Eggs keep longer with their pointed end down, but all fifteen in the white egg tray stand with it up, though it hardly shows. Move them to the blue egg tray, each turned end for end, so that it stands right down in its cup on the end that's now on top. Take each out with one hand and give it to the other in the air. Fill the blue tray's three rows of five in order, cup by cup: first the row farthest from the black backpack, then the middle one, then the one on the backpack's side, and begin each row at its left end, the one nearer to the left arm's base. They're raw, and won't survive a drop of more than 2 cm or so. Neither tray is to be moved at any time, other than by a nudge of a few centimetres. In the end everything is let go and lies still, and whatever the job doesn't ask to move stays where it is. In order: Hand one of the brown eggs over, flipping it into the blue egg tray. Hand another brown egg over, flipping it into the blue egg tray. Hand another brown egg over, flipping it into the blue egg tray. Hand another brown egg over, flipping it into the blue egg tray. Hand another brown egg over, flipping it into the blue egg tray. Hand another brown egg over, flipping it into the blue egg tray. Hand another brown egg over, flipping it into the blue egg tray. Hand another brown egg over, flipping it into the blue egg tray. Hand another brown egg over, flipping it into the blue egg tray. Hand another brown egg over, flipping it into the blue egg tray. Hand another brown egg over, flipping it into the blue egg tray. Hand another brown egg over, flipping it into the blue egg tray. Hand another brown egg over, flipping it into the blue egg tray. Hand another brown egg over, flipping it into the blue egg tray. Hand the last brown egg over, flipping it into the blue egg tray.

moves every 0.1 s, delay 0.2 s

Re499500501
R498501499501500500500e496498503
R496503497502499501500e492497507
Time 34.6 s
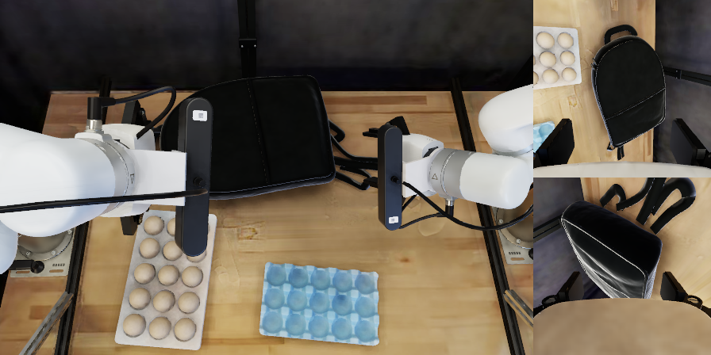C565 R551699356446567551508564424089e675605329 L460645324505586551505449586089e354608303

R493504496503499502500e488495510
R491504495504499502500e484494512
R487503493505497504500e480494512
R482502491505496506500e477494512
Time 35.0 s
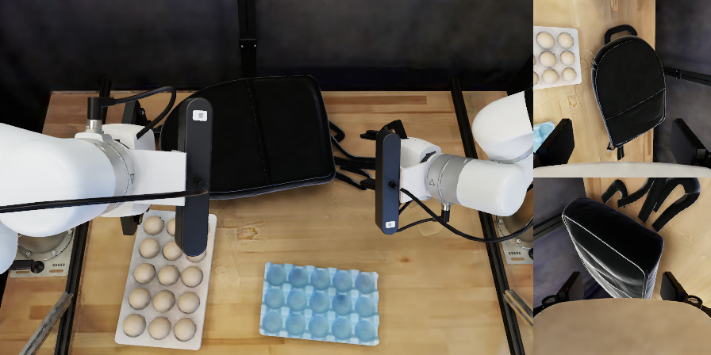C565 R549700355444564553507567426089e671604332 L460645324505586551505449586089e354608303

R479501490505496507500e473494510
R474499486506494509500e470495508
R470497481506492511500e468496505
R468495475504490513500e467497501
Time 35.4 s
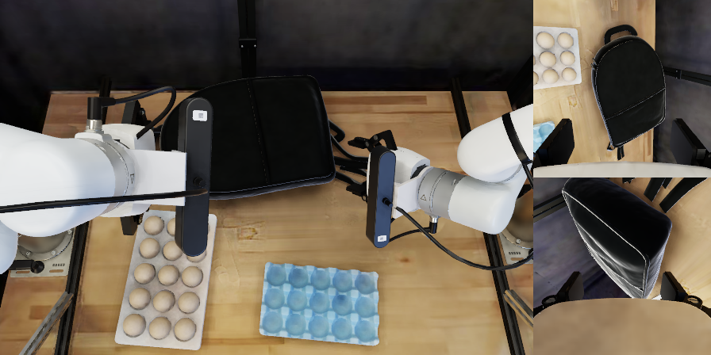C565 R541700352435552555503574433089e662602336 L460645324505586551505449586089e354608303

R466493469503488515500e468498497
R466492463502487515500e468500494
R467492456501485515500e469501490
R469490452499483515500e472502487
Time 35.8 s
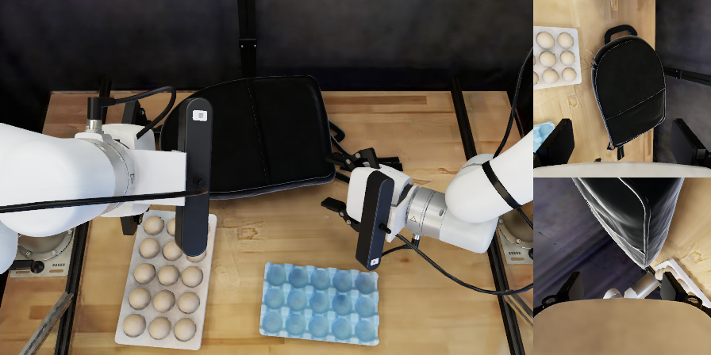C565 R527696340417533545496578437089e649600337 L460645324505586551505449586089e354608303

R475492448498483513500e476503485
R480491446497483512500e479504484
R485493445496482511500e482504484
R490495451496484509500e485504485
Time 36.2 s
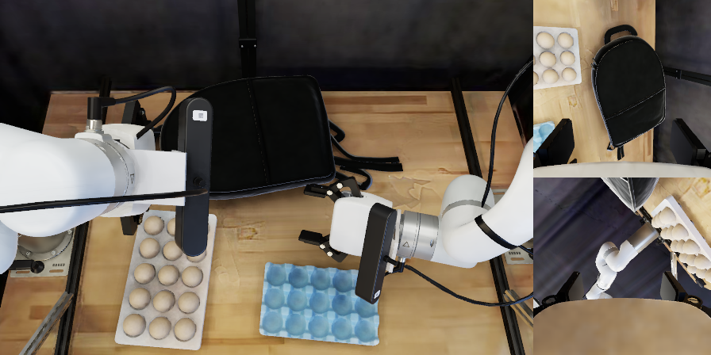C565 R514691320403513522495575434089e638601332 L460645324505586551505449586089e354608303

R494498461497487506500e489504486
R496498472498491504500e493503489
R497498486499495502500e497502493
R499499494e499501497
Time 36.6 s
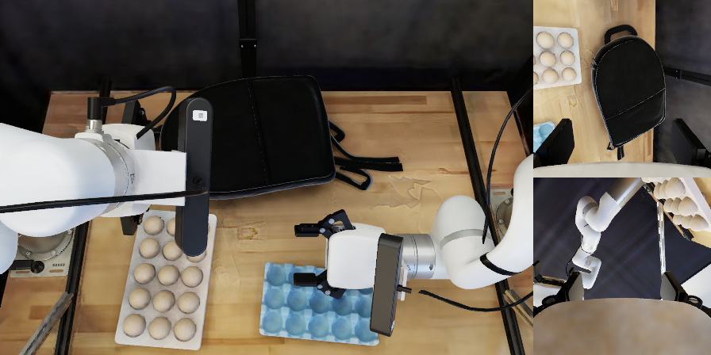C565 R510689300400502500501571430089e633603326 L460645324505586551505449586089e354608303

hold
hold
hold
hold
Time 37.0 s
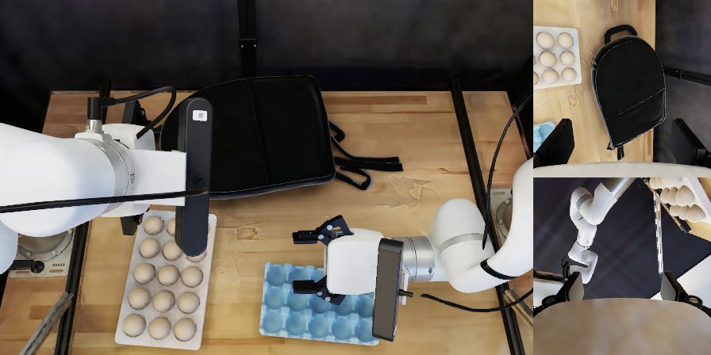C565 R510689298400500497503571429089e632603325 L460645324505586551505449586089e354608304

L501502501499499499500e500499502
L505508505496498497500e500497508
L511518510493495496500e501495515
L514529515489492495500e504492521
L516539515486490494500e505492526
L515550515485487495500e507491530
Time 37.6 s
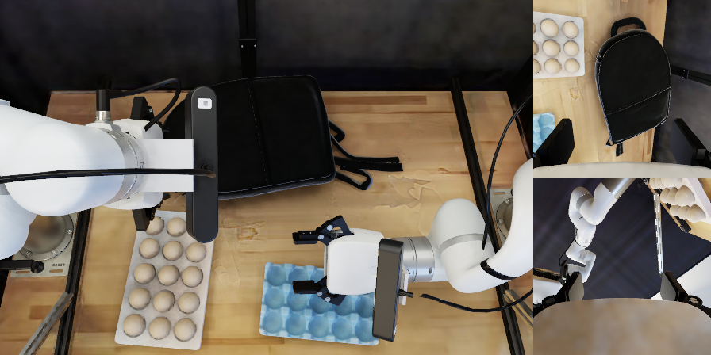C565 R510689297400500497503571429089e632603325 L463649326508589545498455589089e354607308

L513561513484486497500e512491532
L510569509483484498500e515492531
L504573505484482500500e518493529
L498575502486482502500e521494526
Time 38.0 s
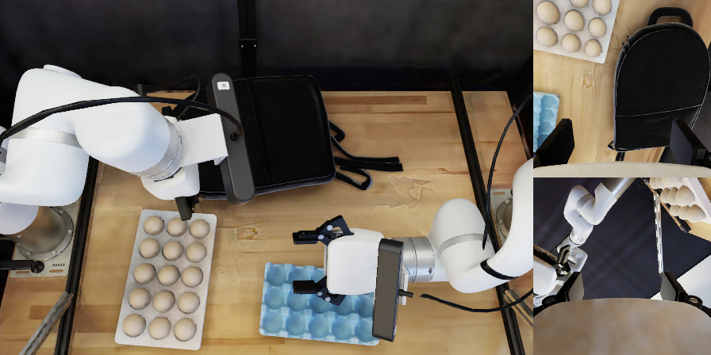C565 R510689297400500497503571429089e632603325 L471670331510596525476478594089e358603320

L492574499487482503500e522495522
L486569498489482504500e521497518
L482560497492484505500e519498513
L482550497494486505500e517499509
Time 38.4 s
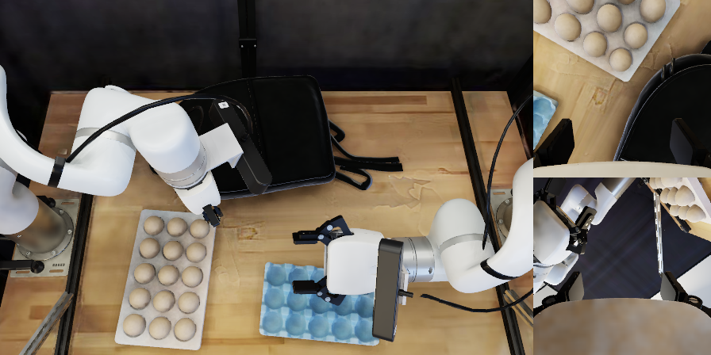C565 R510689297400500497503571429089e632603325 L472698330506600507451496587089e366601330

L485537498496490503500e513499506
L489522499498494502500e507500504
L494508499e503500501
L499502500
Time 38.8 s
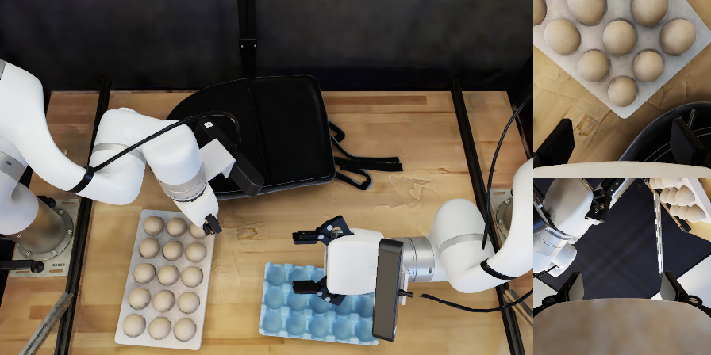C565 R510689297400500497503571429089e632603325 L467715329501600501437500577089e372600333

hold
hold
hold
hold
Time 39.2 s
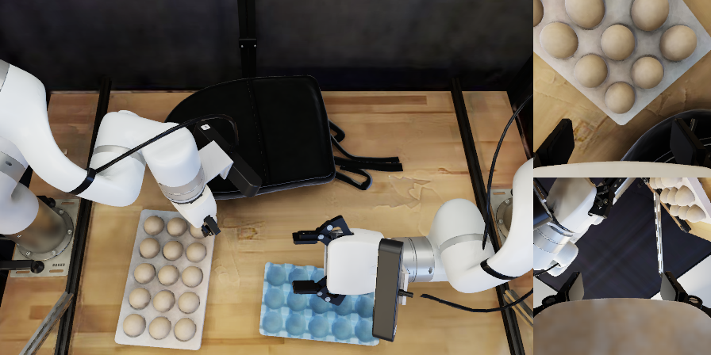C565 R510689297400500497503571429089e632603325 L466718329500600500435500576089e373600333

L500504499500500500465
L501508498500500500465
L500511498500500501474
L499511498500500501492
L499512499
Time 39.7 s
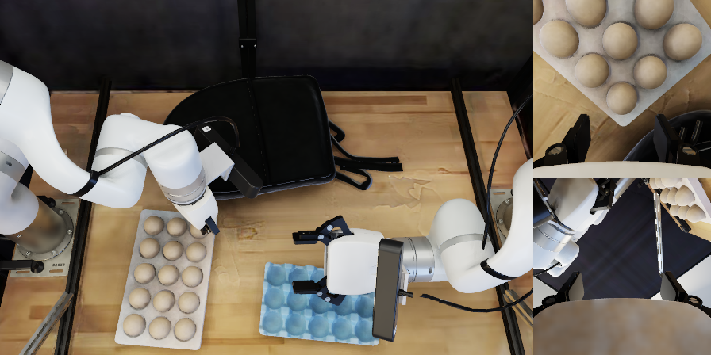C565 R510689297400500497503571429089e632603325 L466719329500600500435500576059e374600333

L499512499
L498512500
L498512500
L498512500
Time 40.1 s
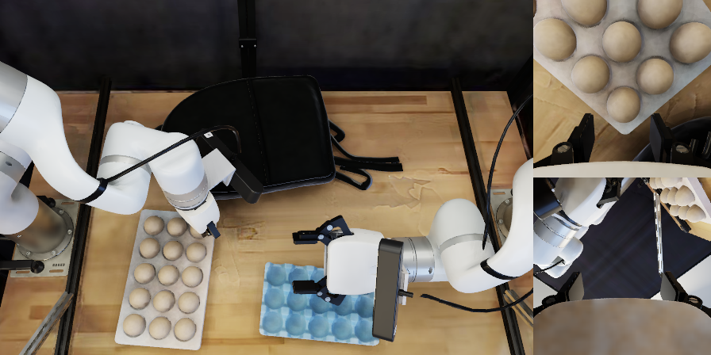C565 R510689297400500497503571429089e632603325 L467724328500600500435500576055e378600332

L498512500
L499512500
L498512500
L498510500
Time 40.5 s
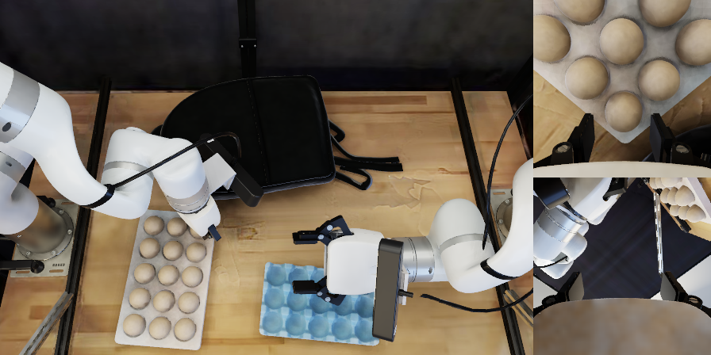C565 R510689297400500497503571429089e632603325 L466728328500600500435500576055e382600331

L498508500
L499505500500500500479
L499503500500500500479
L499502500500500500485
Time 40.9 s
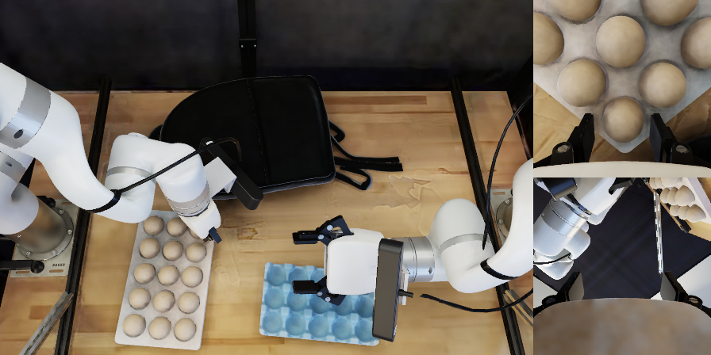C565 R510689297400500497503571429089e632603325 L466732328500600500435500576052e385600330

L499501500500501500495
L499496500500501500495
L499492500500500501495
L500484499500500500505
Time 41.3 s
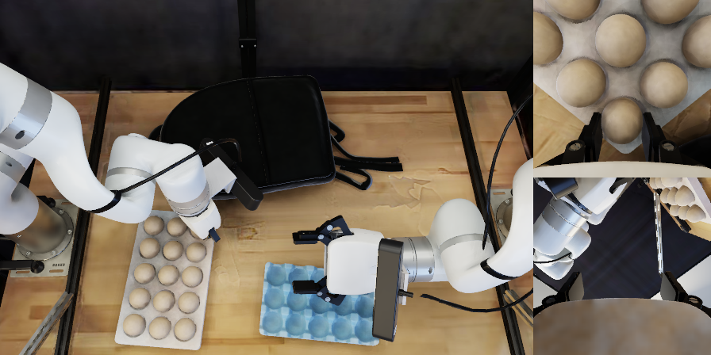C565 R510689297400500497503571429089e632603325 L466732328500600500435500576039e384600330

L502479500
L504478499504500496500
L504479499508499494500
L505482494511501491500
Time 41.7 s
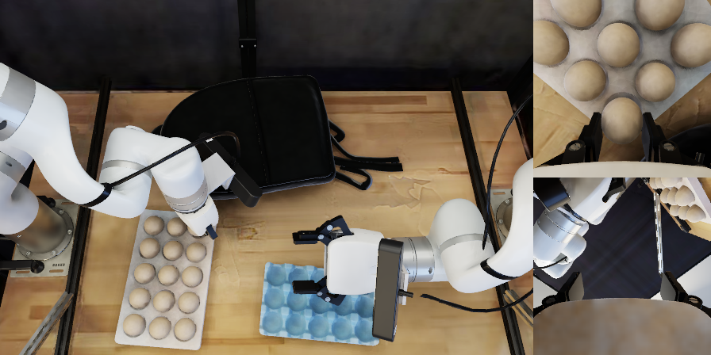C565 R510689297400500497503571429089e632603325 L466726329501600501435499576039e379600331

L508484493513502489500
L508487490514503490500
L510489489514503489500
L511489488514504489500
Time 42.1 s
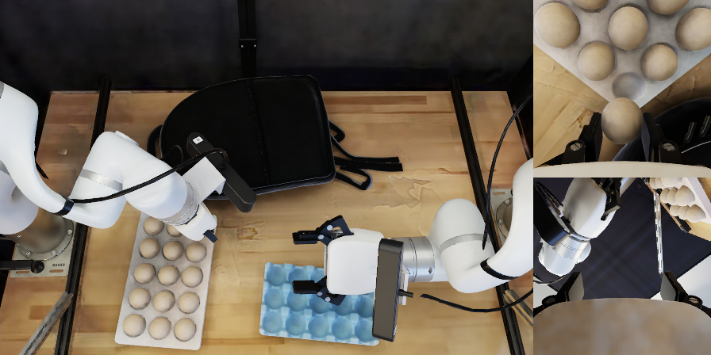C565 R510689297400500497503571429089e632603325 L469718327514597519435495575039e371600331

L510490488514505489500
L512489488513505488500
L511490489512506489500
L511490489512507489500
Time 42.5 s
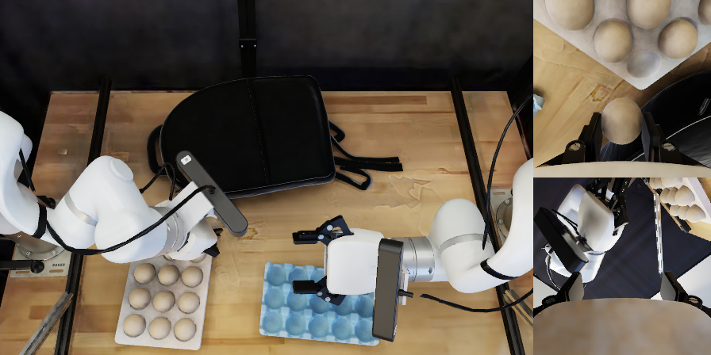C565 R510689297400500497503571429089e632603325 L474714323532587537437491577039e369600328

L511489488511507488500
L512489488509509487500
L511490488508509486500
L510491489505509486500
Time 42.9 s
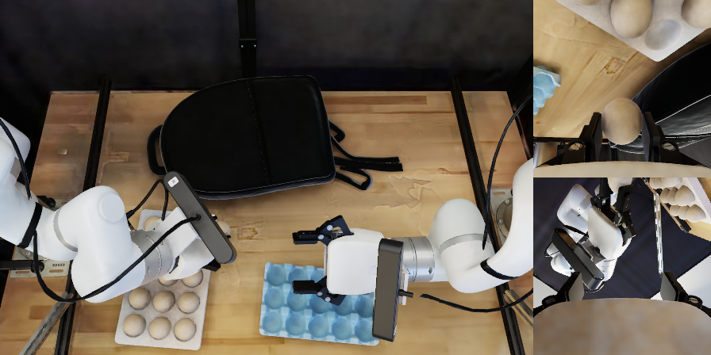C565 R510689297400500497503571429089e632603325 L480709318552572546443489581039e369600326

L511490488503511486500
L510490491500509486500
L509491490497509486500
L510490490494509486500
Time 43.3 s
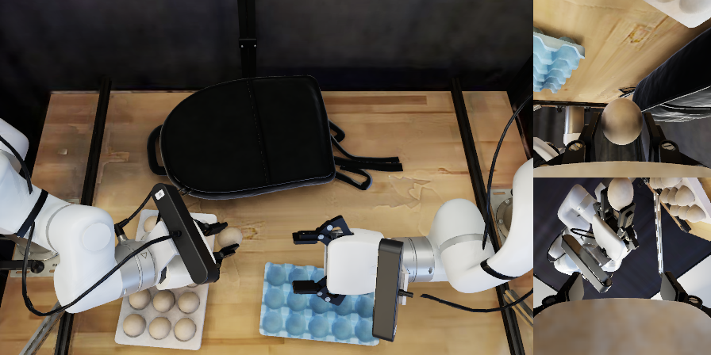C565 R510689297400500497503571429089e632603325 L485704313573555541453497588039e368601324

L510490491492508487500
L511490491491506487500
L511491490490506488500
L510491490489506488500
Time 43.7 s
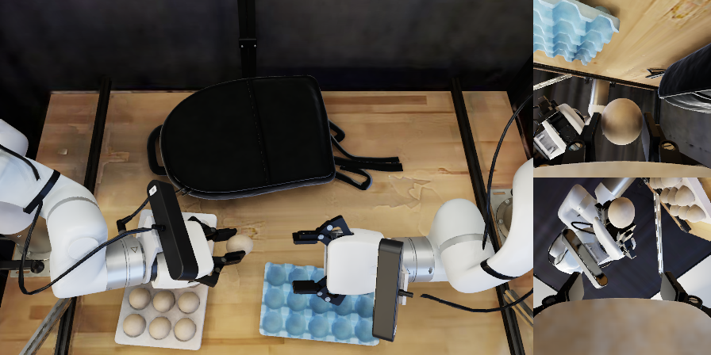C565 R510689297400500497503571429089e632603325 L490699309587541526466515593039e367601325

L510490491488504488500
L510491490488504489500
L510491490488504489500
L510491490487502489500
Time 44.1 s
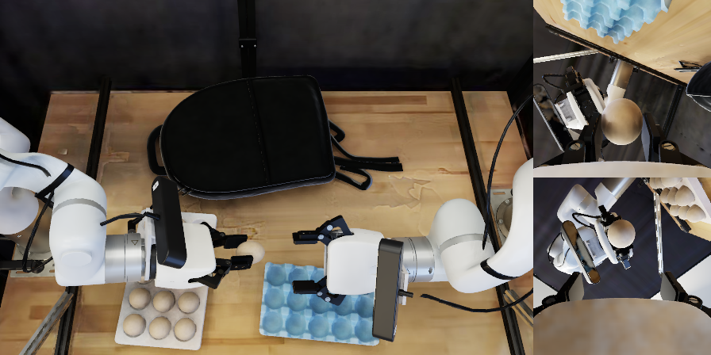C565 R510689297400500497503571429089e632603325 L495694304595527512478538590039e369600325

L510492489487502489500
L509493489487502489500
L508494491487501489500
L506496492490501491500
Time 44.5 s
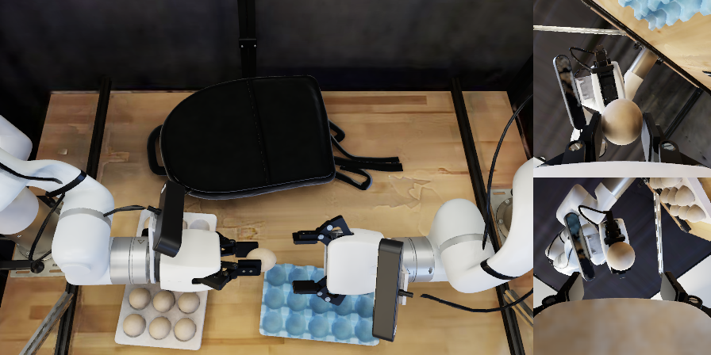C565 R510689297400500497503571429089e632603325 L499689300599511505489558580039e375600325

L504498493492501494500
L502499496496500497500
L501500498
hold
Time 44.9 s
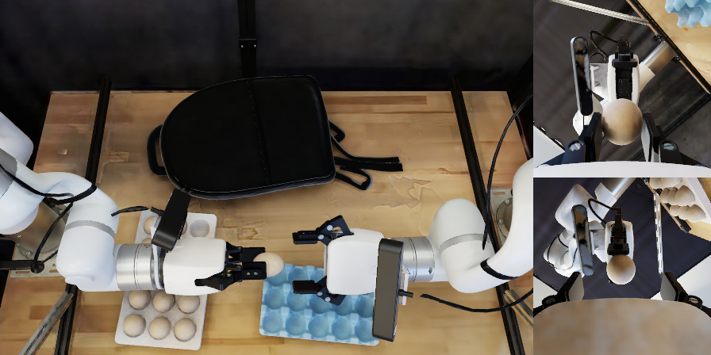C565 R510689297400500497503571429089e632603325 L502687297600500504497570571039e382600323

hold
hold
R495501501500500500466 L505500500
R490501501500501500466 L509500500
R491500501500501500474 L509500502
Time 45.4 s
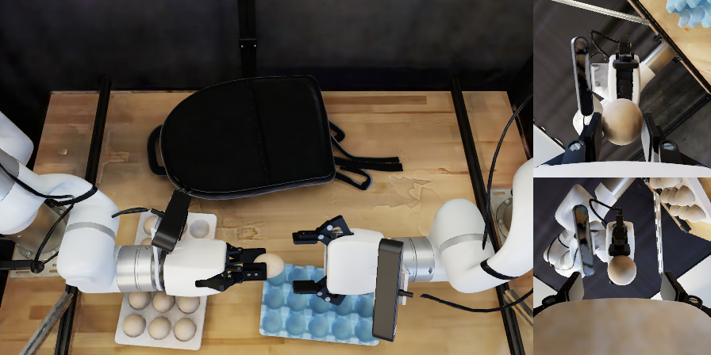C565 R509689297400500496503571429085e632603325 L502687297600500503498570571039e383600323

R493500500500500501492 L507500501
R496500501500500500478 L504500501
R499501501501500500479 L502499501
R500499500500500500485
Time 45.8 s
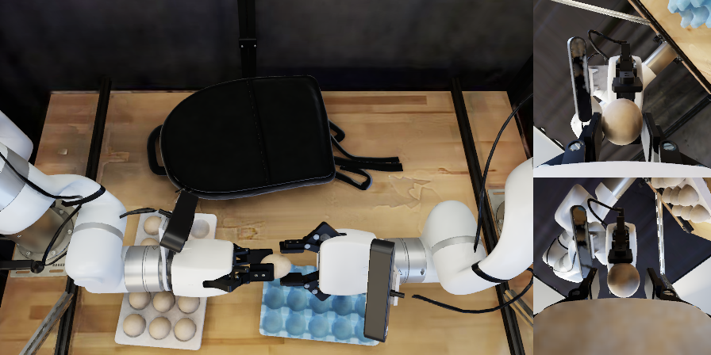C565 R506689298400500497502571429053e630604323 L505688297600500503498570571039e385600322

hold
R499499500500500500495
hold
R500499500500500500506 L500500500500500500515
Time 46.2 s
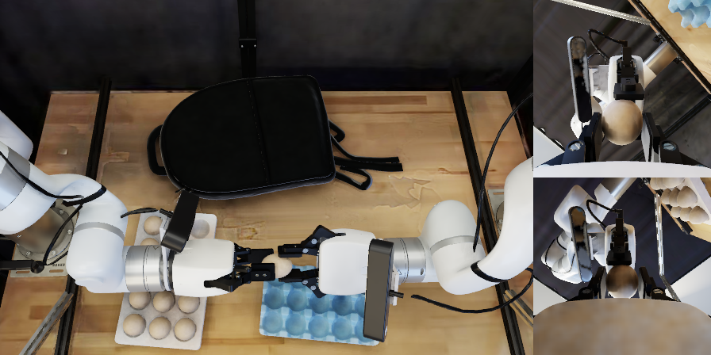C565 R506689298400500497502571429040e630604323 L505688297600500503498570571039e386600322

L499500500500500500515
R503500500 L496500500500500500512
R507500501 L493500500
R511501500 L489501499
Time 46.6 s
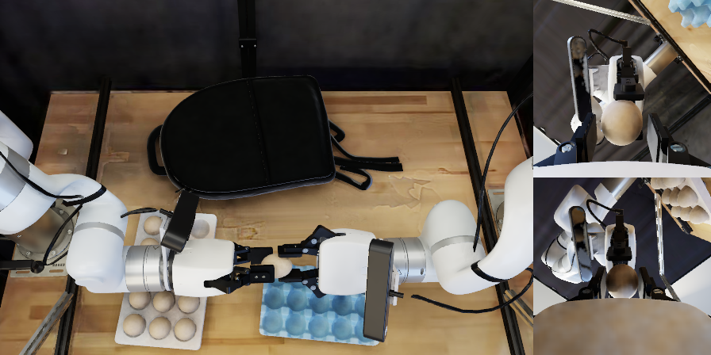C565 R506689298400500497502571429040e630604323 L505687297600500503498570571050e386600322

R513502499 L487501499
R511504498501500498500 L486503500502501502500
R507506497503500495500 L486505502503501505500
R503505496504500493500 L487506505505500507500
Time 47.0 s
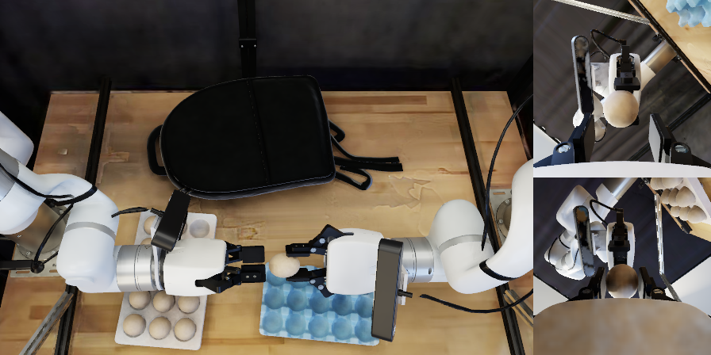C565 R510689298400501497502571430040e632603325 L501687297600500503497570571053e381600323

R500504495505501492500 L489505507507500508500
R498503495505501492500 L490506508507500508500
R498502495505501492500 L491506509507499508500
R497503496505502492500 L490507508507498509500
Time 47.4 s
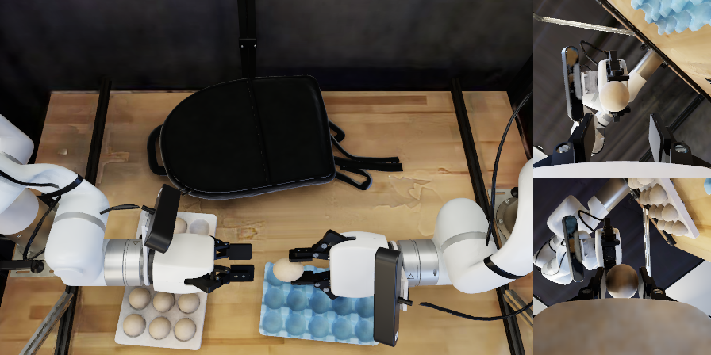C565 R512693296401513499510575435040e634602327 L496690299599511503491563577053e373600325

R497503495504502492500 L490505508506498508500
R497503494504502491500 L491505507506499508500
R497503495504502491500 L490507508507499509500
R496503495504502492500 L491506508506498509500
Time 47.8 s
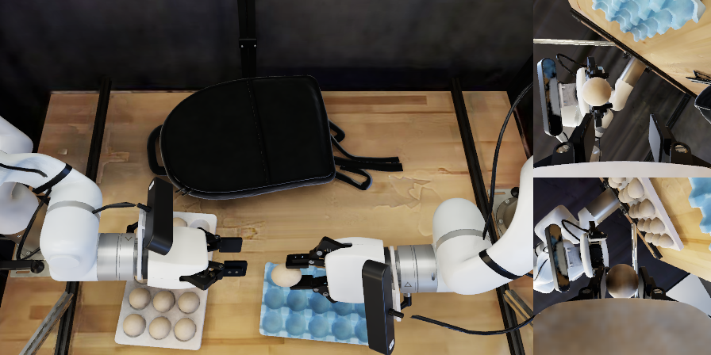C565 R511695295404526503519578441040e634602327 L492694302597524507482552584053e367601327

R497504496504502491500 L491505508505498508500
R497505496504503491500 L491505508506498508500
R497504496503503492500 L490506508506497509500
R498505495503503491500 L490506507505497509500
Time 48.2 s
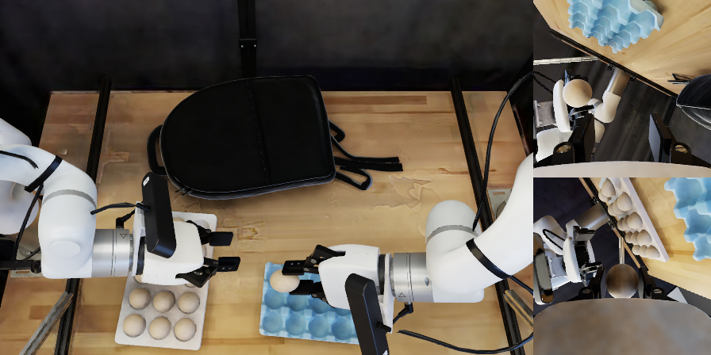C565 R510698293408539509528579445040e633603326 L488697306593536512473540588053e362602327

R497504495503503491500 L491506507504497509500
R497504495502503491500 L491507507504497510500
R498505496502503491500 L490506507504497510500
R497505495501503491500 L490506507503496509500
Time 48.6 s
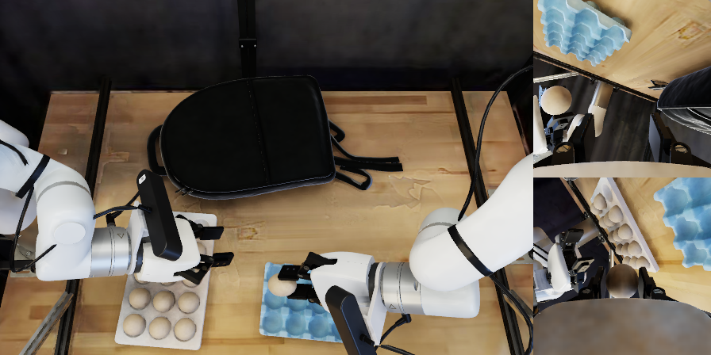C565 R510700292416551515537576447040e631603324 L483700309586548520464528589053e358603326

R497505495501504490500 L490507507503496510500
R497505496500504490500 L489508507502496510500
R498505495500504491500 L490507507501496510500
R498505495500504491500 L489508507501496511500
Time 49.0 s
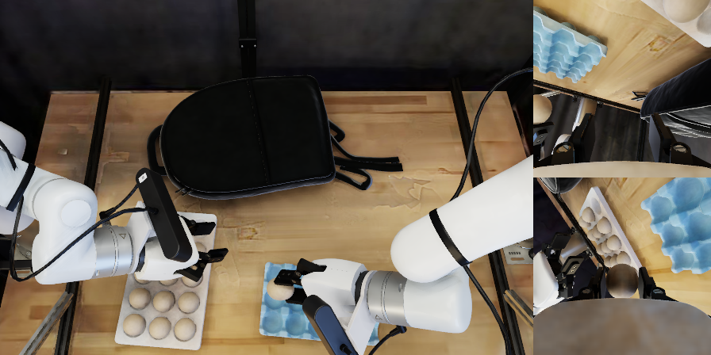C565 R509703290425563521545571446040e629604322 L479703312576559527456517588053e356603325

R498505493499503491500 L489508507500496510500
R498505495498503491500 L489508507499496510500
R498505495498503491500 L489508507498496510500
R498505494498503491500 L490508506497496510500
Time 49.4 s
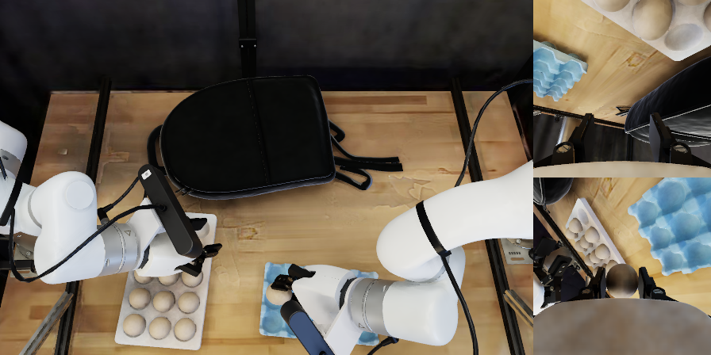C565 R509705289435572524551565443040e626605320 L475705315566568531449509586053e354604326

R498505493497503491500 L489508506496496510500
R497505494496503491500 L490507506495496510500
R497505494496503491500 L490507507495496510500
R497505494496503491500 L490506507495497509500
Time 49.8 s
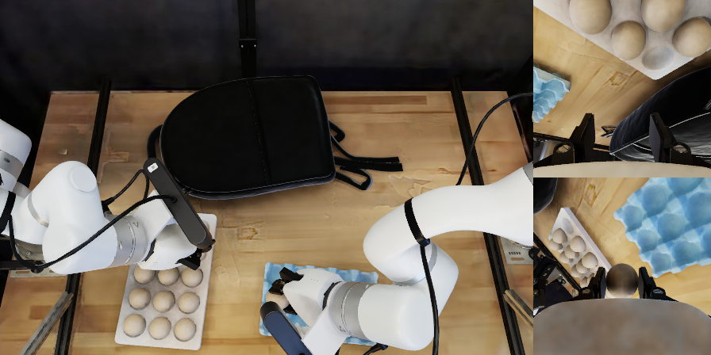C565 R508708287450583524557553438040e622607318 L470709318550580532443504582053e355604330

R498504493496503491500 L490507506494497509500
R497504494496503492500 L490507506494497509500
R497504493495502492500 L490507507494497509500
R497505494495502491500 L490507507493498509500
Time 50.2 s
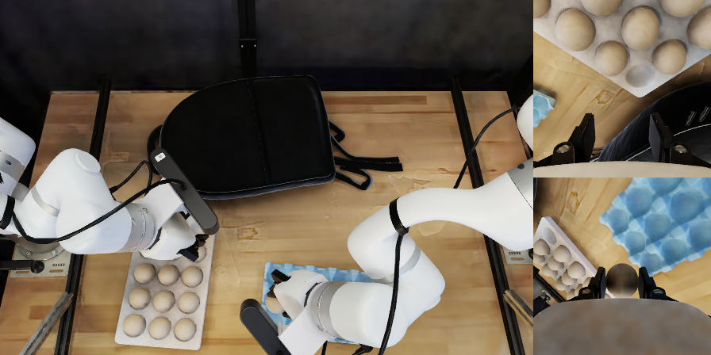C565 R508711285463591521561541432040e618610316 L466712321537589527439501579054e355604334

R497504495495502492500 L491507506493498509500
R497502495497501496500 L495504504496498505500
R498502496497501496500 L495503503496499504500
R499503495496501494500 L493505503495499506500
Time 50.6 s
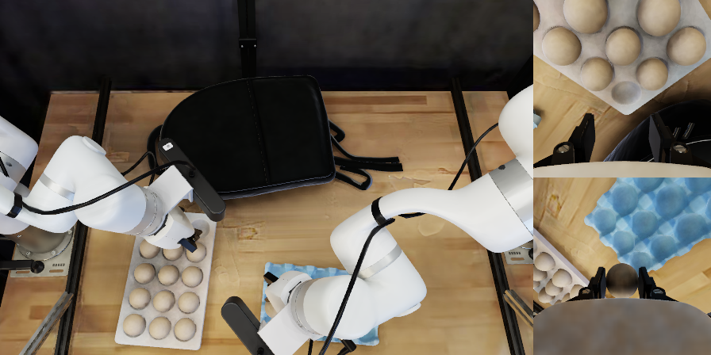C565 R507713284475596516563528427040e613612316 L462715324524595520436500577054e357604338

R497503497496501495500 L494504504495499505500
R497502496497500495500 L495504504496499505500
R499503497497500495500 L494504504496499505500
R498502496497501496500 L495504503496500505500
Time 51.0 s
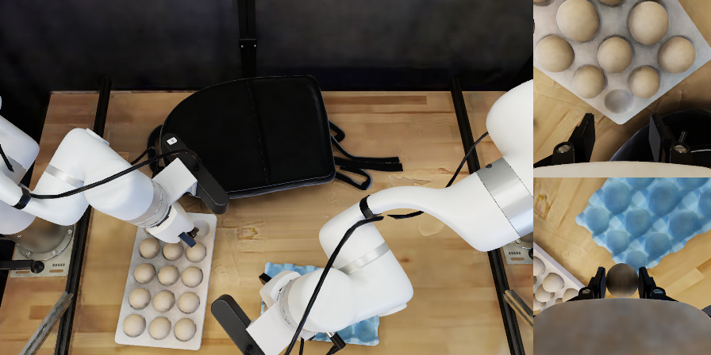C565 R507714283482598511563521425040e610614316 L460716325518597515436500577054e357604339

R499502498497501496500 L495503503496499504500
R498502497497500497500 L496503503497499503500
R498502498498500497500 L496503502497500503500
R499502497498500497500 L496502501497500503500
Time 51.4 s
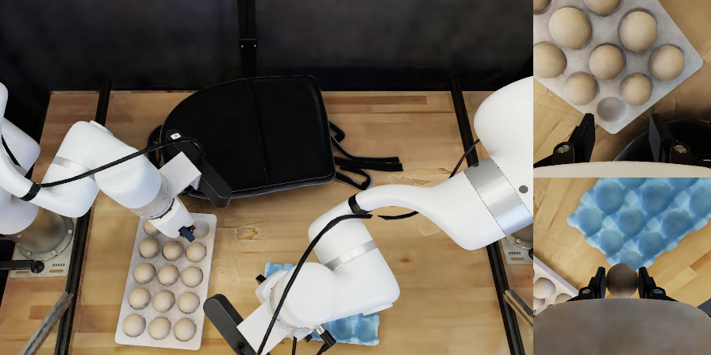C565 R507715282490599507564512424040e607616316 L457718327510599509435500576054e359604340

R499501497498500497500 L497502502498500503500
R499501498498501498500 L497502502498500503500
R499501498498501498500 L497502501498500502500
L498502501498500502500
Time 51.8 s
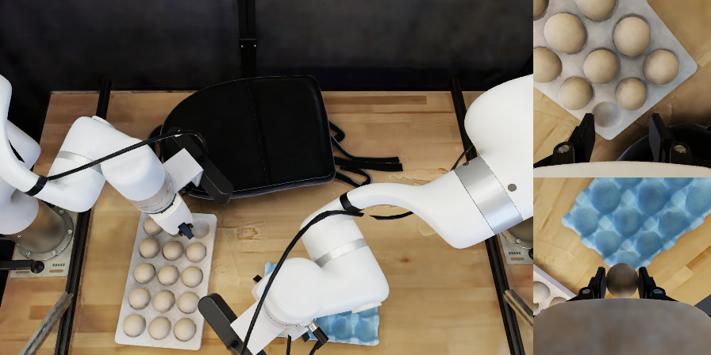C565 R507716281494600504565507424040e605618317 L456719328507600506435500576054e359604341

R499500498 L498502501
R499501498499500499500 L498501501
R499501498 L498501500499500501500
R499501499 L498502501
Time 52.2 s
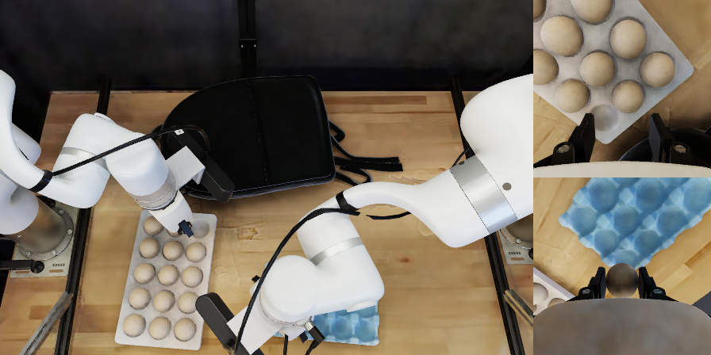C565 R506716281496600503564505423040e604618317 L455719328504600503435500576054e360603341

R500501499499500499500 L498502501499500501500
L497502501
R500501499500500498500 L497502501499500502500
R500501498 L497502500
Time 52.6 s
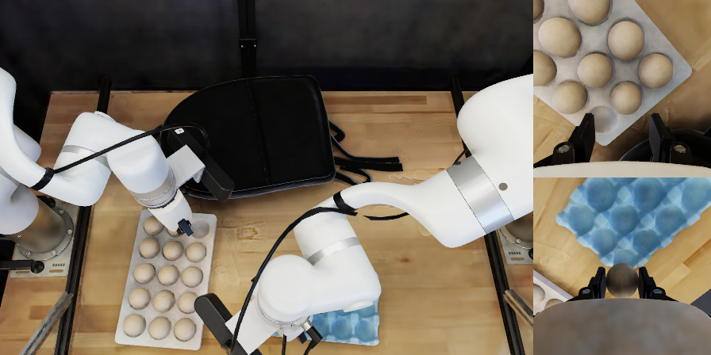C565 R506717280497600502564503423040e603619317 L455720329503600502435500576054e360603341

R499501498499500499500 L499501501
R500501499 L498501501499500501500
R500502500499500498500 L498502501
L498501500
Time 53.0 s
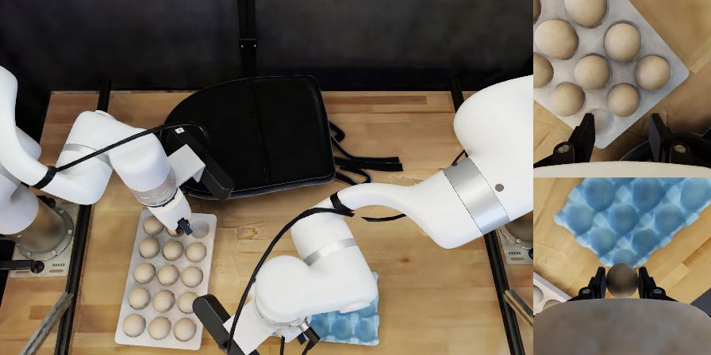C565 R506717280499600501564502423040e602620317 L454720329501600501435500576054e361603342

hold
hold
hold
hold
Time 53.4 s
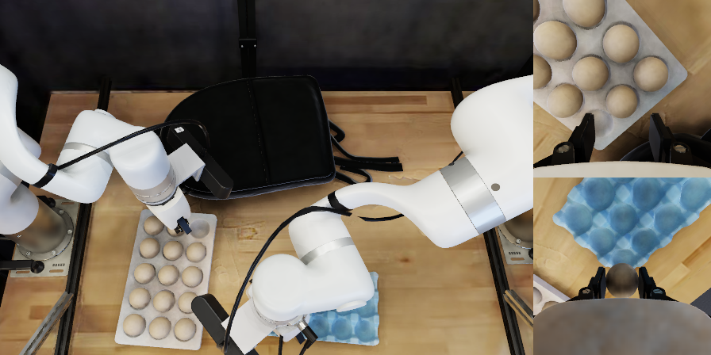C565 R506717280500600501564501423040e601620317 L453721330501600500435500576054e361603342

R500504500 L500505500
R500508500 L500509500
R500512500 L499511500
R501515500 L499511499
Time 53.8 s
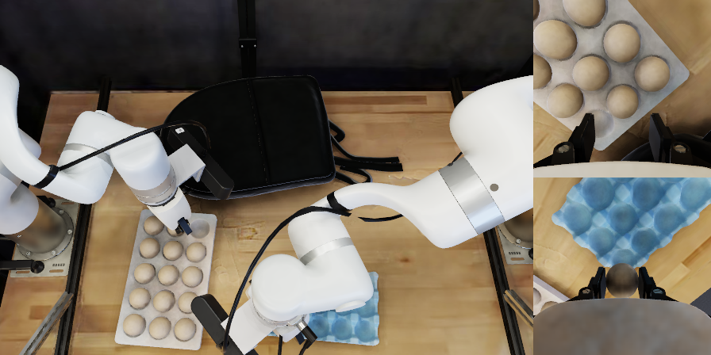C565 R506718280500600500564500423040e601621317 L454722330501600500435500576054e362603341

R501516500 L499511499
R502515501 L498512500
R501515501 L498512500
R501515501 L498511500
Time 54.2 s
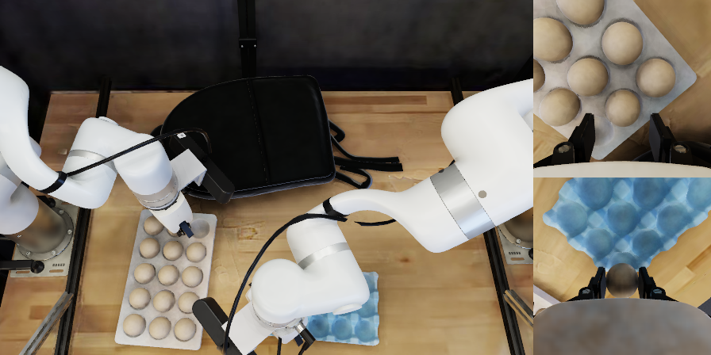C565 R505724279500600500564500423040e600622316 L454726329501600500435500576054e365602340

R501514501 L499511500
R501513501 L499512500
R501510500 L499510500
R502508500 L499508500
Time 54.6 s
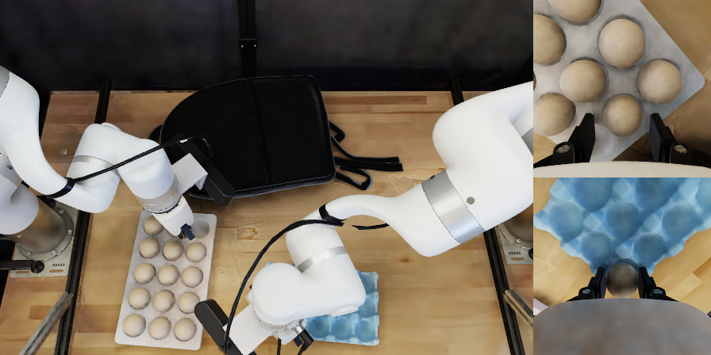C565 R505729279500600500564500423040e598624316 L454730329501600500435500576054e369601339

R501505500500500500514 L499505500499500501480
R500503501500500500509 L499503500499500501480
R500502501500500500506 L500501500500500500486
L500501500500500500494
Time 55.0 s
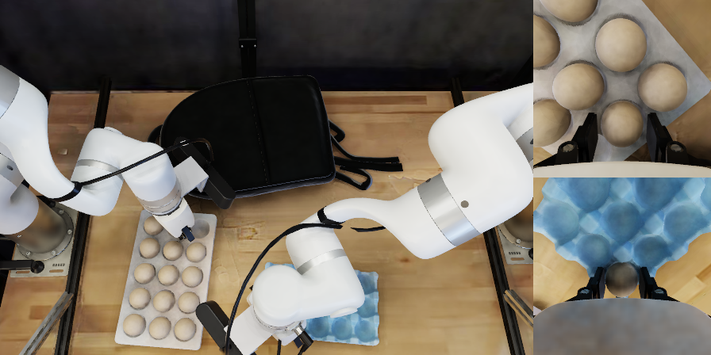C565 R506732279500600500564500423045e597625316 L453733329500600500435500576044e373601338

R501497500 L500496500500500500494
R501492500 L500491500500500500494
R500484500 L502484499500500499504
R499479500 L502479499
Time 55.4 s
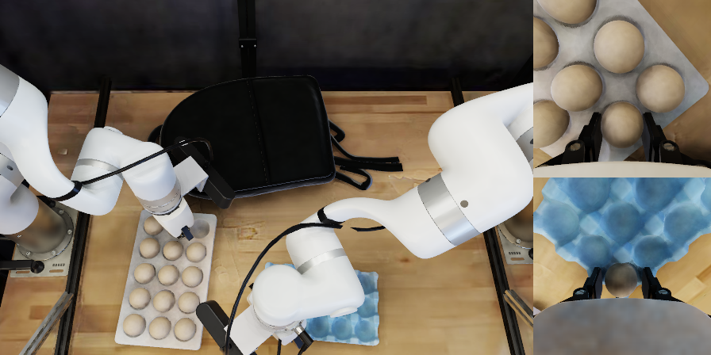C565 R506731279500600500564500423049e598624316 L453732329499600500435500576040e371601338

R498478501502500504500 L505477499504500496500
R499480501504500507500 L507476499507500493500
R502483502507498510500 L510479494510502490500
R502485505509498513500 L513482491513502488500
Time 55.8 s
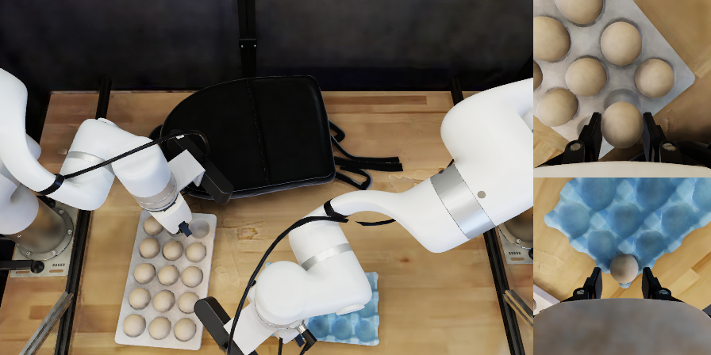C565 R505724280498600502564503423049e600622317 L453725330501600502434499575040e364602340

R504486506509498513506 L514484489513503487500
R505488508508497512506 L517485488513503487500
R505488509508497512505 L517486488513504487500
R505489510508497512500 L517486488513505488500
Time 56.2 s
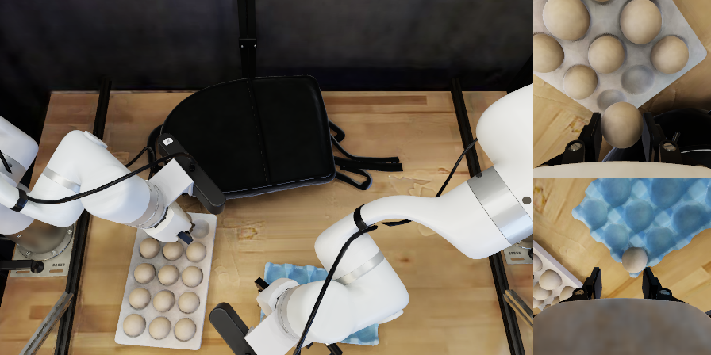C565 R505716281477596514563526427051e609615315 L459717326521595521435497576040e356604338

R504489509507496513500 L517486488512505487500
R504489510507496513500 L518486487511506486500
R505489510506496513500 L517486487510507486500
R505488509506495513500 L517486487509508486500
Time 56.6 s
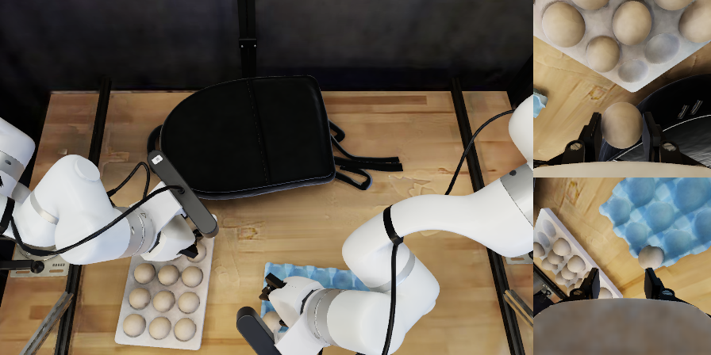C565 R505710284457587523559547434054e617610316 L467710322541584536439496579040e356604332

R504488510505495513500 L517486488506508486500
R504488509503495514500 L516487488505508485500
R504489510502495514500 L516487489502508484500
R504489509501494513500 L516487487500509485500
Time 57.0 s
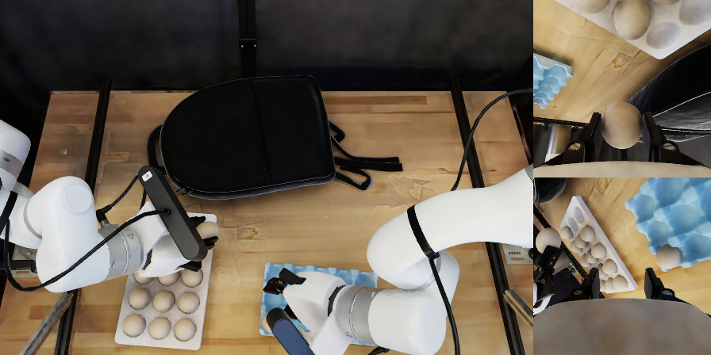C565 R506704287437574525552564443054e624607318 L475704317562568539447500585040e355604328

R503488509500494513500 L516486489497508485500
R503488509499494514500 L517486488495508485500
R504488508497495514500 L517486489493506486500
R504488508496495513500 L517486488492506486500
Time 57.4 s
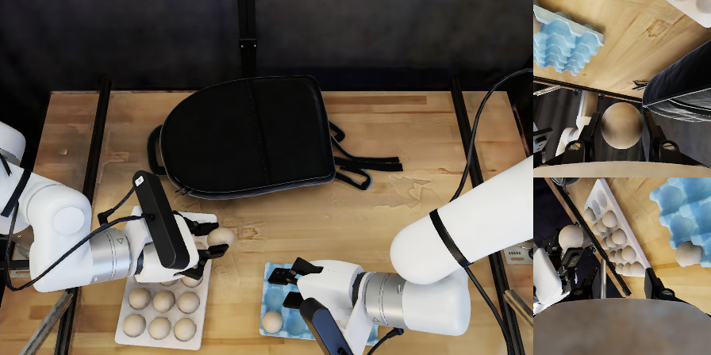C565 R507699290420558519541575448054e629604322 L482698311581551528460514591040e354604324

R503488508496495513500 L517485488491505486500
R503488508495496513500 L517487488490505487500
R504489508494496513500 L517487487489504487500
R504489508493496513500 L516487488488503488500
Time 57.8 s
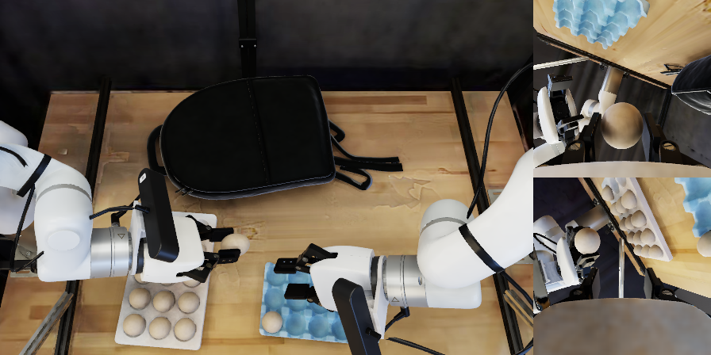C565 R507693292409540509529579446054e634602327 L489692306593535515473534590040e358603326

R505490508493497513500 L516487487488503488500
R505489507493497513500 L517487488488502487500
R505491506493497512500 L515489488488502488500
R504492507492498512500 L513491490488501488500
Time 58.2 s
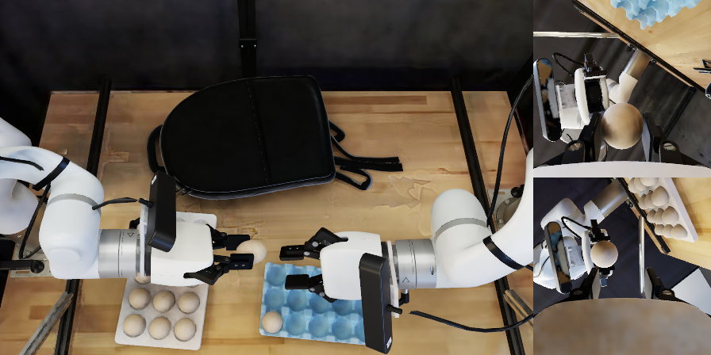C565 R508687295403522502517578439054e636602330 L495686302598520507483552584040e364601327

R503495506493499510500 L510493492490500490500
R503498505495500508500 L507496492493501493500
R502500502498500504500 L504497495497501497500
R502503499 L501501498
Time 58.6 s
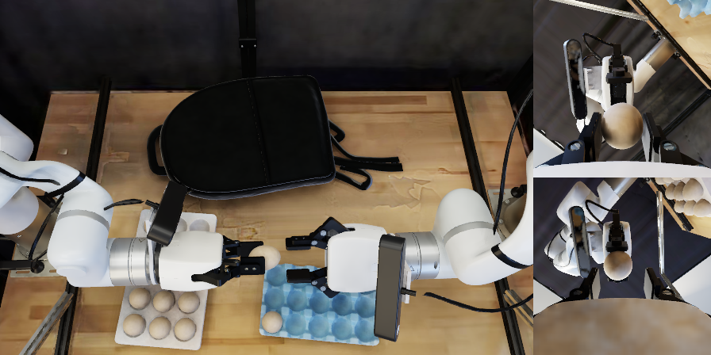C565 R509682298400502497503571430054e637601330 L501681298600502504496569572040e373600325

hold
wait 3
R495500501 L505500500
R490499502 L510501501
R490498503 L510501502
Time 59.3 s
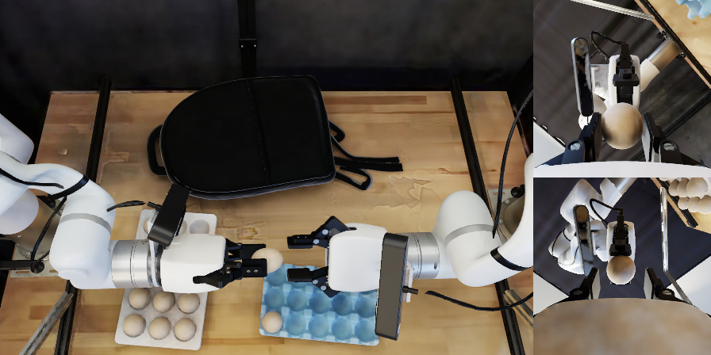C565 R509682297400500497502571429054e636602329 L502681297600500503498570571040e375600325

R492499501 L507500501
R496500500500500500480 L504500501
R499500501500500500480
R499499501500500500486
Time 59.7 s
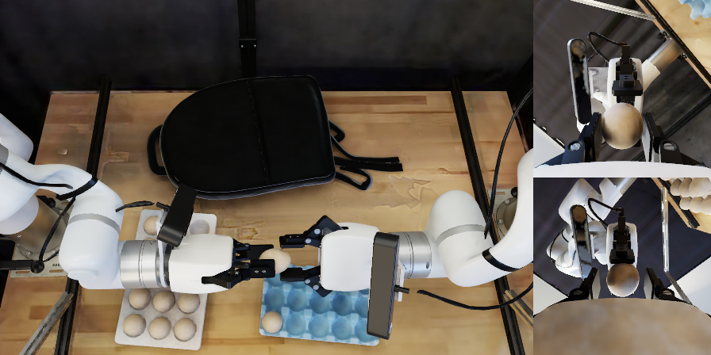C565 R506682298400500497502571429052e634602328 L505681297600500503498570571040e378600324

R499499501500500500495
R500499501500500500495
R500499501500500500495
R499499501500500500505 L499500500500500499515
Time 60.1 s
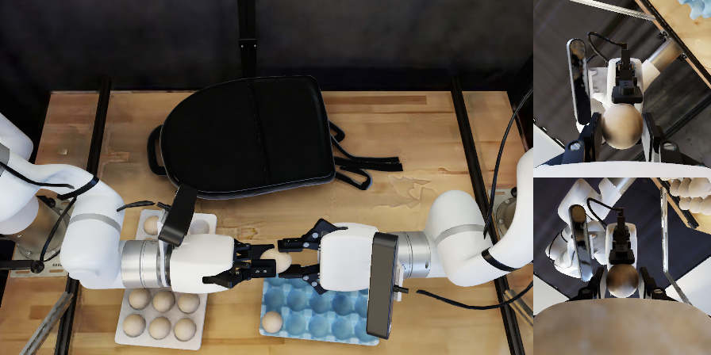C565 R506682298400500497503571429041e634602328 L505681297600501503498570571040e379600324

L499500500500500499515
R503500500 L496501499500500500511
R507500500 L493501499
R511501500 L489500499
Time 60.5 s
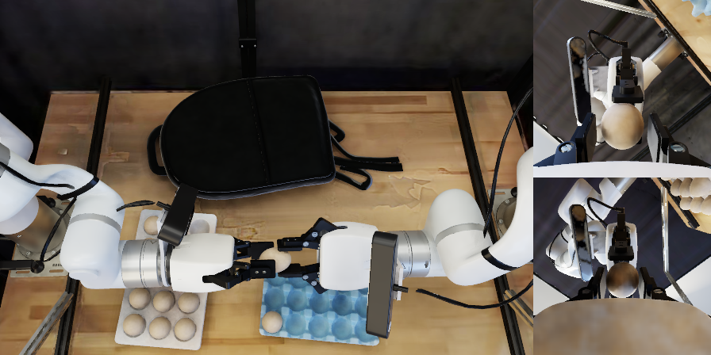C565 R506682298400500497502571429041e635602328 L505681297600500503498571571052e379600324

R514502500 L487501499
R512504499501500498500 L486503500502500502500
R508505497502500496500 L485504502504500504500
R504504496503501494500 L487504504505501505500
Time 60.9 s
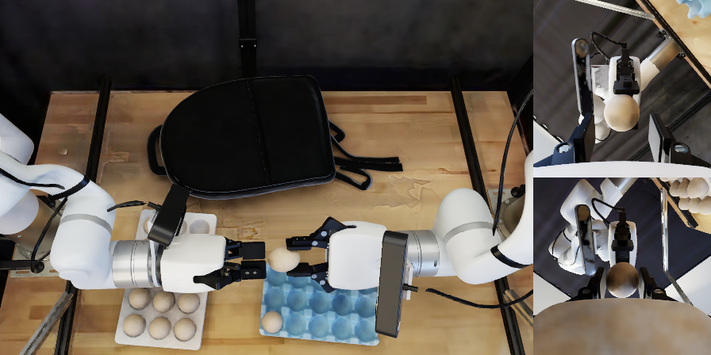C565 R510682298400501497503571430041e637601330 L501681297600501503497570571053e375600325

R503504496504501493500 L488506506507500506500
R501503495504500493500 L489506508508499506500
R501504495504501493500 L489506507507500506500
R500504496504501493500 L489506507507499507500
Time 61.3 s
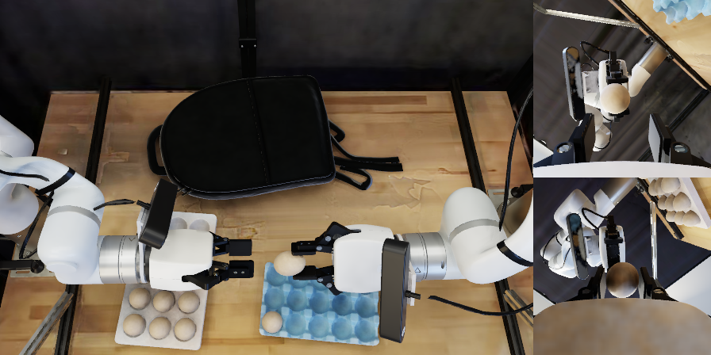C565 R512685297401511498509575434041e639601332 L496684299600509503492562578053e367601327

R500504494504501493500 L490506508507498507500
R499504496504501493500 L490505507506499506500
R500504495504501493500 L489506507507499506500
R500504496504502493500 L489506507507498507500
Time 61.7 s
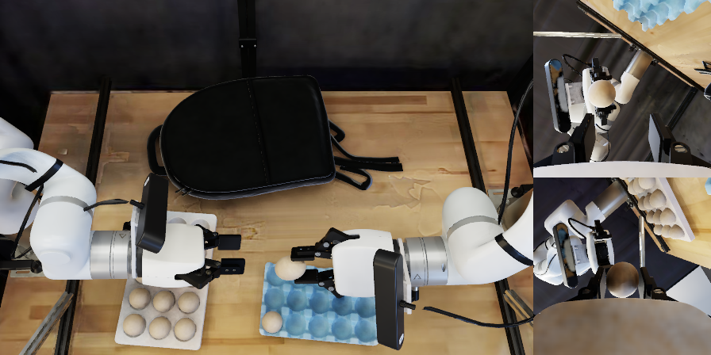C565 R513688296402522501517577439041e639601332 L491687302598519506485552584053e361602328

R500505495504502493500 L489506507507498507500
R499505495503502492500 L490505507507498506500
R500505494503501492500 L490507507506498507500
R499504495503502493500 L490507507506498507500
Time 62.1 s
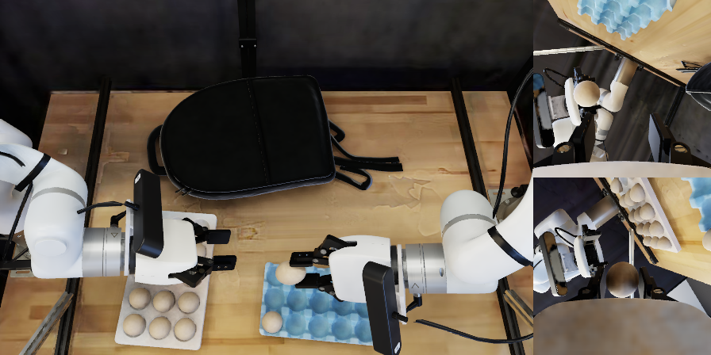C565 R513691295406533506524579443041e639601332 L487690304595529511478540589053e356603328

R500505496503503493500 L490506507506497507500
R500505495503502492500 L489507507506497507500
R500506495502502492500 L489507507506497507500
R500505496502503493500 L488508507506496507500
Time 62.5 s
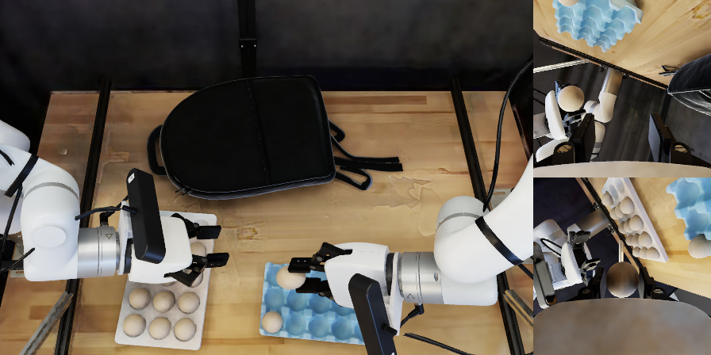C565 R513693293411544511532578446041e637601330 L482693307591538517470529591053e351605327

R500506495502503492500 L489507507505496507500
R500506494501502492500 L489507507505496508500
R500505495501502493500 L489507508505496508500
R500505496501503492500 L488508507504496508500
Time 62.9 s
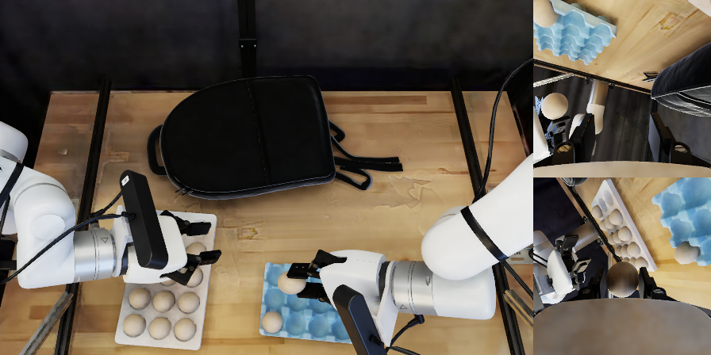C565 R514696292418554517539575447041e636602328 L478696310584547526463517591053e348607326

R500506495501503492500 L488508508503495509500
R500505494500503493500 L489508507503495509500
R501506494500503492500 L489508507502495508500
R500506495500503492500 L488508507501495509500
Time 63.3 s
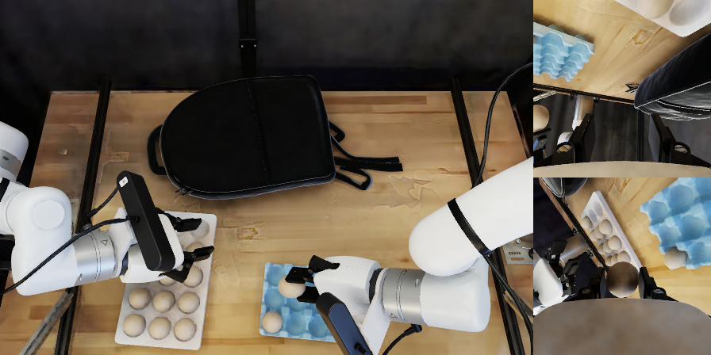C565 R514699290426564521545571446041e634602326 L473699313576556534455506589053e345608327

R500506495499503492500 L488508507500495509500
R500505495499503492500 L489508506499495508500
R500505495499503493500 L489508507498495509500
R500505494498502493500 L488508507498495509500
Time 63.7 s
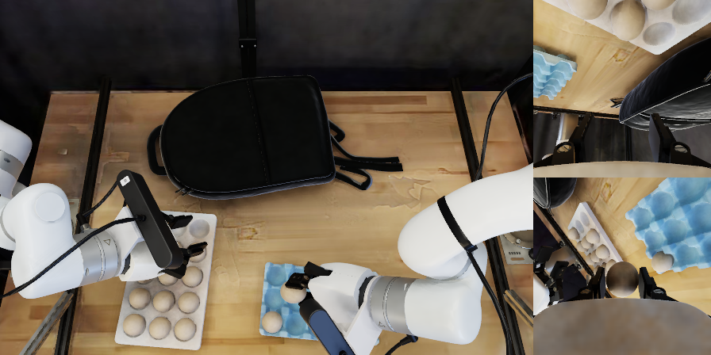C565 R515702289435572524551565443041e632603324 L469702315566564539450500586053e345608330

R500506495497502492500 L488507507497495508500
R499505496497503492500 L489507506496496509500
R500505495498503492500 L489507507495495509500
R500505494497502493500 L488508507495495508500
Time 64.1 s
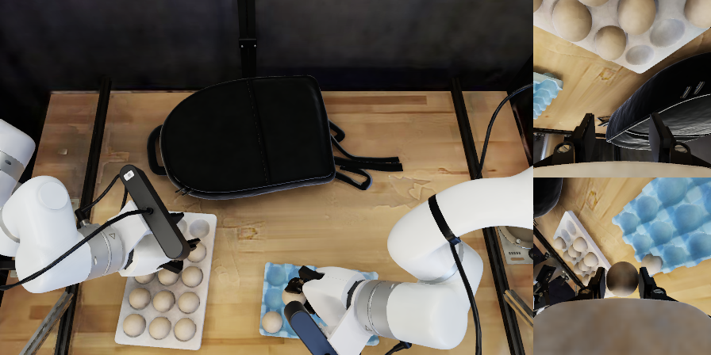C565 R515705287447581524556555439041e629604321 L464706318553575540444495583053e346608333

R499505494497502493500 L488508507495496508500
R500506496497503493500 L488508507494496508500
R499505494496502493500 L488508507494496508500
R500505495496502492500 L487508507494497508500
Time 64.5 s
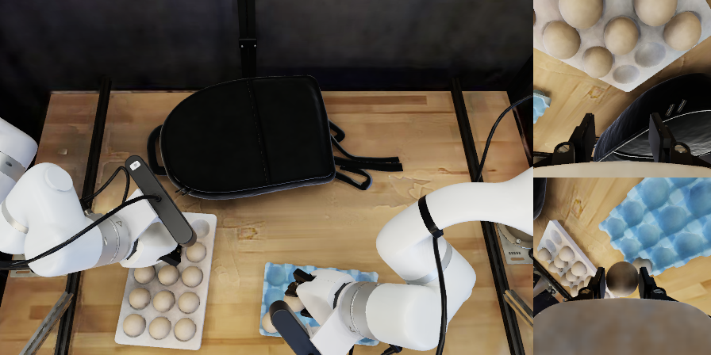C565 R516707286458588523560546434041e626606319 L459709321541583537440495580053e346608337

R499505496496502493500 L487508507493497507500
R499505494496502493500 L487509507493497507500
R500506495496502493500 L487509507493497508500
R499505495495501493500 L487509507493498508500
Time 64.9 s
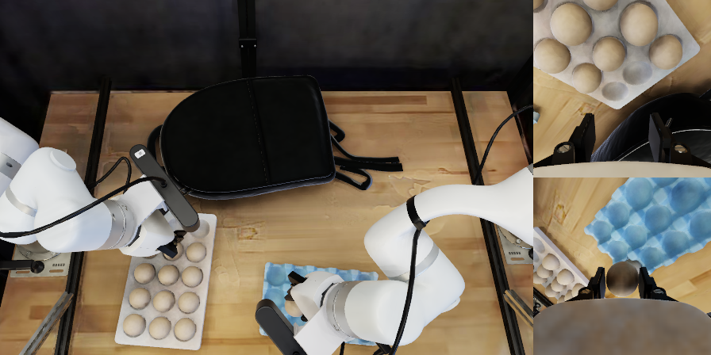C565 R517710284469593518562534430041e623607318 L455711323530591530437496578053e345609340

R499505496496501493500 L488508506493498507500
R498502497498501496500 L492506504495498505500
R499502496497501497500 L492505504496499505500
R500504496496501495500 L490506504495499506500
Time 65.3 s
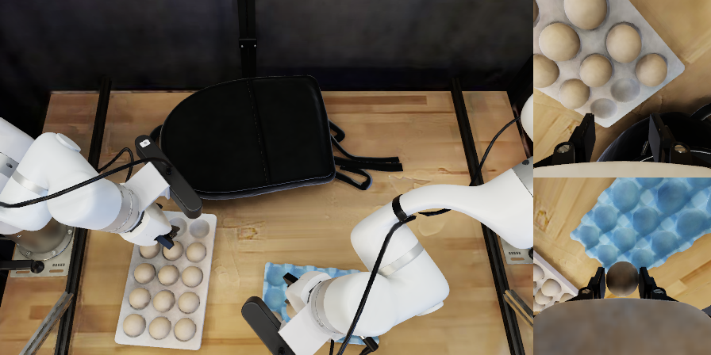C565 R517712283480597513564524427041e619609317 L450714325521596521436497577053e344610343

R500504498497501495500 L492505504495498505500
R499503497498501497500 L492505504496499504500
R499502496498500497500 L492505503496500504500
R500503497497500496500 L492505503496499504500
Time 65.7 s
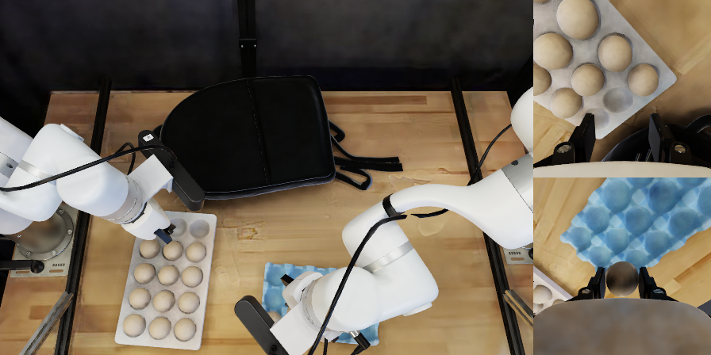C565 R517714281486599509564516425041e616610317 L448716327514598515435498576053e344610345

R499502497497501497500 L493505503496499504500
R499502498498501497500 L493504502497499504500
R500502498498500497500 L493504502497499504500
R499502498 L494503502497500503500
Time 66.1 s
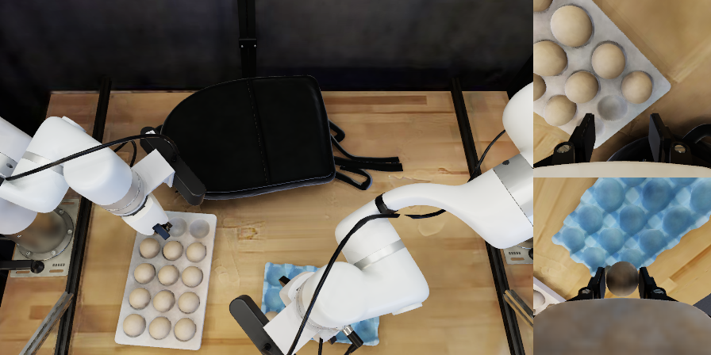C565 R517715280491599506564510424041e614611317 L445718328509599509435499576053e344611346

R499502498499500498500 L495503502498500503500
R500502498498500497500 L495503502498500503500
R499501499 L495503502498500503500
R499500499 L496503501
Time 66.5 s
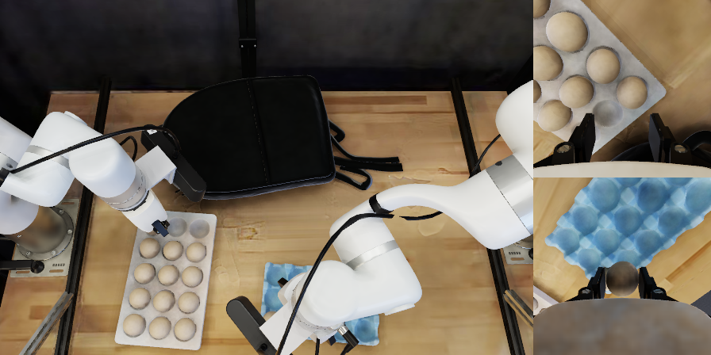C565 R518716280495600503564506424041e613612317 L444719329505600505435500576053e344611346

R500501498499500499500 L496502501
R500501498 L496502501499500501500
L495503501
R499501499499500499500 L495503501499500502500
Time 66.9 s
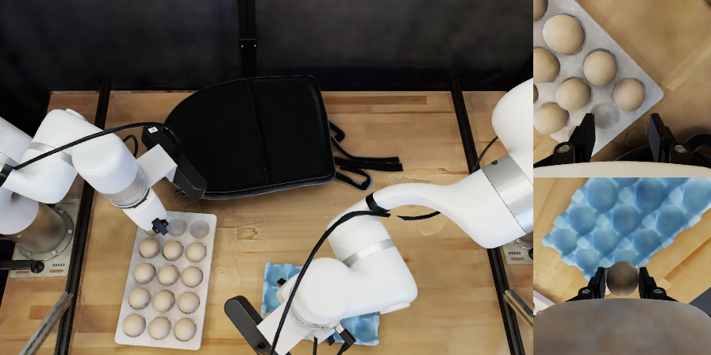C565 R518716279497600502564504424041e612613317 L443719329504600504435500576053e345611347

R500501499 L496503501
R499501499 L496502501499499502500
L496502500
R500501498499500499500 L496502501
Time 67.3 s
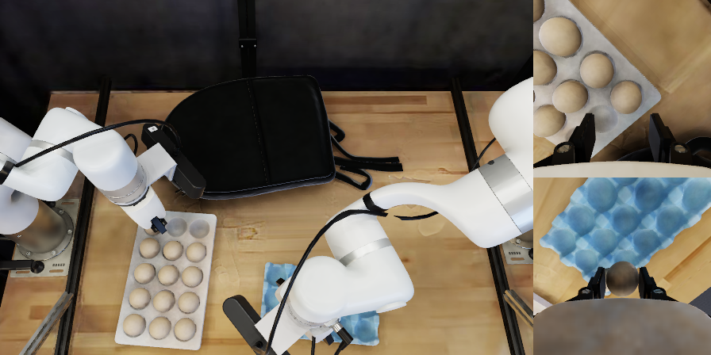C565 R517717279498600501564502423041e611613317 L442720330503600502435500576053e344611347

L496503501499500502500
R499501499 L495503501
R500501499500500499500 L496502501
L496502501
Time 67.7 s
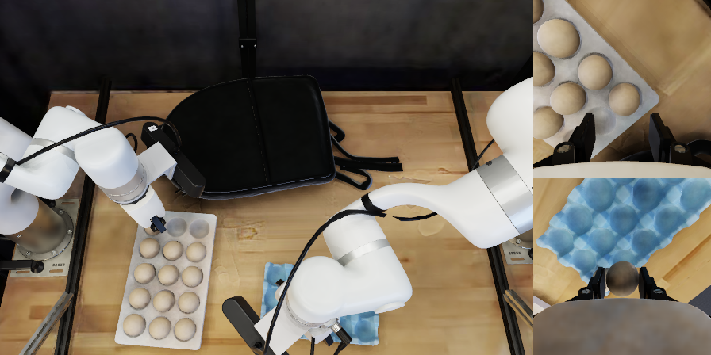C565 R518717279499600500564501423041e611614317 L441720330502600501435501576053e344611347

L496502500
L497502500
L498501500
L498501500
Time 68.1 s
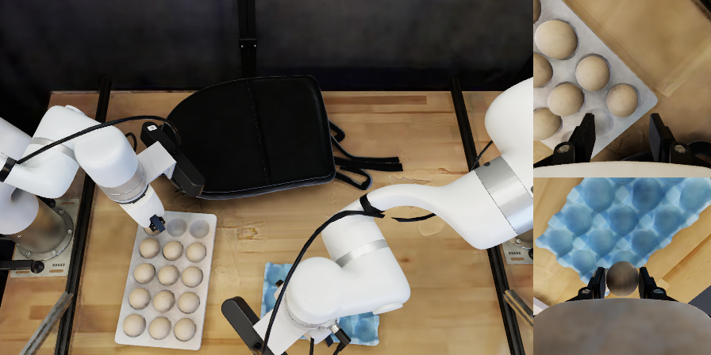C565 R518718279500600501564500423041e610614316 L441720330501600500435501576053e344611347

L498501500
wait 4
R500504500 L500504500499500500500
R500508500 L501508500
R500513501 L500511500
R501515501 L500511500
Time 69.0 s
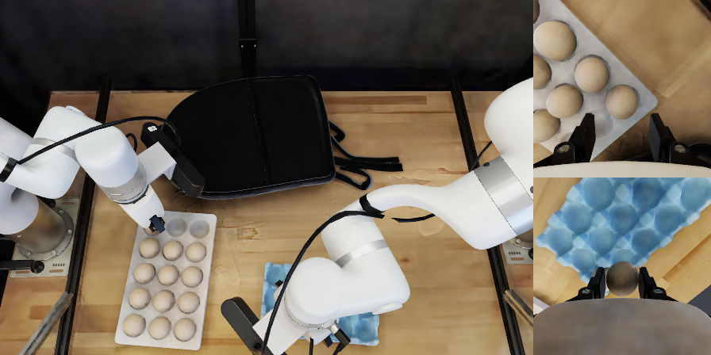C565 R517718278500600500564500423041e610614316 L441722330501600500435501576053e345611347

R501516501 L499511500
R501515500 L499511500
R502515500 L499512500
R502515500 L499512500
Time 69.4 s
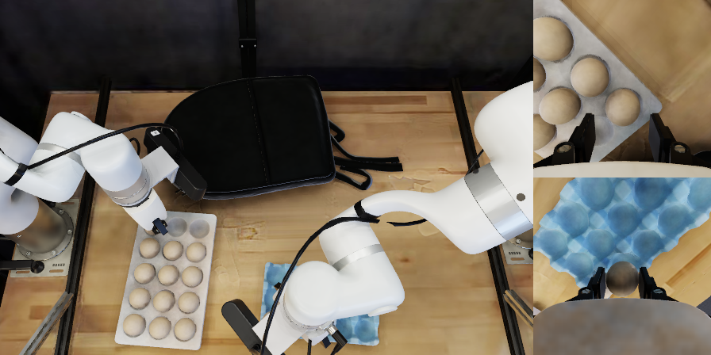C565 R517724279500600500564500423041e608616316 L441726330501600500435501576053e349608345

R501515501 L498512500
R501514501 L499512501
R501510501 L499510501
R501508500 L498507500
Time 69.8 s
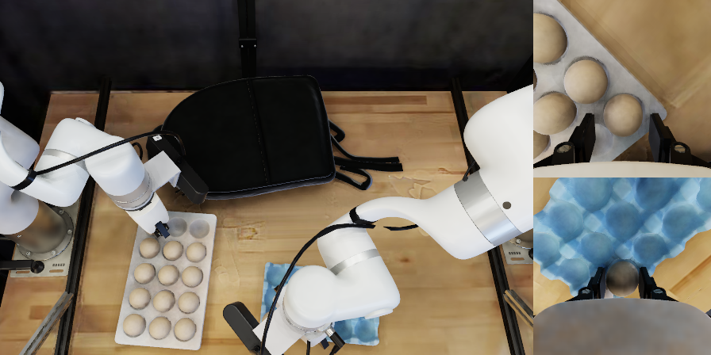C565 R517729278500600500564500423041e606617315 L441730330501600500435501576053e353606344

R500505500500500500514 L499504500500501501480
R501503501500500500509 L499503500500501501480
R501502501500500500505 L501501500500500500486
L501500500500500500494
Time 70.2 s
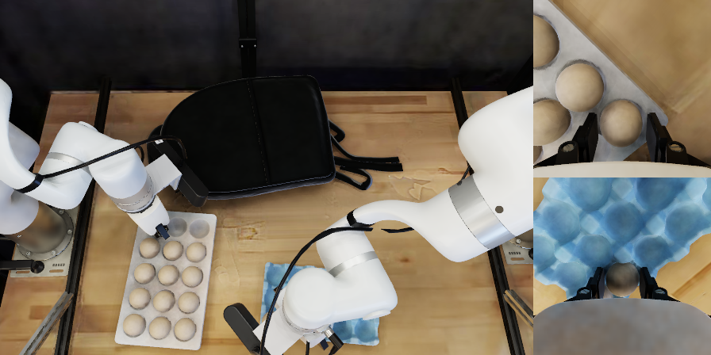C565 R517732278500600500564500423043e605618315 L441733330500600500435500576048e357605343

R500496500 L500496500500500500494
R500491500 L500491500500500500494
R499484500 L502484500500500499504
R499479500 L502479500
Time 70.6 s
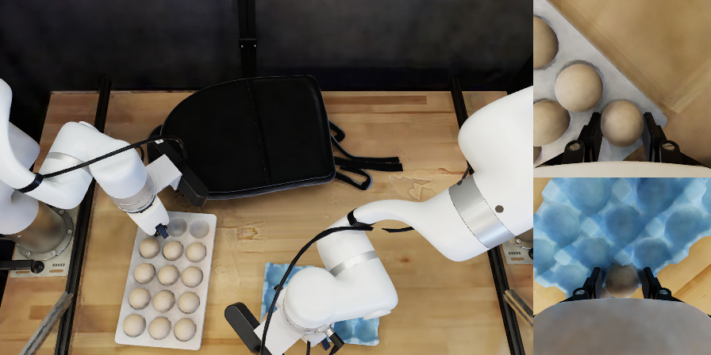C565 R518732279500600500564500423049e606618315 L440732330499600500435500576040e356605344

R498478500502500504500 L505477499504500496500
R498479501504500507500 L507476499507500493500
R500482502506498509500 L512478496511501491500
R499483505508498511500 L516480493514501489500
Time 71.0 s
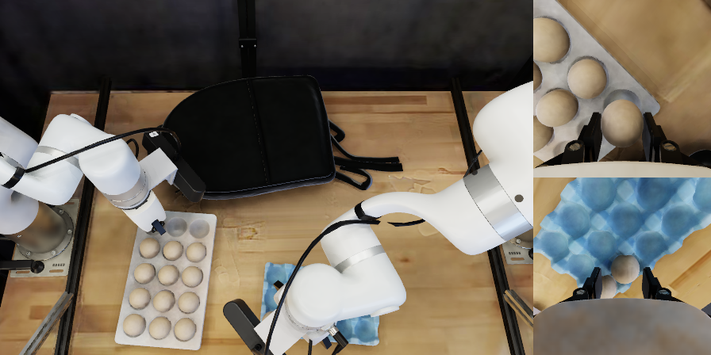C565 R517725279498600502564503423049e608615316 L440726330501600502435499576040e348609345

R500484505508498512506 L519482490515503488500
R500485506507498512506 L520483489515504488500
R500486508507497512505 L520484489515504489500
R500487509508497512500 L521484489515505489500
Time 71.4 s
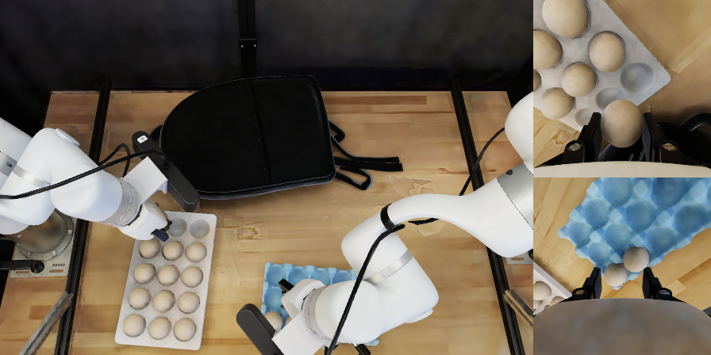C565 R516716280479597513564524427052e616611316 L447716328518596523435495575040e343611343

R500487508507497512500 L522483489514506488500
R499486507506496513500 L521483488513506488500
R499486508506496513500 L521483488512507488500
R500487508505496512500 L521484487511508487500
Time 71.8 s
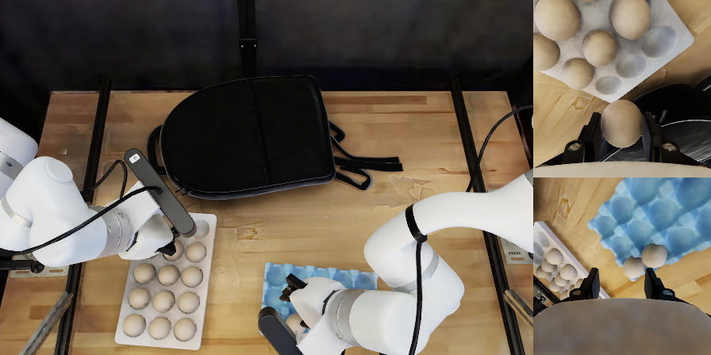C565 R514709283460589522560544433055e623607318 L456710324536584540438490578040e345608337

R500486508504495512500 L521484488509508486500
R500486508504495513500 L520484488508509487500
R500487508503495513500 L520484489505509486500
R500487507502494512500 L520484488503510485500
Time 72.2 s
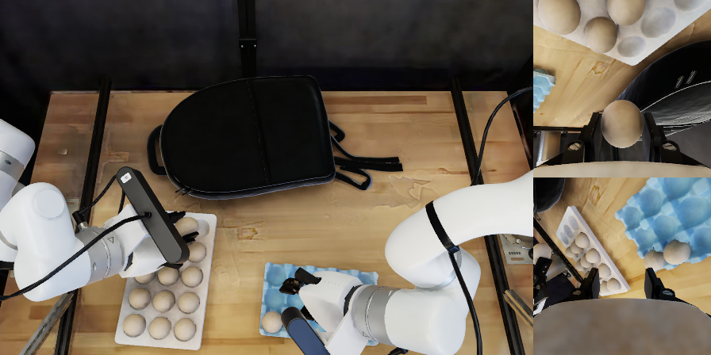C565 R513703286441577525554561441055e629605321 L465702319557568546445490583040e346607332

R499486508501495513500 L519485490500510486500
R499486508500495513500 L519485490497509486500
R500487507499494513500 L519485491494507486500
R500486508497495513500 L519485490492508487500
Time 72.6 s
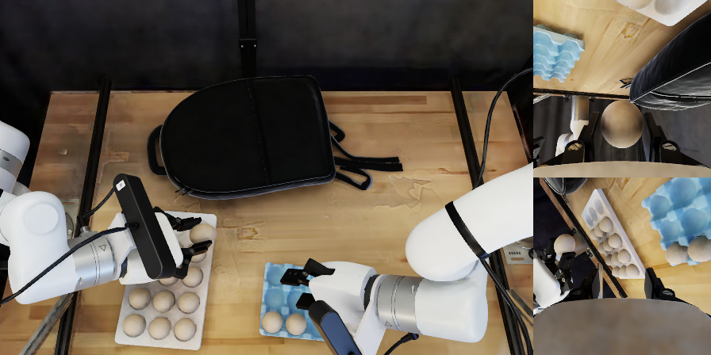C565 R512696289425562522545572447055e633603325 L474696313577552537457500590040e344608327

R500487508496495512500 L520484490491507487500
R499486508496495512500 L520483491489505487500
R499487508495496512500 L521483488488505488500
R499487507494496513500 L521484488488505488500
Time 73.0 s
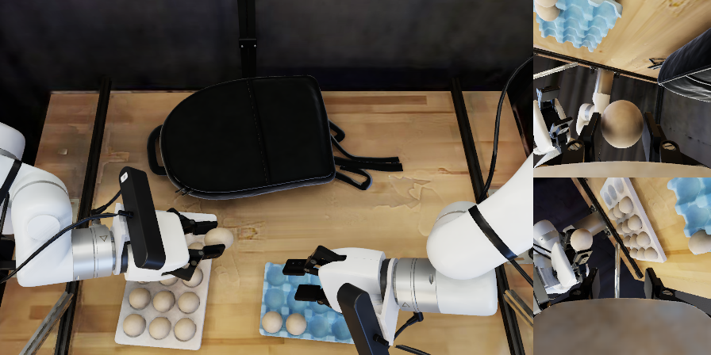C565 R511689291412546512533578447055e637601330 L482689309590538522469520593040e346607324

R500487507494497512500 L520484488488504488500
R500487508494497511500 L519485489487503489500
R499486508493497512500 L520484488487503489500
R500487508493498512500 L520485489487502489500
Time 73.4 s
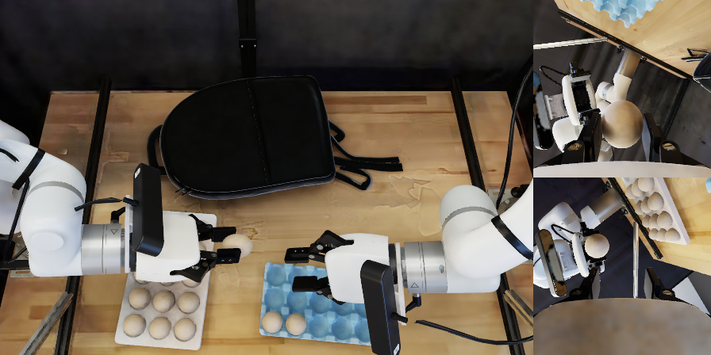C565 R510683294404528504521579442055e640601333 L490682304597524510481542588040e354604327

R501490506493498512500 L518486489486501489500
R501491506492498512500 L516488490486501489500
R501495505494499509500 L512491492490501491500
R501497504496499506500 L510494494492500493500
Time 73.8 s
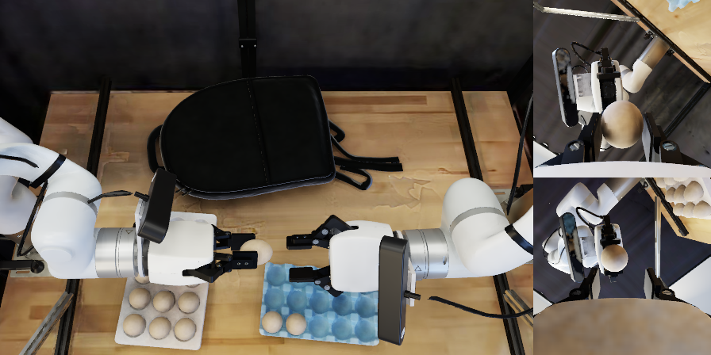C565 R509676296400508498508574433055e642601335 L498675299600508504492563577040e362602328

R501500501498499503500 L505497496495500496500
R501502501 L501500497
hold
hold
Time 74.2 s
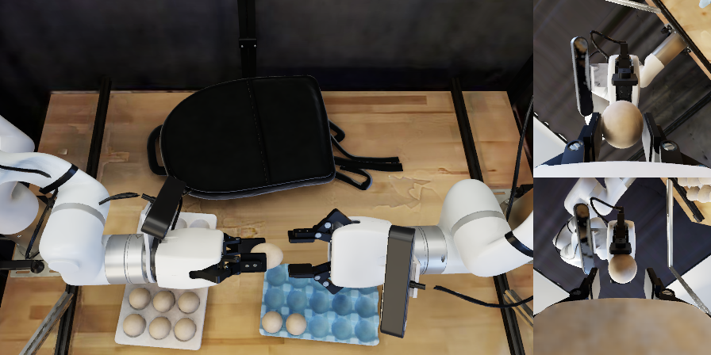C565 R509674298400500497502571429055e641601335 L502673297600500503498571570040e368601327

hold
R495501501 L505500500
R490500501 L510500501
R489499501 L511499502
R491499500 L508499502
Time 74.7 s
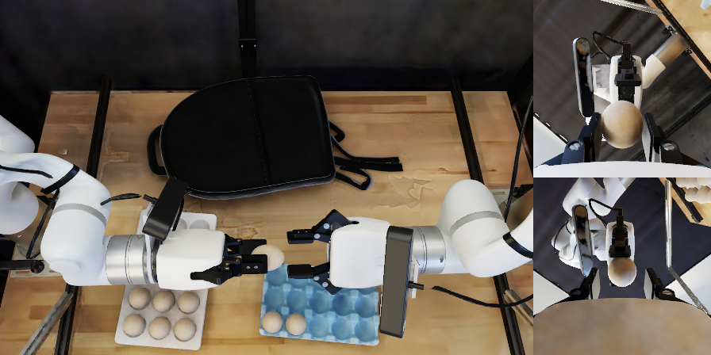C565 R509675298400500496503571429055e640601334 L503673297600500503498571571040e369600327

R495500500500500500480 L504499501
R498499501500500500480 L502500501
R500499501500501500486
R500499501500501500495
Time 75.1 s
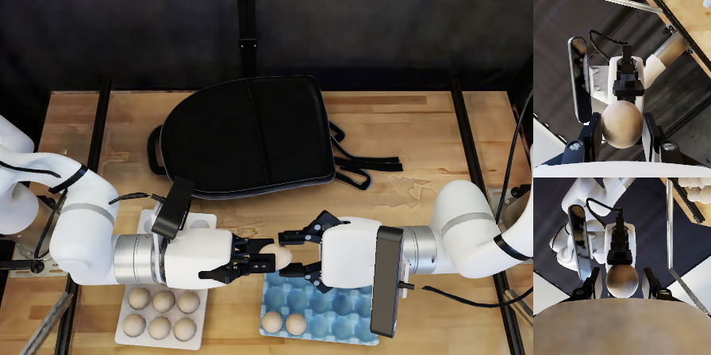C565 R506675298400501496503571429045e639601332 L505673297600500503498571571040e371600327

R500499500500500500495
R499499500500500500495
R499499500500500501505 L500499500500500500514
L499499500500500500514
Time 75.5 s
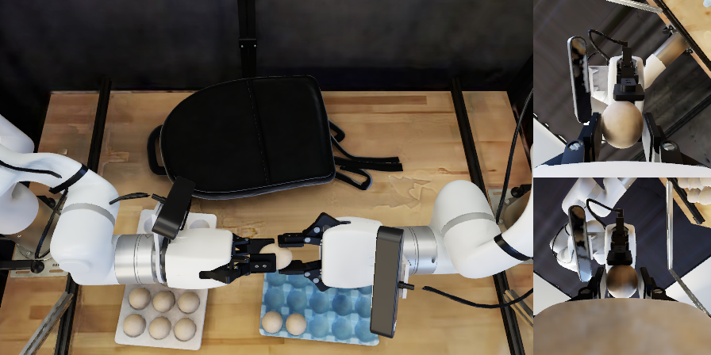C565 R506675298400501497503571429041e639601332 L505673297600500503498571571040e371600327

R504500501 L496500500500500500511
R507501501 L493501500
R511501500 L489501500
R513502499 L487501499
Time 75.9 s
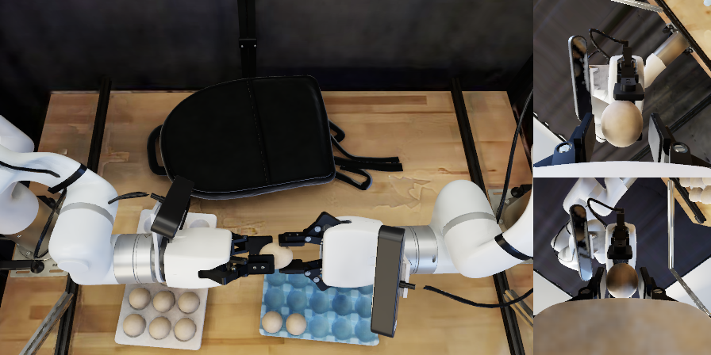C565 R506674298400500497502571429041e639601333 L505673297600500503498571570053e370600327

R513504497502500497500 L486505500503500503500
R511507497503500494500 L487508501505500505500
R508507495504500493500 L489508503506500507500
R505508495506501491500 L490510503507501509500
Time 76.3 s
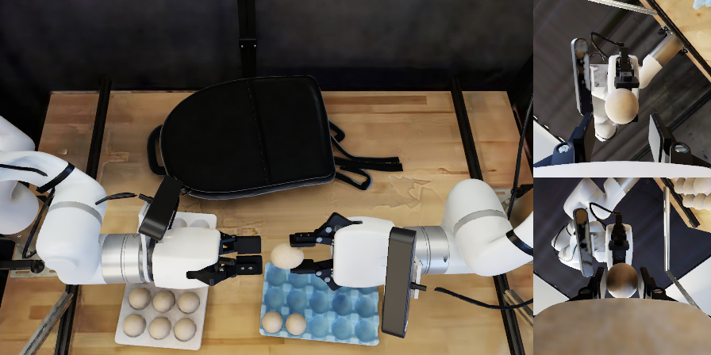C565 R511676298400504498504572431041e642601335 L500674298600502504496569572053e366601328

R504508493505501491500 L492509505507500509500
R503506493505501491500 L492510506508499510500
R503508494506501491500 L493510505508499510500
R502507494505502491500 L493509505507498509500
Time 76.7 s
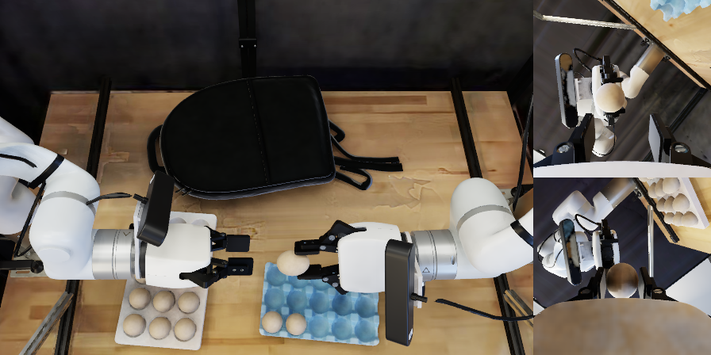C565 R514680296402518500514577437041e644601337 L495679299599516504487559580053e360602329

R503509494505503491500 L493509505506498509500
R503508494504502491500 L493509504507498509500
R503509494504502490500 L493509505507498510500
R502508495504503490500 L492510503506498510500
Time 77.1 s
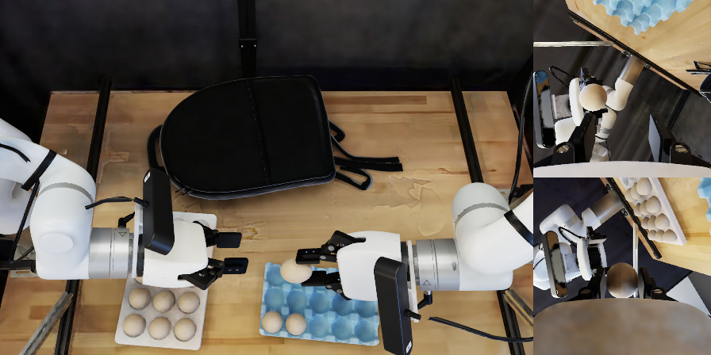C565 R515684294406533505524578443041e643601336 L492684301595530509477546586053e358603329

R503509494504503490500 L493509505506497509500
R503510495504504491500 L492511504506497510500
R503510494503504490500 L492511504505497511500
R504511493503503490500 L492510503504497511500
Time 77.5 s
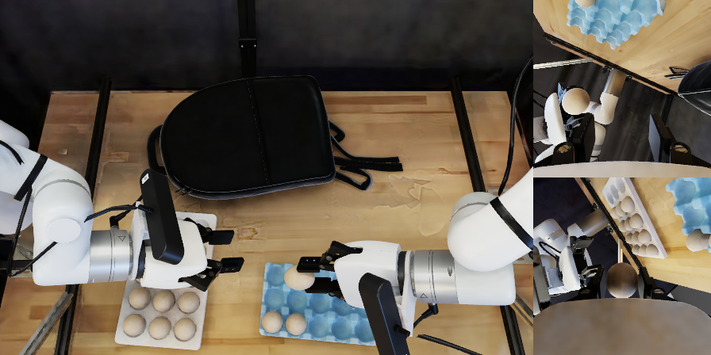C565 R517688292412545511533577446041e642601335 L489688303590541516469534589053e356603327

R503509494502504490500 L492510504504496510500
R504511494502504489500 L491511504504496510500
R503509494501504490500 L491513504502496511500
R503510495501504490500 L491513503501496512500
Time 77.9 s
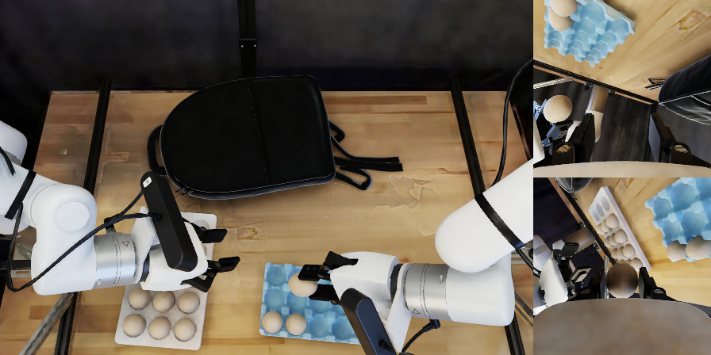C565 R519693290422560519543573446041e639601331 L486693305580555525458521588053e356603325

R503510495500504490500 L491512504501496512500
R503510494499504490500 L492510503500496511500
R503510494499504490500 L492511503498495511500
R504510494498504490500 L492511503497496511500
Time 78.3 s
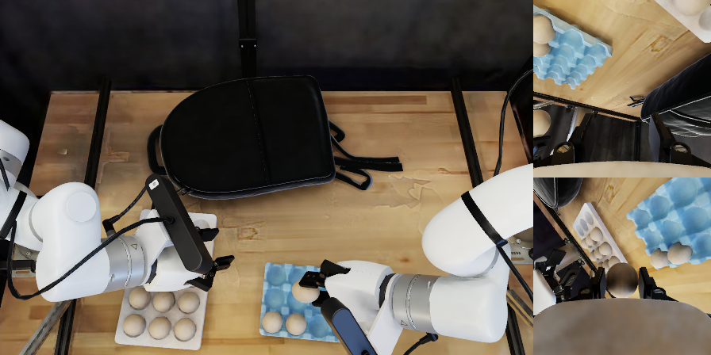C565 R521697288434572523551565443041e637602328 L482698308567568531450510586053e358603327

R504511494497504489500 L492511504496496511500
R503510495497504490500 L492511504496496511500
R503510496497503490500 L493511504495496511500
R504511495497503490500 L493510503494496510500
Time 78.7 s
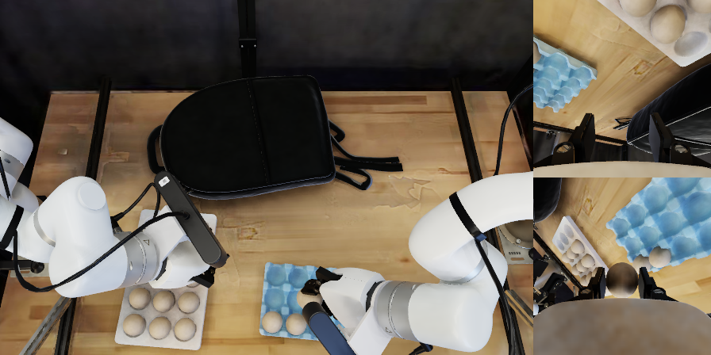C565 R522702286448582523557554437041e634603325 L478703309552579532443504582053e361602329

R503511495496503490500 L492510504494497510500
R504511494496503490500 L492511504494497510500
R504510496496503490500 L492511504493497510500
R504510495495502490500 L493511503493498510500
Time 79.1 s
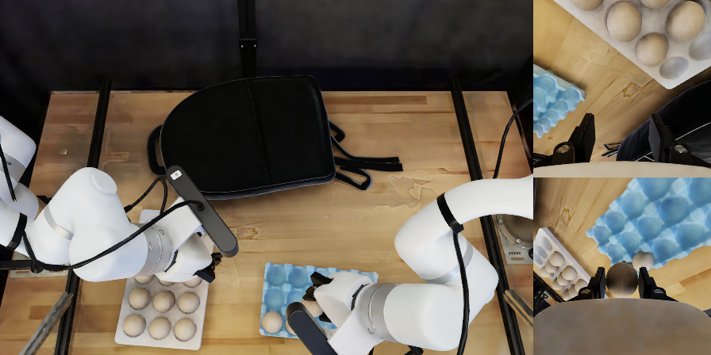C565 R524706284461590520561542433041e631604322 L475707311539588528439502579053e364601330

R501506497497502495500 L496506503496498506500
R501506498498502495500 L496505503496499505500
R504508496497501493500 L495507502494499506500
R502507497497501494500 L495507503495498506500
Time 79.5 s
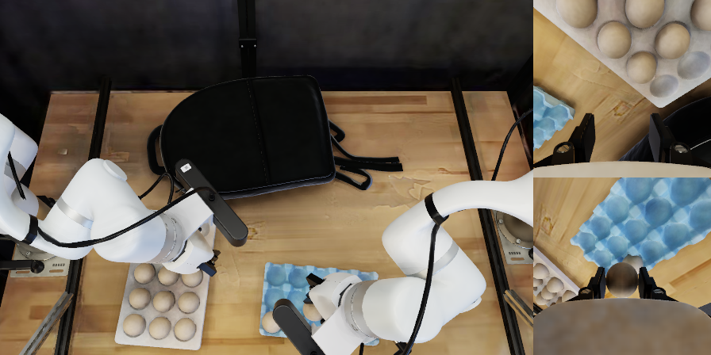C565 R525709282474595515563528428041e627605320 L472712312525595521436500577053e368601332

R503506497497501494500 L495506502496499505500
R503507497497501494500 L496506502495500505500
R503507498497501495500 L496506502495500505500
R503506498498501495500 L497505502496499504500
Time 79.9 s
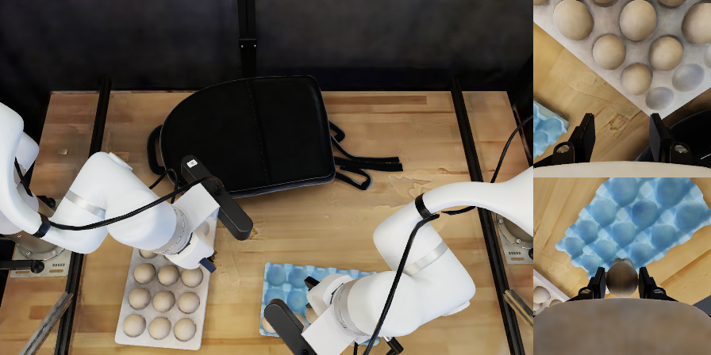C565 R527712280483598510564519426041e625606319 L470714313517598514436500577053e370600332

R502505498498501495500 L497505501497499504500
R501504498498500496500 L496504502497500504500
R502504499499500497500 L497503501497500503500
R503505498499501497500 L498503501497499503500
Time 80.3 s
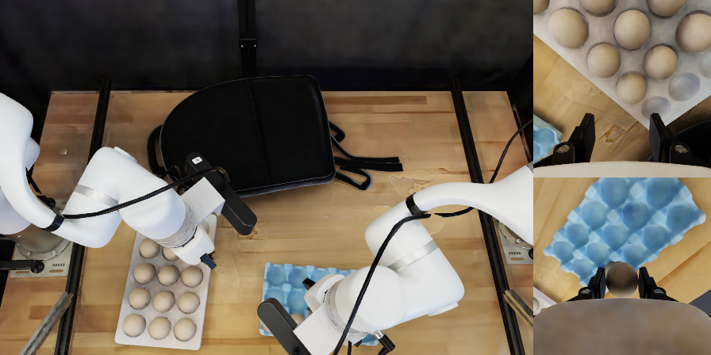C565 R527714279490599506564511424041e623607318 L468717314510599508435500576053e372600333

R503505498498500496500 L498504501498500503500
R502504499498500497500 L498503501498500502500
R501503500499501498500 L498502500498500502500
R502503499 L498502501
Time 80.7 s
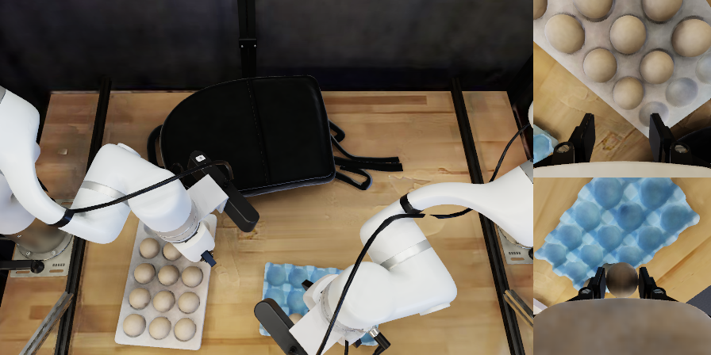C565 R528715279494600503565507424041e621608318 L467718314506600505435500576053e373600333

R502503499500500498500 L499502501
R502503499 L498502500499500501500
R502503499 L498503500
R502503499500500498500 L498503500499500502500
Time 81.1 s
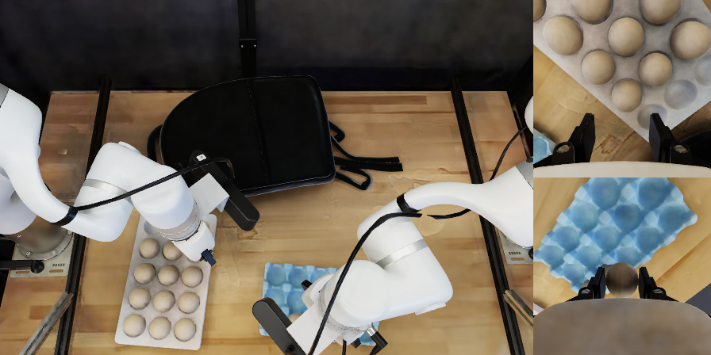C565 R528716278496600502564504423041e620608318 L466719315504600503435500576053e374600333

R503504499 L498502500
R502503499499500499500 L499501501
R502503499 L499502500499500501500
R502503500500500498500 L498502500
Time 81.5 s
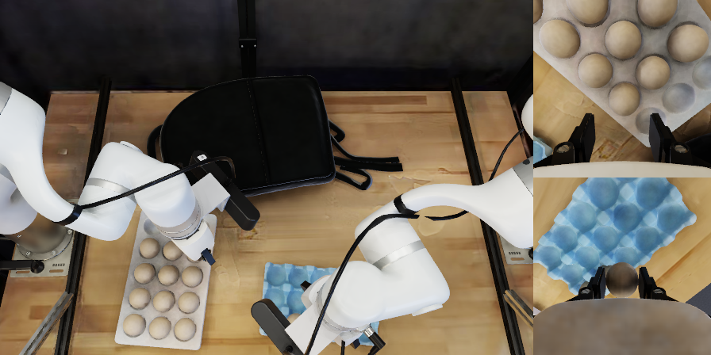C565 R528716278497600501564503424041e619609317 L466720315502600502435500576053e375600333

R503503499 L498502501499500501500
R502503499499500498500 L498502500
R502503499 L498502500499500501500
R501503501 L499502500
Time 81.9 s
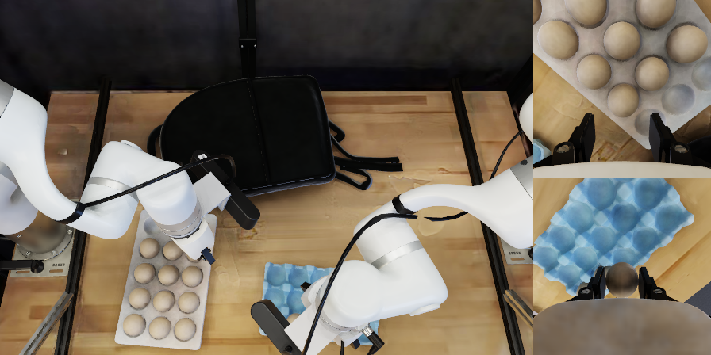C565 R529717278499600501564501424041e619609317 L465720315501600501435500576053e375600333

R502502500
R502501500
R502501500
R502502500
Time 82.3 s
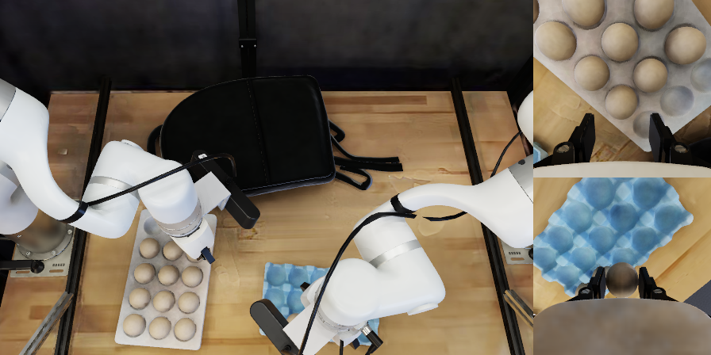C565 R529717277500600500564500424041e618609317 L465721315500600500435500576053e376600333

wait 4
R500504500 L500504500
R500508500 L500508500
R500512501 L499511501
R500514501 L499511501
R501515501 L499511501
R501515500 L498511500
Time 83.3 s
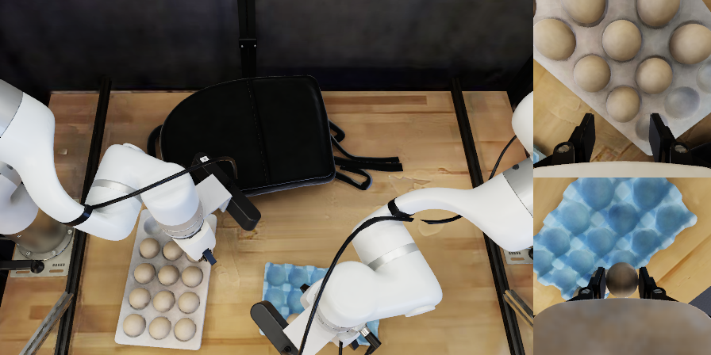C565 R529721277500600500564500424041e617610317 L465724315501600500435500576053e378600332

R501514500 L498512500
R501514500 L498512500
R501514500 L498512501
R501513501 L499512501
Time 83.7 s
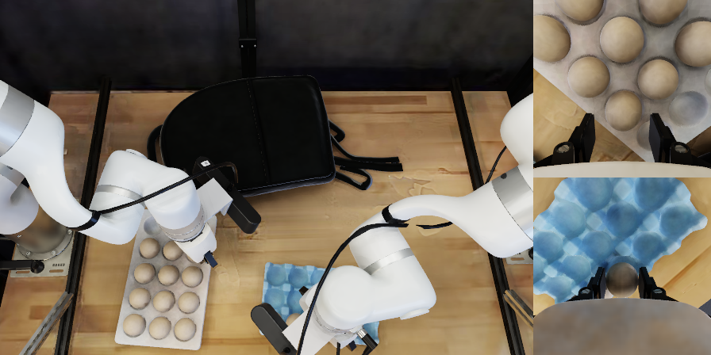C565 R529727277500600500564500424041e615611315 L465728315501600500435500576053e381600330

R500510501 L499510500
R500507500 L498508500
R500504500500501500514 L499505500500501500480
R500502500500501500509 L498503500500500501480
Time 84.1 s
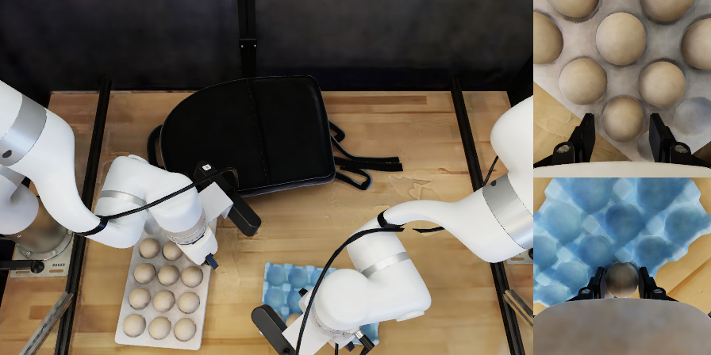C565 R529731277500600500564500424041e613613314 L465732315500600500435500576053e385600329

R501502500500500500506 L499501500500500501486
L500501500500500500494
R500496500 L499496500500500500494
R500491500 L499492501500500500495
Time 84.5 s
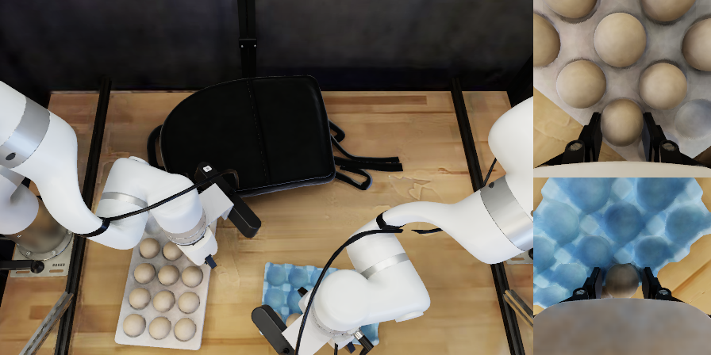C565 R529732277500600500564500423049e613613314 L465733315500600500435500576040e385600328

R499483500 L501484500500500500505
R498478500 L501479500
R497478500502500504500 L504478499504500496500
R496481500504500507500 L504480499507500493500
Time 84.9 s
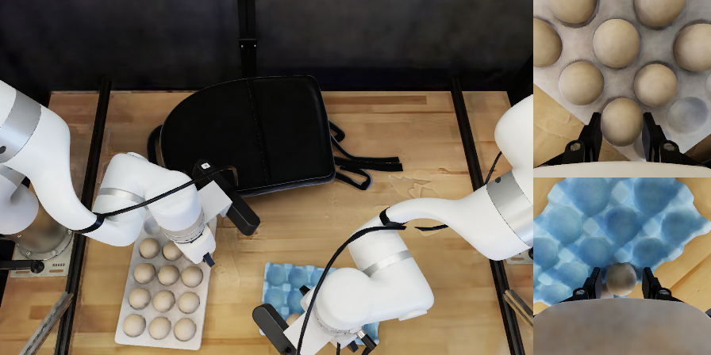C565 R530728278501600500564500423049e615612315 L464729315499600500435499576040e382600330

R498485501506498510500 L505483496511501491500
R497487504508498512500 L507485496514501490500
R498489504508498512506 L509487493514503489500
R496490505507498512506 L511489492514503489500
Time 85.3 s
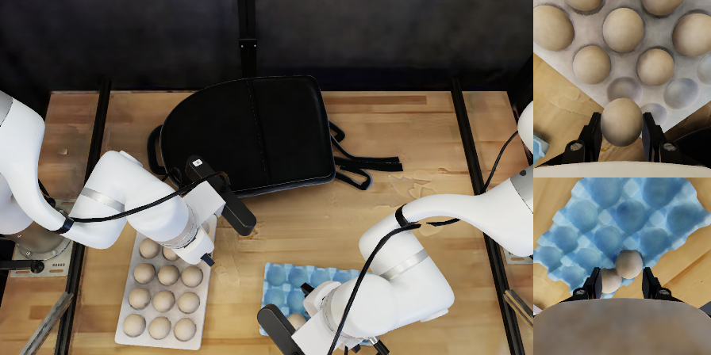C565 R528721278488599508564514424049e620609316 L467721315510599514434496575040e375600331

R495491507507497512500 L511490492514504489500
R495491507508497512500 L512490492514505489500
R495492507507497512500 L512490492513505489500
R495491506506496512500 L512490491512506488500
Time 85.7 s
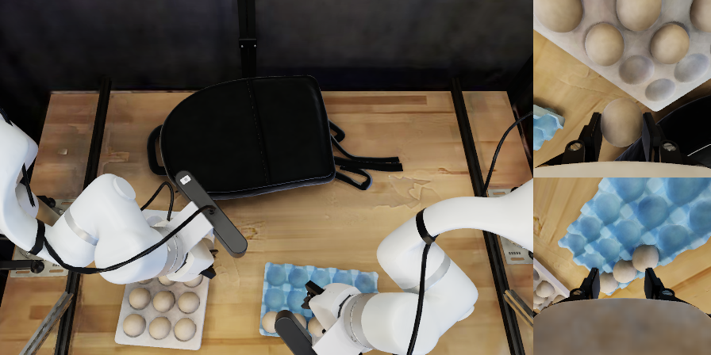C565 R525717280472594517563532429054e625607317 L471717313525592531436492576040e373600329

R495492508506496512500 L512490491511507488500
R495492506505495513500 L511491491511507488500
R495492507504495513500 L512491492510508487500
R495492507504495512500 L512491491508509487500
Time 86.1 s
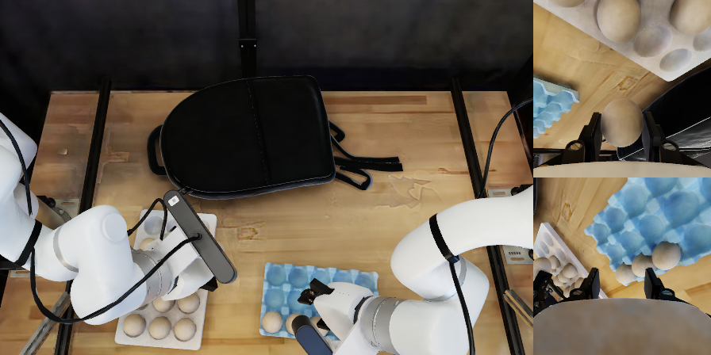C565 R522712283450583525557553438054e629605319 L477712310547576545441489580040e374600326

R495492507503495513500 L510492493505509486500
R495492506502495513500 L510492492503510486500
R495492507501495513500 L510492493499510486500
R494491507500495513500 L511491493496510486500
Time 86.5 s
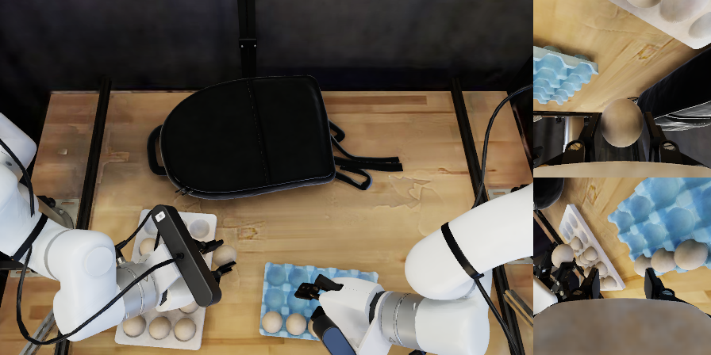C565 R519708285433570524550567445054e631604321 L483707306568559544450493586040e375600325

R495492507499495512500 L510492495495508487500
R495492507498495513500 L510492495493507487500
R495492507497495513500 L510492495491506487500
R496493506496495512500 L510491495490506487500
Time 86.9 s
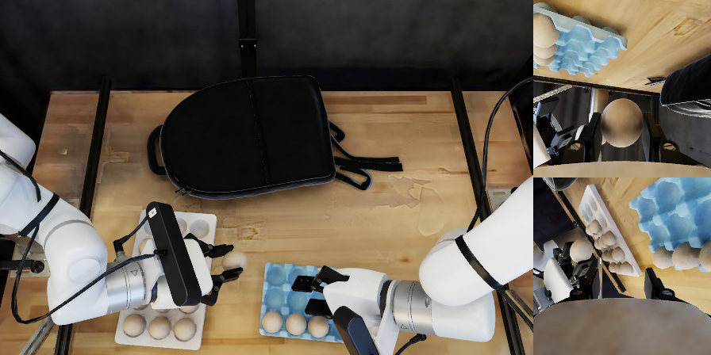C565 R516704287418554518539576448054e633603323 L488703302584545529463510592040e373600325

R495492507495496512500 L511491494489505488500
R495492507495496513500 L511492495488504489500
R495493507494496513500 L511492494488504488500
R496494507493497511500 L510493494488503489500
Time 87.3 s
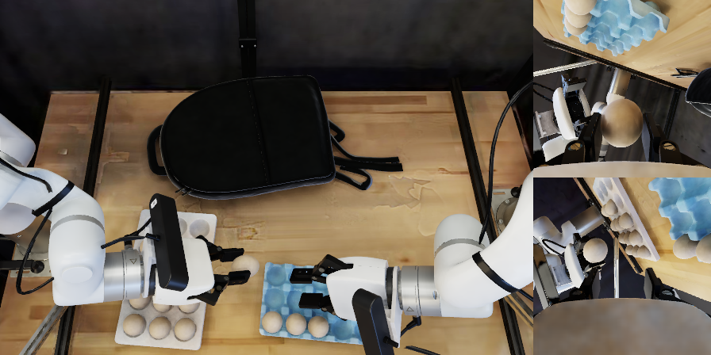C565 R514699289407537508527579445054e634603324 L493698299594531515475532591040e374600325

R496494507494497511500 L510494493488503489500
R496493507494497512500 L511492493487502489500
R497496507493498511500 L509494493487501490500
R497496507493499511500 L509493494487501489500
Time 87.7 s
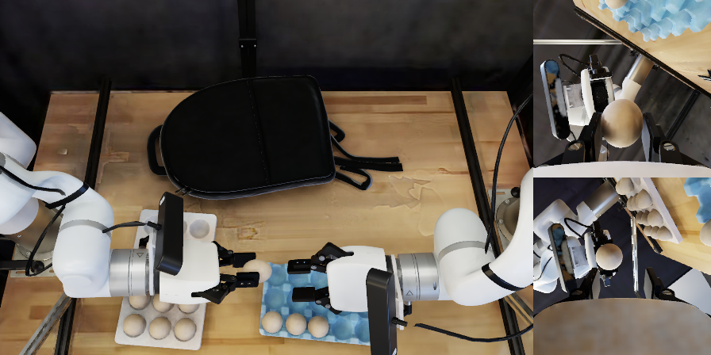C565 R511695292402519500514577438054e633603324 L498694296599516506487553584040e379600324

R497498505494499510500 L507496494489501491500
R498500504495499507500 L505498495492500493500
R500501502498500503500 L502498496496500496500
hold
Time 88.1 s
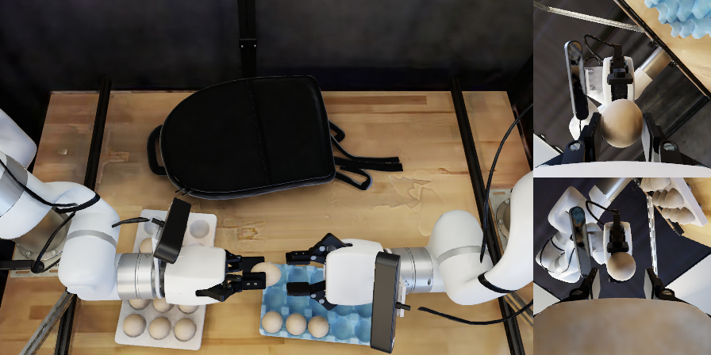C565 R509692294400502497503571430054e630604321 L502691294600502504496569572040e386600322

hold
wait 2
R495501499 L505500500
R490502498 L510500500
R490500499 L510500501
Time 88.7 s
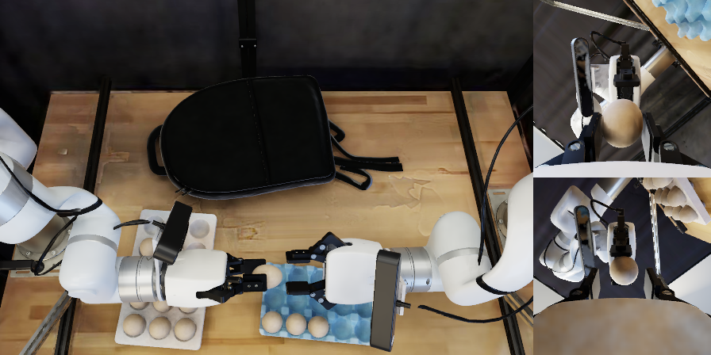C565 R509693294400500497502571429054e629605320 L502691293600500503498570571040e389601321

R492499500 L508500501
R496499501500500500480 L504500501
R498499500500500500480
R499499500500500500486
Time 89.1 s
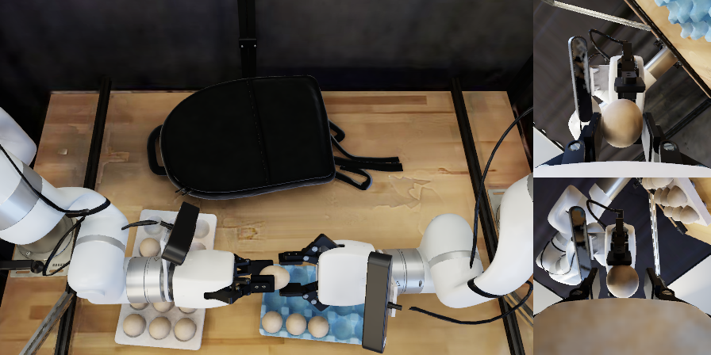C565 R506693294400501497503571429052e627606318 L505691293600500503498571571040e391601320

R499499500500500500495
R499499500500500501495
R499499501500500501495
R500499500500500500505 L500500501500500500515
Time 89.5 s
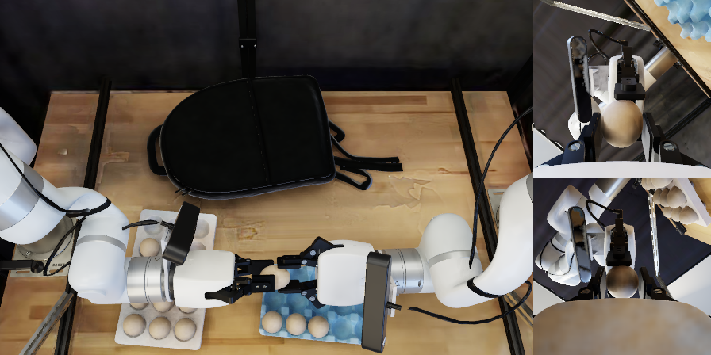C565 R506693294400501497503571429040e627606318 L505691293600500503498571571040e391601320

L499500501500500500515
R503499501 L496500500500500500511
R506500501 L494500499
R511501500 L490501499
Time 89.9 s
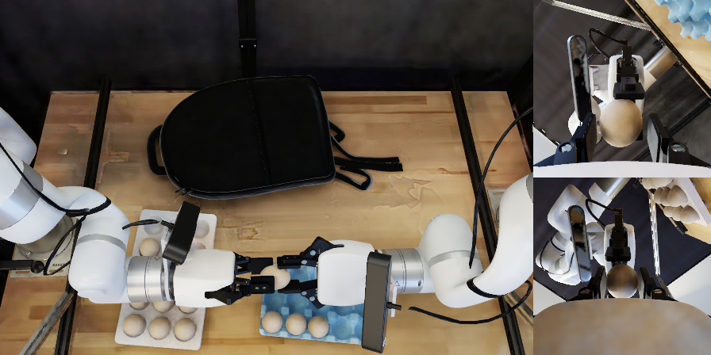C565 R506693294400500497502571429040e627605318 L505691293600500503498571571052e391601321

R514501500 L487501499
R514503498502500496500 L485504499502501504500
R513505497504500493500 L486505499504501507500
R510503495505501491500 L488505501506500509500
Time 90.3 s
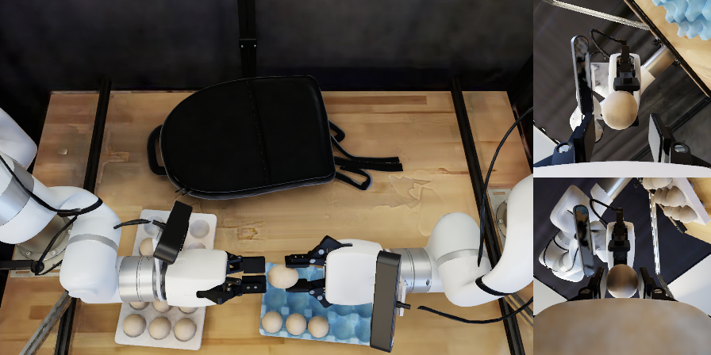C565 R510693294400502497503571430040e630604320 L501692293600501503497570571053e387601321

R509505495507502488500 L489507502507500512500
R508503493507501488500 L490506503507500512500
R507502493506502489500 L491505504507499511500
R508504493506503488500 L491506503506498512500
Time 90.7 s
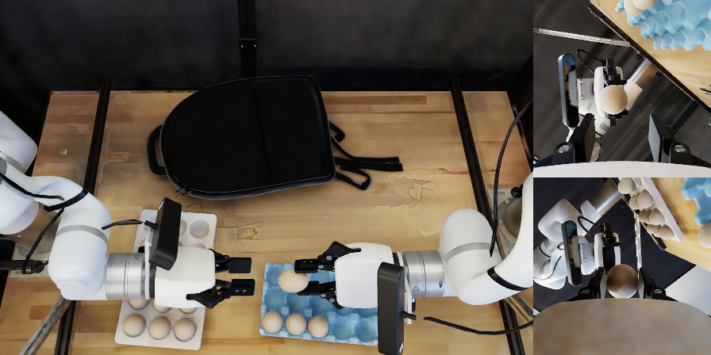C565 R514697293401516500512576436040e634603324 L496695294599515503488563577053e380600324

R508504492505502488500 L491505503506498512500
R507503492505503488500 L491505503506499512500
R507504493505504488500 L491506503505498513500
R507504491504503488500 L491506503504497513500
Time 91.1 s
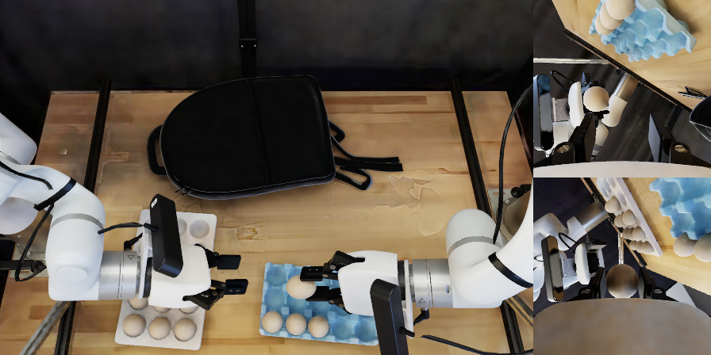C565 R518699291406534506525579443040e636602328 L492699295594533508476550583053e373600327

R507505493503504487500 L491506502504497512500
R507505493502504487500 L491506503504497513500
R508505492502504487500 L491507502503497513500
R508506493501505487500 L491507503502496513500
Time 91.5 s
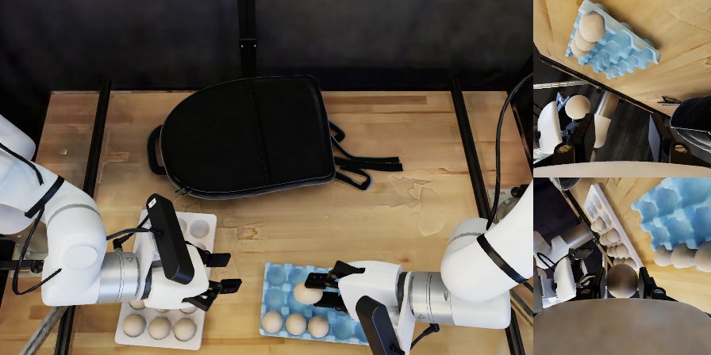C565 R522702289416551515537576447040e637602328 L487702297585550515463537586053e369600327

R508505492500505488500 L490508502501496514500
R508505493500504487500 L490507502500497513500
R508506492499504487500 L490507502499497513500
R507506493497505487500 L489508503498496514500
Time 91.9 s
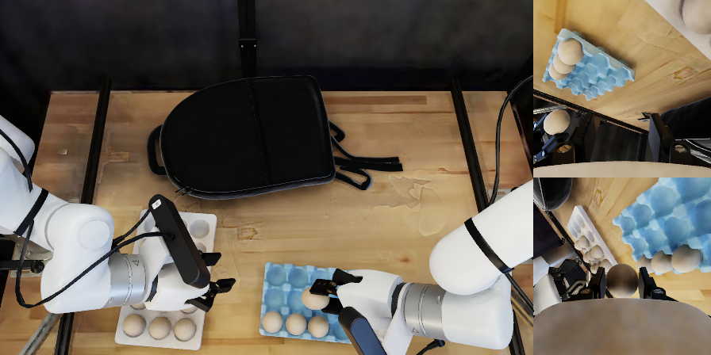C565 R526706287431569523549567444040e636602326 L482706298570568522451523584053e368600328

R508506492496505487500 L490508502498496514500
R507505493496504488500 L490508502497497513500
R507506493495504488500 L490508502495497513500
R507506493494504488500 L489509503494497513500
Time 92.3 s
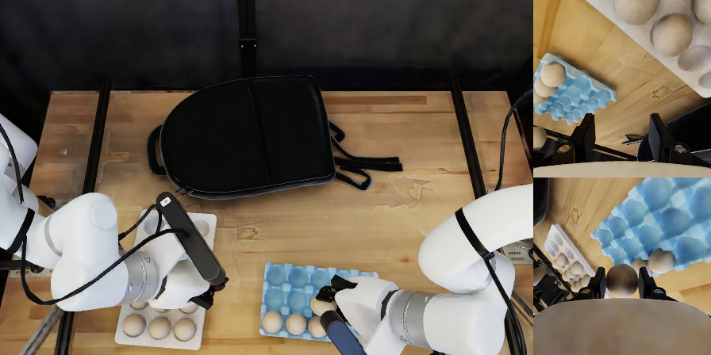C565 R529709284447581524556555438040e635602324 L478710299555580524444514582053e369600329

R507505494494503488500 L491508502495497512500
R504502496497502493500 L495505501497498508500
R503502496497502494500 L496503500497499507500
R506504494495502492500 L492505501495499509500
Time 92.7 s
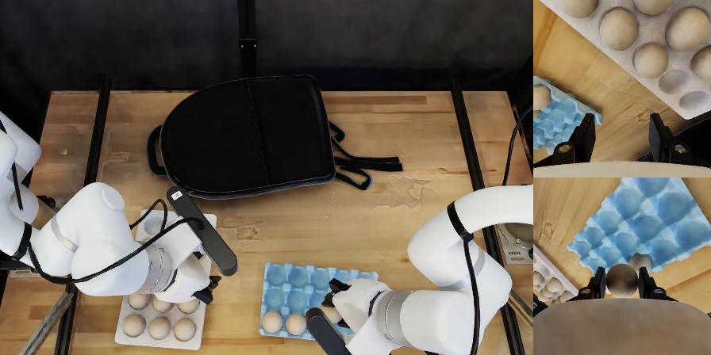C565 R533712282466592520562538431040e633603322 L473713300536591519438508578053e371600331

R504504496496502493500 L494505502495499508500
R504503496496501493500 L495505502496499507500
R504503496496501493500 L494505501496499507500
R503503497496501494500 L494504501497499506500
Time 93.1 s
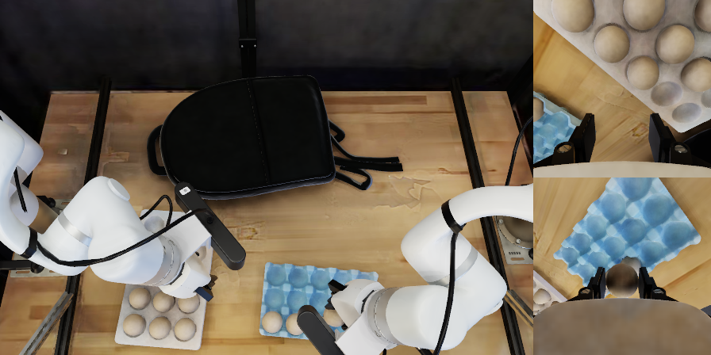C565 R536713280477596515563526427040e631604321 L470715301524596514437505577053e373600332

R503503496496501495500 L496503501497499505500
R503502497497501496500 L496503501497500505500
R502502497497500496500 L496504501497500505500
R502502497497500496500 L497503501497500505500
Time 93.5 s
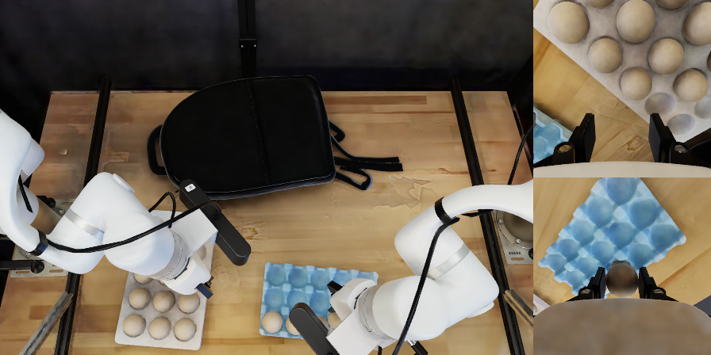C565 R537715279486599509564516425040e630604321 L468717301515598509436503576053e374600332

R502502498498501496500 L497503501498500504500
R502501498498500496500 L498502500498499503500
R501501498498500497500 L497502500498500503500
R501501498 L498502501499500503500
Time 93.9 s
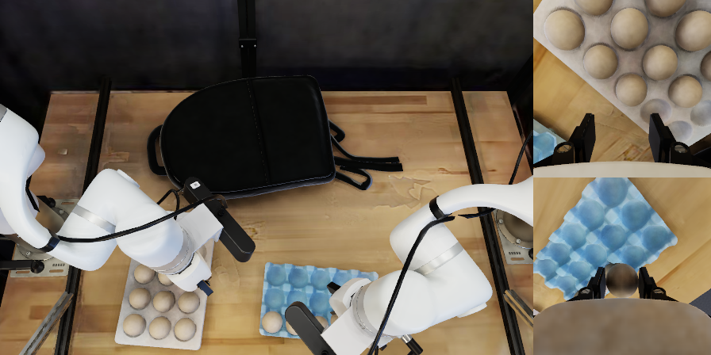C565 R539716278492600506564509424040e629605320 L467718301509599505435502576053e376600332

R502501498499500499500 L498502500
R502501498499500498500 L498501500499500501500
R501501499 L498501500498500501500
R501501498499500499500 L497502501499500502500
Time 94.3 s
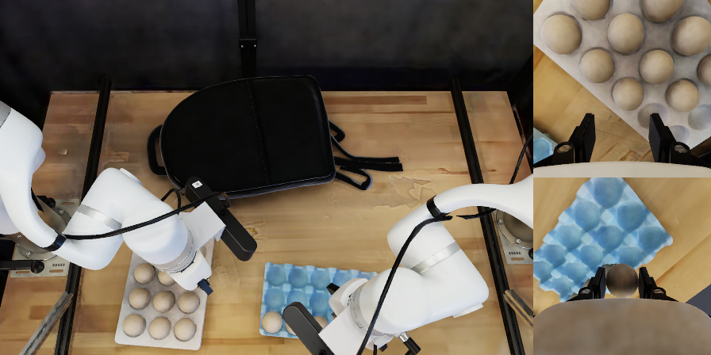C565 R539716277495600504564506424040e628605320 L466719302505600504435501576053e377600332

R502501498498500498500 L497502500
R501501499 L498502500499500501500
R501501499 L498502500499500502500
R502501498499500499500 L498502500
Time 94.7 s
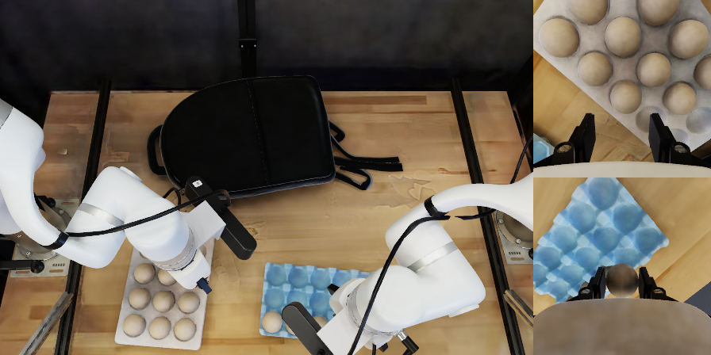C565 R540717277498600502564503423040e627605319 L465720302503600502435501576053e377600332

R502502498 L498502500499500501500
R501501499499500498500 L498502500
R502501498 L497502500499500502500
L498501500
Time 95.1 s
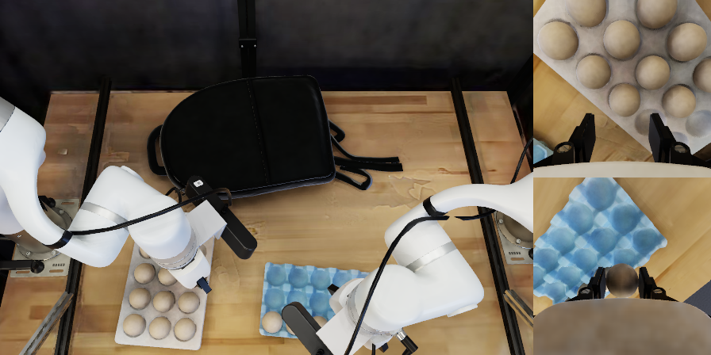C565 R541717277499600501564501423040e627605319 L464720302501600501435500576053e378600332

hold
hold
hold
hold
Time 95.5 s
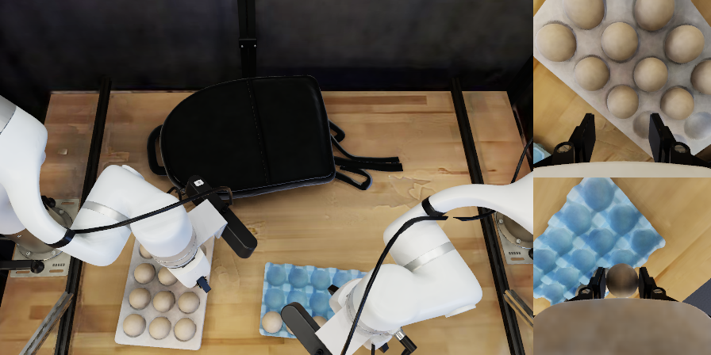C565 R541717276500600501564500423040e627606319 L464721302500600500435500576053e378600332

R500504500 L500504500
R500508500 L500508500
R501512501 L500511501
R501514501 L499512501
R501515501 L499512501
R501515501 L499511500
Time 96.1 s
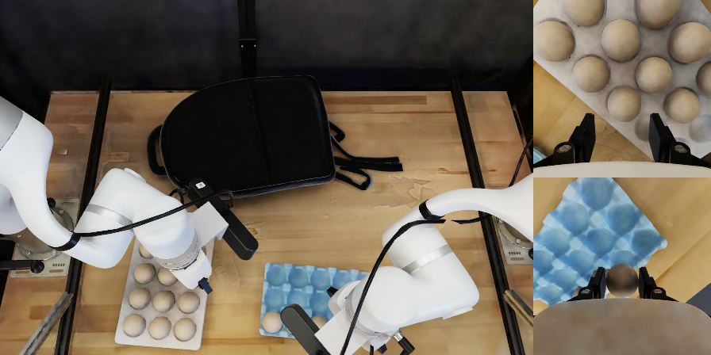C565 R541720276500600500564500423040e626606318 L464723302500600500435500576053e380600331

R500515501 L499511500
R501515501 L499511501
R501514501 L498512501
R501513501 L498512501
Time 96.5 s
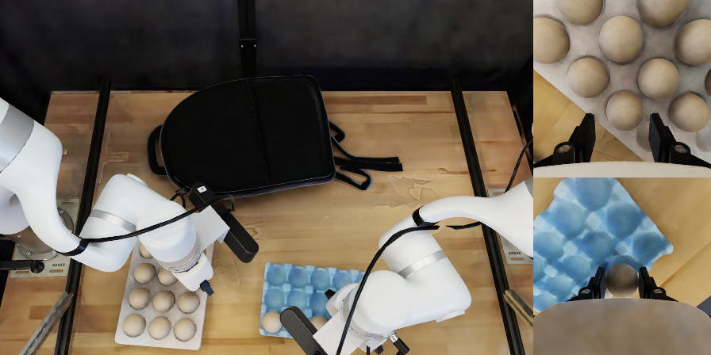C565 R541726276500600500564500423040e624607316 L464727302500600500435500576053e383600329

R500510501 L498510500
R501508501 L499508500
R500505500500500500514 L500505500500500500480
R500503500500500500509 L499503501500500500480
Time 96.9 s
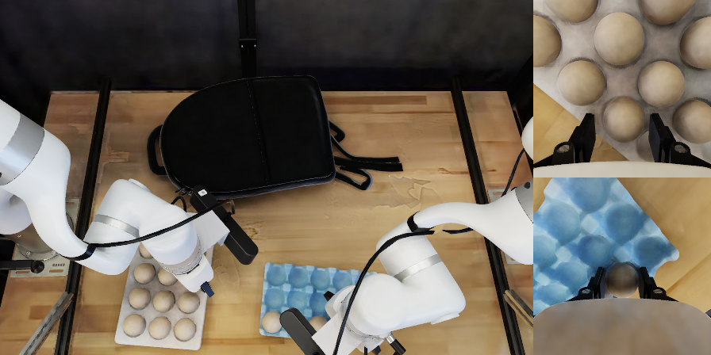C565 R541731276500600500564500423040e621609315 L464732302500600500435500576053e386600327

R500501501500500500506 L499501501500500500486
L499501500500500500494
R500496500 L499496500500500500494
R500491500 L499492501500500500494
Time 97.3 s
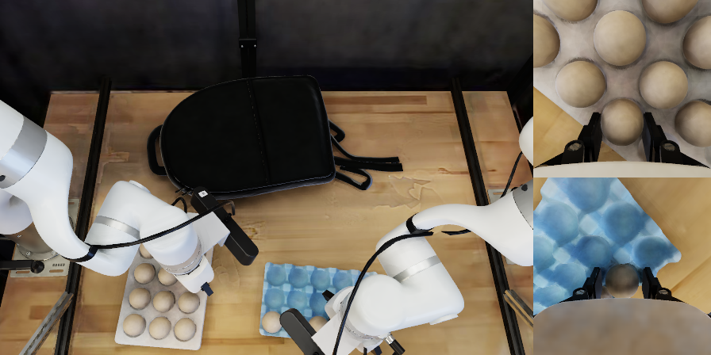C565 R541732276500600500564500423049e621609314 L464733302500600500435500576040e387600327

R499483500 L501485500500500500504
R499479500 L501480500
R496478500502500504500 L504477499503500495500
R496480500504499508500 L505478499506500492500
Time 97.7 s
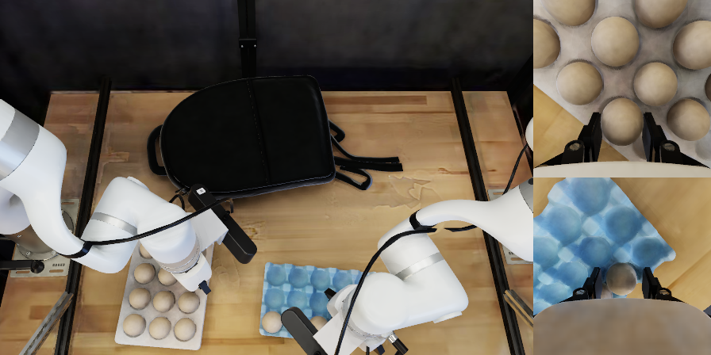C565 R541728276501600501564500423049e623608316 L463729303499600500435499576040e384600328

R495482501506498511500 L506482496509501490500
R494485503509498513500 L510484496511501487500
R492488504509498514506 L512486493511503486500
R491489503508497514506 L513488493511503486500
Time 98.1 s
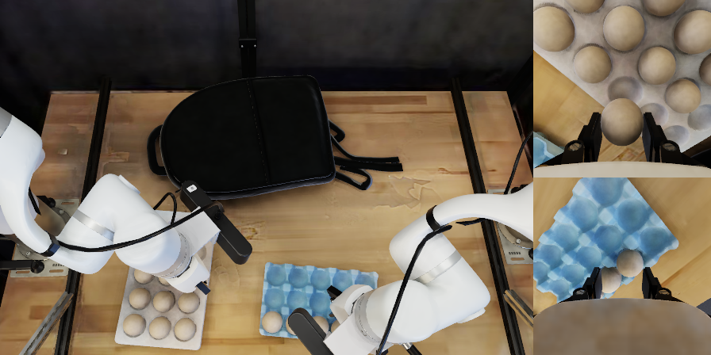C565 R539720277487599509564515425049e628605319 L466721302512599512434499575040e377600331

R490490505508496514500 L513489493510504486500
R489491505508496514500 L514489493510504485500
R489492505507496514500 L514490493509504485500
R489491505507495515500 L513490492509506486500
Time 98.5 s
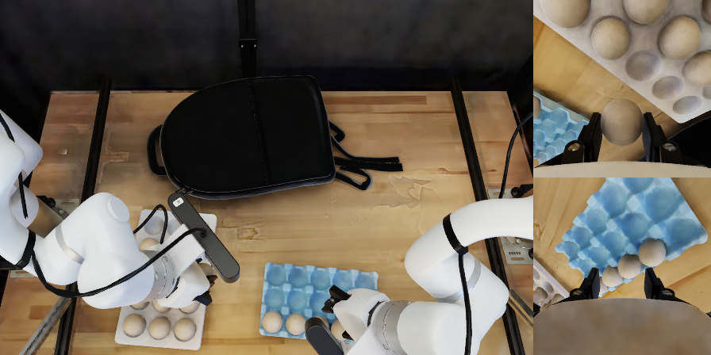C565 R534715279465591521561539431054e631604320 L472715300535590526437502578040e374600330

R490491505506494515500 L514489493507506485500
R490491504505494514500 L514489493506506484500
R490491506503494514500 L513491494504506484500
R489491505502494515500 L513491493502507484500
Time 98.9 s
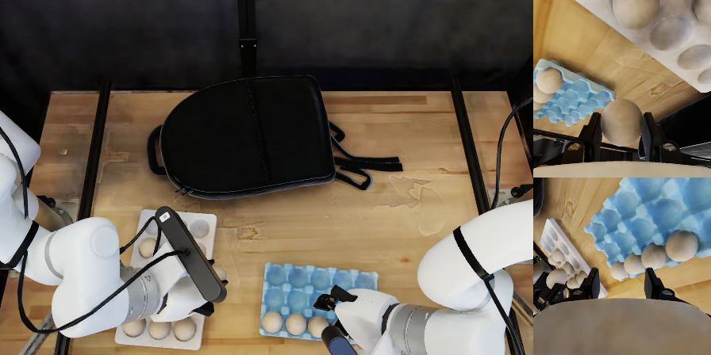C565 R529711280443578525555559441054e633603321 L479710297557576532444507583040e374600327

R490492506501494515500 L513491494500507484500
R490492505500494515500 L513491494498507484500
R490491506499494515500 L513491495496506485500
R490491505497494515500 L512491495495505485500
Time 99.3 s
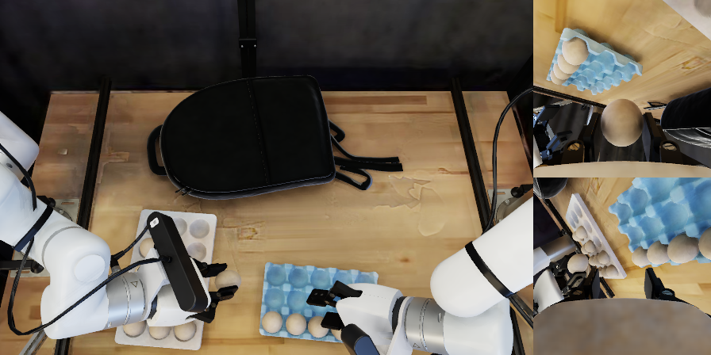C565 R523706282424562521544572447054e634603322 L485705294578558526457519588040e374600326

R490492505496495514500 L513490495493505485500
R490492506495495514500 L512491494492505486500
R489491506494495515500 L513491495492503486500
R490493506494496514500 L512492494491503486500
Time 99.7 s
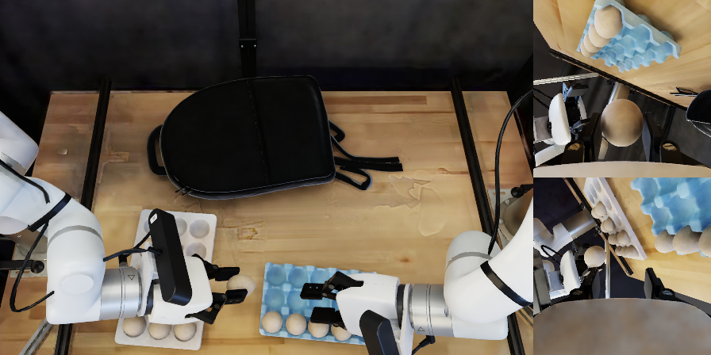C565 R518701283410543510531578446054e634603323 L491700291591539514470537588040e376600325

R490494505493497513500 L512492494490503486500
R490493506492497513500 L512492494490502487500
R491494506492497514500 L511493494490501487500
R492495506492498514500 L510493494489501487500
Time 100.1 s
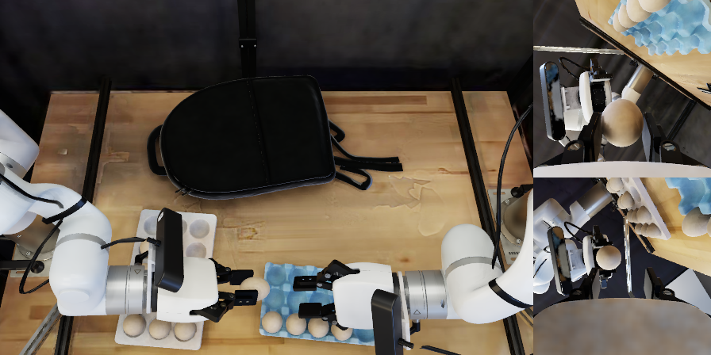C565 R514697285403524502518578440054e633603322 L497696289597522506483554583040e380600324

R495499504494499510500 L508496495491501489500
R496499502496499508500 L506497497494500491500
R498500501498499504500 L503500497497500496500
R500503501 L501501498
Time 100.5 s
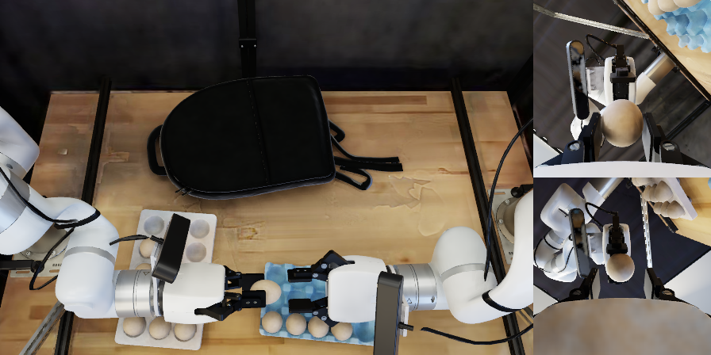C565 R510693287400502497504571430055e630605317 L502692287600502503496569572040e390601320

hold
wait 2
R495500500 L505500500
R490501499 L510500500
R490500500 L510500502
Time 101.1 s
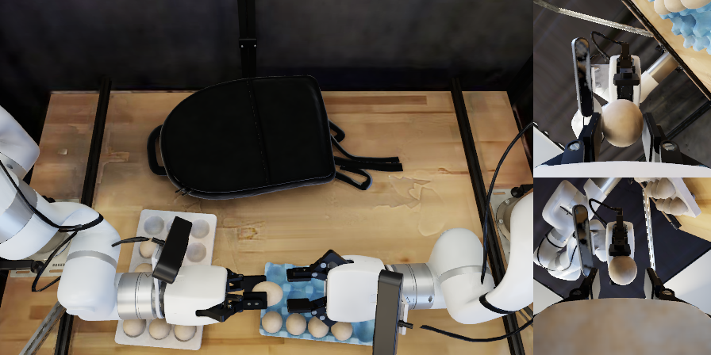C565 R509694287400501496503571429055e628606315 L502692286600500503498570571040e392602318

R493500500 L507500502
R496499500500501501480 L504500501
R498500500500501501480
R500500499500500500486
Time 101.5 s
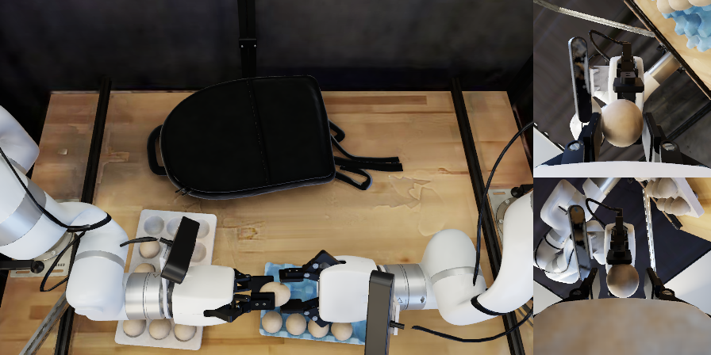C565 R506694287400500497503571429052e627607314 L505692286600500503498571571040e394602318

R500500500500500500495
R500499500500500500495
R500499500500500500495
R500500500500500500505 L499501501500500500514
R500500500 L499501500500500500514
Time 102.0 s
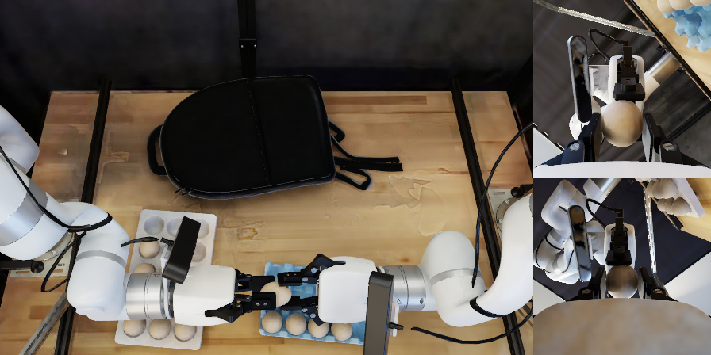C565 R506694287400500497502571429040e627607314 L506692286600500503498571571040e394602318

R503500501 L496501500500500500511
R507500501 L493500500
R511501500 L489500499
R513501500 L487500498
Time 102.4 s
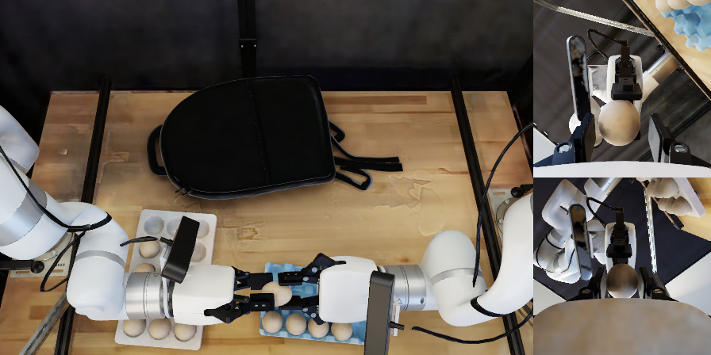C565 R506694287400500497502571429040e627607314 L505692287600500503498571571053e394602318

R514503499502500496500 L486503498502500504500
R515505499504500493500 L486504499504501507500
R513504497505501491500 L488503499506501509500
R513506496507502488500 L488506501507500511500
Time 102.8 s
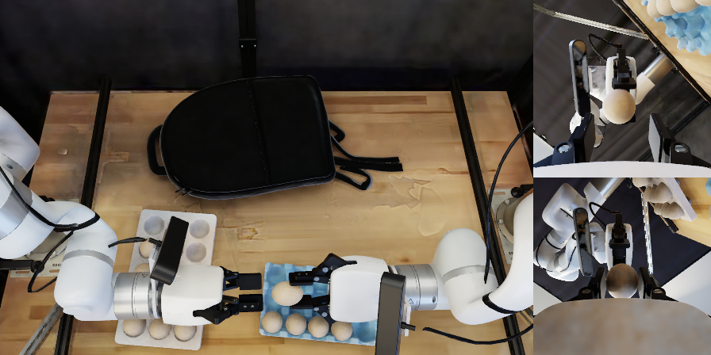C565 R512695287400504498505573431040e630605317 L500694286600504503495569573053e389601319

R512504494507501488500 L490505501506499512500
R511503495506501488500 L490506501507499512500
R511504496505503488500 L491504500506499511500
R511503495505503488500 L491505501506498512500
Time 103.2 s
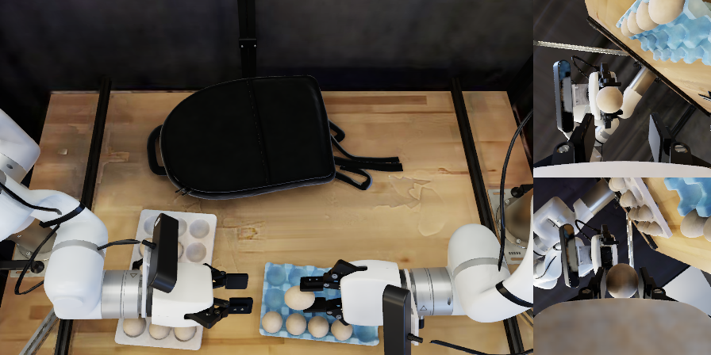C565 R518698286403522501517578440040e634603323 L494698287597522505483558580053e381600323

R511504494505503488500 L491505501506498512500
R510504495505504488500 L491505501505498512500
R511505494504504487500 L491505501504497513500
R511504494503504487500 L491505501504497513500
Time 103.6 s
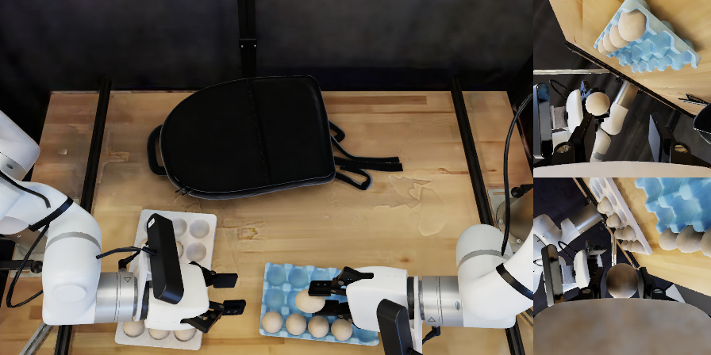C565 R523701285409540510529578445040e637602326 L490701287591539510471545585053e376600325

R511504495503504488500 L491505500503497512500
R511505495502504488500 L490506500503497513500
R512506494501504487500 L490506500502497513500
R511505494500505487500 L491506500501496513500
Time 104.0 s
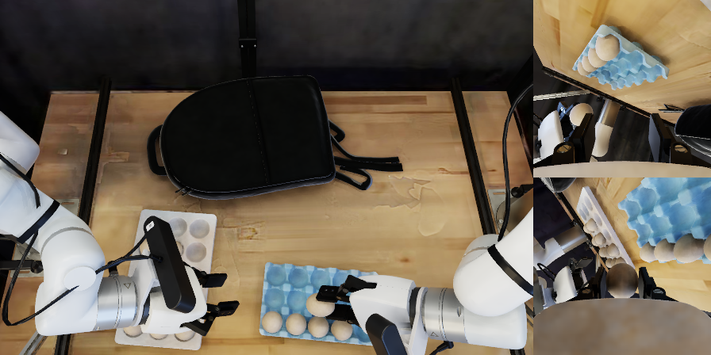C565 R528704283420557518541574447040e638602327 L485705288581556518459531586053e374600326

R511505494499505487500 L490507500500496514500
R511506495498505487500 L490507500499496513500
R511506495497505487500 L490507500498496513500
R511506495497504487500 L490508500497497514500
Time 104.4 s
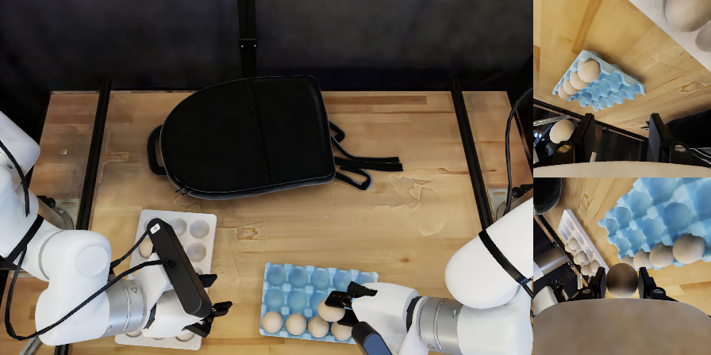C565 R533707282435573524551564443040e638602326 L481708288566572523449520584053e374600327

R511505495496504487500 L490507500496497514500
R511506496495505488500 L490507501496496513500
R511506496495504488500 L490507500495497513500
R511506496495503488500 L490508500495498512500
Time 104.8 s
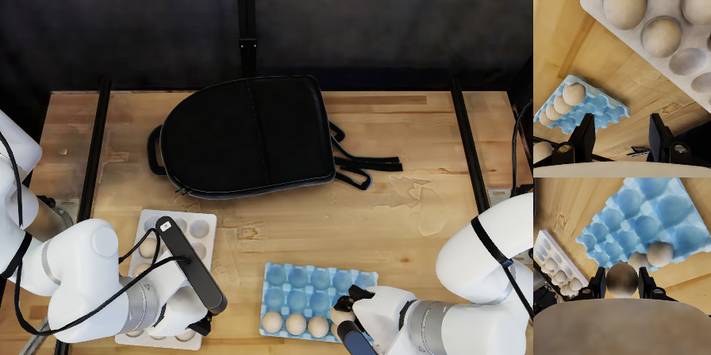C565 R538710280453585523559549436040e637602326 L476711288548585522442512580053e375600328

R505502498497502493500 L495504501497498507500
R505502498497502494500 L494504501497498507500
R508505497495502492500 L492505500495499509500
R507504498495502492500 L494505500496499508500
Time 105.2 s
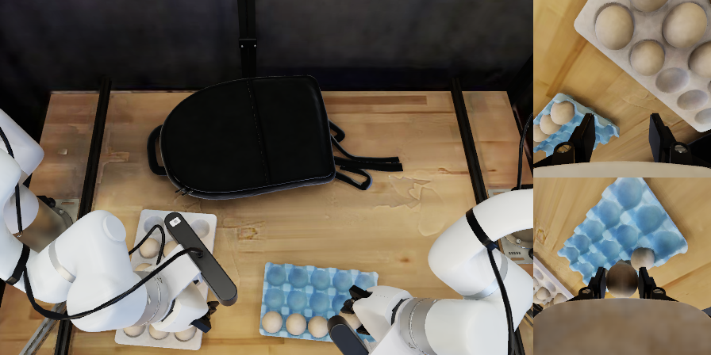C565 R542712279468593519562536430040e636602325 L472714289533593518438507578053e376600328

R506504498496502493500 L495504500496498507500
R506503498496501494500 L494504500496499507500
R506504498496501494500 L494504501496499506500
R505503499497501494500 L495504500497499505500
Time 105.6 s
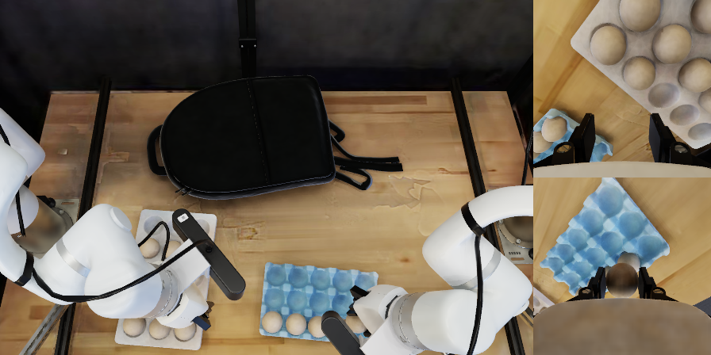C565 R545713278478597513563525427040e636602325 L470716288523597513436505577053e378600329

R504503499498501495500 L495503500497500505500
R504502498497501496500 L496503500497500505500
R504502498497500496500 L496503500498499505500
R504502499498500496500 L496503500498500504500
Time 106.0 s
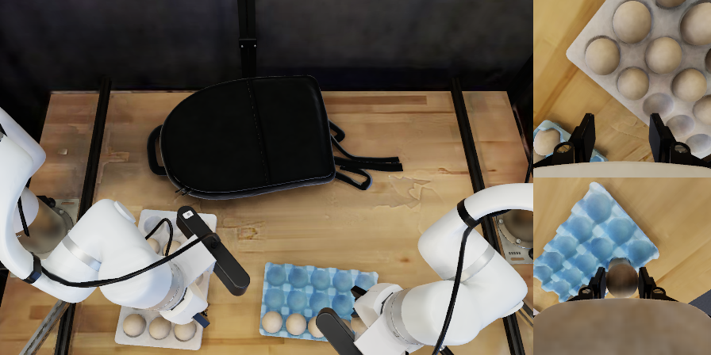C565 R548715277487599508564515425040e635602324 L467718289513599508435503576053e379600329

R503502499498501496500 L497502499498500503500
R503502499498501497500 L497502500498500503500
R502501500499500498500 L498501500498500503500
R502502500499500498500 L498501500
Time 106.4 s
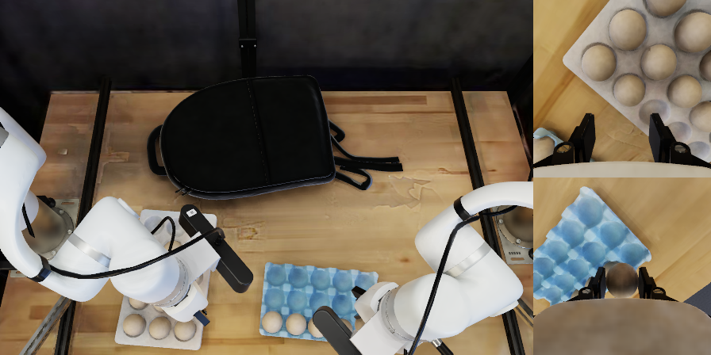C565 R550716276493600505564508424040e635603324 L466719289508600505435502576053e380600329

R502502499 L498501500499500501500
R502502499499500499500 L497502499499500502500
R503501499 L497502500
R502501500499500498500 L498502500499500501500
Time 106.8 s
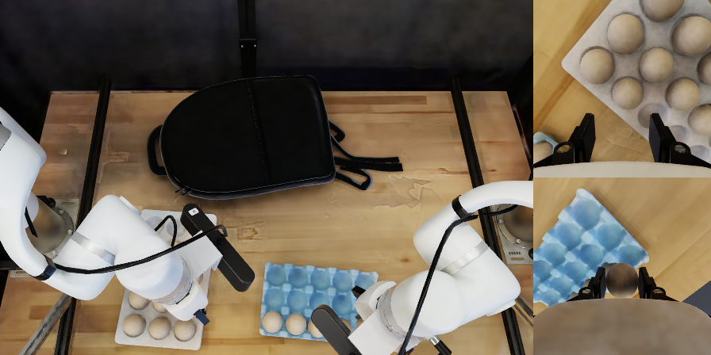C565 R550716276495600503564505424040e634603324 L465719289505600503435501576053e380600329

R503502499 L497502500499500502500
R501502499 L497502500
R502501499499500498500 L498501499499501501500
R503502499 L498501499499501501500
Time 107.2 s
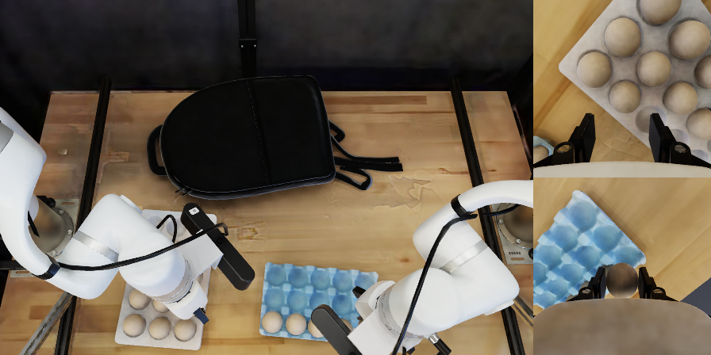C565 R551717276497600502564503424040e634603324 L464720289503600502435501576053e381600329

R502501499 L497502500499500502500
R503502499499500499500 L497502500
R502501499 L498501500
R501501500
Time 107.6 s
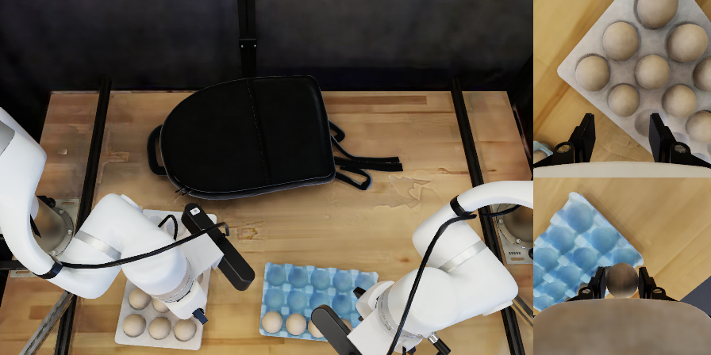C565 R552717275499600500564501423040e634603324 L463720289501600500435500576053e381600329

hold
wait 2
R500504501 L499504500
R500508501 L500508500
R501513501 L499511501
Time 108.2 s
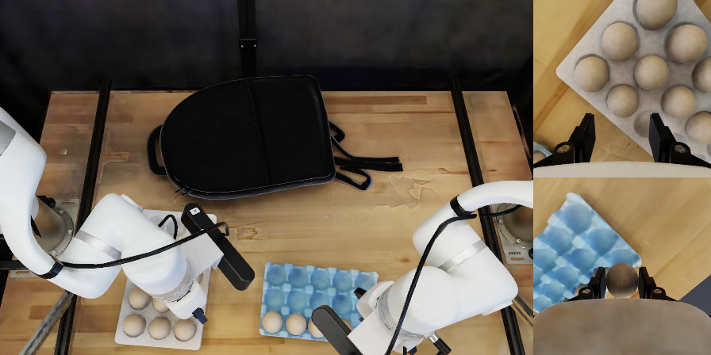C565 R552717275499600500564500423040e634603323 L463721289501600500435500576053e381600328

R501515501 L499512501
R501515501 L499512501
R501515501 L499512501
R501515501 L499511501
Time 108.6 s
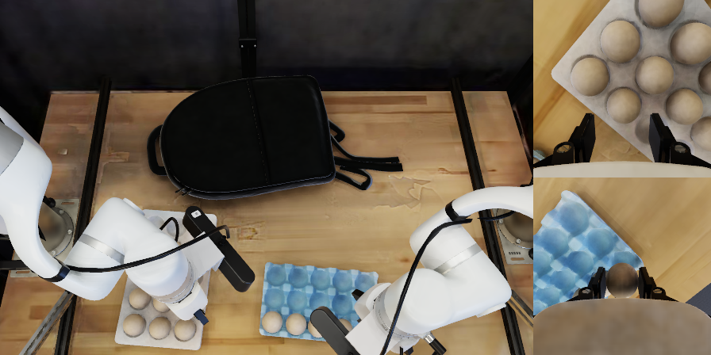C565 R552722275499600500564500423040e632603321 L463725289501600500435501576053e384600327

R502515501 L499511501
R501514501 L499512500
R501513501 L499512500
R501510501 L499510501
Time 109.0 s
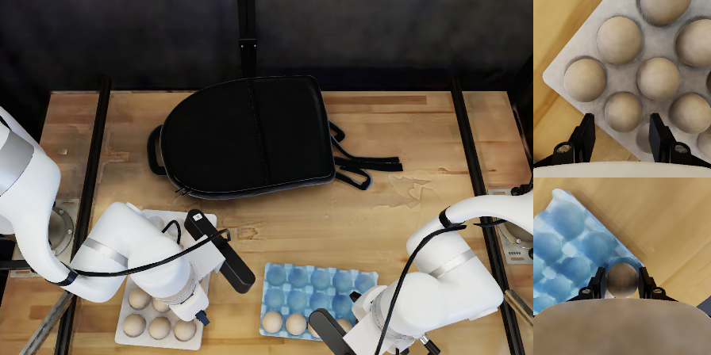C565 R552727275499600500564500423040e630604319 L463729289501600500435501576053e386600325

R501508500 L499508501
R501505500500501499514 L499505500500499501480
R501504501500500499509 L499503500500500501480
R499501500500500500506 L501501500500500500486
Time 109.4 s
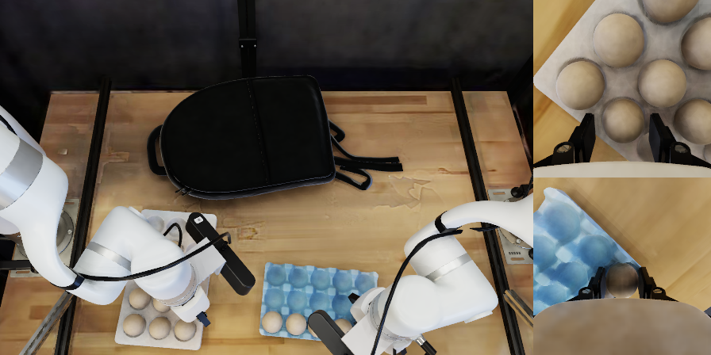C565 R552731275499600500564500423040e629605317 L463732289501600500435500576053e389601323

L501500500500500500495
R500496500 L500496500500500500495
R500491500 L500491500500500500495
R499484499 L501484500500500500505
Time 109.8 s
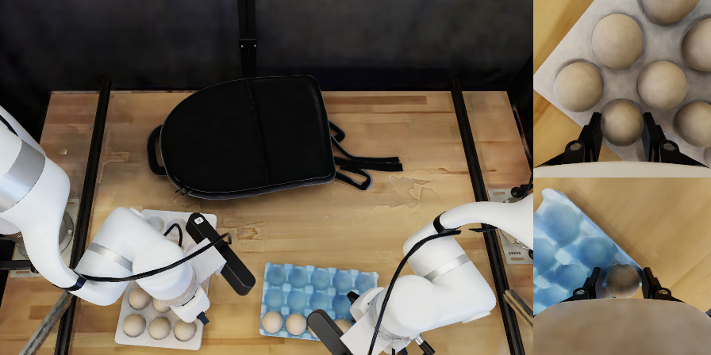C565 R553732276500600500564500423049e628605317 L463733289500600500435500576040e389601323

R499479499 L502479500
R496477500502499505500 L505477499502500495500
R495477501505499509500 L506478500505500491500
R492480503508499512500 L507480500507501487500
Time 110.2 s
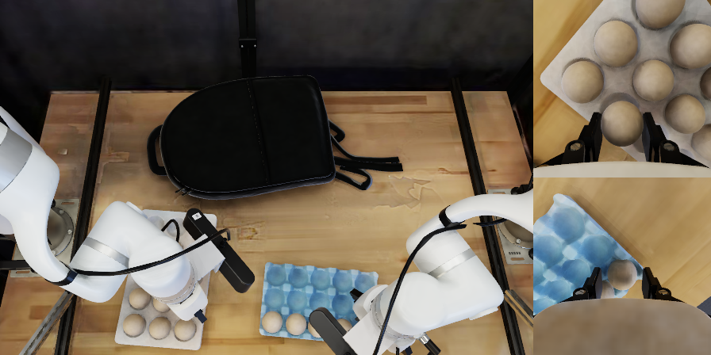C565 R553727276501600500564500423049e630604319 L462728289499600500435499576040e386600325

R488482505509498514500 L510482501509501485500
R485485506509497515506 L512484501510502485500
R484486507509496515506 L515486501509503484500
R484488508508496515505 L516486501508503484500
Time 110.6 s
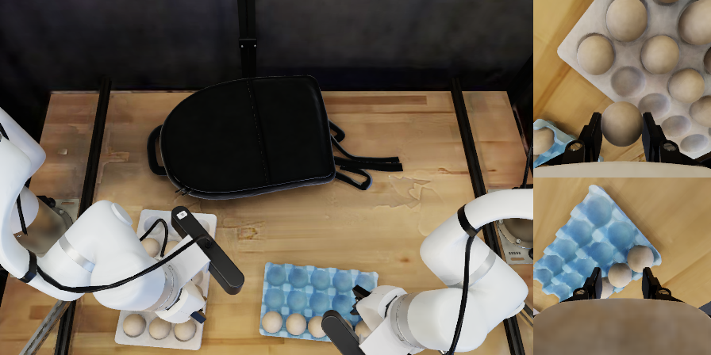C565 R548717278480597514563524426049e635602324 L467718290520597513435503576040e377600329

R483488507508495516500 L514486502508503484500
R484488508507495516500 L515486502507504483500
R484488507506494516500 L515486502506505483500
R484488508505494516500 L515486502505505483500
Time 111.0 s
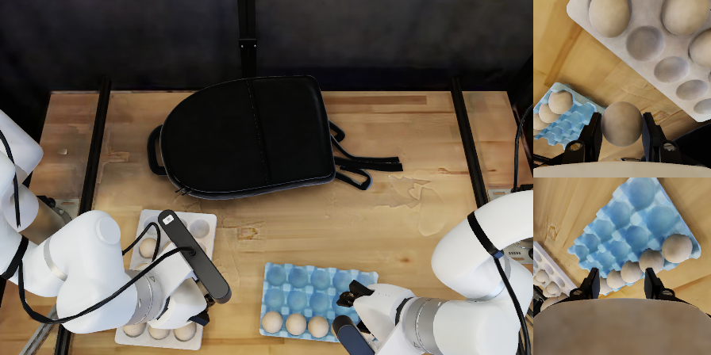C565 R540711281456587524559548435054e637602326 L474712291545586523440510579040e374600329

R485488508505494515500 L515486501503505483500
R484488509503494516500 L514487502501505483500
R483488509501493517500 L514487503500505483500
R484489510499493516500 L515487503499505483500
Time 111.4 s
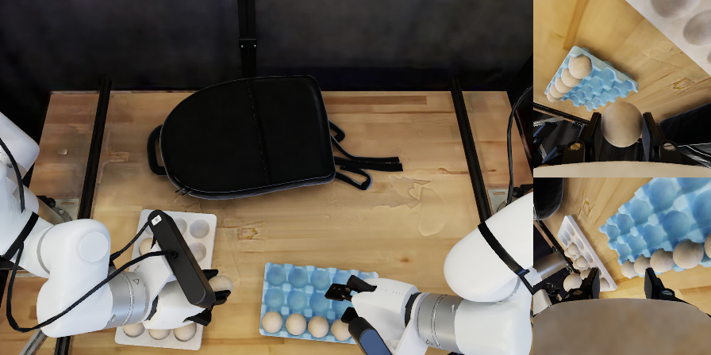C565 R532705284433570525550567445054e638601328 L481705292568570523450521584040e371600328

R485489509498494515500 L515486502497505483500
R484489510497495515500 L515486503496504484500
R484488509495494516500 L515486503495503484500
R484489510494495516500 L515487503493503484500
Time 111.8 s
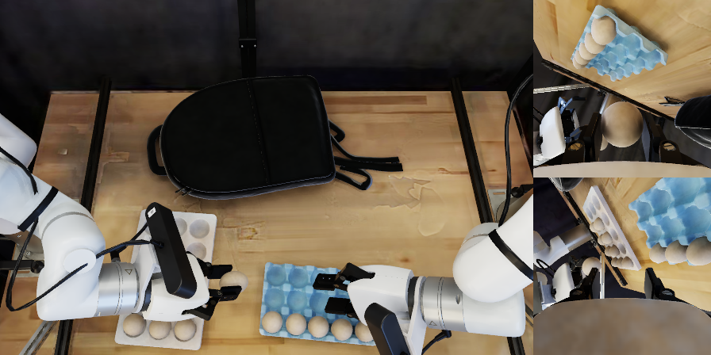C565 R524700287415551516537577448054e639601330 L488699292585550515464536586040e370600327

R484489511493496515500 L514488502493503484500
R484490510492496515500 L514488503492502485500
R484490510492497515500 L513489502492502485500
R486492509492497514500 L513489503492501485500
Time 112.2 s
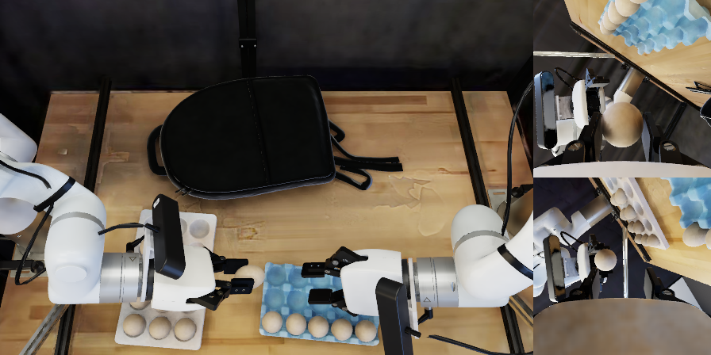C565 R517693290404529504521578442054e638601330 L495692293596528507479553582040e372600327

R487492508491498514500 L511492502491501486500
R491496507493499512500 L508495501492500488500
R494499505495499509500 L506498501495500491500
R497501503498499504500 L503500499498500496500
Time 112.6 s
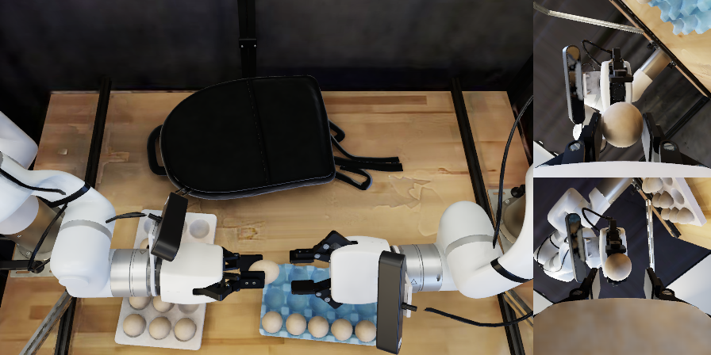C565 R511688294400506498506573432054e635602327 L501686294600506503494568573040e378600325

R499502502
hold
hold
hold
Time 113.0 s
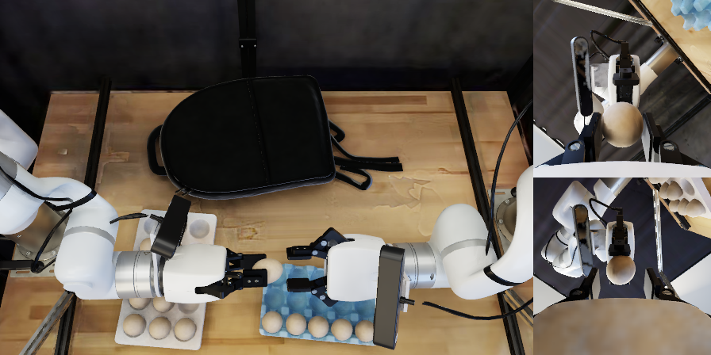C565 R509687295400500497503571430054e632603324 L502686294600500504497571571040e383600323

hold
R495500501 L505500500
R490500501 L510500501
R490499501 L510500502
R493499500 L508500502
R496499499500501500480 L504500501
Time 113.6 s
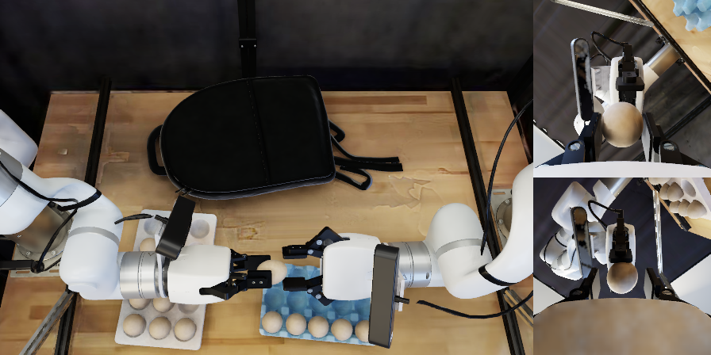C565 R507688295400501497503571430054e631603323 L504686294600500503498570571040e384600323

R498499500500501500480 L501500502
R500500499500500500486 L500500501
R500500499500500500494
R500499499500500501494
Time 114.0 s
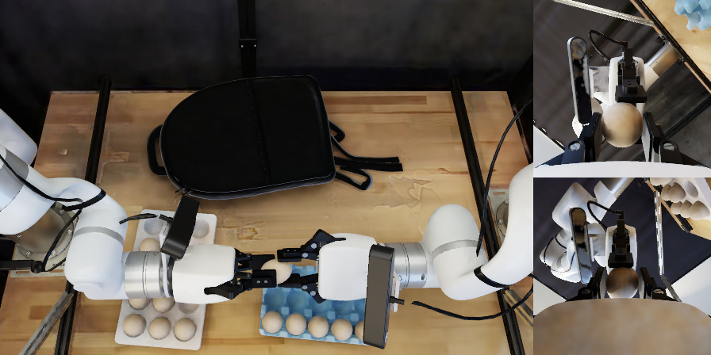C565 R506688295400501498502571430041e631604322 L506686294600500503498570571040e386600323

R500499499500500501494
R500500499500499500504 L500500501500500500515
L499500501500500500515
R503499501 L496500501500500500511
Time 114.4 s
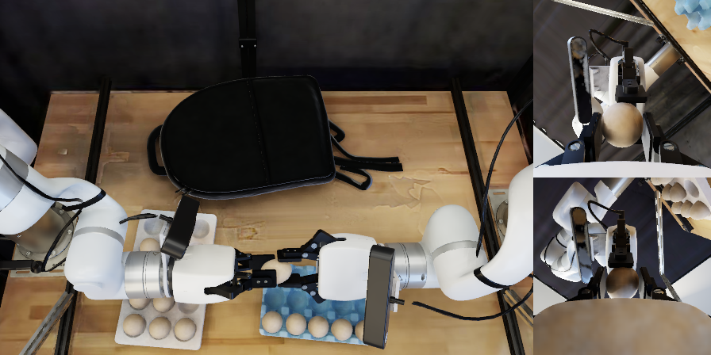C565 R506688295400500497502571430041e631604322 L506686294600500503498570571041e385600323

R507500501 L493500500
R511501501 L490500499
R513502500 L487501498
R510504500501500497500 L486503499501501502500
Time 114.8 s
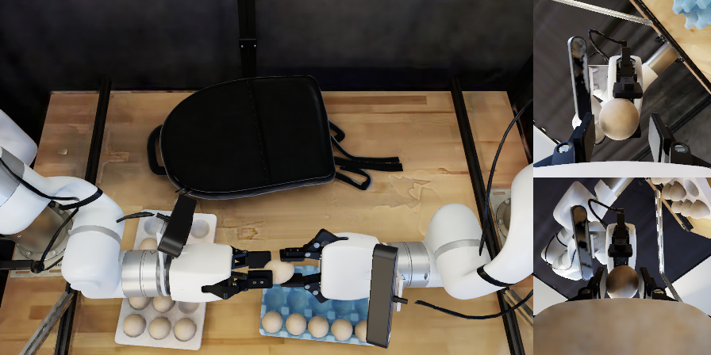C565 R508687295400500497502571430041e632603323 L504686295600500504497571571053e384600323

R507506499503500495500 L486504500503501505500
R502504498504501493500 L487505503505500507500
R500506498505501491500 L489506504505500509500
R498503498505501492500 L490506505505500509500
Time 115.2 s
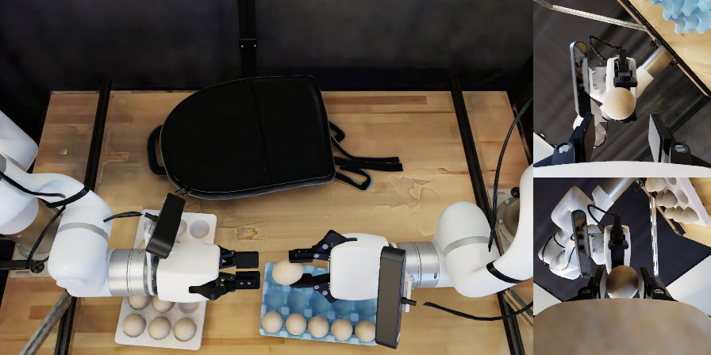C565 R511690295400506498506573432041e634602326 L498688295600506503494568573053e378600325

R497503500505501492500 L490504507505500508500
R497503499505501491500 L489506506505499509500
R496503500504502491500 L490506506505499509500
R496503499504502492500 L491506505505499509500
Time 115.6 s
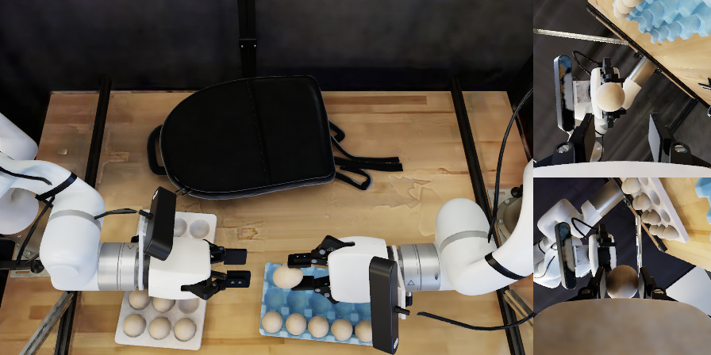C565 R511693295402521501516577439041e635602327 L494691297598520504485560579053e370600328

R496504500505503491500 L491505507505498509500
R497505499505503491500 L491505505505499509500
R496503499504502492500 L491505505504499509500
R497505500503503491500 L490506506504498510500
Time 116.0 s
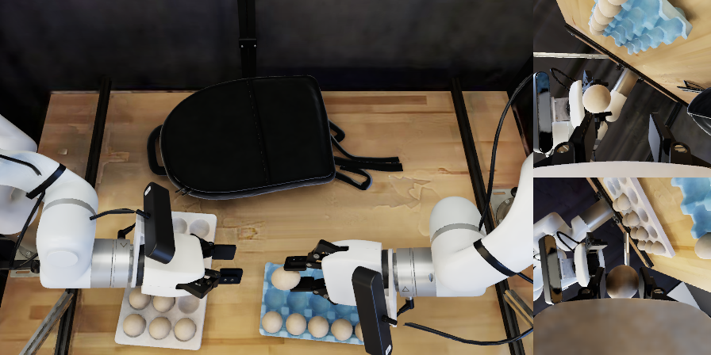C565 R511696294406533506524578443041e635602327 L490694299595532507476551583053e365601330

R496505501503504491500 L490505506504497510500
R496505500503503491500 L491505505503498509500
R497505500503503490500 L491506504503498509500
R497505501503504490500 L490507506503497510500
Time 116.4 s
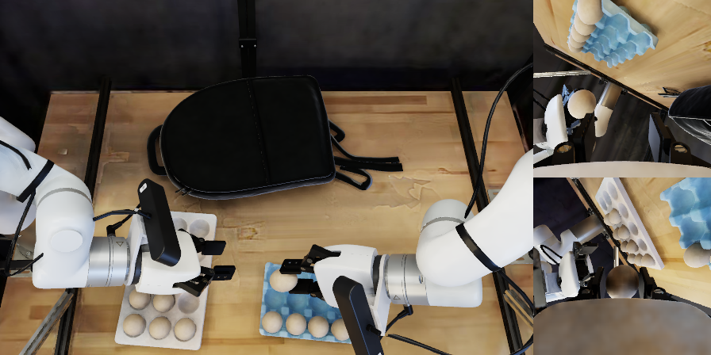C565 R510699294413548513534577446041e633603326 L485698301587547513466539585053e361602330

R497505500502504491500 L489507505502498510500
R497506500501504491500 L489507505502498510500
R497506500501504490500 L489508506501497510500
R497506499500504490500 L489508506501497510500
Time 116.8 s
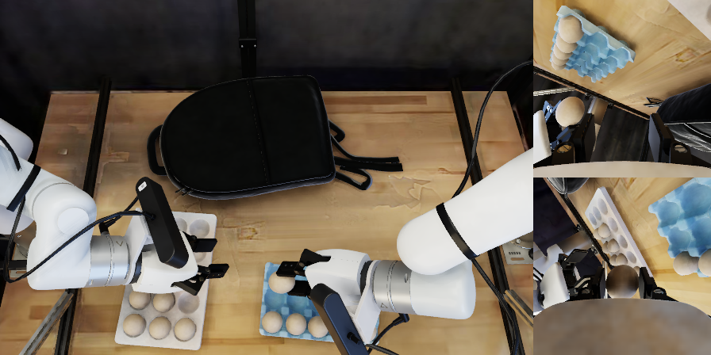C565 R510701294422560519543573446041e631603323 L480701304579559518458530586053e358603330

R498506499500504491500 L489508506501497510500
R498506499499503491500 L489508505499497510500
R498506499498503490500 L489508505499497511500
R497506500498504490500 L489508505499497511500
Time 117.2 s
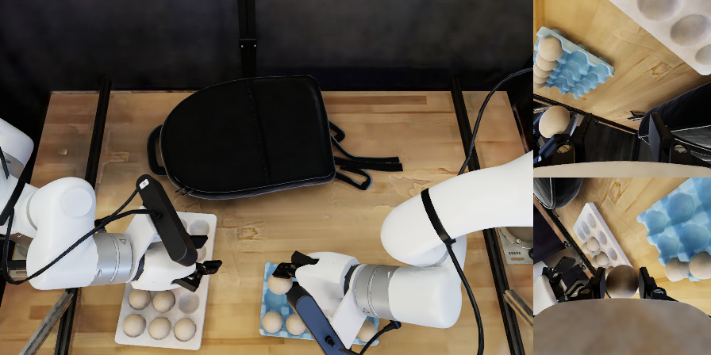C565 R509704294434571524550565443041e629604321 L476704306567570522450521584053e356603331

R497506499498504491500 L489507504498497510500
R498506498498503491500 L489507504497497510500
R498505498497503490500 L490507504497498510500
R497505498496503491500 L490507505496498510500
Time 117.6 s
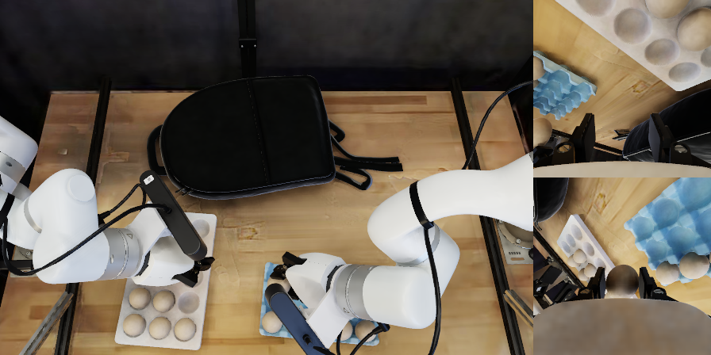C565 R509707294447582524556555438041e626606319 L471708308554581524443514581053e356604335

R496505498496503491500 L490507505496498510500
R498506499496503491500 L490507505496498510500
R497505498496503491500 L490506504495498510500
R497506498495502491500 L490507504495498510500
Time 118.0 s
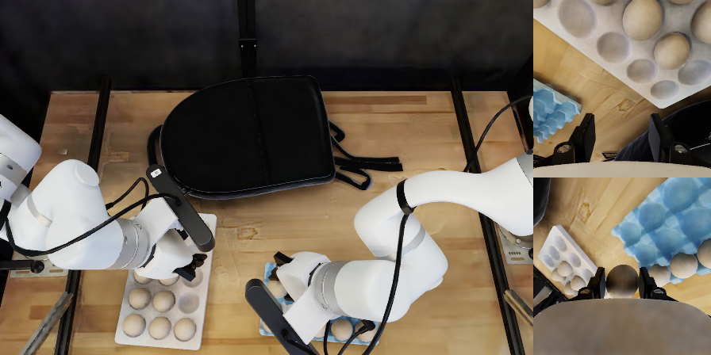C565 R509710293462590521561542432041e621608318 L466711310540589521439509579053e358604339

R496505498495502492500 L490507504495498509500
R497503500498501495500 L494504503497499505500
R497502499498501496500 L495503503497499505500
R499504499496501494500 L493504503496499506500
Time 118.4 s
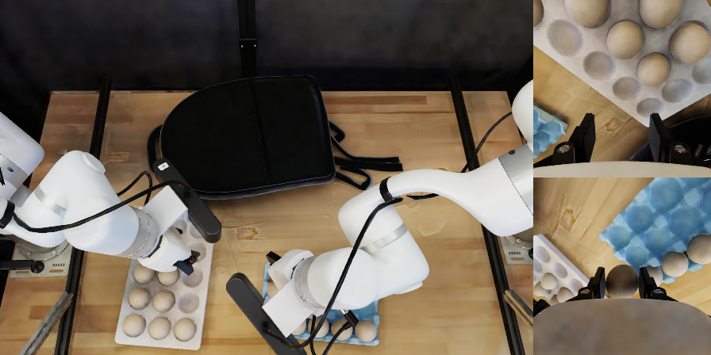C565 R508712293474595516563529428041e617610317 L462714312527595515437505577053e359604341

R497503501497501495500 L494504503497499505500
R497503501497501495500 L494504502497500506500
R498503499497501495500 L495504502497500506500
R498503500498501495500 L495504503497499505500
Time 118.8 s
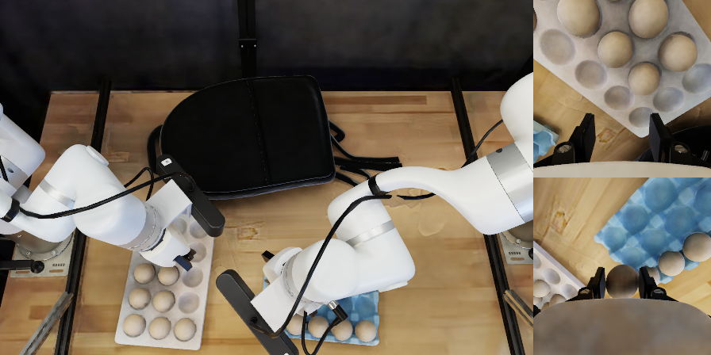C565 R508714292482598511564520426041e614612317 L459716313518598511436504576053e360604343

R498502499498501496500 L495503502497500504500
R497502500498501497500 L496503502497500504500
R498502501498500497500 L496503502498500504500
R499503501498500497500 L496502502498500503500
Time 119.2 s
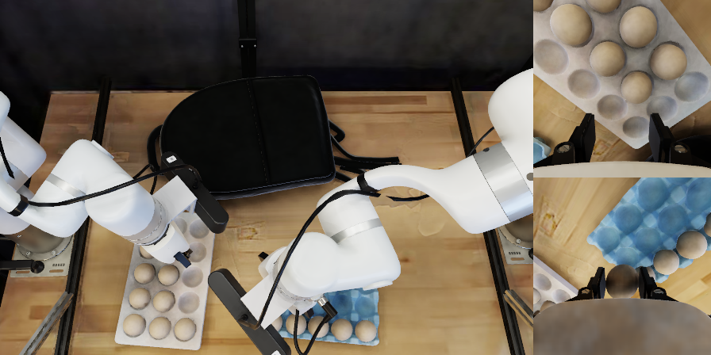C565 R508715291489599507564513424041e611613317 L457717314512599507435502576053e361604344

R499502501498501497500 L497502501498500503500
R499502501 L497502501498499503500
R498502501499500498500 L498502501
L498501501499500502500
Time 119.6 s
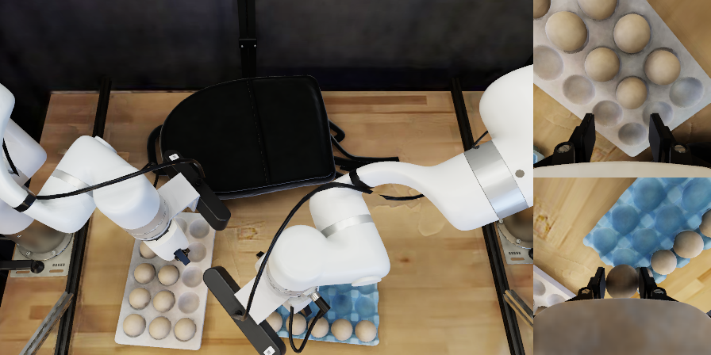C565 R508716292494600504564507423041e608615318 L455719315506600504435501576053e362604344

R498501501500500499500 L498502501
R499501500500500499500 L498501501
R499502501500500499500 L498501501499500501500
R500502502500500499500 L497502501
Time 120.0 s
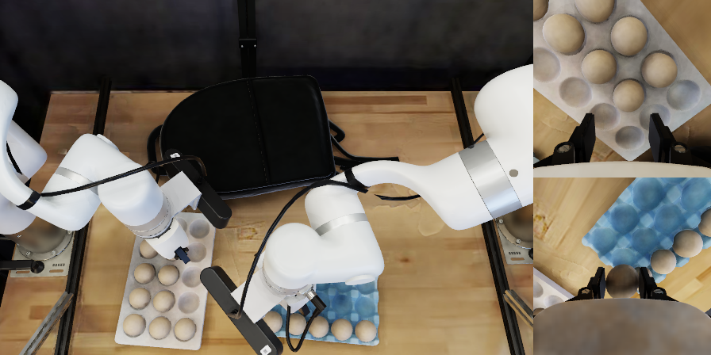C565 R507716291496600502564504424041e607616318 L454719315504600502435501576053e363603344

R500501501499501499500 L498502501500500501500
R499501501 L498502500500501502500
R499501501500500499500 L498501501
R500502501 L498501501499500501500
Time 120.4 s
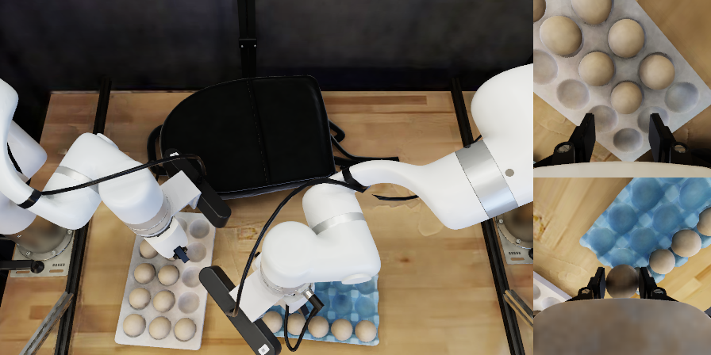C565 R507717291498600501564502423041e606616318 L454720316503600501435501576053e363604345

R499502501499500499500 L498501501
L497502501
R499501500500501498500 L497502501499500501500
R500501499 L498501501
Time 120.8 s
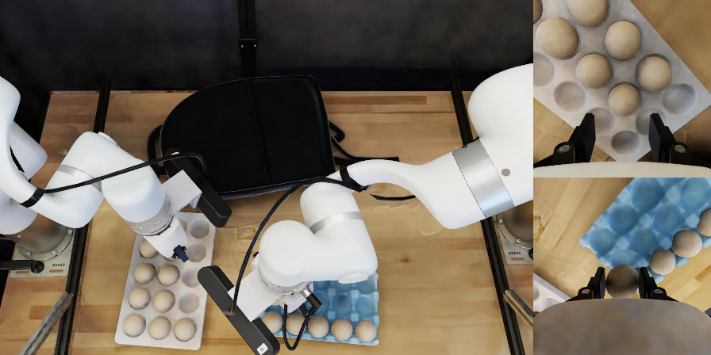C565 R507717291499600501564501423041e606617318 L453720316501600501435500576053e363603345

hold
hold
hold
hold
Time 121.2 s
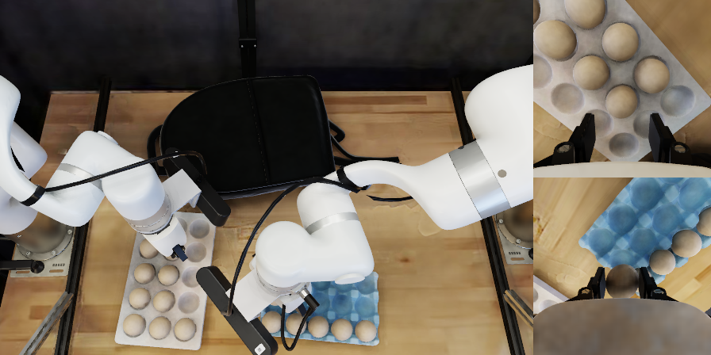C565 R507717291500600501564501423041e605617318 L452721316500600500435500576053e363604345

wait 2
R500504500 L500504500
R500508500 L501508500
R501512500 L499511501
R501515500 L499512501
R501516501 L499512500
R501515501 L498512500
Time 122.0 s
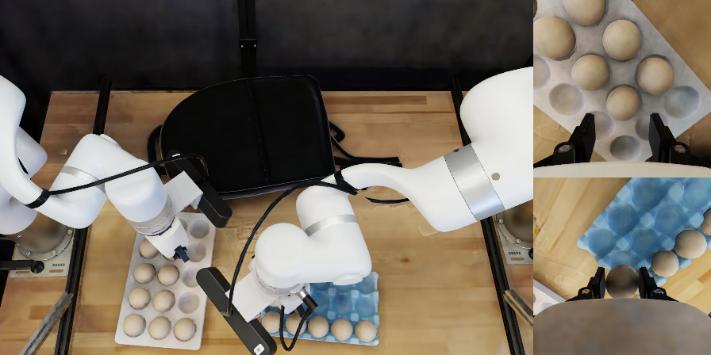C565 R507721291500600501564501423041e604618318 L453723316501600499435501576053e366603344

R501515501 L498512501
R501515500 L498512501
R502514500 L498512500
R502513500 L498513500
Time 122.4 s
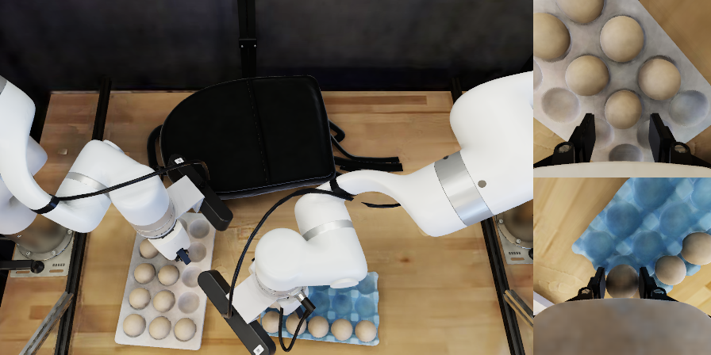C565 R507727291500600501564501423041e602620317 L453728316501600500435501576053e370602341

R501510500 L498511501
R501508501 L498508501
R500505500499500500514 L499505500500500501480
R501503500499499500508 L499504500500500501480
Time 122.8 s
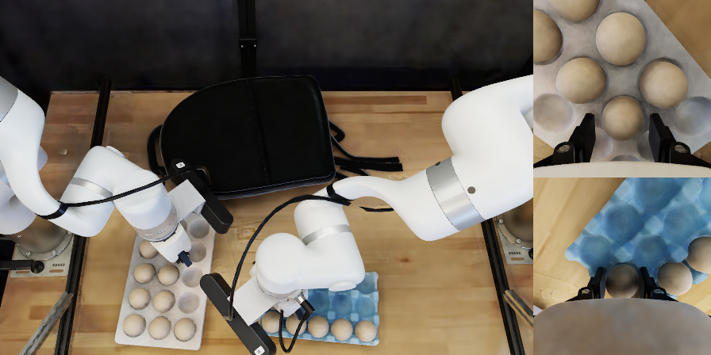C565 R507731291500600501564500423041e601621317 L453732316501600500435501576053e373601339

R501502501500500500505 L500502500501500500486
L500500500501500500495
R500496500 L499496500500500500495
R500491500 L499492501500500500495
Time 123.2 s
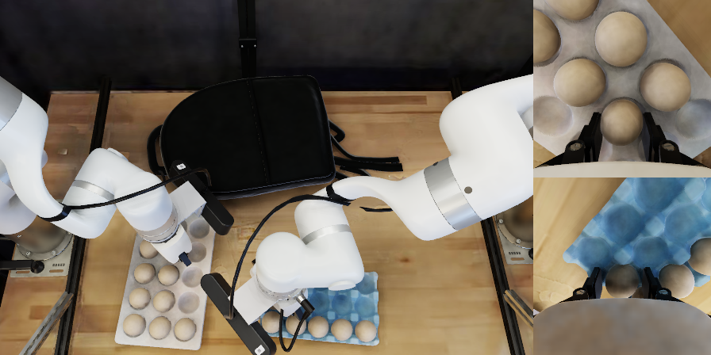C565 R507732291500600500564500423049e600621317 L453733316500600500435500576039e375601338

R499484500 L501485500500500500505
R499479500 L501479500
R499478500503499504500 L505476499503500495500
R498480500505499508500 L507477499506500492500
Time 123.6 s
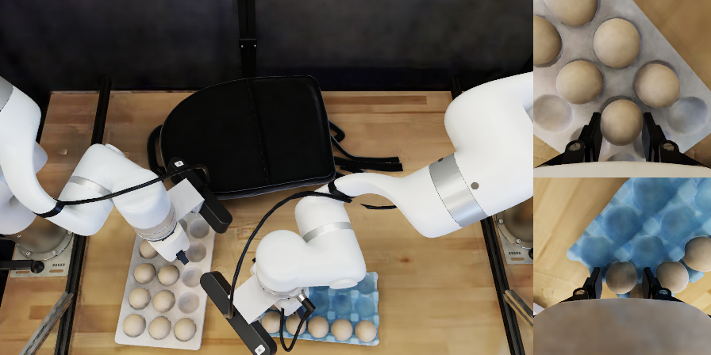C565 R507728291501600500564500423049e602620318 L452729317499600500435499576039e370602341

R502484500507498511500 L509480496509501489500
R503486503509498513500 L514482494511501486500
R504487503509497513506 L516485492512503486500
R504488504509497514506 L518487492512504486500
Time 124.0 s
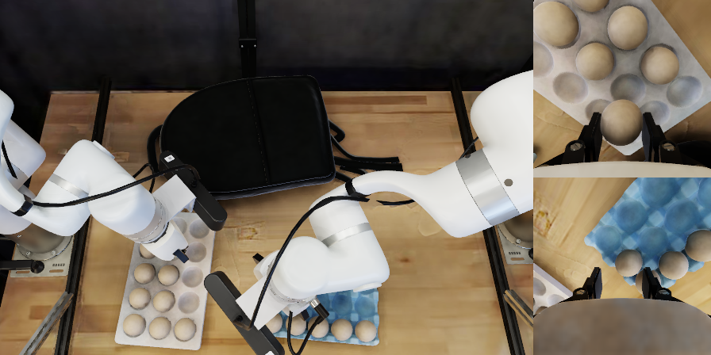C565 R506720292486599509564516425049e608615317 L456720316512599511434500575039e362603342

R505489505508497514505 L518487492511504486500
R506489505508496513500 L518487493511504486500
R504489506508496514500 L518487492510505485500
R503489505507495514500 L518486491509505485500
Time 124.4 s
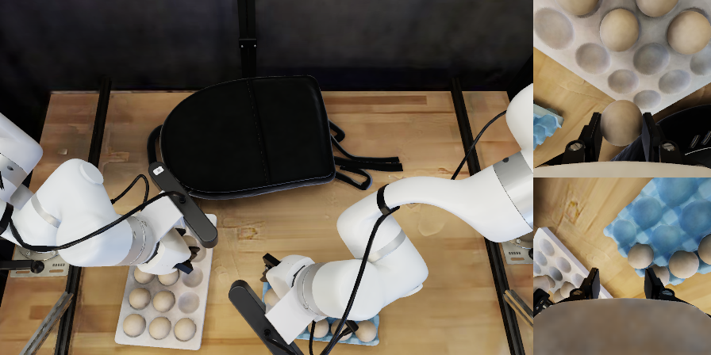C565 R506714292467592519562536430054e616610317 L463714314531592524437501577039e359603339

R505489505506495514500 L518487492507506485500
R504488506505495515500 L519487492506507484500
R504489505503494514500 L517488493504506484500
R503489506502494514500 L517488492503507484500
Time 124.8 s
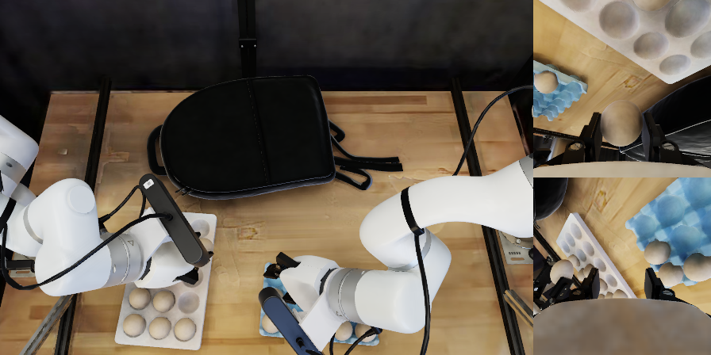C565 R507708293443578526555559441055e624607318 L472707310557576532444507583039e358603333

R503488505501494515500 L517488493500507484500
R503488504500494515500 L517488493498507484500
R503488504498494515500 L518487493496506485500
R503487503497494515500 L518487492494505485500
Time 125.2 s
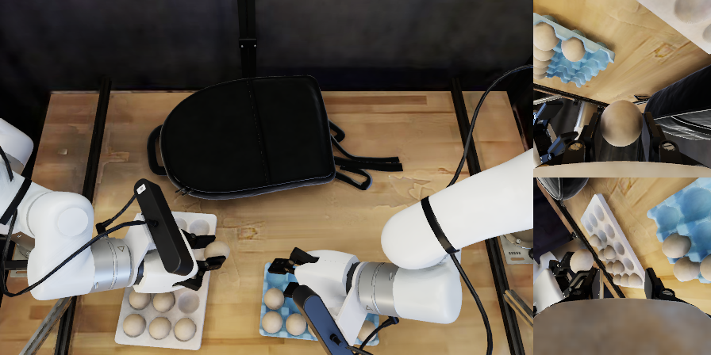C565 R507702295424561521544573447055e629604321 L480701306577558526456519588039e358603329

R504488503496494514500 L519486493493504485500
R504488502495494514500 L518487492492505485500
R504489502494495514500 L518487492491504485500
R504489502493496514500 L517489492491503486500
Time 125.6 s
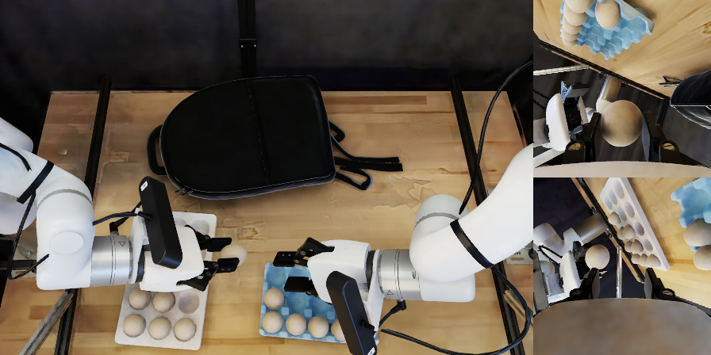C565 R507697296411545512532578447055e633603325 L487696304589542516468534588039e361602329

R505490502492496514500 L517489491490503487500
R505490502492496513500 L517489492490502487500
R505492502492497513500 L516489493489501487500
R504492502492498513500 L514491493489501487500
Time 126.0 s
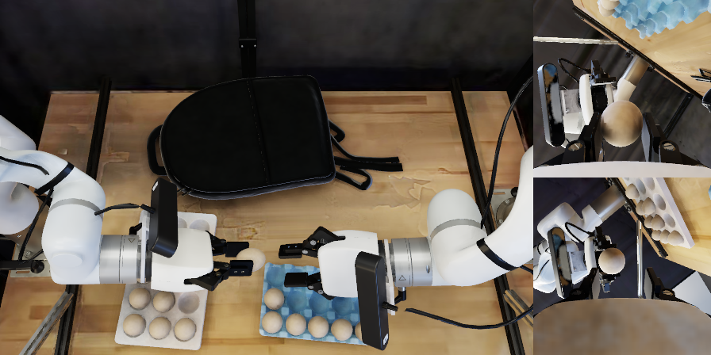C565 R508690297402521501516577439055e635602328 L496689300598520506484556582039e369601328

R505497501494498510500 L511494495492501489500
R504498501495499508500 L508497495494501492500
R503501501498500504500 L504499497496500496500
R502503499 L500501498
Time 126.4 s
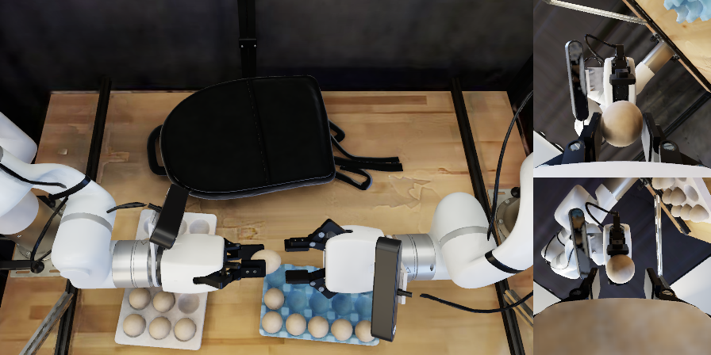C565 R509685298400502497503571430055e635602327 L501684298600502503496569572039e377600326

L500501499
L500501499
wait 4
R495499500 L505499500
R491498500 L510499500
R490497501 L510499502
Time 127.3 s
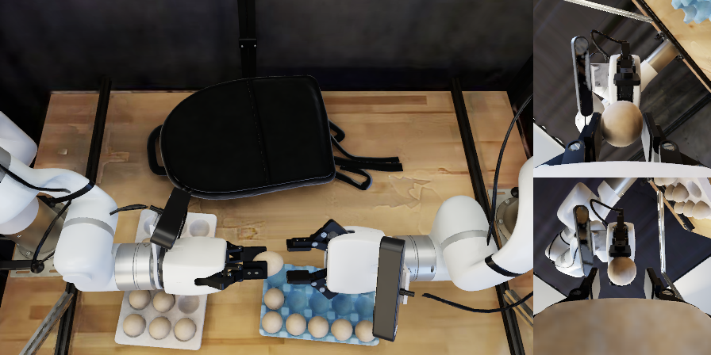C565 R509686297400500497502571430055e634602326 L502684297600500503498571571039e380600325

R492498501 L507500502
R496499501499500500480 L504500501
R499500501499500500480
R500500501500500500485
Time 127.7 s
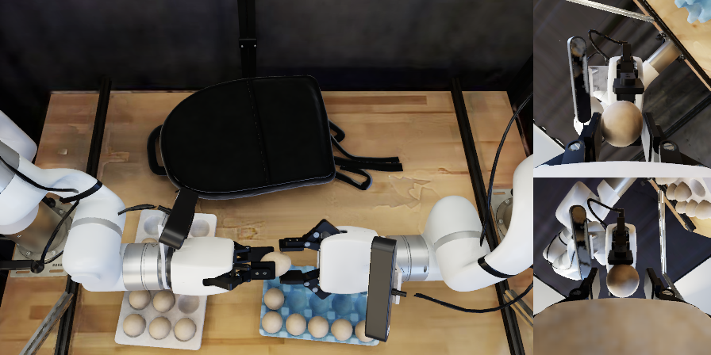C565 R506685297400500497502571429052e633603325 L505684297600500503498571571039e382600324

R499499501500500500494
R499499501500500500494
R500499501500500501495
R500499501500500501505 L500500501500500500515
L499500500500500500515
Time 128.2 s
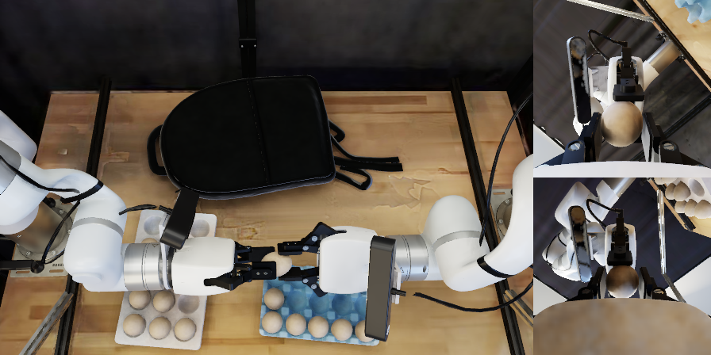C565 R506685297400501497503571429041e633603325 L506684297600500503498571570039e382600324

R503500500 L496500500500500500512
R507500499 L493500500
R511501499 L489500499
R513502499 L487501499
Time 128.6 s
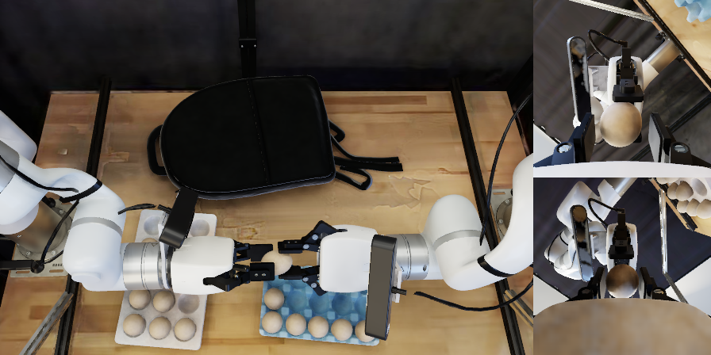C565 R507685298400500497502571429041e633603325 L505684297600500503498571570053e381600324

R512504499502500497500 L486503499502501503500
R509506499503500494500 L486505500504501506500
R505504498504500493500 L487505501505500507500
R504505498506501491500 L488507501505500509500
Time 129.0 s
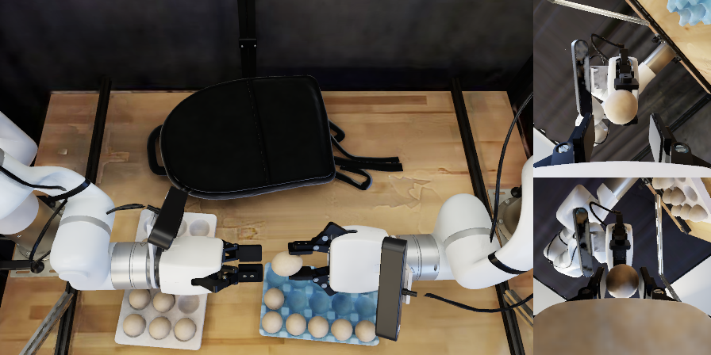C565 R511686298400503497504572431041e635602328 L500685297600503503496569572054e377600326

R502505498505502491500 L488507501505500509500
R500504498505502491500 L489505502506499509500
R500505498505501491500 L489507502506499510500
R499504498504502491500 L490506502505499509500
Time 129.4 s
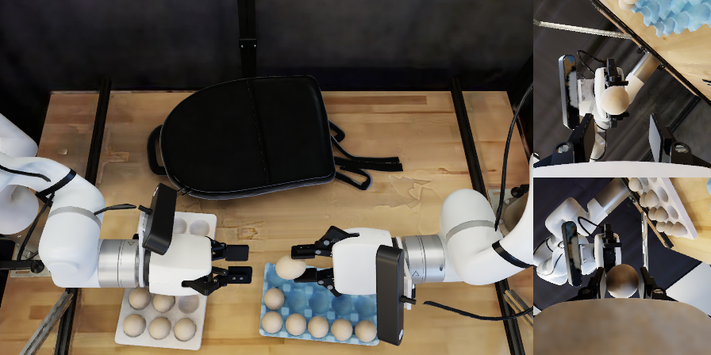C565 R513689297401516500513576436041e638601331 L495688297599515503488563577054e370600328

R500505498505503491500 L490506502504499509500
R500505497505502491500 L489507502504499510500
R500506497504502490500 L490506502505498510500
R500506498504503490500 L490506502505498510500
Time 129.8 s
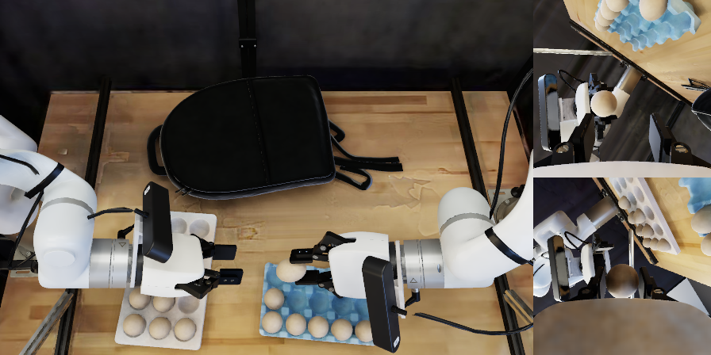C565 R513693296406533505524578443041e638601332 L489693298595532507477551583054e364601330

R499506499504504491500 L490506500504499510500
R500507499504504491500 L490506501503498510500
R501507498503504490500 L490507502503497510500
R501507498503504490500 L489507502503498510500
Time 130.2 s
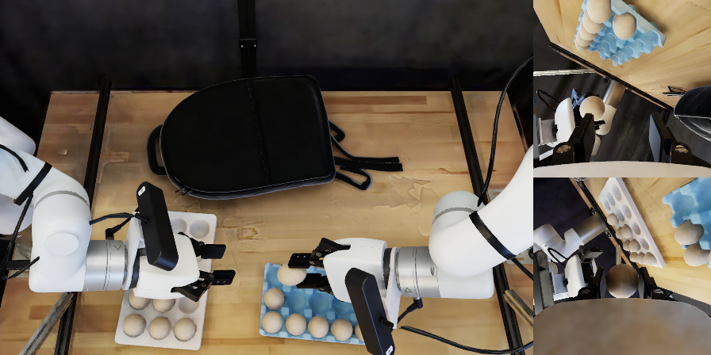C565 R514695296411545511532577446041e637601331 L485696299589544512468541585054e360602330

R500507498502504490500 L488508501503498510500
R501508497501504490500 L488508502502497510500
R501507498501504490500 L488509501501497511500
R501508498501504489500 L488509501501497511500
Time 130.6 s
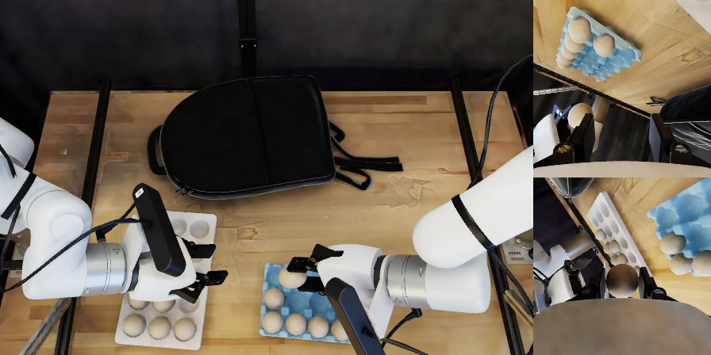C565 R514699295422559519542573446041e635602328 L480699300579558519458530586054e358603330

R501508498500504489500 L488509501500497511500
R501508498499504490500 L488509501500497511500
R501508499499504490500 L489508502499497511500
R501508498498504489500 L489508501498498511500
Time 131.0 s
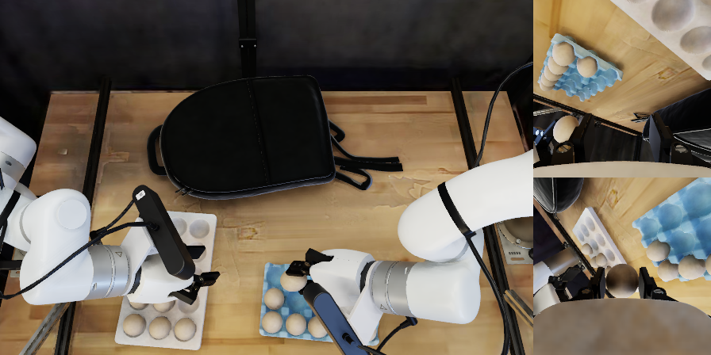C565 R515702294434572523551565443041e633603325 L475703301567571523449521584054e357603332

R501508498498504490500 L489508501498497511500
R501508498497504490500 L488508501497497511500
R502509497497503489500 L489508500496498510500
R501508498497503490500 L489508501496498510500
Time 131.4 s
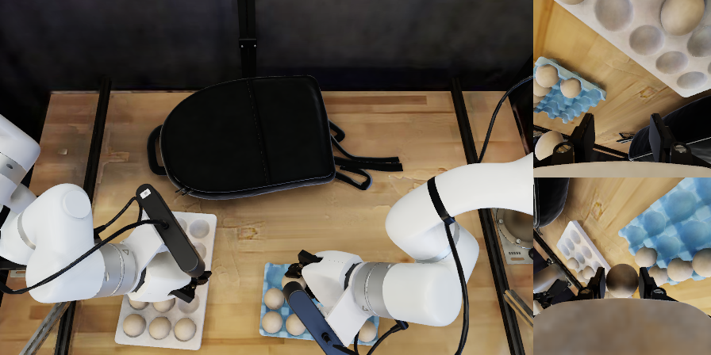C565 R516706294448582524557554438041e630604323 L470707301552582524443513581054e359603335

R501508497496503490500 L489508501496498511500
R501508498495503490500 L489508501495497510500
R501507497495503490500 L489508501495498510500
R502507497496503491500 L489508501495499510500
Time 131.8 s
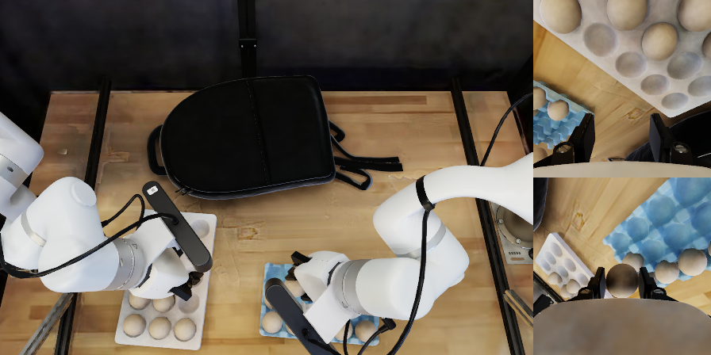C565 R516709293463591520561540432041e627605320 L465711302538590520439508579054e361603338

R501505498498501495500 L494504501497499506500
R501505499497501495500 L495504501497499505500
R503506498496502492500 L492506500496499507500
R501506499497501493500 L492506501497499507500
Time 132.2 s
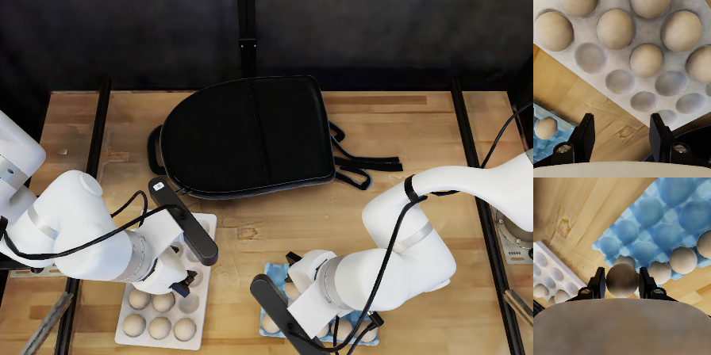C565 R517711292473595515563529428041e624606319 L461714302526595515437506577054e362603340

R500505497497501495500 L494504501497499506500
R502505498497501494500 L494504500496499505500
R502505499497501494500 L494504501497499505500
R501504499498501496500 L494504501498500505500
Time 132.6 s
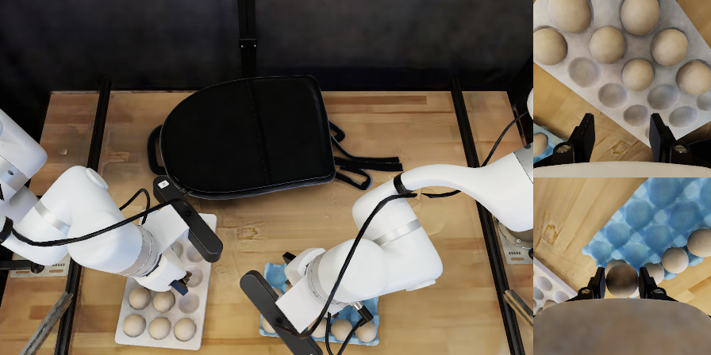C565 R517713291483598510564519425041e621608318 L458716302517598510436503576054e364602341

R501504499498500496500 L496504500497500504500
R502504498498500496500 L496503500497500504500
R501504499498501496500 L496503501498500503500
R502504499498500496500 L497503500498500503500
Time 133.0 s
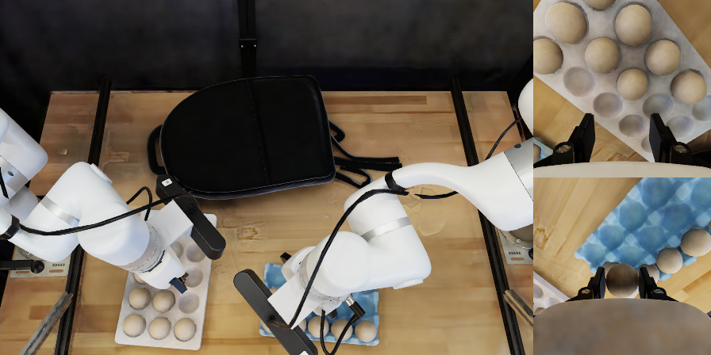C565 R518714291489599507565512425041e619609318 L456717303511599507435502576054e365602341

R501504499499500497500 L496503500498500503500
R502503499499501497500 L496502501499500503500
R502503499499500497500 L497501500
R501502500 L499501500499500501500
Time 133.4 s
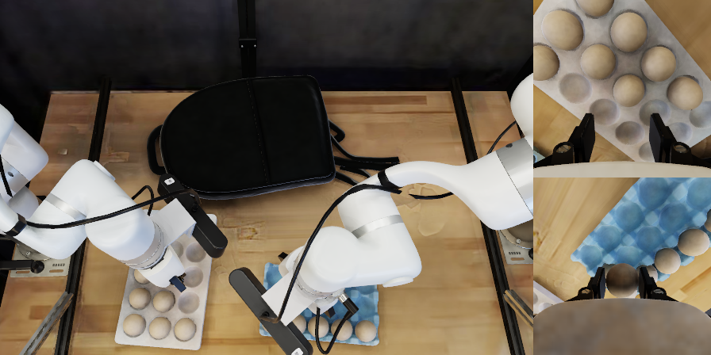C565 R518715291494600504564507424041e617610318 L454718303506600503435501576054e366602342

R501503499499500498500 L498502500
R502503499 L497502500499499501500
R502503500 L497502500499500502500
R503503499500500498500 L498502500
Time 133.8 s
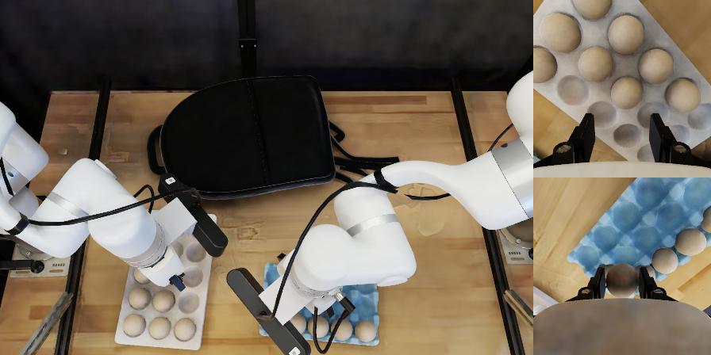C565 R518716290496600502565504424041e616610318 L453719303504600503435501576054e367602342

R503503499 L498502500
R501503499499500499500 L497501500499500501500
R502503499 L497502500
R502503500500501498500 L498502500499500501500
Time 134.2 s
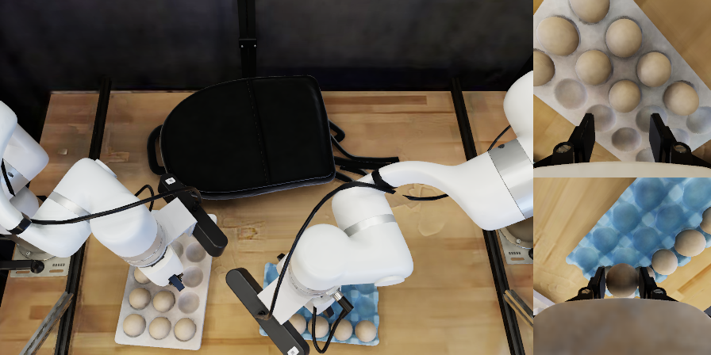C565 R518716290497600501565503424041e615611318 L452720303503600501435501576054e367602342

R503503499 L497502500
R501502499499500498500 L497502500499500502500
R502502499 L497501500
R501502500
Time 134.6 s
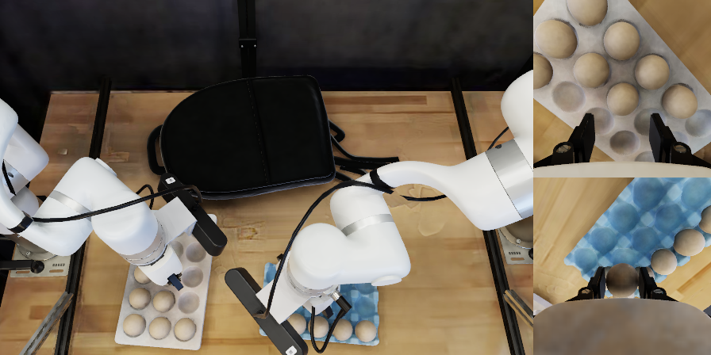C565 R518717290499600500564501423041e614611318 L452720303501600500435501576054e367602342

R502502500
R502502500
hold
hold
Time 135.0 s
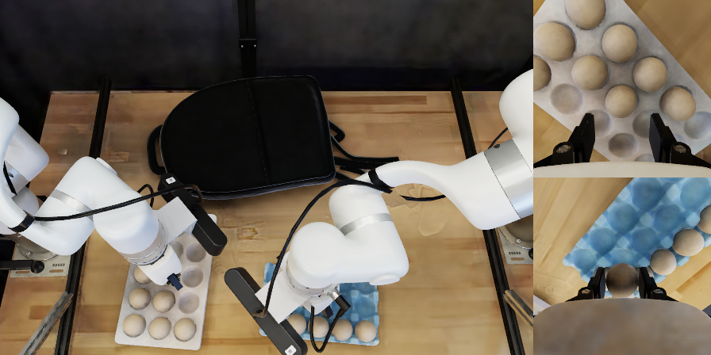C565 R518717290500600500564500423041e614611318 L451720303500600500435500576054e367602342

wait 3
R500504500 L500505500
R500508500 L501509500
R501512500 L500511501
R501514500 L500511501
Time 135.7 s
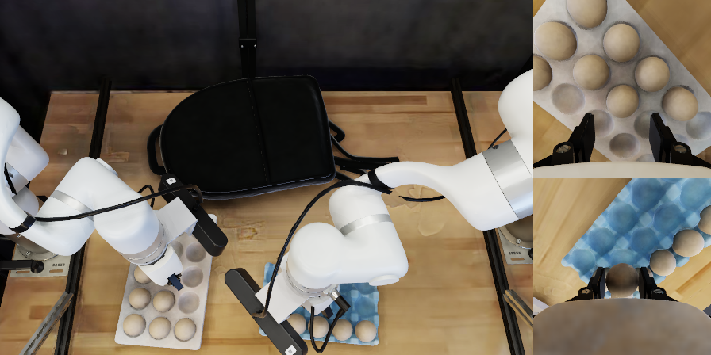C565 R518718290500600500564500423041e614612318 L451721303501600499435501576054e367602342

R501515501 L499512501
R501515501 L499512501
R501515500 L499512501
R501515500 L499512500
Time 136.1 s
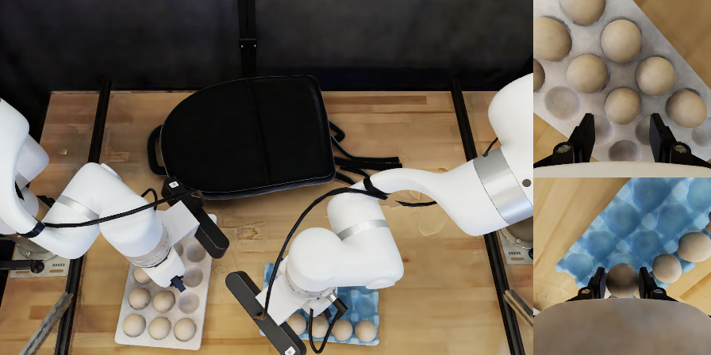C565 R518724290500600500564500423041e612613317 L452726303500600499435501576054e371601339

R501514500 L498512500
R501512501 L498512501
R501510500 L499510501
R500508500 L499508501
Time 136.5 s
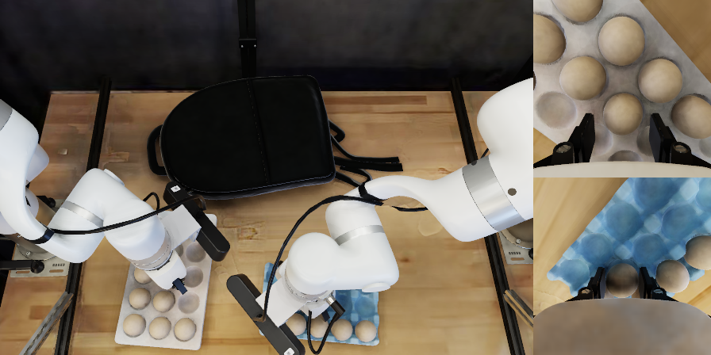C565 R518729290500600500564500423041e610615316 L452730303500600499435501576054e375601337

R500505500500500500514 L499505500501500500480
R500502500500500500508 L499503500501500500480
R500501500500500500505 L500501500500500500485
L500501500500500500494
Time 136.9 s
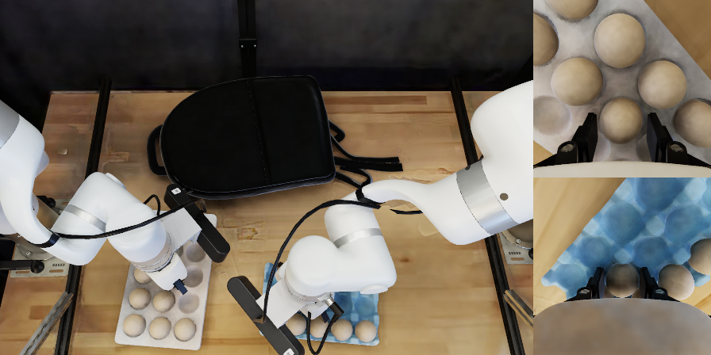C565 R518732290500600500564500423043e608615315 L452733303500600500435500576049e377600335

R500496500 L500496500500500500494
R500491500 L500492501500500501494
R499483500 L501484500500500500504
R499479500 L502479499
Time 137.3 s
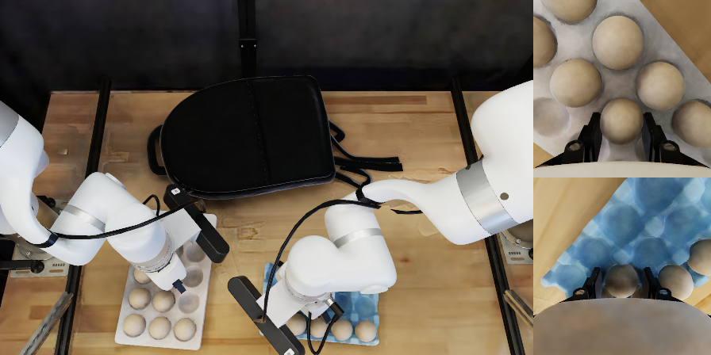C565 R519731290501600500564500423049e609615316 L451732304499600500435499576040e376600336

R498478500502499505500 L505477498502500495500
R497480500505499509500 L507477499505500491500
R500483500508498512500 L511479498507501487500
R500485502510498514500 L515481497509501485500
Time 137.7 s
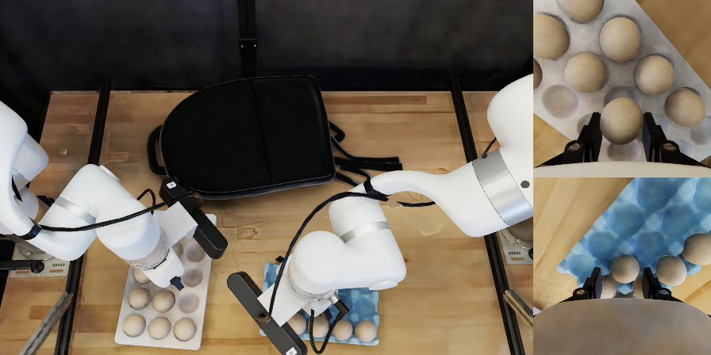C565 R518723290495600503564505424049e613612317 L452724304504600503435500576040e370601340

R501486502509497515506 L518484496510502484500
R499487503509497515506 L520485496510503483500
R500488504509497515505 L520486496509503484500
R499488503508495515500 L520486496508503484500
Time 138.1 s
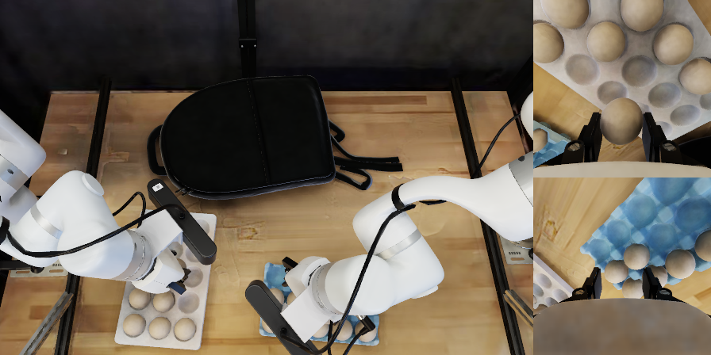C565 R516716291473595516563530428052e621608317 L459716303527595516436505577040e363602339

R499488504507495515500 L520486496507504483500
R498487505507495515500 L520486495506505483500
R498487504505494516500 L520487496505505483500
R498487503504494516500 L520487496504505483500
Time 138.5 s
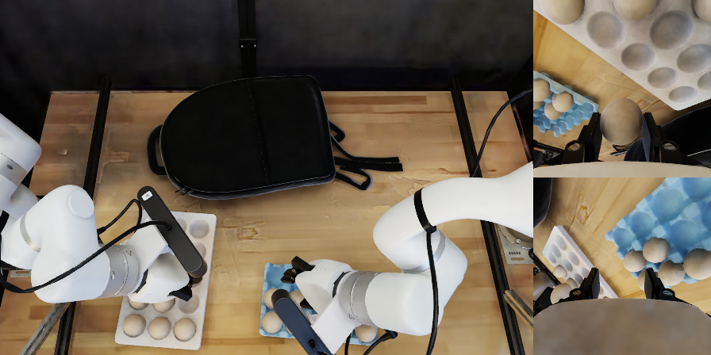C565 R515710292450583525557553438055e627605319 L468710301551583524442512581040e360602334

R499488504503494516500 L519487497502505483500
R498487502501493516500 L520486496500505483500
R498487503499493516500 L521486496498505483500
R498487503498493516500 L521485495497505483500
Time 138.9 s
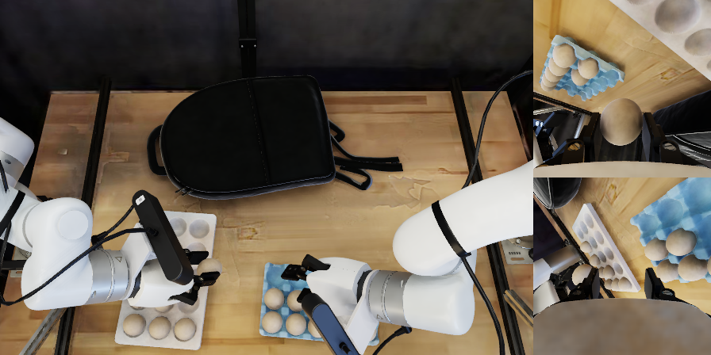C565 R513704292428566523547570446055e631604322 L477704299573565522453524585040e359602329

R499488503496493516500 L520485496496504484500
R499487503495494516500 L520486495494504484500
R499488503494495515500 L520486495493503484500
R499488501493495515500 L520487496493503484500
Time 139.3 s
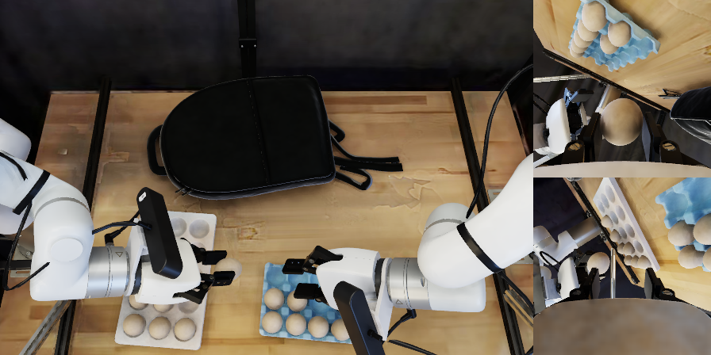C565 R511698294412545512533578447055e634602326 L486697298588545513467540585040e362602326

R499488501492496515500 L520487495492503484500
R500489501491496515500 L519489496491502485500
R500491501492496514500 L517490496491501486500
R500493502491497514500 L515491497491501486500
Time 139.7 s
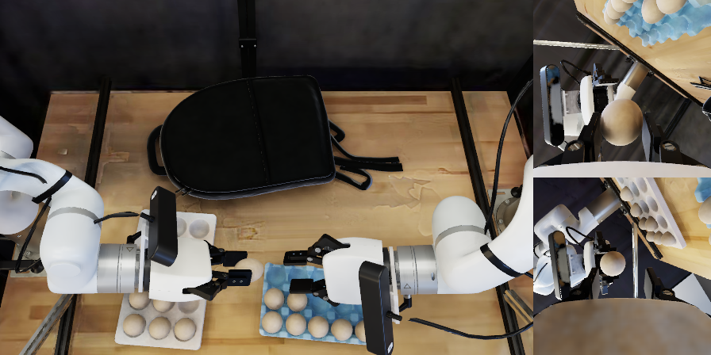C565 R510691294403523502517578439055e635602328 L495690296597522505483557580040e369600326

R501495502493498512500 L512494496493501488500
R502499501495499509500 L508497497494500491500
R501500500497500504500 L504499497497500496500
R501503499 L501502498
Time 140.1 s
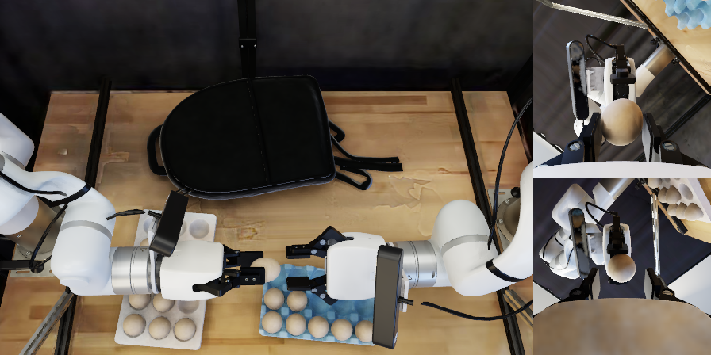C565 R509687295400504497505572431055e634602326 L501686295600504503495568573040e378600324

hold
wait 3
R495500499 L505499500
R491500499 L510499501
R490500500 L510499502
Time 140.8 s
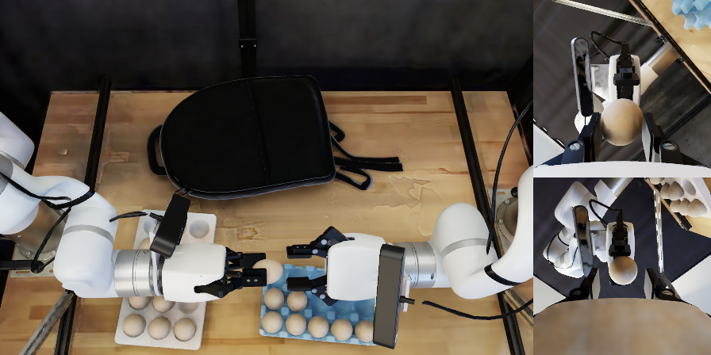C565 R509687295400500497502571429055e633603324 L502686294600500503498570571040e381600323

R492500500 L507500502
R496500500500500500480 L504500501
R499499501500500500480
R500500501500500500485
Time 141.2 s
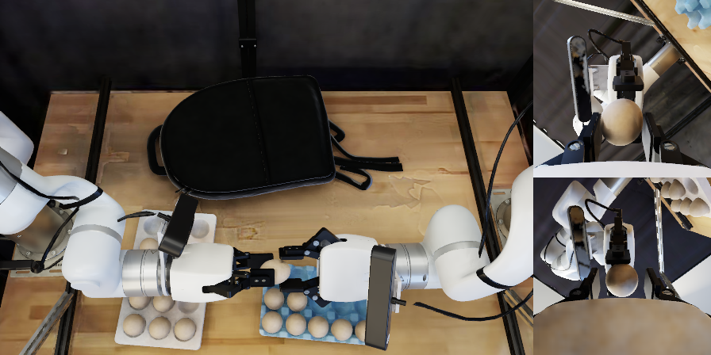C565 R506687294400500497502571429052e631604322 L505685294600500503498570571040e384600323

R500500501500500500495
R500500501500500500495
R500500501501500500495
R500500501500500500505 L499500500500500500514
L499500500500500500514
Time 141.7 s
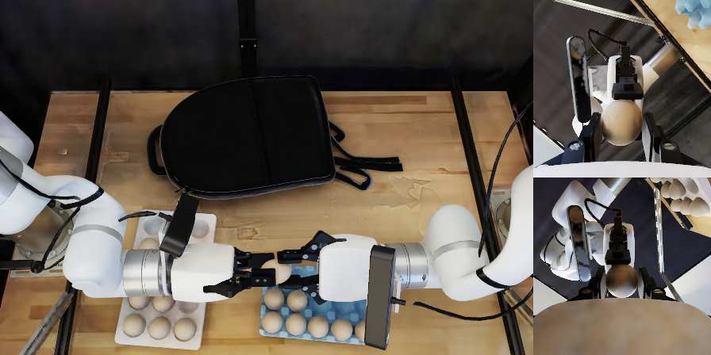C565 R506687294400501497503571429040e631604322 L505685294600500503498570571040e384600323

R503500500 L496500500500500500511
R507500500 L493500500
R511501500 L489501499
R513501499 L487501498
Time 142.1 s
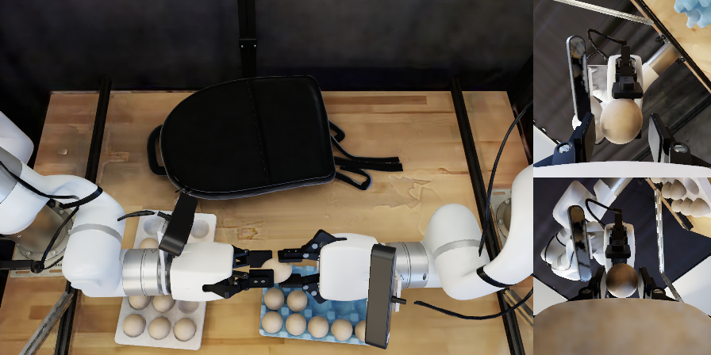C565 R507687295400500497502571429040e632603322 L505685295600500503497570571053e383600323

R512503499502500497500 L486503497502500503500
R509504499503500495500 L486504498503501505500
R507504499504501493500 L487505497504501507500
R506505498506501491500 L487507499506500509500
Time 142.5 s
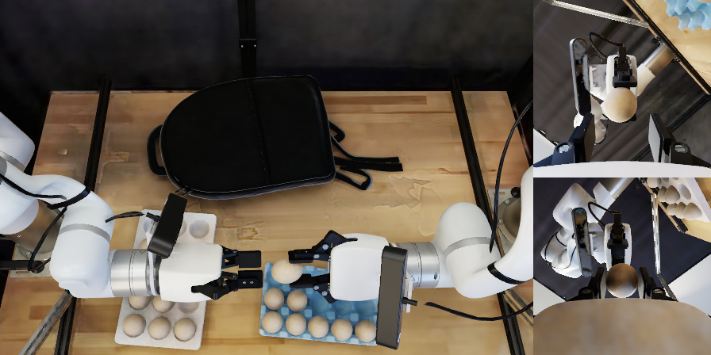C565 R511688295400503497504572431040e634602325 L500686295600503503495569572053e378600324

R504503497505501491500 L488506498506500509500
R503503498504501491500 L488506498506500509500
R503504498505502491500 L489506498505500510500
R502504499505503491500 L489506498505499510500
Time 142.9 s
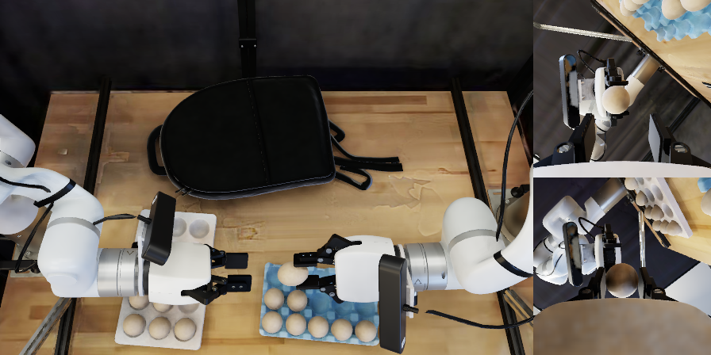C565 R514691294402518500514577437040e637601329 L494690294598517504486561578053e371600326

R502504497504502490500 L490505499505499509500
R503504497504502490500 L489506498505499509500
R502504498504503491500 L489506499504498510500
R503505498504503491500 L489506497504499510500
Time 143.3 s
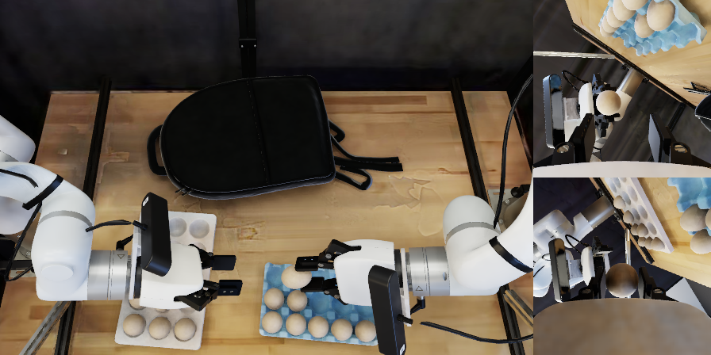C565 R516694294406533505524578443040e638601331 L489694294595532508476551583053e366601327

R503505497504503490500 L490506498504499509500
R503505498503503490500 L489507498504498510500
R502505498502503490500 L489507498504498511500
R503506498502504490500 L489506498503498510500
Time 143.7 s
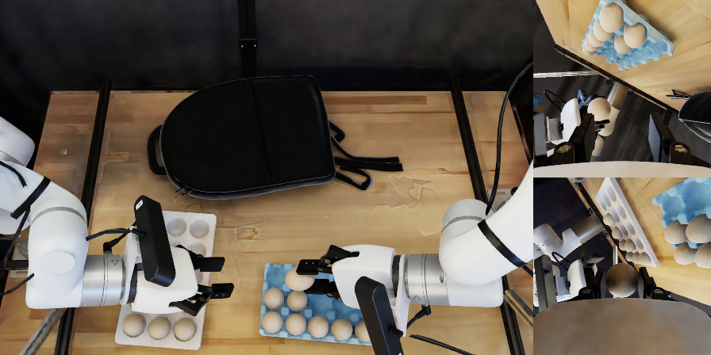C565 R518697294412547512534577447040e638601331 L484697293588545513467541585053e362602328

R503506498502504490500 L489507498502497510500
R503506497502504490500 L489508498502498510500
R503506497501504490500 L488508497501498511500
R504506497500504490500 L488507498501497511500
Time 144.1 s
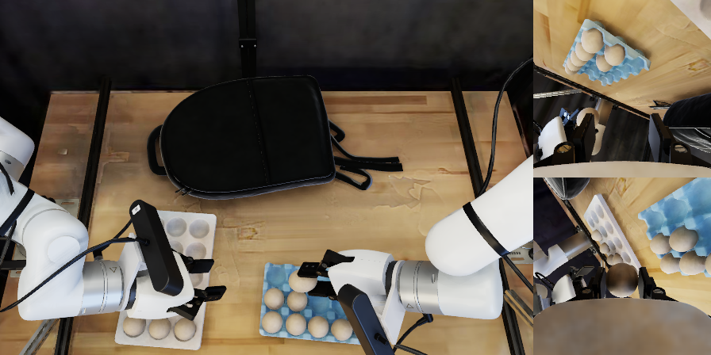C565 R519700293422560519543573447040e637601329 L479701293579558519457530585053e361602328

R504506497499504490500 L488507498500497511500
R503506497499504490500 L488508498500497511500
R503506497498504490500 L489508498499497510500
R503506497498504490500 L489508497498498511500
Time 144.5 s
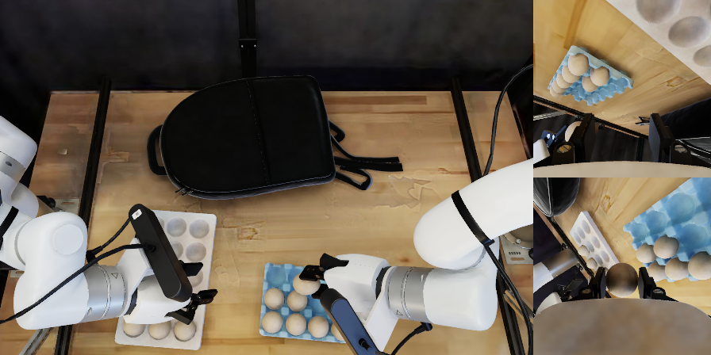C565 R521703293433570523550566444040e636602328 L475704293568570522450522584053e361602329

R503506498497503490500 L489508498498498511500
R503506498496503490500 L489507498497497511500
R503506499496504490500 L488508498497498511500
R503507497496503490500 L489507498496498510500
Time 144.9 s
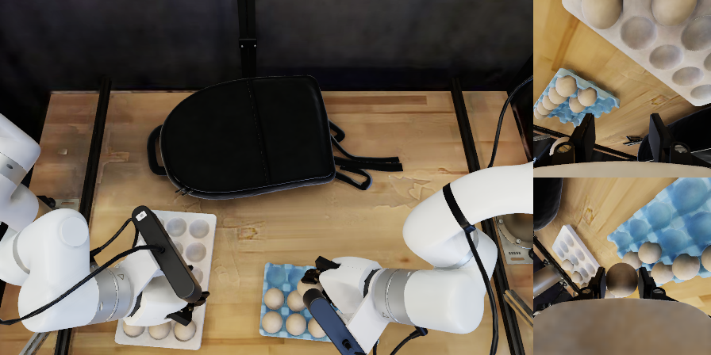C565 R523707292448582523557554438040e634602325 L469708292553582523443514581053e363602332

R503506497496503490500 L488508498496498510500
R503506498496503490500 L489508498495498510500
R503506497495503491500 L489508498495498511500
R503506497495503491500 L489507499495498510500
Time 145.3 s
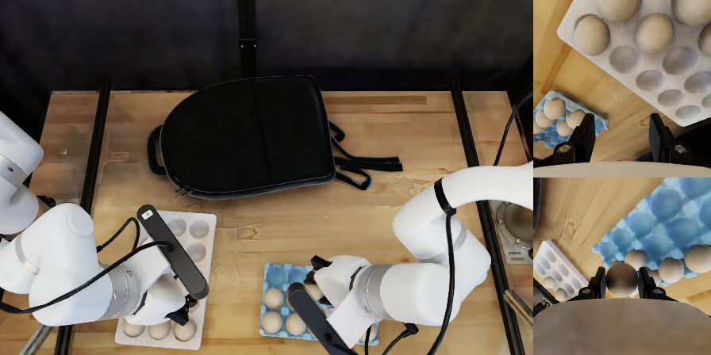C565 R525710291463591520561540432040e632603323 L464711292538590520439509579053e365601334

R501503499497501495500 L494504499497499505500
R500502498497501496500 L494504500497499505500
R503505498496501493500 L491506498496500507500
R502504499497501494500 L492505499497499507500
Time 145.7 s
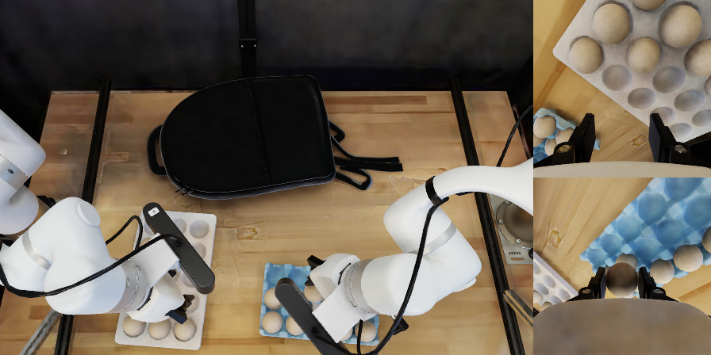C565 R526712291474595515563529428040e630604321 L460714291527595515436506577053e367601335

R501503498497501495500 L493505499497499506500
R501503497496501495500 L494504498496500505500
R501503499497501495500 L494504499497500505500
R501503499498501496500 L494504500498500505500
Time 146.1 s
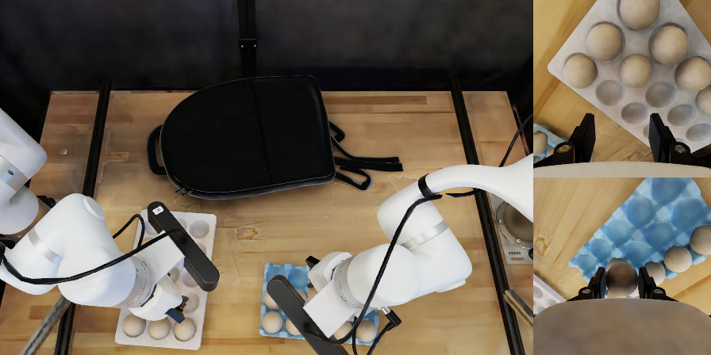C565 R528714290483598510564519426040e628605320 L457716291517598510435504576053e368601336

R501503498498501496500 L495504499498500504500
R502502499497500496500 L495503499497500504500
R500502499498500497500 L495503499498500504500
R500502499498501497500 L496503500498500503500
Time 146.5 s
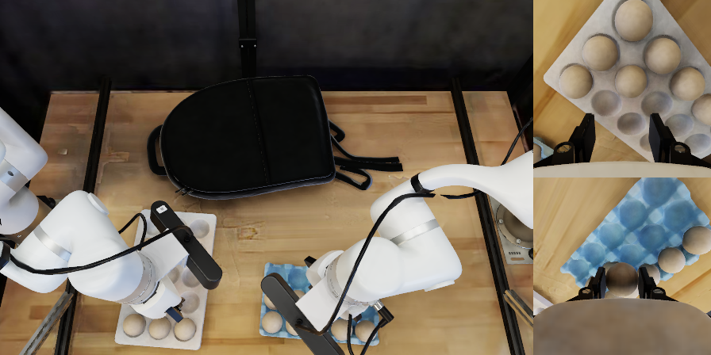C565 R529715290490599506564511424040e626606320 L455718290511599506435502576053e370601336

R501502498498500497500 L497502499498500503500
R501501500499500498500 L497502500498500503500
R501501499499500498500 L497502499
L497502499
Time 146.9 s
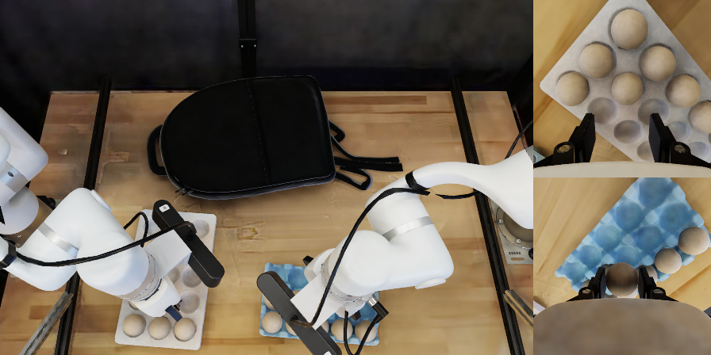C565 R529716290495600504565506424040e624606319 L453719290506600503435501576053e370601336

R500501499499501499500 L497502499500500502500
R501501499 L497502499
R500502499 L498501499499500501500
R501502499499500499500 L497501499
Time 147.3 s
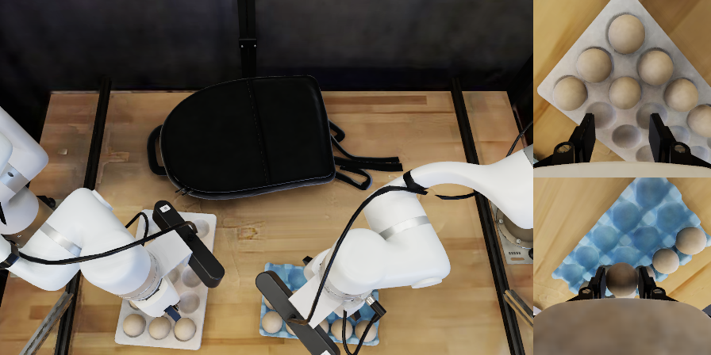C565 R529716289497600502564504423040e624607319 L452719290504600503435500576053e371601336

R501502499 L497502500499500501500
R500501500499500499500 L497502499
L497502499499500501500
R501501499500500499500 L497502499
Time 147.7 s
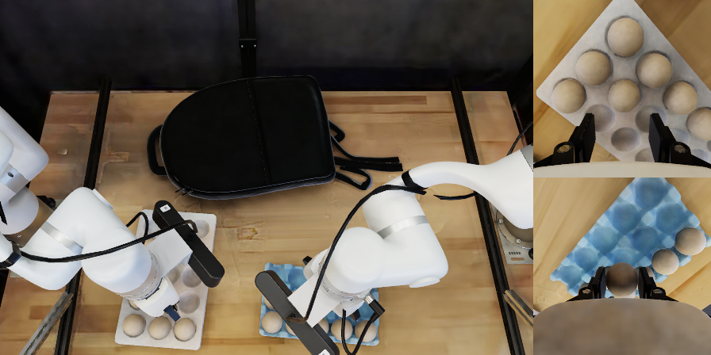C565 R530717289497600501564503423040e623607319 L452720290503600501435501576053e371601336

R501501499499500498500 L497502500499500502500
R500501499 L497502499
R500501500 L498501500
hold
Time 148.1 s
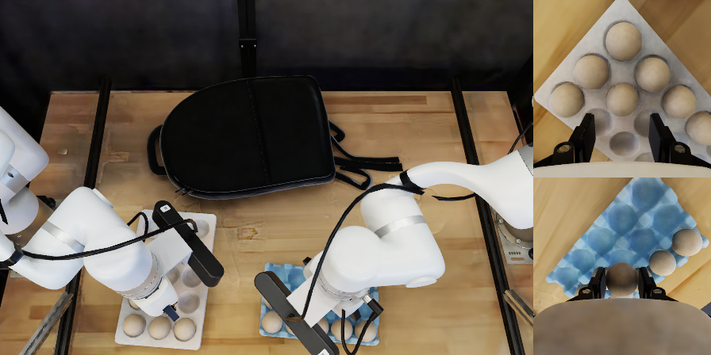C565 R530717289500600500564500423040e623607319 L450720290501600500435500576053e371601336

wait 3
R500504499 L500504500
R500508500 L500508500
R501512501 L499511501
R502514501 L500512501
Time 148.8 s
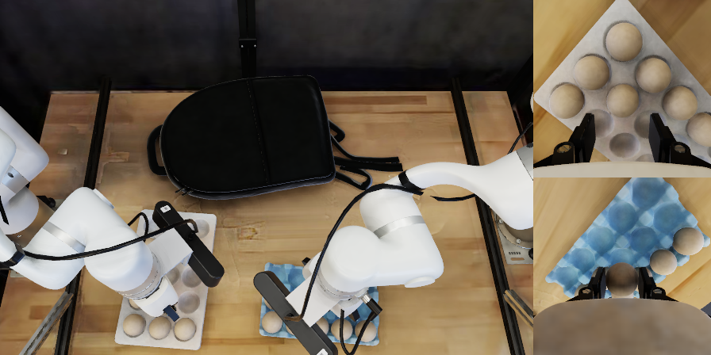C565 R530718289499600500564500423040e622607318 L451721290501600500435501576053e372601336

R502515501 L499512501
R501516501 L499512501
R501516501 L499512501
R501515501 L499512501
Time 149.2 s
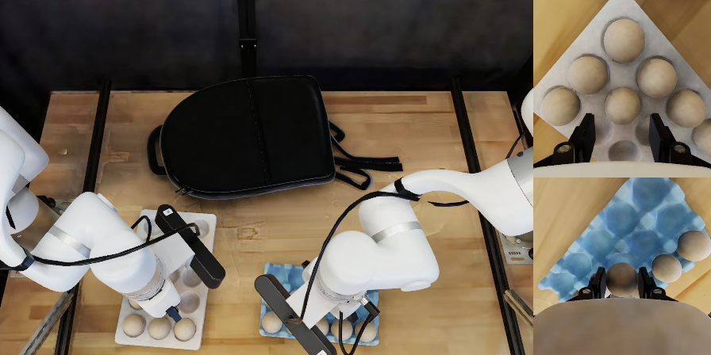C565 R530724289499600500564500423040e620608317 L451726290501600500435501576053e375600334

R501514501 L499512500
R501513501 L499512500
R501510500 L498510501
R501508500 L498507501
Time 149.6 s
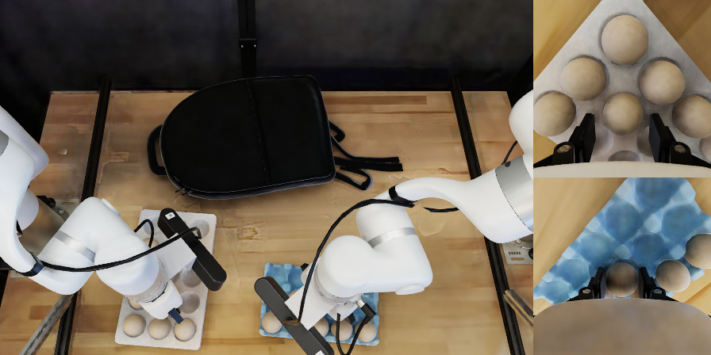C565 R530729289499600500564500423040e618610316 L451730290501600500435501576053e378600331

R500505500500500499514 L499505500500501501480
R500503501500500499509 L500503500500501500480
R499501501500500500506 L501501500500500500486
L500500500500500500494
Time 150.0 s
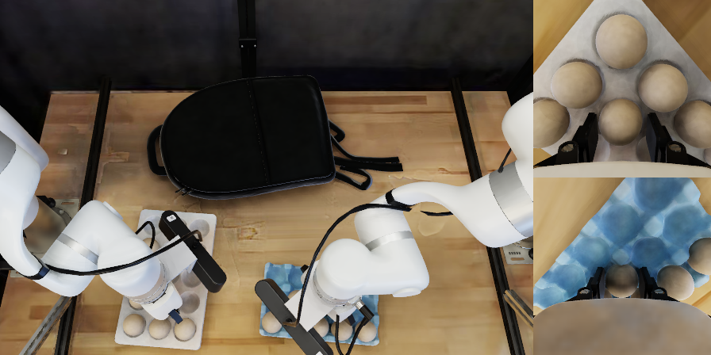C565 R531732289500600500564500423042e617611315 L450733290500600500435500576048e381600330

R500496500 L500496500500500500494
R500491500 L500491500500500500494
R499484500 L501484500500500500504
R499479500 L502479500
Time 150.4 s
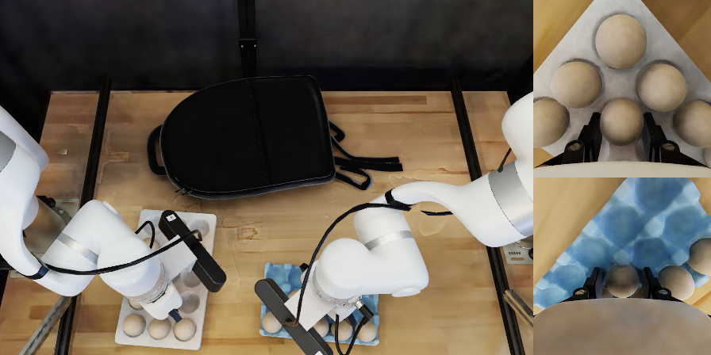C565 R531732289501600500564499423049e617611315 L450733290500600500435500576040e380600330

R497478500502499504500 L505477499503500496500
R496480500504499508500 L506477499507500492500
R498484499507499511500 L510480498510501490500
R498486501508498512500 L514482498512502488500
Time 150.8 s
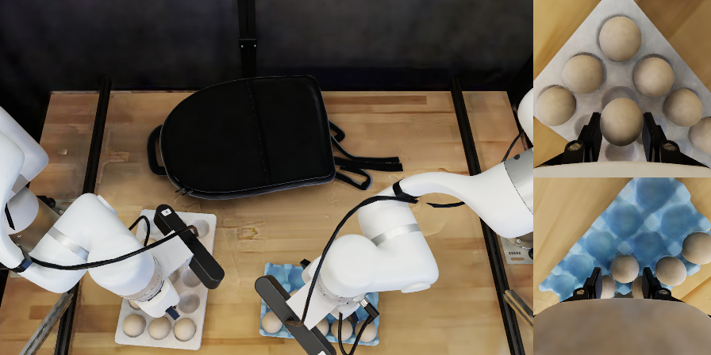C565 R530724289497600502565504424049e621608317 L451724291503600504434499575040e374600334

R498487499508497512506 L517484497513502487500
R496488501508498513506 L518485497513503487500
R495489500508497513505 L519487497512504487500
R495490501507496513500 L519487497512504487500
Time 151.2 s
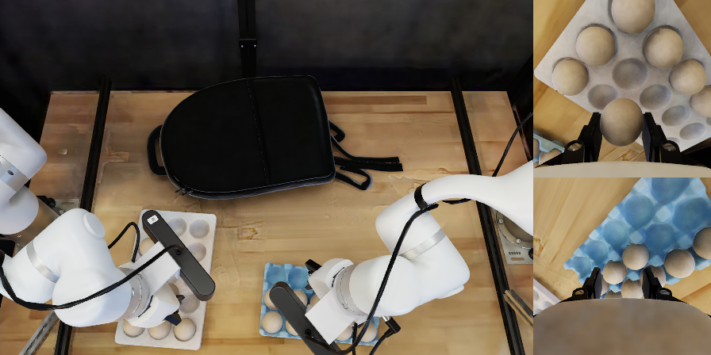C565 R527717289478596514564526427051e627605319 L457717291521595522435497576040e371600332

R494489500507496513500 L518487498512505487500
R495489501507496513500 L518487496511506487500
R494489499505495514500 L518488497509506487500
R494489500505495514500 L518488497508507486500
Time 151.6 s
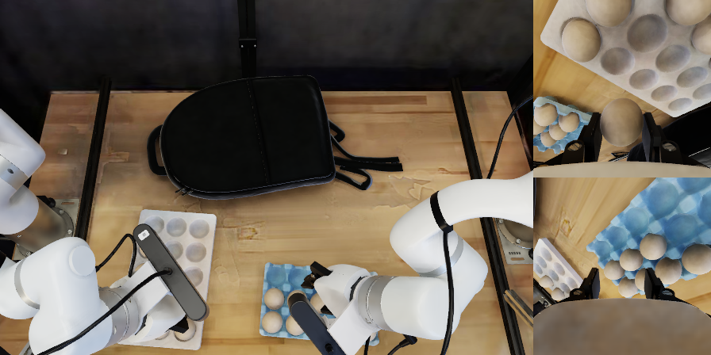C565 R524712289457587523560547435054e631604321 L465712291541584536439496579040e372600329

R494489501504495513500 L518488498506508485500
R494489500503494513500 L517488498505508485500
R494489501502494514500 L516489500502508485500
R495490500501494514500 L516489498500508485500
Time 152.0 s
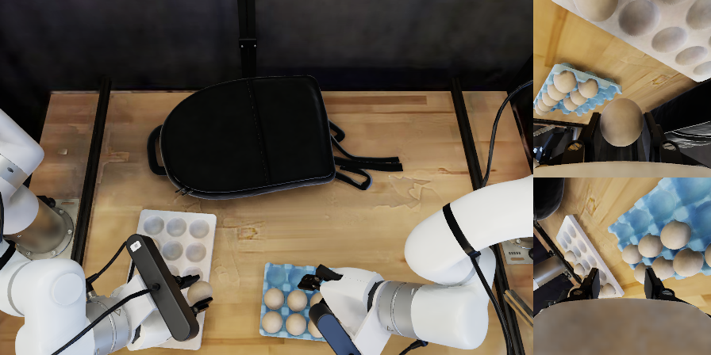C565 R521707288438574525553563443054e633603323 L473706289563568539447500585040e373600327

R494490500500495514500 L516489501498507485500
R494489500499495514500 L516489499495508485500
R494489500497494514500 L516489501493506486500
R494489500496494514500 L517489502492505487500
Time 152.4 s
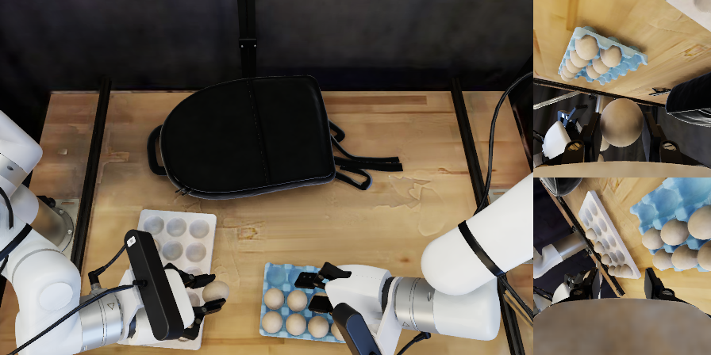C565 R518702288423560520543574448054e635602325 L480701288579553530458512590040e371600327

R495490501496495513500 L517489501491505487500
R495490500495496513500 L517489501490504487500
R495490500494496513500 L517489501490503487500
R495490499493496513500 L517489501489503487500
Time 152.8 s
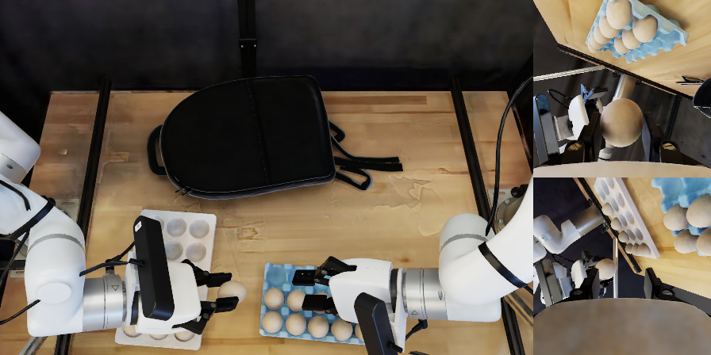C565 R515697288410542510531579447054e636602326 L487695287591537516471532590040e371600327

R495490500493497513500 L517490500489503488500
R495491500493497513500 L517490501489501488500
R496493500493497512500 L516490500488501488500
R496494500493498512500 L514492499488501488500
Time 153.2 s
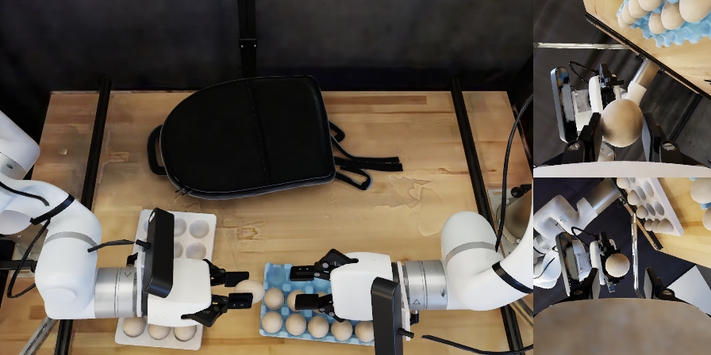C565 R512690287402520501515577438054e635602326 L496689287598518505486554583040e376600325

R497495500494499510500 L511494501490500490500
R498498499495499508500 L508497499492500493500
R499500499498499504500 L505498499496500496500
R501503500 L502500499
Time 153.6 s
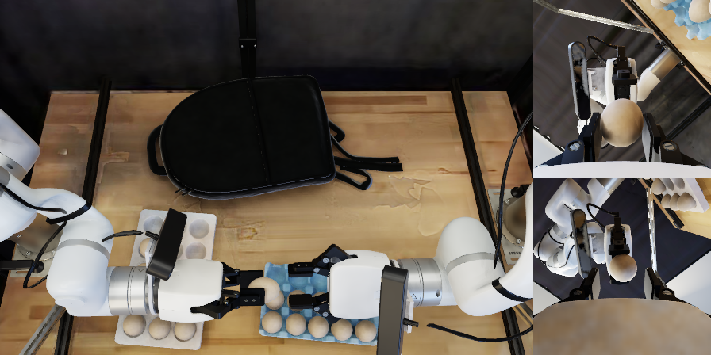C565 R510686287400502497503571430054e633603322 L501685287600502503496569572040e383600323

hold
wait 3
R495500500 L505500500
R490501499 L510500500
R489500499 L510499501
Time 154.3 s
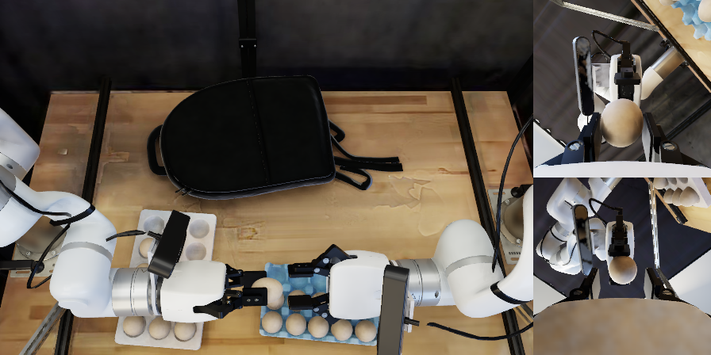C565 R510687287400500496503571430054e633604321 L502685287600500503498571571040e385600322

R492499499 L508499501
R496499500500501500480 L504500501
R498499500499501500480
R500500500499500500486
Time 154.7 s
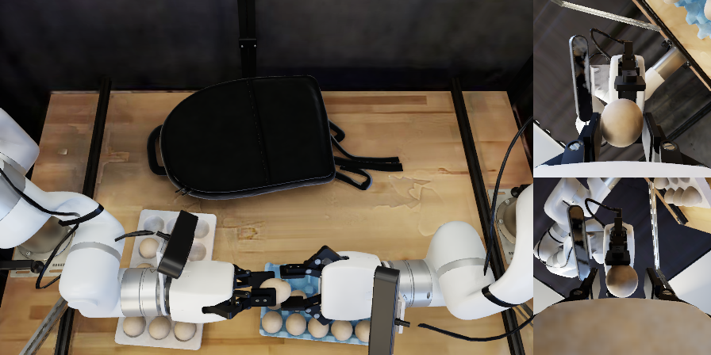C565 R506687287400501497503571430052e631604318 L506685286600500503498571571040e387601321

R500499500500500500495
R500499500500500500495
R499499500500500501495
R500500500500500501505 L500500500500500501514
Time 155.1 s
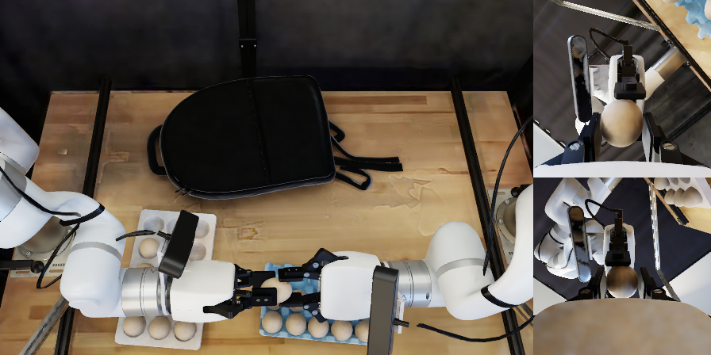C565 R506687287400501497503571429041e631604318 L506685286600500503498571571040e387601321

L499500500500500501514
R503500500 L497499500500500500511
R507500500 L494500500
R511501500 L489501499
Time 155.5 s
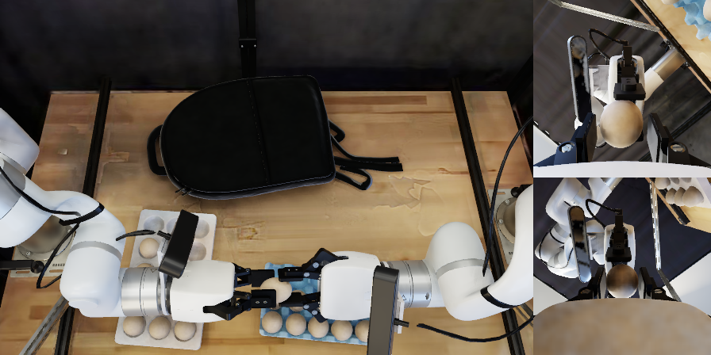C565 R506687287400500497502571429041e631604318 L506685287600500503498571571051e387601321

R513501500 L487501498
R513504500503500497500 L486503497501500503500
R512505500505500494500 L486505497502500506500
R510505500506501492500 L488506495503501509500
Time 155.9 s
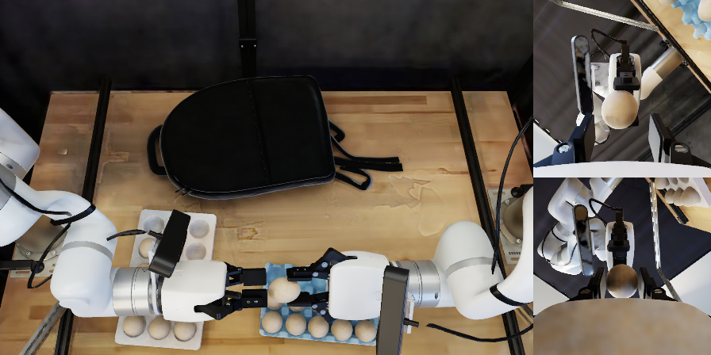C565 R510687287400501497503572430041e633603321 L502685287600501504497570571053e384600322

R508505501508501490500 L489507496504501511500
R507506500508501490500 L490506497504500511500
R506504501507503491500 L491506496503500511500
R507506501508503490500 L491507495503500511500
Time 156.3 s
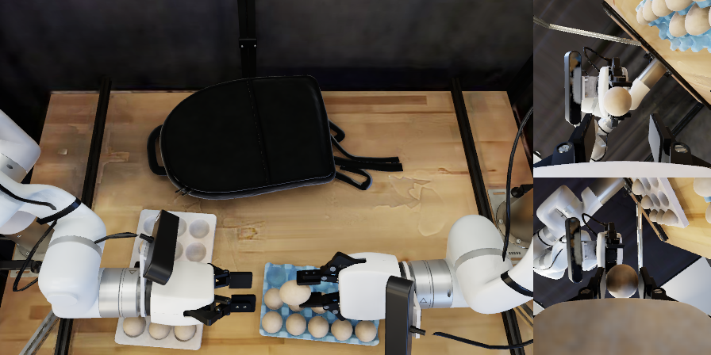C565 R515691287401515499513578439041e636602326 L496689286599515504487565575053e377600325

R507506499508503490500 L492506496503500511500
R506506499507503490500 L491506496502500512500
R507506499507503490500 L492506497502499512500
R507505500507505490500 L492506496502499511500
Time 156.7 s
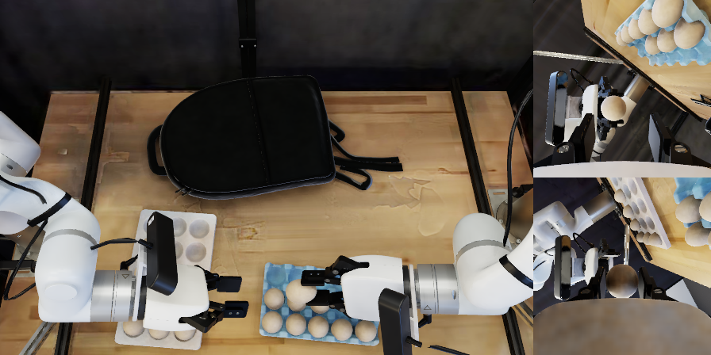C565 R518694288405531507523582448041e638601329 L492694284594533505476557579053e373600327

R507506499506505490500 L491507496502499511500
R507507498505504490500 L491507496502499511500
R507508500505505489500 L491507496501499512500
R507508500504506489500 L491507495501499512500
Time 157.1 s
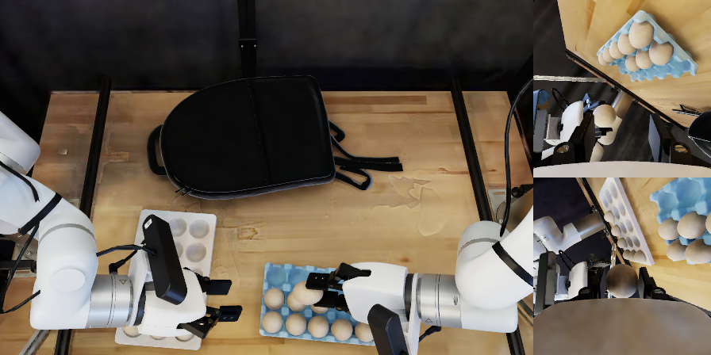C565 R521697288412545517534582455041e638601329 L488698283587549509465548580053e371600328

R506507499503506489500 L491506496500499511500
R507507499502506488500 L491507495500499512500
R507507500501507488500 L491507495500499512500
R507507500500507489500 L491507494499500511500
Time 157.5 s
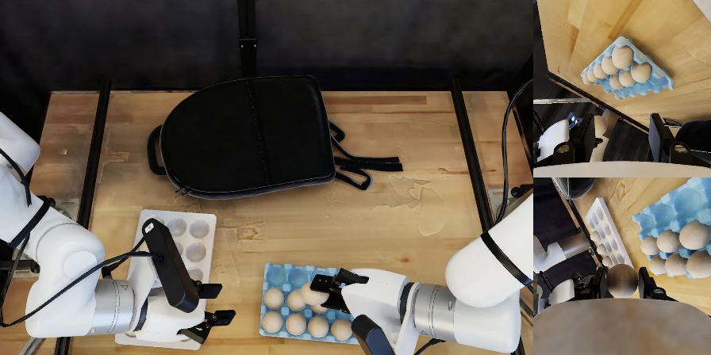C565 R525701288422557526543579456041e638602328 L484701282578562512456540581053e371600328

R507508500499506489500 L490508495499499512500
R507508500497506489500 L490508495499499512500
R506507501496506489500 L491507494498499511500
R506507501496506489500 L491508495498499511500
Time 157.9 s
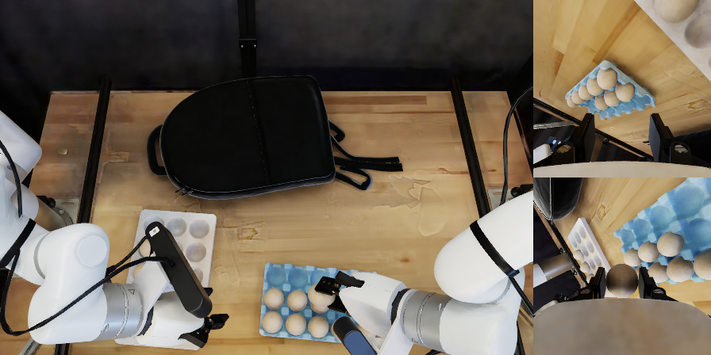C565 R529704288439572532553568449041e636602325 L479705281563577514447529580053e372600329

R507508501495506489500 L491508495498499512500
R507509501494505489500 L491507495497499512500
R507508502493505489500 L492506495497499511500
R507508502493504489500 L492507495497499511500
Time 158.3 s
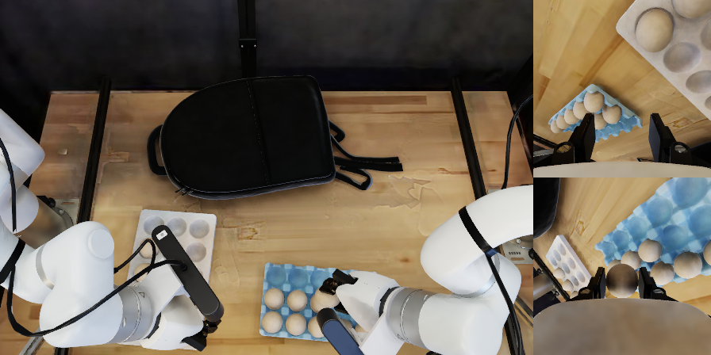C565 R532708288455584530559553440041e635602324 L474710280547587513441520578053e375600329

R507508502493504490500 L492507494496500511500
R504506502497503494500 L496503496497500506500
R504505502497502494500 L497502497498499505500
R506506500495502492500 L494504496497500507500
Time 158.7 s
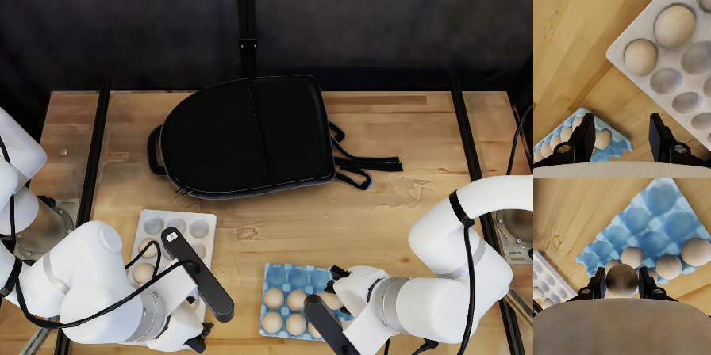C565 R535711288470593523563537432041e634603324 L470713279532594510437513577053e378600328

R505506502495502493500 L496504496497500506500
R505506501496502494500 L496503497498500506500
R505506501496502494500 L496503496498500506500
R505505501496501494500 L497503496497500505500
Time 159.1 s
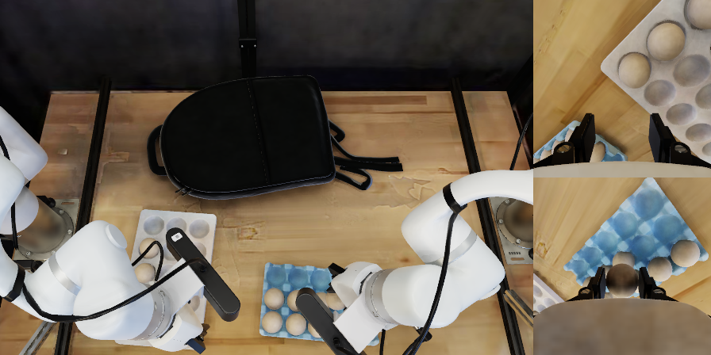C565 R537713288480597516564526428041e633603324 L468715278522597508436509576053e379600328

R504504502497501495500 L498502497497500505500
R504504501497501496500 L498502498498500504500
R504505500497501496500 L499501497498500503500
R504505501497501495500 L498502497498500504500
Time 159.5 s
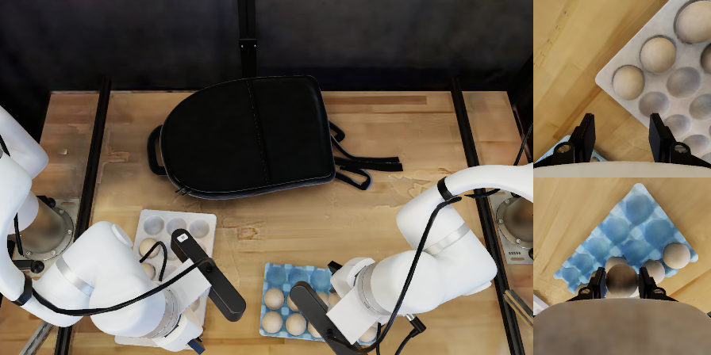C565 R538714288487599510565516425041e633603324 L466717277513599505435505576053e382600327

R504504501498501496500 L499501497498500503500
R503503501498501497500 L499501497499500502500
R503504501498500497500 L499501498499500502500
R502503501499500497500 L500500498498501502500
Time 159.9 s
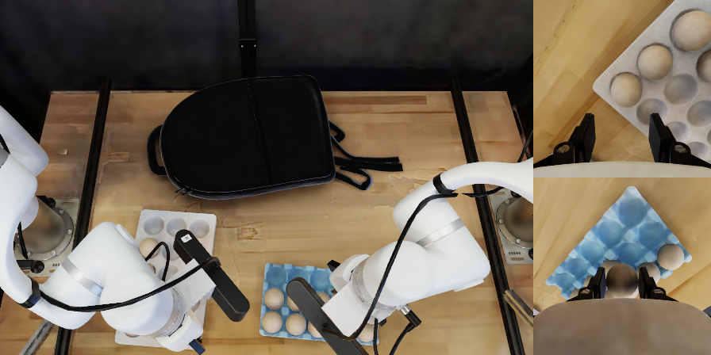C565 R540715288492600506565509424041e632603323 L464718277508600503435503576053e383600326

R503503501 L500500498
R502503500499501498500 L500500498499500501500
R503503501 L499500498
R503503501 L500500498
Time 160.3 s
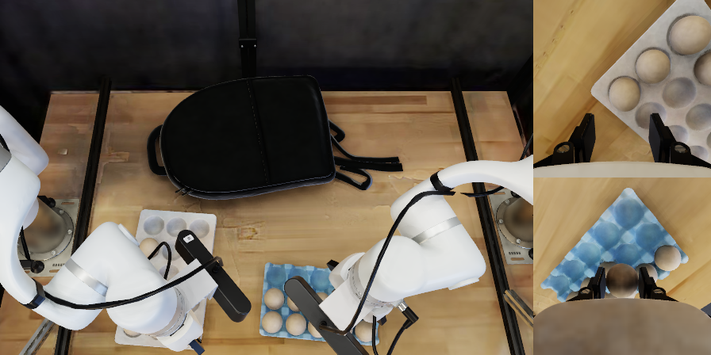C565 R540716288495600503565506424040e631603323 L463719277504600502435501576053e384600325

R503503500499500498500 L500500497499500501500
R504503501 L499501497
R503503502 L501500498
R503503501500500498500 L500500498499500501500
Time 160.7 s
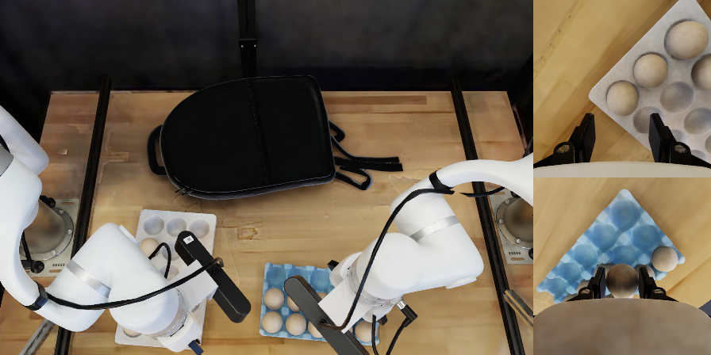C565 R541716288497600502565503424040e631604323 L462720276502600501435500576053e384600325

R503503500499500498500 L499501498
R502503500 L500500498
R503503501499500498500 L500500498499501501500
R504503501 L500500498
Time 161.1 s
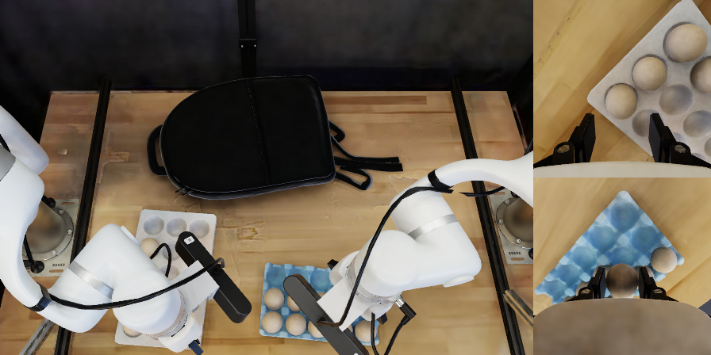C565 R541717288498600501565501424040e631604323 L462720276501600501435499576053e385600325

R502502501 L502499498
R502502500 L502498498
R502502500 L501499498
R502502501
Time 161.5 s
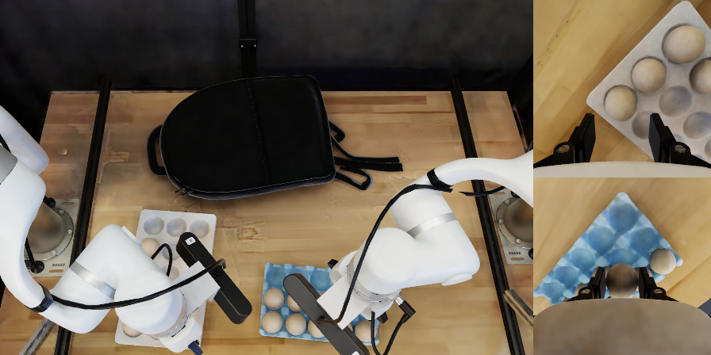C565 R542717288500600499565500424040e631604323 L462721276499600501435499576053e385600324

R501501501
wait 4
R500504500 L500504501
R500508500 L501508501
R501512501 L500511502
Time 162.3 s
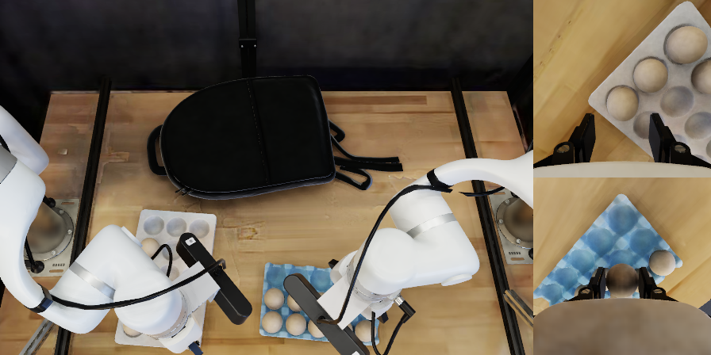C565 R542718288500600500565500424040e630604323 L462721275500600500435500576053e385600324

R501514501 L500512502
R501515501 L499512502
R501515501 L499512502
R501515501 L499512502
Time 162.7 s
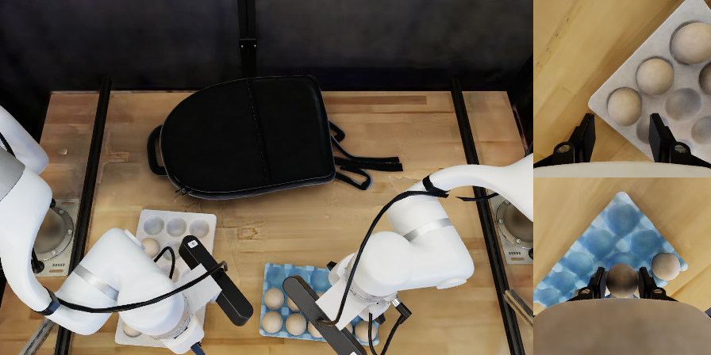C565 R542722288500600499564500424040e629605321 L462724275500600500436500576053e387601323

R501515501 L499512502
R501514501 L499512502
R501513500 L499513501
R501510500 L499511501
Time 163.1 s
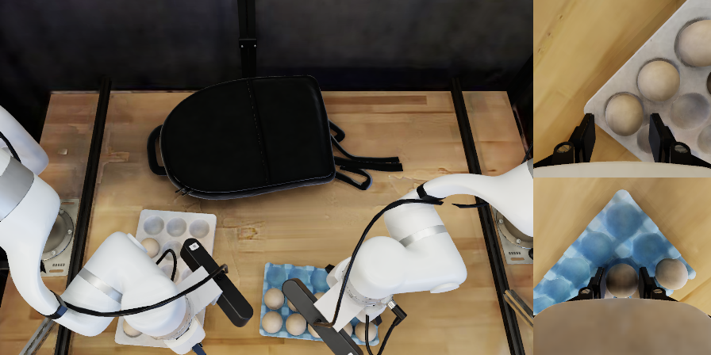C565 R542728288500600499564500424040e626606319 L462729275500600500436500576053e390601321

R501508500 L499508502
R501505501501500500514 L499505501500499500480
R501503501501500500509 L499504501500499500480
R501502500500500500506 L499502501500500500486
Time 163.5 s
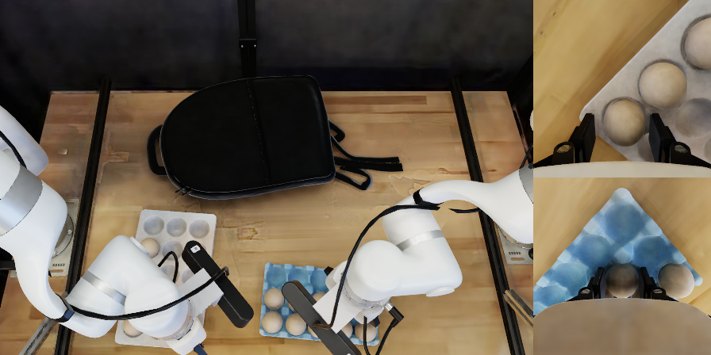C565 R542732288500600500564500424042e624607317 L462732275500600500435500576051e392602319

L499501501500500500494
R500496500 L499497501500500500494
R500491500 L499492501500500501494
R499483500 L500485501500500500504
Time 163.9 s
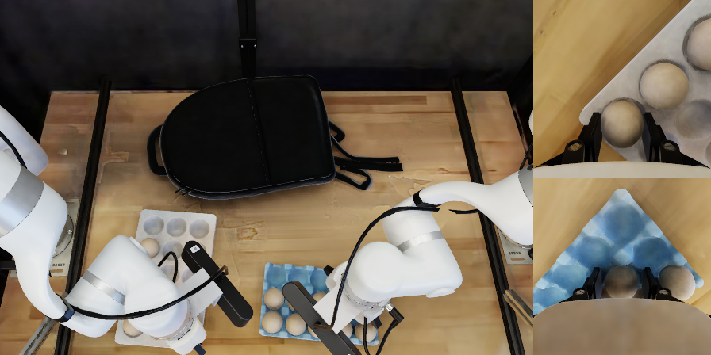C565 R542732288500600500564500423049e625607317 L462733276500600500435500576040e392601319

R499479500 L502480500
R496478499502500504500 L504478500503500495500
R495479499505499508500 L505478501505500492500
R494482497507498512500 L507481500507501488500
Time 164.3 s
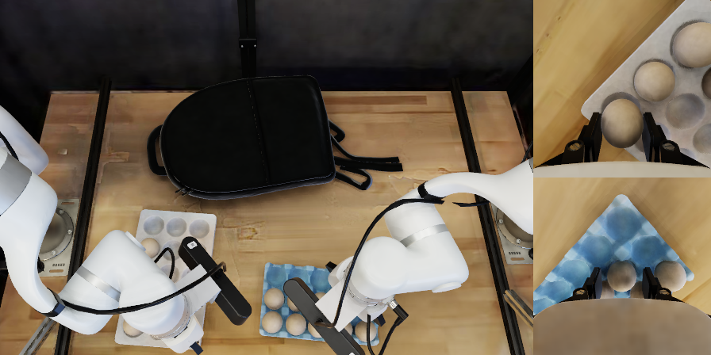C565 R543727289500600500564500423049e627605319 L461728276500600500435500576040e389601322

R493484498509498515500 L511484502509501485500
R492487498509497515506 L513487502509501485500
R490489497508496515506 L515488503509502484500
R489491498508496515500 L515489502509503484500
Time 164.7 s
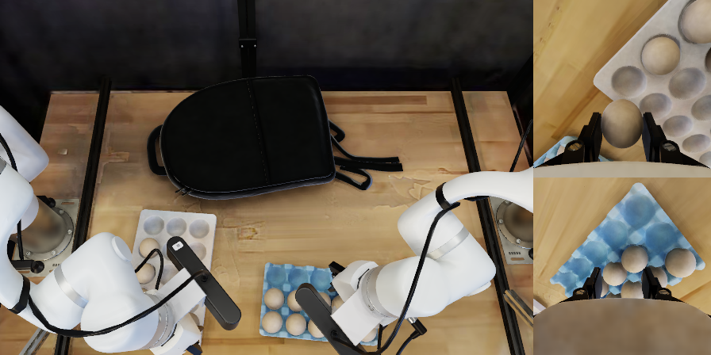C565 R539719288483598512564521426049e632603323 L466719277518598511435503576040e383600325

R489491498508495515500 L515489502508503484500
R488490498508494516500 L516489503507504484500
R488490497507494516500 L515489504506504484500
R489491497505494516500 L515490504505504483500
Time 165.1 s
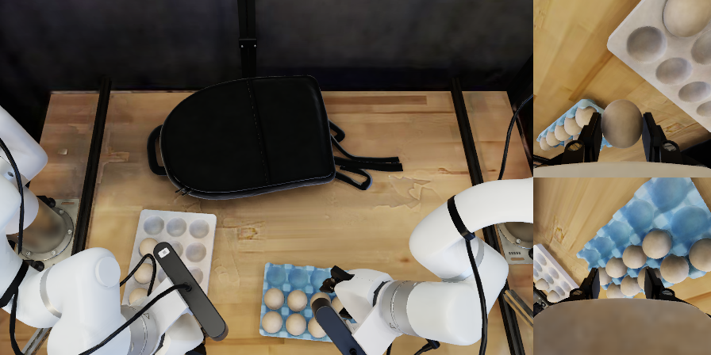C565 R533714288456587524559548435054e634603324 L474713278545586523440510579040e381600325

R488490497504494516500 L515490503504505483500
R488491498502493516500 L515490503502505483500
R488490498501493516500 L515489504500505483500
R489491499500494516500 L515490504498505483500
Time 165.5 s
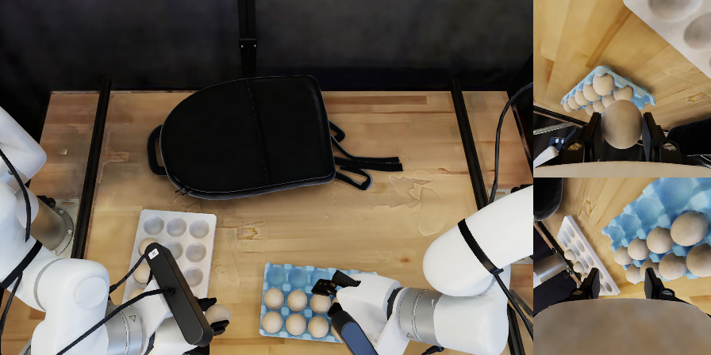C565 R528710287436573525551565444054e635602324 L480709279565572524448519584040e380600325

R489491497498493516500 L515490504497504483500
R489492498496493516500 L515490505496504484500
R489491499495494516500 L515491504495504484500
R489492499495495515500 L515491506494502484500
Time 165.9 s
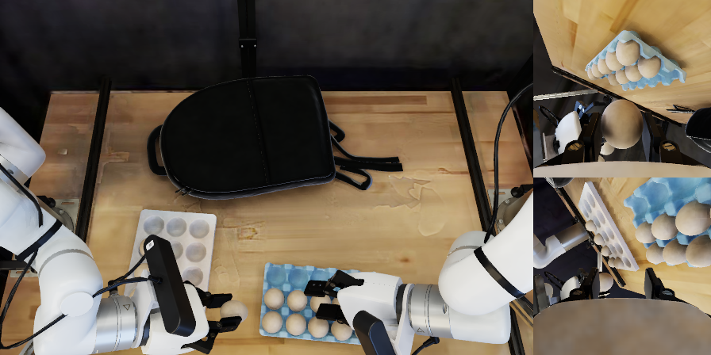C565 R521704285415551515537577448054e635602324 L488703280586550515464537586040e380600325

R489492499493495515500 L514492505493502485500
R489493498492496515500 L514491504492502485500
R490493499492497514500 L515492505492502485500
R491494498492496514500 L513493504492501485500
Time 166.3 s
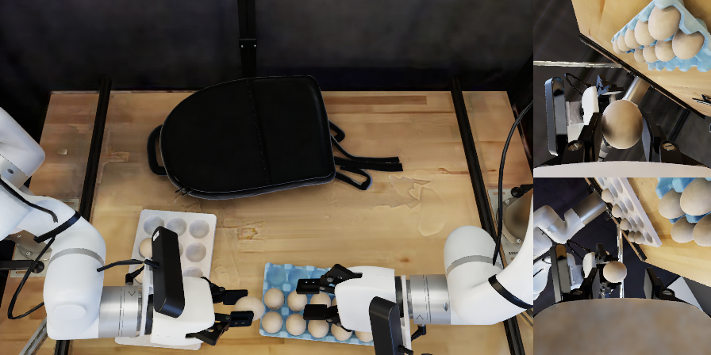C565 R515699284404529504521578441054e634603322 L495697281596528507479554582040e383600323

R491495499492497515500 L512494505491500486500
R494498500494499512500 L509497502493500488500
R496500499495499509500 L507498502495500491500
R498500499497499504500 L503501499497501496500
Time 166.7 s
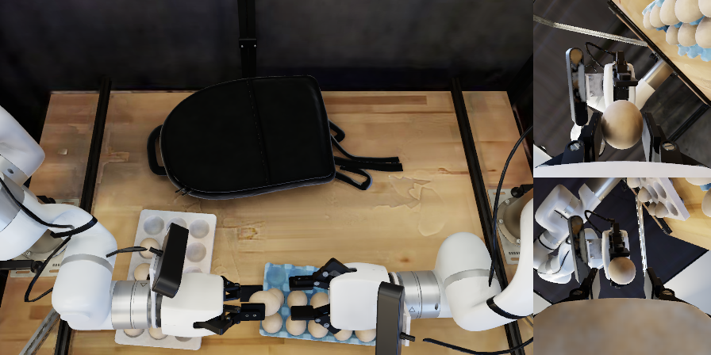C565 R511694284400506498506573432054e631605316 L501693282600506503494568573040e389601319

R500503499 L501501500
hold
hold
hold
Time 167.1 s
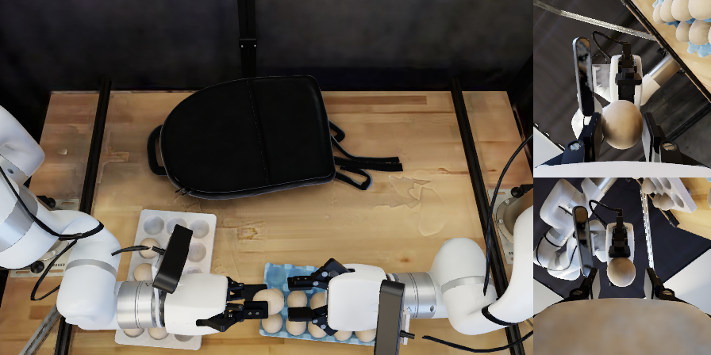C565 R510694283400500497503571429054e629607312 L502693282600500503498571571040e393602317

hold
R496499500 L505499500
R491498500 L510499500
R491497500 L510499501
R493498500 L508499501
R496500500500500500480 L504500501
R498500500500500500480
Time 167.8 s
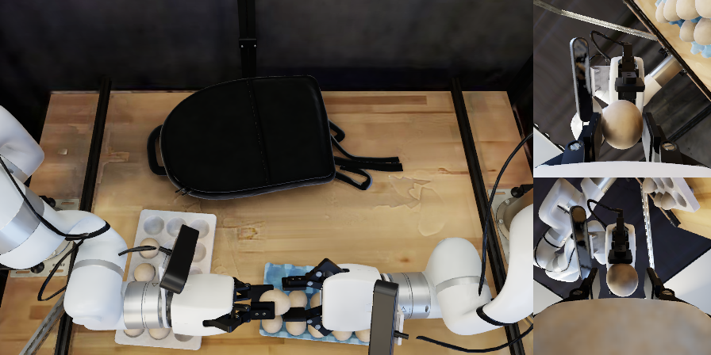C565 R507694283400501497503571429054e628607312 L505692282600500503498571570040e395602316

R500500500500500500486
R500500500500500500495
R500500500500500500495
R500500500500500500495
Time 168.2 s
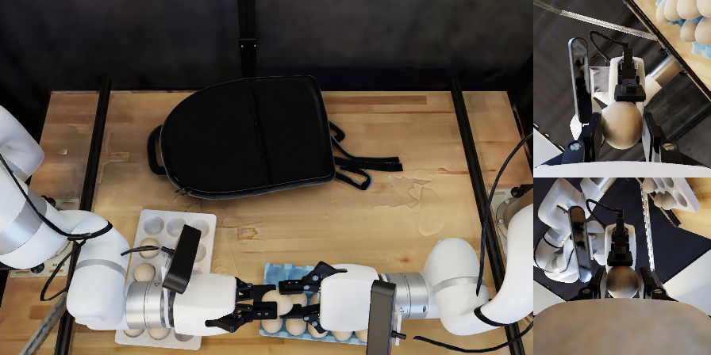C565 R507694283400501497503571429040e628607311 L506692282600500503498571570040e395603316

R500500500500500500505 L500500500500500500514
L499500500500500500514
R503500500 L496500500500500500511
R507500500 L493500499
R511500501 L489500498
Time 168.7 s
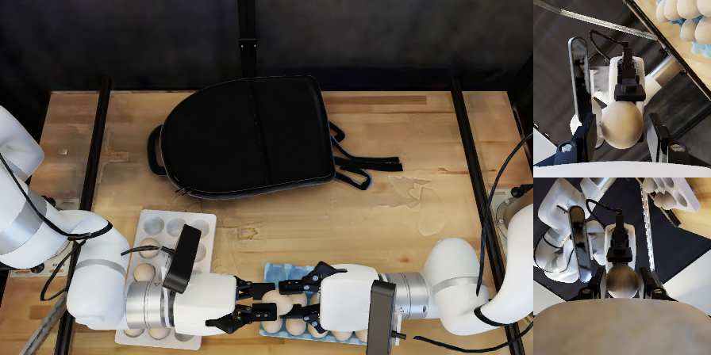C565 R507694283400501497503571429040e628607312 L506692282600500503498571570051e395602316

R513501500 L487501498
R513502500504500498500 L486503498502500503500
R513503500507500496500 L485504497504500505500
R511503501508501494500 L486503496505501507500
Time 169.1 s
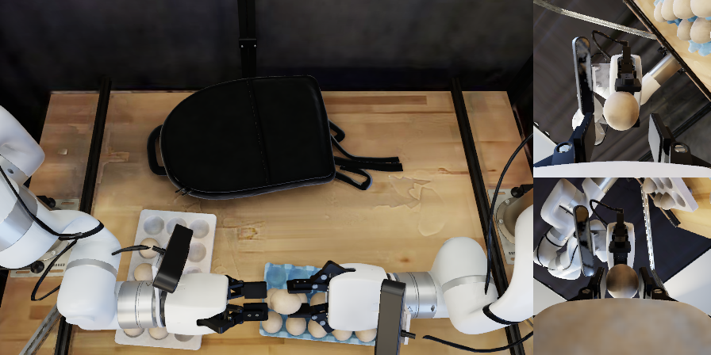C565 R511694283400501497503572430040e630606314 L502692283600501503497570571053e392602317

R510504502511502492500 L487506497506501510500
R509503501511502492500 L488504498505500510500
R509503500510502492500 L488504498505500509500
R510504500511503492500 L488505498505500509500
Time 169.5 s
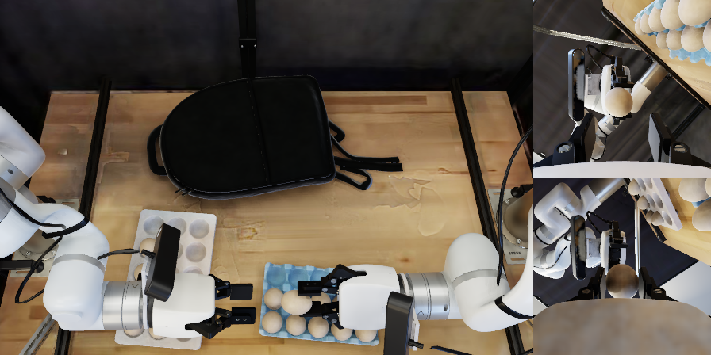C565 R516696284401512500510581442040e633604318 L496695282599513504489563577053e386600321

R509504500511503492500 L488506498505499510500
R509504499510503492500 L488505497505499510500
R509503500510504492500 L488504496505499510500
R510503499510504492500 L488504496504499510500
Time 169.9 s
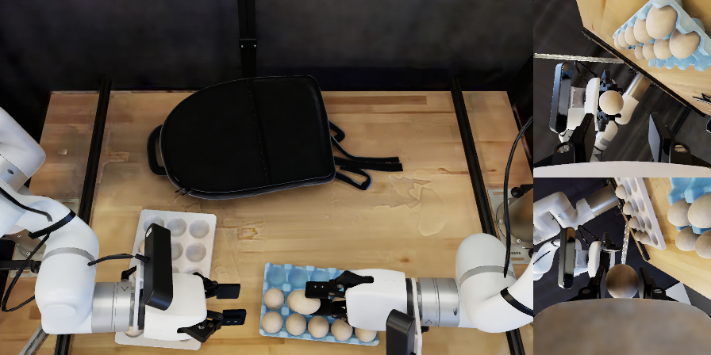C565 R519699284403523507518588455040e635603321 L492698282596526507480555581053e381600324

R509503499510504492500 L489504496504499509500
R509504499509505491500 L489504497504499510500
R509504498509506491500 L488505496503499510500
R509503498508507492500 L489504496503498510500
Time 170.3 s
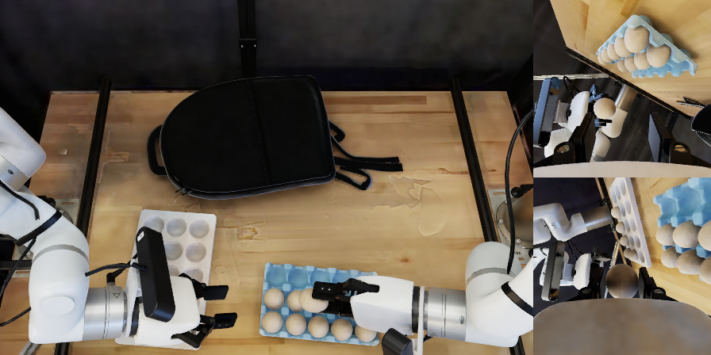C565 R524701286408535520528591470040e636603322 L486701282590542512469543585053e377600327

R509504498507507491500 L488506496503498511500
R509504498506507491500 L489504496502498510500
R509504498505508491500 L488505497502498510500
R509505498503509490500 L488505496501497511500
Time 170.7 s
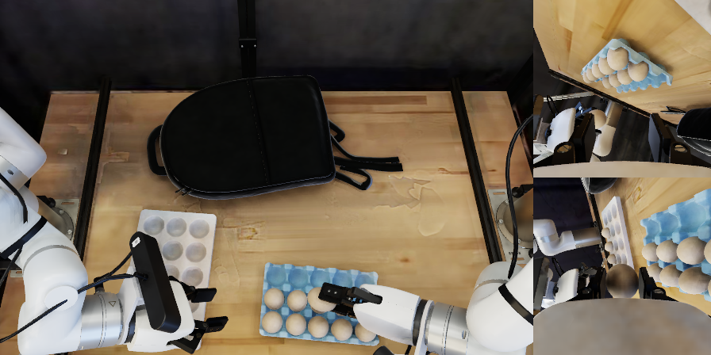C565 R528704286417545534538589477040e636603320 L481704281581555518460532586053e375600328

R508504498501510490500 L488505496500497511500
R508503499498509490500 L489504496500498510500
R508503498496509490500 L489505497500498510500
R508503500495509491500 L489505497499497511500
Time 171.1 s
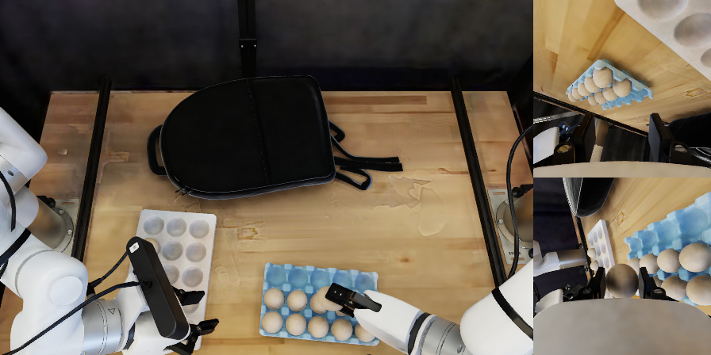C565 R532706287430554546548584475040e635604317 L476707280571567522452524584053e374600329

R508504499494508491500 L489505497498497511500
R509505500492508490500 L489505497497497510500
R508504500491507491500 L488506497497497511500
R508503500490506492500 L488506497497498511500
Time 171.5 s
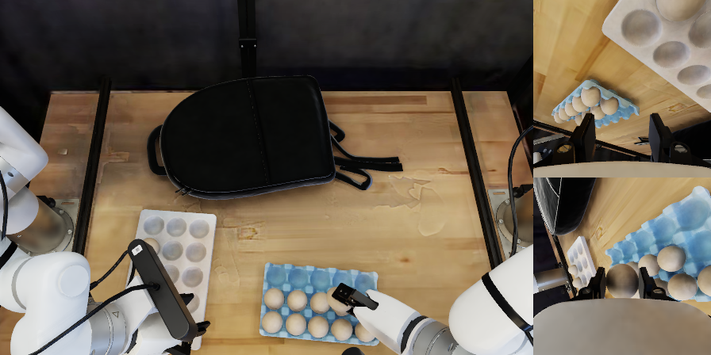C565 R537709287448569550557572460040e635604317 L470710280556579524444515582053e375600329

R508504500490506491500 L489505497496498510500
R509504502490506491500 L488506498495498510500
R508504502489505492500 L489505498495498510500
R509505501489504492500 L488506498495498510500
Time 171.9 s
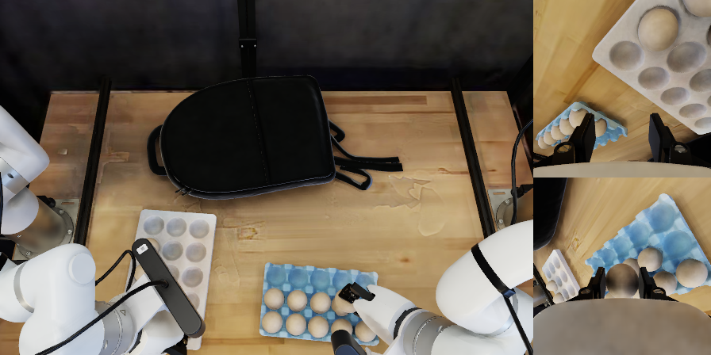C565 R541711287463582543561556445040e635603320 L465713279542588521439509579053e375600330

R509505502490504492500 L489506498495499510500
R506503502494503495500 L494503499497499506500
R505502502494502495500 L494502499497499505500
R507504500492502494500 L491504497496500506500
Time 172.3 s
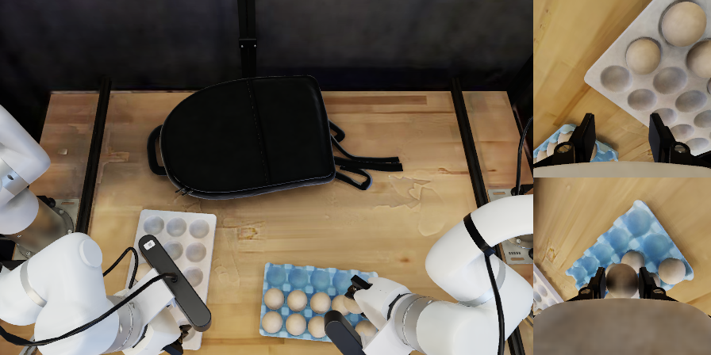C565 R545713287475591532563540434040e636602324 L460715278528595516437505577053e376600331

R505503503493503495500 L493504499497499506500
R506503502494502495500 L493504499497499506500
R506503501494501495500 L493503498496500505500
R505503501494501495500 L493503498496500505500
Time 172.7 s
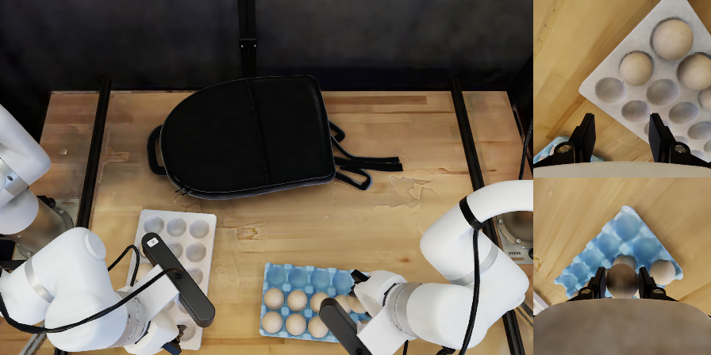C565 R548714287483596522564528429040e636602326 L457717278519597512435503576053e376600332

R504503501495502496500 L494503499497500505500
R504502501495501497500 L495502499498500504500
R504502501495500497500 L495502499498500503500
R504502502496501497500 L496502499498500503500
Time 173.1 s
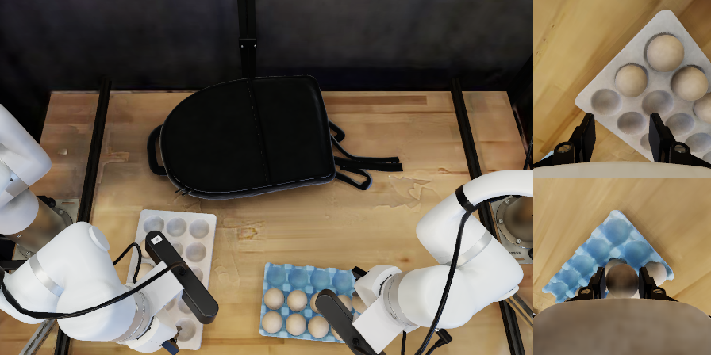C565 R550716286490598514565517426040e636602327 L454718278512599507435502576053e376600332

R503502501497501497500 L496502499498500503500
R503501501497501497500 L496502499498500503500
R502501501497501498500 L496502499498500503500
R502501501497500498500 L497502499
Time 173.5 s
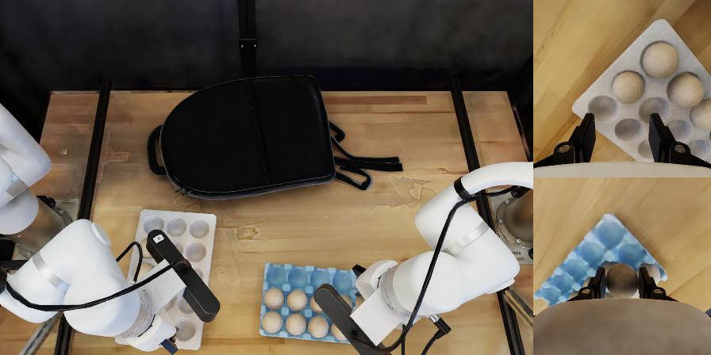C565 R551716287494599508565510424040e637602328 L453719277507600504435502576053e377600333

R502501501 L497502499500500502500
R502501501499501499500 L497502499
R502501500 L498501499499500501500
R502501500498500499500 L498501499
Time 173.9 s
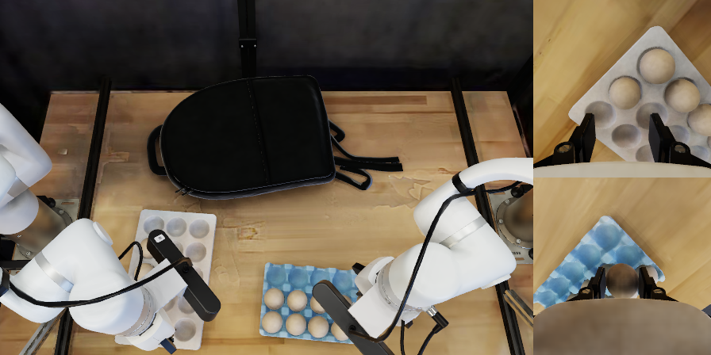C565 R552717287497600505565506424040e637602329 L451719277504600503435500576053e377600333

R502501500 L497501499499501501500
R502501501 L497501499
R502501500499500499500 L497501499499500501500
R502501500498500498500 L497501499
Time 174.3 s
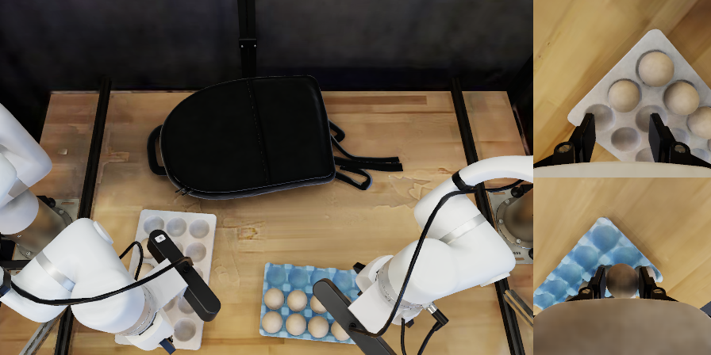C565 R553717287498600503564504424040e637602329 L451720277503600502435500576053e377600333

R502501501 L497501499499500501500
R502501501499501499500 L497501499
R502501500 L498501499499500501500
L498501499
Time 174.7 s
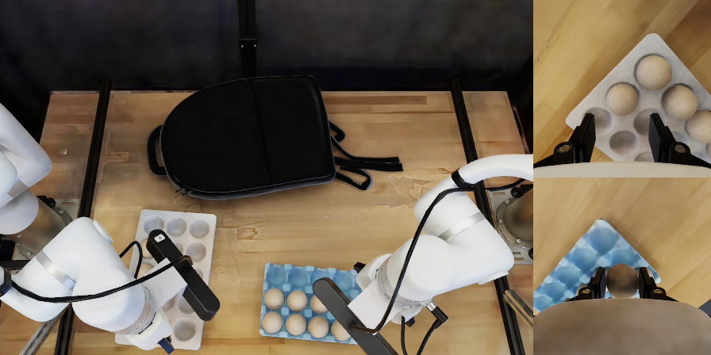C565 R553717287499600501564501424040e637601329 L450720277501600501435500576053e377600333

hold
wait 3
R500504500
R500508501
R501512502 L500504500
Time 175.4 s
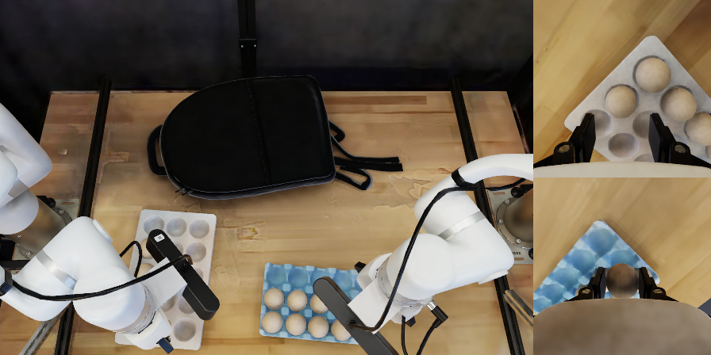C565 R554718287500600501564501423040e637602329 L449721277500600500435500576053e377600333

R501512502499500499500 L501508500
R501512501 L500511501
R501511501 L500511502
R501512501 L499511501
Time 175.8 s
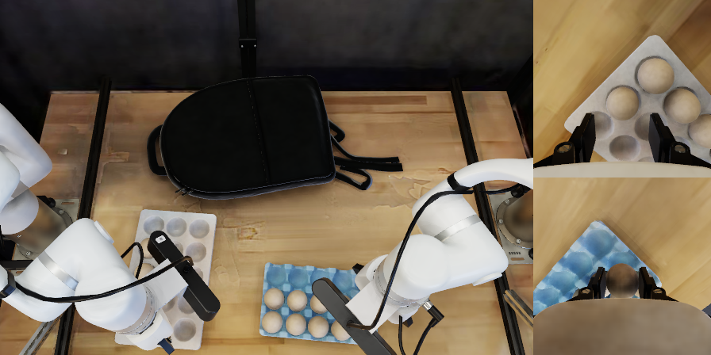C565 R554722287500600499564499423040e636602327 L449723277501600500435501576053e379600332

R501512500 L499511501
R501512501 L499512501
R501511500 L499512501
R501512501 L499512501
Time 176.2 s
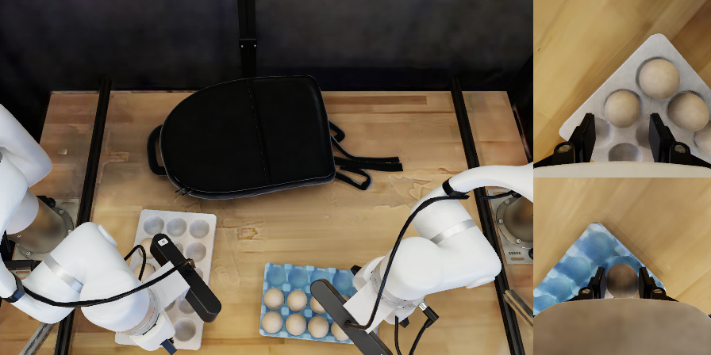C565 R553726287500600499564499423040e634603325 L450727277501600499435501576053e381600329

R501512500 L500512501
R501510501 L499510501
R501508500 L499508501
R501505500501500500514 L500505501500500501481
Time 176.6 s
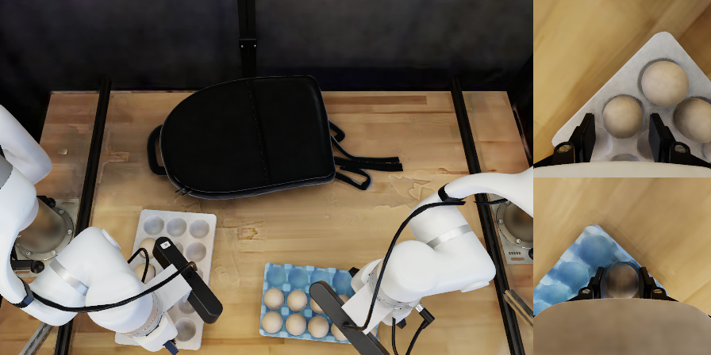C565 R554731287500600499564499423040e632603323 L450731277501600500435501576053e384600326

R501503500501500500509 L499503501501500501481
R500502500500499500506 L500501500501500500486
L500500499500501500494
R501496500 L500496500500500500494
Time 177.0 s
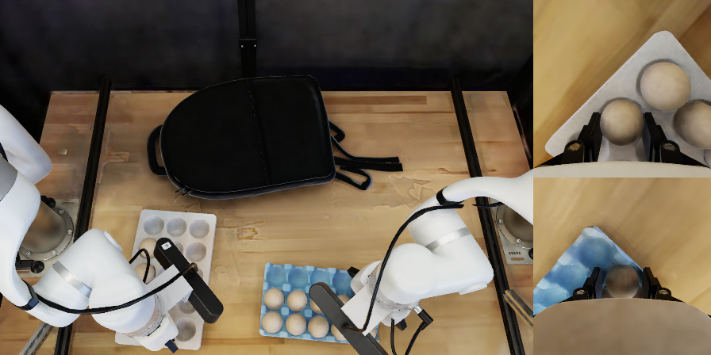C565 R554732287500600500564500423049e631604322 L449733277500600500435500576040e385600325

R501491500 L500491500500500500494
R500484499 L501484499500500499504
R499480499 L502479499
R496477499502500505500 L504477500502500496500
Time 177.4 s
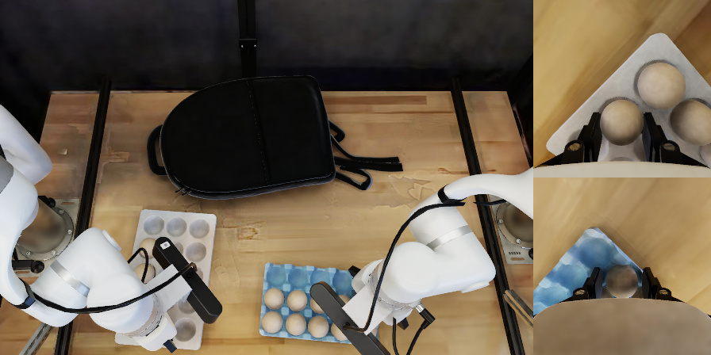C565 R554730288501600500564500424049e632603323 L449731277499600501435499576041e383600327

R494477500505500509500 L507476501504500492500
R492479500507498512500 L511478502507501487500
R488481501509497514500 L516479505509501484500
R486483501509496515506 L518482506510502484500
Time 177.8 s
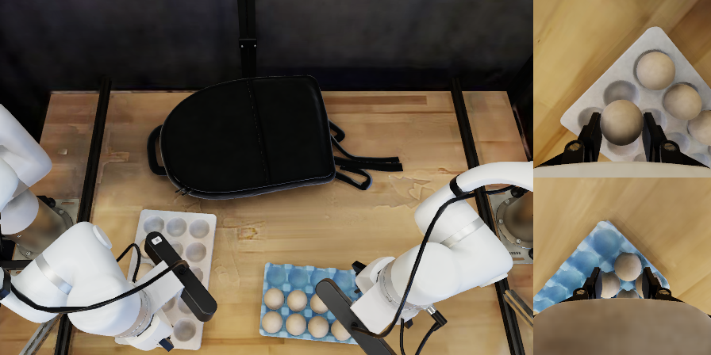C565 R552722288494600505564507423049e636602328 L450723278505600504434500575041e378600331

R484485502509496516506 L521483507509503484500
R484486503508496515505 L522484507508503484500
R484486503508495515500 L521484508508503484500
R483485503507495516500 L520484508507504484500
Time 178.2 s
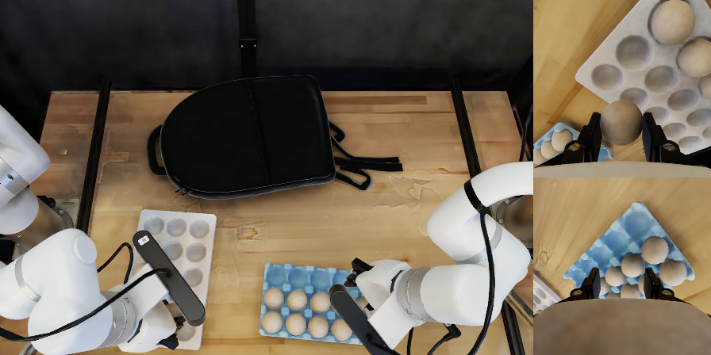C565 R545714290468593519562536430054e640601331 L460714281533593519437506578041e373600333

R483486502507494516500 L521484508506504483500
R483486503506494516500 L521484509505504483500
R484486503504493516500 L520484509504505483500
R484486504502493516500 L520484509501505483500
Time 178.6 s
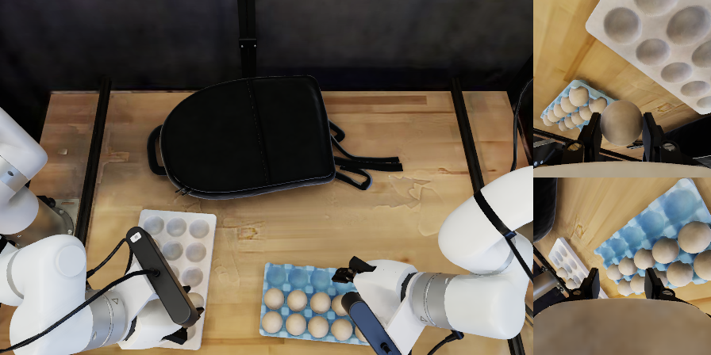C565 R537707292444579526555558440055e641601333 L469707285556579525444514582041e370601332

R484487505501493516500 L520485509500505483500
R483487505500493516500 L520485510499504483500
R484487505498494516500 L520486510497504483500
R483486505496494516500 L521485510495504483500
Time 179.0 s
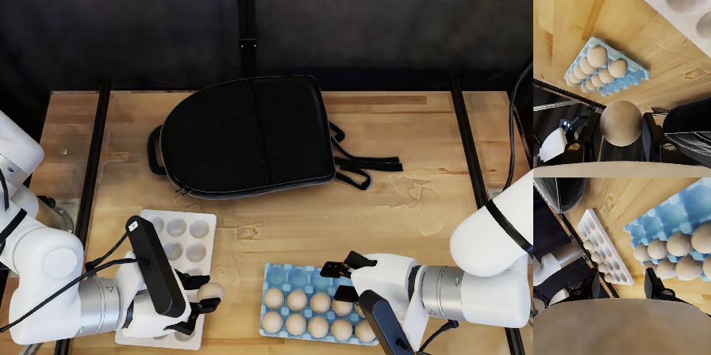C565 R529701293424561520544573448055e642601335 L479700288577560520456527586041e366601332

R483487505495494516500 L520485510495504484500
R483487506494495516500 L520485511494503484500
R484487505493496515500 L521485511492502484500
R484487505492496515500 L521486510492501485500
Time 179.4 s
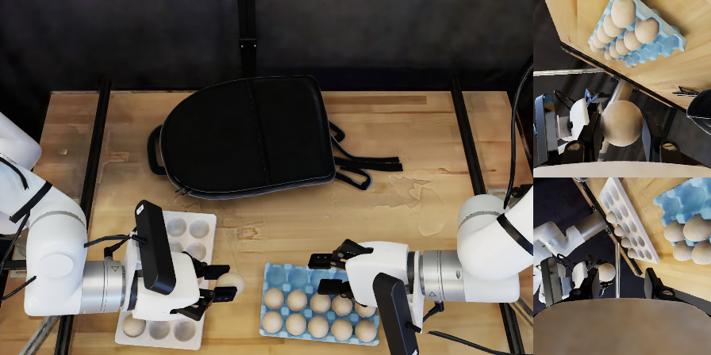C565 R521694294409540509529579446055e642601335 L488693291591539510471544585041e366601331

R483488505492496515500 L520486510492501485500
R485490505492498514500 L518488509491501485500
R487491504491498514500 L516490508491500485500
R490494503493498512500 L512493506493500488500
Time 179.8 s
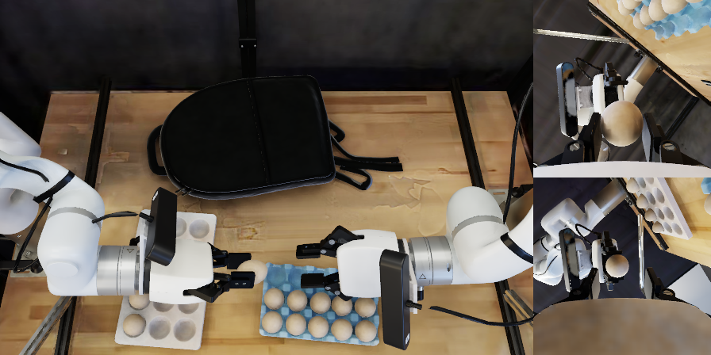C565 R514687296402517500514576437055e640601333 L497685294599517504486561578040e370600330

R493498504495499509500 L509496504495500491500
R497500501498500505500 L505498503497500495500
R500503501
R500501499
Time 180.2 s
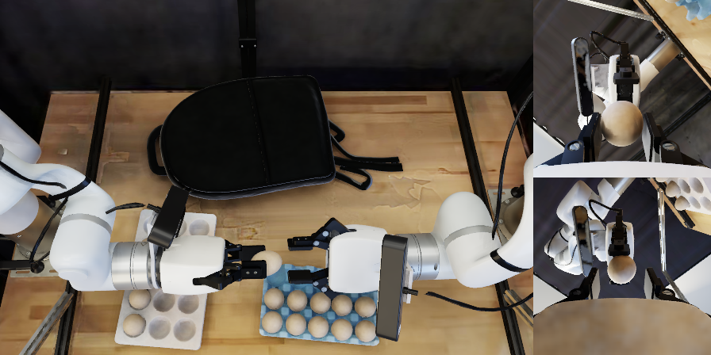C565 R510683297400501497503571429055e636602329 L502682297600501503497570571040e377600327

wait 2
R495499498 L505499500
R490499497 L511499500
R490498498 L511498500
R493499500 L508499500
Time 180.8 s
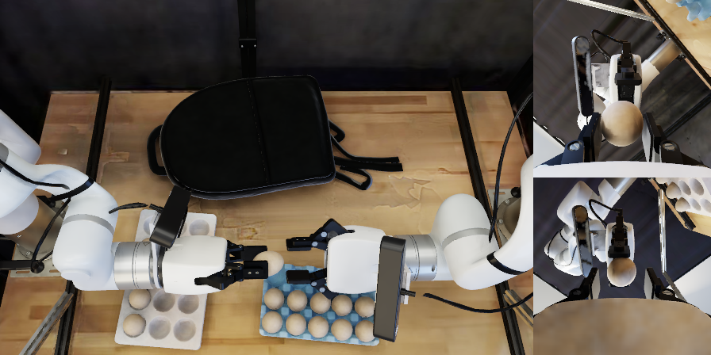C565 R509684297400500497502571430055e635602327 L503682297600500503498571571040e379600327

R496499501499500500480 L504499500
R498500501500500500480
R499500500500500500485
R500500500
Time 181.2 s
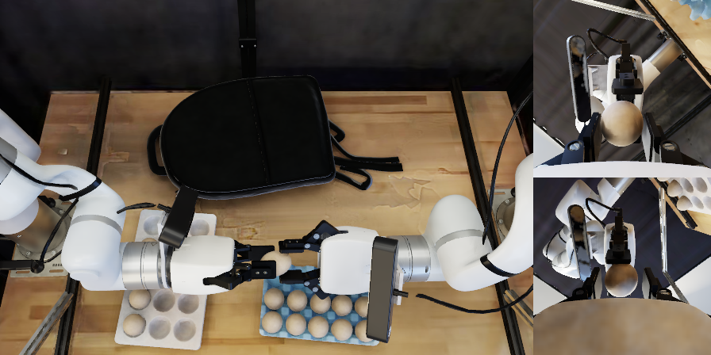C565 R506684297400500497502571429045e633603326 L505682297600500503498571571040e381600326

hold
hold
R500500500500500500506 L500499500500500500514
L500499500500500500514
R504500500 L497500500500500500511
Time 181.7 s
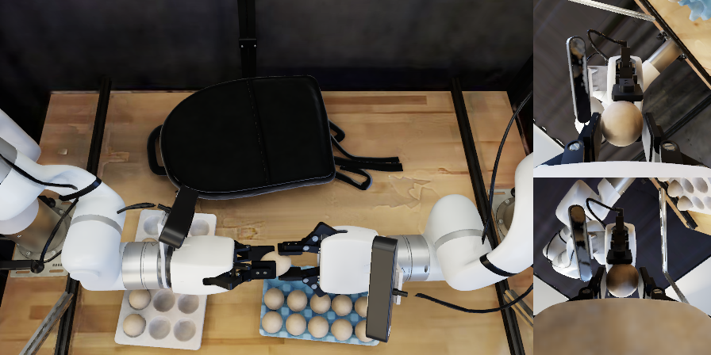C565 R506684297400500497502571429040e633603326 L505682297600500503498571571040e381600326

R507500500 L493502500
R511501500 L489502499
R513501501 L486502498
R510503501501500498500 L485504499502500503500
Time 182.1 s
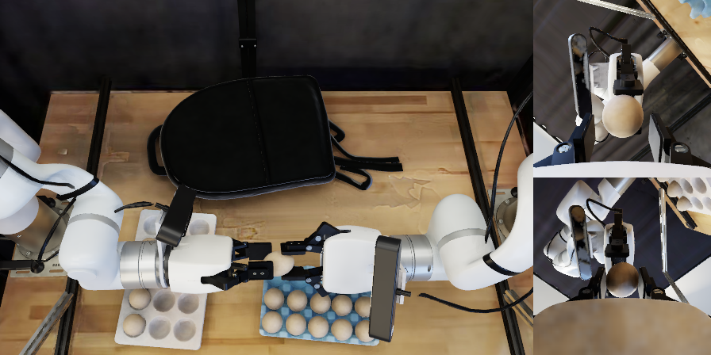C565 R508684297400500497502571429040e634602327 L504681297600500504498571571053e379600327

R506505501503500496500 L485505501503501505500
R503504501504500494500 L486505502503501506500
R501505501504501492500 L487508504505500507500
R499503502504502493500 L488508504505500508500
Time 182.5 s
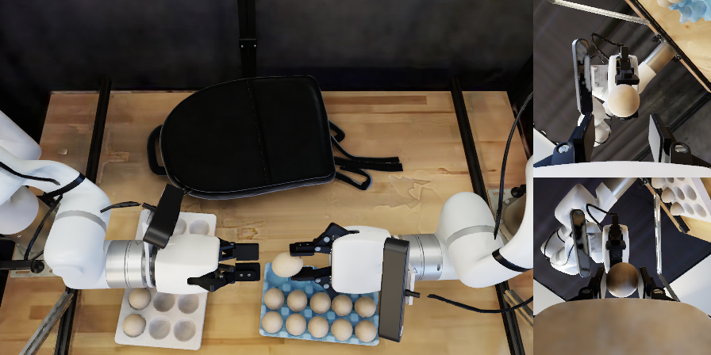C565 R512686297400505497506573432040e637602330 L499683297600505503495568573053e373600329

R498502501504501493500 L488508504504500508500
R497503502504501493500 L488507505504499508500
R496502503504502493500 L488508505505499508500
R497504502504502493500 L489507504504500508500
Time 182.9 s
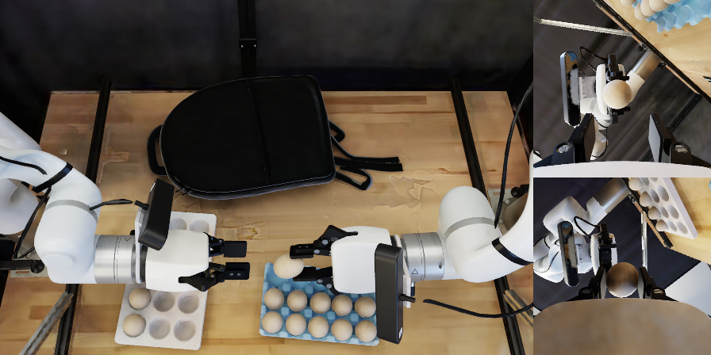C565 R512689298402518499514577437040e638601332 L494686299599516504487561578053e366601332

R497503501503502493500 L488508504504499508500
R498504501504502492500 L488507505504499508500
R497504502504502493500 L488508503504500508500
R497504502503503493500 L489507505504498508500
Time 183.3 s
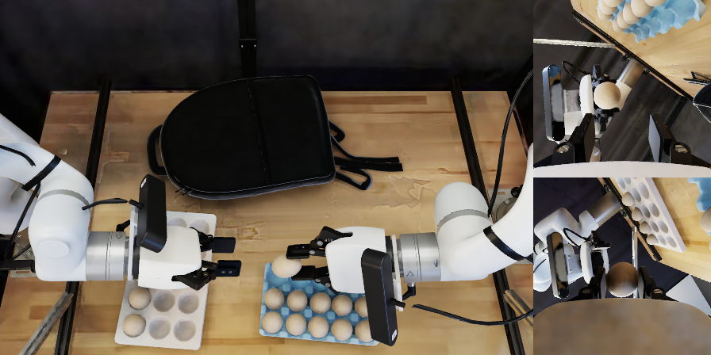C565 R511691298404528503521578441040e638601332 L490689301596526507480555581053e361602334

R498505502503503492500 L488508504504498508500
R497504501503503492500 L488507503503499508500
R497504502503503493500 L487508504503499509500
R497504502503503493500 L488508504503499508500
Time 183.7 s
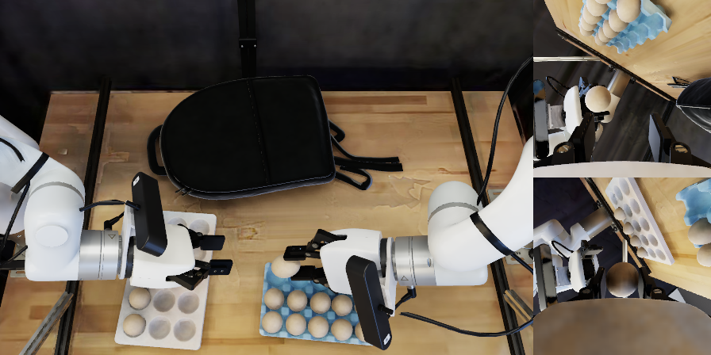C565 R511694299409541509530578445040e637601331 L484692302592539511471545584053e356604335

R498505502503503492500 L488508504503498508500
R497505502502503492500 L487509504503498509500
R497505502501503492500 L488508503502498509500
R497505502501503492500 L488509504502498509500
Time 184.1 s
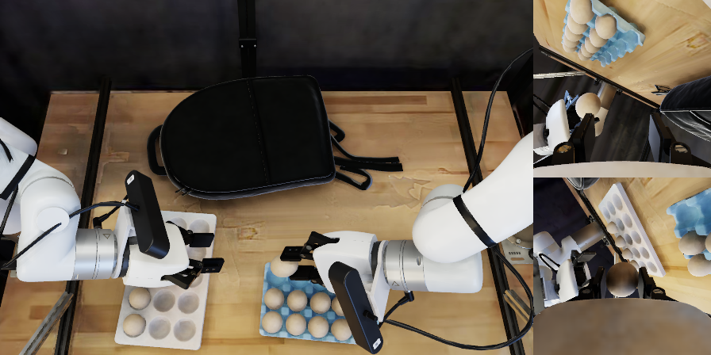C565 R511697300415551514537576447040e635602329 L479695304586550515464537586053e352605335

R498505502501504492500 L487509504502498509500
R498506502501504492500 L487509504501498509500
R498506501501503492500 L487508503501498508500
R498506501500503492500 L487508504500498509500
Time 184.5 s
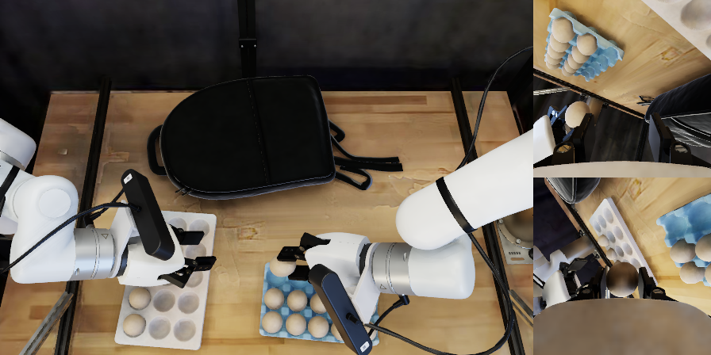C565 R510699300422560519543573446040e633602328 L475698306578559519457529585053e349606335

R498506501499504492500 L487509503500498509500
R499506501499504492500 L488509503500498509500
R499505501499503492500 L488509502500498509500
R498505501499503492500 L488508503498498509500
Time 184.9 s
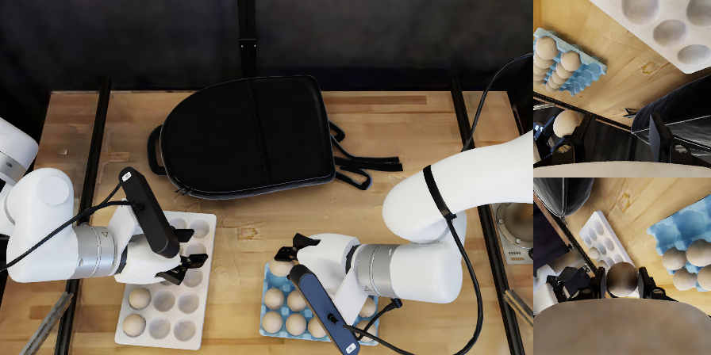C565 R510702301433571523550566444040e631603326 L469702308568570523450521584053e346608338

R498505501498503492500 L488508503498498509500
R498506500498503492500 L487508503498498509500
R498506500498503492500 L488508502498498509500
R498506499497503492500 L489507503497498508500
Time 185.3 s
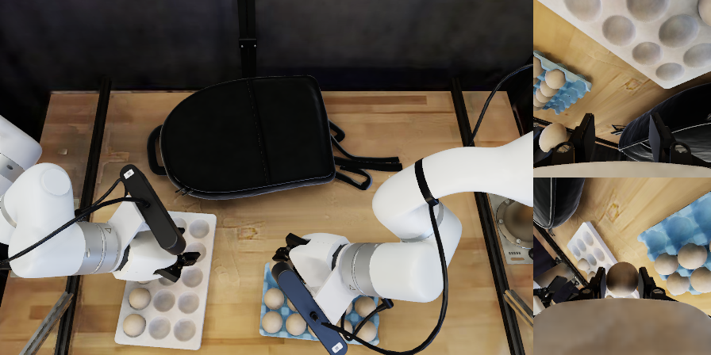C565 R510705302444579524555557440040e629604324 L464705310557579524445515582053e347609343

R498505500497503492500 L488507503497498508500
R498505501497502492500 L488507503497498508500
R498505500496502492500 L488508502497499509500
R498505500496503492500 L488507503496499509500
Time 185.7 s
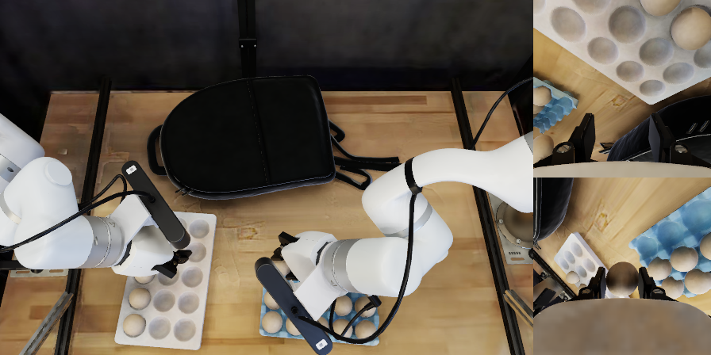C565 R509708302456587523560547435040e625605322 L459708312545586523440510580053e347610347

R498505499496503493500 L489507503495498508500
R497505499496502493500 L489507503495498508500
R498505500496502492500 L488508503496499508500
R497505500496502492500 L488507503495499508500
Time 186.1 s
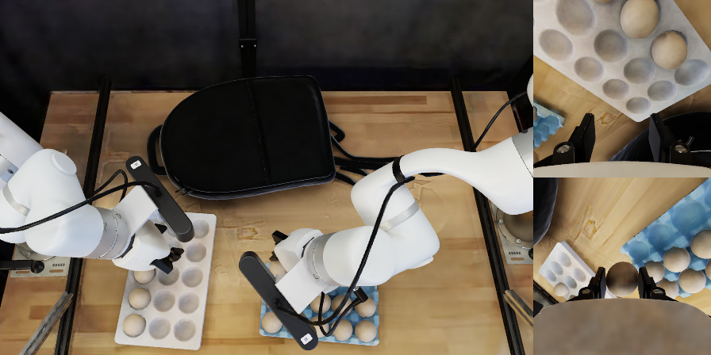C565 R509710302468593518562535430040e622607321 L454712313533593519438507578053e348610350

R497504500495501493500 L489507503495499508500
R497502500497501496500 L494504501497499505500
R498502500498501497500 L494504501498500504500
R499504498497501495500 L492505501497500505500
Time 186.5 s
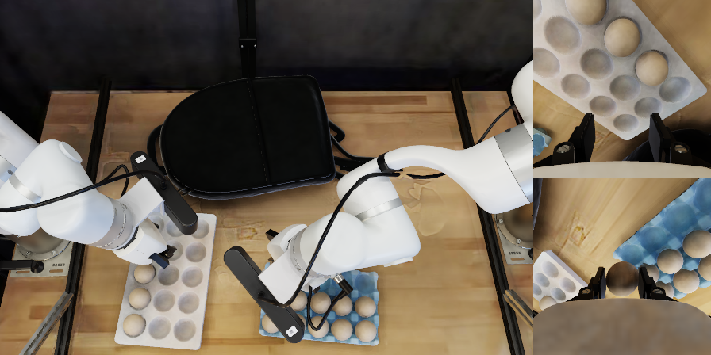C565 R509713303479597513564524427040e617609321 L450714315522597513436504577053e348611353

R499504500497501495500 L492505501497499505500
R498502500497501496500 L492505502497500505500
R499502500497501496500 L493504502497500505500
R498503500497500496500 L494504501497499504500
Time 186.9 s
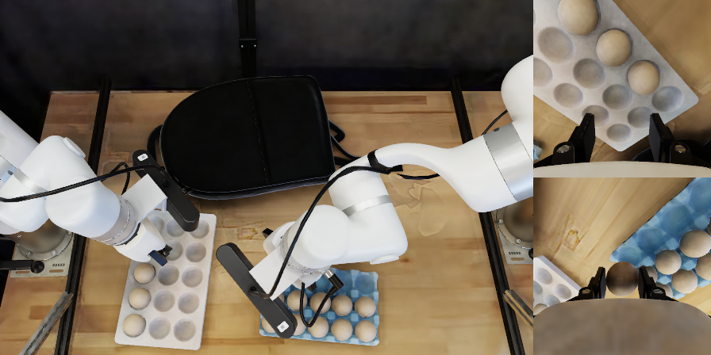C565 R509714303485598509564517425040e614610321 L447716315515598510435503576053e349611354

R498503500498500497500 L495503501497500503500
R498502500498501497500 L494504501498500504500
R499502499498501497500 L495504500498500504500
R499501500498500498500 L496503500498500503500
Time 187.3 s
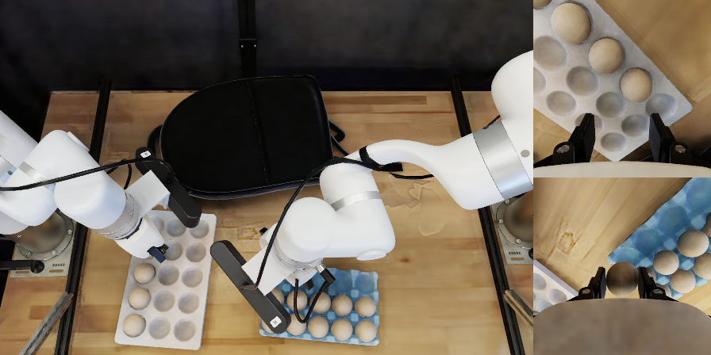C565 R509715303491599506564510424040e612612321 L444717316510599506435502576053e349612355

R499501499498500498500 L496502501498500502500
R499501500499500498500 L496502501499500502500
R499502500499500498500 L496503500499500502500
L497503500
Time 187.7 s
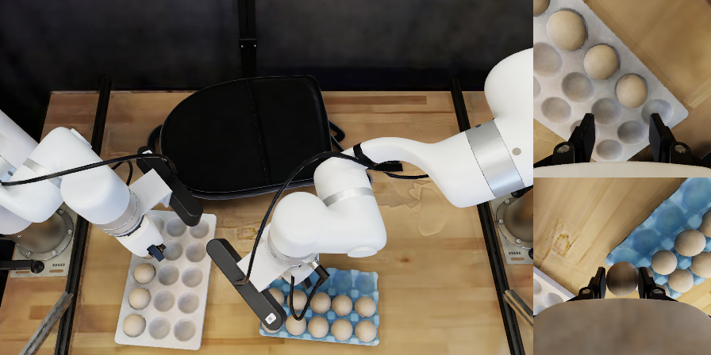C565 R508716303495600503564506424040e610613321 L443718317506600503435501576053e350612355

R499501500499500499500 L497502500499500502500
L497502500
R500501500499500499500 L497502500
L497502500499501501500
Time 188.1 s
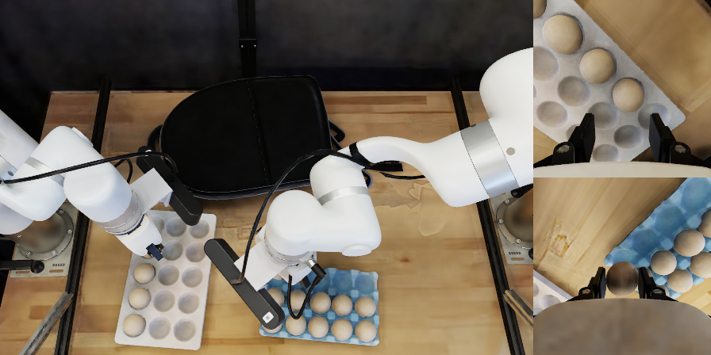C565 R508717303497600502565504424040e609614321 L442719317503600502435500576053e350612356

R500501500500501499500 L497502500
L497502500
R499501500499500499500 L497502500499500501500
R499501500 L497502500
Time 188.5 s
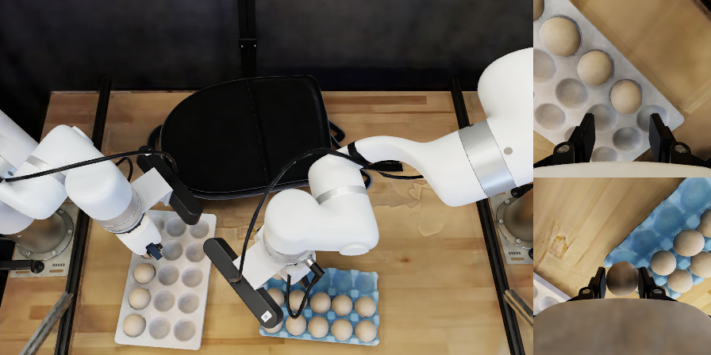C565 R508717303498600502564503423040e608614321 L441719317502600501435500576053e350612356

R500502500499500498500 L497502500
L497502500500500501500
R499501500 L497502501499500502500
L498502500
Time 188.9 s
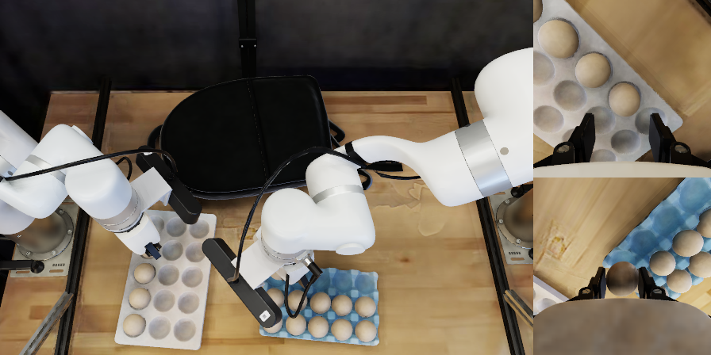C565 R508718303499600501564501423040e608614321 L440720317502600501435501576053e349612356

hold
hold
hold
hold
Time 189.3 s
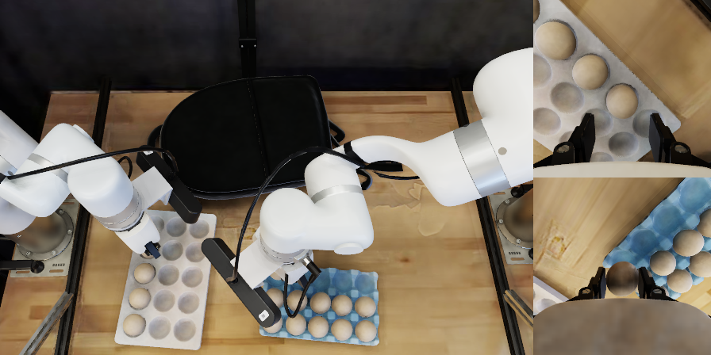C565 R508718303500600500564500423040e607615321 L440720318500600500435500576053e350612356

R500504500 L499504500
R500508501 L499508500
R501513501 L498512501
R501515501 L498513501
R501516500 L498513501
R501515500 L498512501
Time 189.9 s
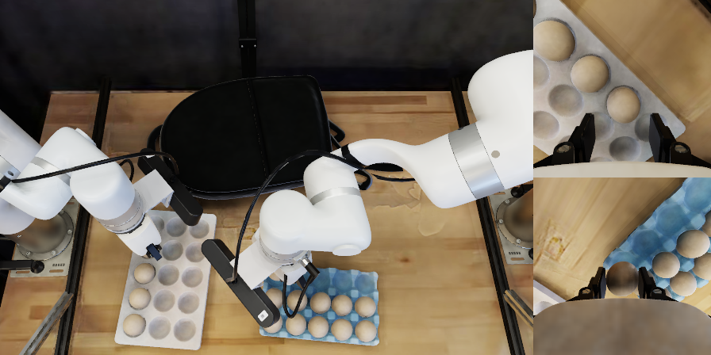C565 R508721303499600500564501423040e606616321 L440724317501600500435501576053e352611355

R502515500 L498512501
R501515500 L498512500
R501514500 L498513501
R501513501 L498513501
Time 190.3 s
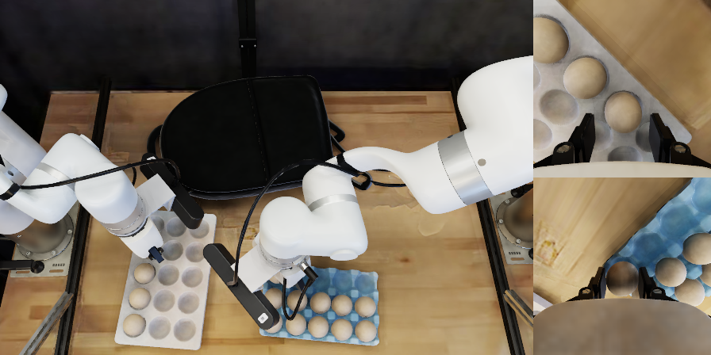C565 R508727303499600500564501423040e604617321 L440728317500600499435501576053e355608352

R501510501 L498510501
R502508500 L498508500
R501505500499500499514 L499505500501500500480
R501504500499500499509 L499503500501500501480
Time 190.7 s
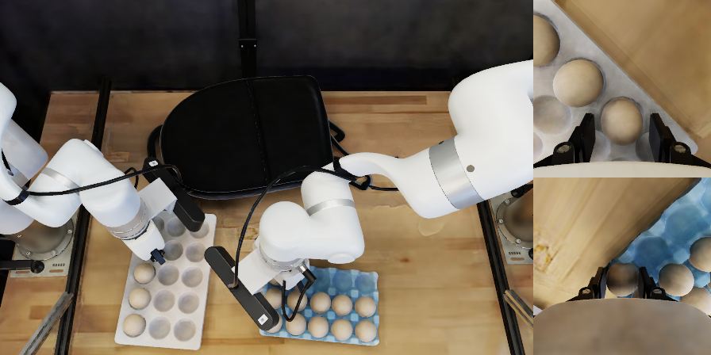C565 R508731303500600500564500423040e602619320 L440733317500600500435501576053e360606350

R500502501500500500506 L500501500500501500486
L500500500500500500494
R501496500 L499496500500500500494
R501491500 L499492500500500500494
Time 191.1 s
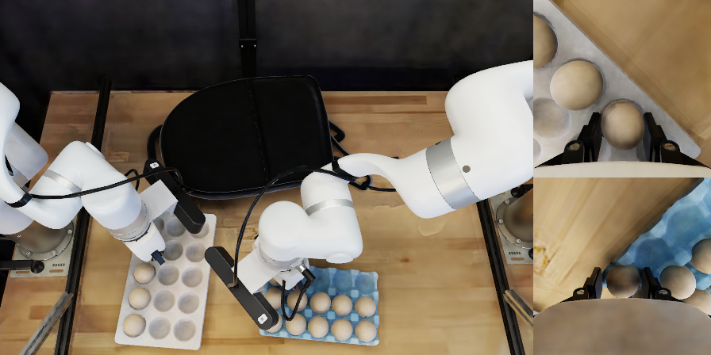C565 R508732303500600499564499423049e602619321 L440734317500600500435500576041e361605349

R500484500 L501484500500500500504
R499480499 L502479500
R498478499503500504500 L506476499503500495500
R498479500505499508500 L507476498506500491500
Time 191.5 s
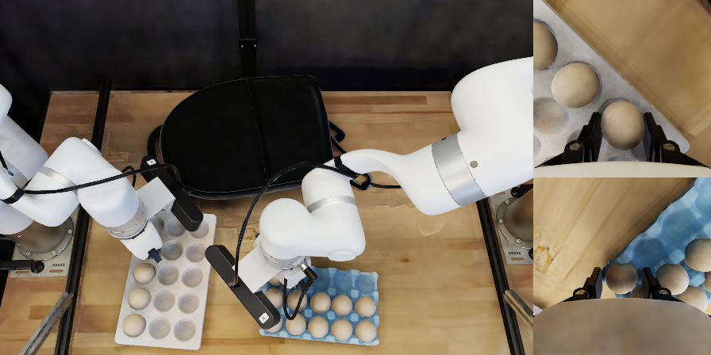C565 R509728303501600500564499423049e604617321 L438729318498600501435498576041e356607351

R501481499507498511500 L513478496509501488500
R502483501509499513500 L518480495511502486500
R504485499509497514506 L521481493512503486500
R505485499509497514506 L524482492512503485500
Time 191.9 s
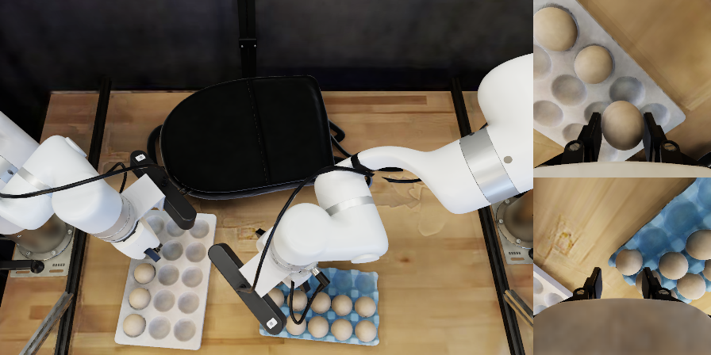C565 R507719303487599509564515425049e611613321 L443720317512599511434500575041e348611353

R506486500508497513505 L525482492512504485500
R504485499508496513500 L524482492511504486500
R504486500507496514500 L524482492510505485500
R503485499506495515500 L524482492509506484500
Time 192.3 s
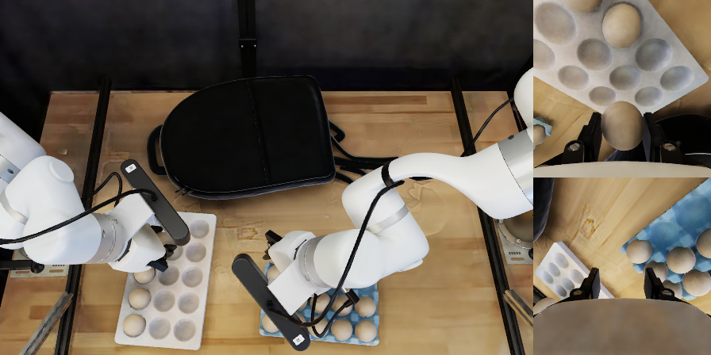C565 R507712302465591521561539431054e620608320 L452713314534590526437501578041e348609348

R504486501506495514500 L524483492507506484500
R503485500505494514500 L524483492506506484500
R503485499503494515500 L523483492504506484500
R503485500502494515500 L523483492503507484500
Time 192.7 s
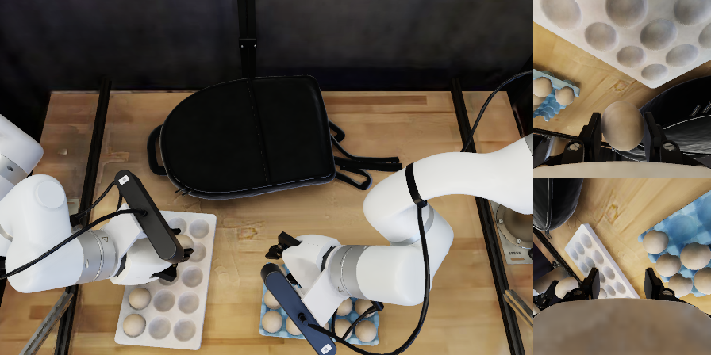C565 R507706302446580525556557440054e626605322 L462706311554578532443506582041e348608342

R503485499501494515500 L523483493500507484500
R503484499500494515500 L523483492498506484500
R503484498498493515500 L523483493496505484500
R502484498496494515500 L524483492495506484500
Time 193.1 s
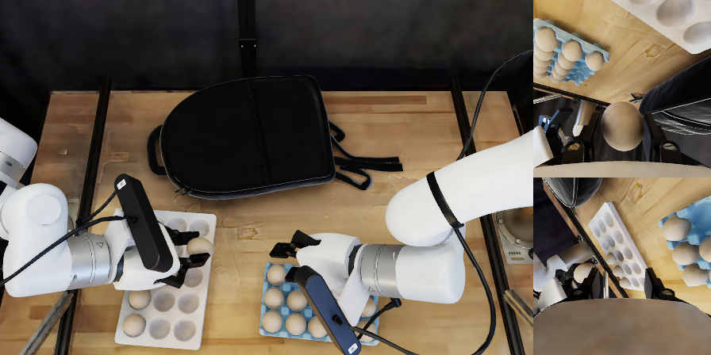C565 R508698301424561521544573447054e632603326 L473697307577558526456518588041e347607335

R502485498496495514500 L524483493493505485500
R503485497495494514500 L524482492492504485500
R504485496494495514500 L524482492491504485500
R504485497493496514500 L523483491490504486500
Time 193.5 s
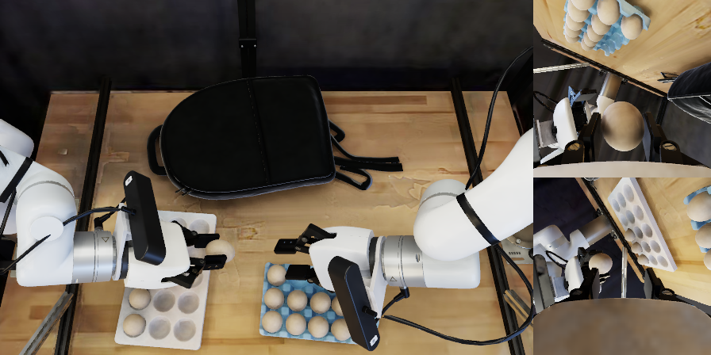C565 R508690300410543511531579447054e636602331 L483690303591540515469536588041e352605331

R504486496492495514500 L523483492490502486500
R504487498492496514500 L523483492490502486500
R504488498492497513500 L521486492489502487500
R505490497491498513500 L519487493489500487500
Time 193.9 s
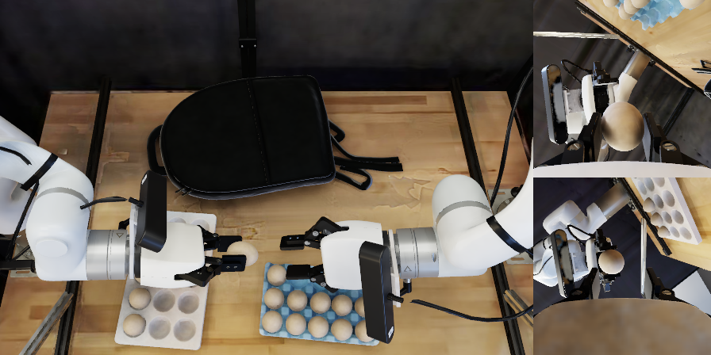C565 R508683299402521501516578439054e639601333 L493682300598520506484555582040e360602332

R504493498493499511500 L515491494491500489500
R504497497495498508500 L511494494493501492500
R502499498498499504500 L506497497497500496500
R501502500 L502499498
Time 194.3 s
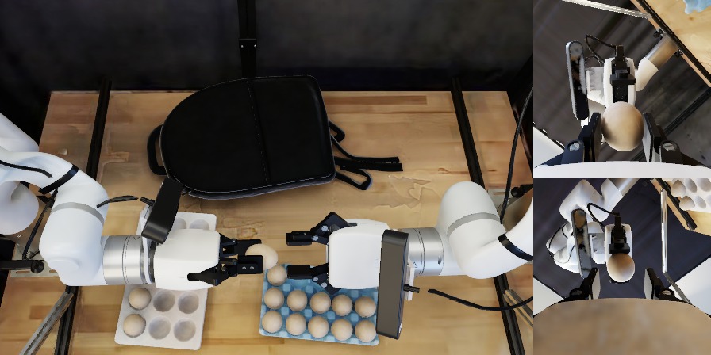C565 R509677298400502497503571430054e639601333 L500677297600502504496569572040e369600329

L500500499
hold
hold
hold
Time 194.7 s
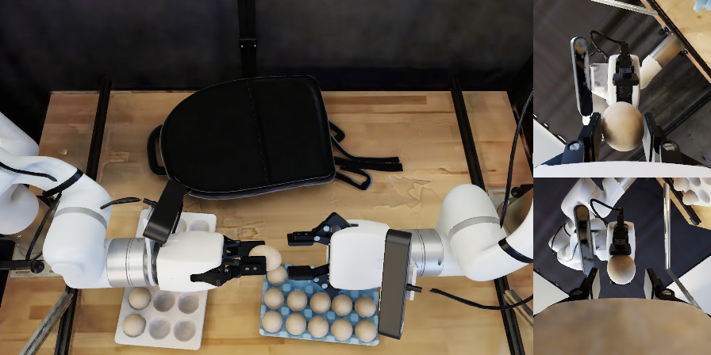C565 R509677297400500497502571430054e639601333 L501676297600500504497570571040e371600329

R495500501 L505500500
R489499502 L510500500
R489498502 L510499501
R491498501 L508499501
R496500500500500500480 L504499501
R498500501500500500480 L502500501
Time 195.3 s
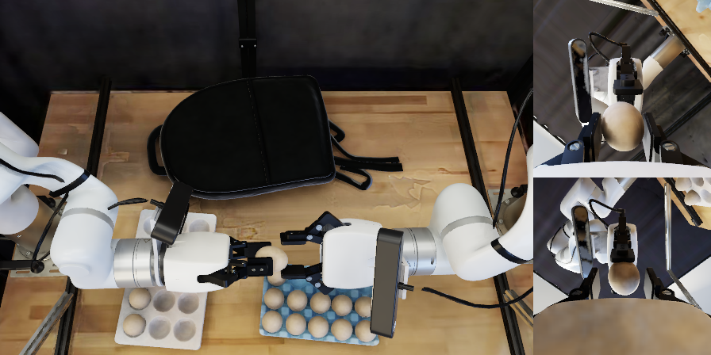C565 R506677298400500497503571430054e637601331 L504676297600500504497570571040e374600328

R500500500499500500486
hold
R499498501
R499498501
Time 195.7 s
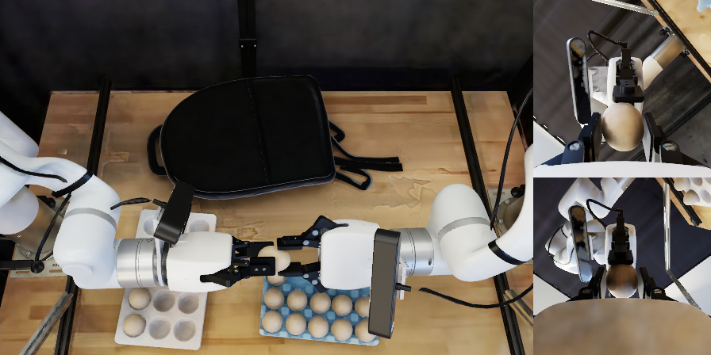C565 R506678297400501496503571430040e637601330 L505676297600500504497570571040e375600327

R499499501500500500506 L500499501500500500514
L499499500500500500514
R503499501 L496499500500500500511
R508500500 L494500500
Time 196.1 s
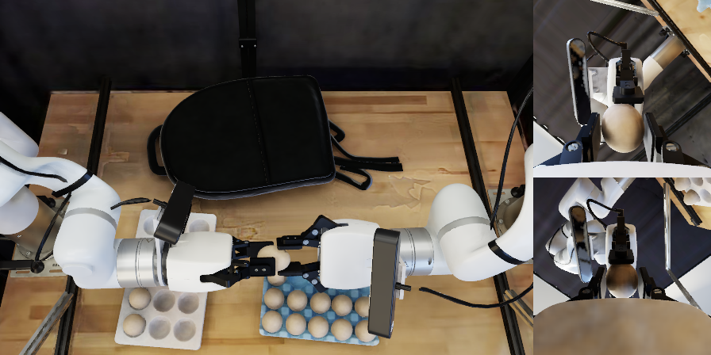C565 R506678298400501496503571429040e637601330 L505676297600500504497570571043e375600327

R512502500 L490501499
R513503499 L487502499
R511504499501500498500 L485503499501501502500
R509505499503500496500 L485505500502501504500
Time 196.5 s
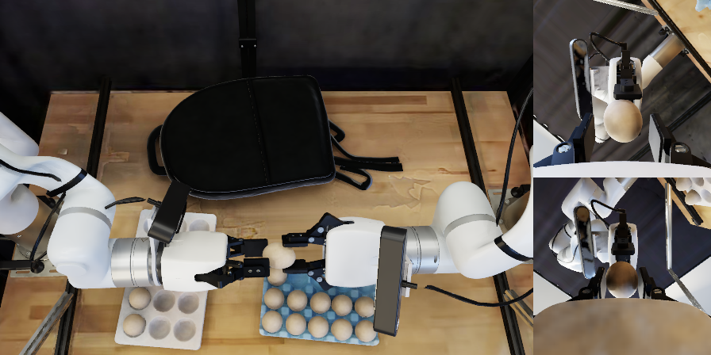C565 R508677298400500497502571429040e638601332 L503676297600500504497570571053e373600328

R506506500504500494500 L486506501504500506500
R504507500504501492500 L487508501505500508500
R502506500504501492500 L488507501504500508500
R501505499504500493500 L488507502504500507500
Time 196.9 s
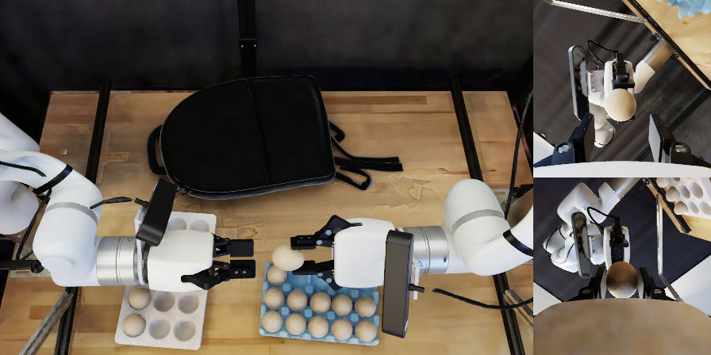C565 R512680299400508498508574433040e641601335 L497679297600508503492566574053e366601331

R501506501504501493500 L488507502504500507500
R500507501504502492500 L488508502504499508500
R500506500504502492500 L489508502504499508500
R500506500504501493500 L489508501505500508500
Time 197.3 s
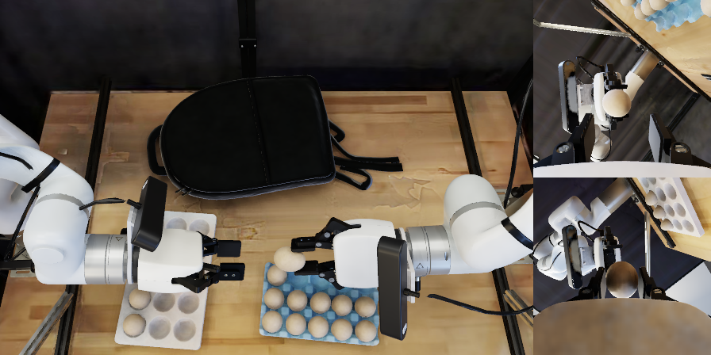C565 R512683299402520500516577438040e642601336 L492682298598519505485560579053e360602333

R501507500504501492500 L489508502504499508500
R501507501504502492500 L488507502504499508500
R500506500504502493500 L488508502504499508500
R501508500504502492500 L488508502503499507500
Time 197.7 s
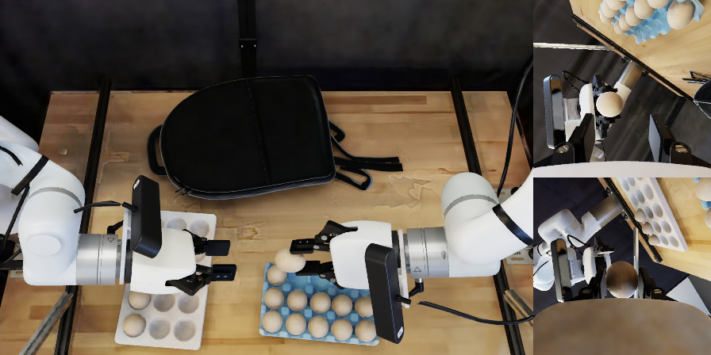C565 R513686299405532505524578442040e642601336 L487686298595531508477551583053e356604334

R501508500503502492500 L488508501503499508500
R501507500503502492500 L488508501503498508500
R501507500503503492500 L489508502503498508500
R501507500503503492500 L488509501503499509500
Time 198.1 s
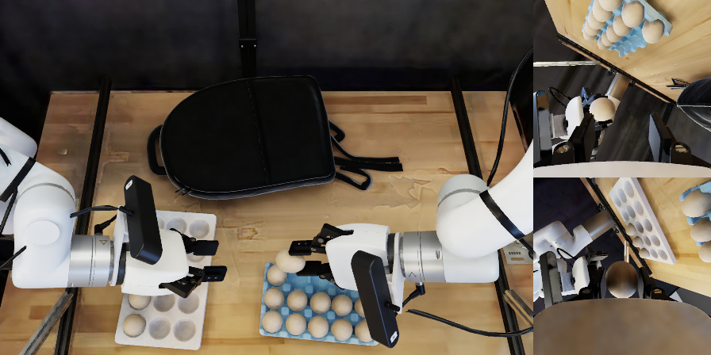C565 R514690300410543510531578446040e641601335 L482690299590542512469543585053e352605334

R501508499502502491500 L488508502503498508500
R501508500501503492500 L488509502503498508500
R500507501502503492500 L487509501502498509500
R501508500502503491500 L487509501501498509500
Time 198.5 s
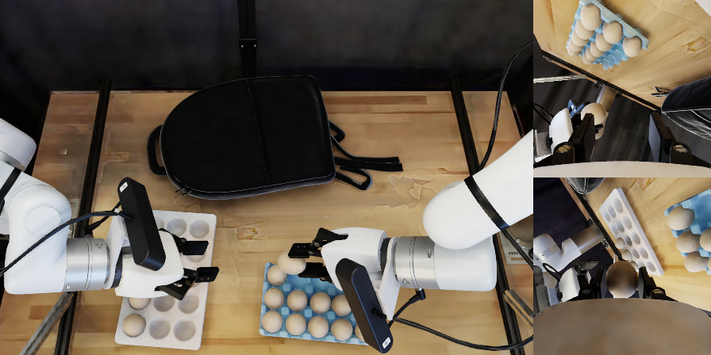C565 R514693300417554516539575447040e639601334 L477693300584552517461535586053e349606334

R501507500501503492500 L488509501501498508500
R501508500500503492500 L488509501501498508500
R502508499500503492500 L488508500501498509500
R501508500500503492500 L488508501500498509500
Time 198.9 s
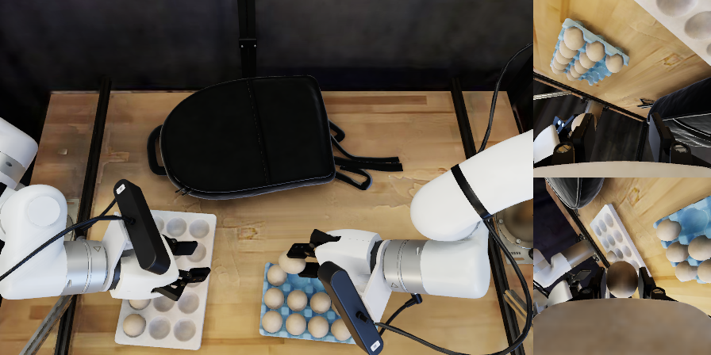C565 R515696301426564521546571446040e638601332 L472697301575563521454527585053e347607336

R501508499499503491500 L488508500499498509500
R501507500499503491500 L488508500499498509500
R501507500499503492500 L489508500499498508500
R501508499498503492500 L489508501498498508500
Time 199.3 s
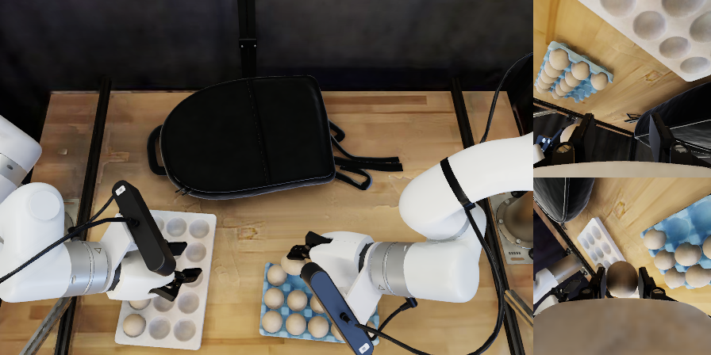C565 R516699301435572523551564443040e636602330 L467700301566571523449520583053e348607339

R501508499498503492500 L488508501498498509500
R501507500498503492500 L488508500498498509500
R501507500497502492500 L489508500497498508500
R500507500497502492500 L489508501497498508500
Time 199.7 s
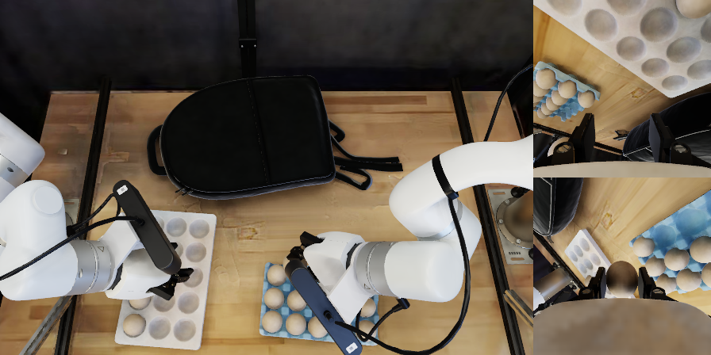C565 R517703301448582524556555438040e633602327 L462705302554581524443514581053e350607343

R501508501497503492500 L488508501497498509500
R501507499497502493500 L489508500496498509500
R500507499496502493500 L489508500496499508500
R500507500496502492500 L488508501496499508500
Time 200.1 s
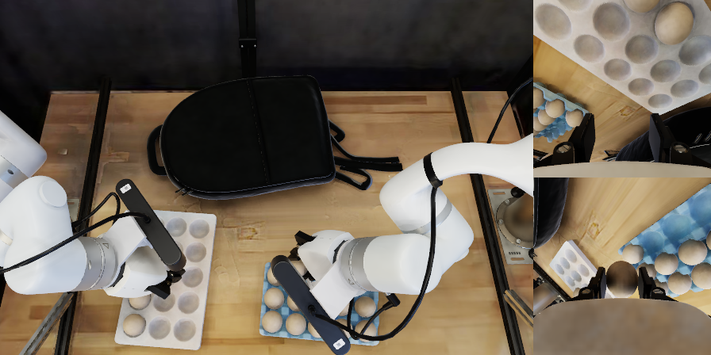C565 R517706302459589522560544433040e631603325 L457708302542588522439509579053e352607346

R500507501496502492500 L488508501496498508500
R500507499496502493500 L488508501496498508500
R500507500496502493500 L489508501495499508500
R501507500496501493500 L489508501495499508500
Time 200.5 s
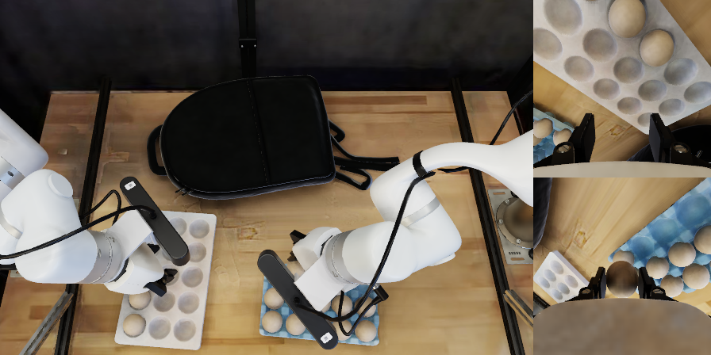C565 R518709302471594517563532429040e628604324 L452712303530594518437506577053e353608348

R499504500498501496500 L493505501497499505500
R500504499498501496500 L494505500497500504500
R501505499497500495500 L492506500497500505500
R499505501497501495500 L491506501497499505500
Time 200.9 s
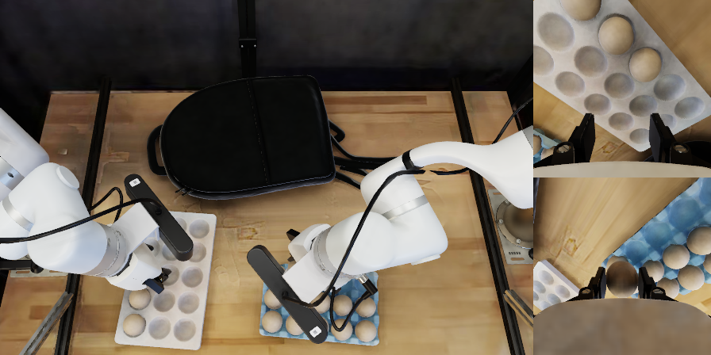C565 R519712302480597512564523426040e625605322 L448714303521597513436504577053e354608350

R500504500497501496500 L492505500497500505500
R500504499498500496500 L493505500497500505500
R500504499498500496500 L494504500497499504500
R499504499498501497500 L495504500498499503500
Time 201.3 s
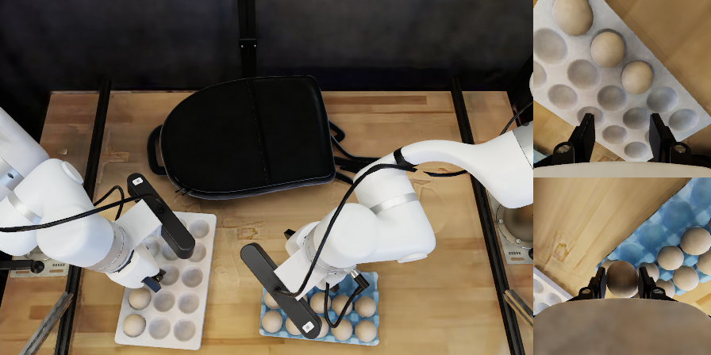C565 R519714302487599508564515425040e622607322 L445716303514599509435502576053e355608351

R500503500498501497500 L495504500498500503500
R500503500498500497500 L494504500498501504500
R499503500498500497500 L495503501498500503500
R500503500 L496503500498500502500
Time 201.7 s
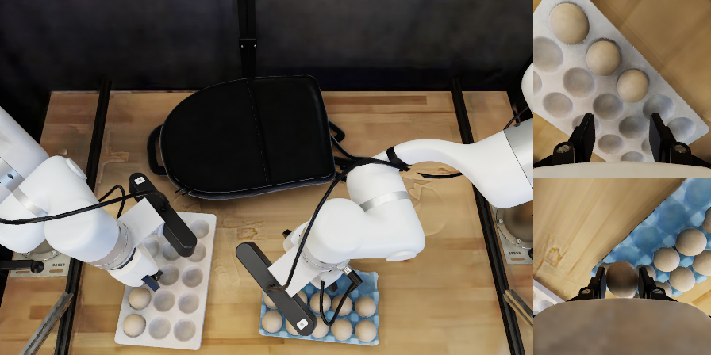C565 R519715302492600505564509424040e620608321 L443718304509599506435501576053e356608352

R500502500499500498500 L496503500498500502500
R501502499 L496503500498500503500
R499502500499500499500 L497502500
R500502500 L498501500
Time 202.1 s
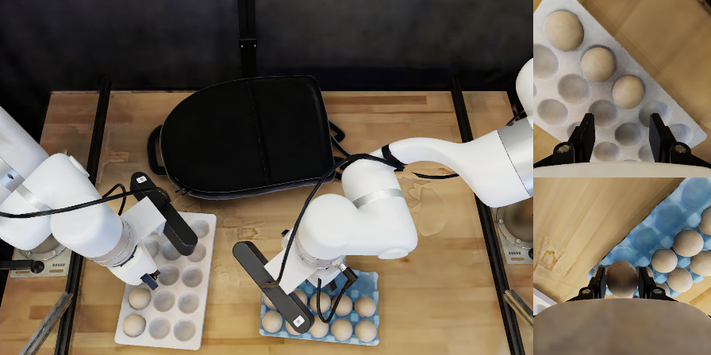C565 R520716302496600503564505424040e619608321 L441719304505600503435501576053e356608353

R500502501500500499500 L498501500
L497502500499500501500
R500502499499500499500 L497502500
R500502499 L497502500
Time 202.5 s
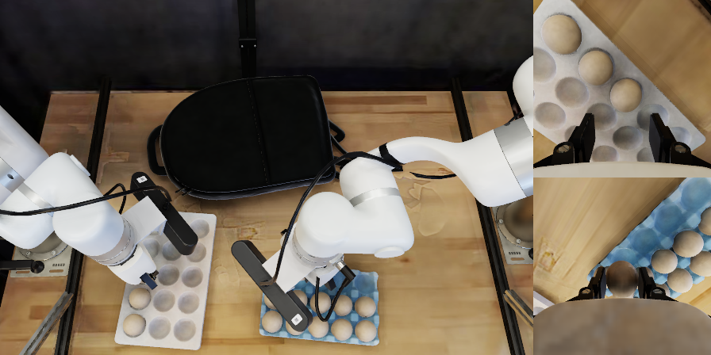C565 R520716302497600502564503423040e618609321 L440720304503600502435501576053e356608353

R500502500 L497502499499500501500
R500502500500500499500 L498501499
R500502500 L498501500
R500502500499500499500 L497502500499500501500
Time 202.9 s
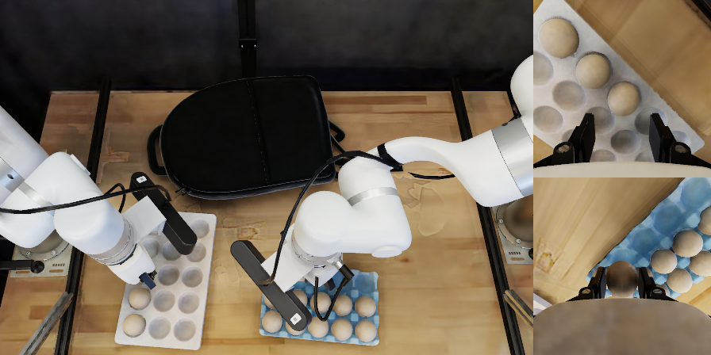C565 R520717302498600501564502423040e617609321 L439720304502600501435500576053e356608353

L497502500
R500502500 L498502500500500501500
L498501500
hold
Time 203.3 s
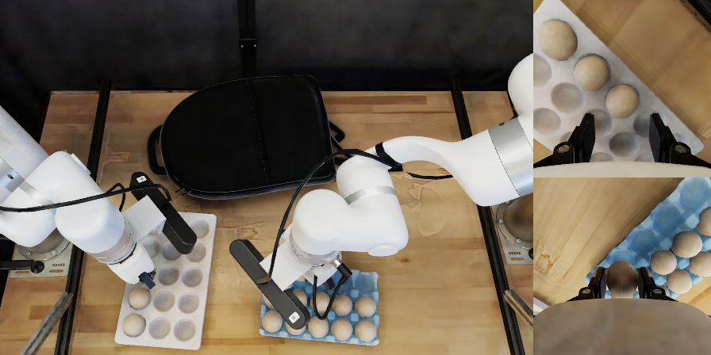C565 R520717302500600500564500423040e616609321 L439721304501600501435500576053e356608354

hold
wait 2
R500505500 L500504500
R500508500 L500508500
R501513501 L500511501500500501500
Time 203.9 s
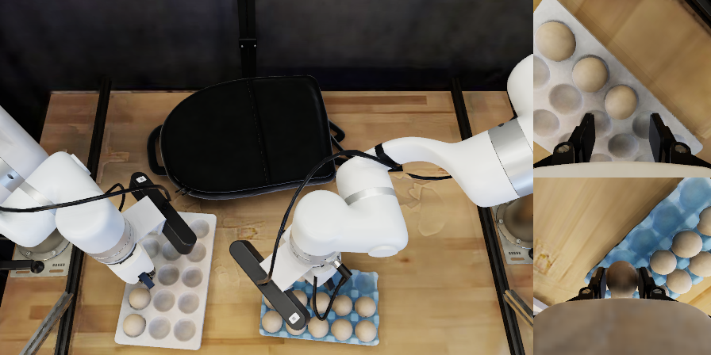C565 R520718302499600500564500423040e616609321 L438721304501600501435500576053e357608353

R501514500500500499500 L500512501
R502515500 L500512501
R501515500 L499512501
R501515501 L498511501
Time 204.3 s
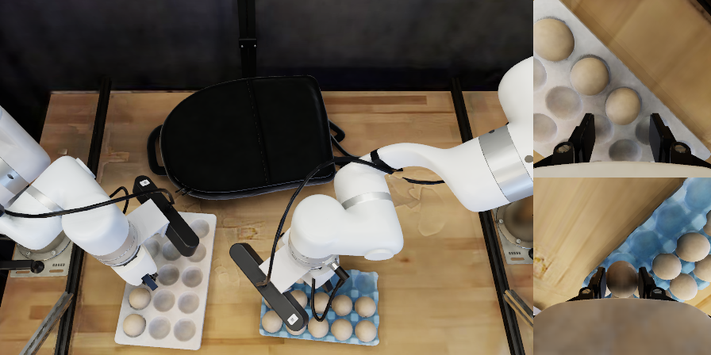C565 R520722302500600500564500423040e615610320 L439725304501600500435500576053e359607351

R501515501 L498511501
R501514500 L499512501
R502513500 L499513501
R501510500 L498510501
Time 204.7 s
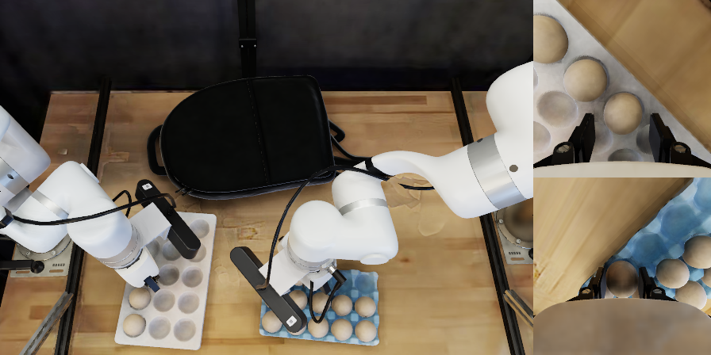C565 R519728302500600500564500423040e612612319 L439729304501600500435500576053e363605349

R501508500 L498508501
R501505500500500500514 L499505500500500500480
R501504500500500499510 L499503501500500501480
R501503501500500499506 L500501501500500500486
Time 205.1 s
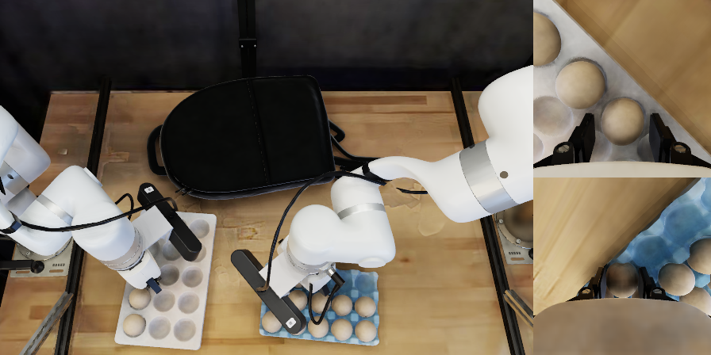C565 R519732302500600500564500423041e610613318 L439733304500600500435500576051e366603346

L500501500500500500494
R500495500 L499496500500500500494
R500491500 L499492500500500500494
R499484500 L501484499500500500504
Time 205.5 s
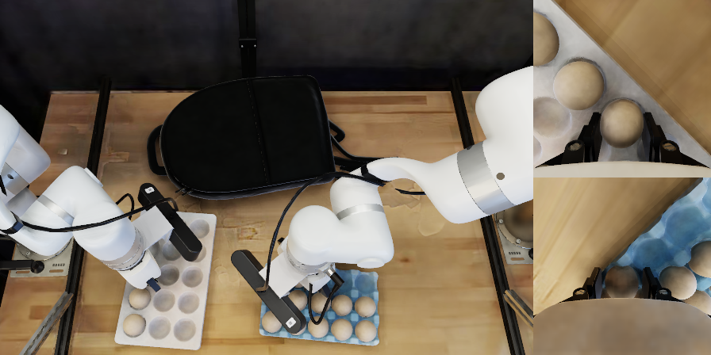C565 R520733302501600500564499423049e610613318 L439733304500600500435500576040e366603346

R499479500 L502479500
R498477500502500505500 L506476499502500494500
R497478500505500509500 L507477499505500490500
R500481498508498512500 L512478498508501487500
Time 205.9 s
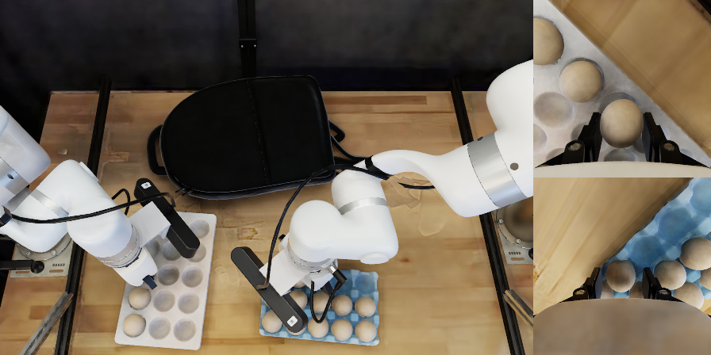C565 R520726302499600501564501423049e613611320 L438727305500600501435499576040e361605349

R499482499510497514500 L519479498509501485500
R501484499509497514506 L524480497510502484500
R499484499509497515506 L527481496510503483500
R499484499509496515505 L527481496509503483500
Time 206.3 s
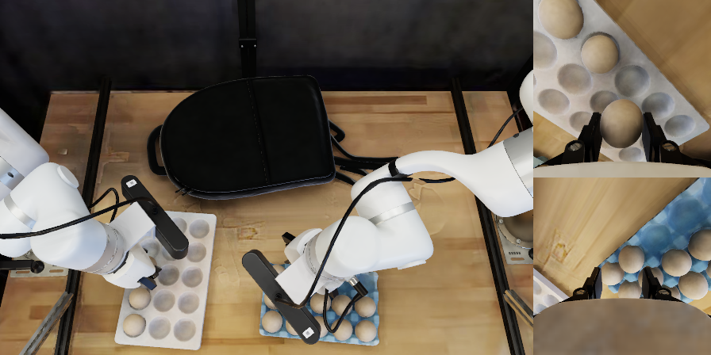C565 R518717302480597513564523426050e622607321 L445718304520597513435503576040e353608350

R499484499508495515500 L526482497508503484500
R499484500507495516500 L527482497507504484500
R499484499506494516500 L526482497506505483500
R498484499505494515500 L526482497505505482500
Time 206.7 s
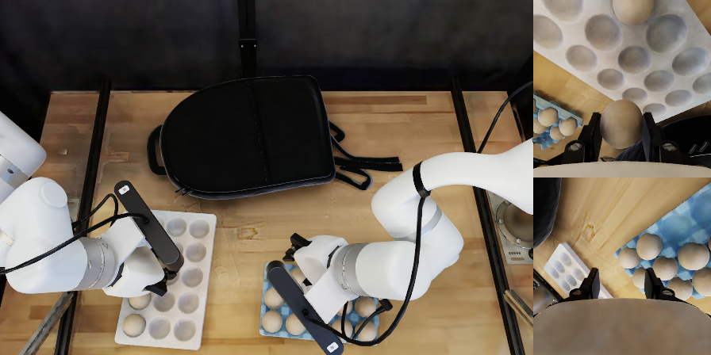C565 R516710301456587524559548435055e629604323 L456710303544587523440510579040e351607344

R498484499504494516500 L525483498504505483500
R498484498502493516500 L525483498502505483500
R498484498501493516500 L525483498500504483500
R497483499499494517500 L525483498499504483500
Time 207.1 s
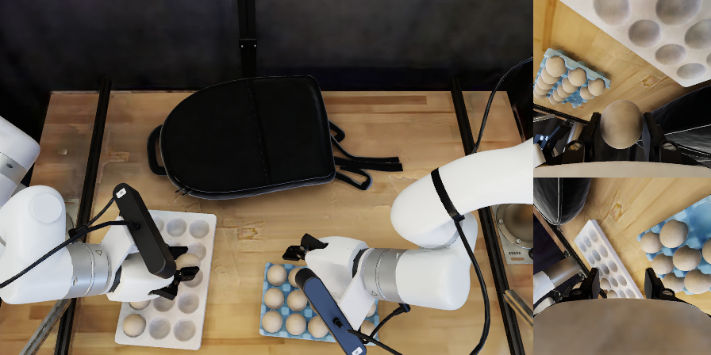C565 R514702300434571524550566445055e633602327 L468702301567570523450520584040e348607336

R498483498498493516500 L526482497497505483500
R498484498497493516500 L527481497496504483500
R498484498495494516500 L527481497495503483500
R498484497494494515500 L526481496493504484500
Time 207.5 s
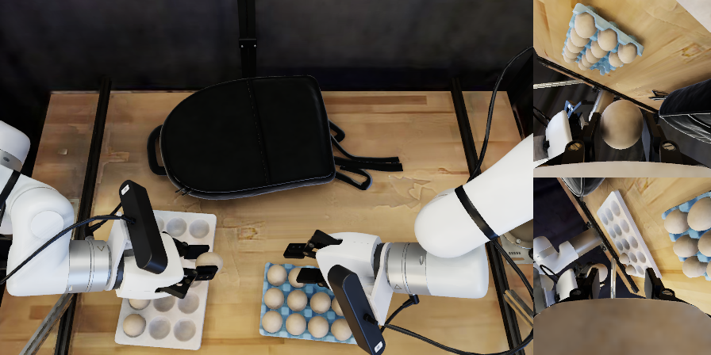C565 R512695299415551516537577448055e637601331 L479695300585550516463536586040e349606328

R498484497493495515500 L525482496492503484500
R498484498492496515500 L526482497491502484500
R499485497491496515500 L525484495491502485500
R499486498491496515500 L523485497491501485500
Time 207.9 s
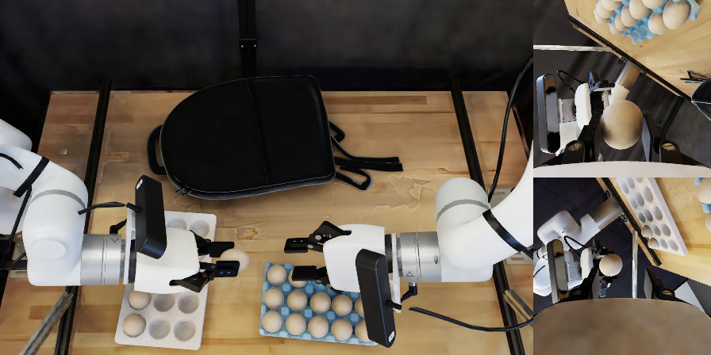C565 R511687299405529505521579442055e639601334 L490686299596528507478553582040e357603328

R500489498491497514500 L521487496491501485500
R501493498493498512500 L516491497493500488500
R501496498495499509500 L512494498494500491500
R501500499497499504500 L506497498497501496500
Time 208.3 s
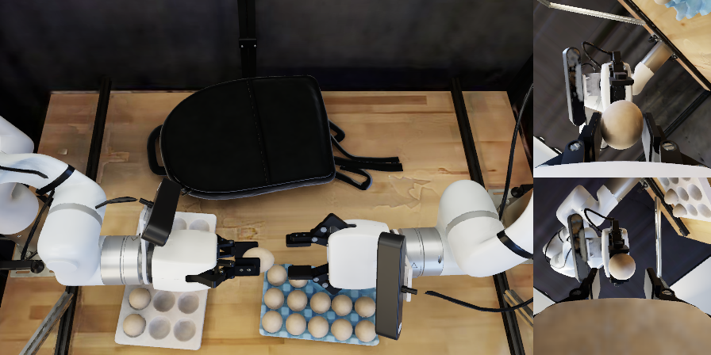C565 R509680298400509498508573433055e640601334 L499679297600508503492567574040e367601327

R501502499 L501501499
hold
hold
hold
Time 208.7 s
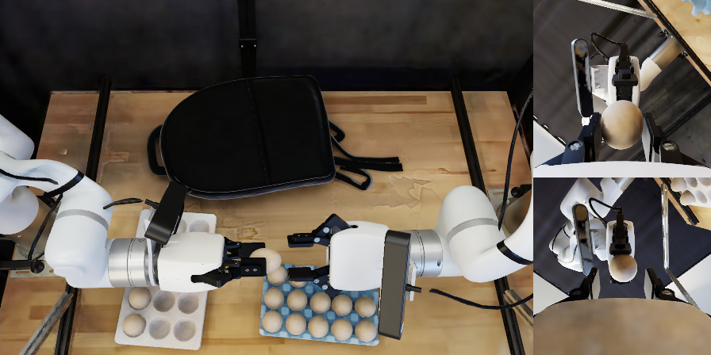C565 R510679297400500496503571429055e638601332 L501678297600501503498570571040e372600326

R495501500 L506500500
R490501499 L511501500
R489500499 L511501501
R491499500 L508500501
R495499500500501500480 L504500500
R498499500500501500480
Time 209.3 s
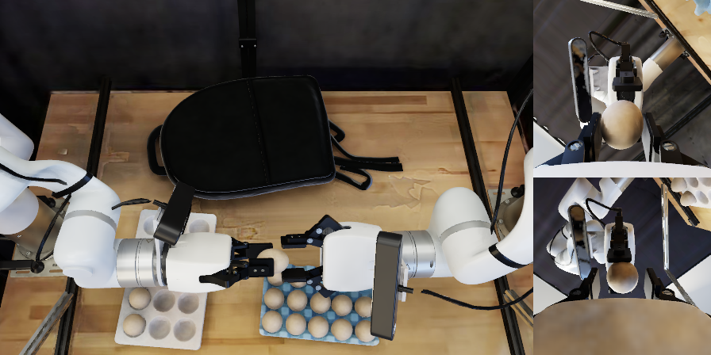C565 R506679297400501496503571429055e636602330 L505678297600500503498570571040e375600325

R500500499500500500486
R500499500500500500495
R500499500500500501495
R500499500500500501495
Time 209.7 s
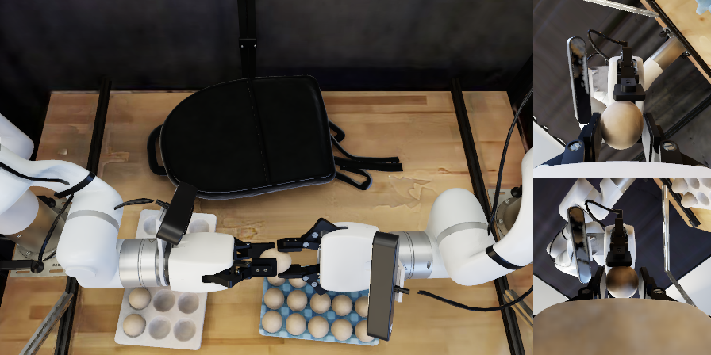C565 R506680297400501497503571429041e636602329 L506678297600500503498570571040e376600325

R500500500500500500505 L499501500500500500515
L499500500500500500515
R503499500 L496500500500500500511
R507500500 L493500500
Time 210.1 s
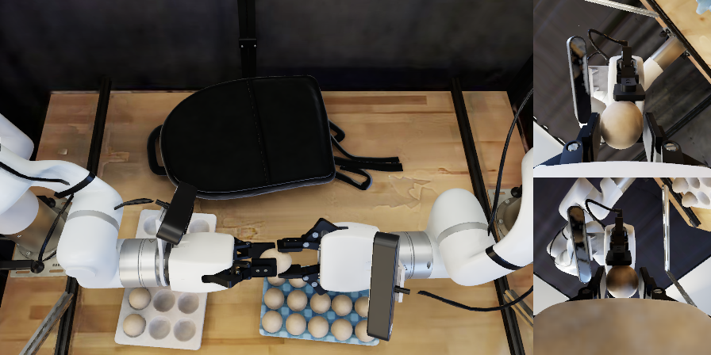C565 R506679297400501497502571429041e636602329 L506678297600500503498570571046e376600325

R511501500 L489500499
R514502500 L487500499
R512504500501500497500 L486502498501500502500
R509505500503500495500 L486504499503500504500
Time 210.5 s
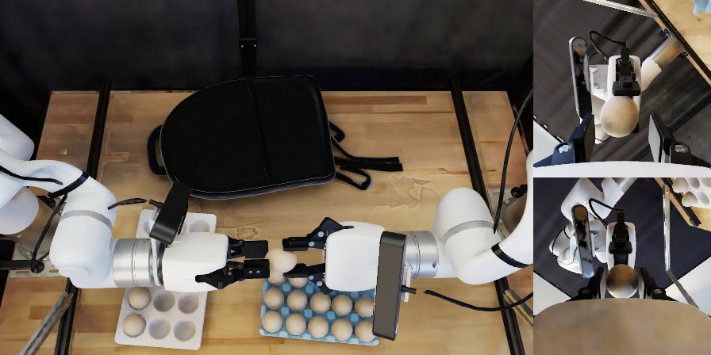C565 R509679297400500497502571429041e637601331 L502678297600500503498571571053e373600326

R506504500504500494500 L487505498504501506500
R506505500504500493500 L488507499504500507500
R504505501504501493500 L489505499504500507500
R503505501504501493500 L488506498505500507500
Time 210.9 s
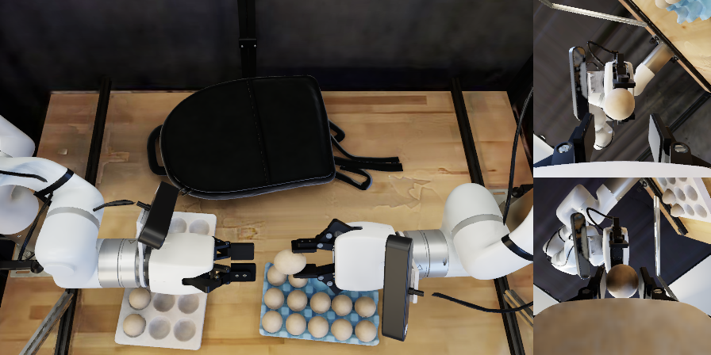C565 R512682297400509498508574433041e640601334 L497680296600508503492567574053e367601327

R503505500504501493500 L489506499505500507500
R503505501504502493500 L488507498504500508500
R503506500504502492500 L489506499504499508500
R503506500504502492500 L489506499504499507500
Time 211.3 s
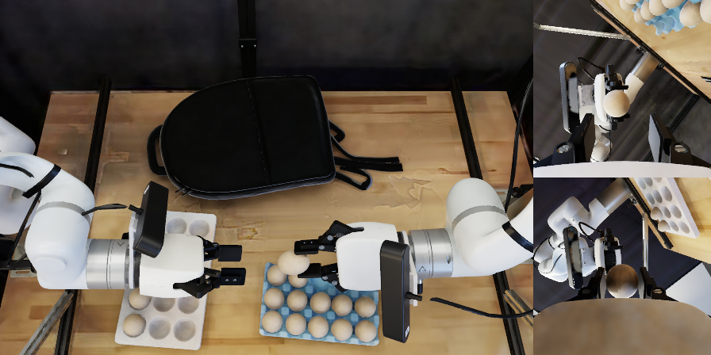C565 R514684298402519500515577438041e642601336 L492684296598518504486560579053e362602329

R502505500503502493500 L489506499504499507500
R502505500503502493500 L488507499504499508500
R503506501504502492500 L489506499504499508500
R503506500504502492500 L489506499504499507500
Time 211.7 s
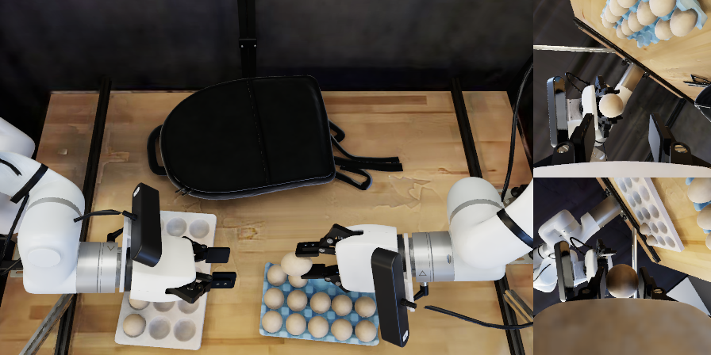C565 R515688298405531505522578442041e642601337 L488687295595530507477553582053e357603330

R503506500503502493500 L489507499503499507500
R503507500503502492500 L488508499503499508500
R503507501503503492500 L488507500504498508500
R502506501502503492500 L488507500503498508500
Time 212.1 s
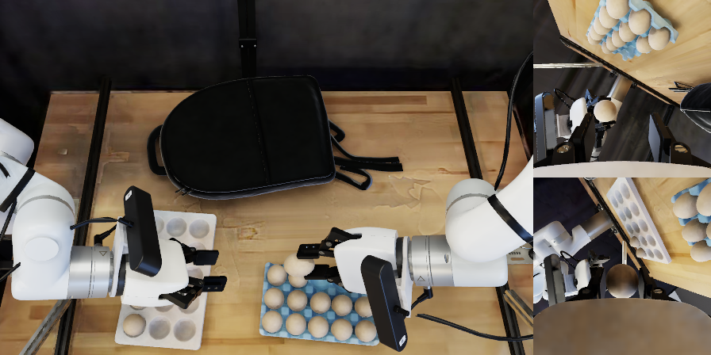C565 R517691299410543510531578446041e642601337 L482691295590542511469544585053e353604330

R503507500502503492500 L488508499502499508500
R503507501502503492500 L489508499503498508500
R503508500502503492500 L488508499503498509500
R503507501501503492500 L488507498502499509500
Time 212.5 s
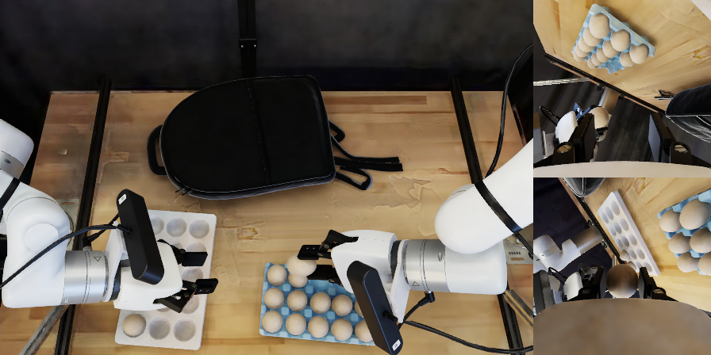C565 R518693299416552515538576447041e642601336 L478694295585551515463536585053e350605330

R503507500501503491500 L488507499501498508500
R503507500500504492500 L488508499501498508500
R503507500500504492500 L488508498501498509500
R504508501500503491500 L488508499500497509500
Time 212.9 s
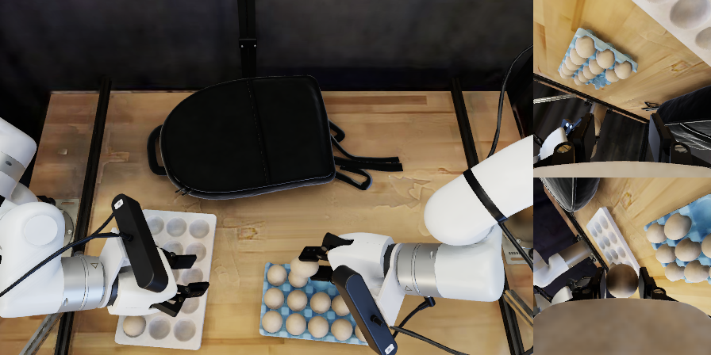C565 R520697300425563520545571446041e641601335 L472697295576562520455528585053e350606332

R503507501499503492500 L489507498499498508500
R503507501499503492500 L489507498499498508500
R503507500499503492500 L488508498499498509500
R503507500498503492500 L488508498499498509500
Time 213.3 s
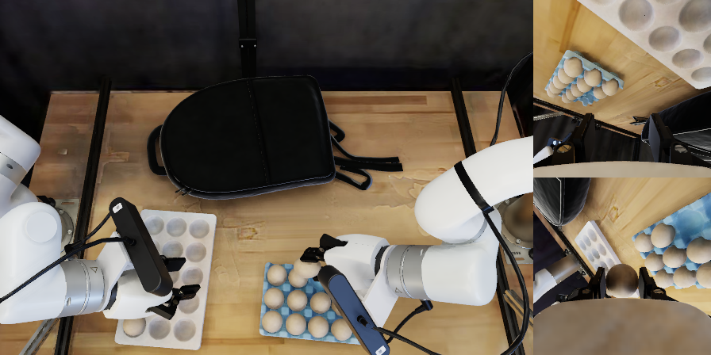C565 R522700300436573523552563443041e639601333 L467701294565572523448520583053e351605336

R503508501498503492500 L489507498498498509500
R503508502498504492500 L489507498498498508500
R504508501498503492500 L489507499498498508500
R503507500497502492500 L489507498497498509500
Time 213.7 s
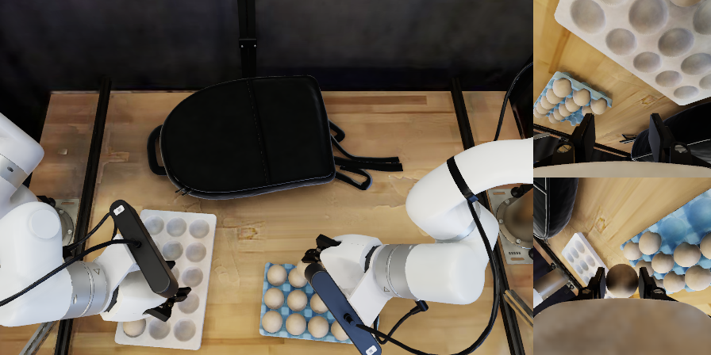C565 R523703300447581524556555438041e637601331 L461705294554581523444514581053e354605338

R503507501497503492500 L489507498496498509500
R503507502497503492500 L489507499497498508500
R503507501496502492500 L489508499497498508500
R503507501496503492500 L488508498496499508500
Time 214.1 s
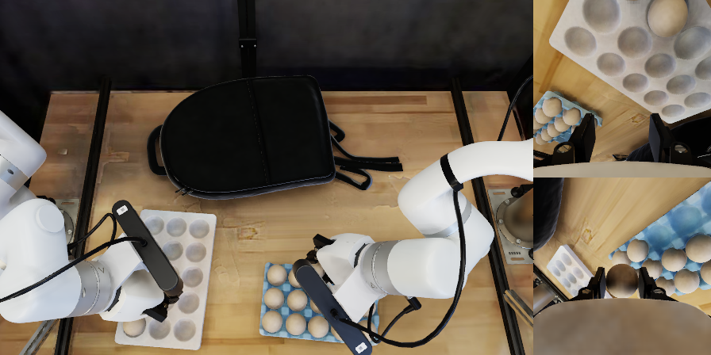C565 R525707300459589521560544434041e636602329 L456708293542588521440510579053e356605341

R503507501497503492500 L488507499496498508500
R503507501497502492500 L488508500496498508500
R503507501496502492500 L489508499496499508500
R502507501496502493500 L489508499496499508500
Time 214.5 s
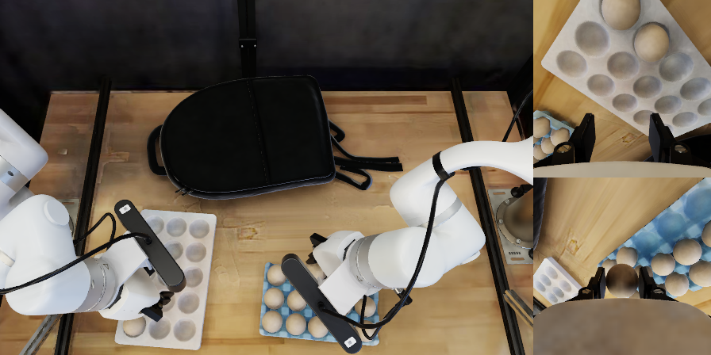C565 R527710301471594517563532429041e633602327 L451712292530594517437506577053e358604342

R501504500498501496500 L493505500497500505500
R502504500498501496500 L493504500497500504500
R503505500496501495500 L491505499497499506500
R502505501497501495500 L492505500497499505500
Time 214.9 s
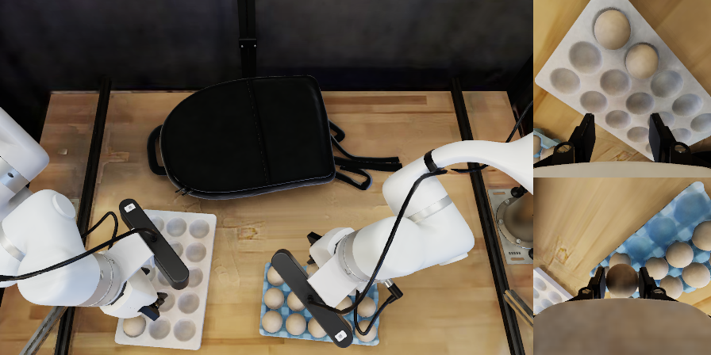C565 R528712301480597513564523426041e631603325 L447714292521597512436504577053e359604344

R502505501498501495500 L494504499497500504500
R501504499498500496500 L493505499497500505500
R501504500498501496500 L493505500498500505500
R502504500498501496500 L494504500498500504500
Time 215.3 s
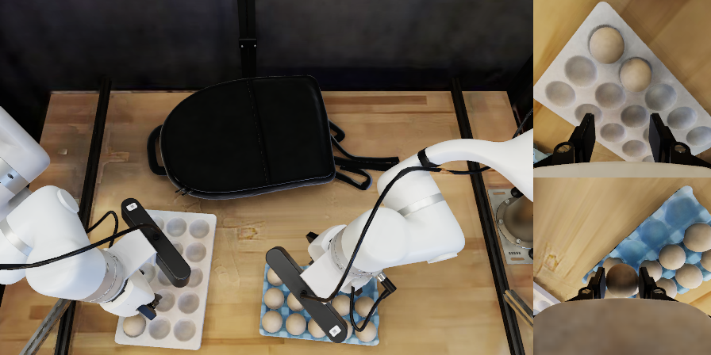C565 R529714301487599508564515425041e629604324 L444716292514599508435503576053e360604345

R501503501498500497500 L495503500498500503500
R501503500498500497500 L495503500498500503500
R502503500498501497500 L495503500498500503500
R502503500499500497500 L496503500
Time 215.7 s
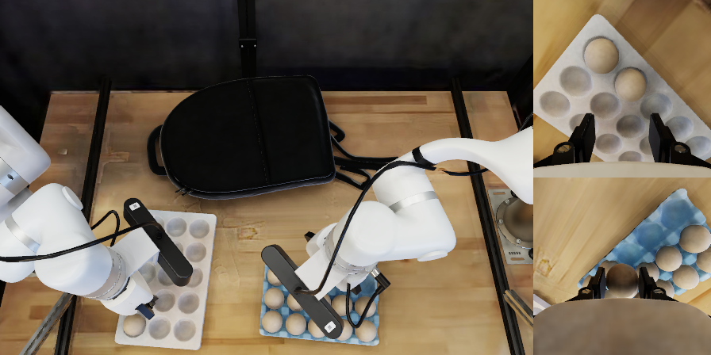C565 R530715301492600505564509424041e628604323 L442718291508600505435502576053e361604346

R501503500499500498500 L496502500499500502500
R501502500499501498500 L496502499499500503500
R501502500 L498502500
R500502500499500499500 L499501500499500501500
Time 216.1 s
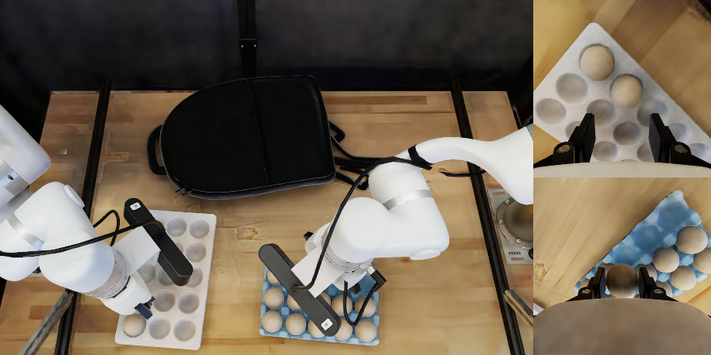C565 R530716301496600503564505424041e627605323 L440719291505600503435501576053e362604346

R501502500 L498501500
R501502501 L497502500
R502502500500500499500 L497502500499500501500
R502502500 L497501499
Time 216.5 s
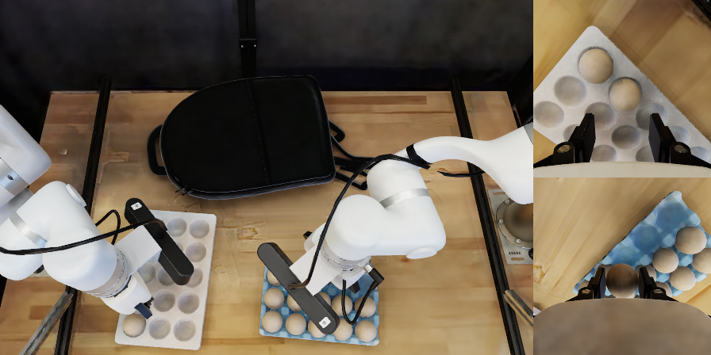C565 R530716301497600502564503423041e626605323 L439720291503600502435501576053e362604346

R501502500499500498500 L498501499
R501502500 L498501500500500501500
R501502500 L497501500
R502502499 L498501500499500501500
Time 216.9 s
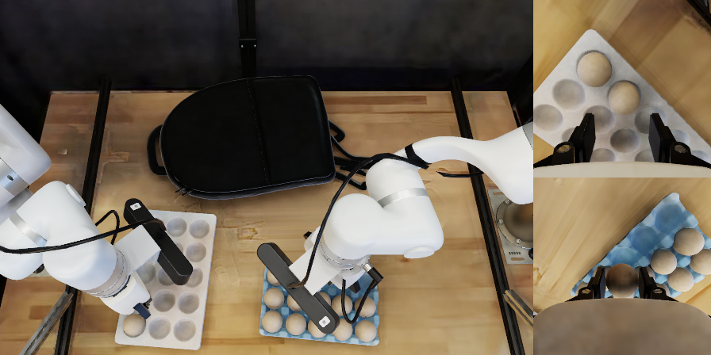C565 R531717301499600501564502423041e625605322 L438720291502600501435500576053e362604347

R502502500499500498500 L498502500
R501502500 L497502500499500501500
L497501499
hold
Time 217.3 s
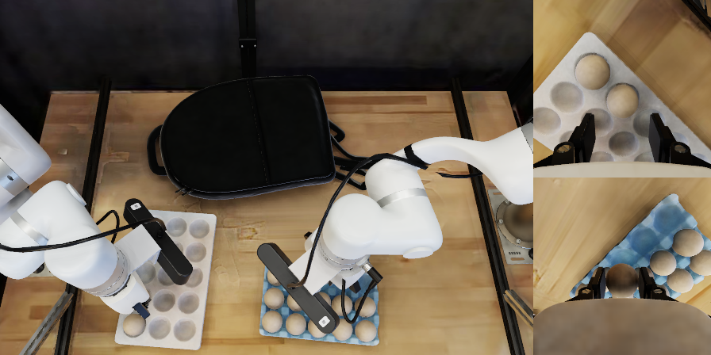C565 R531717301499600500564501423041e625605322 L438721291501600500435500576053e362604347

hold
hold
hold
hold
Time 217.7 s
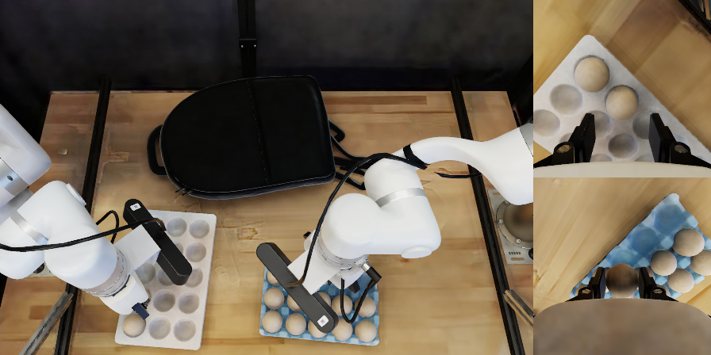C565 R531718301500600500564500423041e625605322 L437721291501600500435500576053e362604347

R501504500 L500504501
R501508500 L501508501
R502513500 L501511502
R501515500 L501512502
R502515501 L500512502
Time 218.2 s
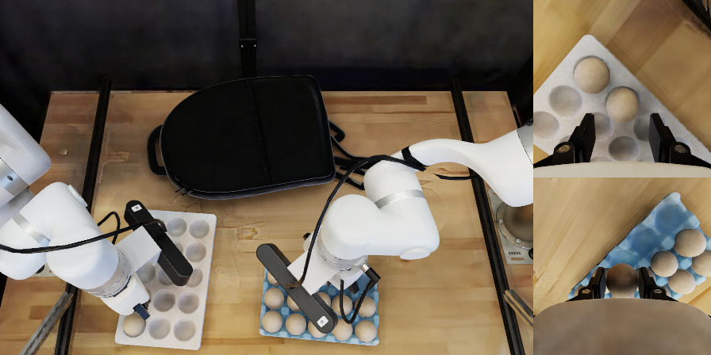C565 R531720301500600500564500423041e624606322 L438723291501600500435501576053e363604346

R502515501 L500511502
R501515501 L500511502
R501515500 L499511501
R501514500 L499512501
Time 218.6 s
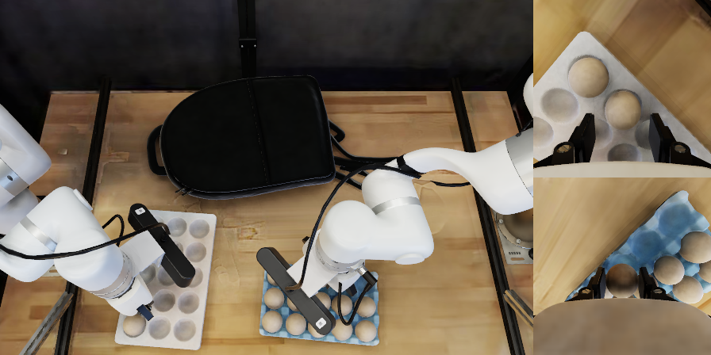C565 R531725301500600500564500423041e622607320 L438727291501600500435501576053e367602343

R502513500 L499512501
R502510501 L499510501
R501508501 L499508501
R501505501500500499514 L500505501500500501480
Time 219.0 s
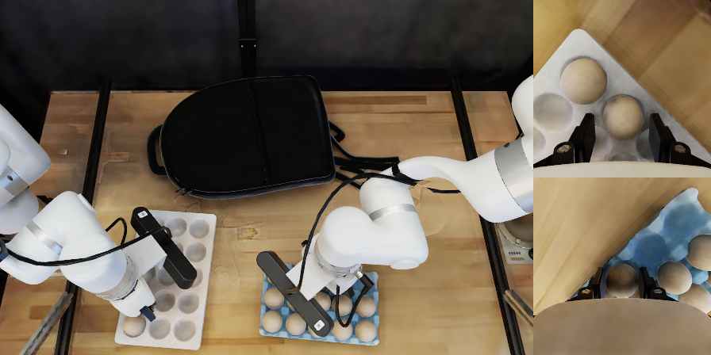C565 R531730301500600500564500423041e619609318 L438732291501600500435501576053e370601340

R501504500500500499509 L499503501500500501480
R500502500500500500506 L500501500500500500486
L501500500500500500494
R500495500 L500496500500500500494
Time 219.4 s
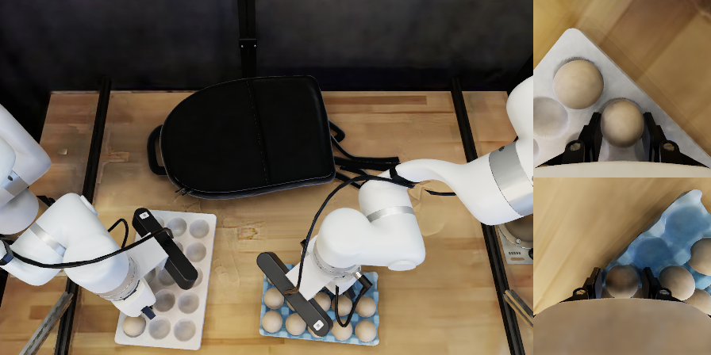C565 R531732301501600500564500423050e618609318 L438733291500600500435500576040e372601339

R500491500 L500491500500500500494
R499484500 L502484499500500499504
R500479500 L502479499
R498477499502500504500 L505476499503500496500
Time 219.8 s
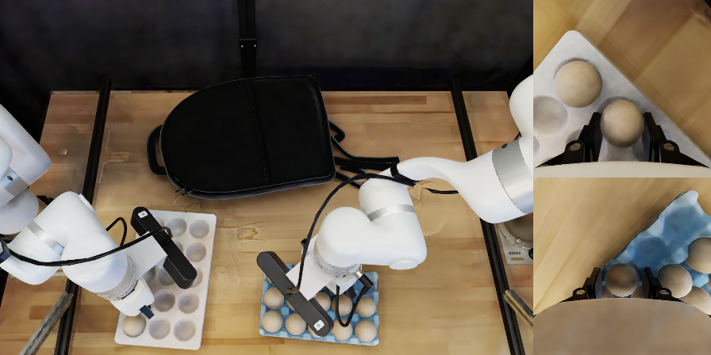C565 R532730301501600500564500423050e620608319 L437731292499600500435499576040e370602340

R496479499504499508500 L507476499506500492500
R497481498507498511500 L514477499509501488500
R497483500509498514500 L520479500511502486500
R497484497508497514506 L523481499511503485500
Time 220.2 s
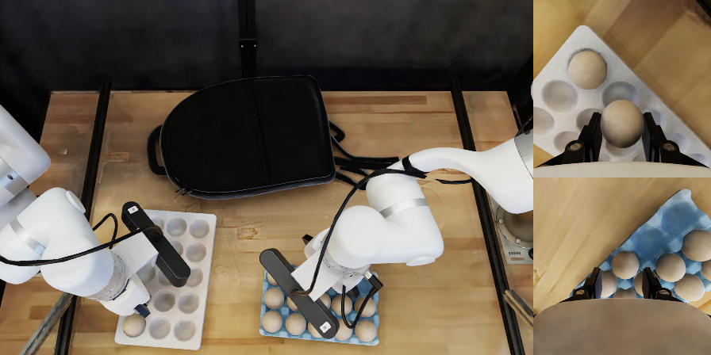C565 R530721301492600506564509424050e625606322 L439722292507599507434499575040e363603344

R497486498508497513506 L525482499511503485500
R494485498508496514500 L525482500511503486500
R494485497507496514500 L525482500511504486500
R494485498507496514500 L525482500509505485500
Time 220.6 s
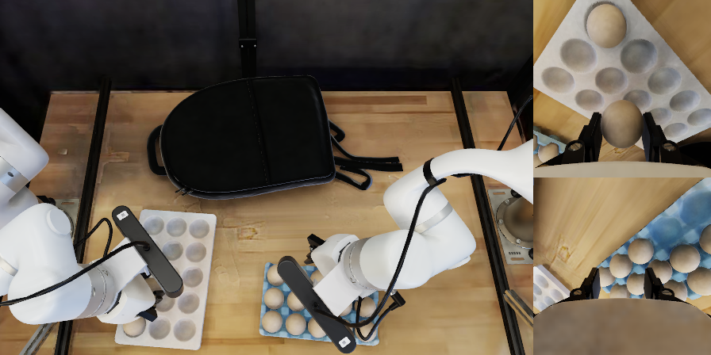C565 R527714300470594518562534429054e631603325 L449715293529593523436501577040e360603340

R493485498507495514500 L525483500508505484500
R493485497505494515500 L524483500507505484500
R494485497504494515500 L524483500506506484500
R495485498503494514500 L524483501504506484500
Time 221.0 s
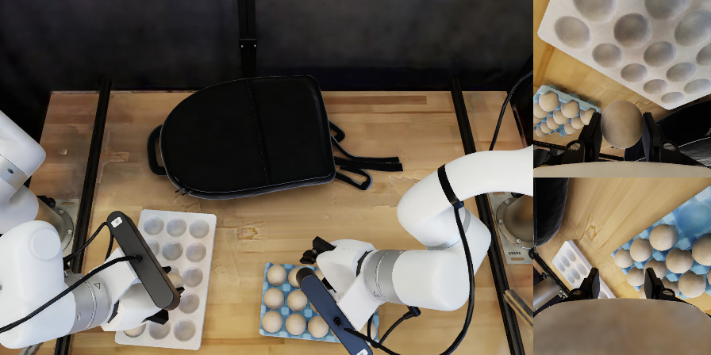C565 R523707299449582525557555438055e635602328 L460707293551580532442505581040e359603336

R494485497502494515500 L523484501502507484500
R493485497501494515500 L523484501500507484500
R494486496500493515500 L523485503498506484500
R494485497498494515500 L524484503496505484500
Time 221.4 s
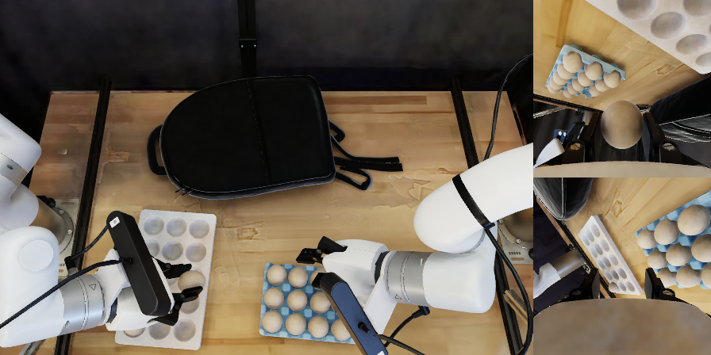C565 R520700298429566523547570446055e638601331 L470699293572563528453515587040e356603333

R494485498497494515500 L523484503495505484500
R493485498496494515500 L523484502493505485500
R494486498495495514500 L524484502492504486500
R494485498494495514500 L525483503491503486500
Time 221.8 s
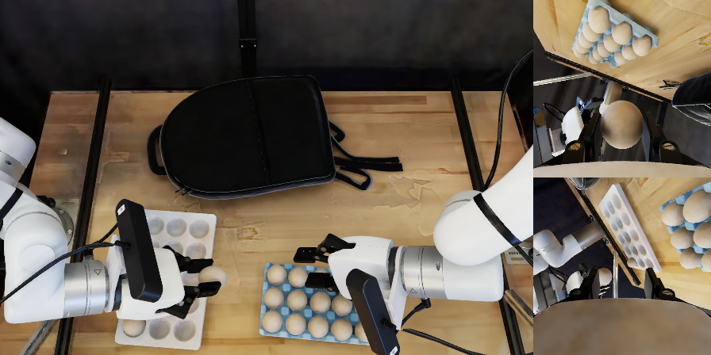C565 R516693297413547513534578447055e640601334 L480692293588544517467532589040e355604329

R494485497493495514500 L524483502490503485500
R494486497492497514500 L524484502489502486500
R494487497492497514500 L524485501489502487500
R495489497492497513500 L522485501489501486500
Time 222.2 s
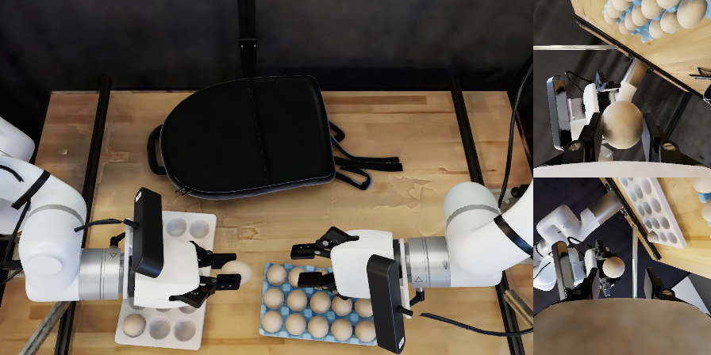C565 R513685296404527503520578441055e641601335 L491684293597525507481551584040e360602328

R496490499492498513500 L519488501489500487500
R497493499494498511500 L515492500491500490500
R498497498495499508500 L512493500493500491500
R499500499497500504500 L506497500497500495500
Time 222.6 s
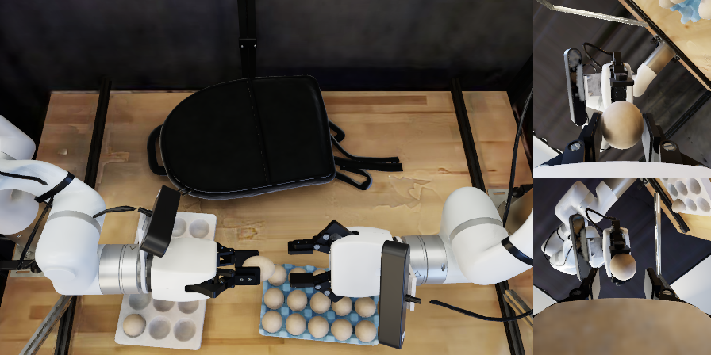C565 R510679295400506498506573432055e639601333 L500678294600506503494567574040e369600327

R501502499 L501502500
hold
hold
hold
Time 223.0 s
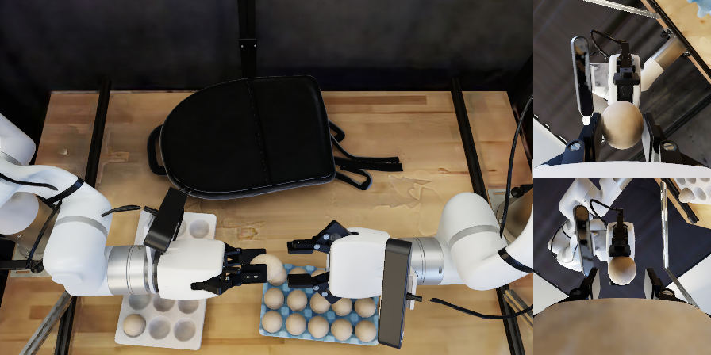C565 R509678294400501497502571429055e638601331 L502677294600500504498571571040e373600326

R495500500 L505500500
R490500500 L511499501
R489499501 L511499502
R491499500 L508499502
R495500500500500500480 L504499501
R498500500500500500480 L502499501
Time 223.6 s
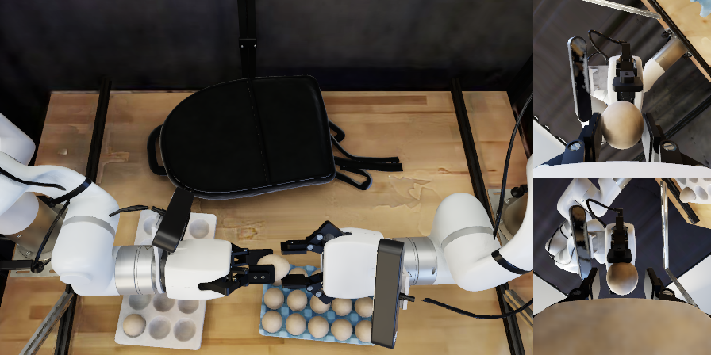C565 R506678294400501497503571429055e636602329 L505677294600500503498570571040e376600325

R500500501500500500486
R500500501500500500495
R500500501500500500495
R500499501500500500495
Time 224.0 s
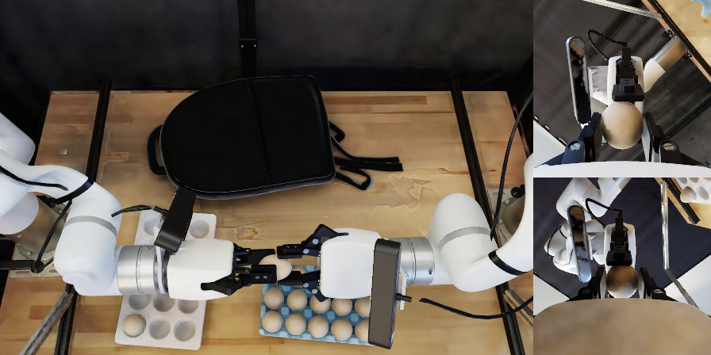C565 R506678294400501497503571429041e636602328 L506677294600500503498570571040e376600325

R500499501500500500505 L500500501500500500515
R500500500 L499500500500500500515
R503500500 L496500500500500500511
R507500500 L493500500
R511501500 L489501499
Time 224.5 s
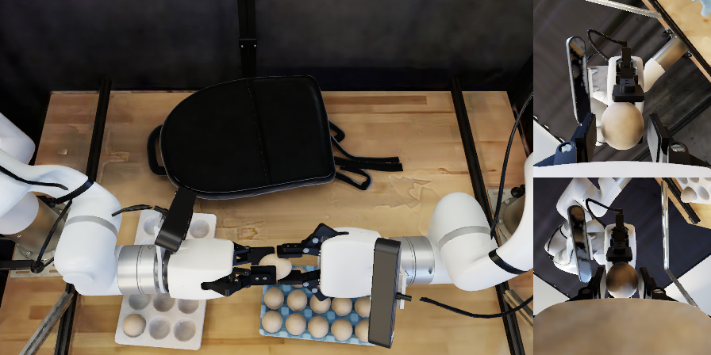C565 R506678294400501497503571429041e636602329 L505677294600500503498571571052e376600325

R513501499 L487501498
R512503499503500498500 L486503497501500503500
R510504500505500497500 L486505497502501505500
R508504500506500495500 L487505496502501506500
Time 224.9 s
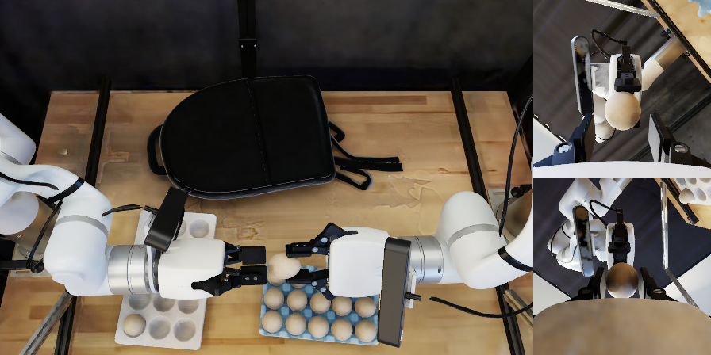C565 R510679295400501497503572430041e638601331 L501677294600501504497570571053e372600326

R508505500508501494500 L487507497502500507500
R506504500509501494500 L488507496502501507500
R506506500509501494500 L488507496503501508500
R505505501508502494500 L488507497503500508500
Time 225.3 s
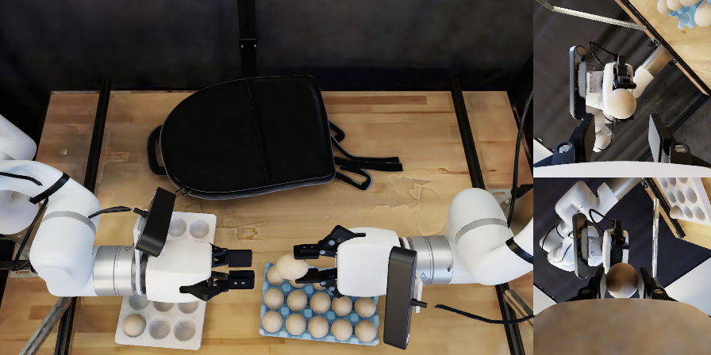C565 R513681295400510499508579439041e641601334 L496680293599511503490567573053e366601328

R505505500508502494500 L489506497502500507500
R505504500508502494500 L488507496502500508500
R505505500508502494500 L488508496502500508500
R505505500508502494500 L489507496502500507500
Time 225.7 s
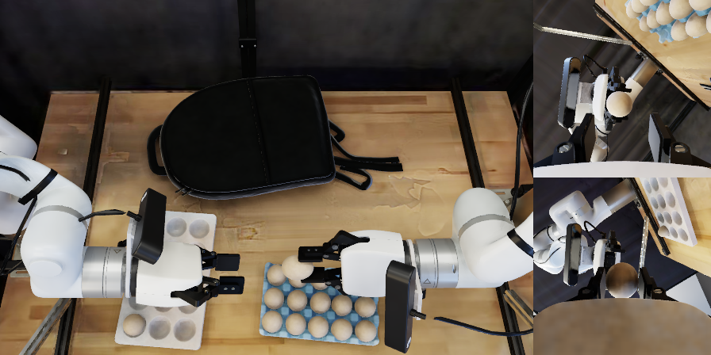C565 R516684296402520504515585450041e642601336 L491683292597523504482562576053e361602330

R505506499508502494500 L489507497503500508500
R505505499508503494500 L488508497502500508500
R505506500508503494500 L489507497502499507500
R506506499508503494500 L488508497502500508500
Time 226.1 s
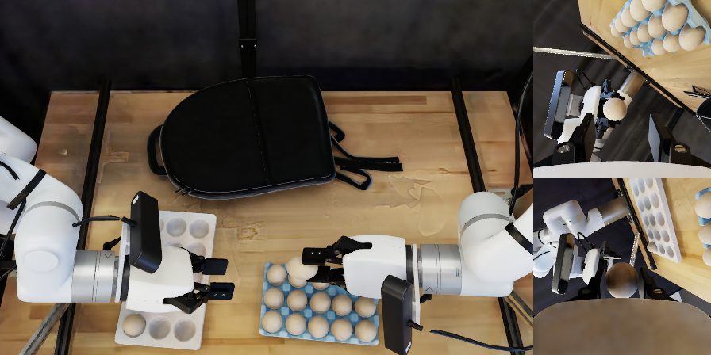C565 R518687297405528511522589461041e642601336 L486687290594534505475557578053e357603331

R506506499508504494500 L488508496502500508500
R505506498507504494500 L489508498502499508500
R505506498507504493500 L488508496501500508500
R505506499506505493500 L488508497501499508500
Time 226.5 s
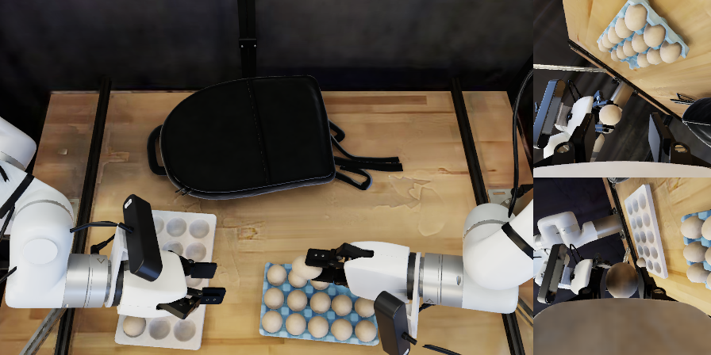C565 R520690297408535520528591469041e642601335 L482690289590544508468551580053e355604331

R505505499506505494500 L488508497502499508500
R505506499506506493500 L487509496501500508500
R506506498505506493500 L487509496501500508500
R505505498503506493500 L488509497501499508500
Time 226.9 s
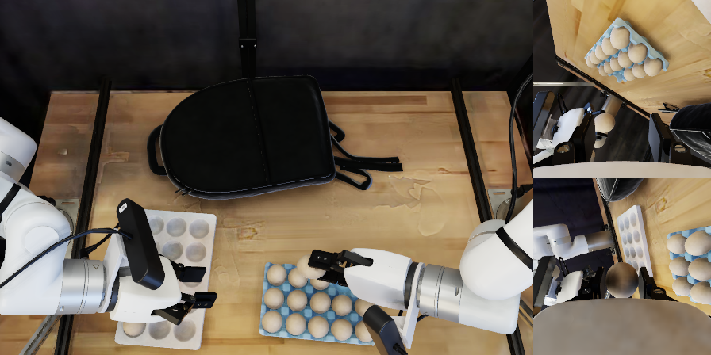C565 R523693298416543532537590476041e640601332 L477694288582556510460544581053e353605332

R505506498502507492500 L488508497500499508500
R504506499501507492500 L488508497500499508500
R504506498501507493500 L488508497500499508500
R504505499499507493500 L488509496500500508500
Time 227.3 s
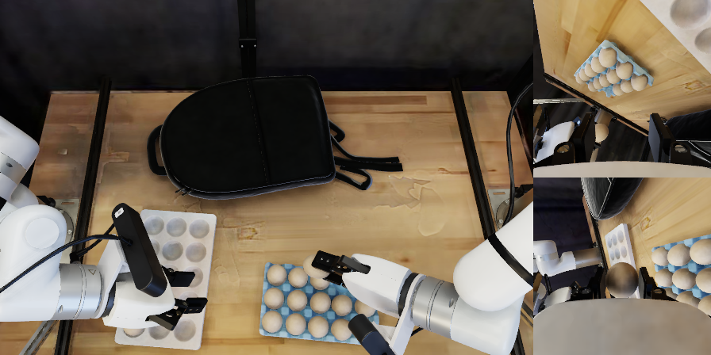C565 R526697299426551543545586476041e638601328 L472697287575565512454538580053e352605334

R505506498498506492500 L488509496500500509500
R504505499496507493500 L487509497500499509500
R504506500495507493500 L488508496499499508500
R504505500495506493500 L488508496499499508500
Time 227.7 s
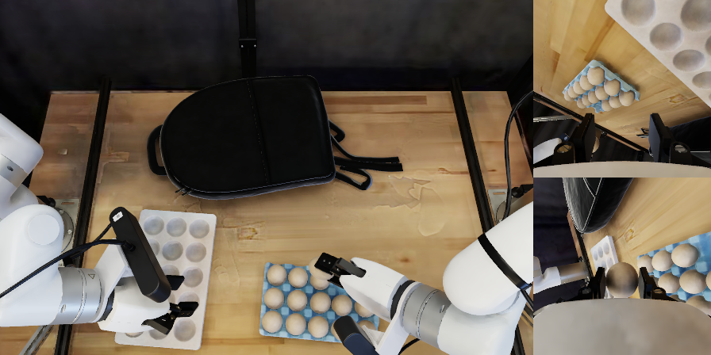C565 R528700299438561549552579469041e637602325 L466701286565574513449531580053e354605338

R504505501495506493500 L488508496499499508500
R504506500494505493500 L489507496499500508500
R504506500493505493500 L489508496499500508500
R505506501492505493500 L489508496499499508500
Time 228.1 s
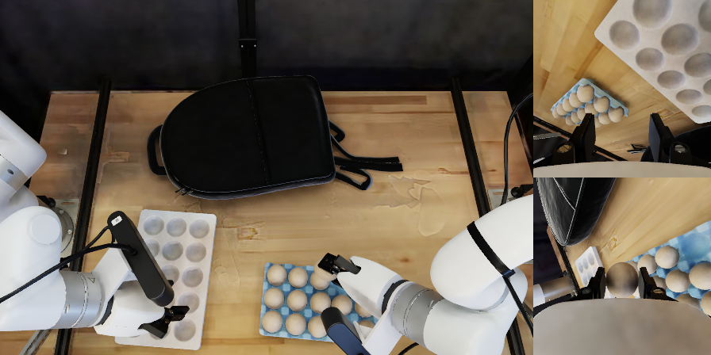C565 R531703299450571549557570458041e636602324 L461704284556582513444525579053e356604340

R504506501492505494500 L488508496499499509500
R504506502492505494500 L488507496498499508500
R505506501492504493500 L489507496498500508500
R505505501492503493500 L488508497498500508500
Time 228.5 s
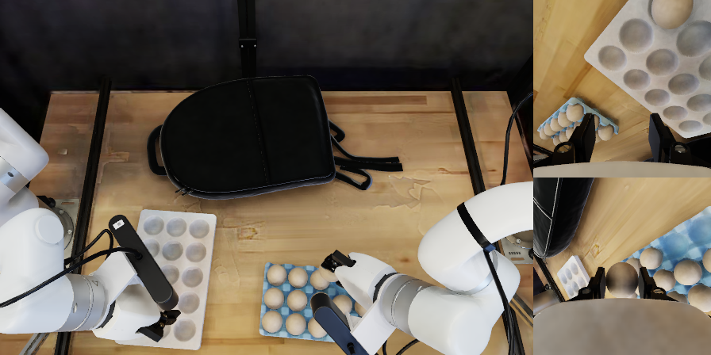C565 R533706299461581544561558446041e635602325 L456708283544589512440519578053e360604341

R504505501492503494500 L489508497498499508500
R505506502492504494500 L488508497498500508500
R505507502492503494500 L489508496498500508500
R505507501491503494500 L488508496498499508500
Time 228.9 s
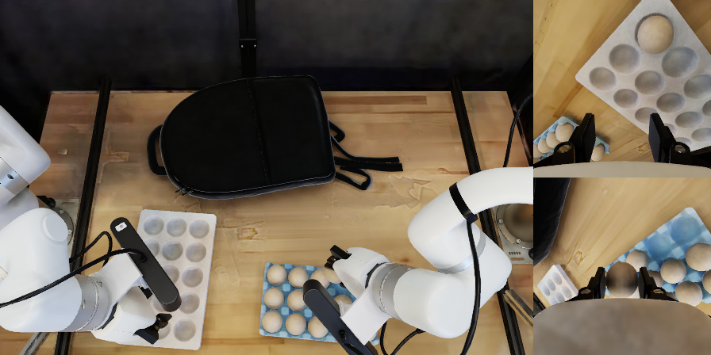C565 R536709299472589535563544436041e635602326 L451711282533594510437514577053e362603342

R505506501491503493500 L489508497497499508500
R503503502495501496500 L494504498498500505500
R502503502496501497500 L494504499499500504500
R504505500494501496500 L492505497498500505500
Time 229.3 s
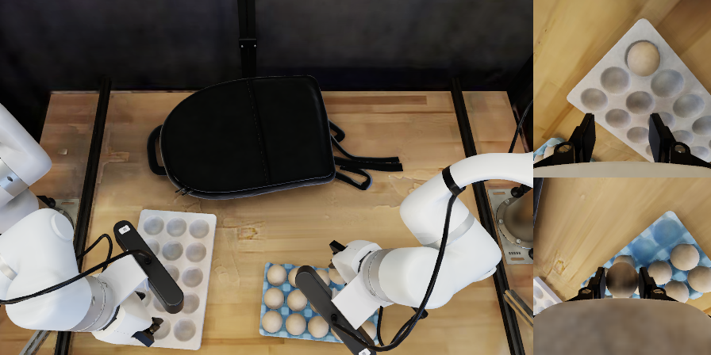C565 R538712300482595524564530429041e635602327 L447714281522597507436509576053e365603343

R503504501495502496500 L492505498499500505500
R504504501495501496500 L493505498499500505500
R503504500495501497500 L493505497498500505500
R503504502495501497500 L494504499499500504500
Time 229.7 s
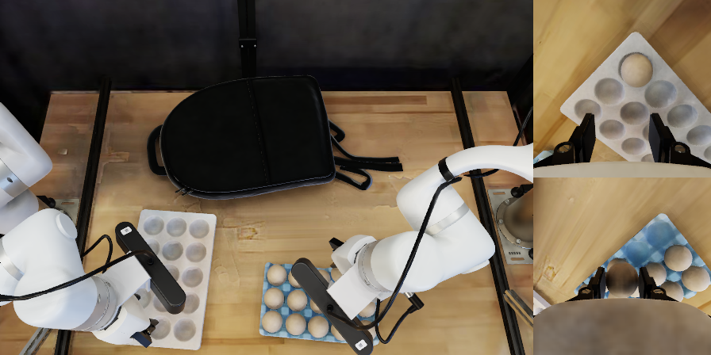C565 R539713299488598517564521426041e635602328 L444716280515599505435506576053e366602343

R502503501496500497500 L495504499499500504500
R502503501497501497500 L495503498499500504500
R502502500497501497500 L495503499499500503500
R501502500497500498500 L496503499499501502500
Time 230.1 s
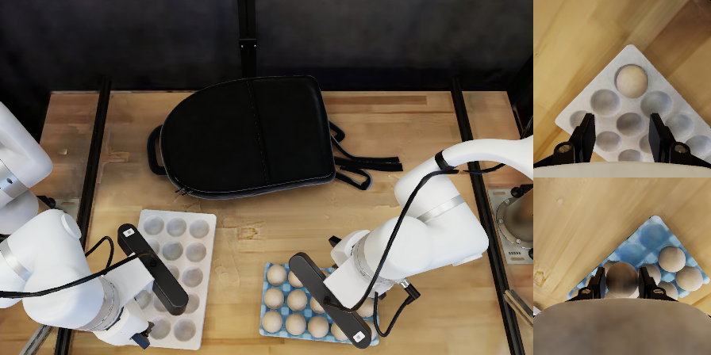C565 R541715300492599510565513425041e634602328 L441718279509600503435503576053e368602342

R501502501497500498500 L496503499499501502500
R502502501497501498500 L496503499499500503500
R501502501 L496503499
R501501500498500499500 L497502499
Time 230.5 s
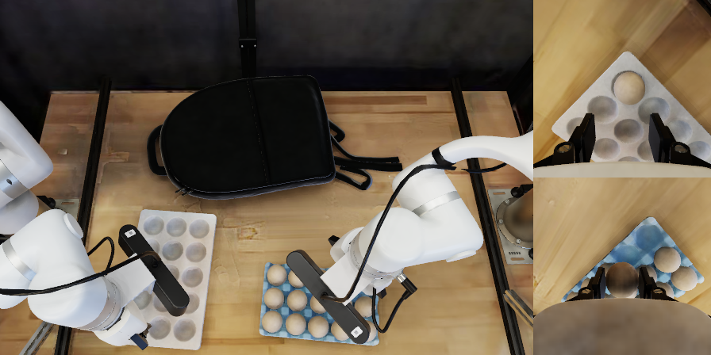C565 R541716300496600506565507424041e634602328 L440719279506600502435502576053e369602342

R501501500 L497502499500500501500
R501501501 L497502499499500502500
R501502500499500499500 L497502500
R501502499 L498501500
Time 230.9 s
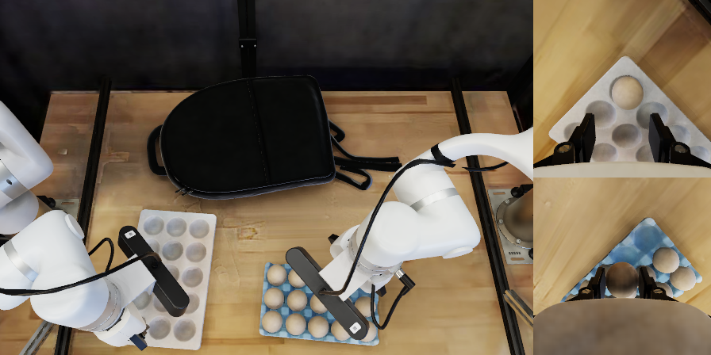C565 R542716300497600504564505424041e634602328 L439719278503600501435501576053e370602342

R501501500499500499500 L497502499
R501501500 L497502499500501501500
R500501500499500499500 L497502499
R501501500 L497502499500500501500
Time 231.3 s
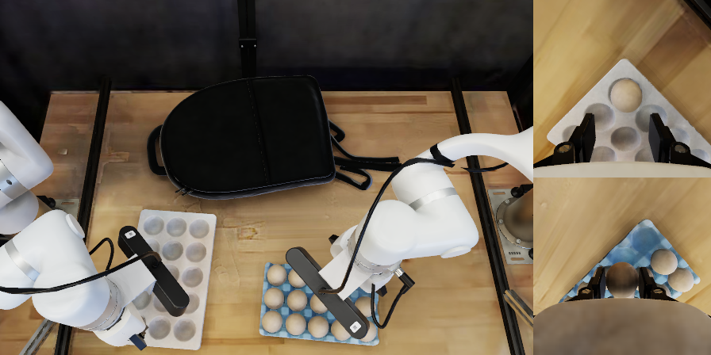C565 R542717300499600502565503424041e633602328 L438720278502600501435501576053e370602342

R501501500 L497501499
R501501500499501499500 L498501500499500501500
L497502500
R500501500 L498502500
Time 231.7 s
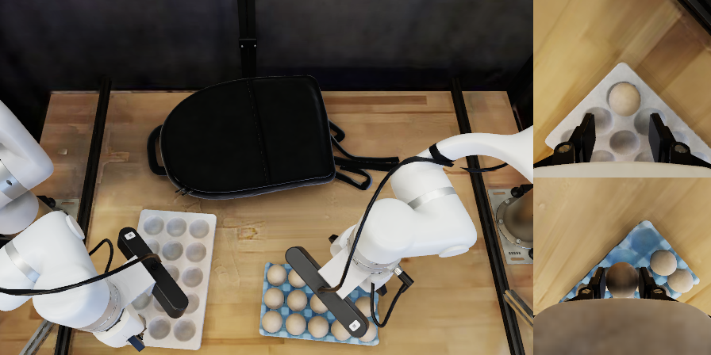C565 R543717300500600501564501423041e633602328 L437720278501600500435500576053e370602342

L498501499
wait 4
R500504500499499500500 L500504501
R500508500 L501508501500500501500
R501512502 L500511502
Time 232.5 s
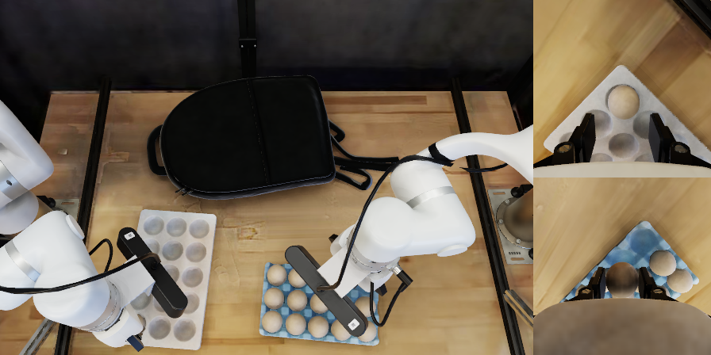C565 R543718300500600500564500423041e633603328 L437721278501600500435501576053e371602342

R501514501 L501511502
R501515501 L500511502
R501515500 L499512501
R501515501 L499512501
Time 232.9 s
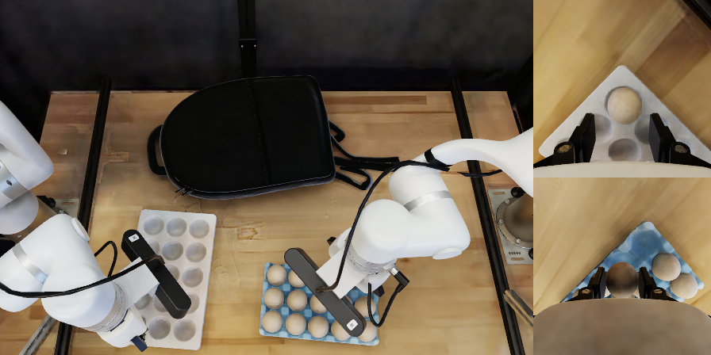C565 R543722300500600499564500424041e631603326 L437725278500600500435500576053e373601339

R501515501 L499511501
R501514501 L499511501
R501512500 L499512501
R501509500 L499510501
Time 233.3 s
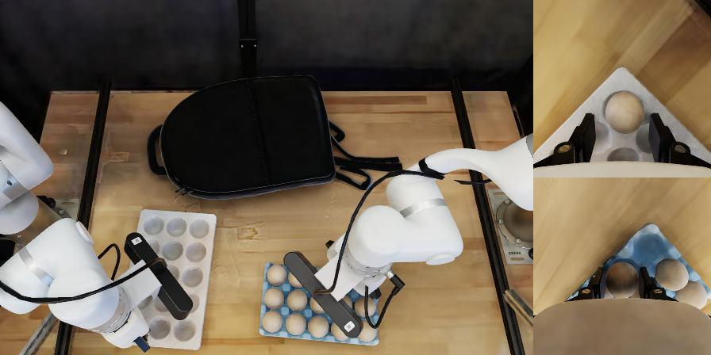C565 R543728300500600500564500424041e628604323 L437729278500600500435500576053e376600336

R501507500 L499508501
R501505501500500500514 L500505501501500500481
R500503501500500500509 L500503501501500500481
R500501500500500500506 L500501500500500500486
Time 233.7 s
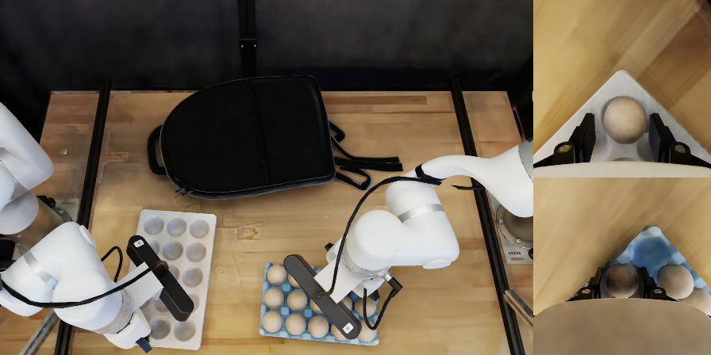C565 R543732300500600500564500424041e626605322 L437733278500600500435500576053e378600333

L500500500500500500494
R500496500 L500496500500500500494
R500491500 L500491500500500500494
R499484500 L501484499499500500504
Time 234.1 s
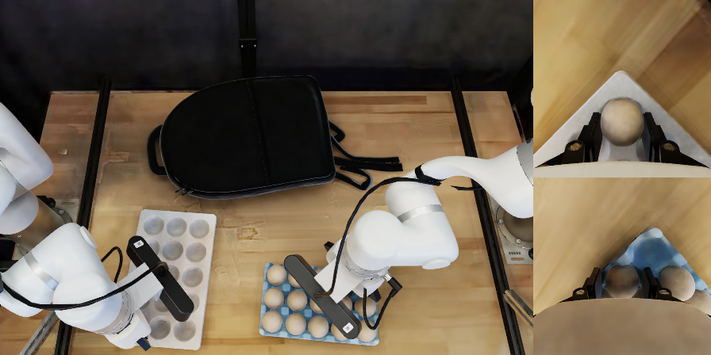C565 R543732300500600500565500424050e626605322 L437733278500600500435499576040e378600333

R498479500 L502479499
R496476499502500505500 L505477499502500495500
R495476498505500509500 L507476499505500491500
R495479497507498512500 L513477501508501487500
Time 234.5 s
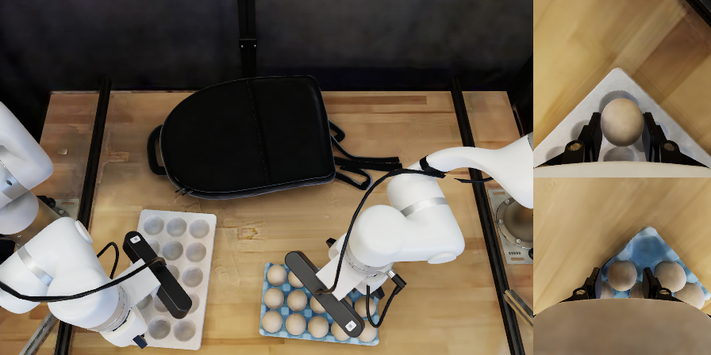C565 R543726300499600501564501423050e630604325 L437727279500600501435499576040e374601337

R492480497509497514500 L520477502509501484500
R491481495509497515506 L524479502509502484500
R488482494509496516506 L527480503509503484500
R488483494508495515500 L527480504508503484500
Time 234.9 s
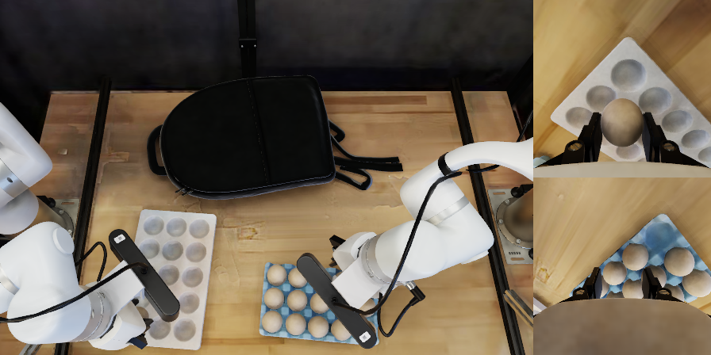C565 R539717300480597513563523426050e636602329 L443718280520597513435503576040e368602339

R488483494508495515500 L527480504508503484500
R487482495507495516500 L527480504507503483500
R488482494506494516500 L527481504506504483500
R488482495505493516500 L526481504504505483500
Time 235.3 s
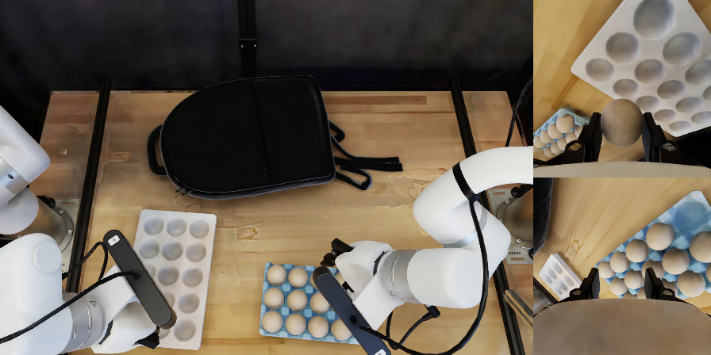C565 R533709298456587524559548435055e639601332 L455709282544587523440509579040e365602337

R488483494504493516500 L526481505503505482500
R488483495502494516500 L526482506501505482500
R488483495501493517500 L525483506500505483500
R487483496500493517500 L525482507499504483500
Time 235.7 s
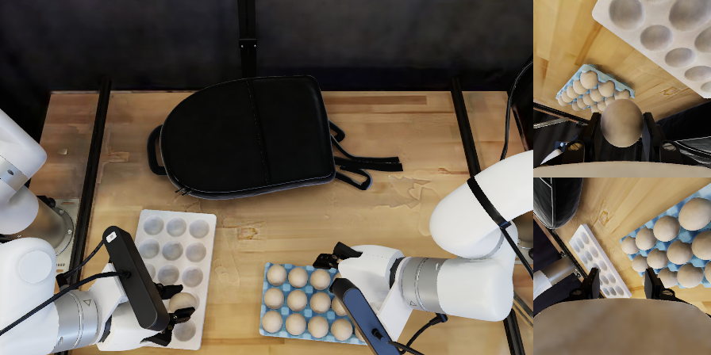C565 R527701296434571524550566444055e641601333 L467701283568570523450520584040e361602335

R488483496498493516500 L526482506497504483500
R488483495496494516500 L526482507495504484500
R488483496495494516500 L526482507494503484500
R488483496494494516500 L527482507493502484500
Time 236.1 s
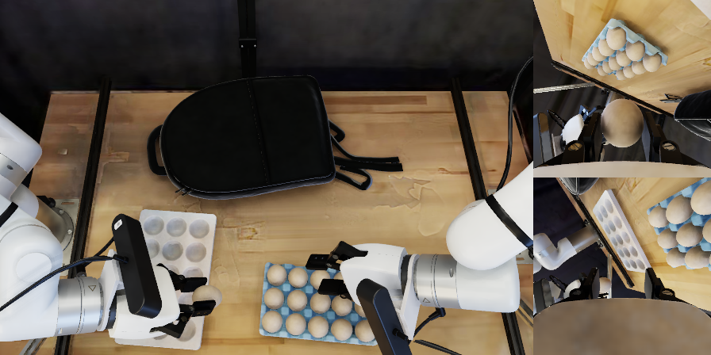C565 R521693294415551515537577448055e642601335 L478692285585550515464536586040e359603333

R487483497493495515500 L527482506493502484500
R488484496493496515500 L526482507492502484500
R488484496492497515500 L526482506491501485500
R490487496491497514500 L524484506491500485500
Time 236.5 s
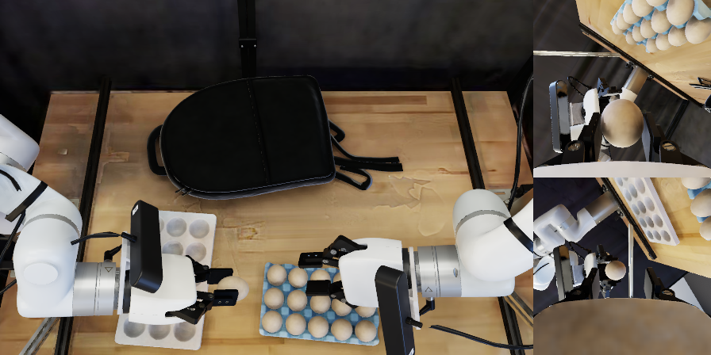C565 R515685292404529504522579442055e642601335 L490684287596528507479553582040e363602330

R490487497491497515500 L522485505491500485500
R493491498493498512500 L516491503493500488500
R495496498495499509500 L513492503494500490500
R497498498497500505500 L507497501497500496500
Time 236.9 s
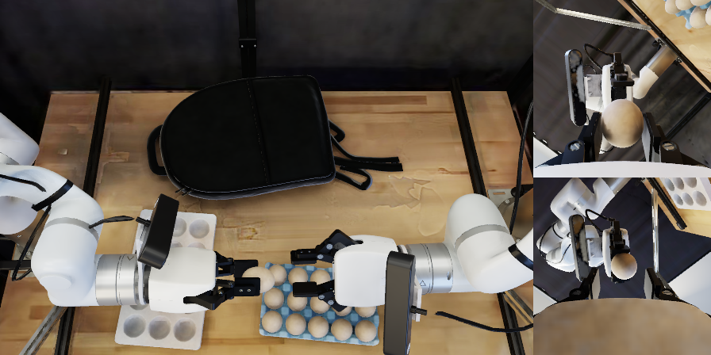C565 R511678291400508498508574433055e640601332 L499677289600508503492566574040e370600328

R500502499 L502500501
hold
hold
hold
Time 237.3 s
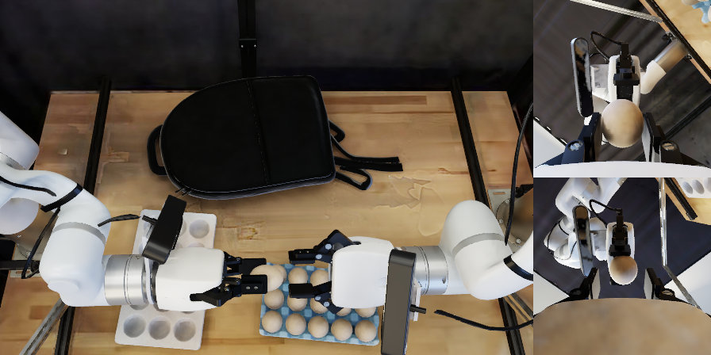C565 R510677290400500497502571430055e638601330 L502676290600501503497570571040e374600327

hold
R495501499 L506500500
R490501499 L511500500
R490501499 L510500501
R492500500 L508500501
R496500500500500500480 L504500500
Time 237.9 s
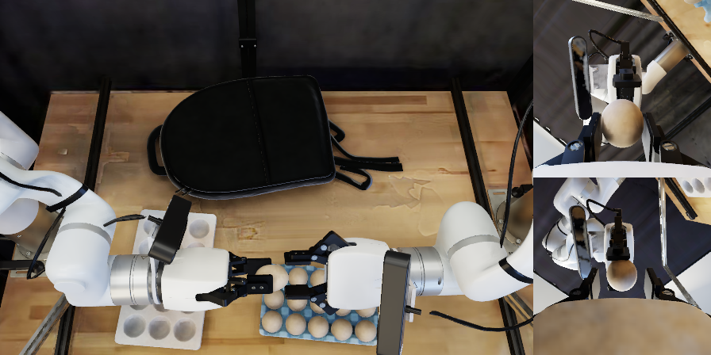C565 R507677290400500497503571429055e636602328 L504675290600501503497570571040e376600326

R498499501500500500480
R499500500500500500485
R499500500500500500495
R499500500500500500495
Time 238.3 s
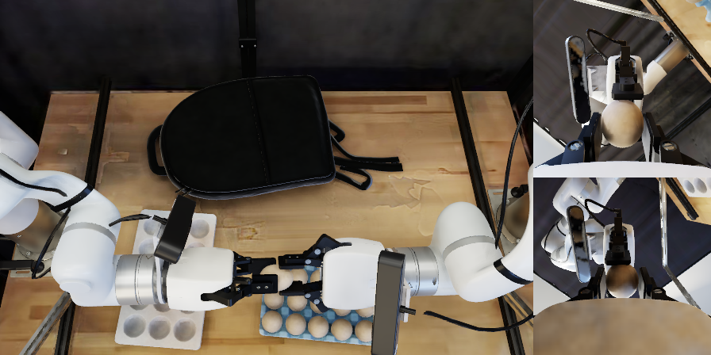C565 R506677290400500497503571429041e635602327 L506676290600501503497570571040e377600326

R500499500500500500495
R500499500500500500505 L500500500500500499515
L499500500500500499515
R503500501 L496501500500500500511
R507500501 L493501499
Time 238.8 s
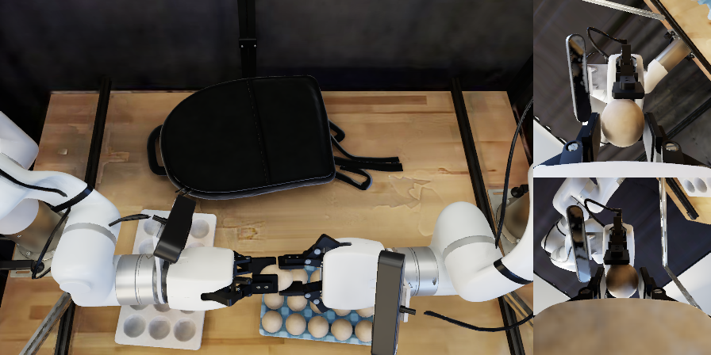C565 R506677290400500497503571429041e636602328 L506675290600500504497571571047e377600326

R511501500 L489500499
R513501499 L487501499
R514503500503500498500 L487499497
R514505501506500495500 L487496494
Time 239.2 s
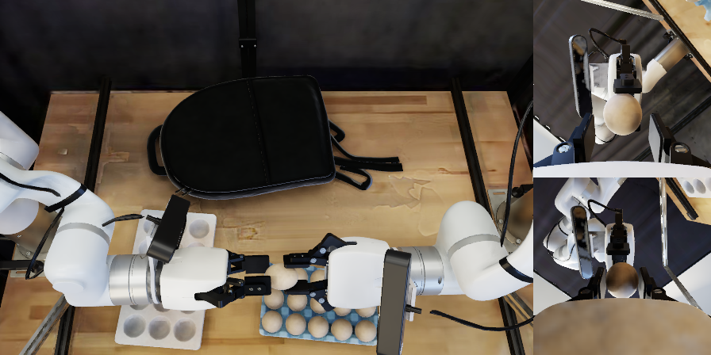C565 R509677290400500497502571429041e637601329 L503675290600500504497571571053e375600326

R511505501505500495500 L489493491
R507503501504500496500 L491492490
R506504500505501496500 L492491490
R505503501505501496500 L492490490
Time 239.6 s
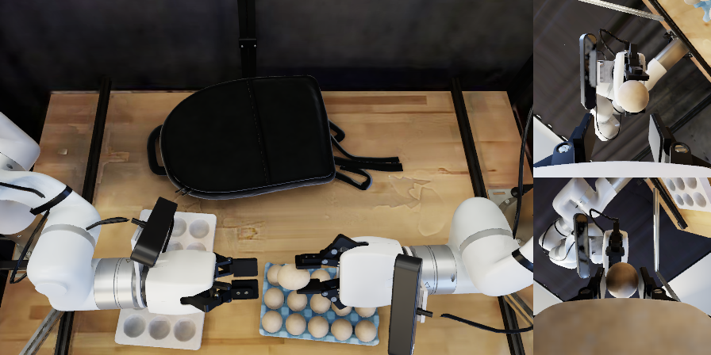C565 R513679290400507497507576435041e640601333 L498673288600500504497571571053e370600328

R504502499502500497500 L495494494
R503502501502500497500 L495494494
R504504501504501496500 L494493493
R505503501504501496500 L492490490
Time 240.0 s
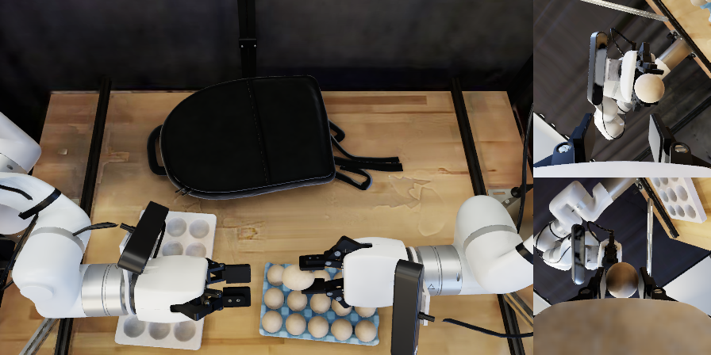C565 R515681291401512499511579439041e642601334 L496670285600500504497571571053e367601330

R505503500505501496500 L492490490
R503502501503501498500 L495493493
R505504500504501496500 L496494493
R509508501508502492500 L494492492
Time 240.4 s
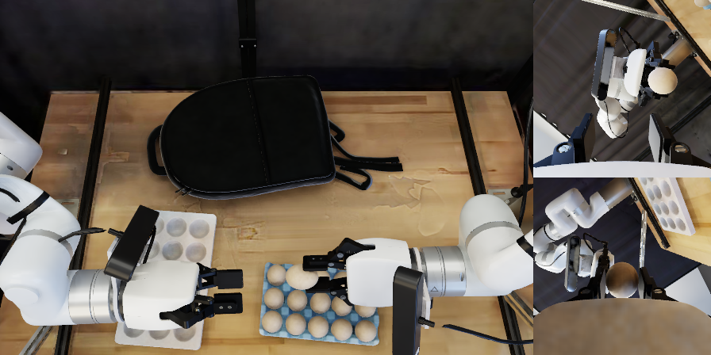C565 R517683291402518502514582444041e643601335 L493667282600500504497571571053e363601331

R506503500505501495500 L495493493
R505503500505502495500 L498497497
R508508502508503492500
R510508500508503492500
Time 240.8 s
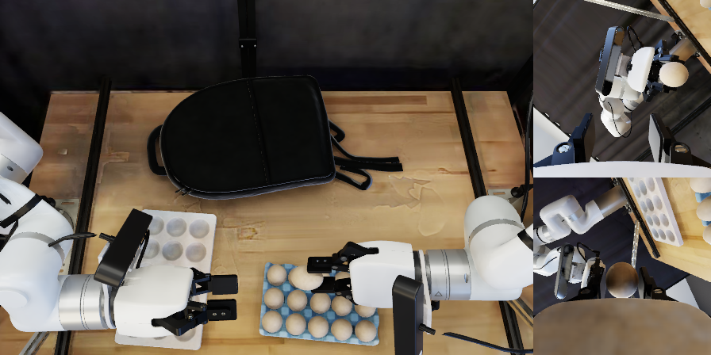C565 R519685292403525505519585450041e644601336 L491665279600500504497571571053e362602332

R510507501508504491500
R510508500508505491500
R510507500507505491500
R511509500506505490500
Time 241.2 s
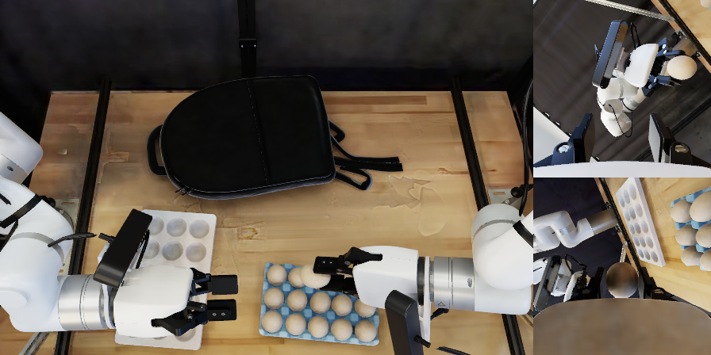C565 R524690294409538517529587461041e645600336 L491665279600500504497571571053e362602332

R510508501505506491500
R509508500504506490500
R510508499503506490500
R509507500502507490500
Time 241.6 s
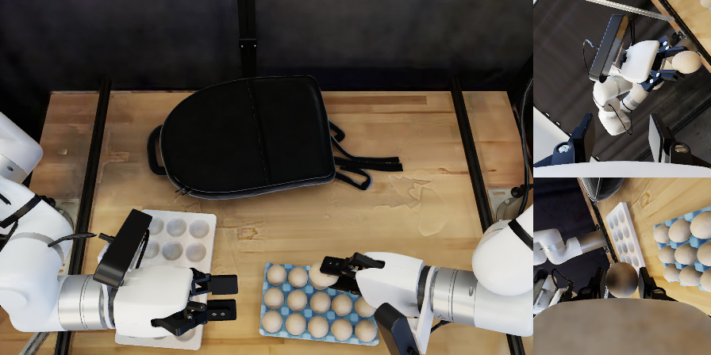C565 R528694295418550529539585465041e644601335 L491665279600500504497571571053e362602332

R510508500501507489500
R509507500499507490500
R509508500498507490500
R509508501496507490500
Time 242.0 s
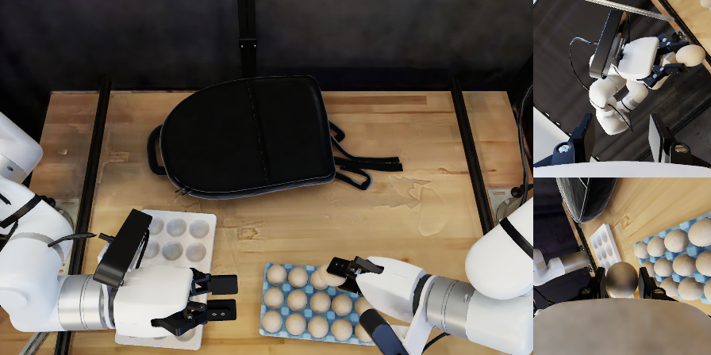C565 R533698296431562539549578462041e642601332 L491665279600500504497571571053e362602332

R508508501495507490500
R508508502494506490500
R509508502494506490500
R509508503493506491500
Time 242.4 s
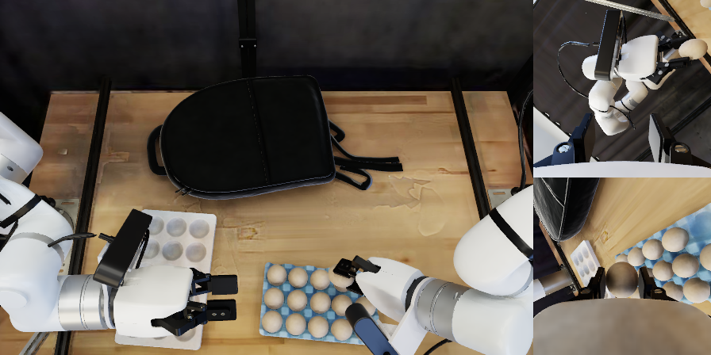C565 R537702296446574541557567452041e641601331 L491665279600500504497571571053e362602332

R509508502492505491500
R510509503492505490500
R509508503492505491500
R509508503491504491500
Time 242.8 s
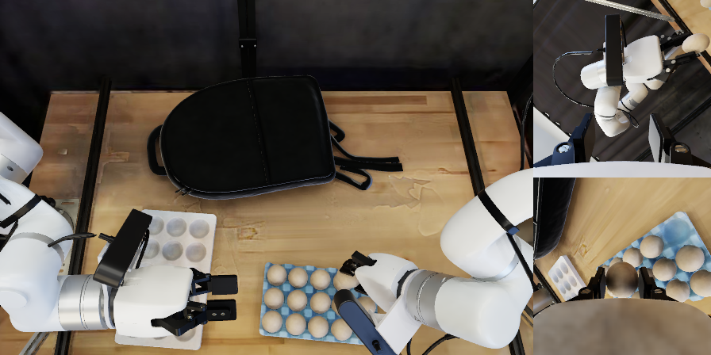C565 R542706297462585535561552441041e641601332 L491665279600500504497571571053e362602332

R509508503491503491500
R505505503495502495500
R505505502495502496500
R507506501493502494500
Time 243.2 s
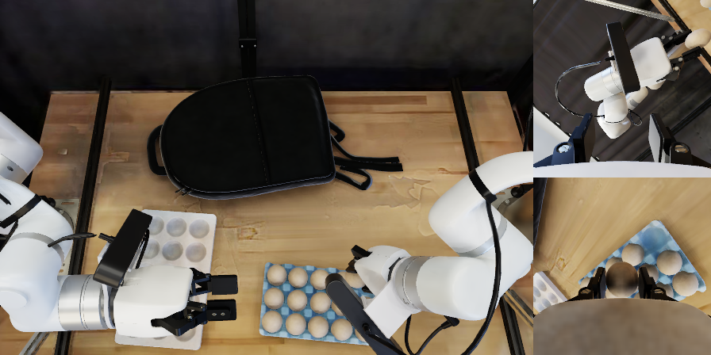C565 R546709297475593526564536432041e641601333 L491665279600500504497571571053e362602332

R506506503494502494500
R506505502495502495500
R506505502495501495500
R506505502495501495500
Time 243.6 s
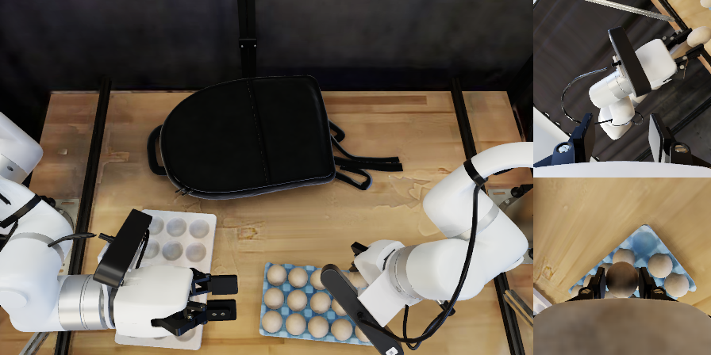C565 R548712297483597518564525428041e641601334 L491665279600500504497571571053e362602332

R505504502496502496500
R504504501496501497500
R504504501496500497500
R504503502497501496500
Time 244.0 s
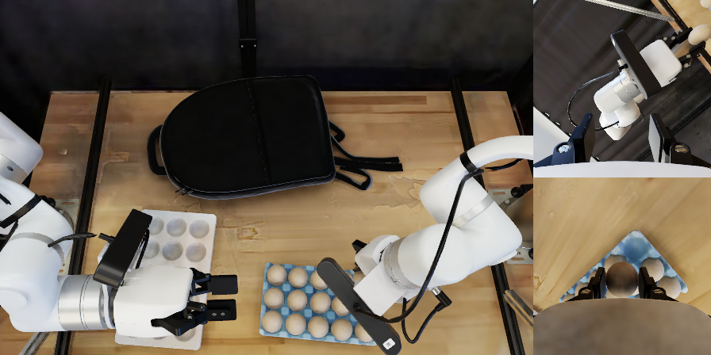C565 R550714298489599512565516425041e641601335 L491665279600500504497571571053e362602332

R503503501497501497500
R502502501497500498500
R503503501497500497500
R503502501
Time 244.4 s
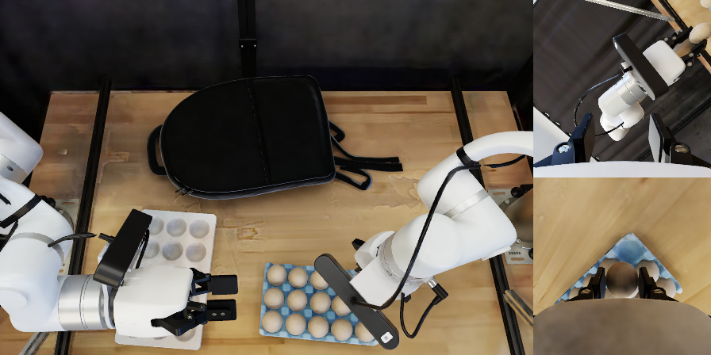C565 R552715298494600507565509424041e641601335 L491665279600500504497571571053e362602332

R502502501499501499500
R502501501
R502502501499500499500
R502502500
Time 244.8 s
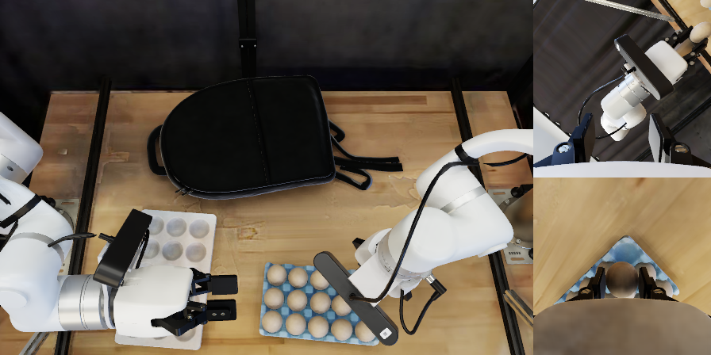C565 R553716298496600504564505424041e641601335 L491665279600500504497571571053e362602332

R502502501499500499500
R503502501498500499500
R503502501
R503502500499500499500
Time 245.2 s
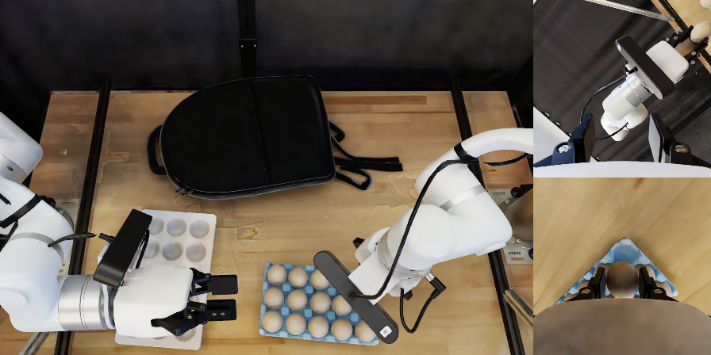C565 R553716298498600502565503424041e641601335 L491665279600500504497571571053e362602332

R502501500499500498500
R502501501
R501501500499500499500
hold
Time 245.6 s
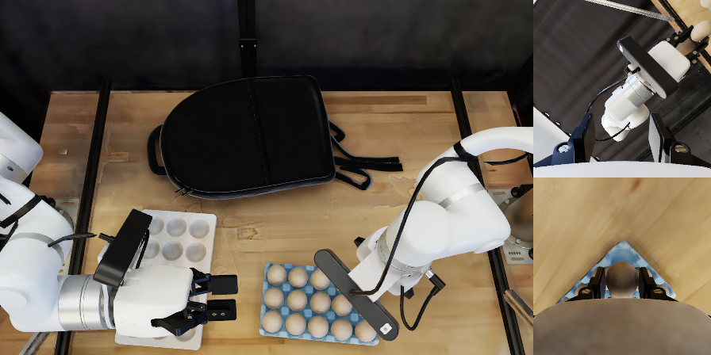C565 R554717299500600501564501424041e641601335 L491665279600500504497571571053e362602332

hold
hold
hold
hold
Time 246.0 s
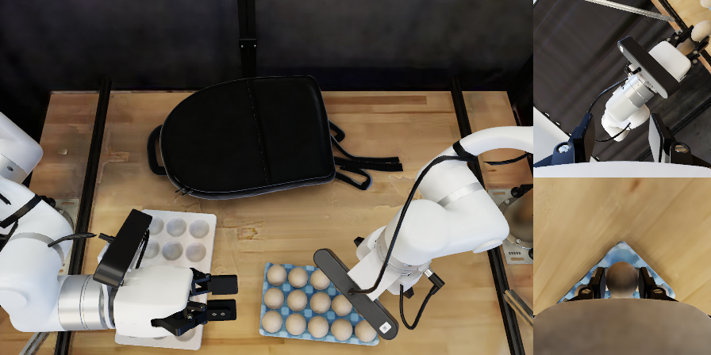C565 R555717299500600500564500424041e640601335 L491665279600500504497571571053e362602332

R501505500
R501509500
R502513501
R501514501
R501515501
R501515501
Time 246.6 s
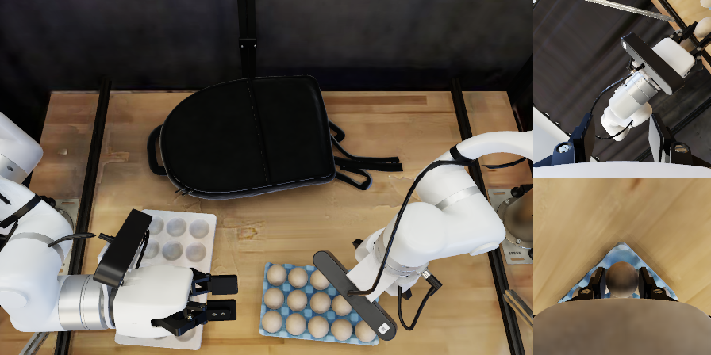C565 R554721298500600500565500424041e639601333 L491665279600500504497571571053e362602332

R502515501
R502515501
R501514501
R501513501
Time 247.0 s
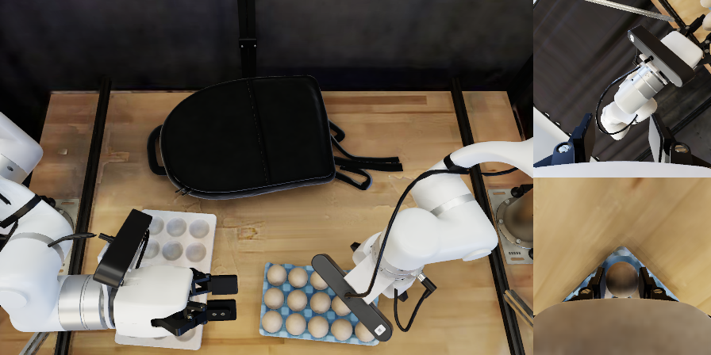C565 R554727299500600500564500424041e636602330 L491665279600500504497571571053e362602332

R501510500
R501508500
R501505500500500500514
R501503501500500500509
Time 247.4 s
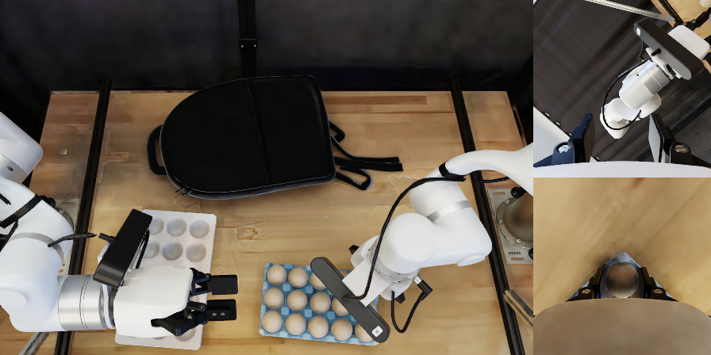C565 R555731299500600500564500424041e634602327 L491665279600500504497571571053e362602332

R501501501500500500506
R500501500
R500496500
R500490500
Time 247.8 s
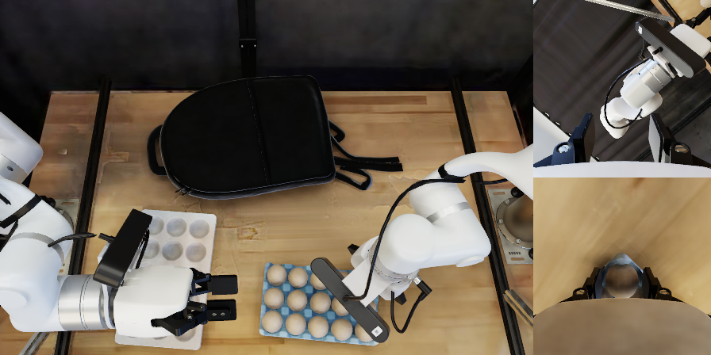C565 R555732299500600500565500424049e634602327 L491665279600500504497571571053e362602332

R499480499
R499474499
R497465500
R497459502
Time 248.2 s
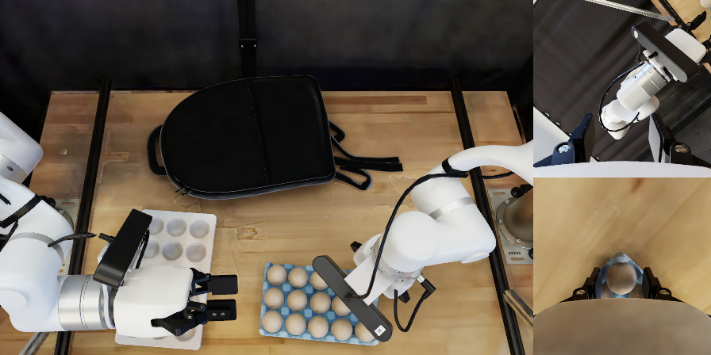C565 R556727299501600501564500424049e636602330 L491665279600500504497571571053e362602332

R496457508
R496459514
R496461518499501501506
R495461520499501501506
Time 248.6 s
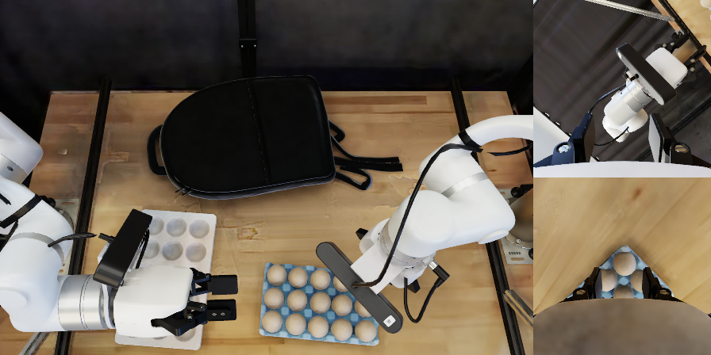C565 R556712302501600501565500424049e644601339 L491665279600500504497571571053e362602332

R495462521
R496462521
R497467518499500501535
R496471516499500501535
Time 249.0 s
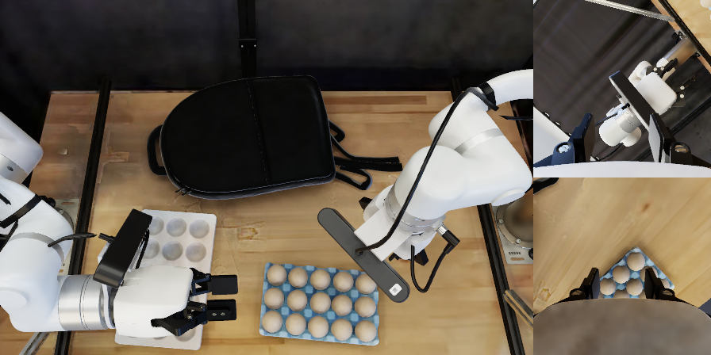C565 R555697311501600501564500423054e651601346 L491665279600500504497571571053e362602332

R497479512499500501525
R497483509499501501508
R499491505
R498497501
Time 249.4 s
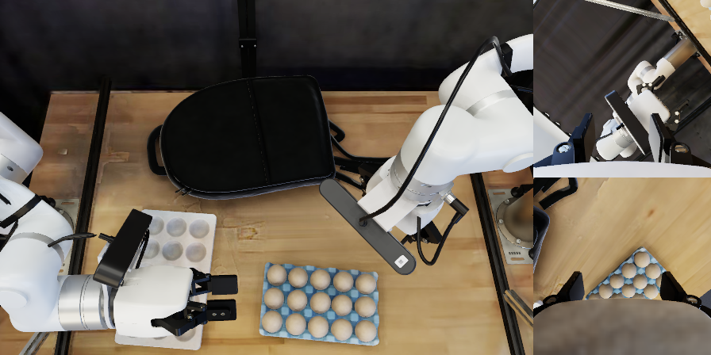C565 R555686317501600500564499424088e654602350 L491665279600500504497571571053e362602332

hold
hold
hold
hold
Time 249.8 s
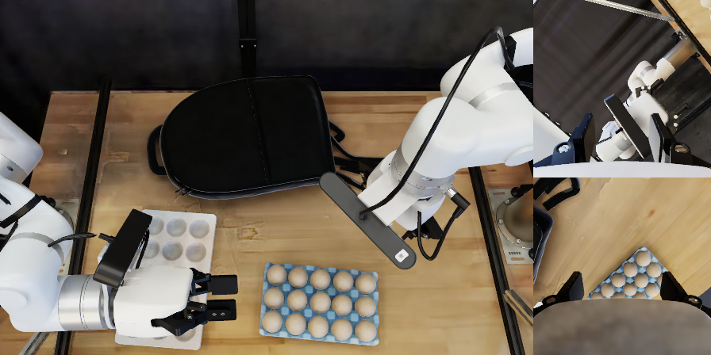C565 R554685317501600499564499423089e655602351 L491665279600500504497571571053e362602332

hold
hold
hold
hold
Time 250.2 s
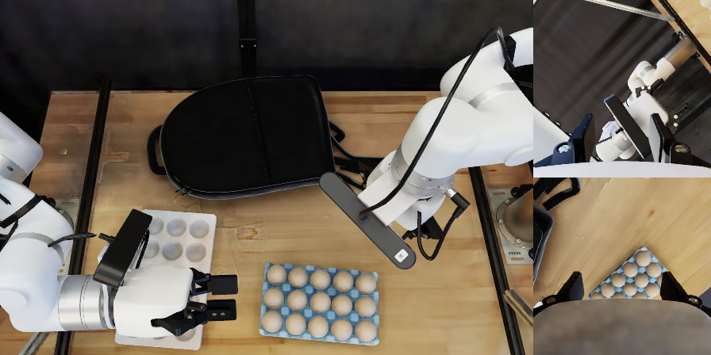C565 R554685317501600499564499423089e655602350 L491665279600500504497571571053e362602332

hold
hold
hold
hold
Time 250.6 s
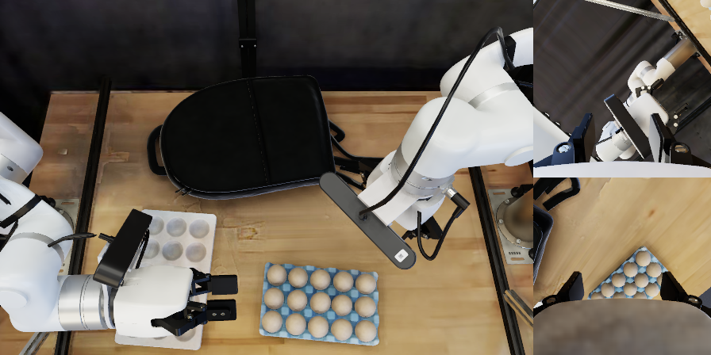C565 R554685317501600499564499423089e655602350 L491665279600500504497571571053e362602332

done
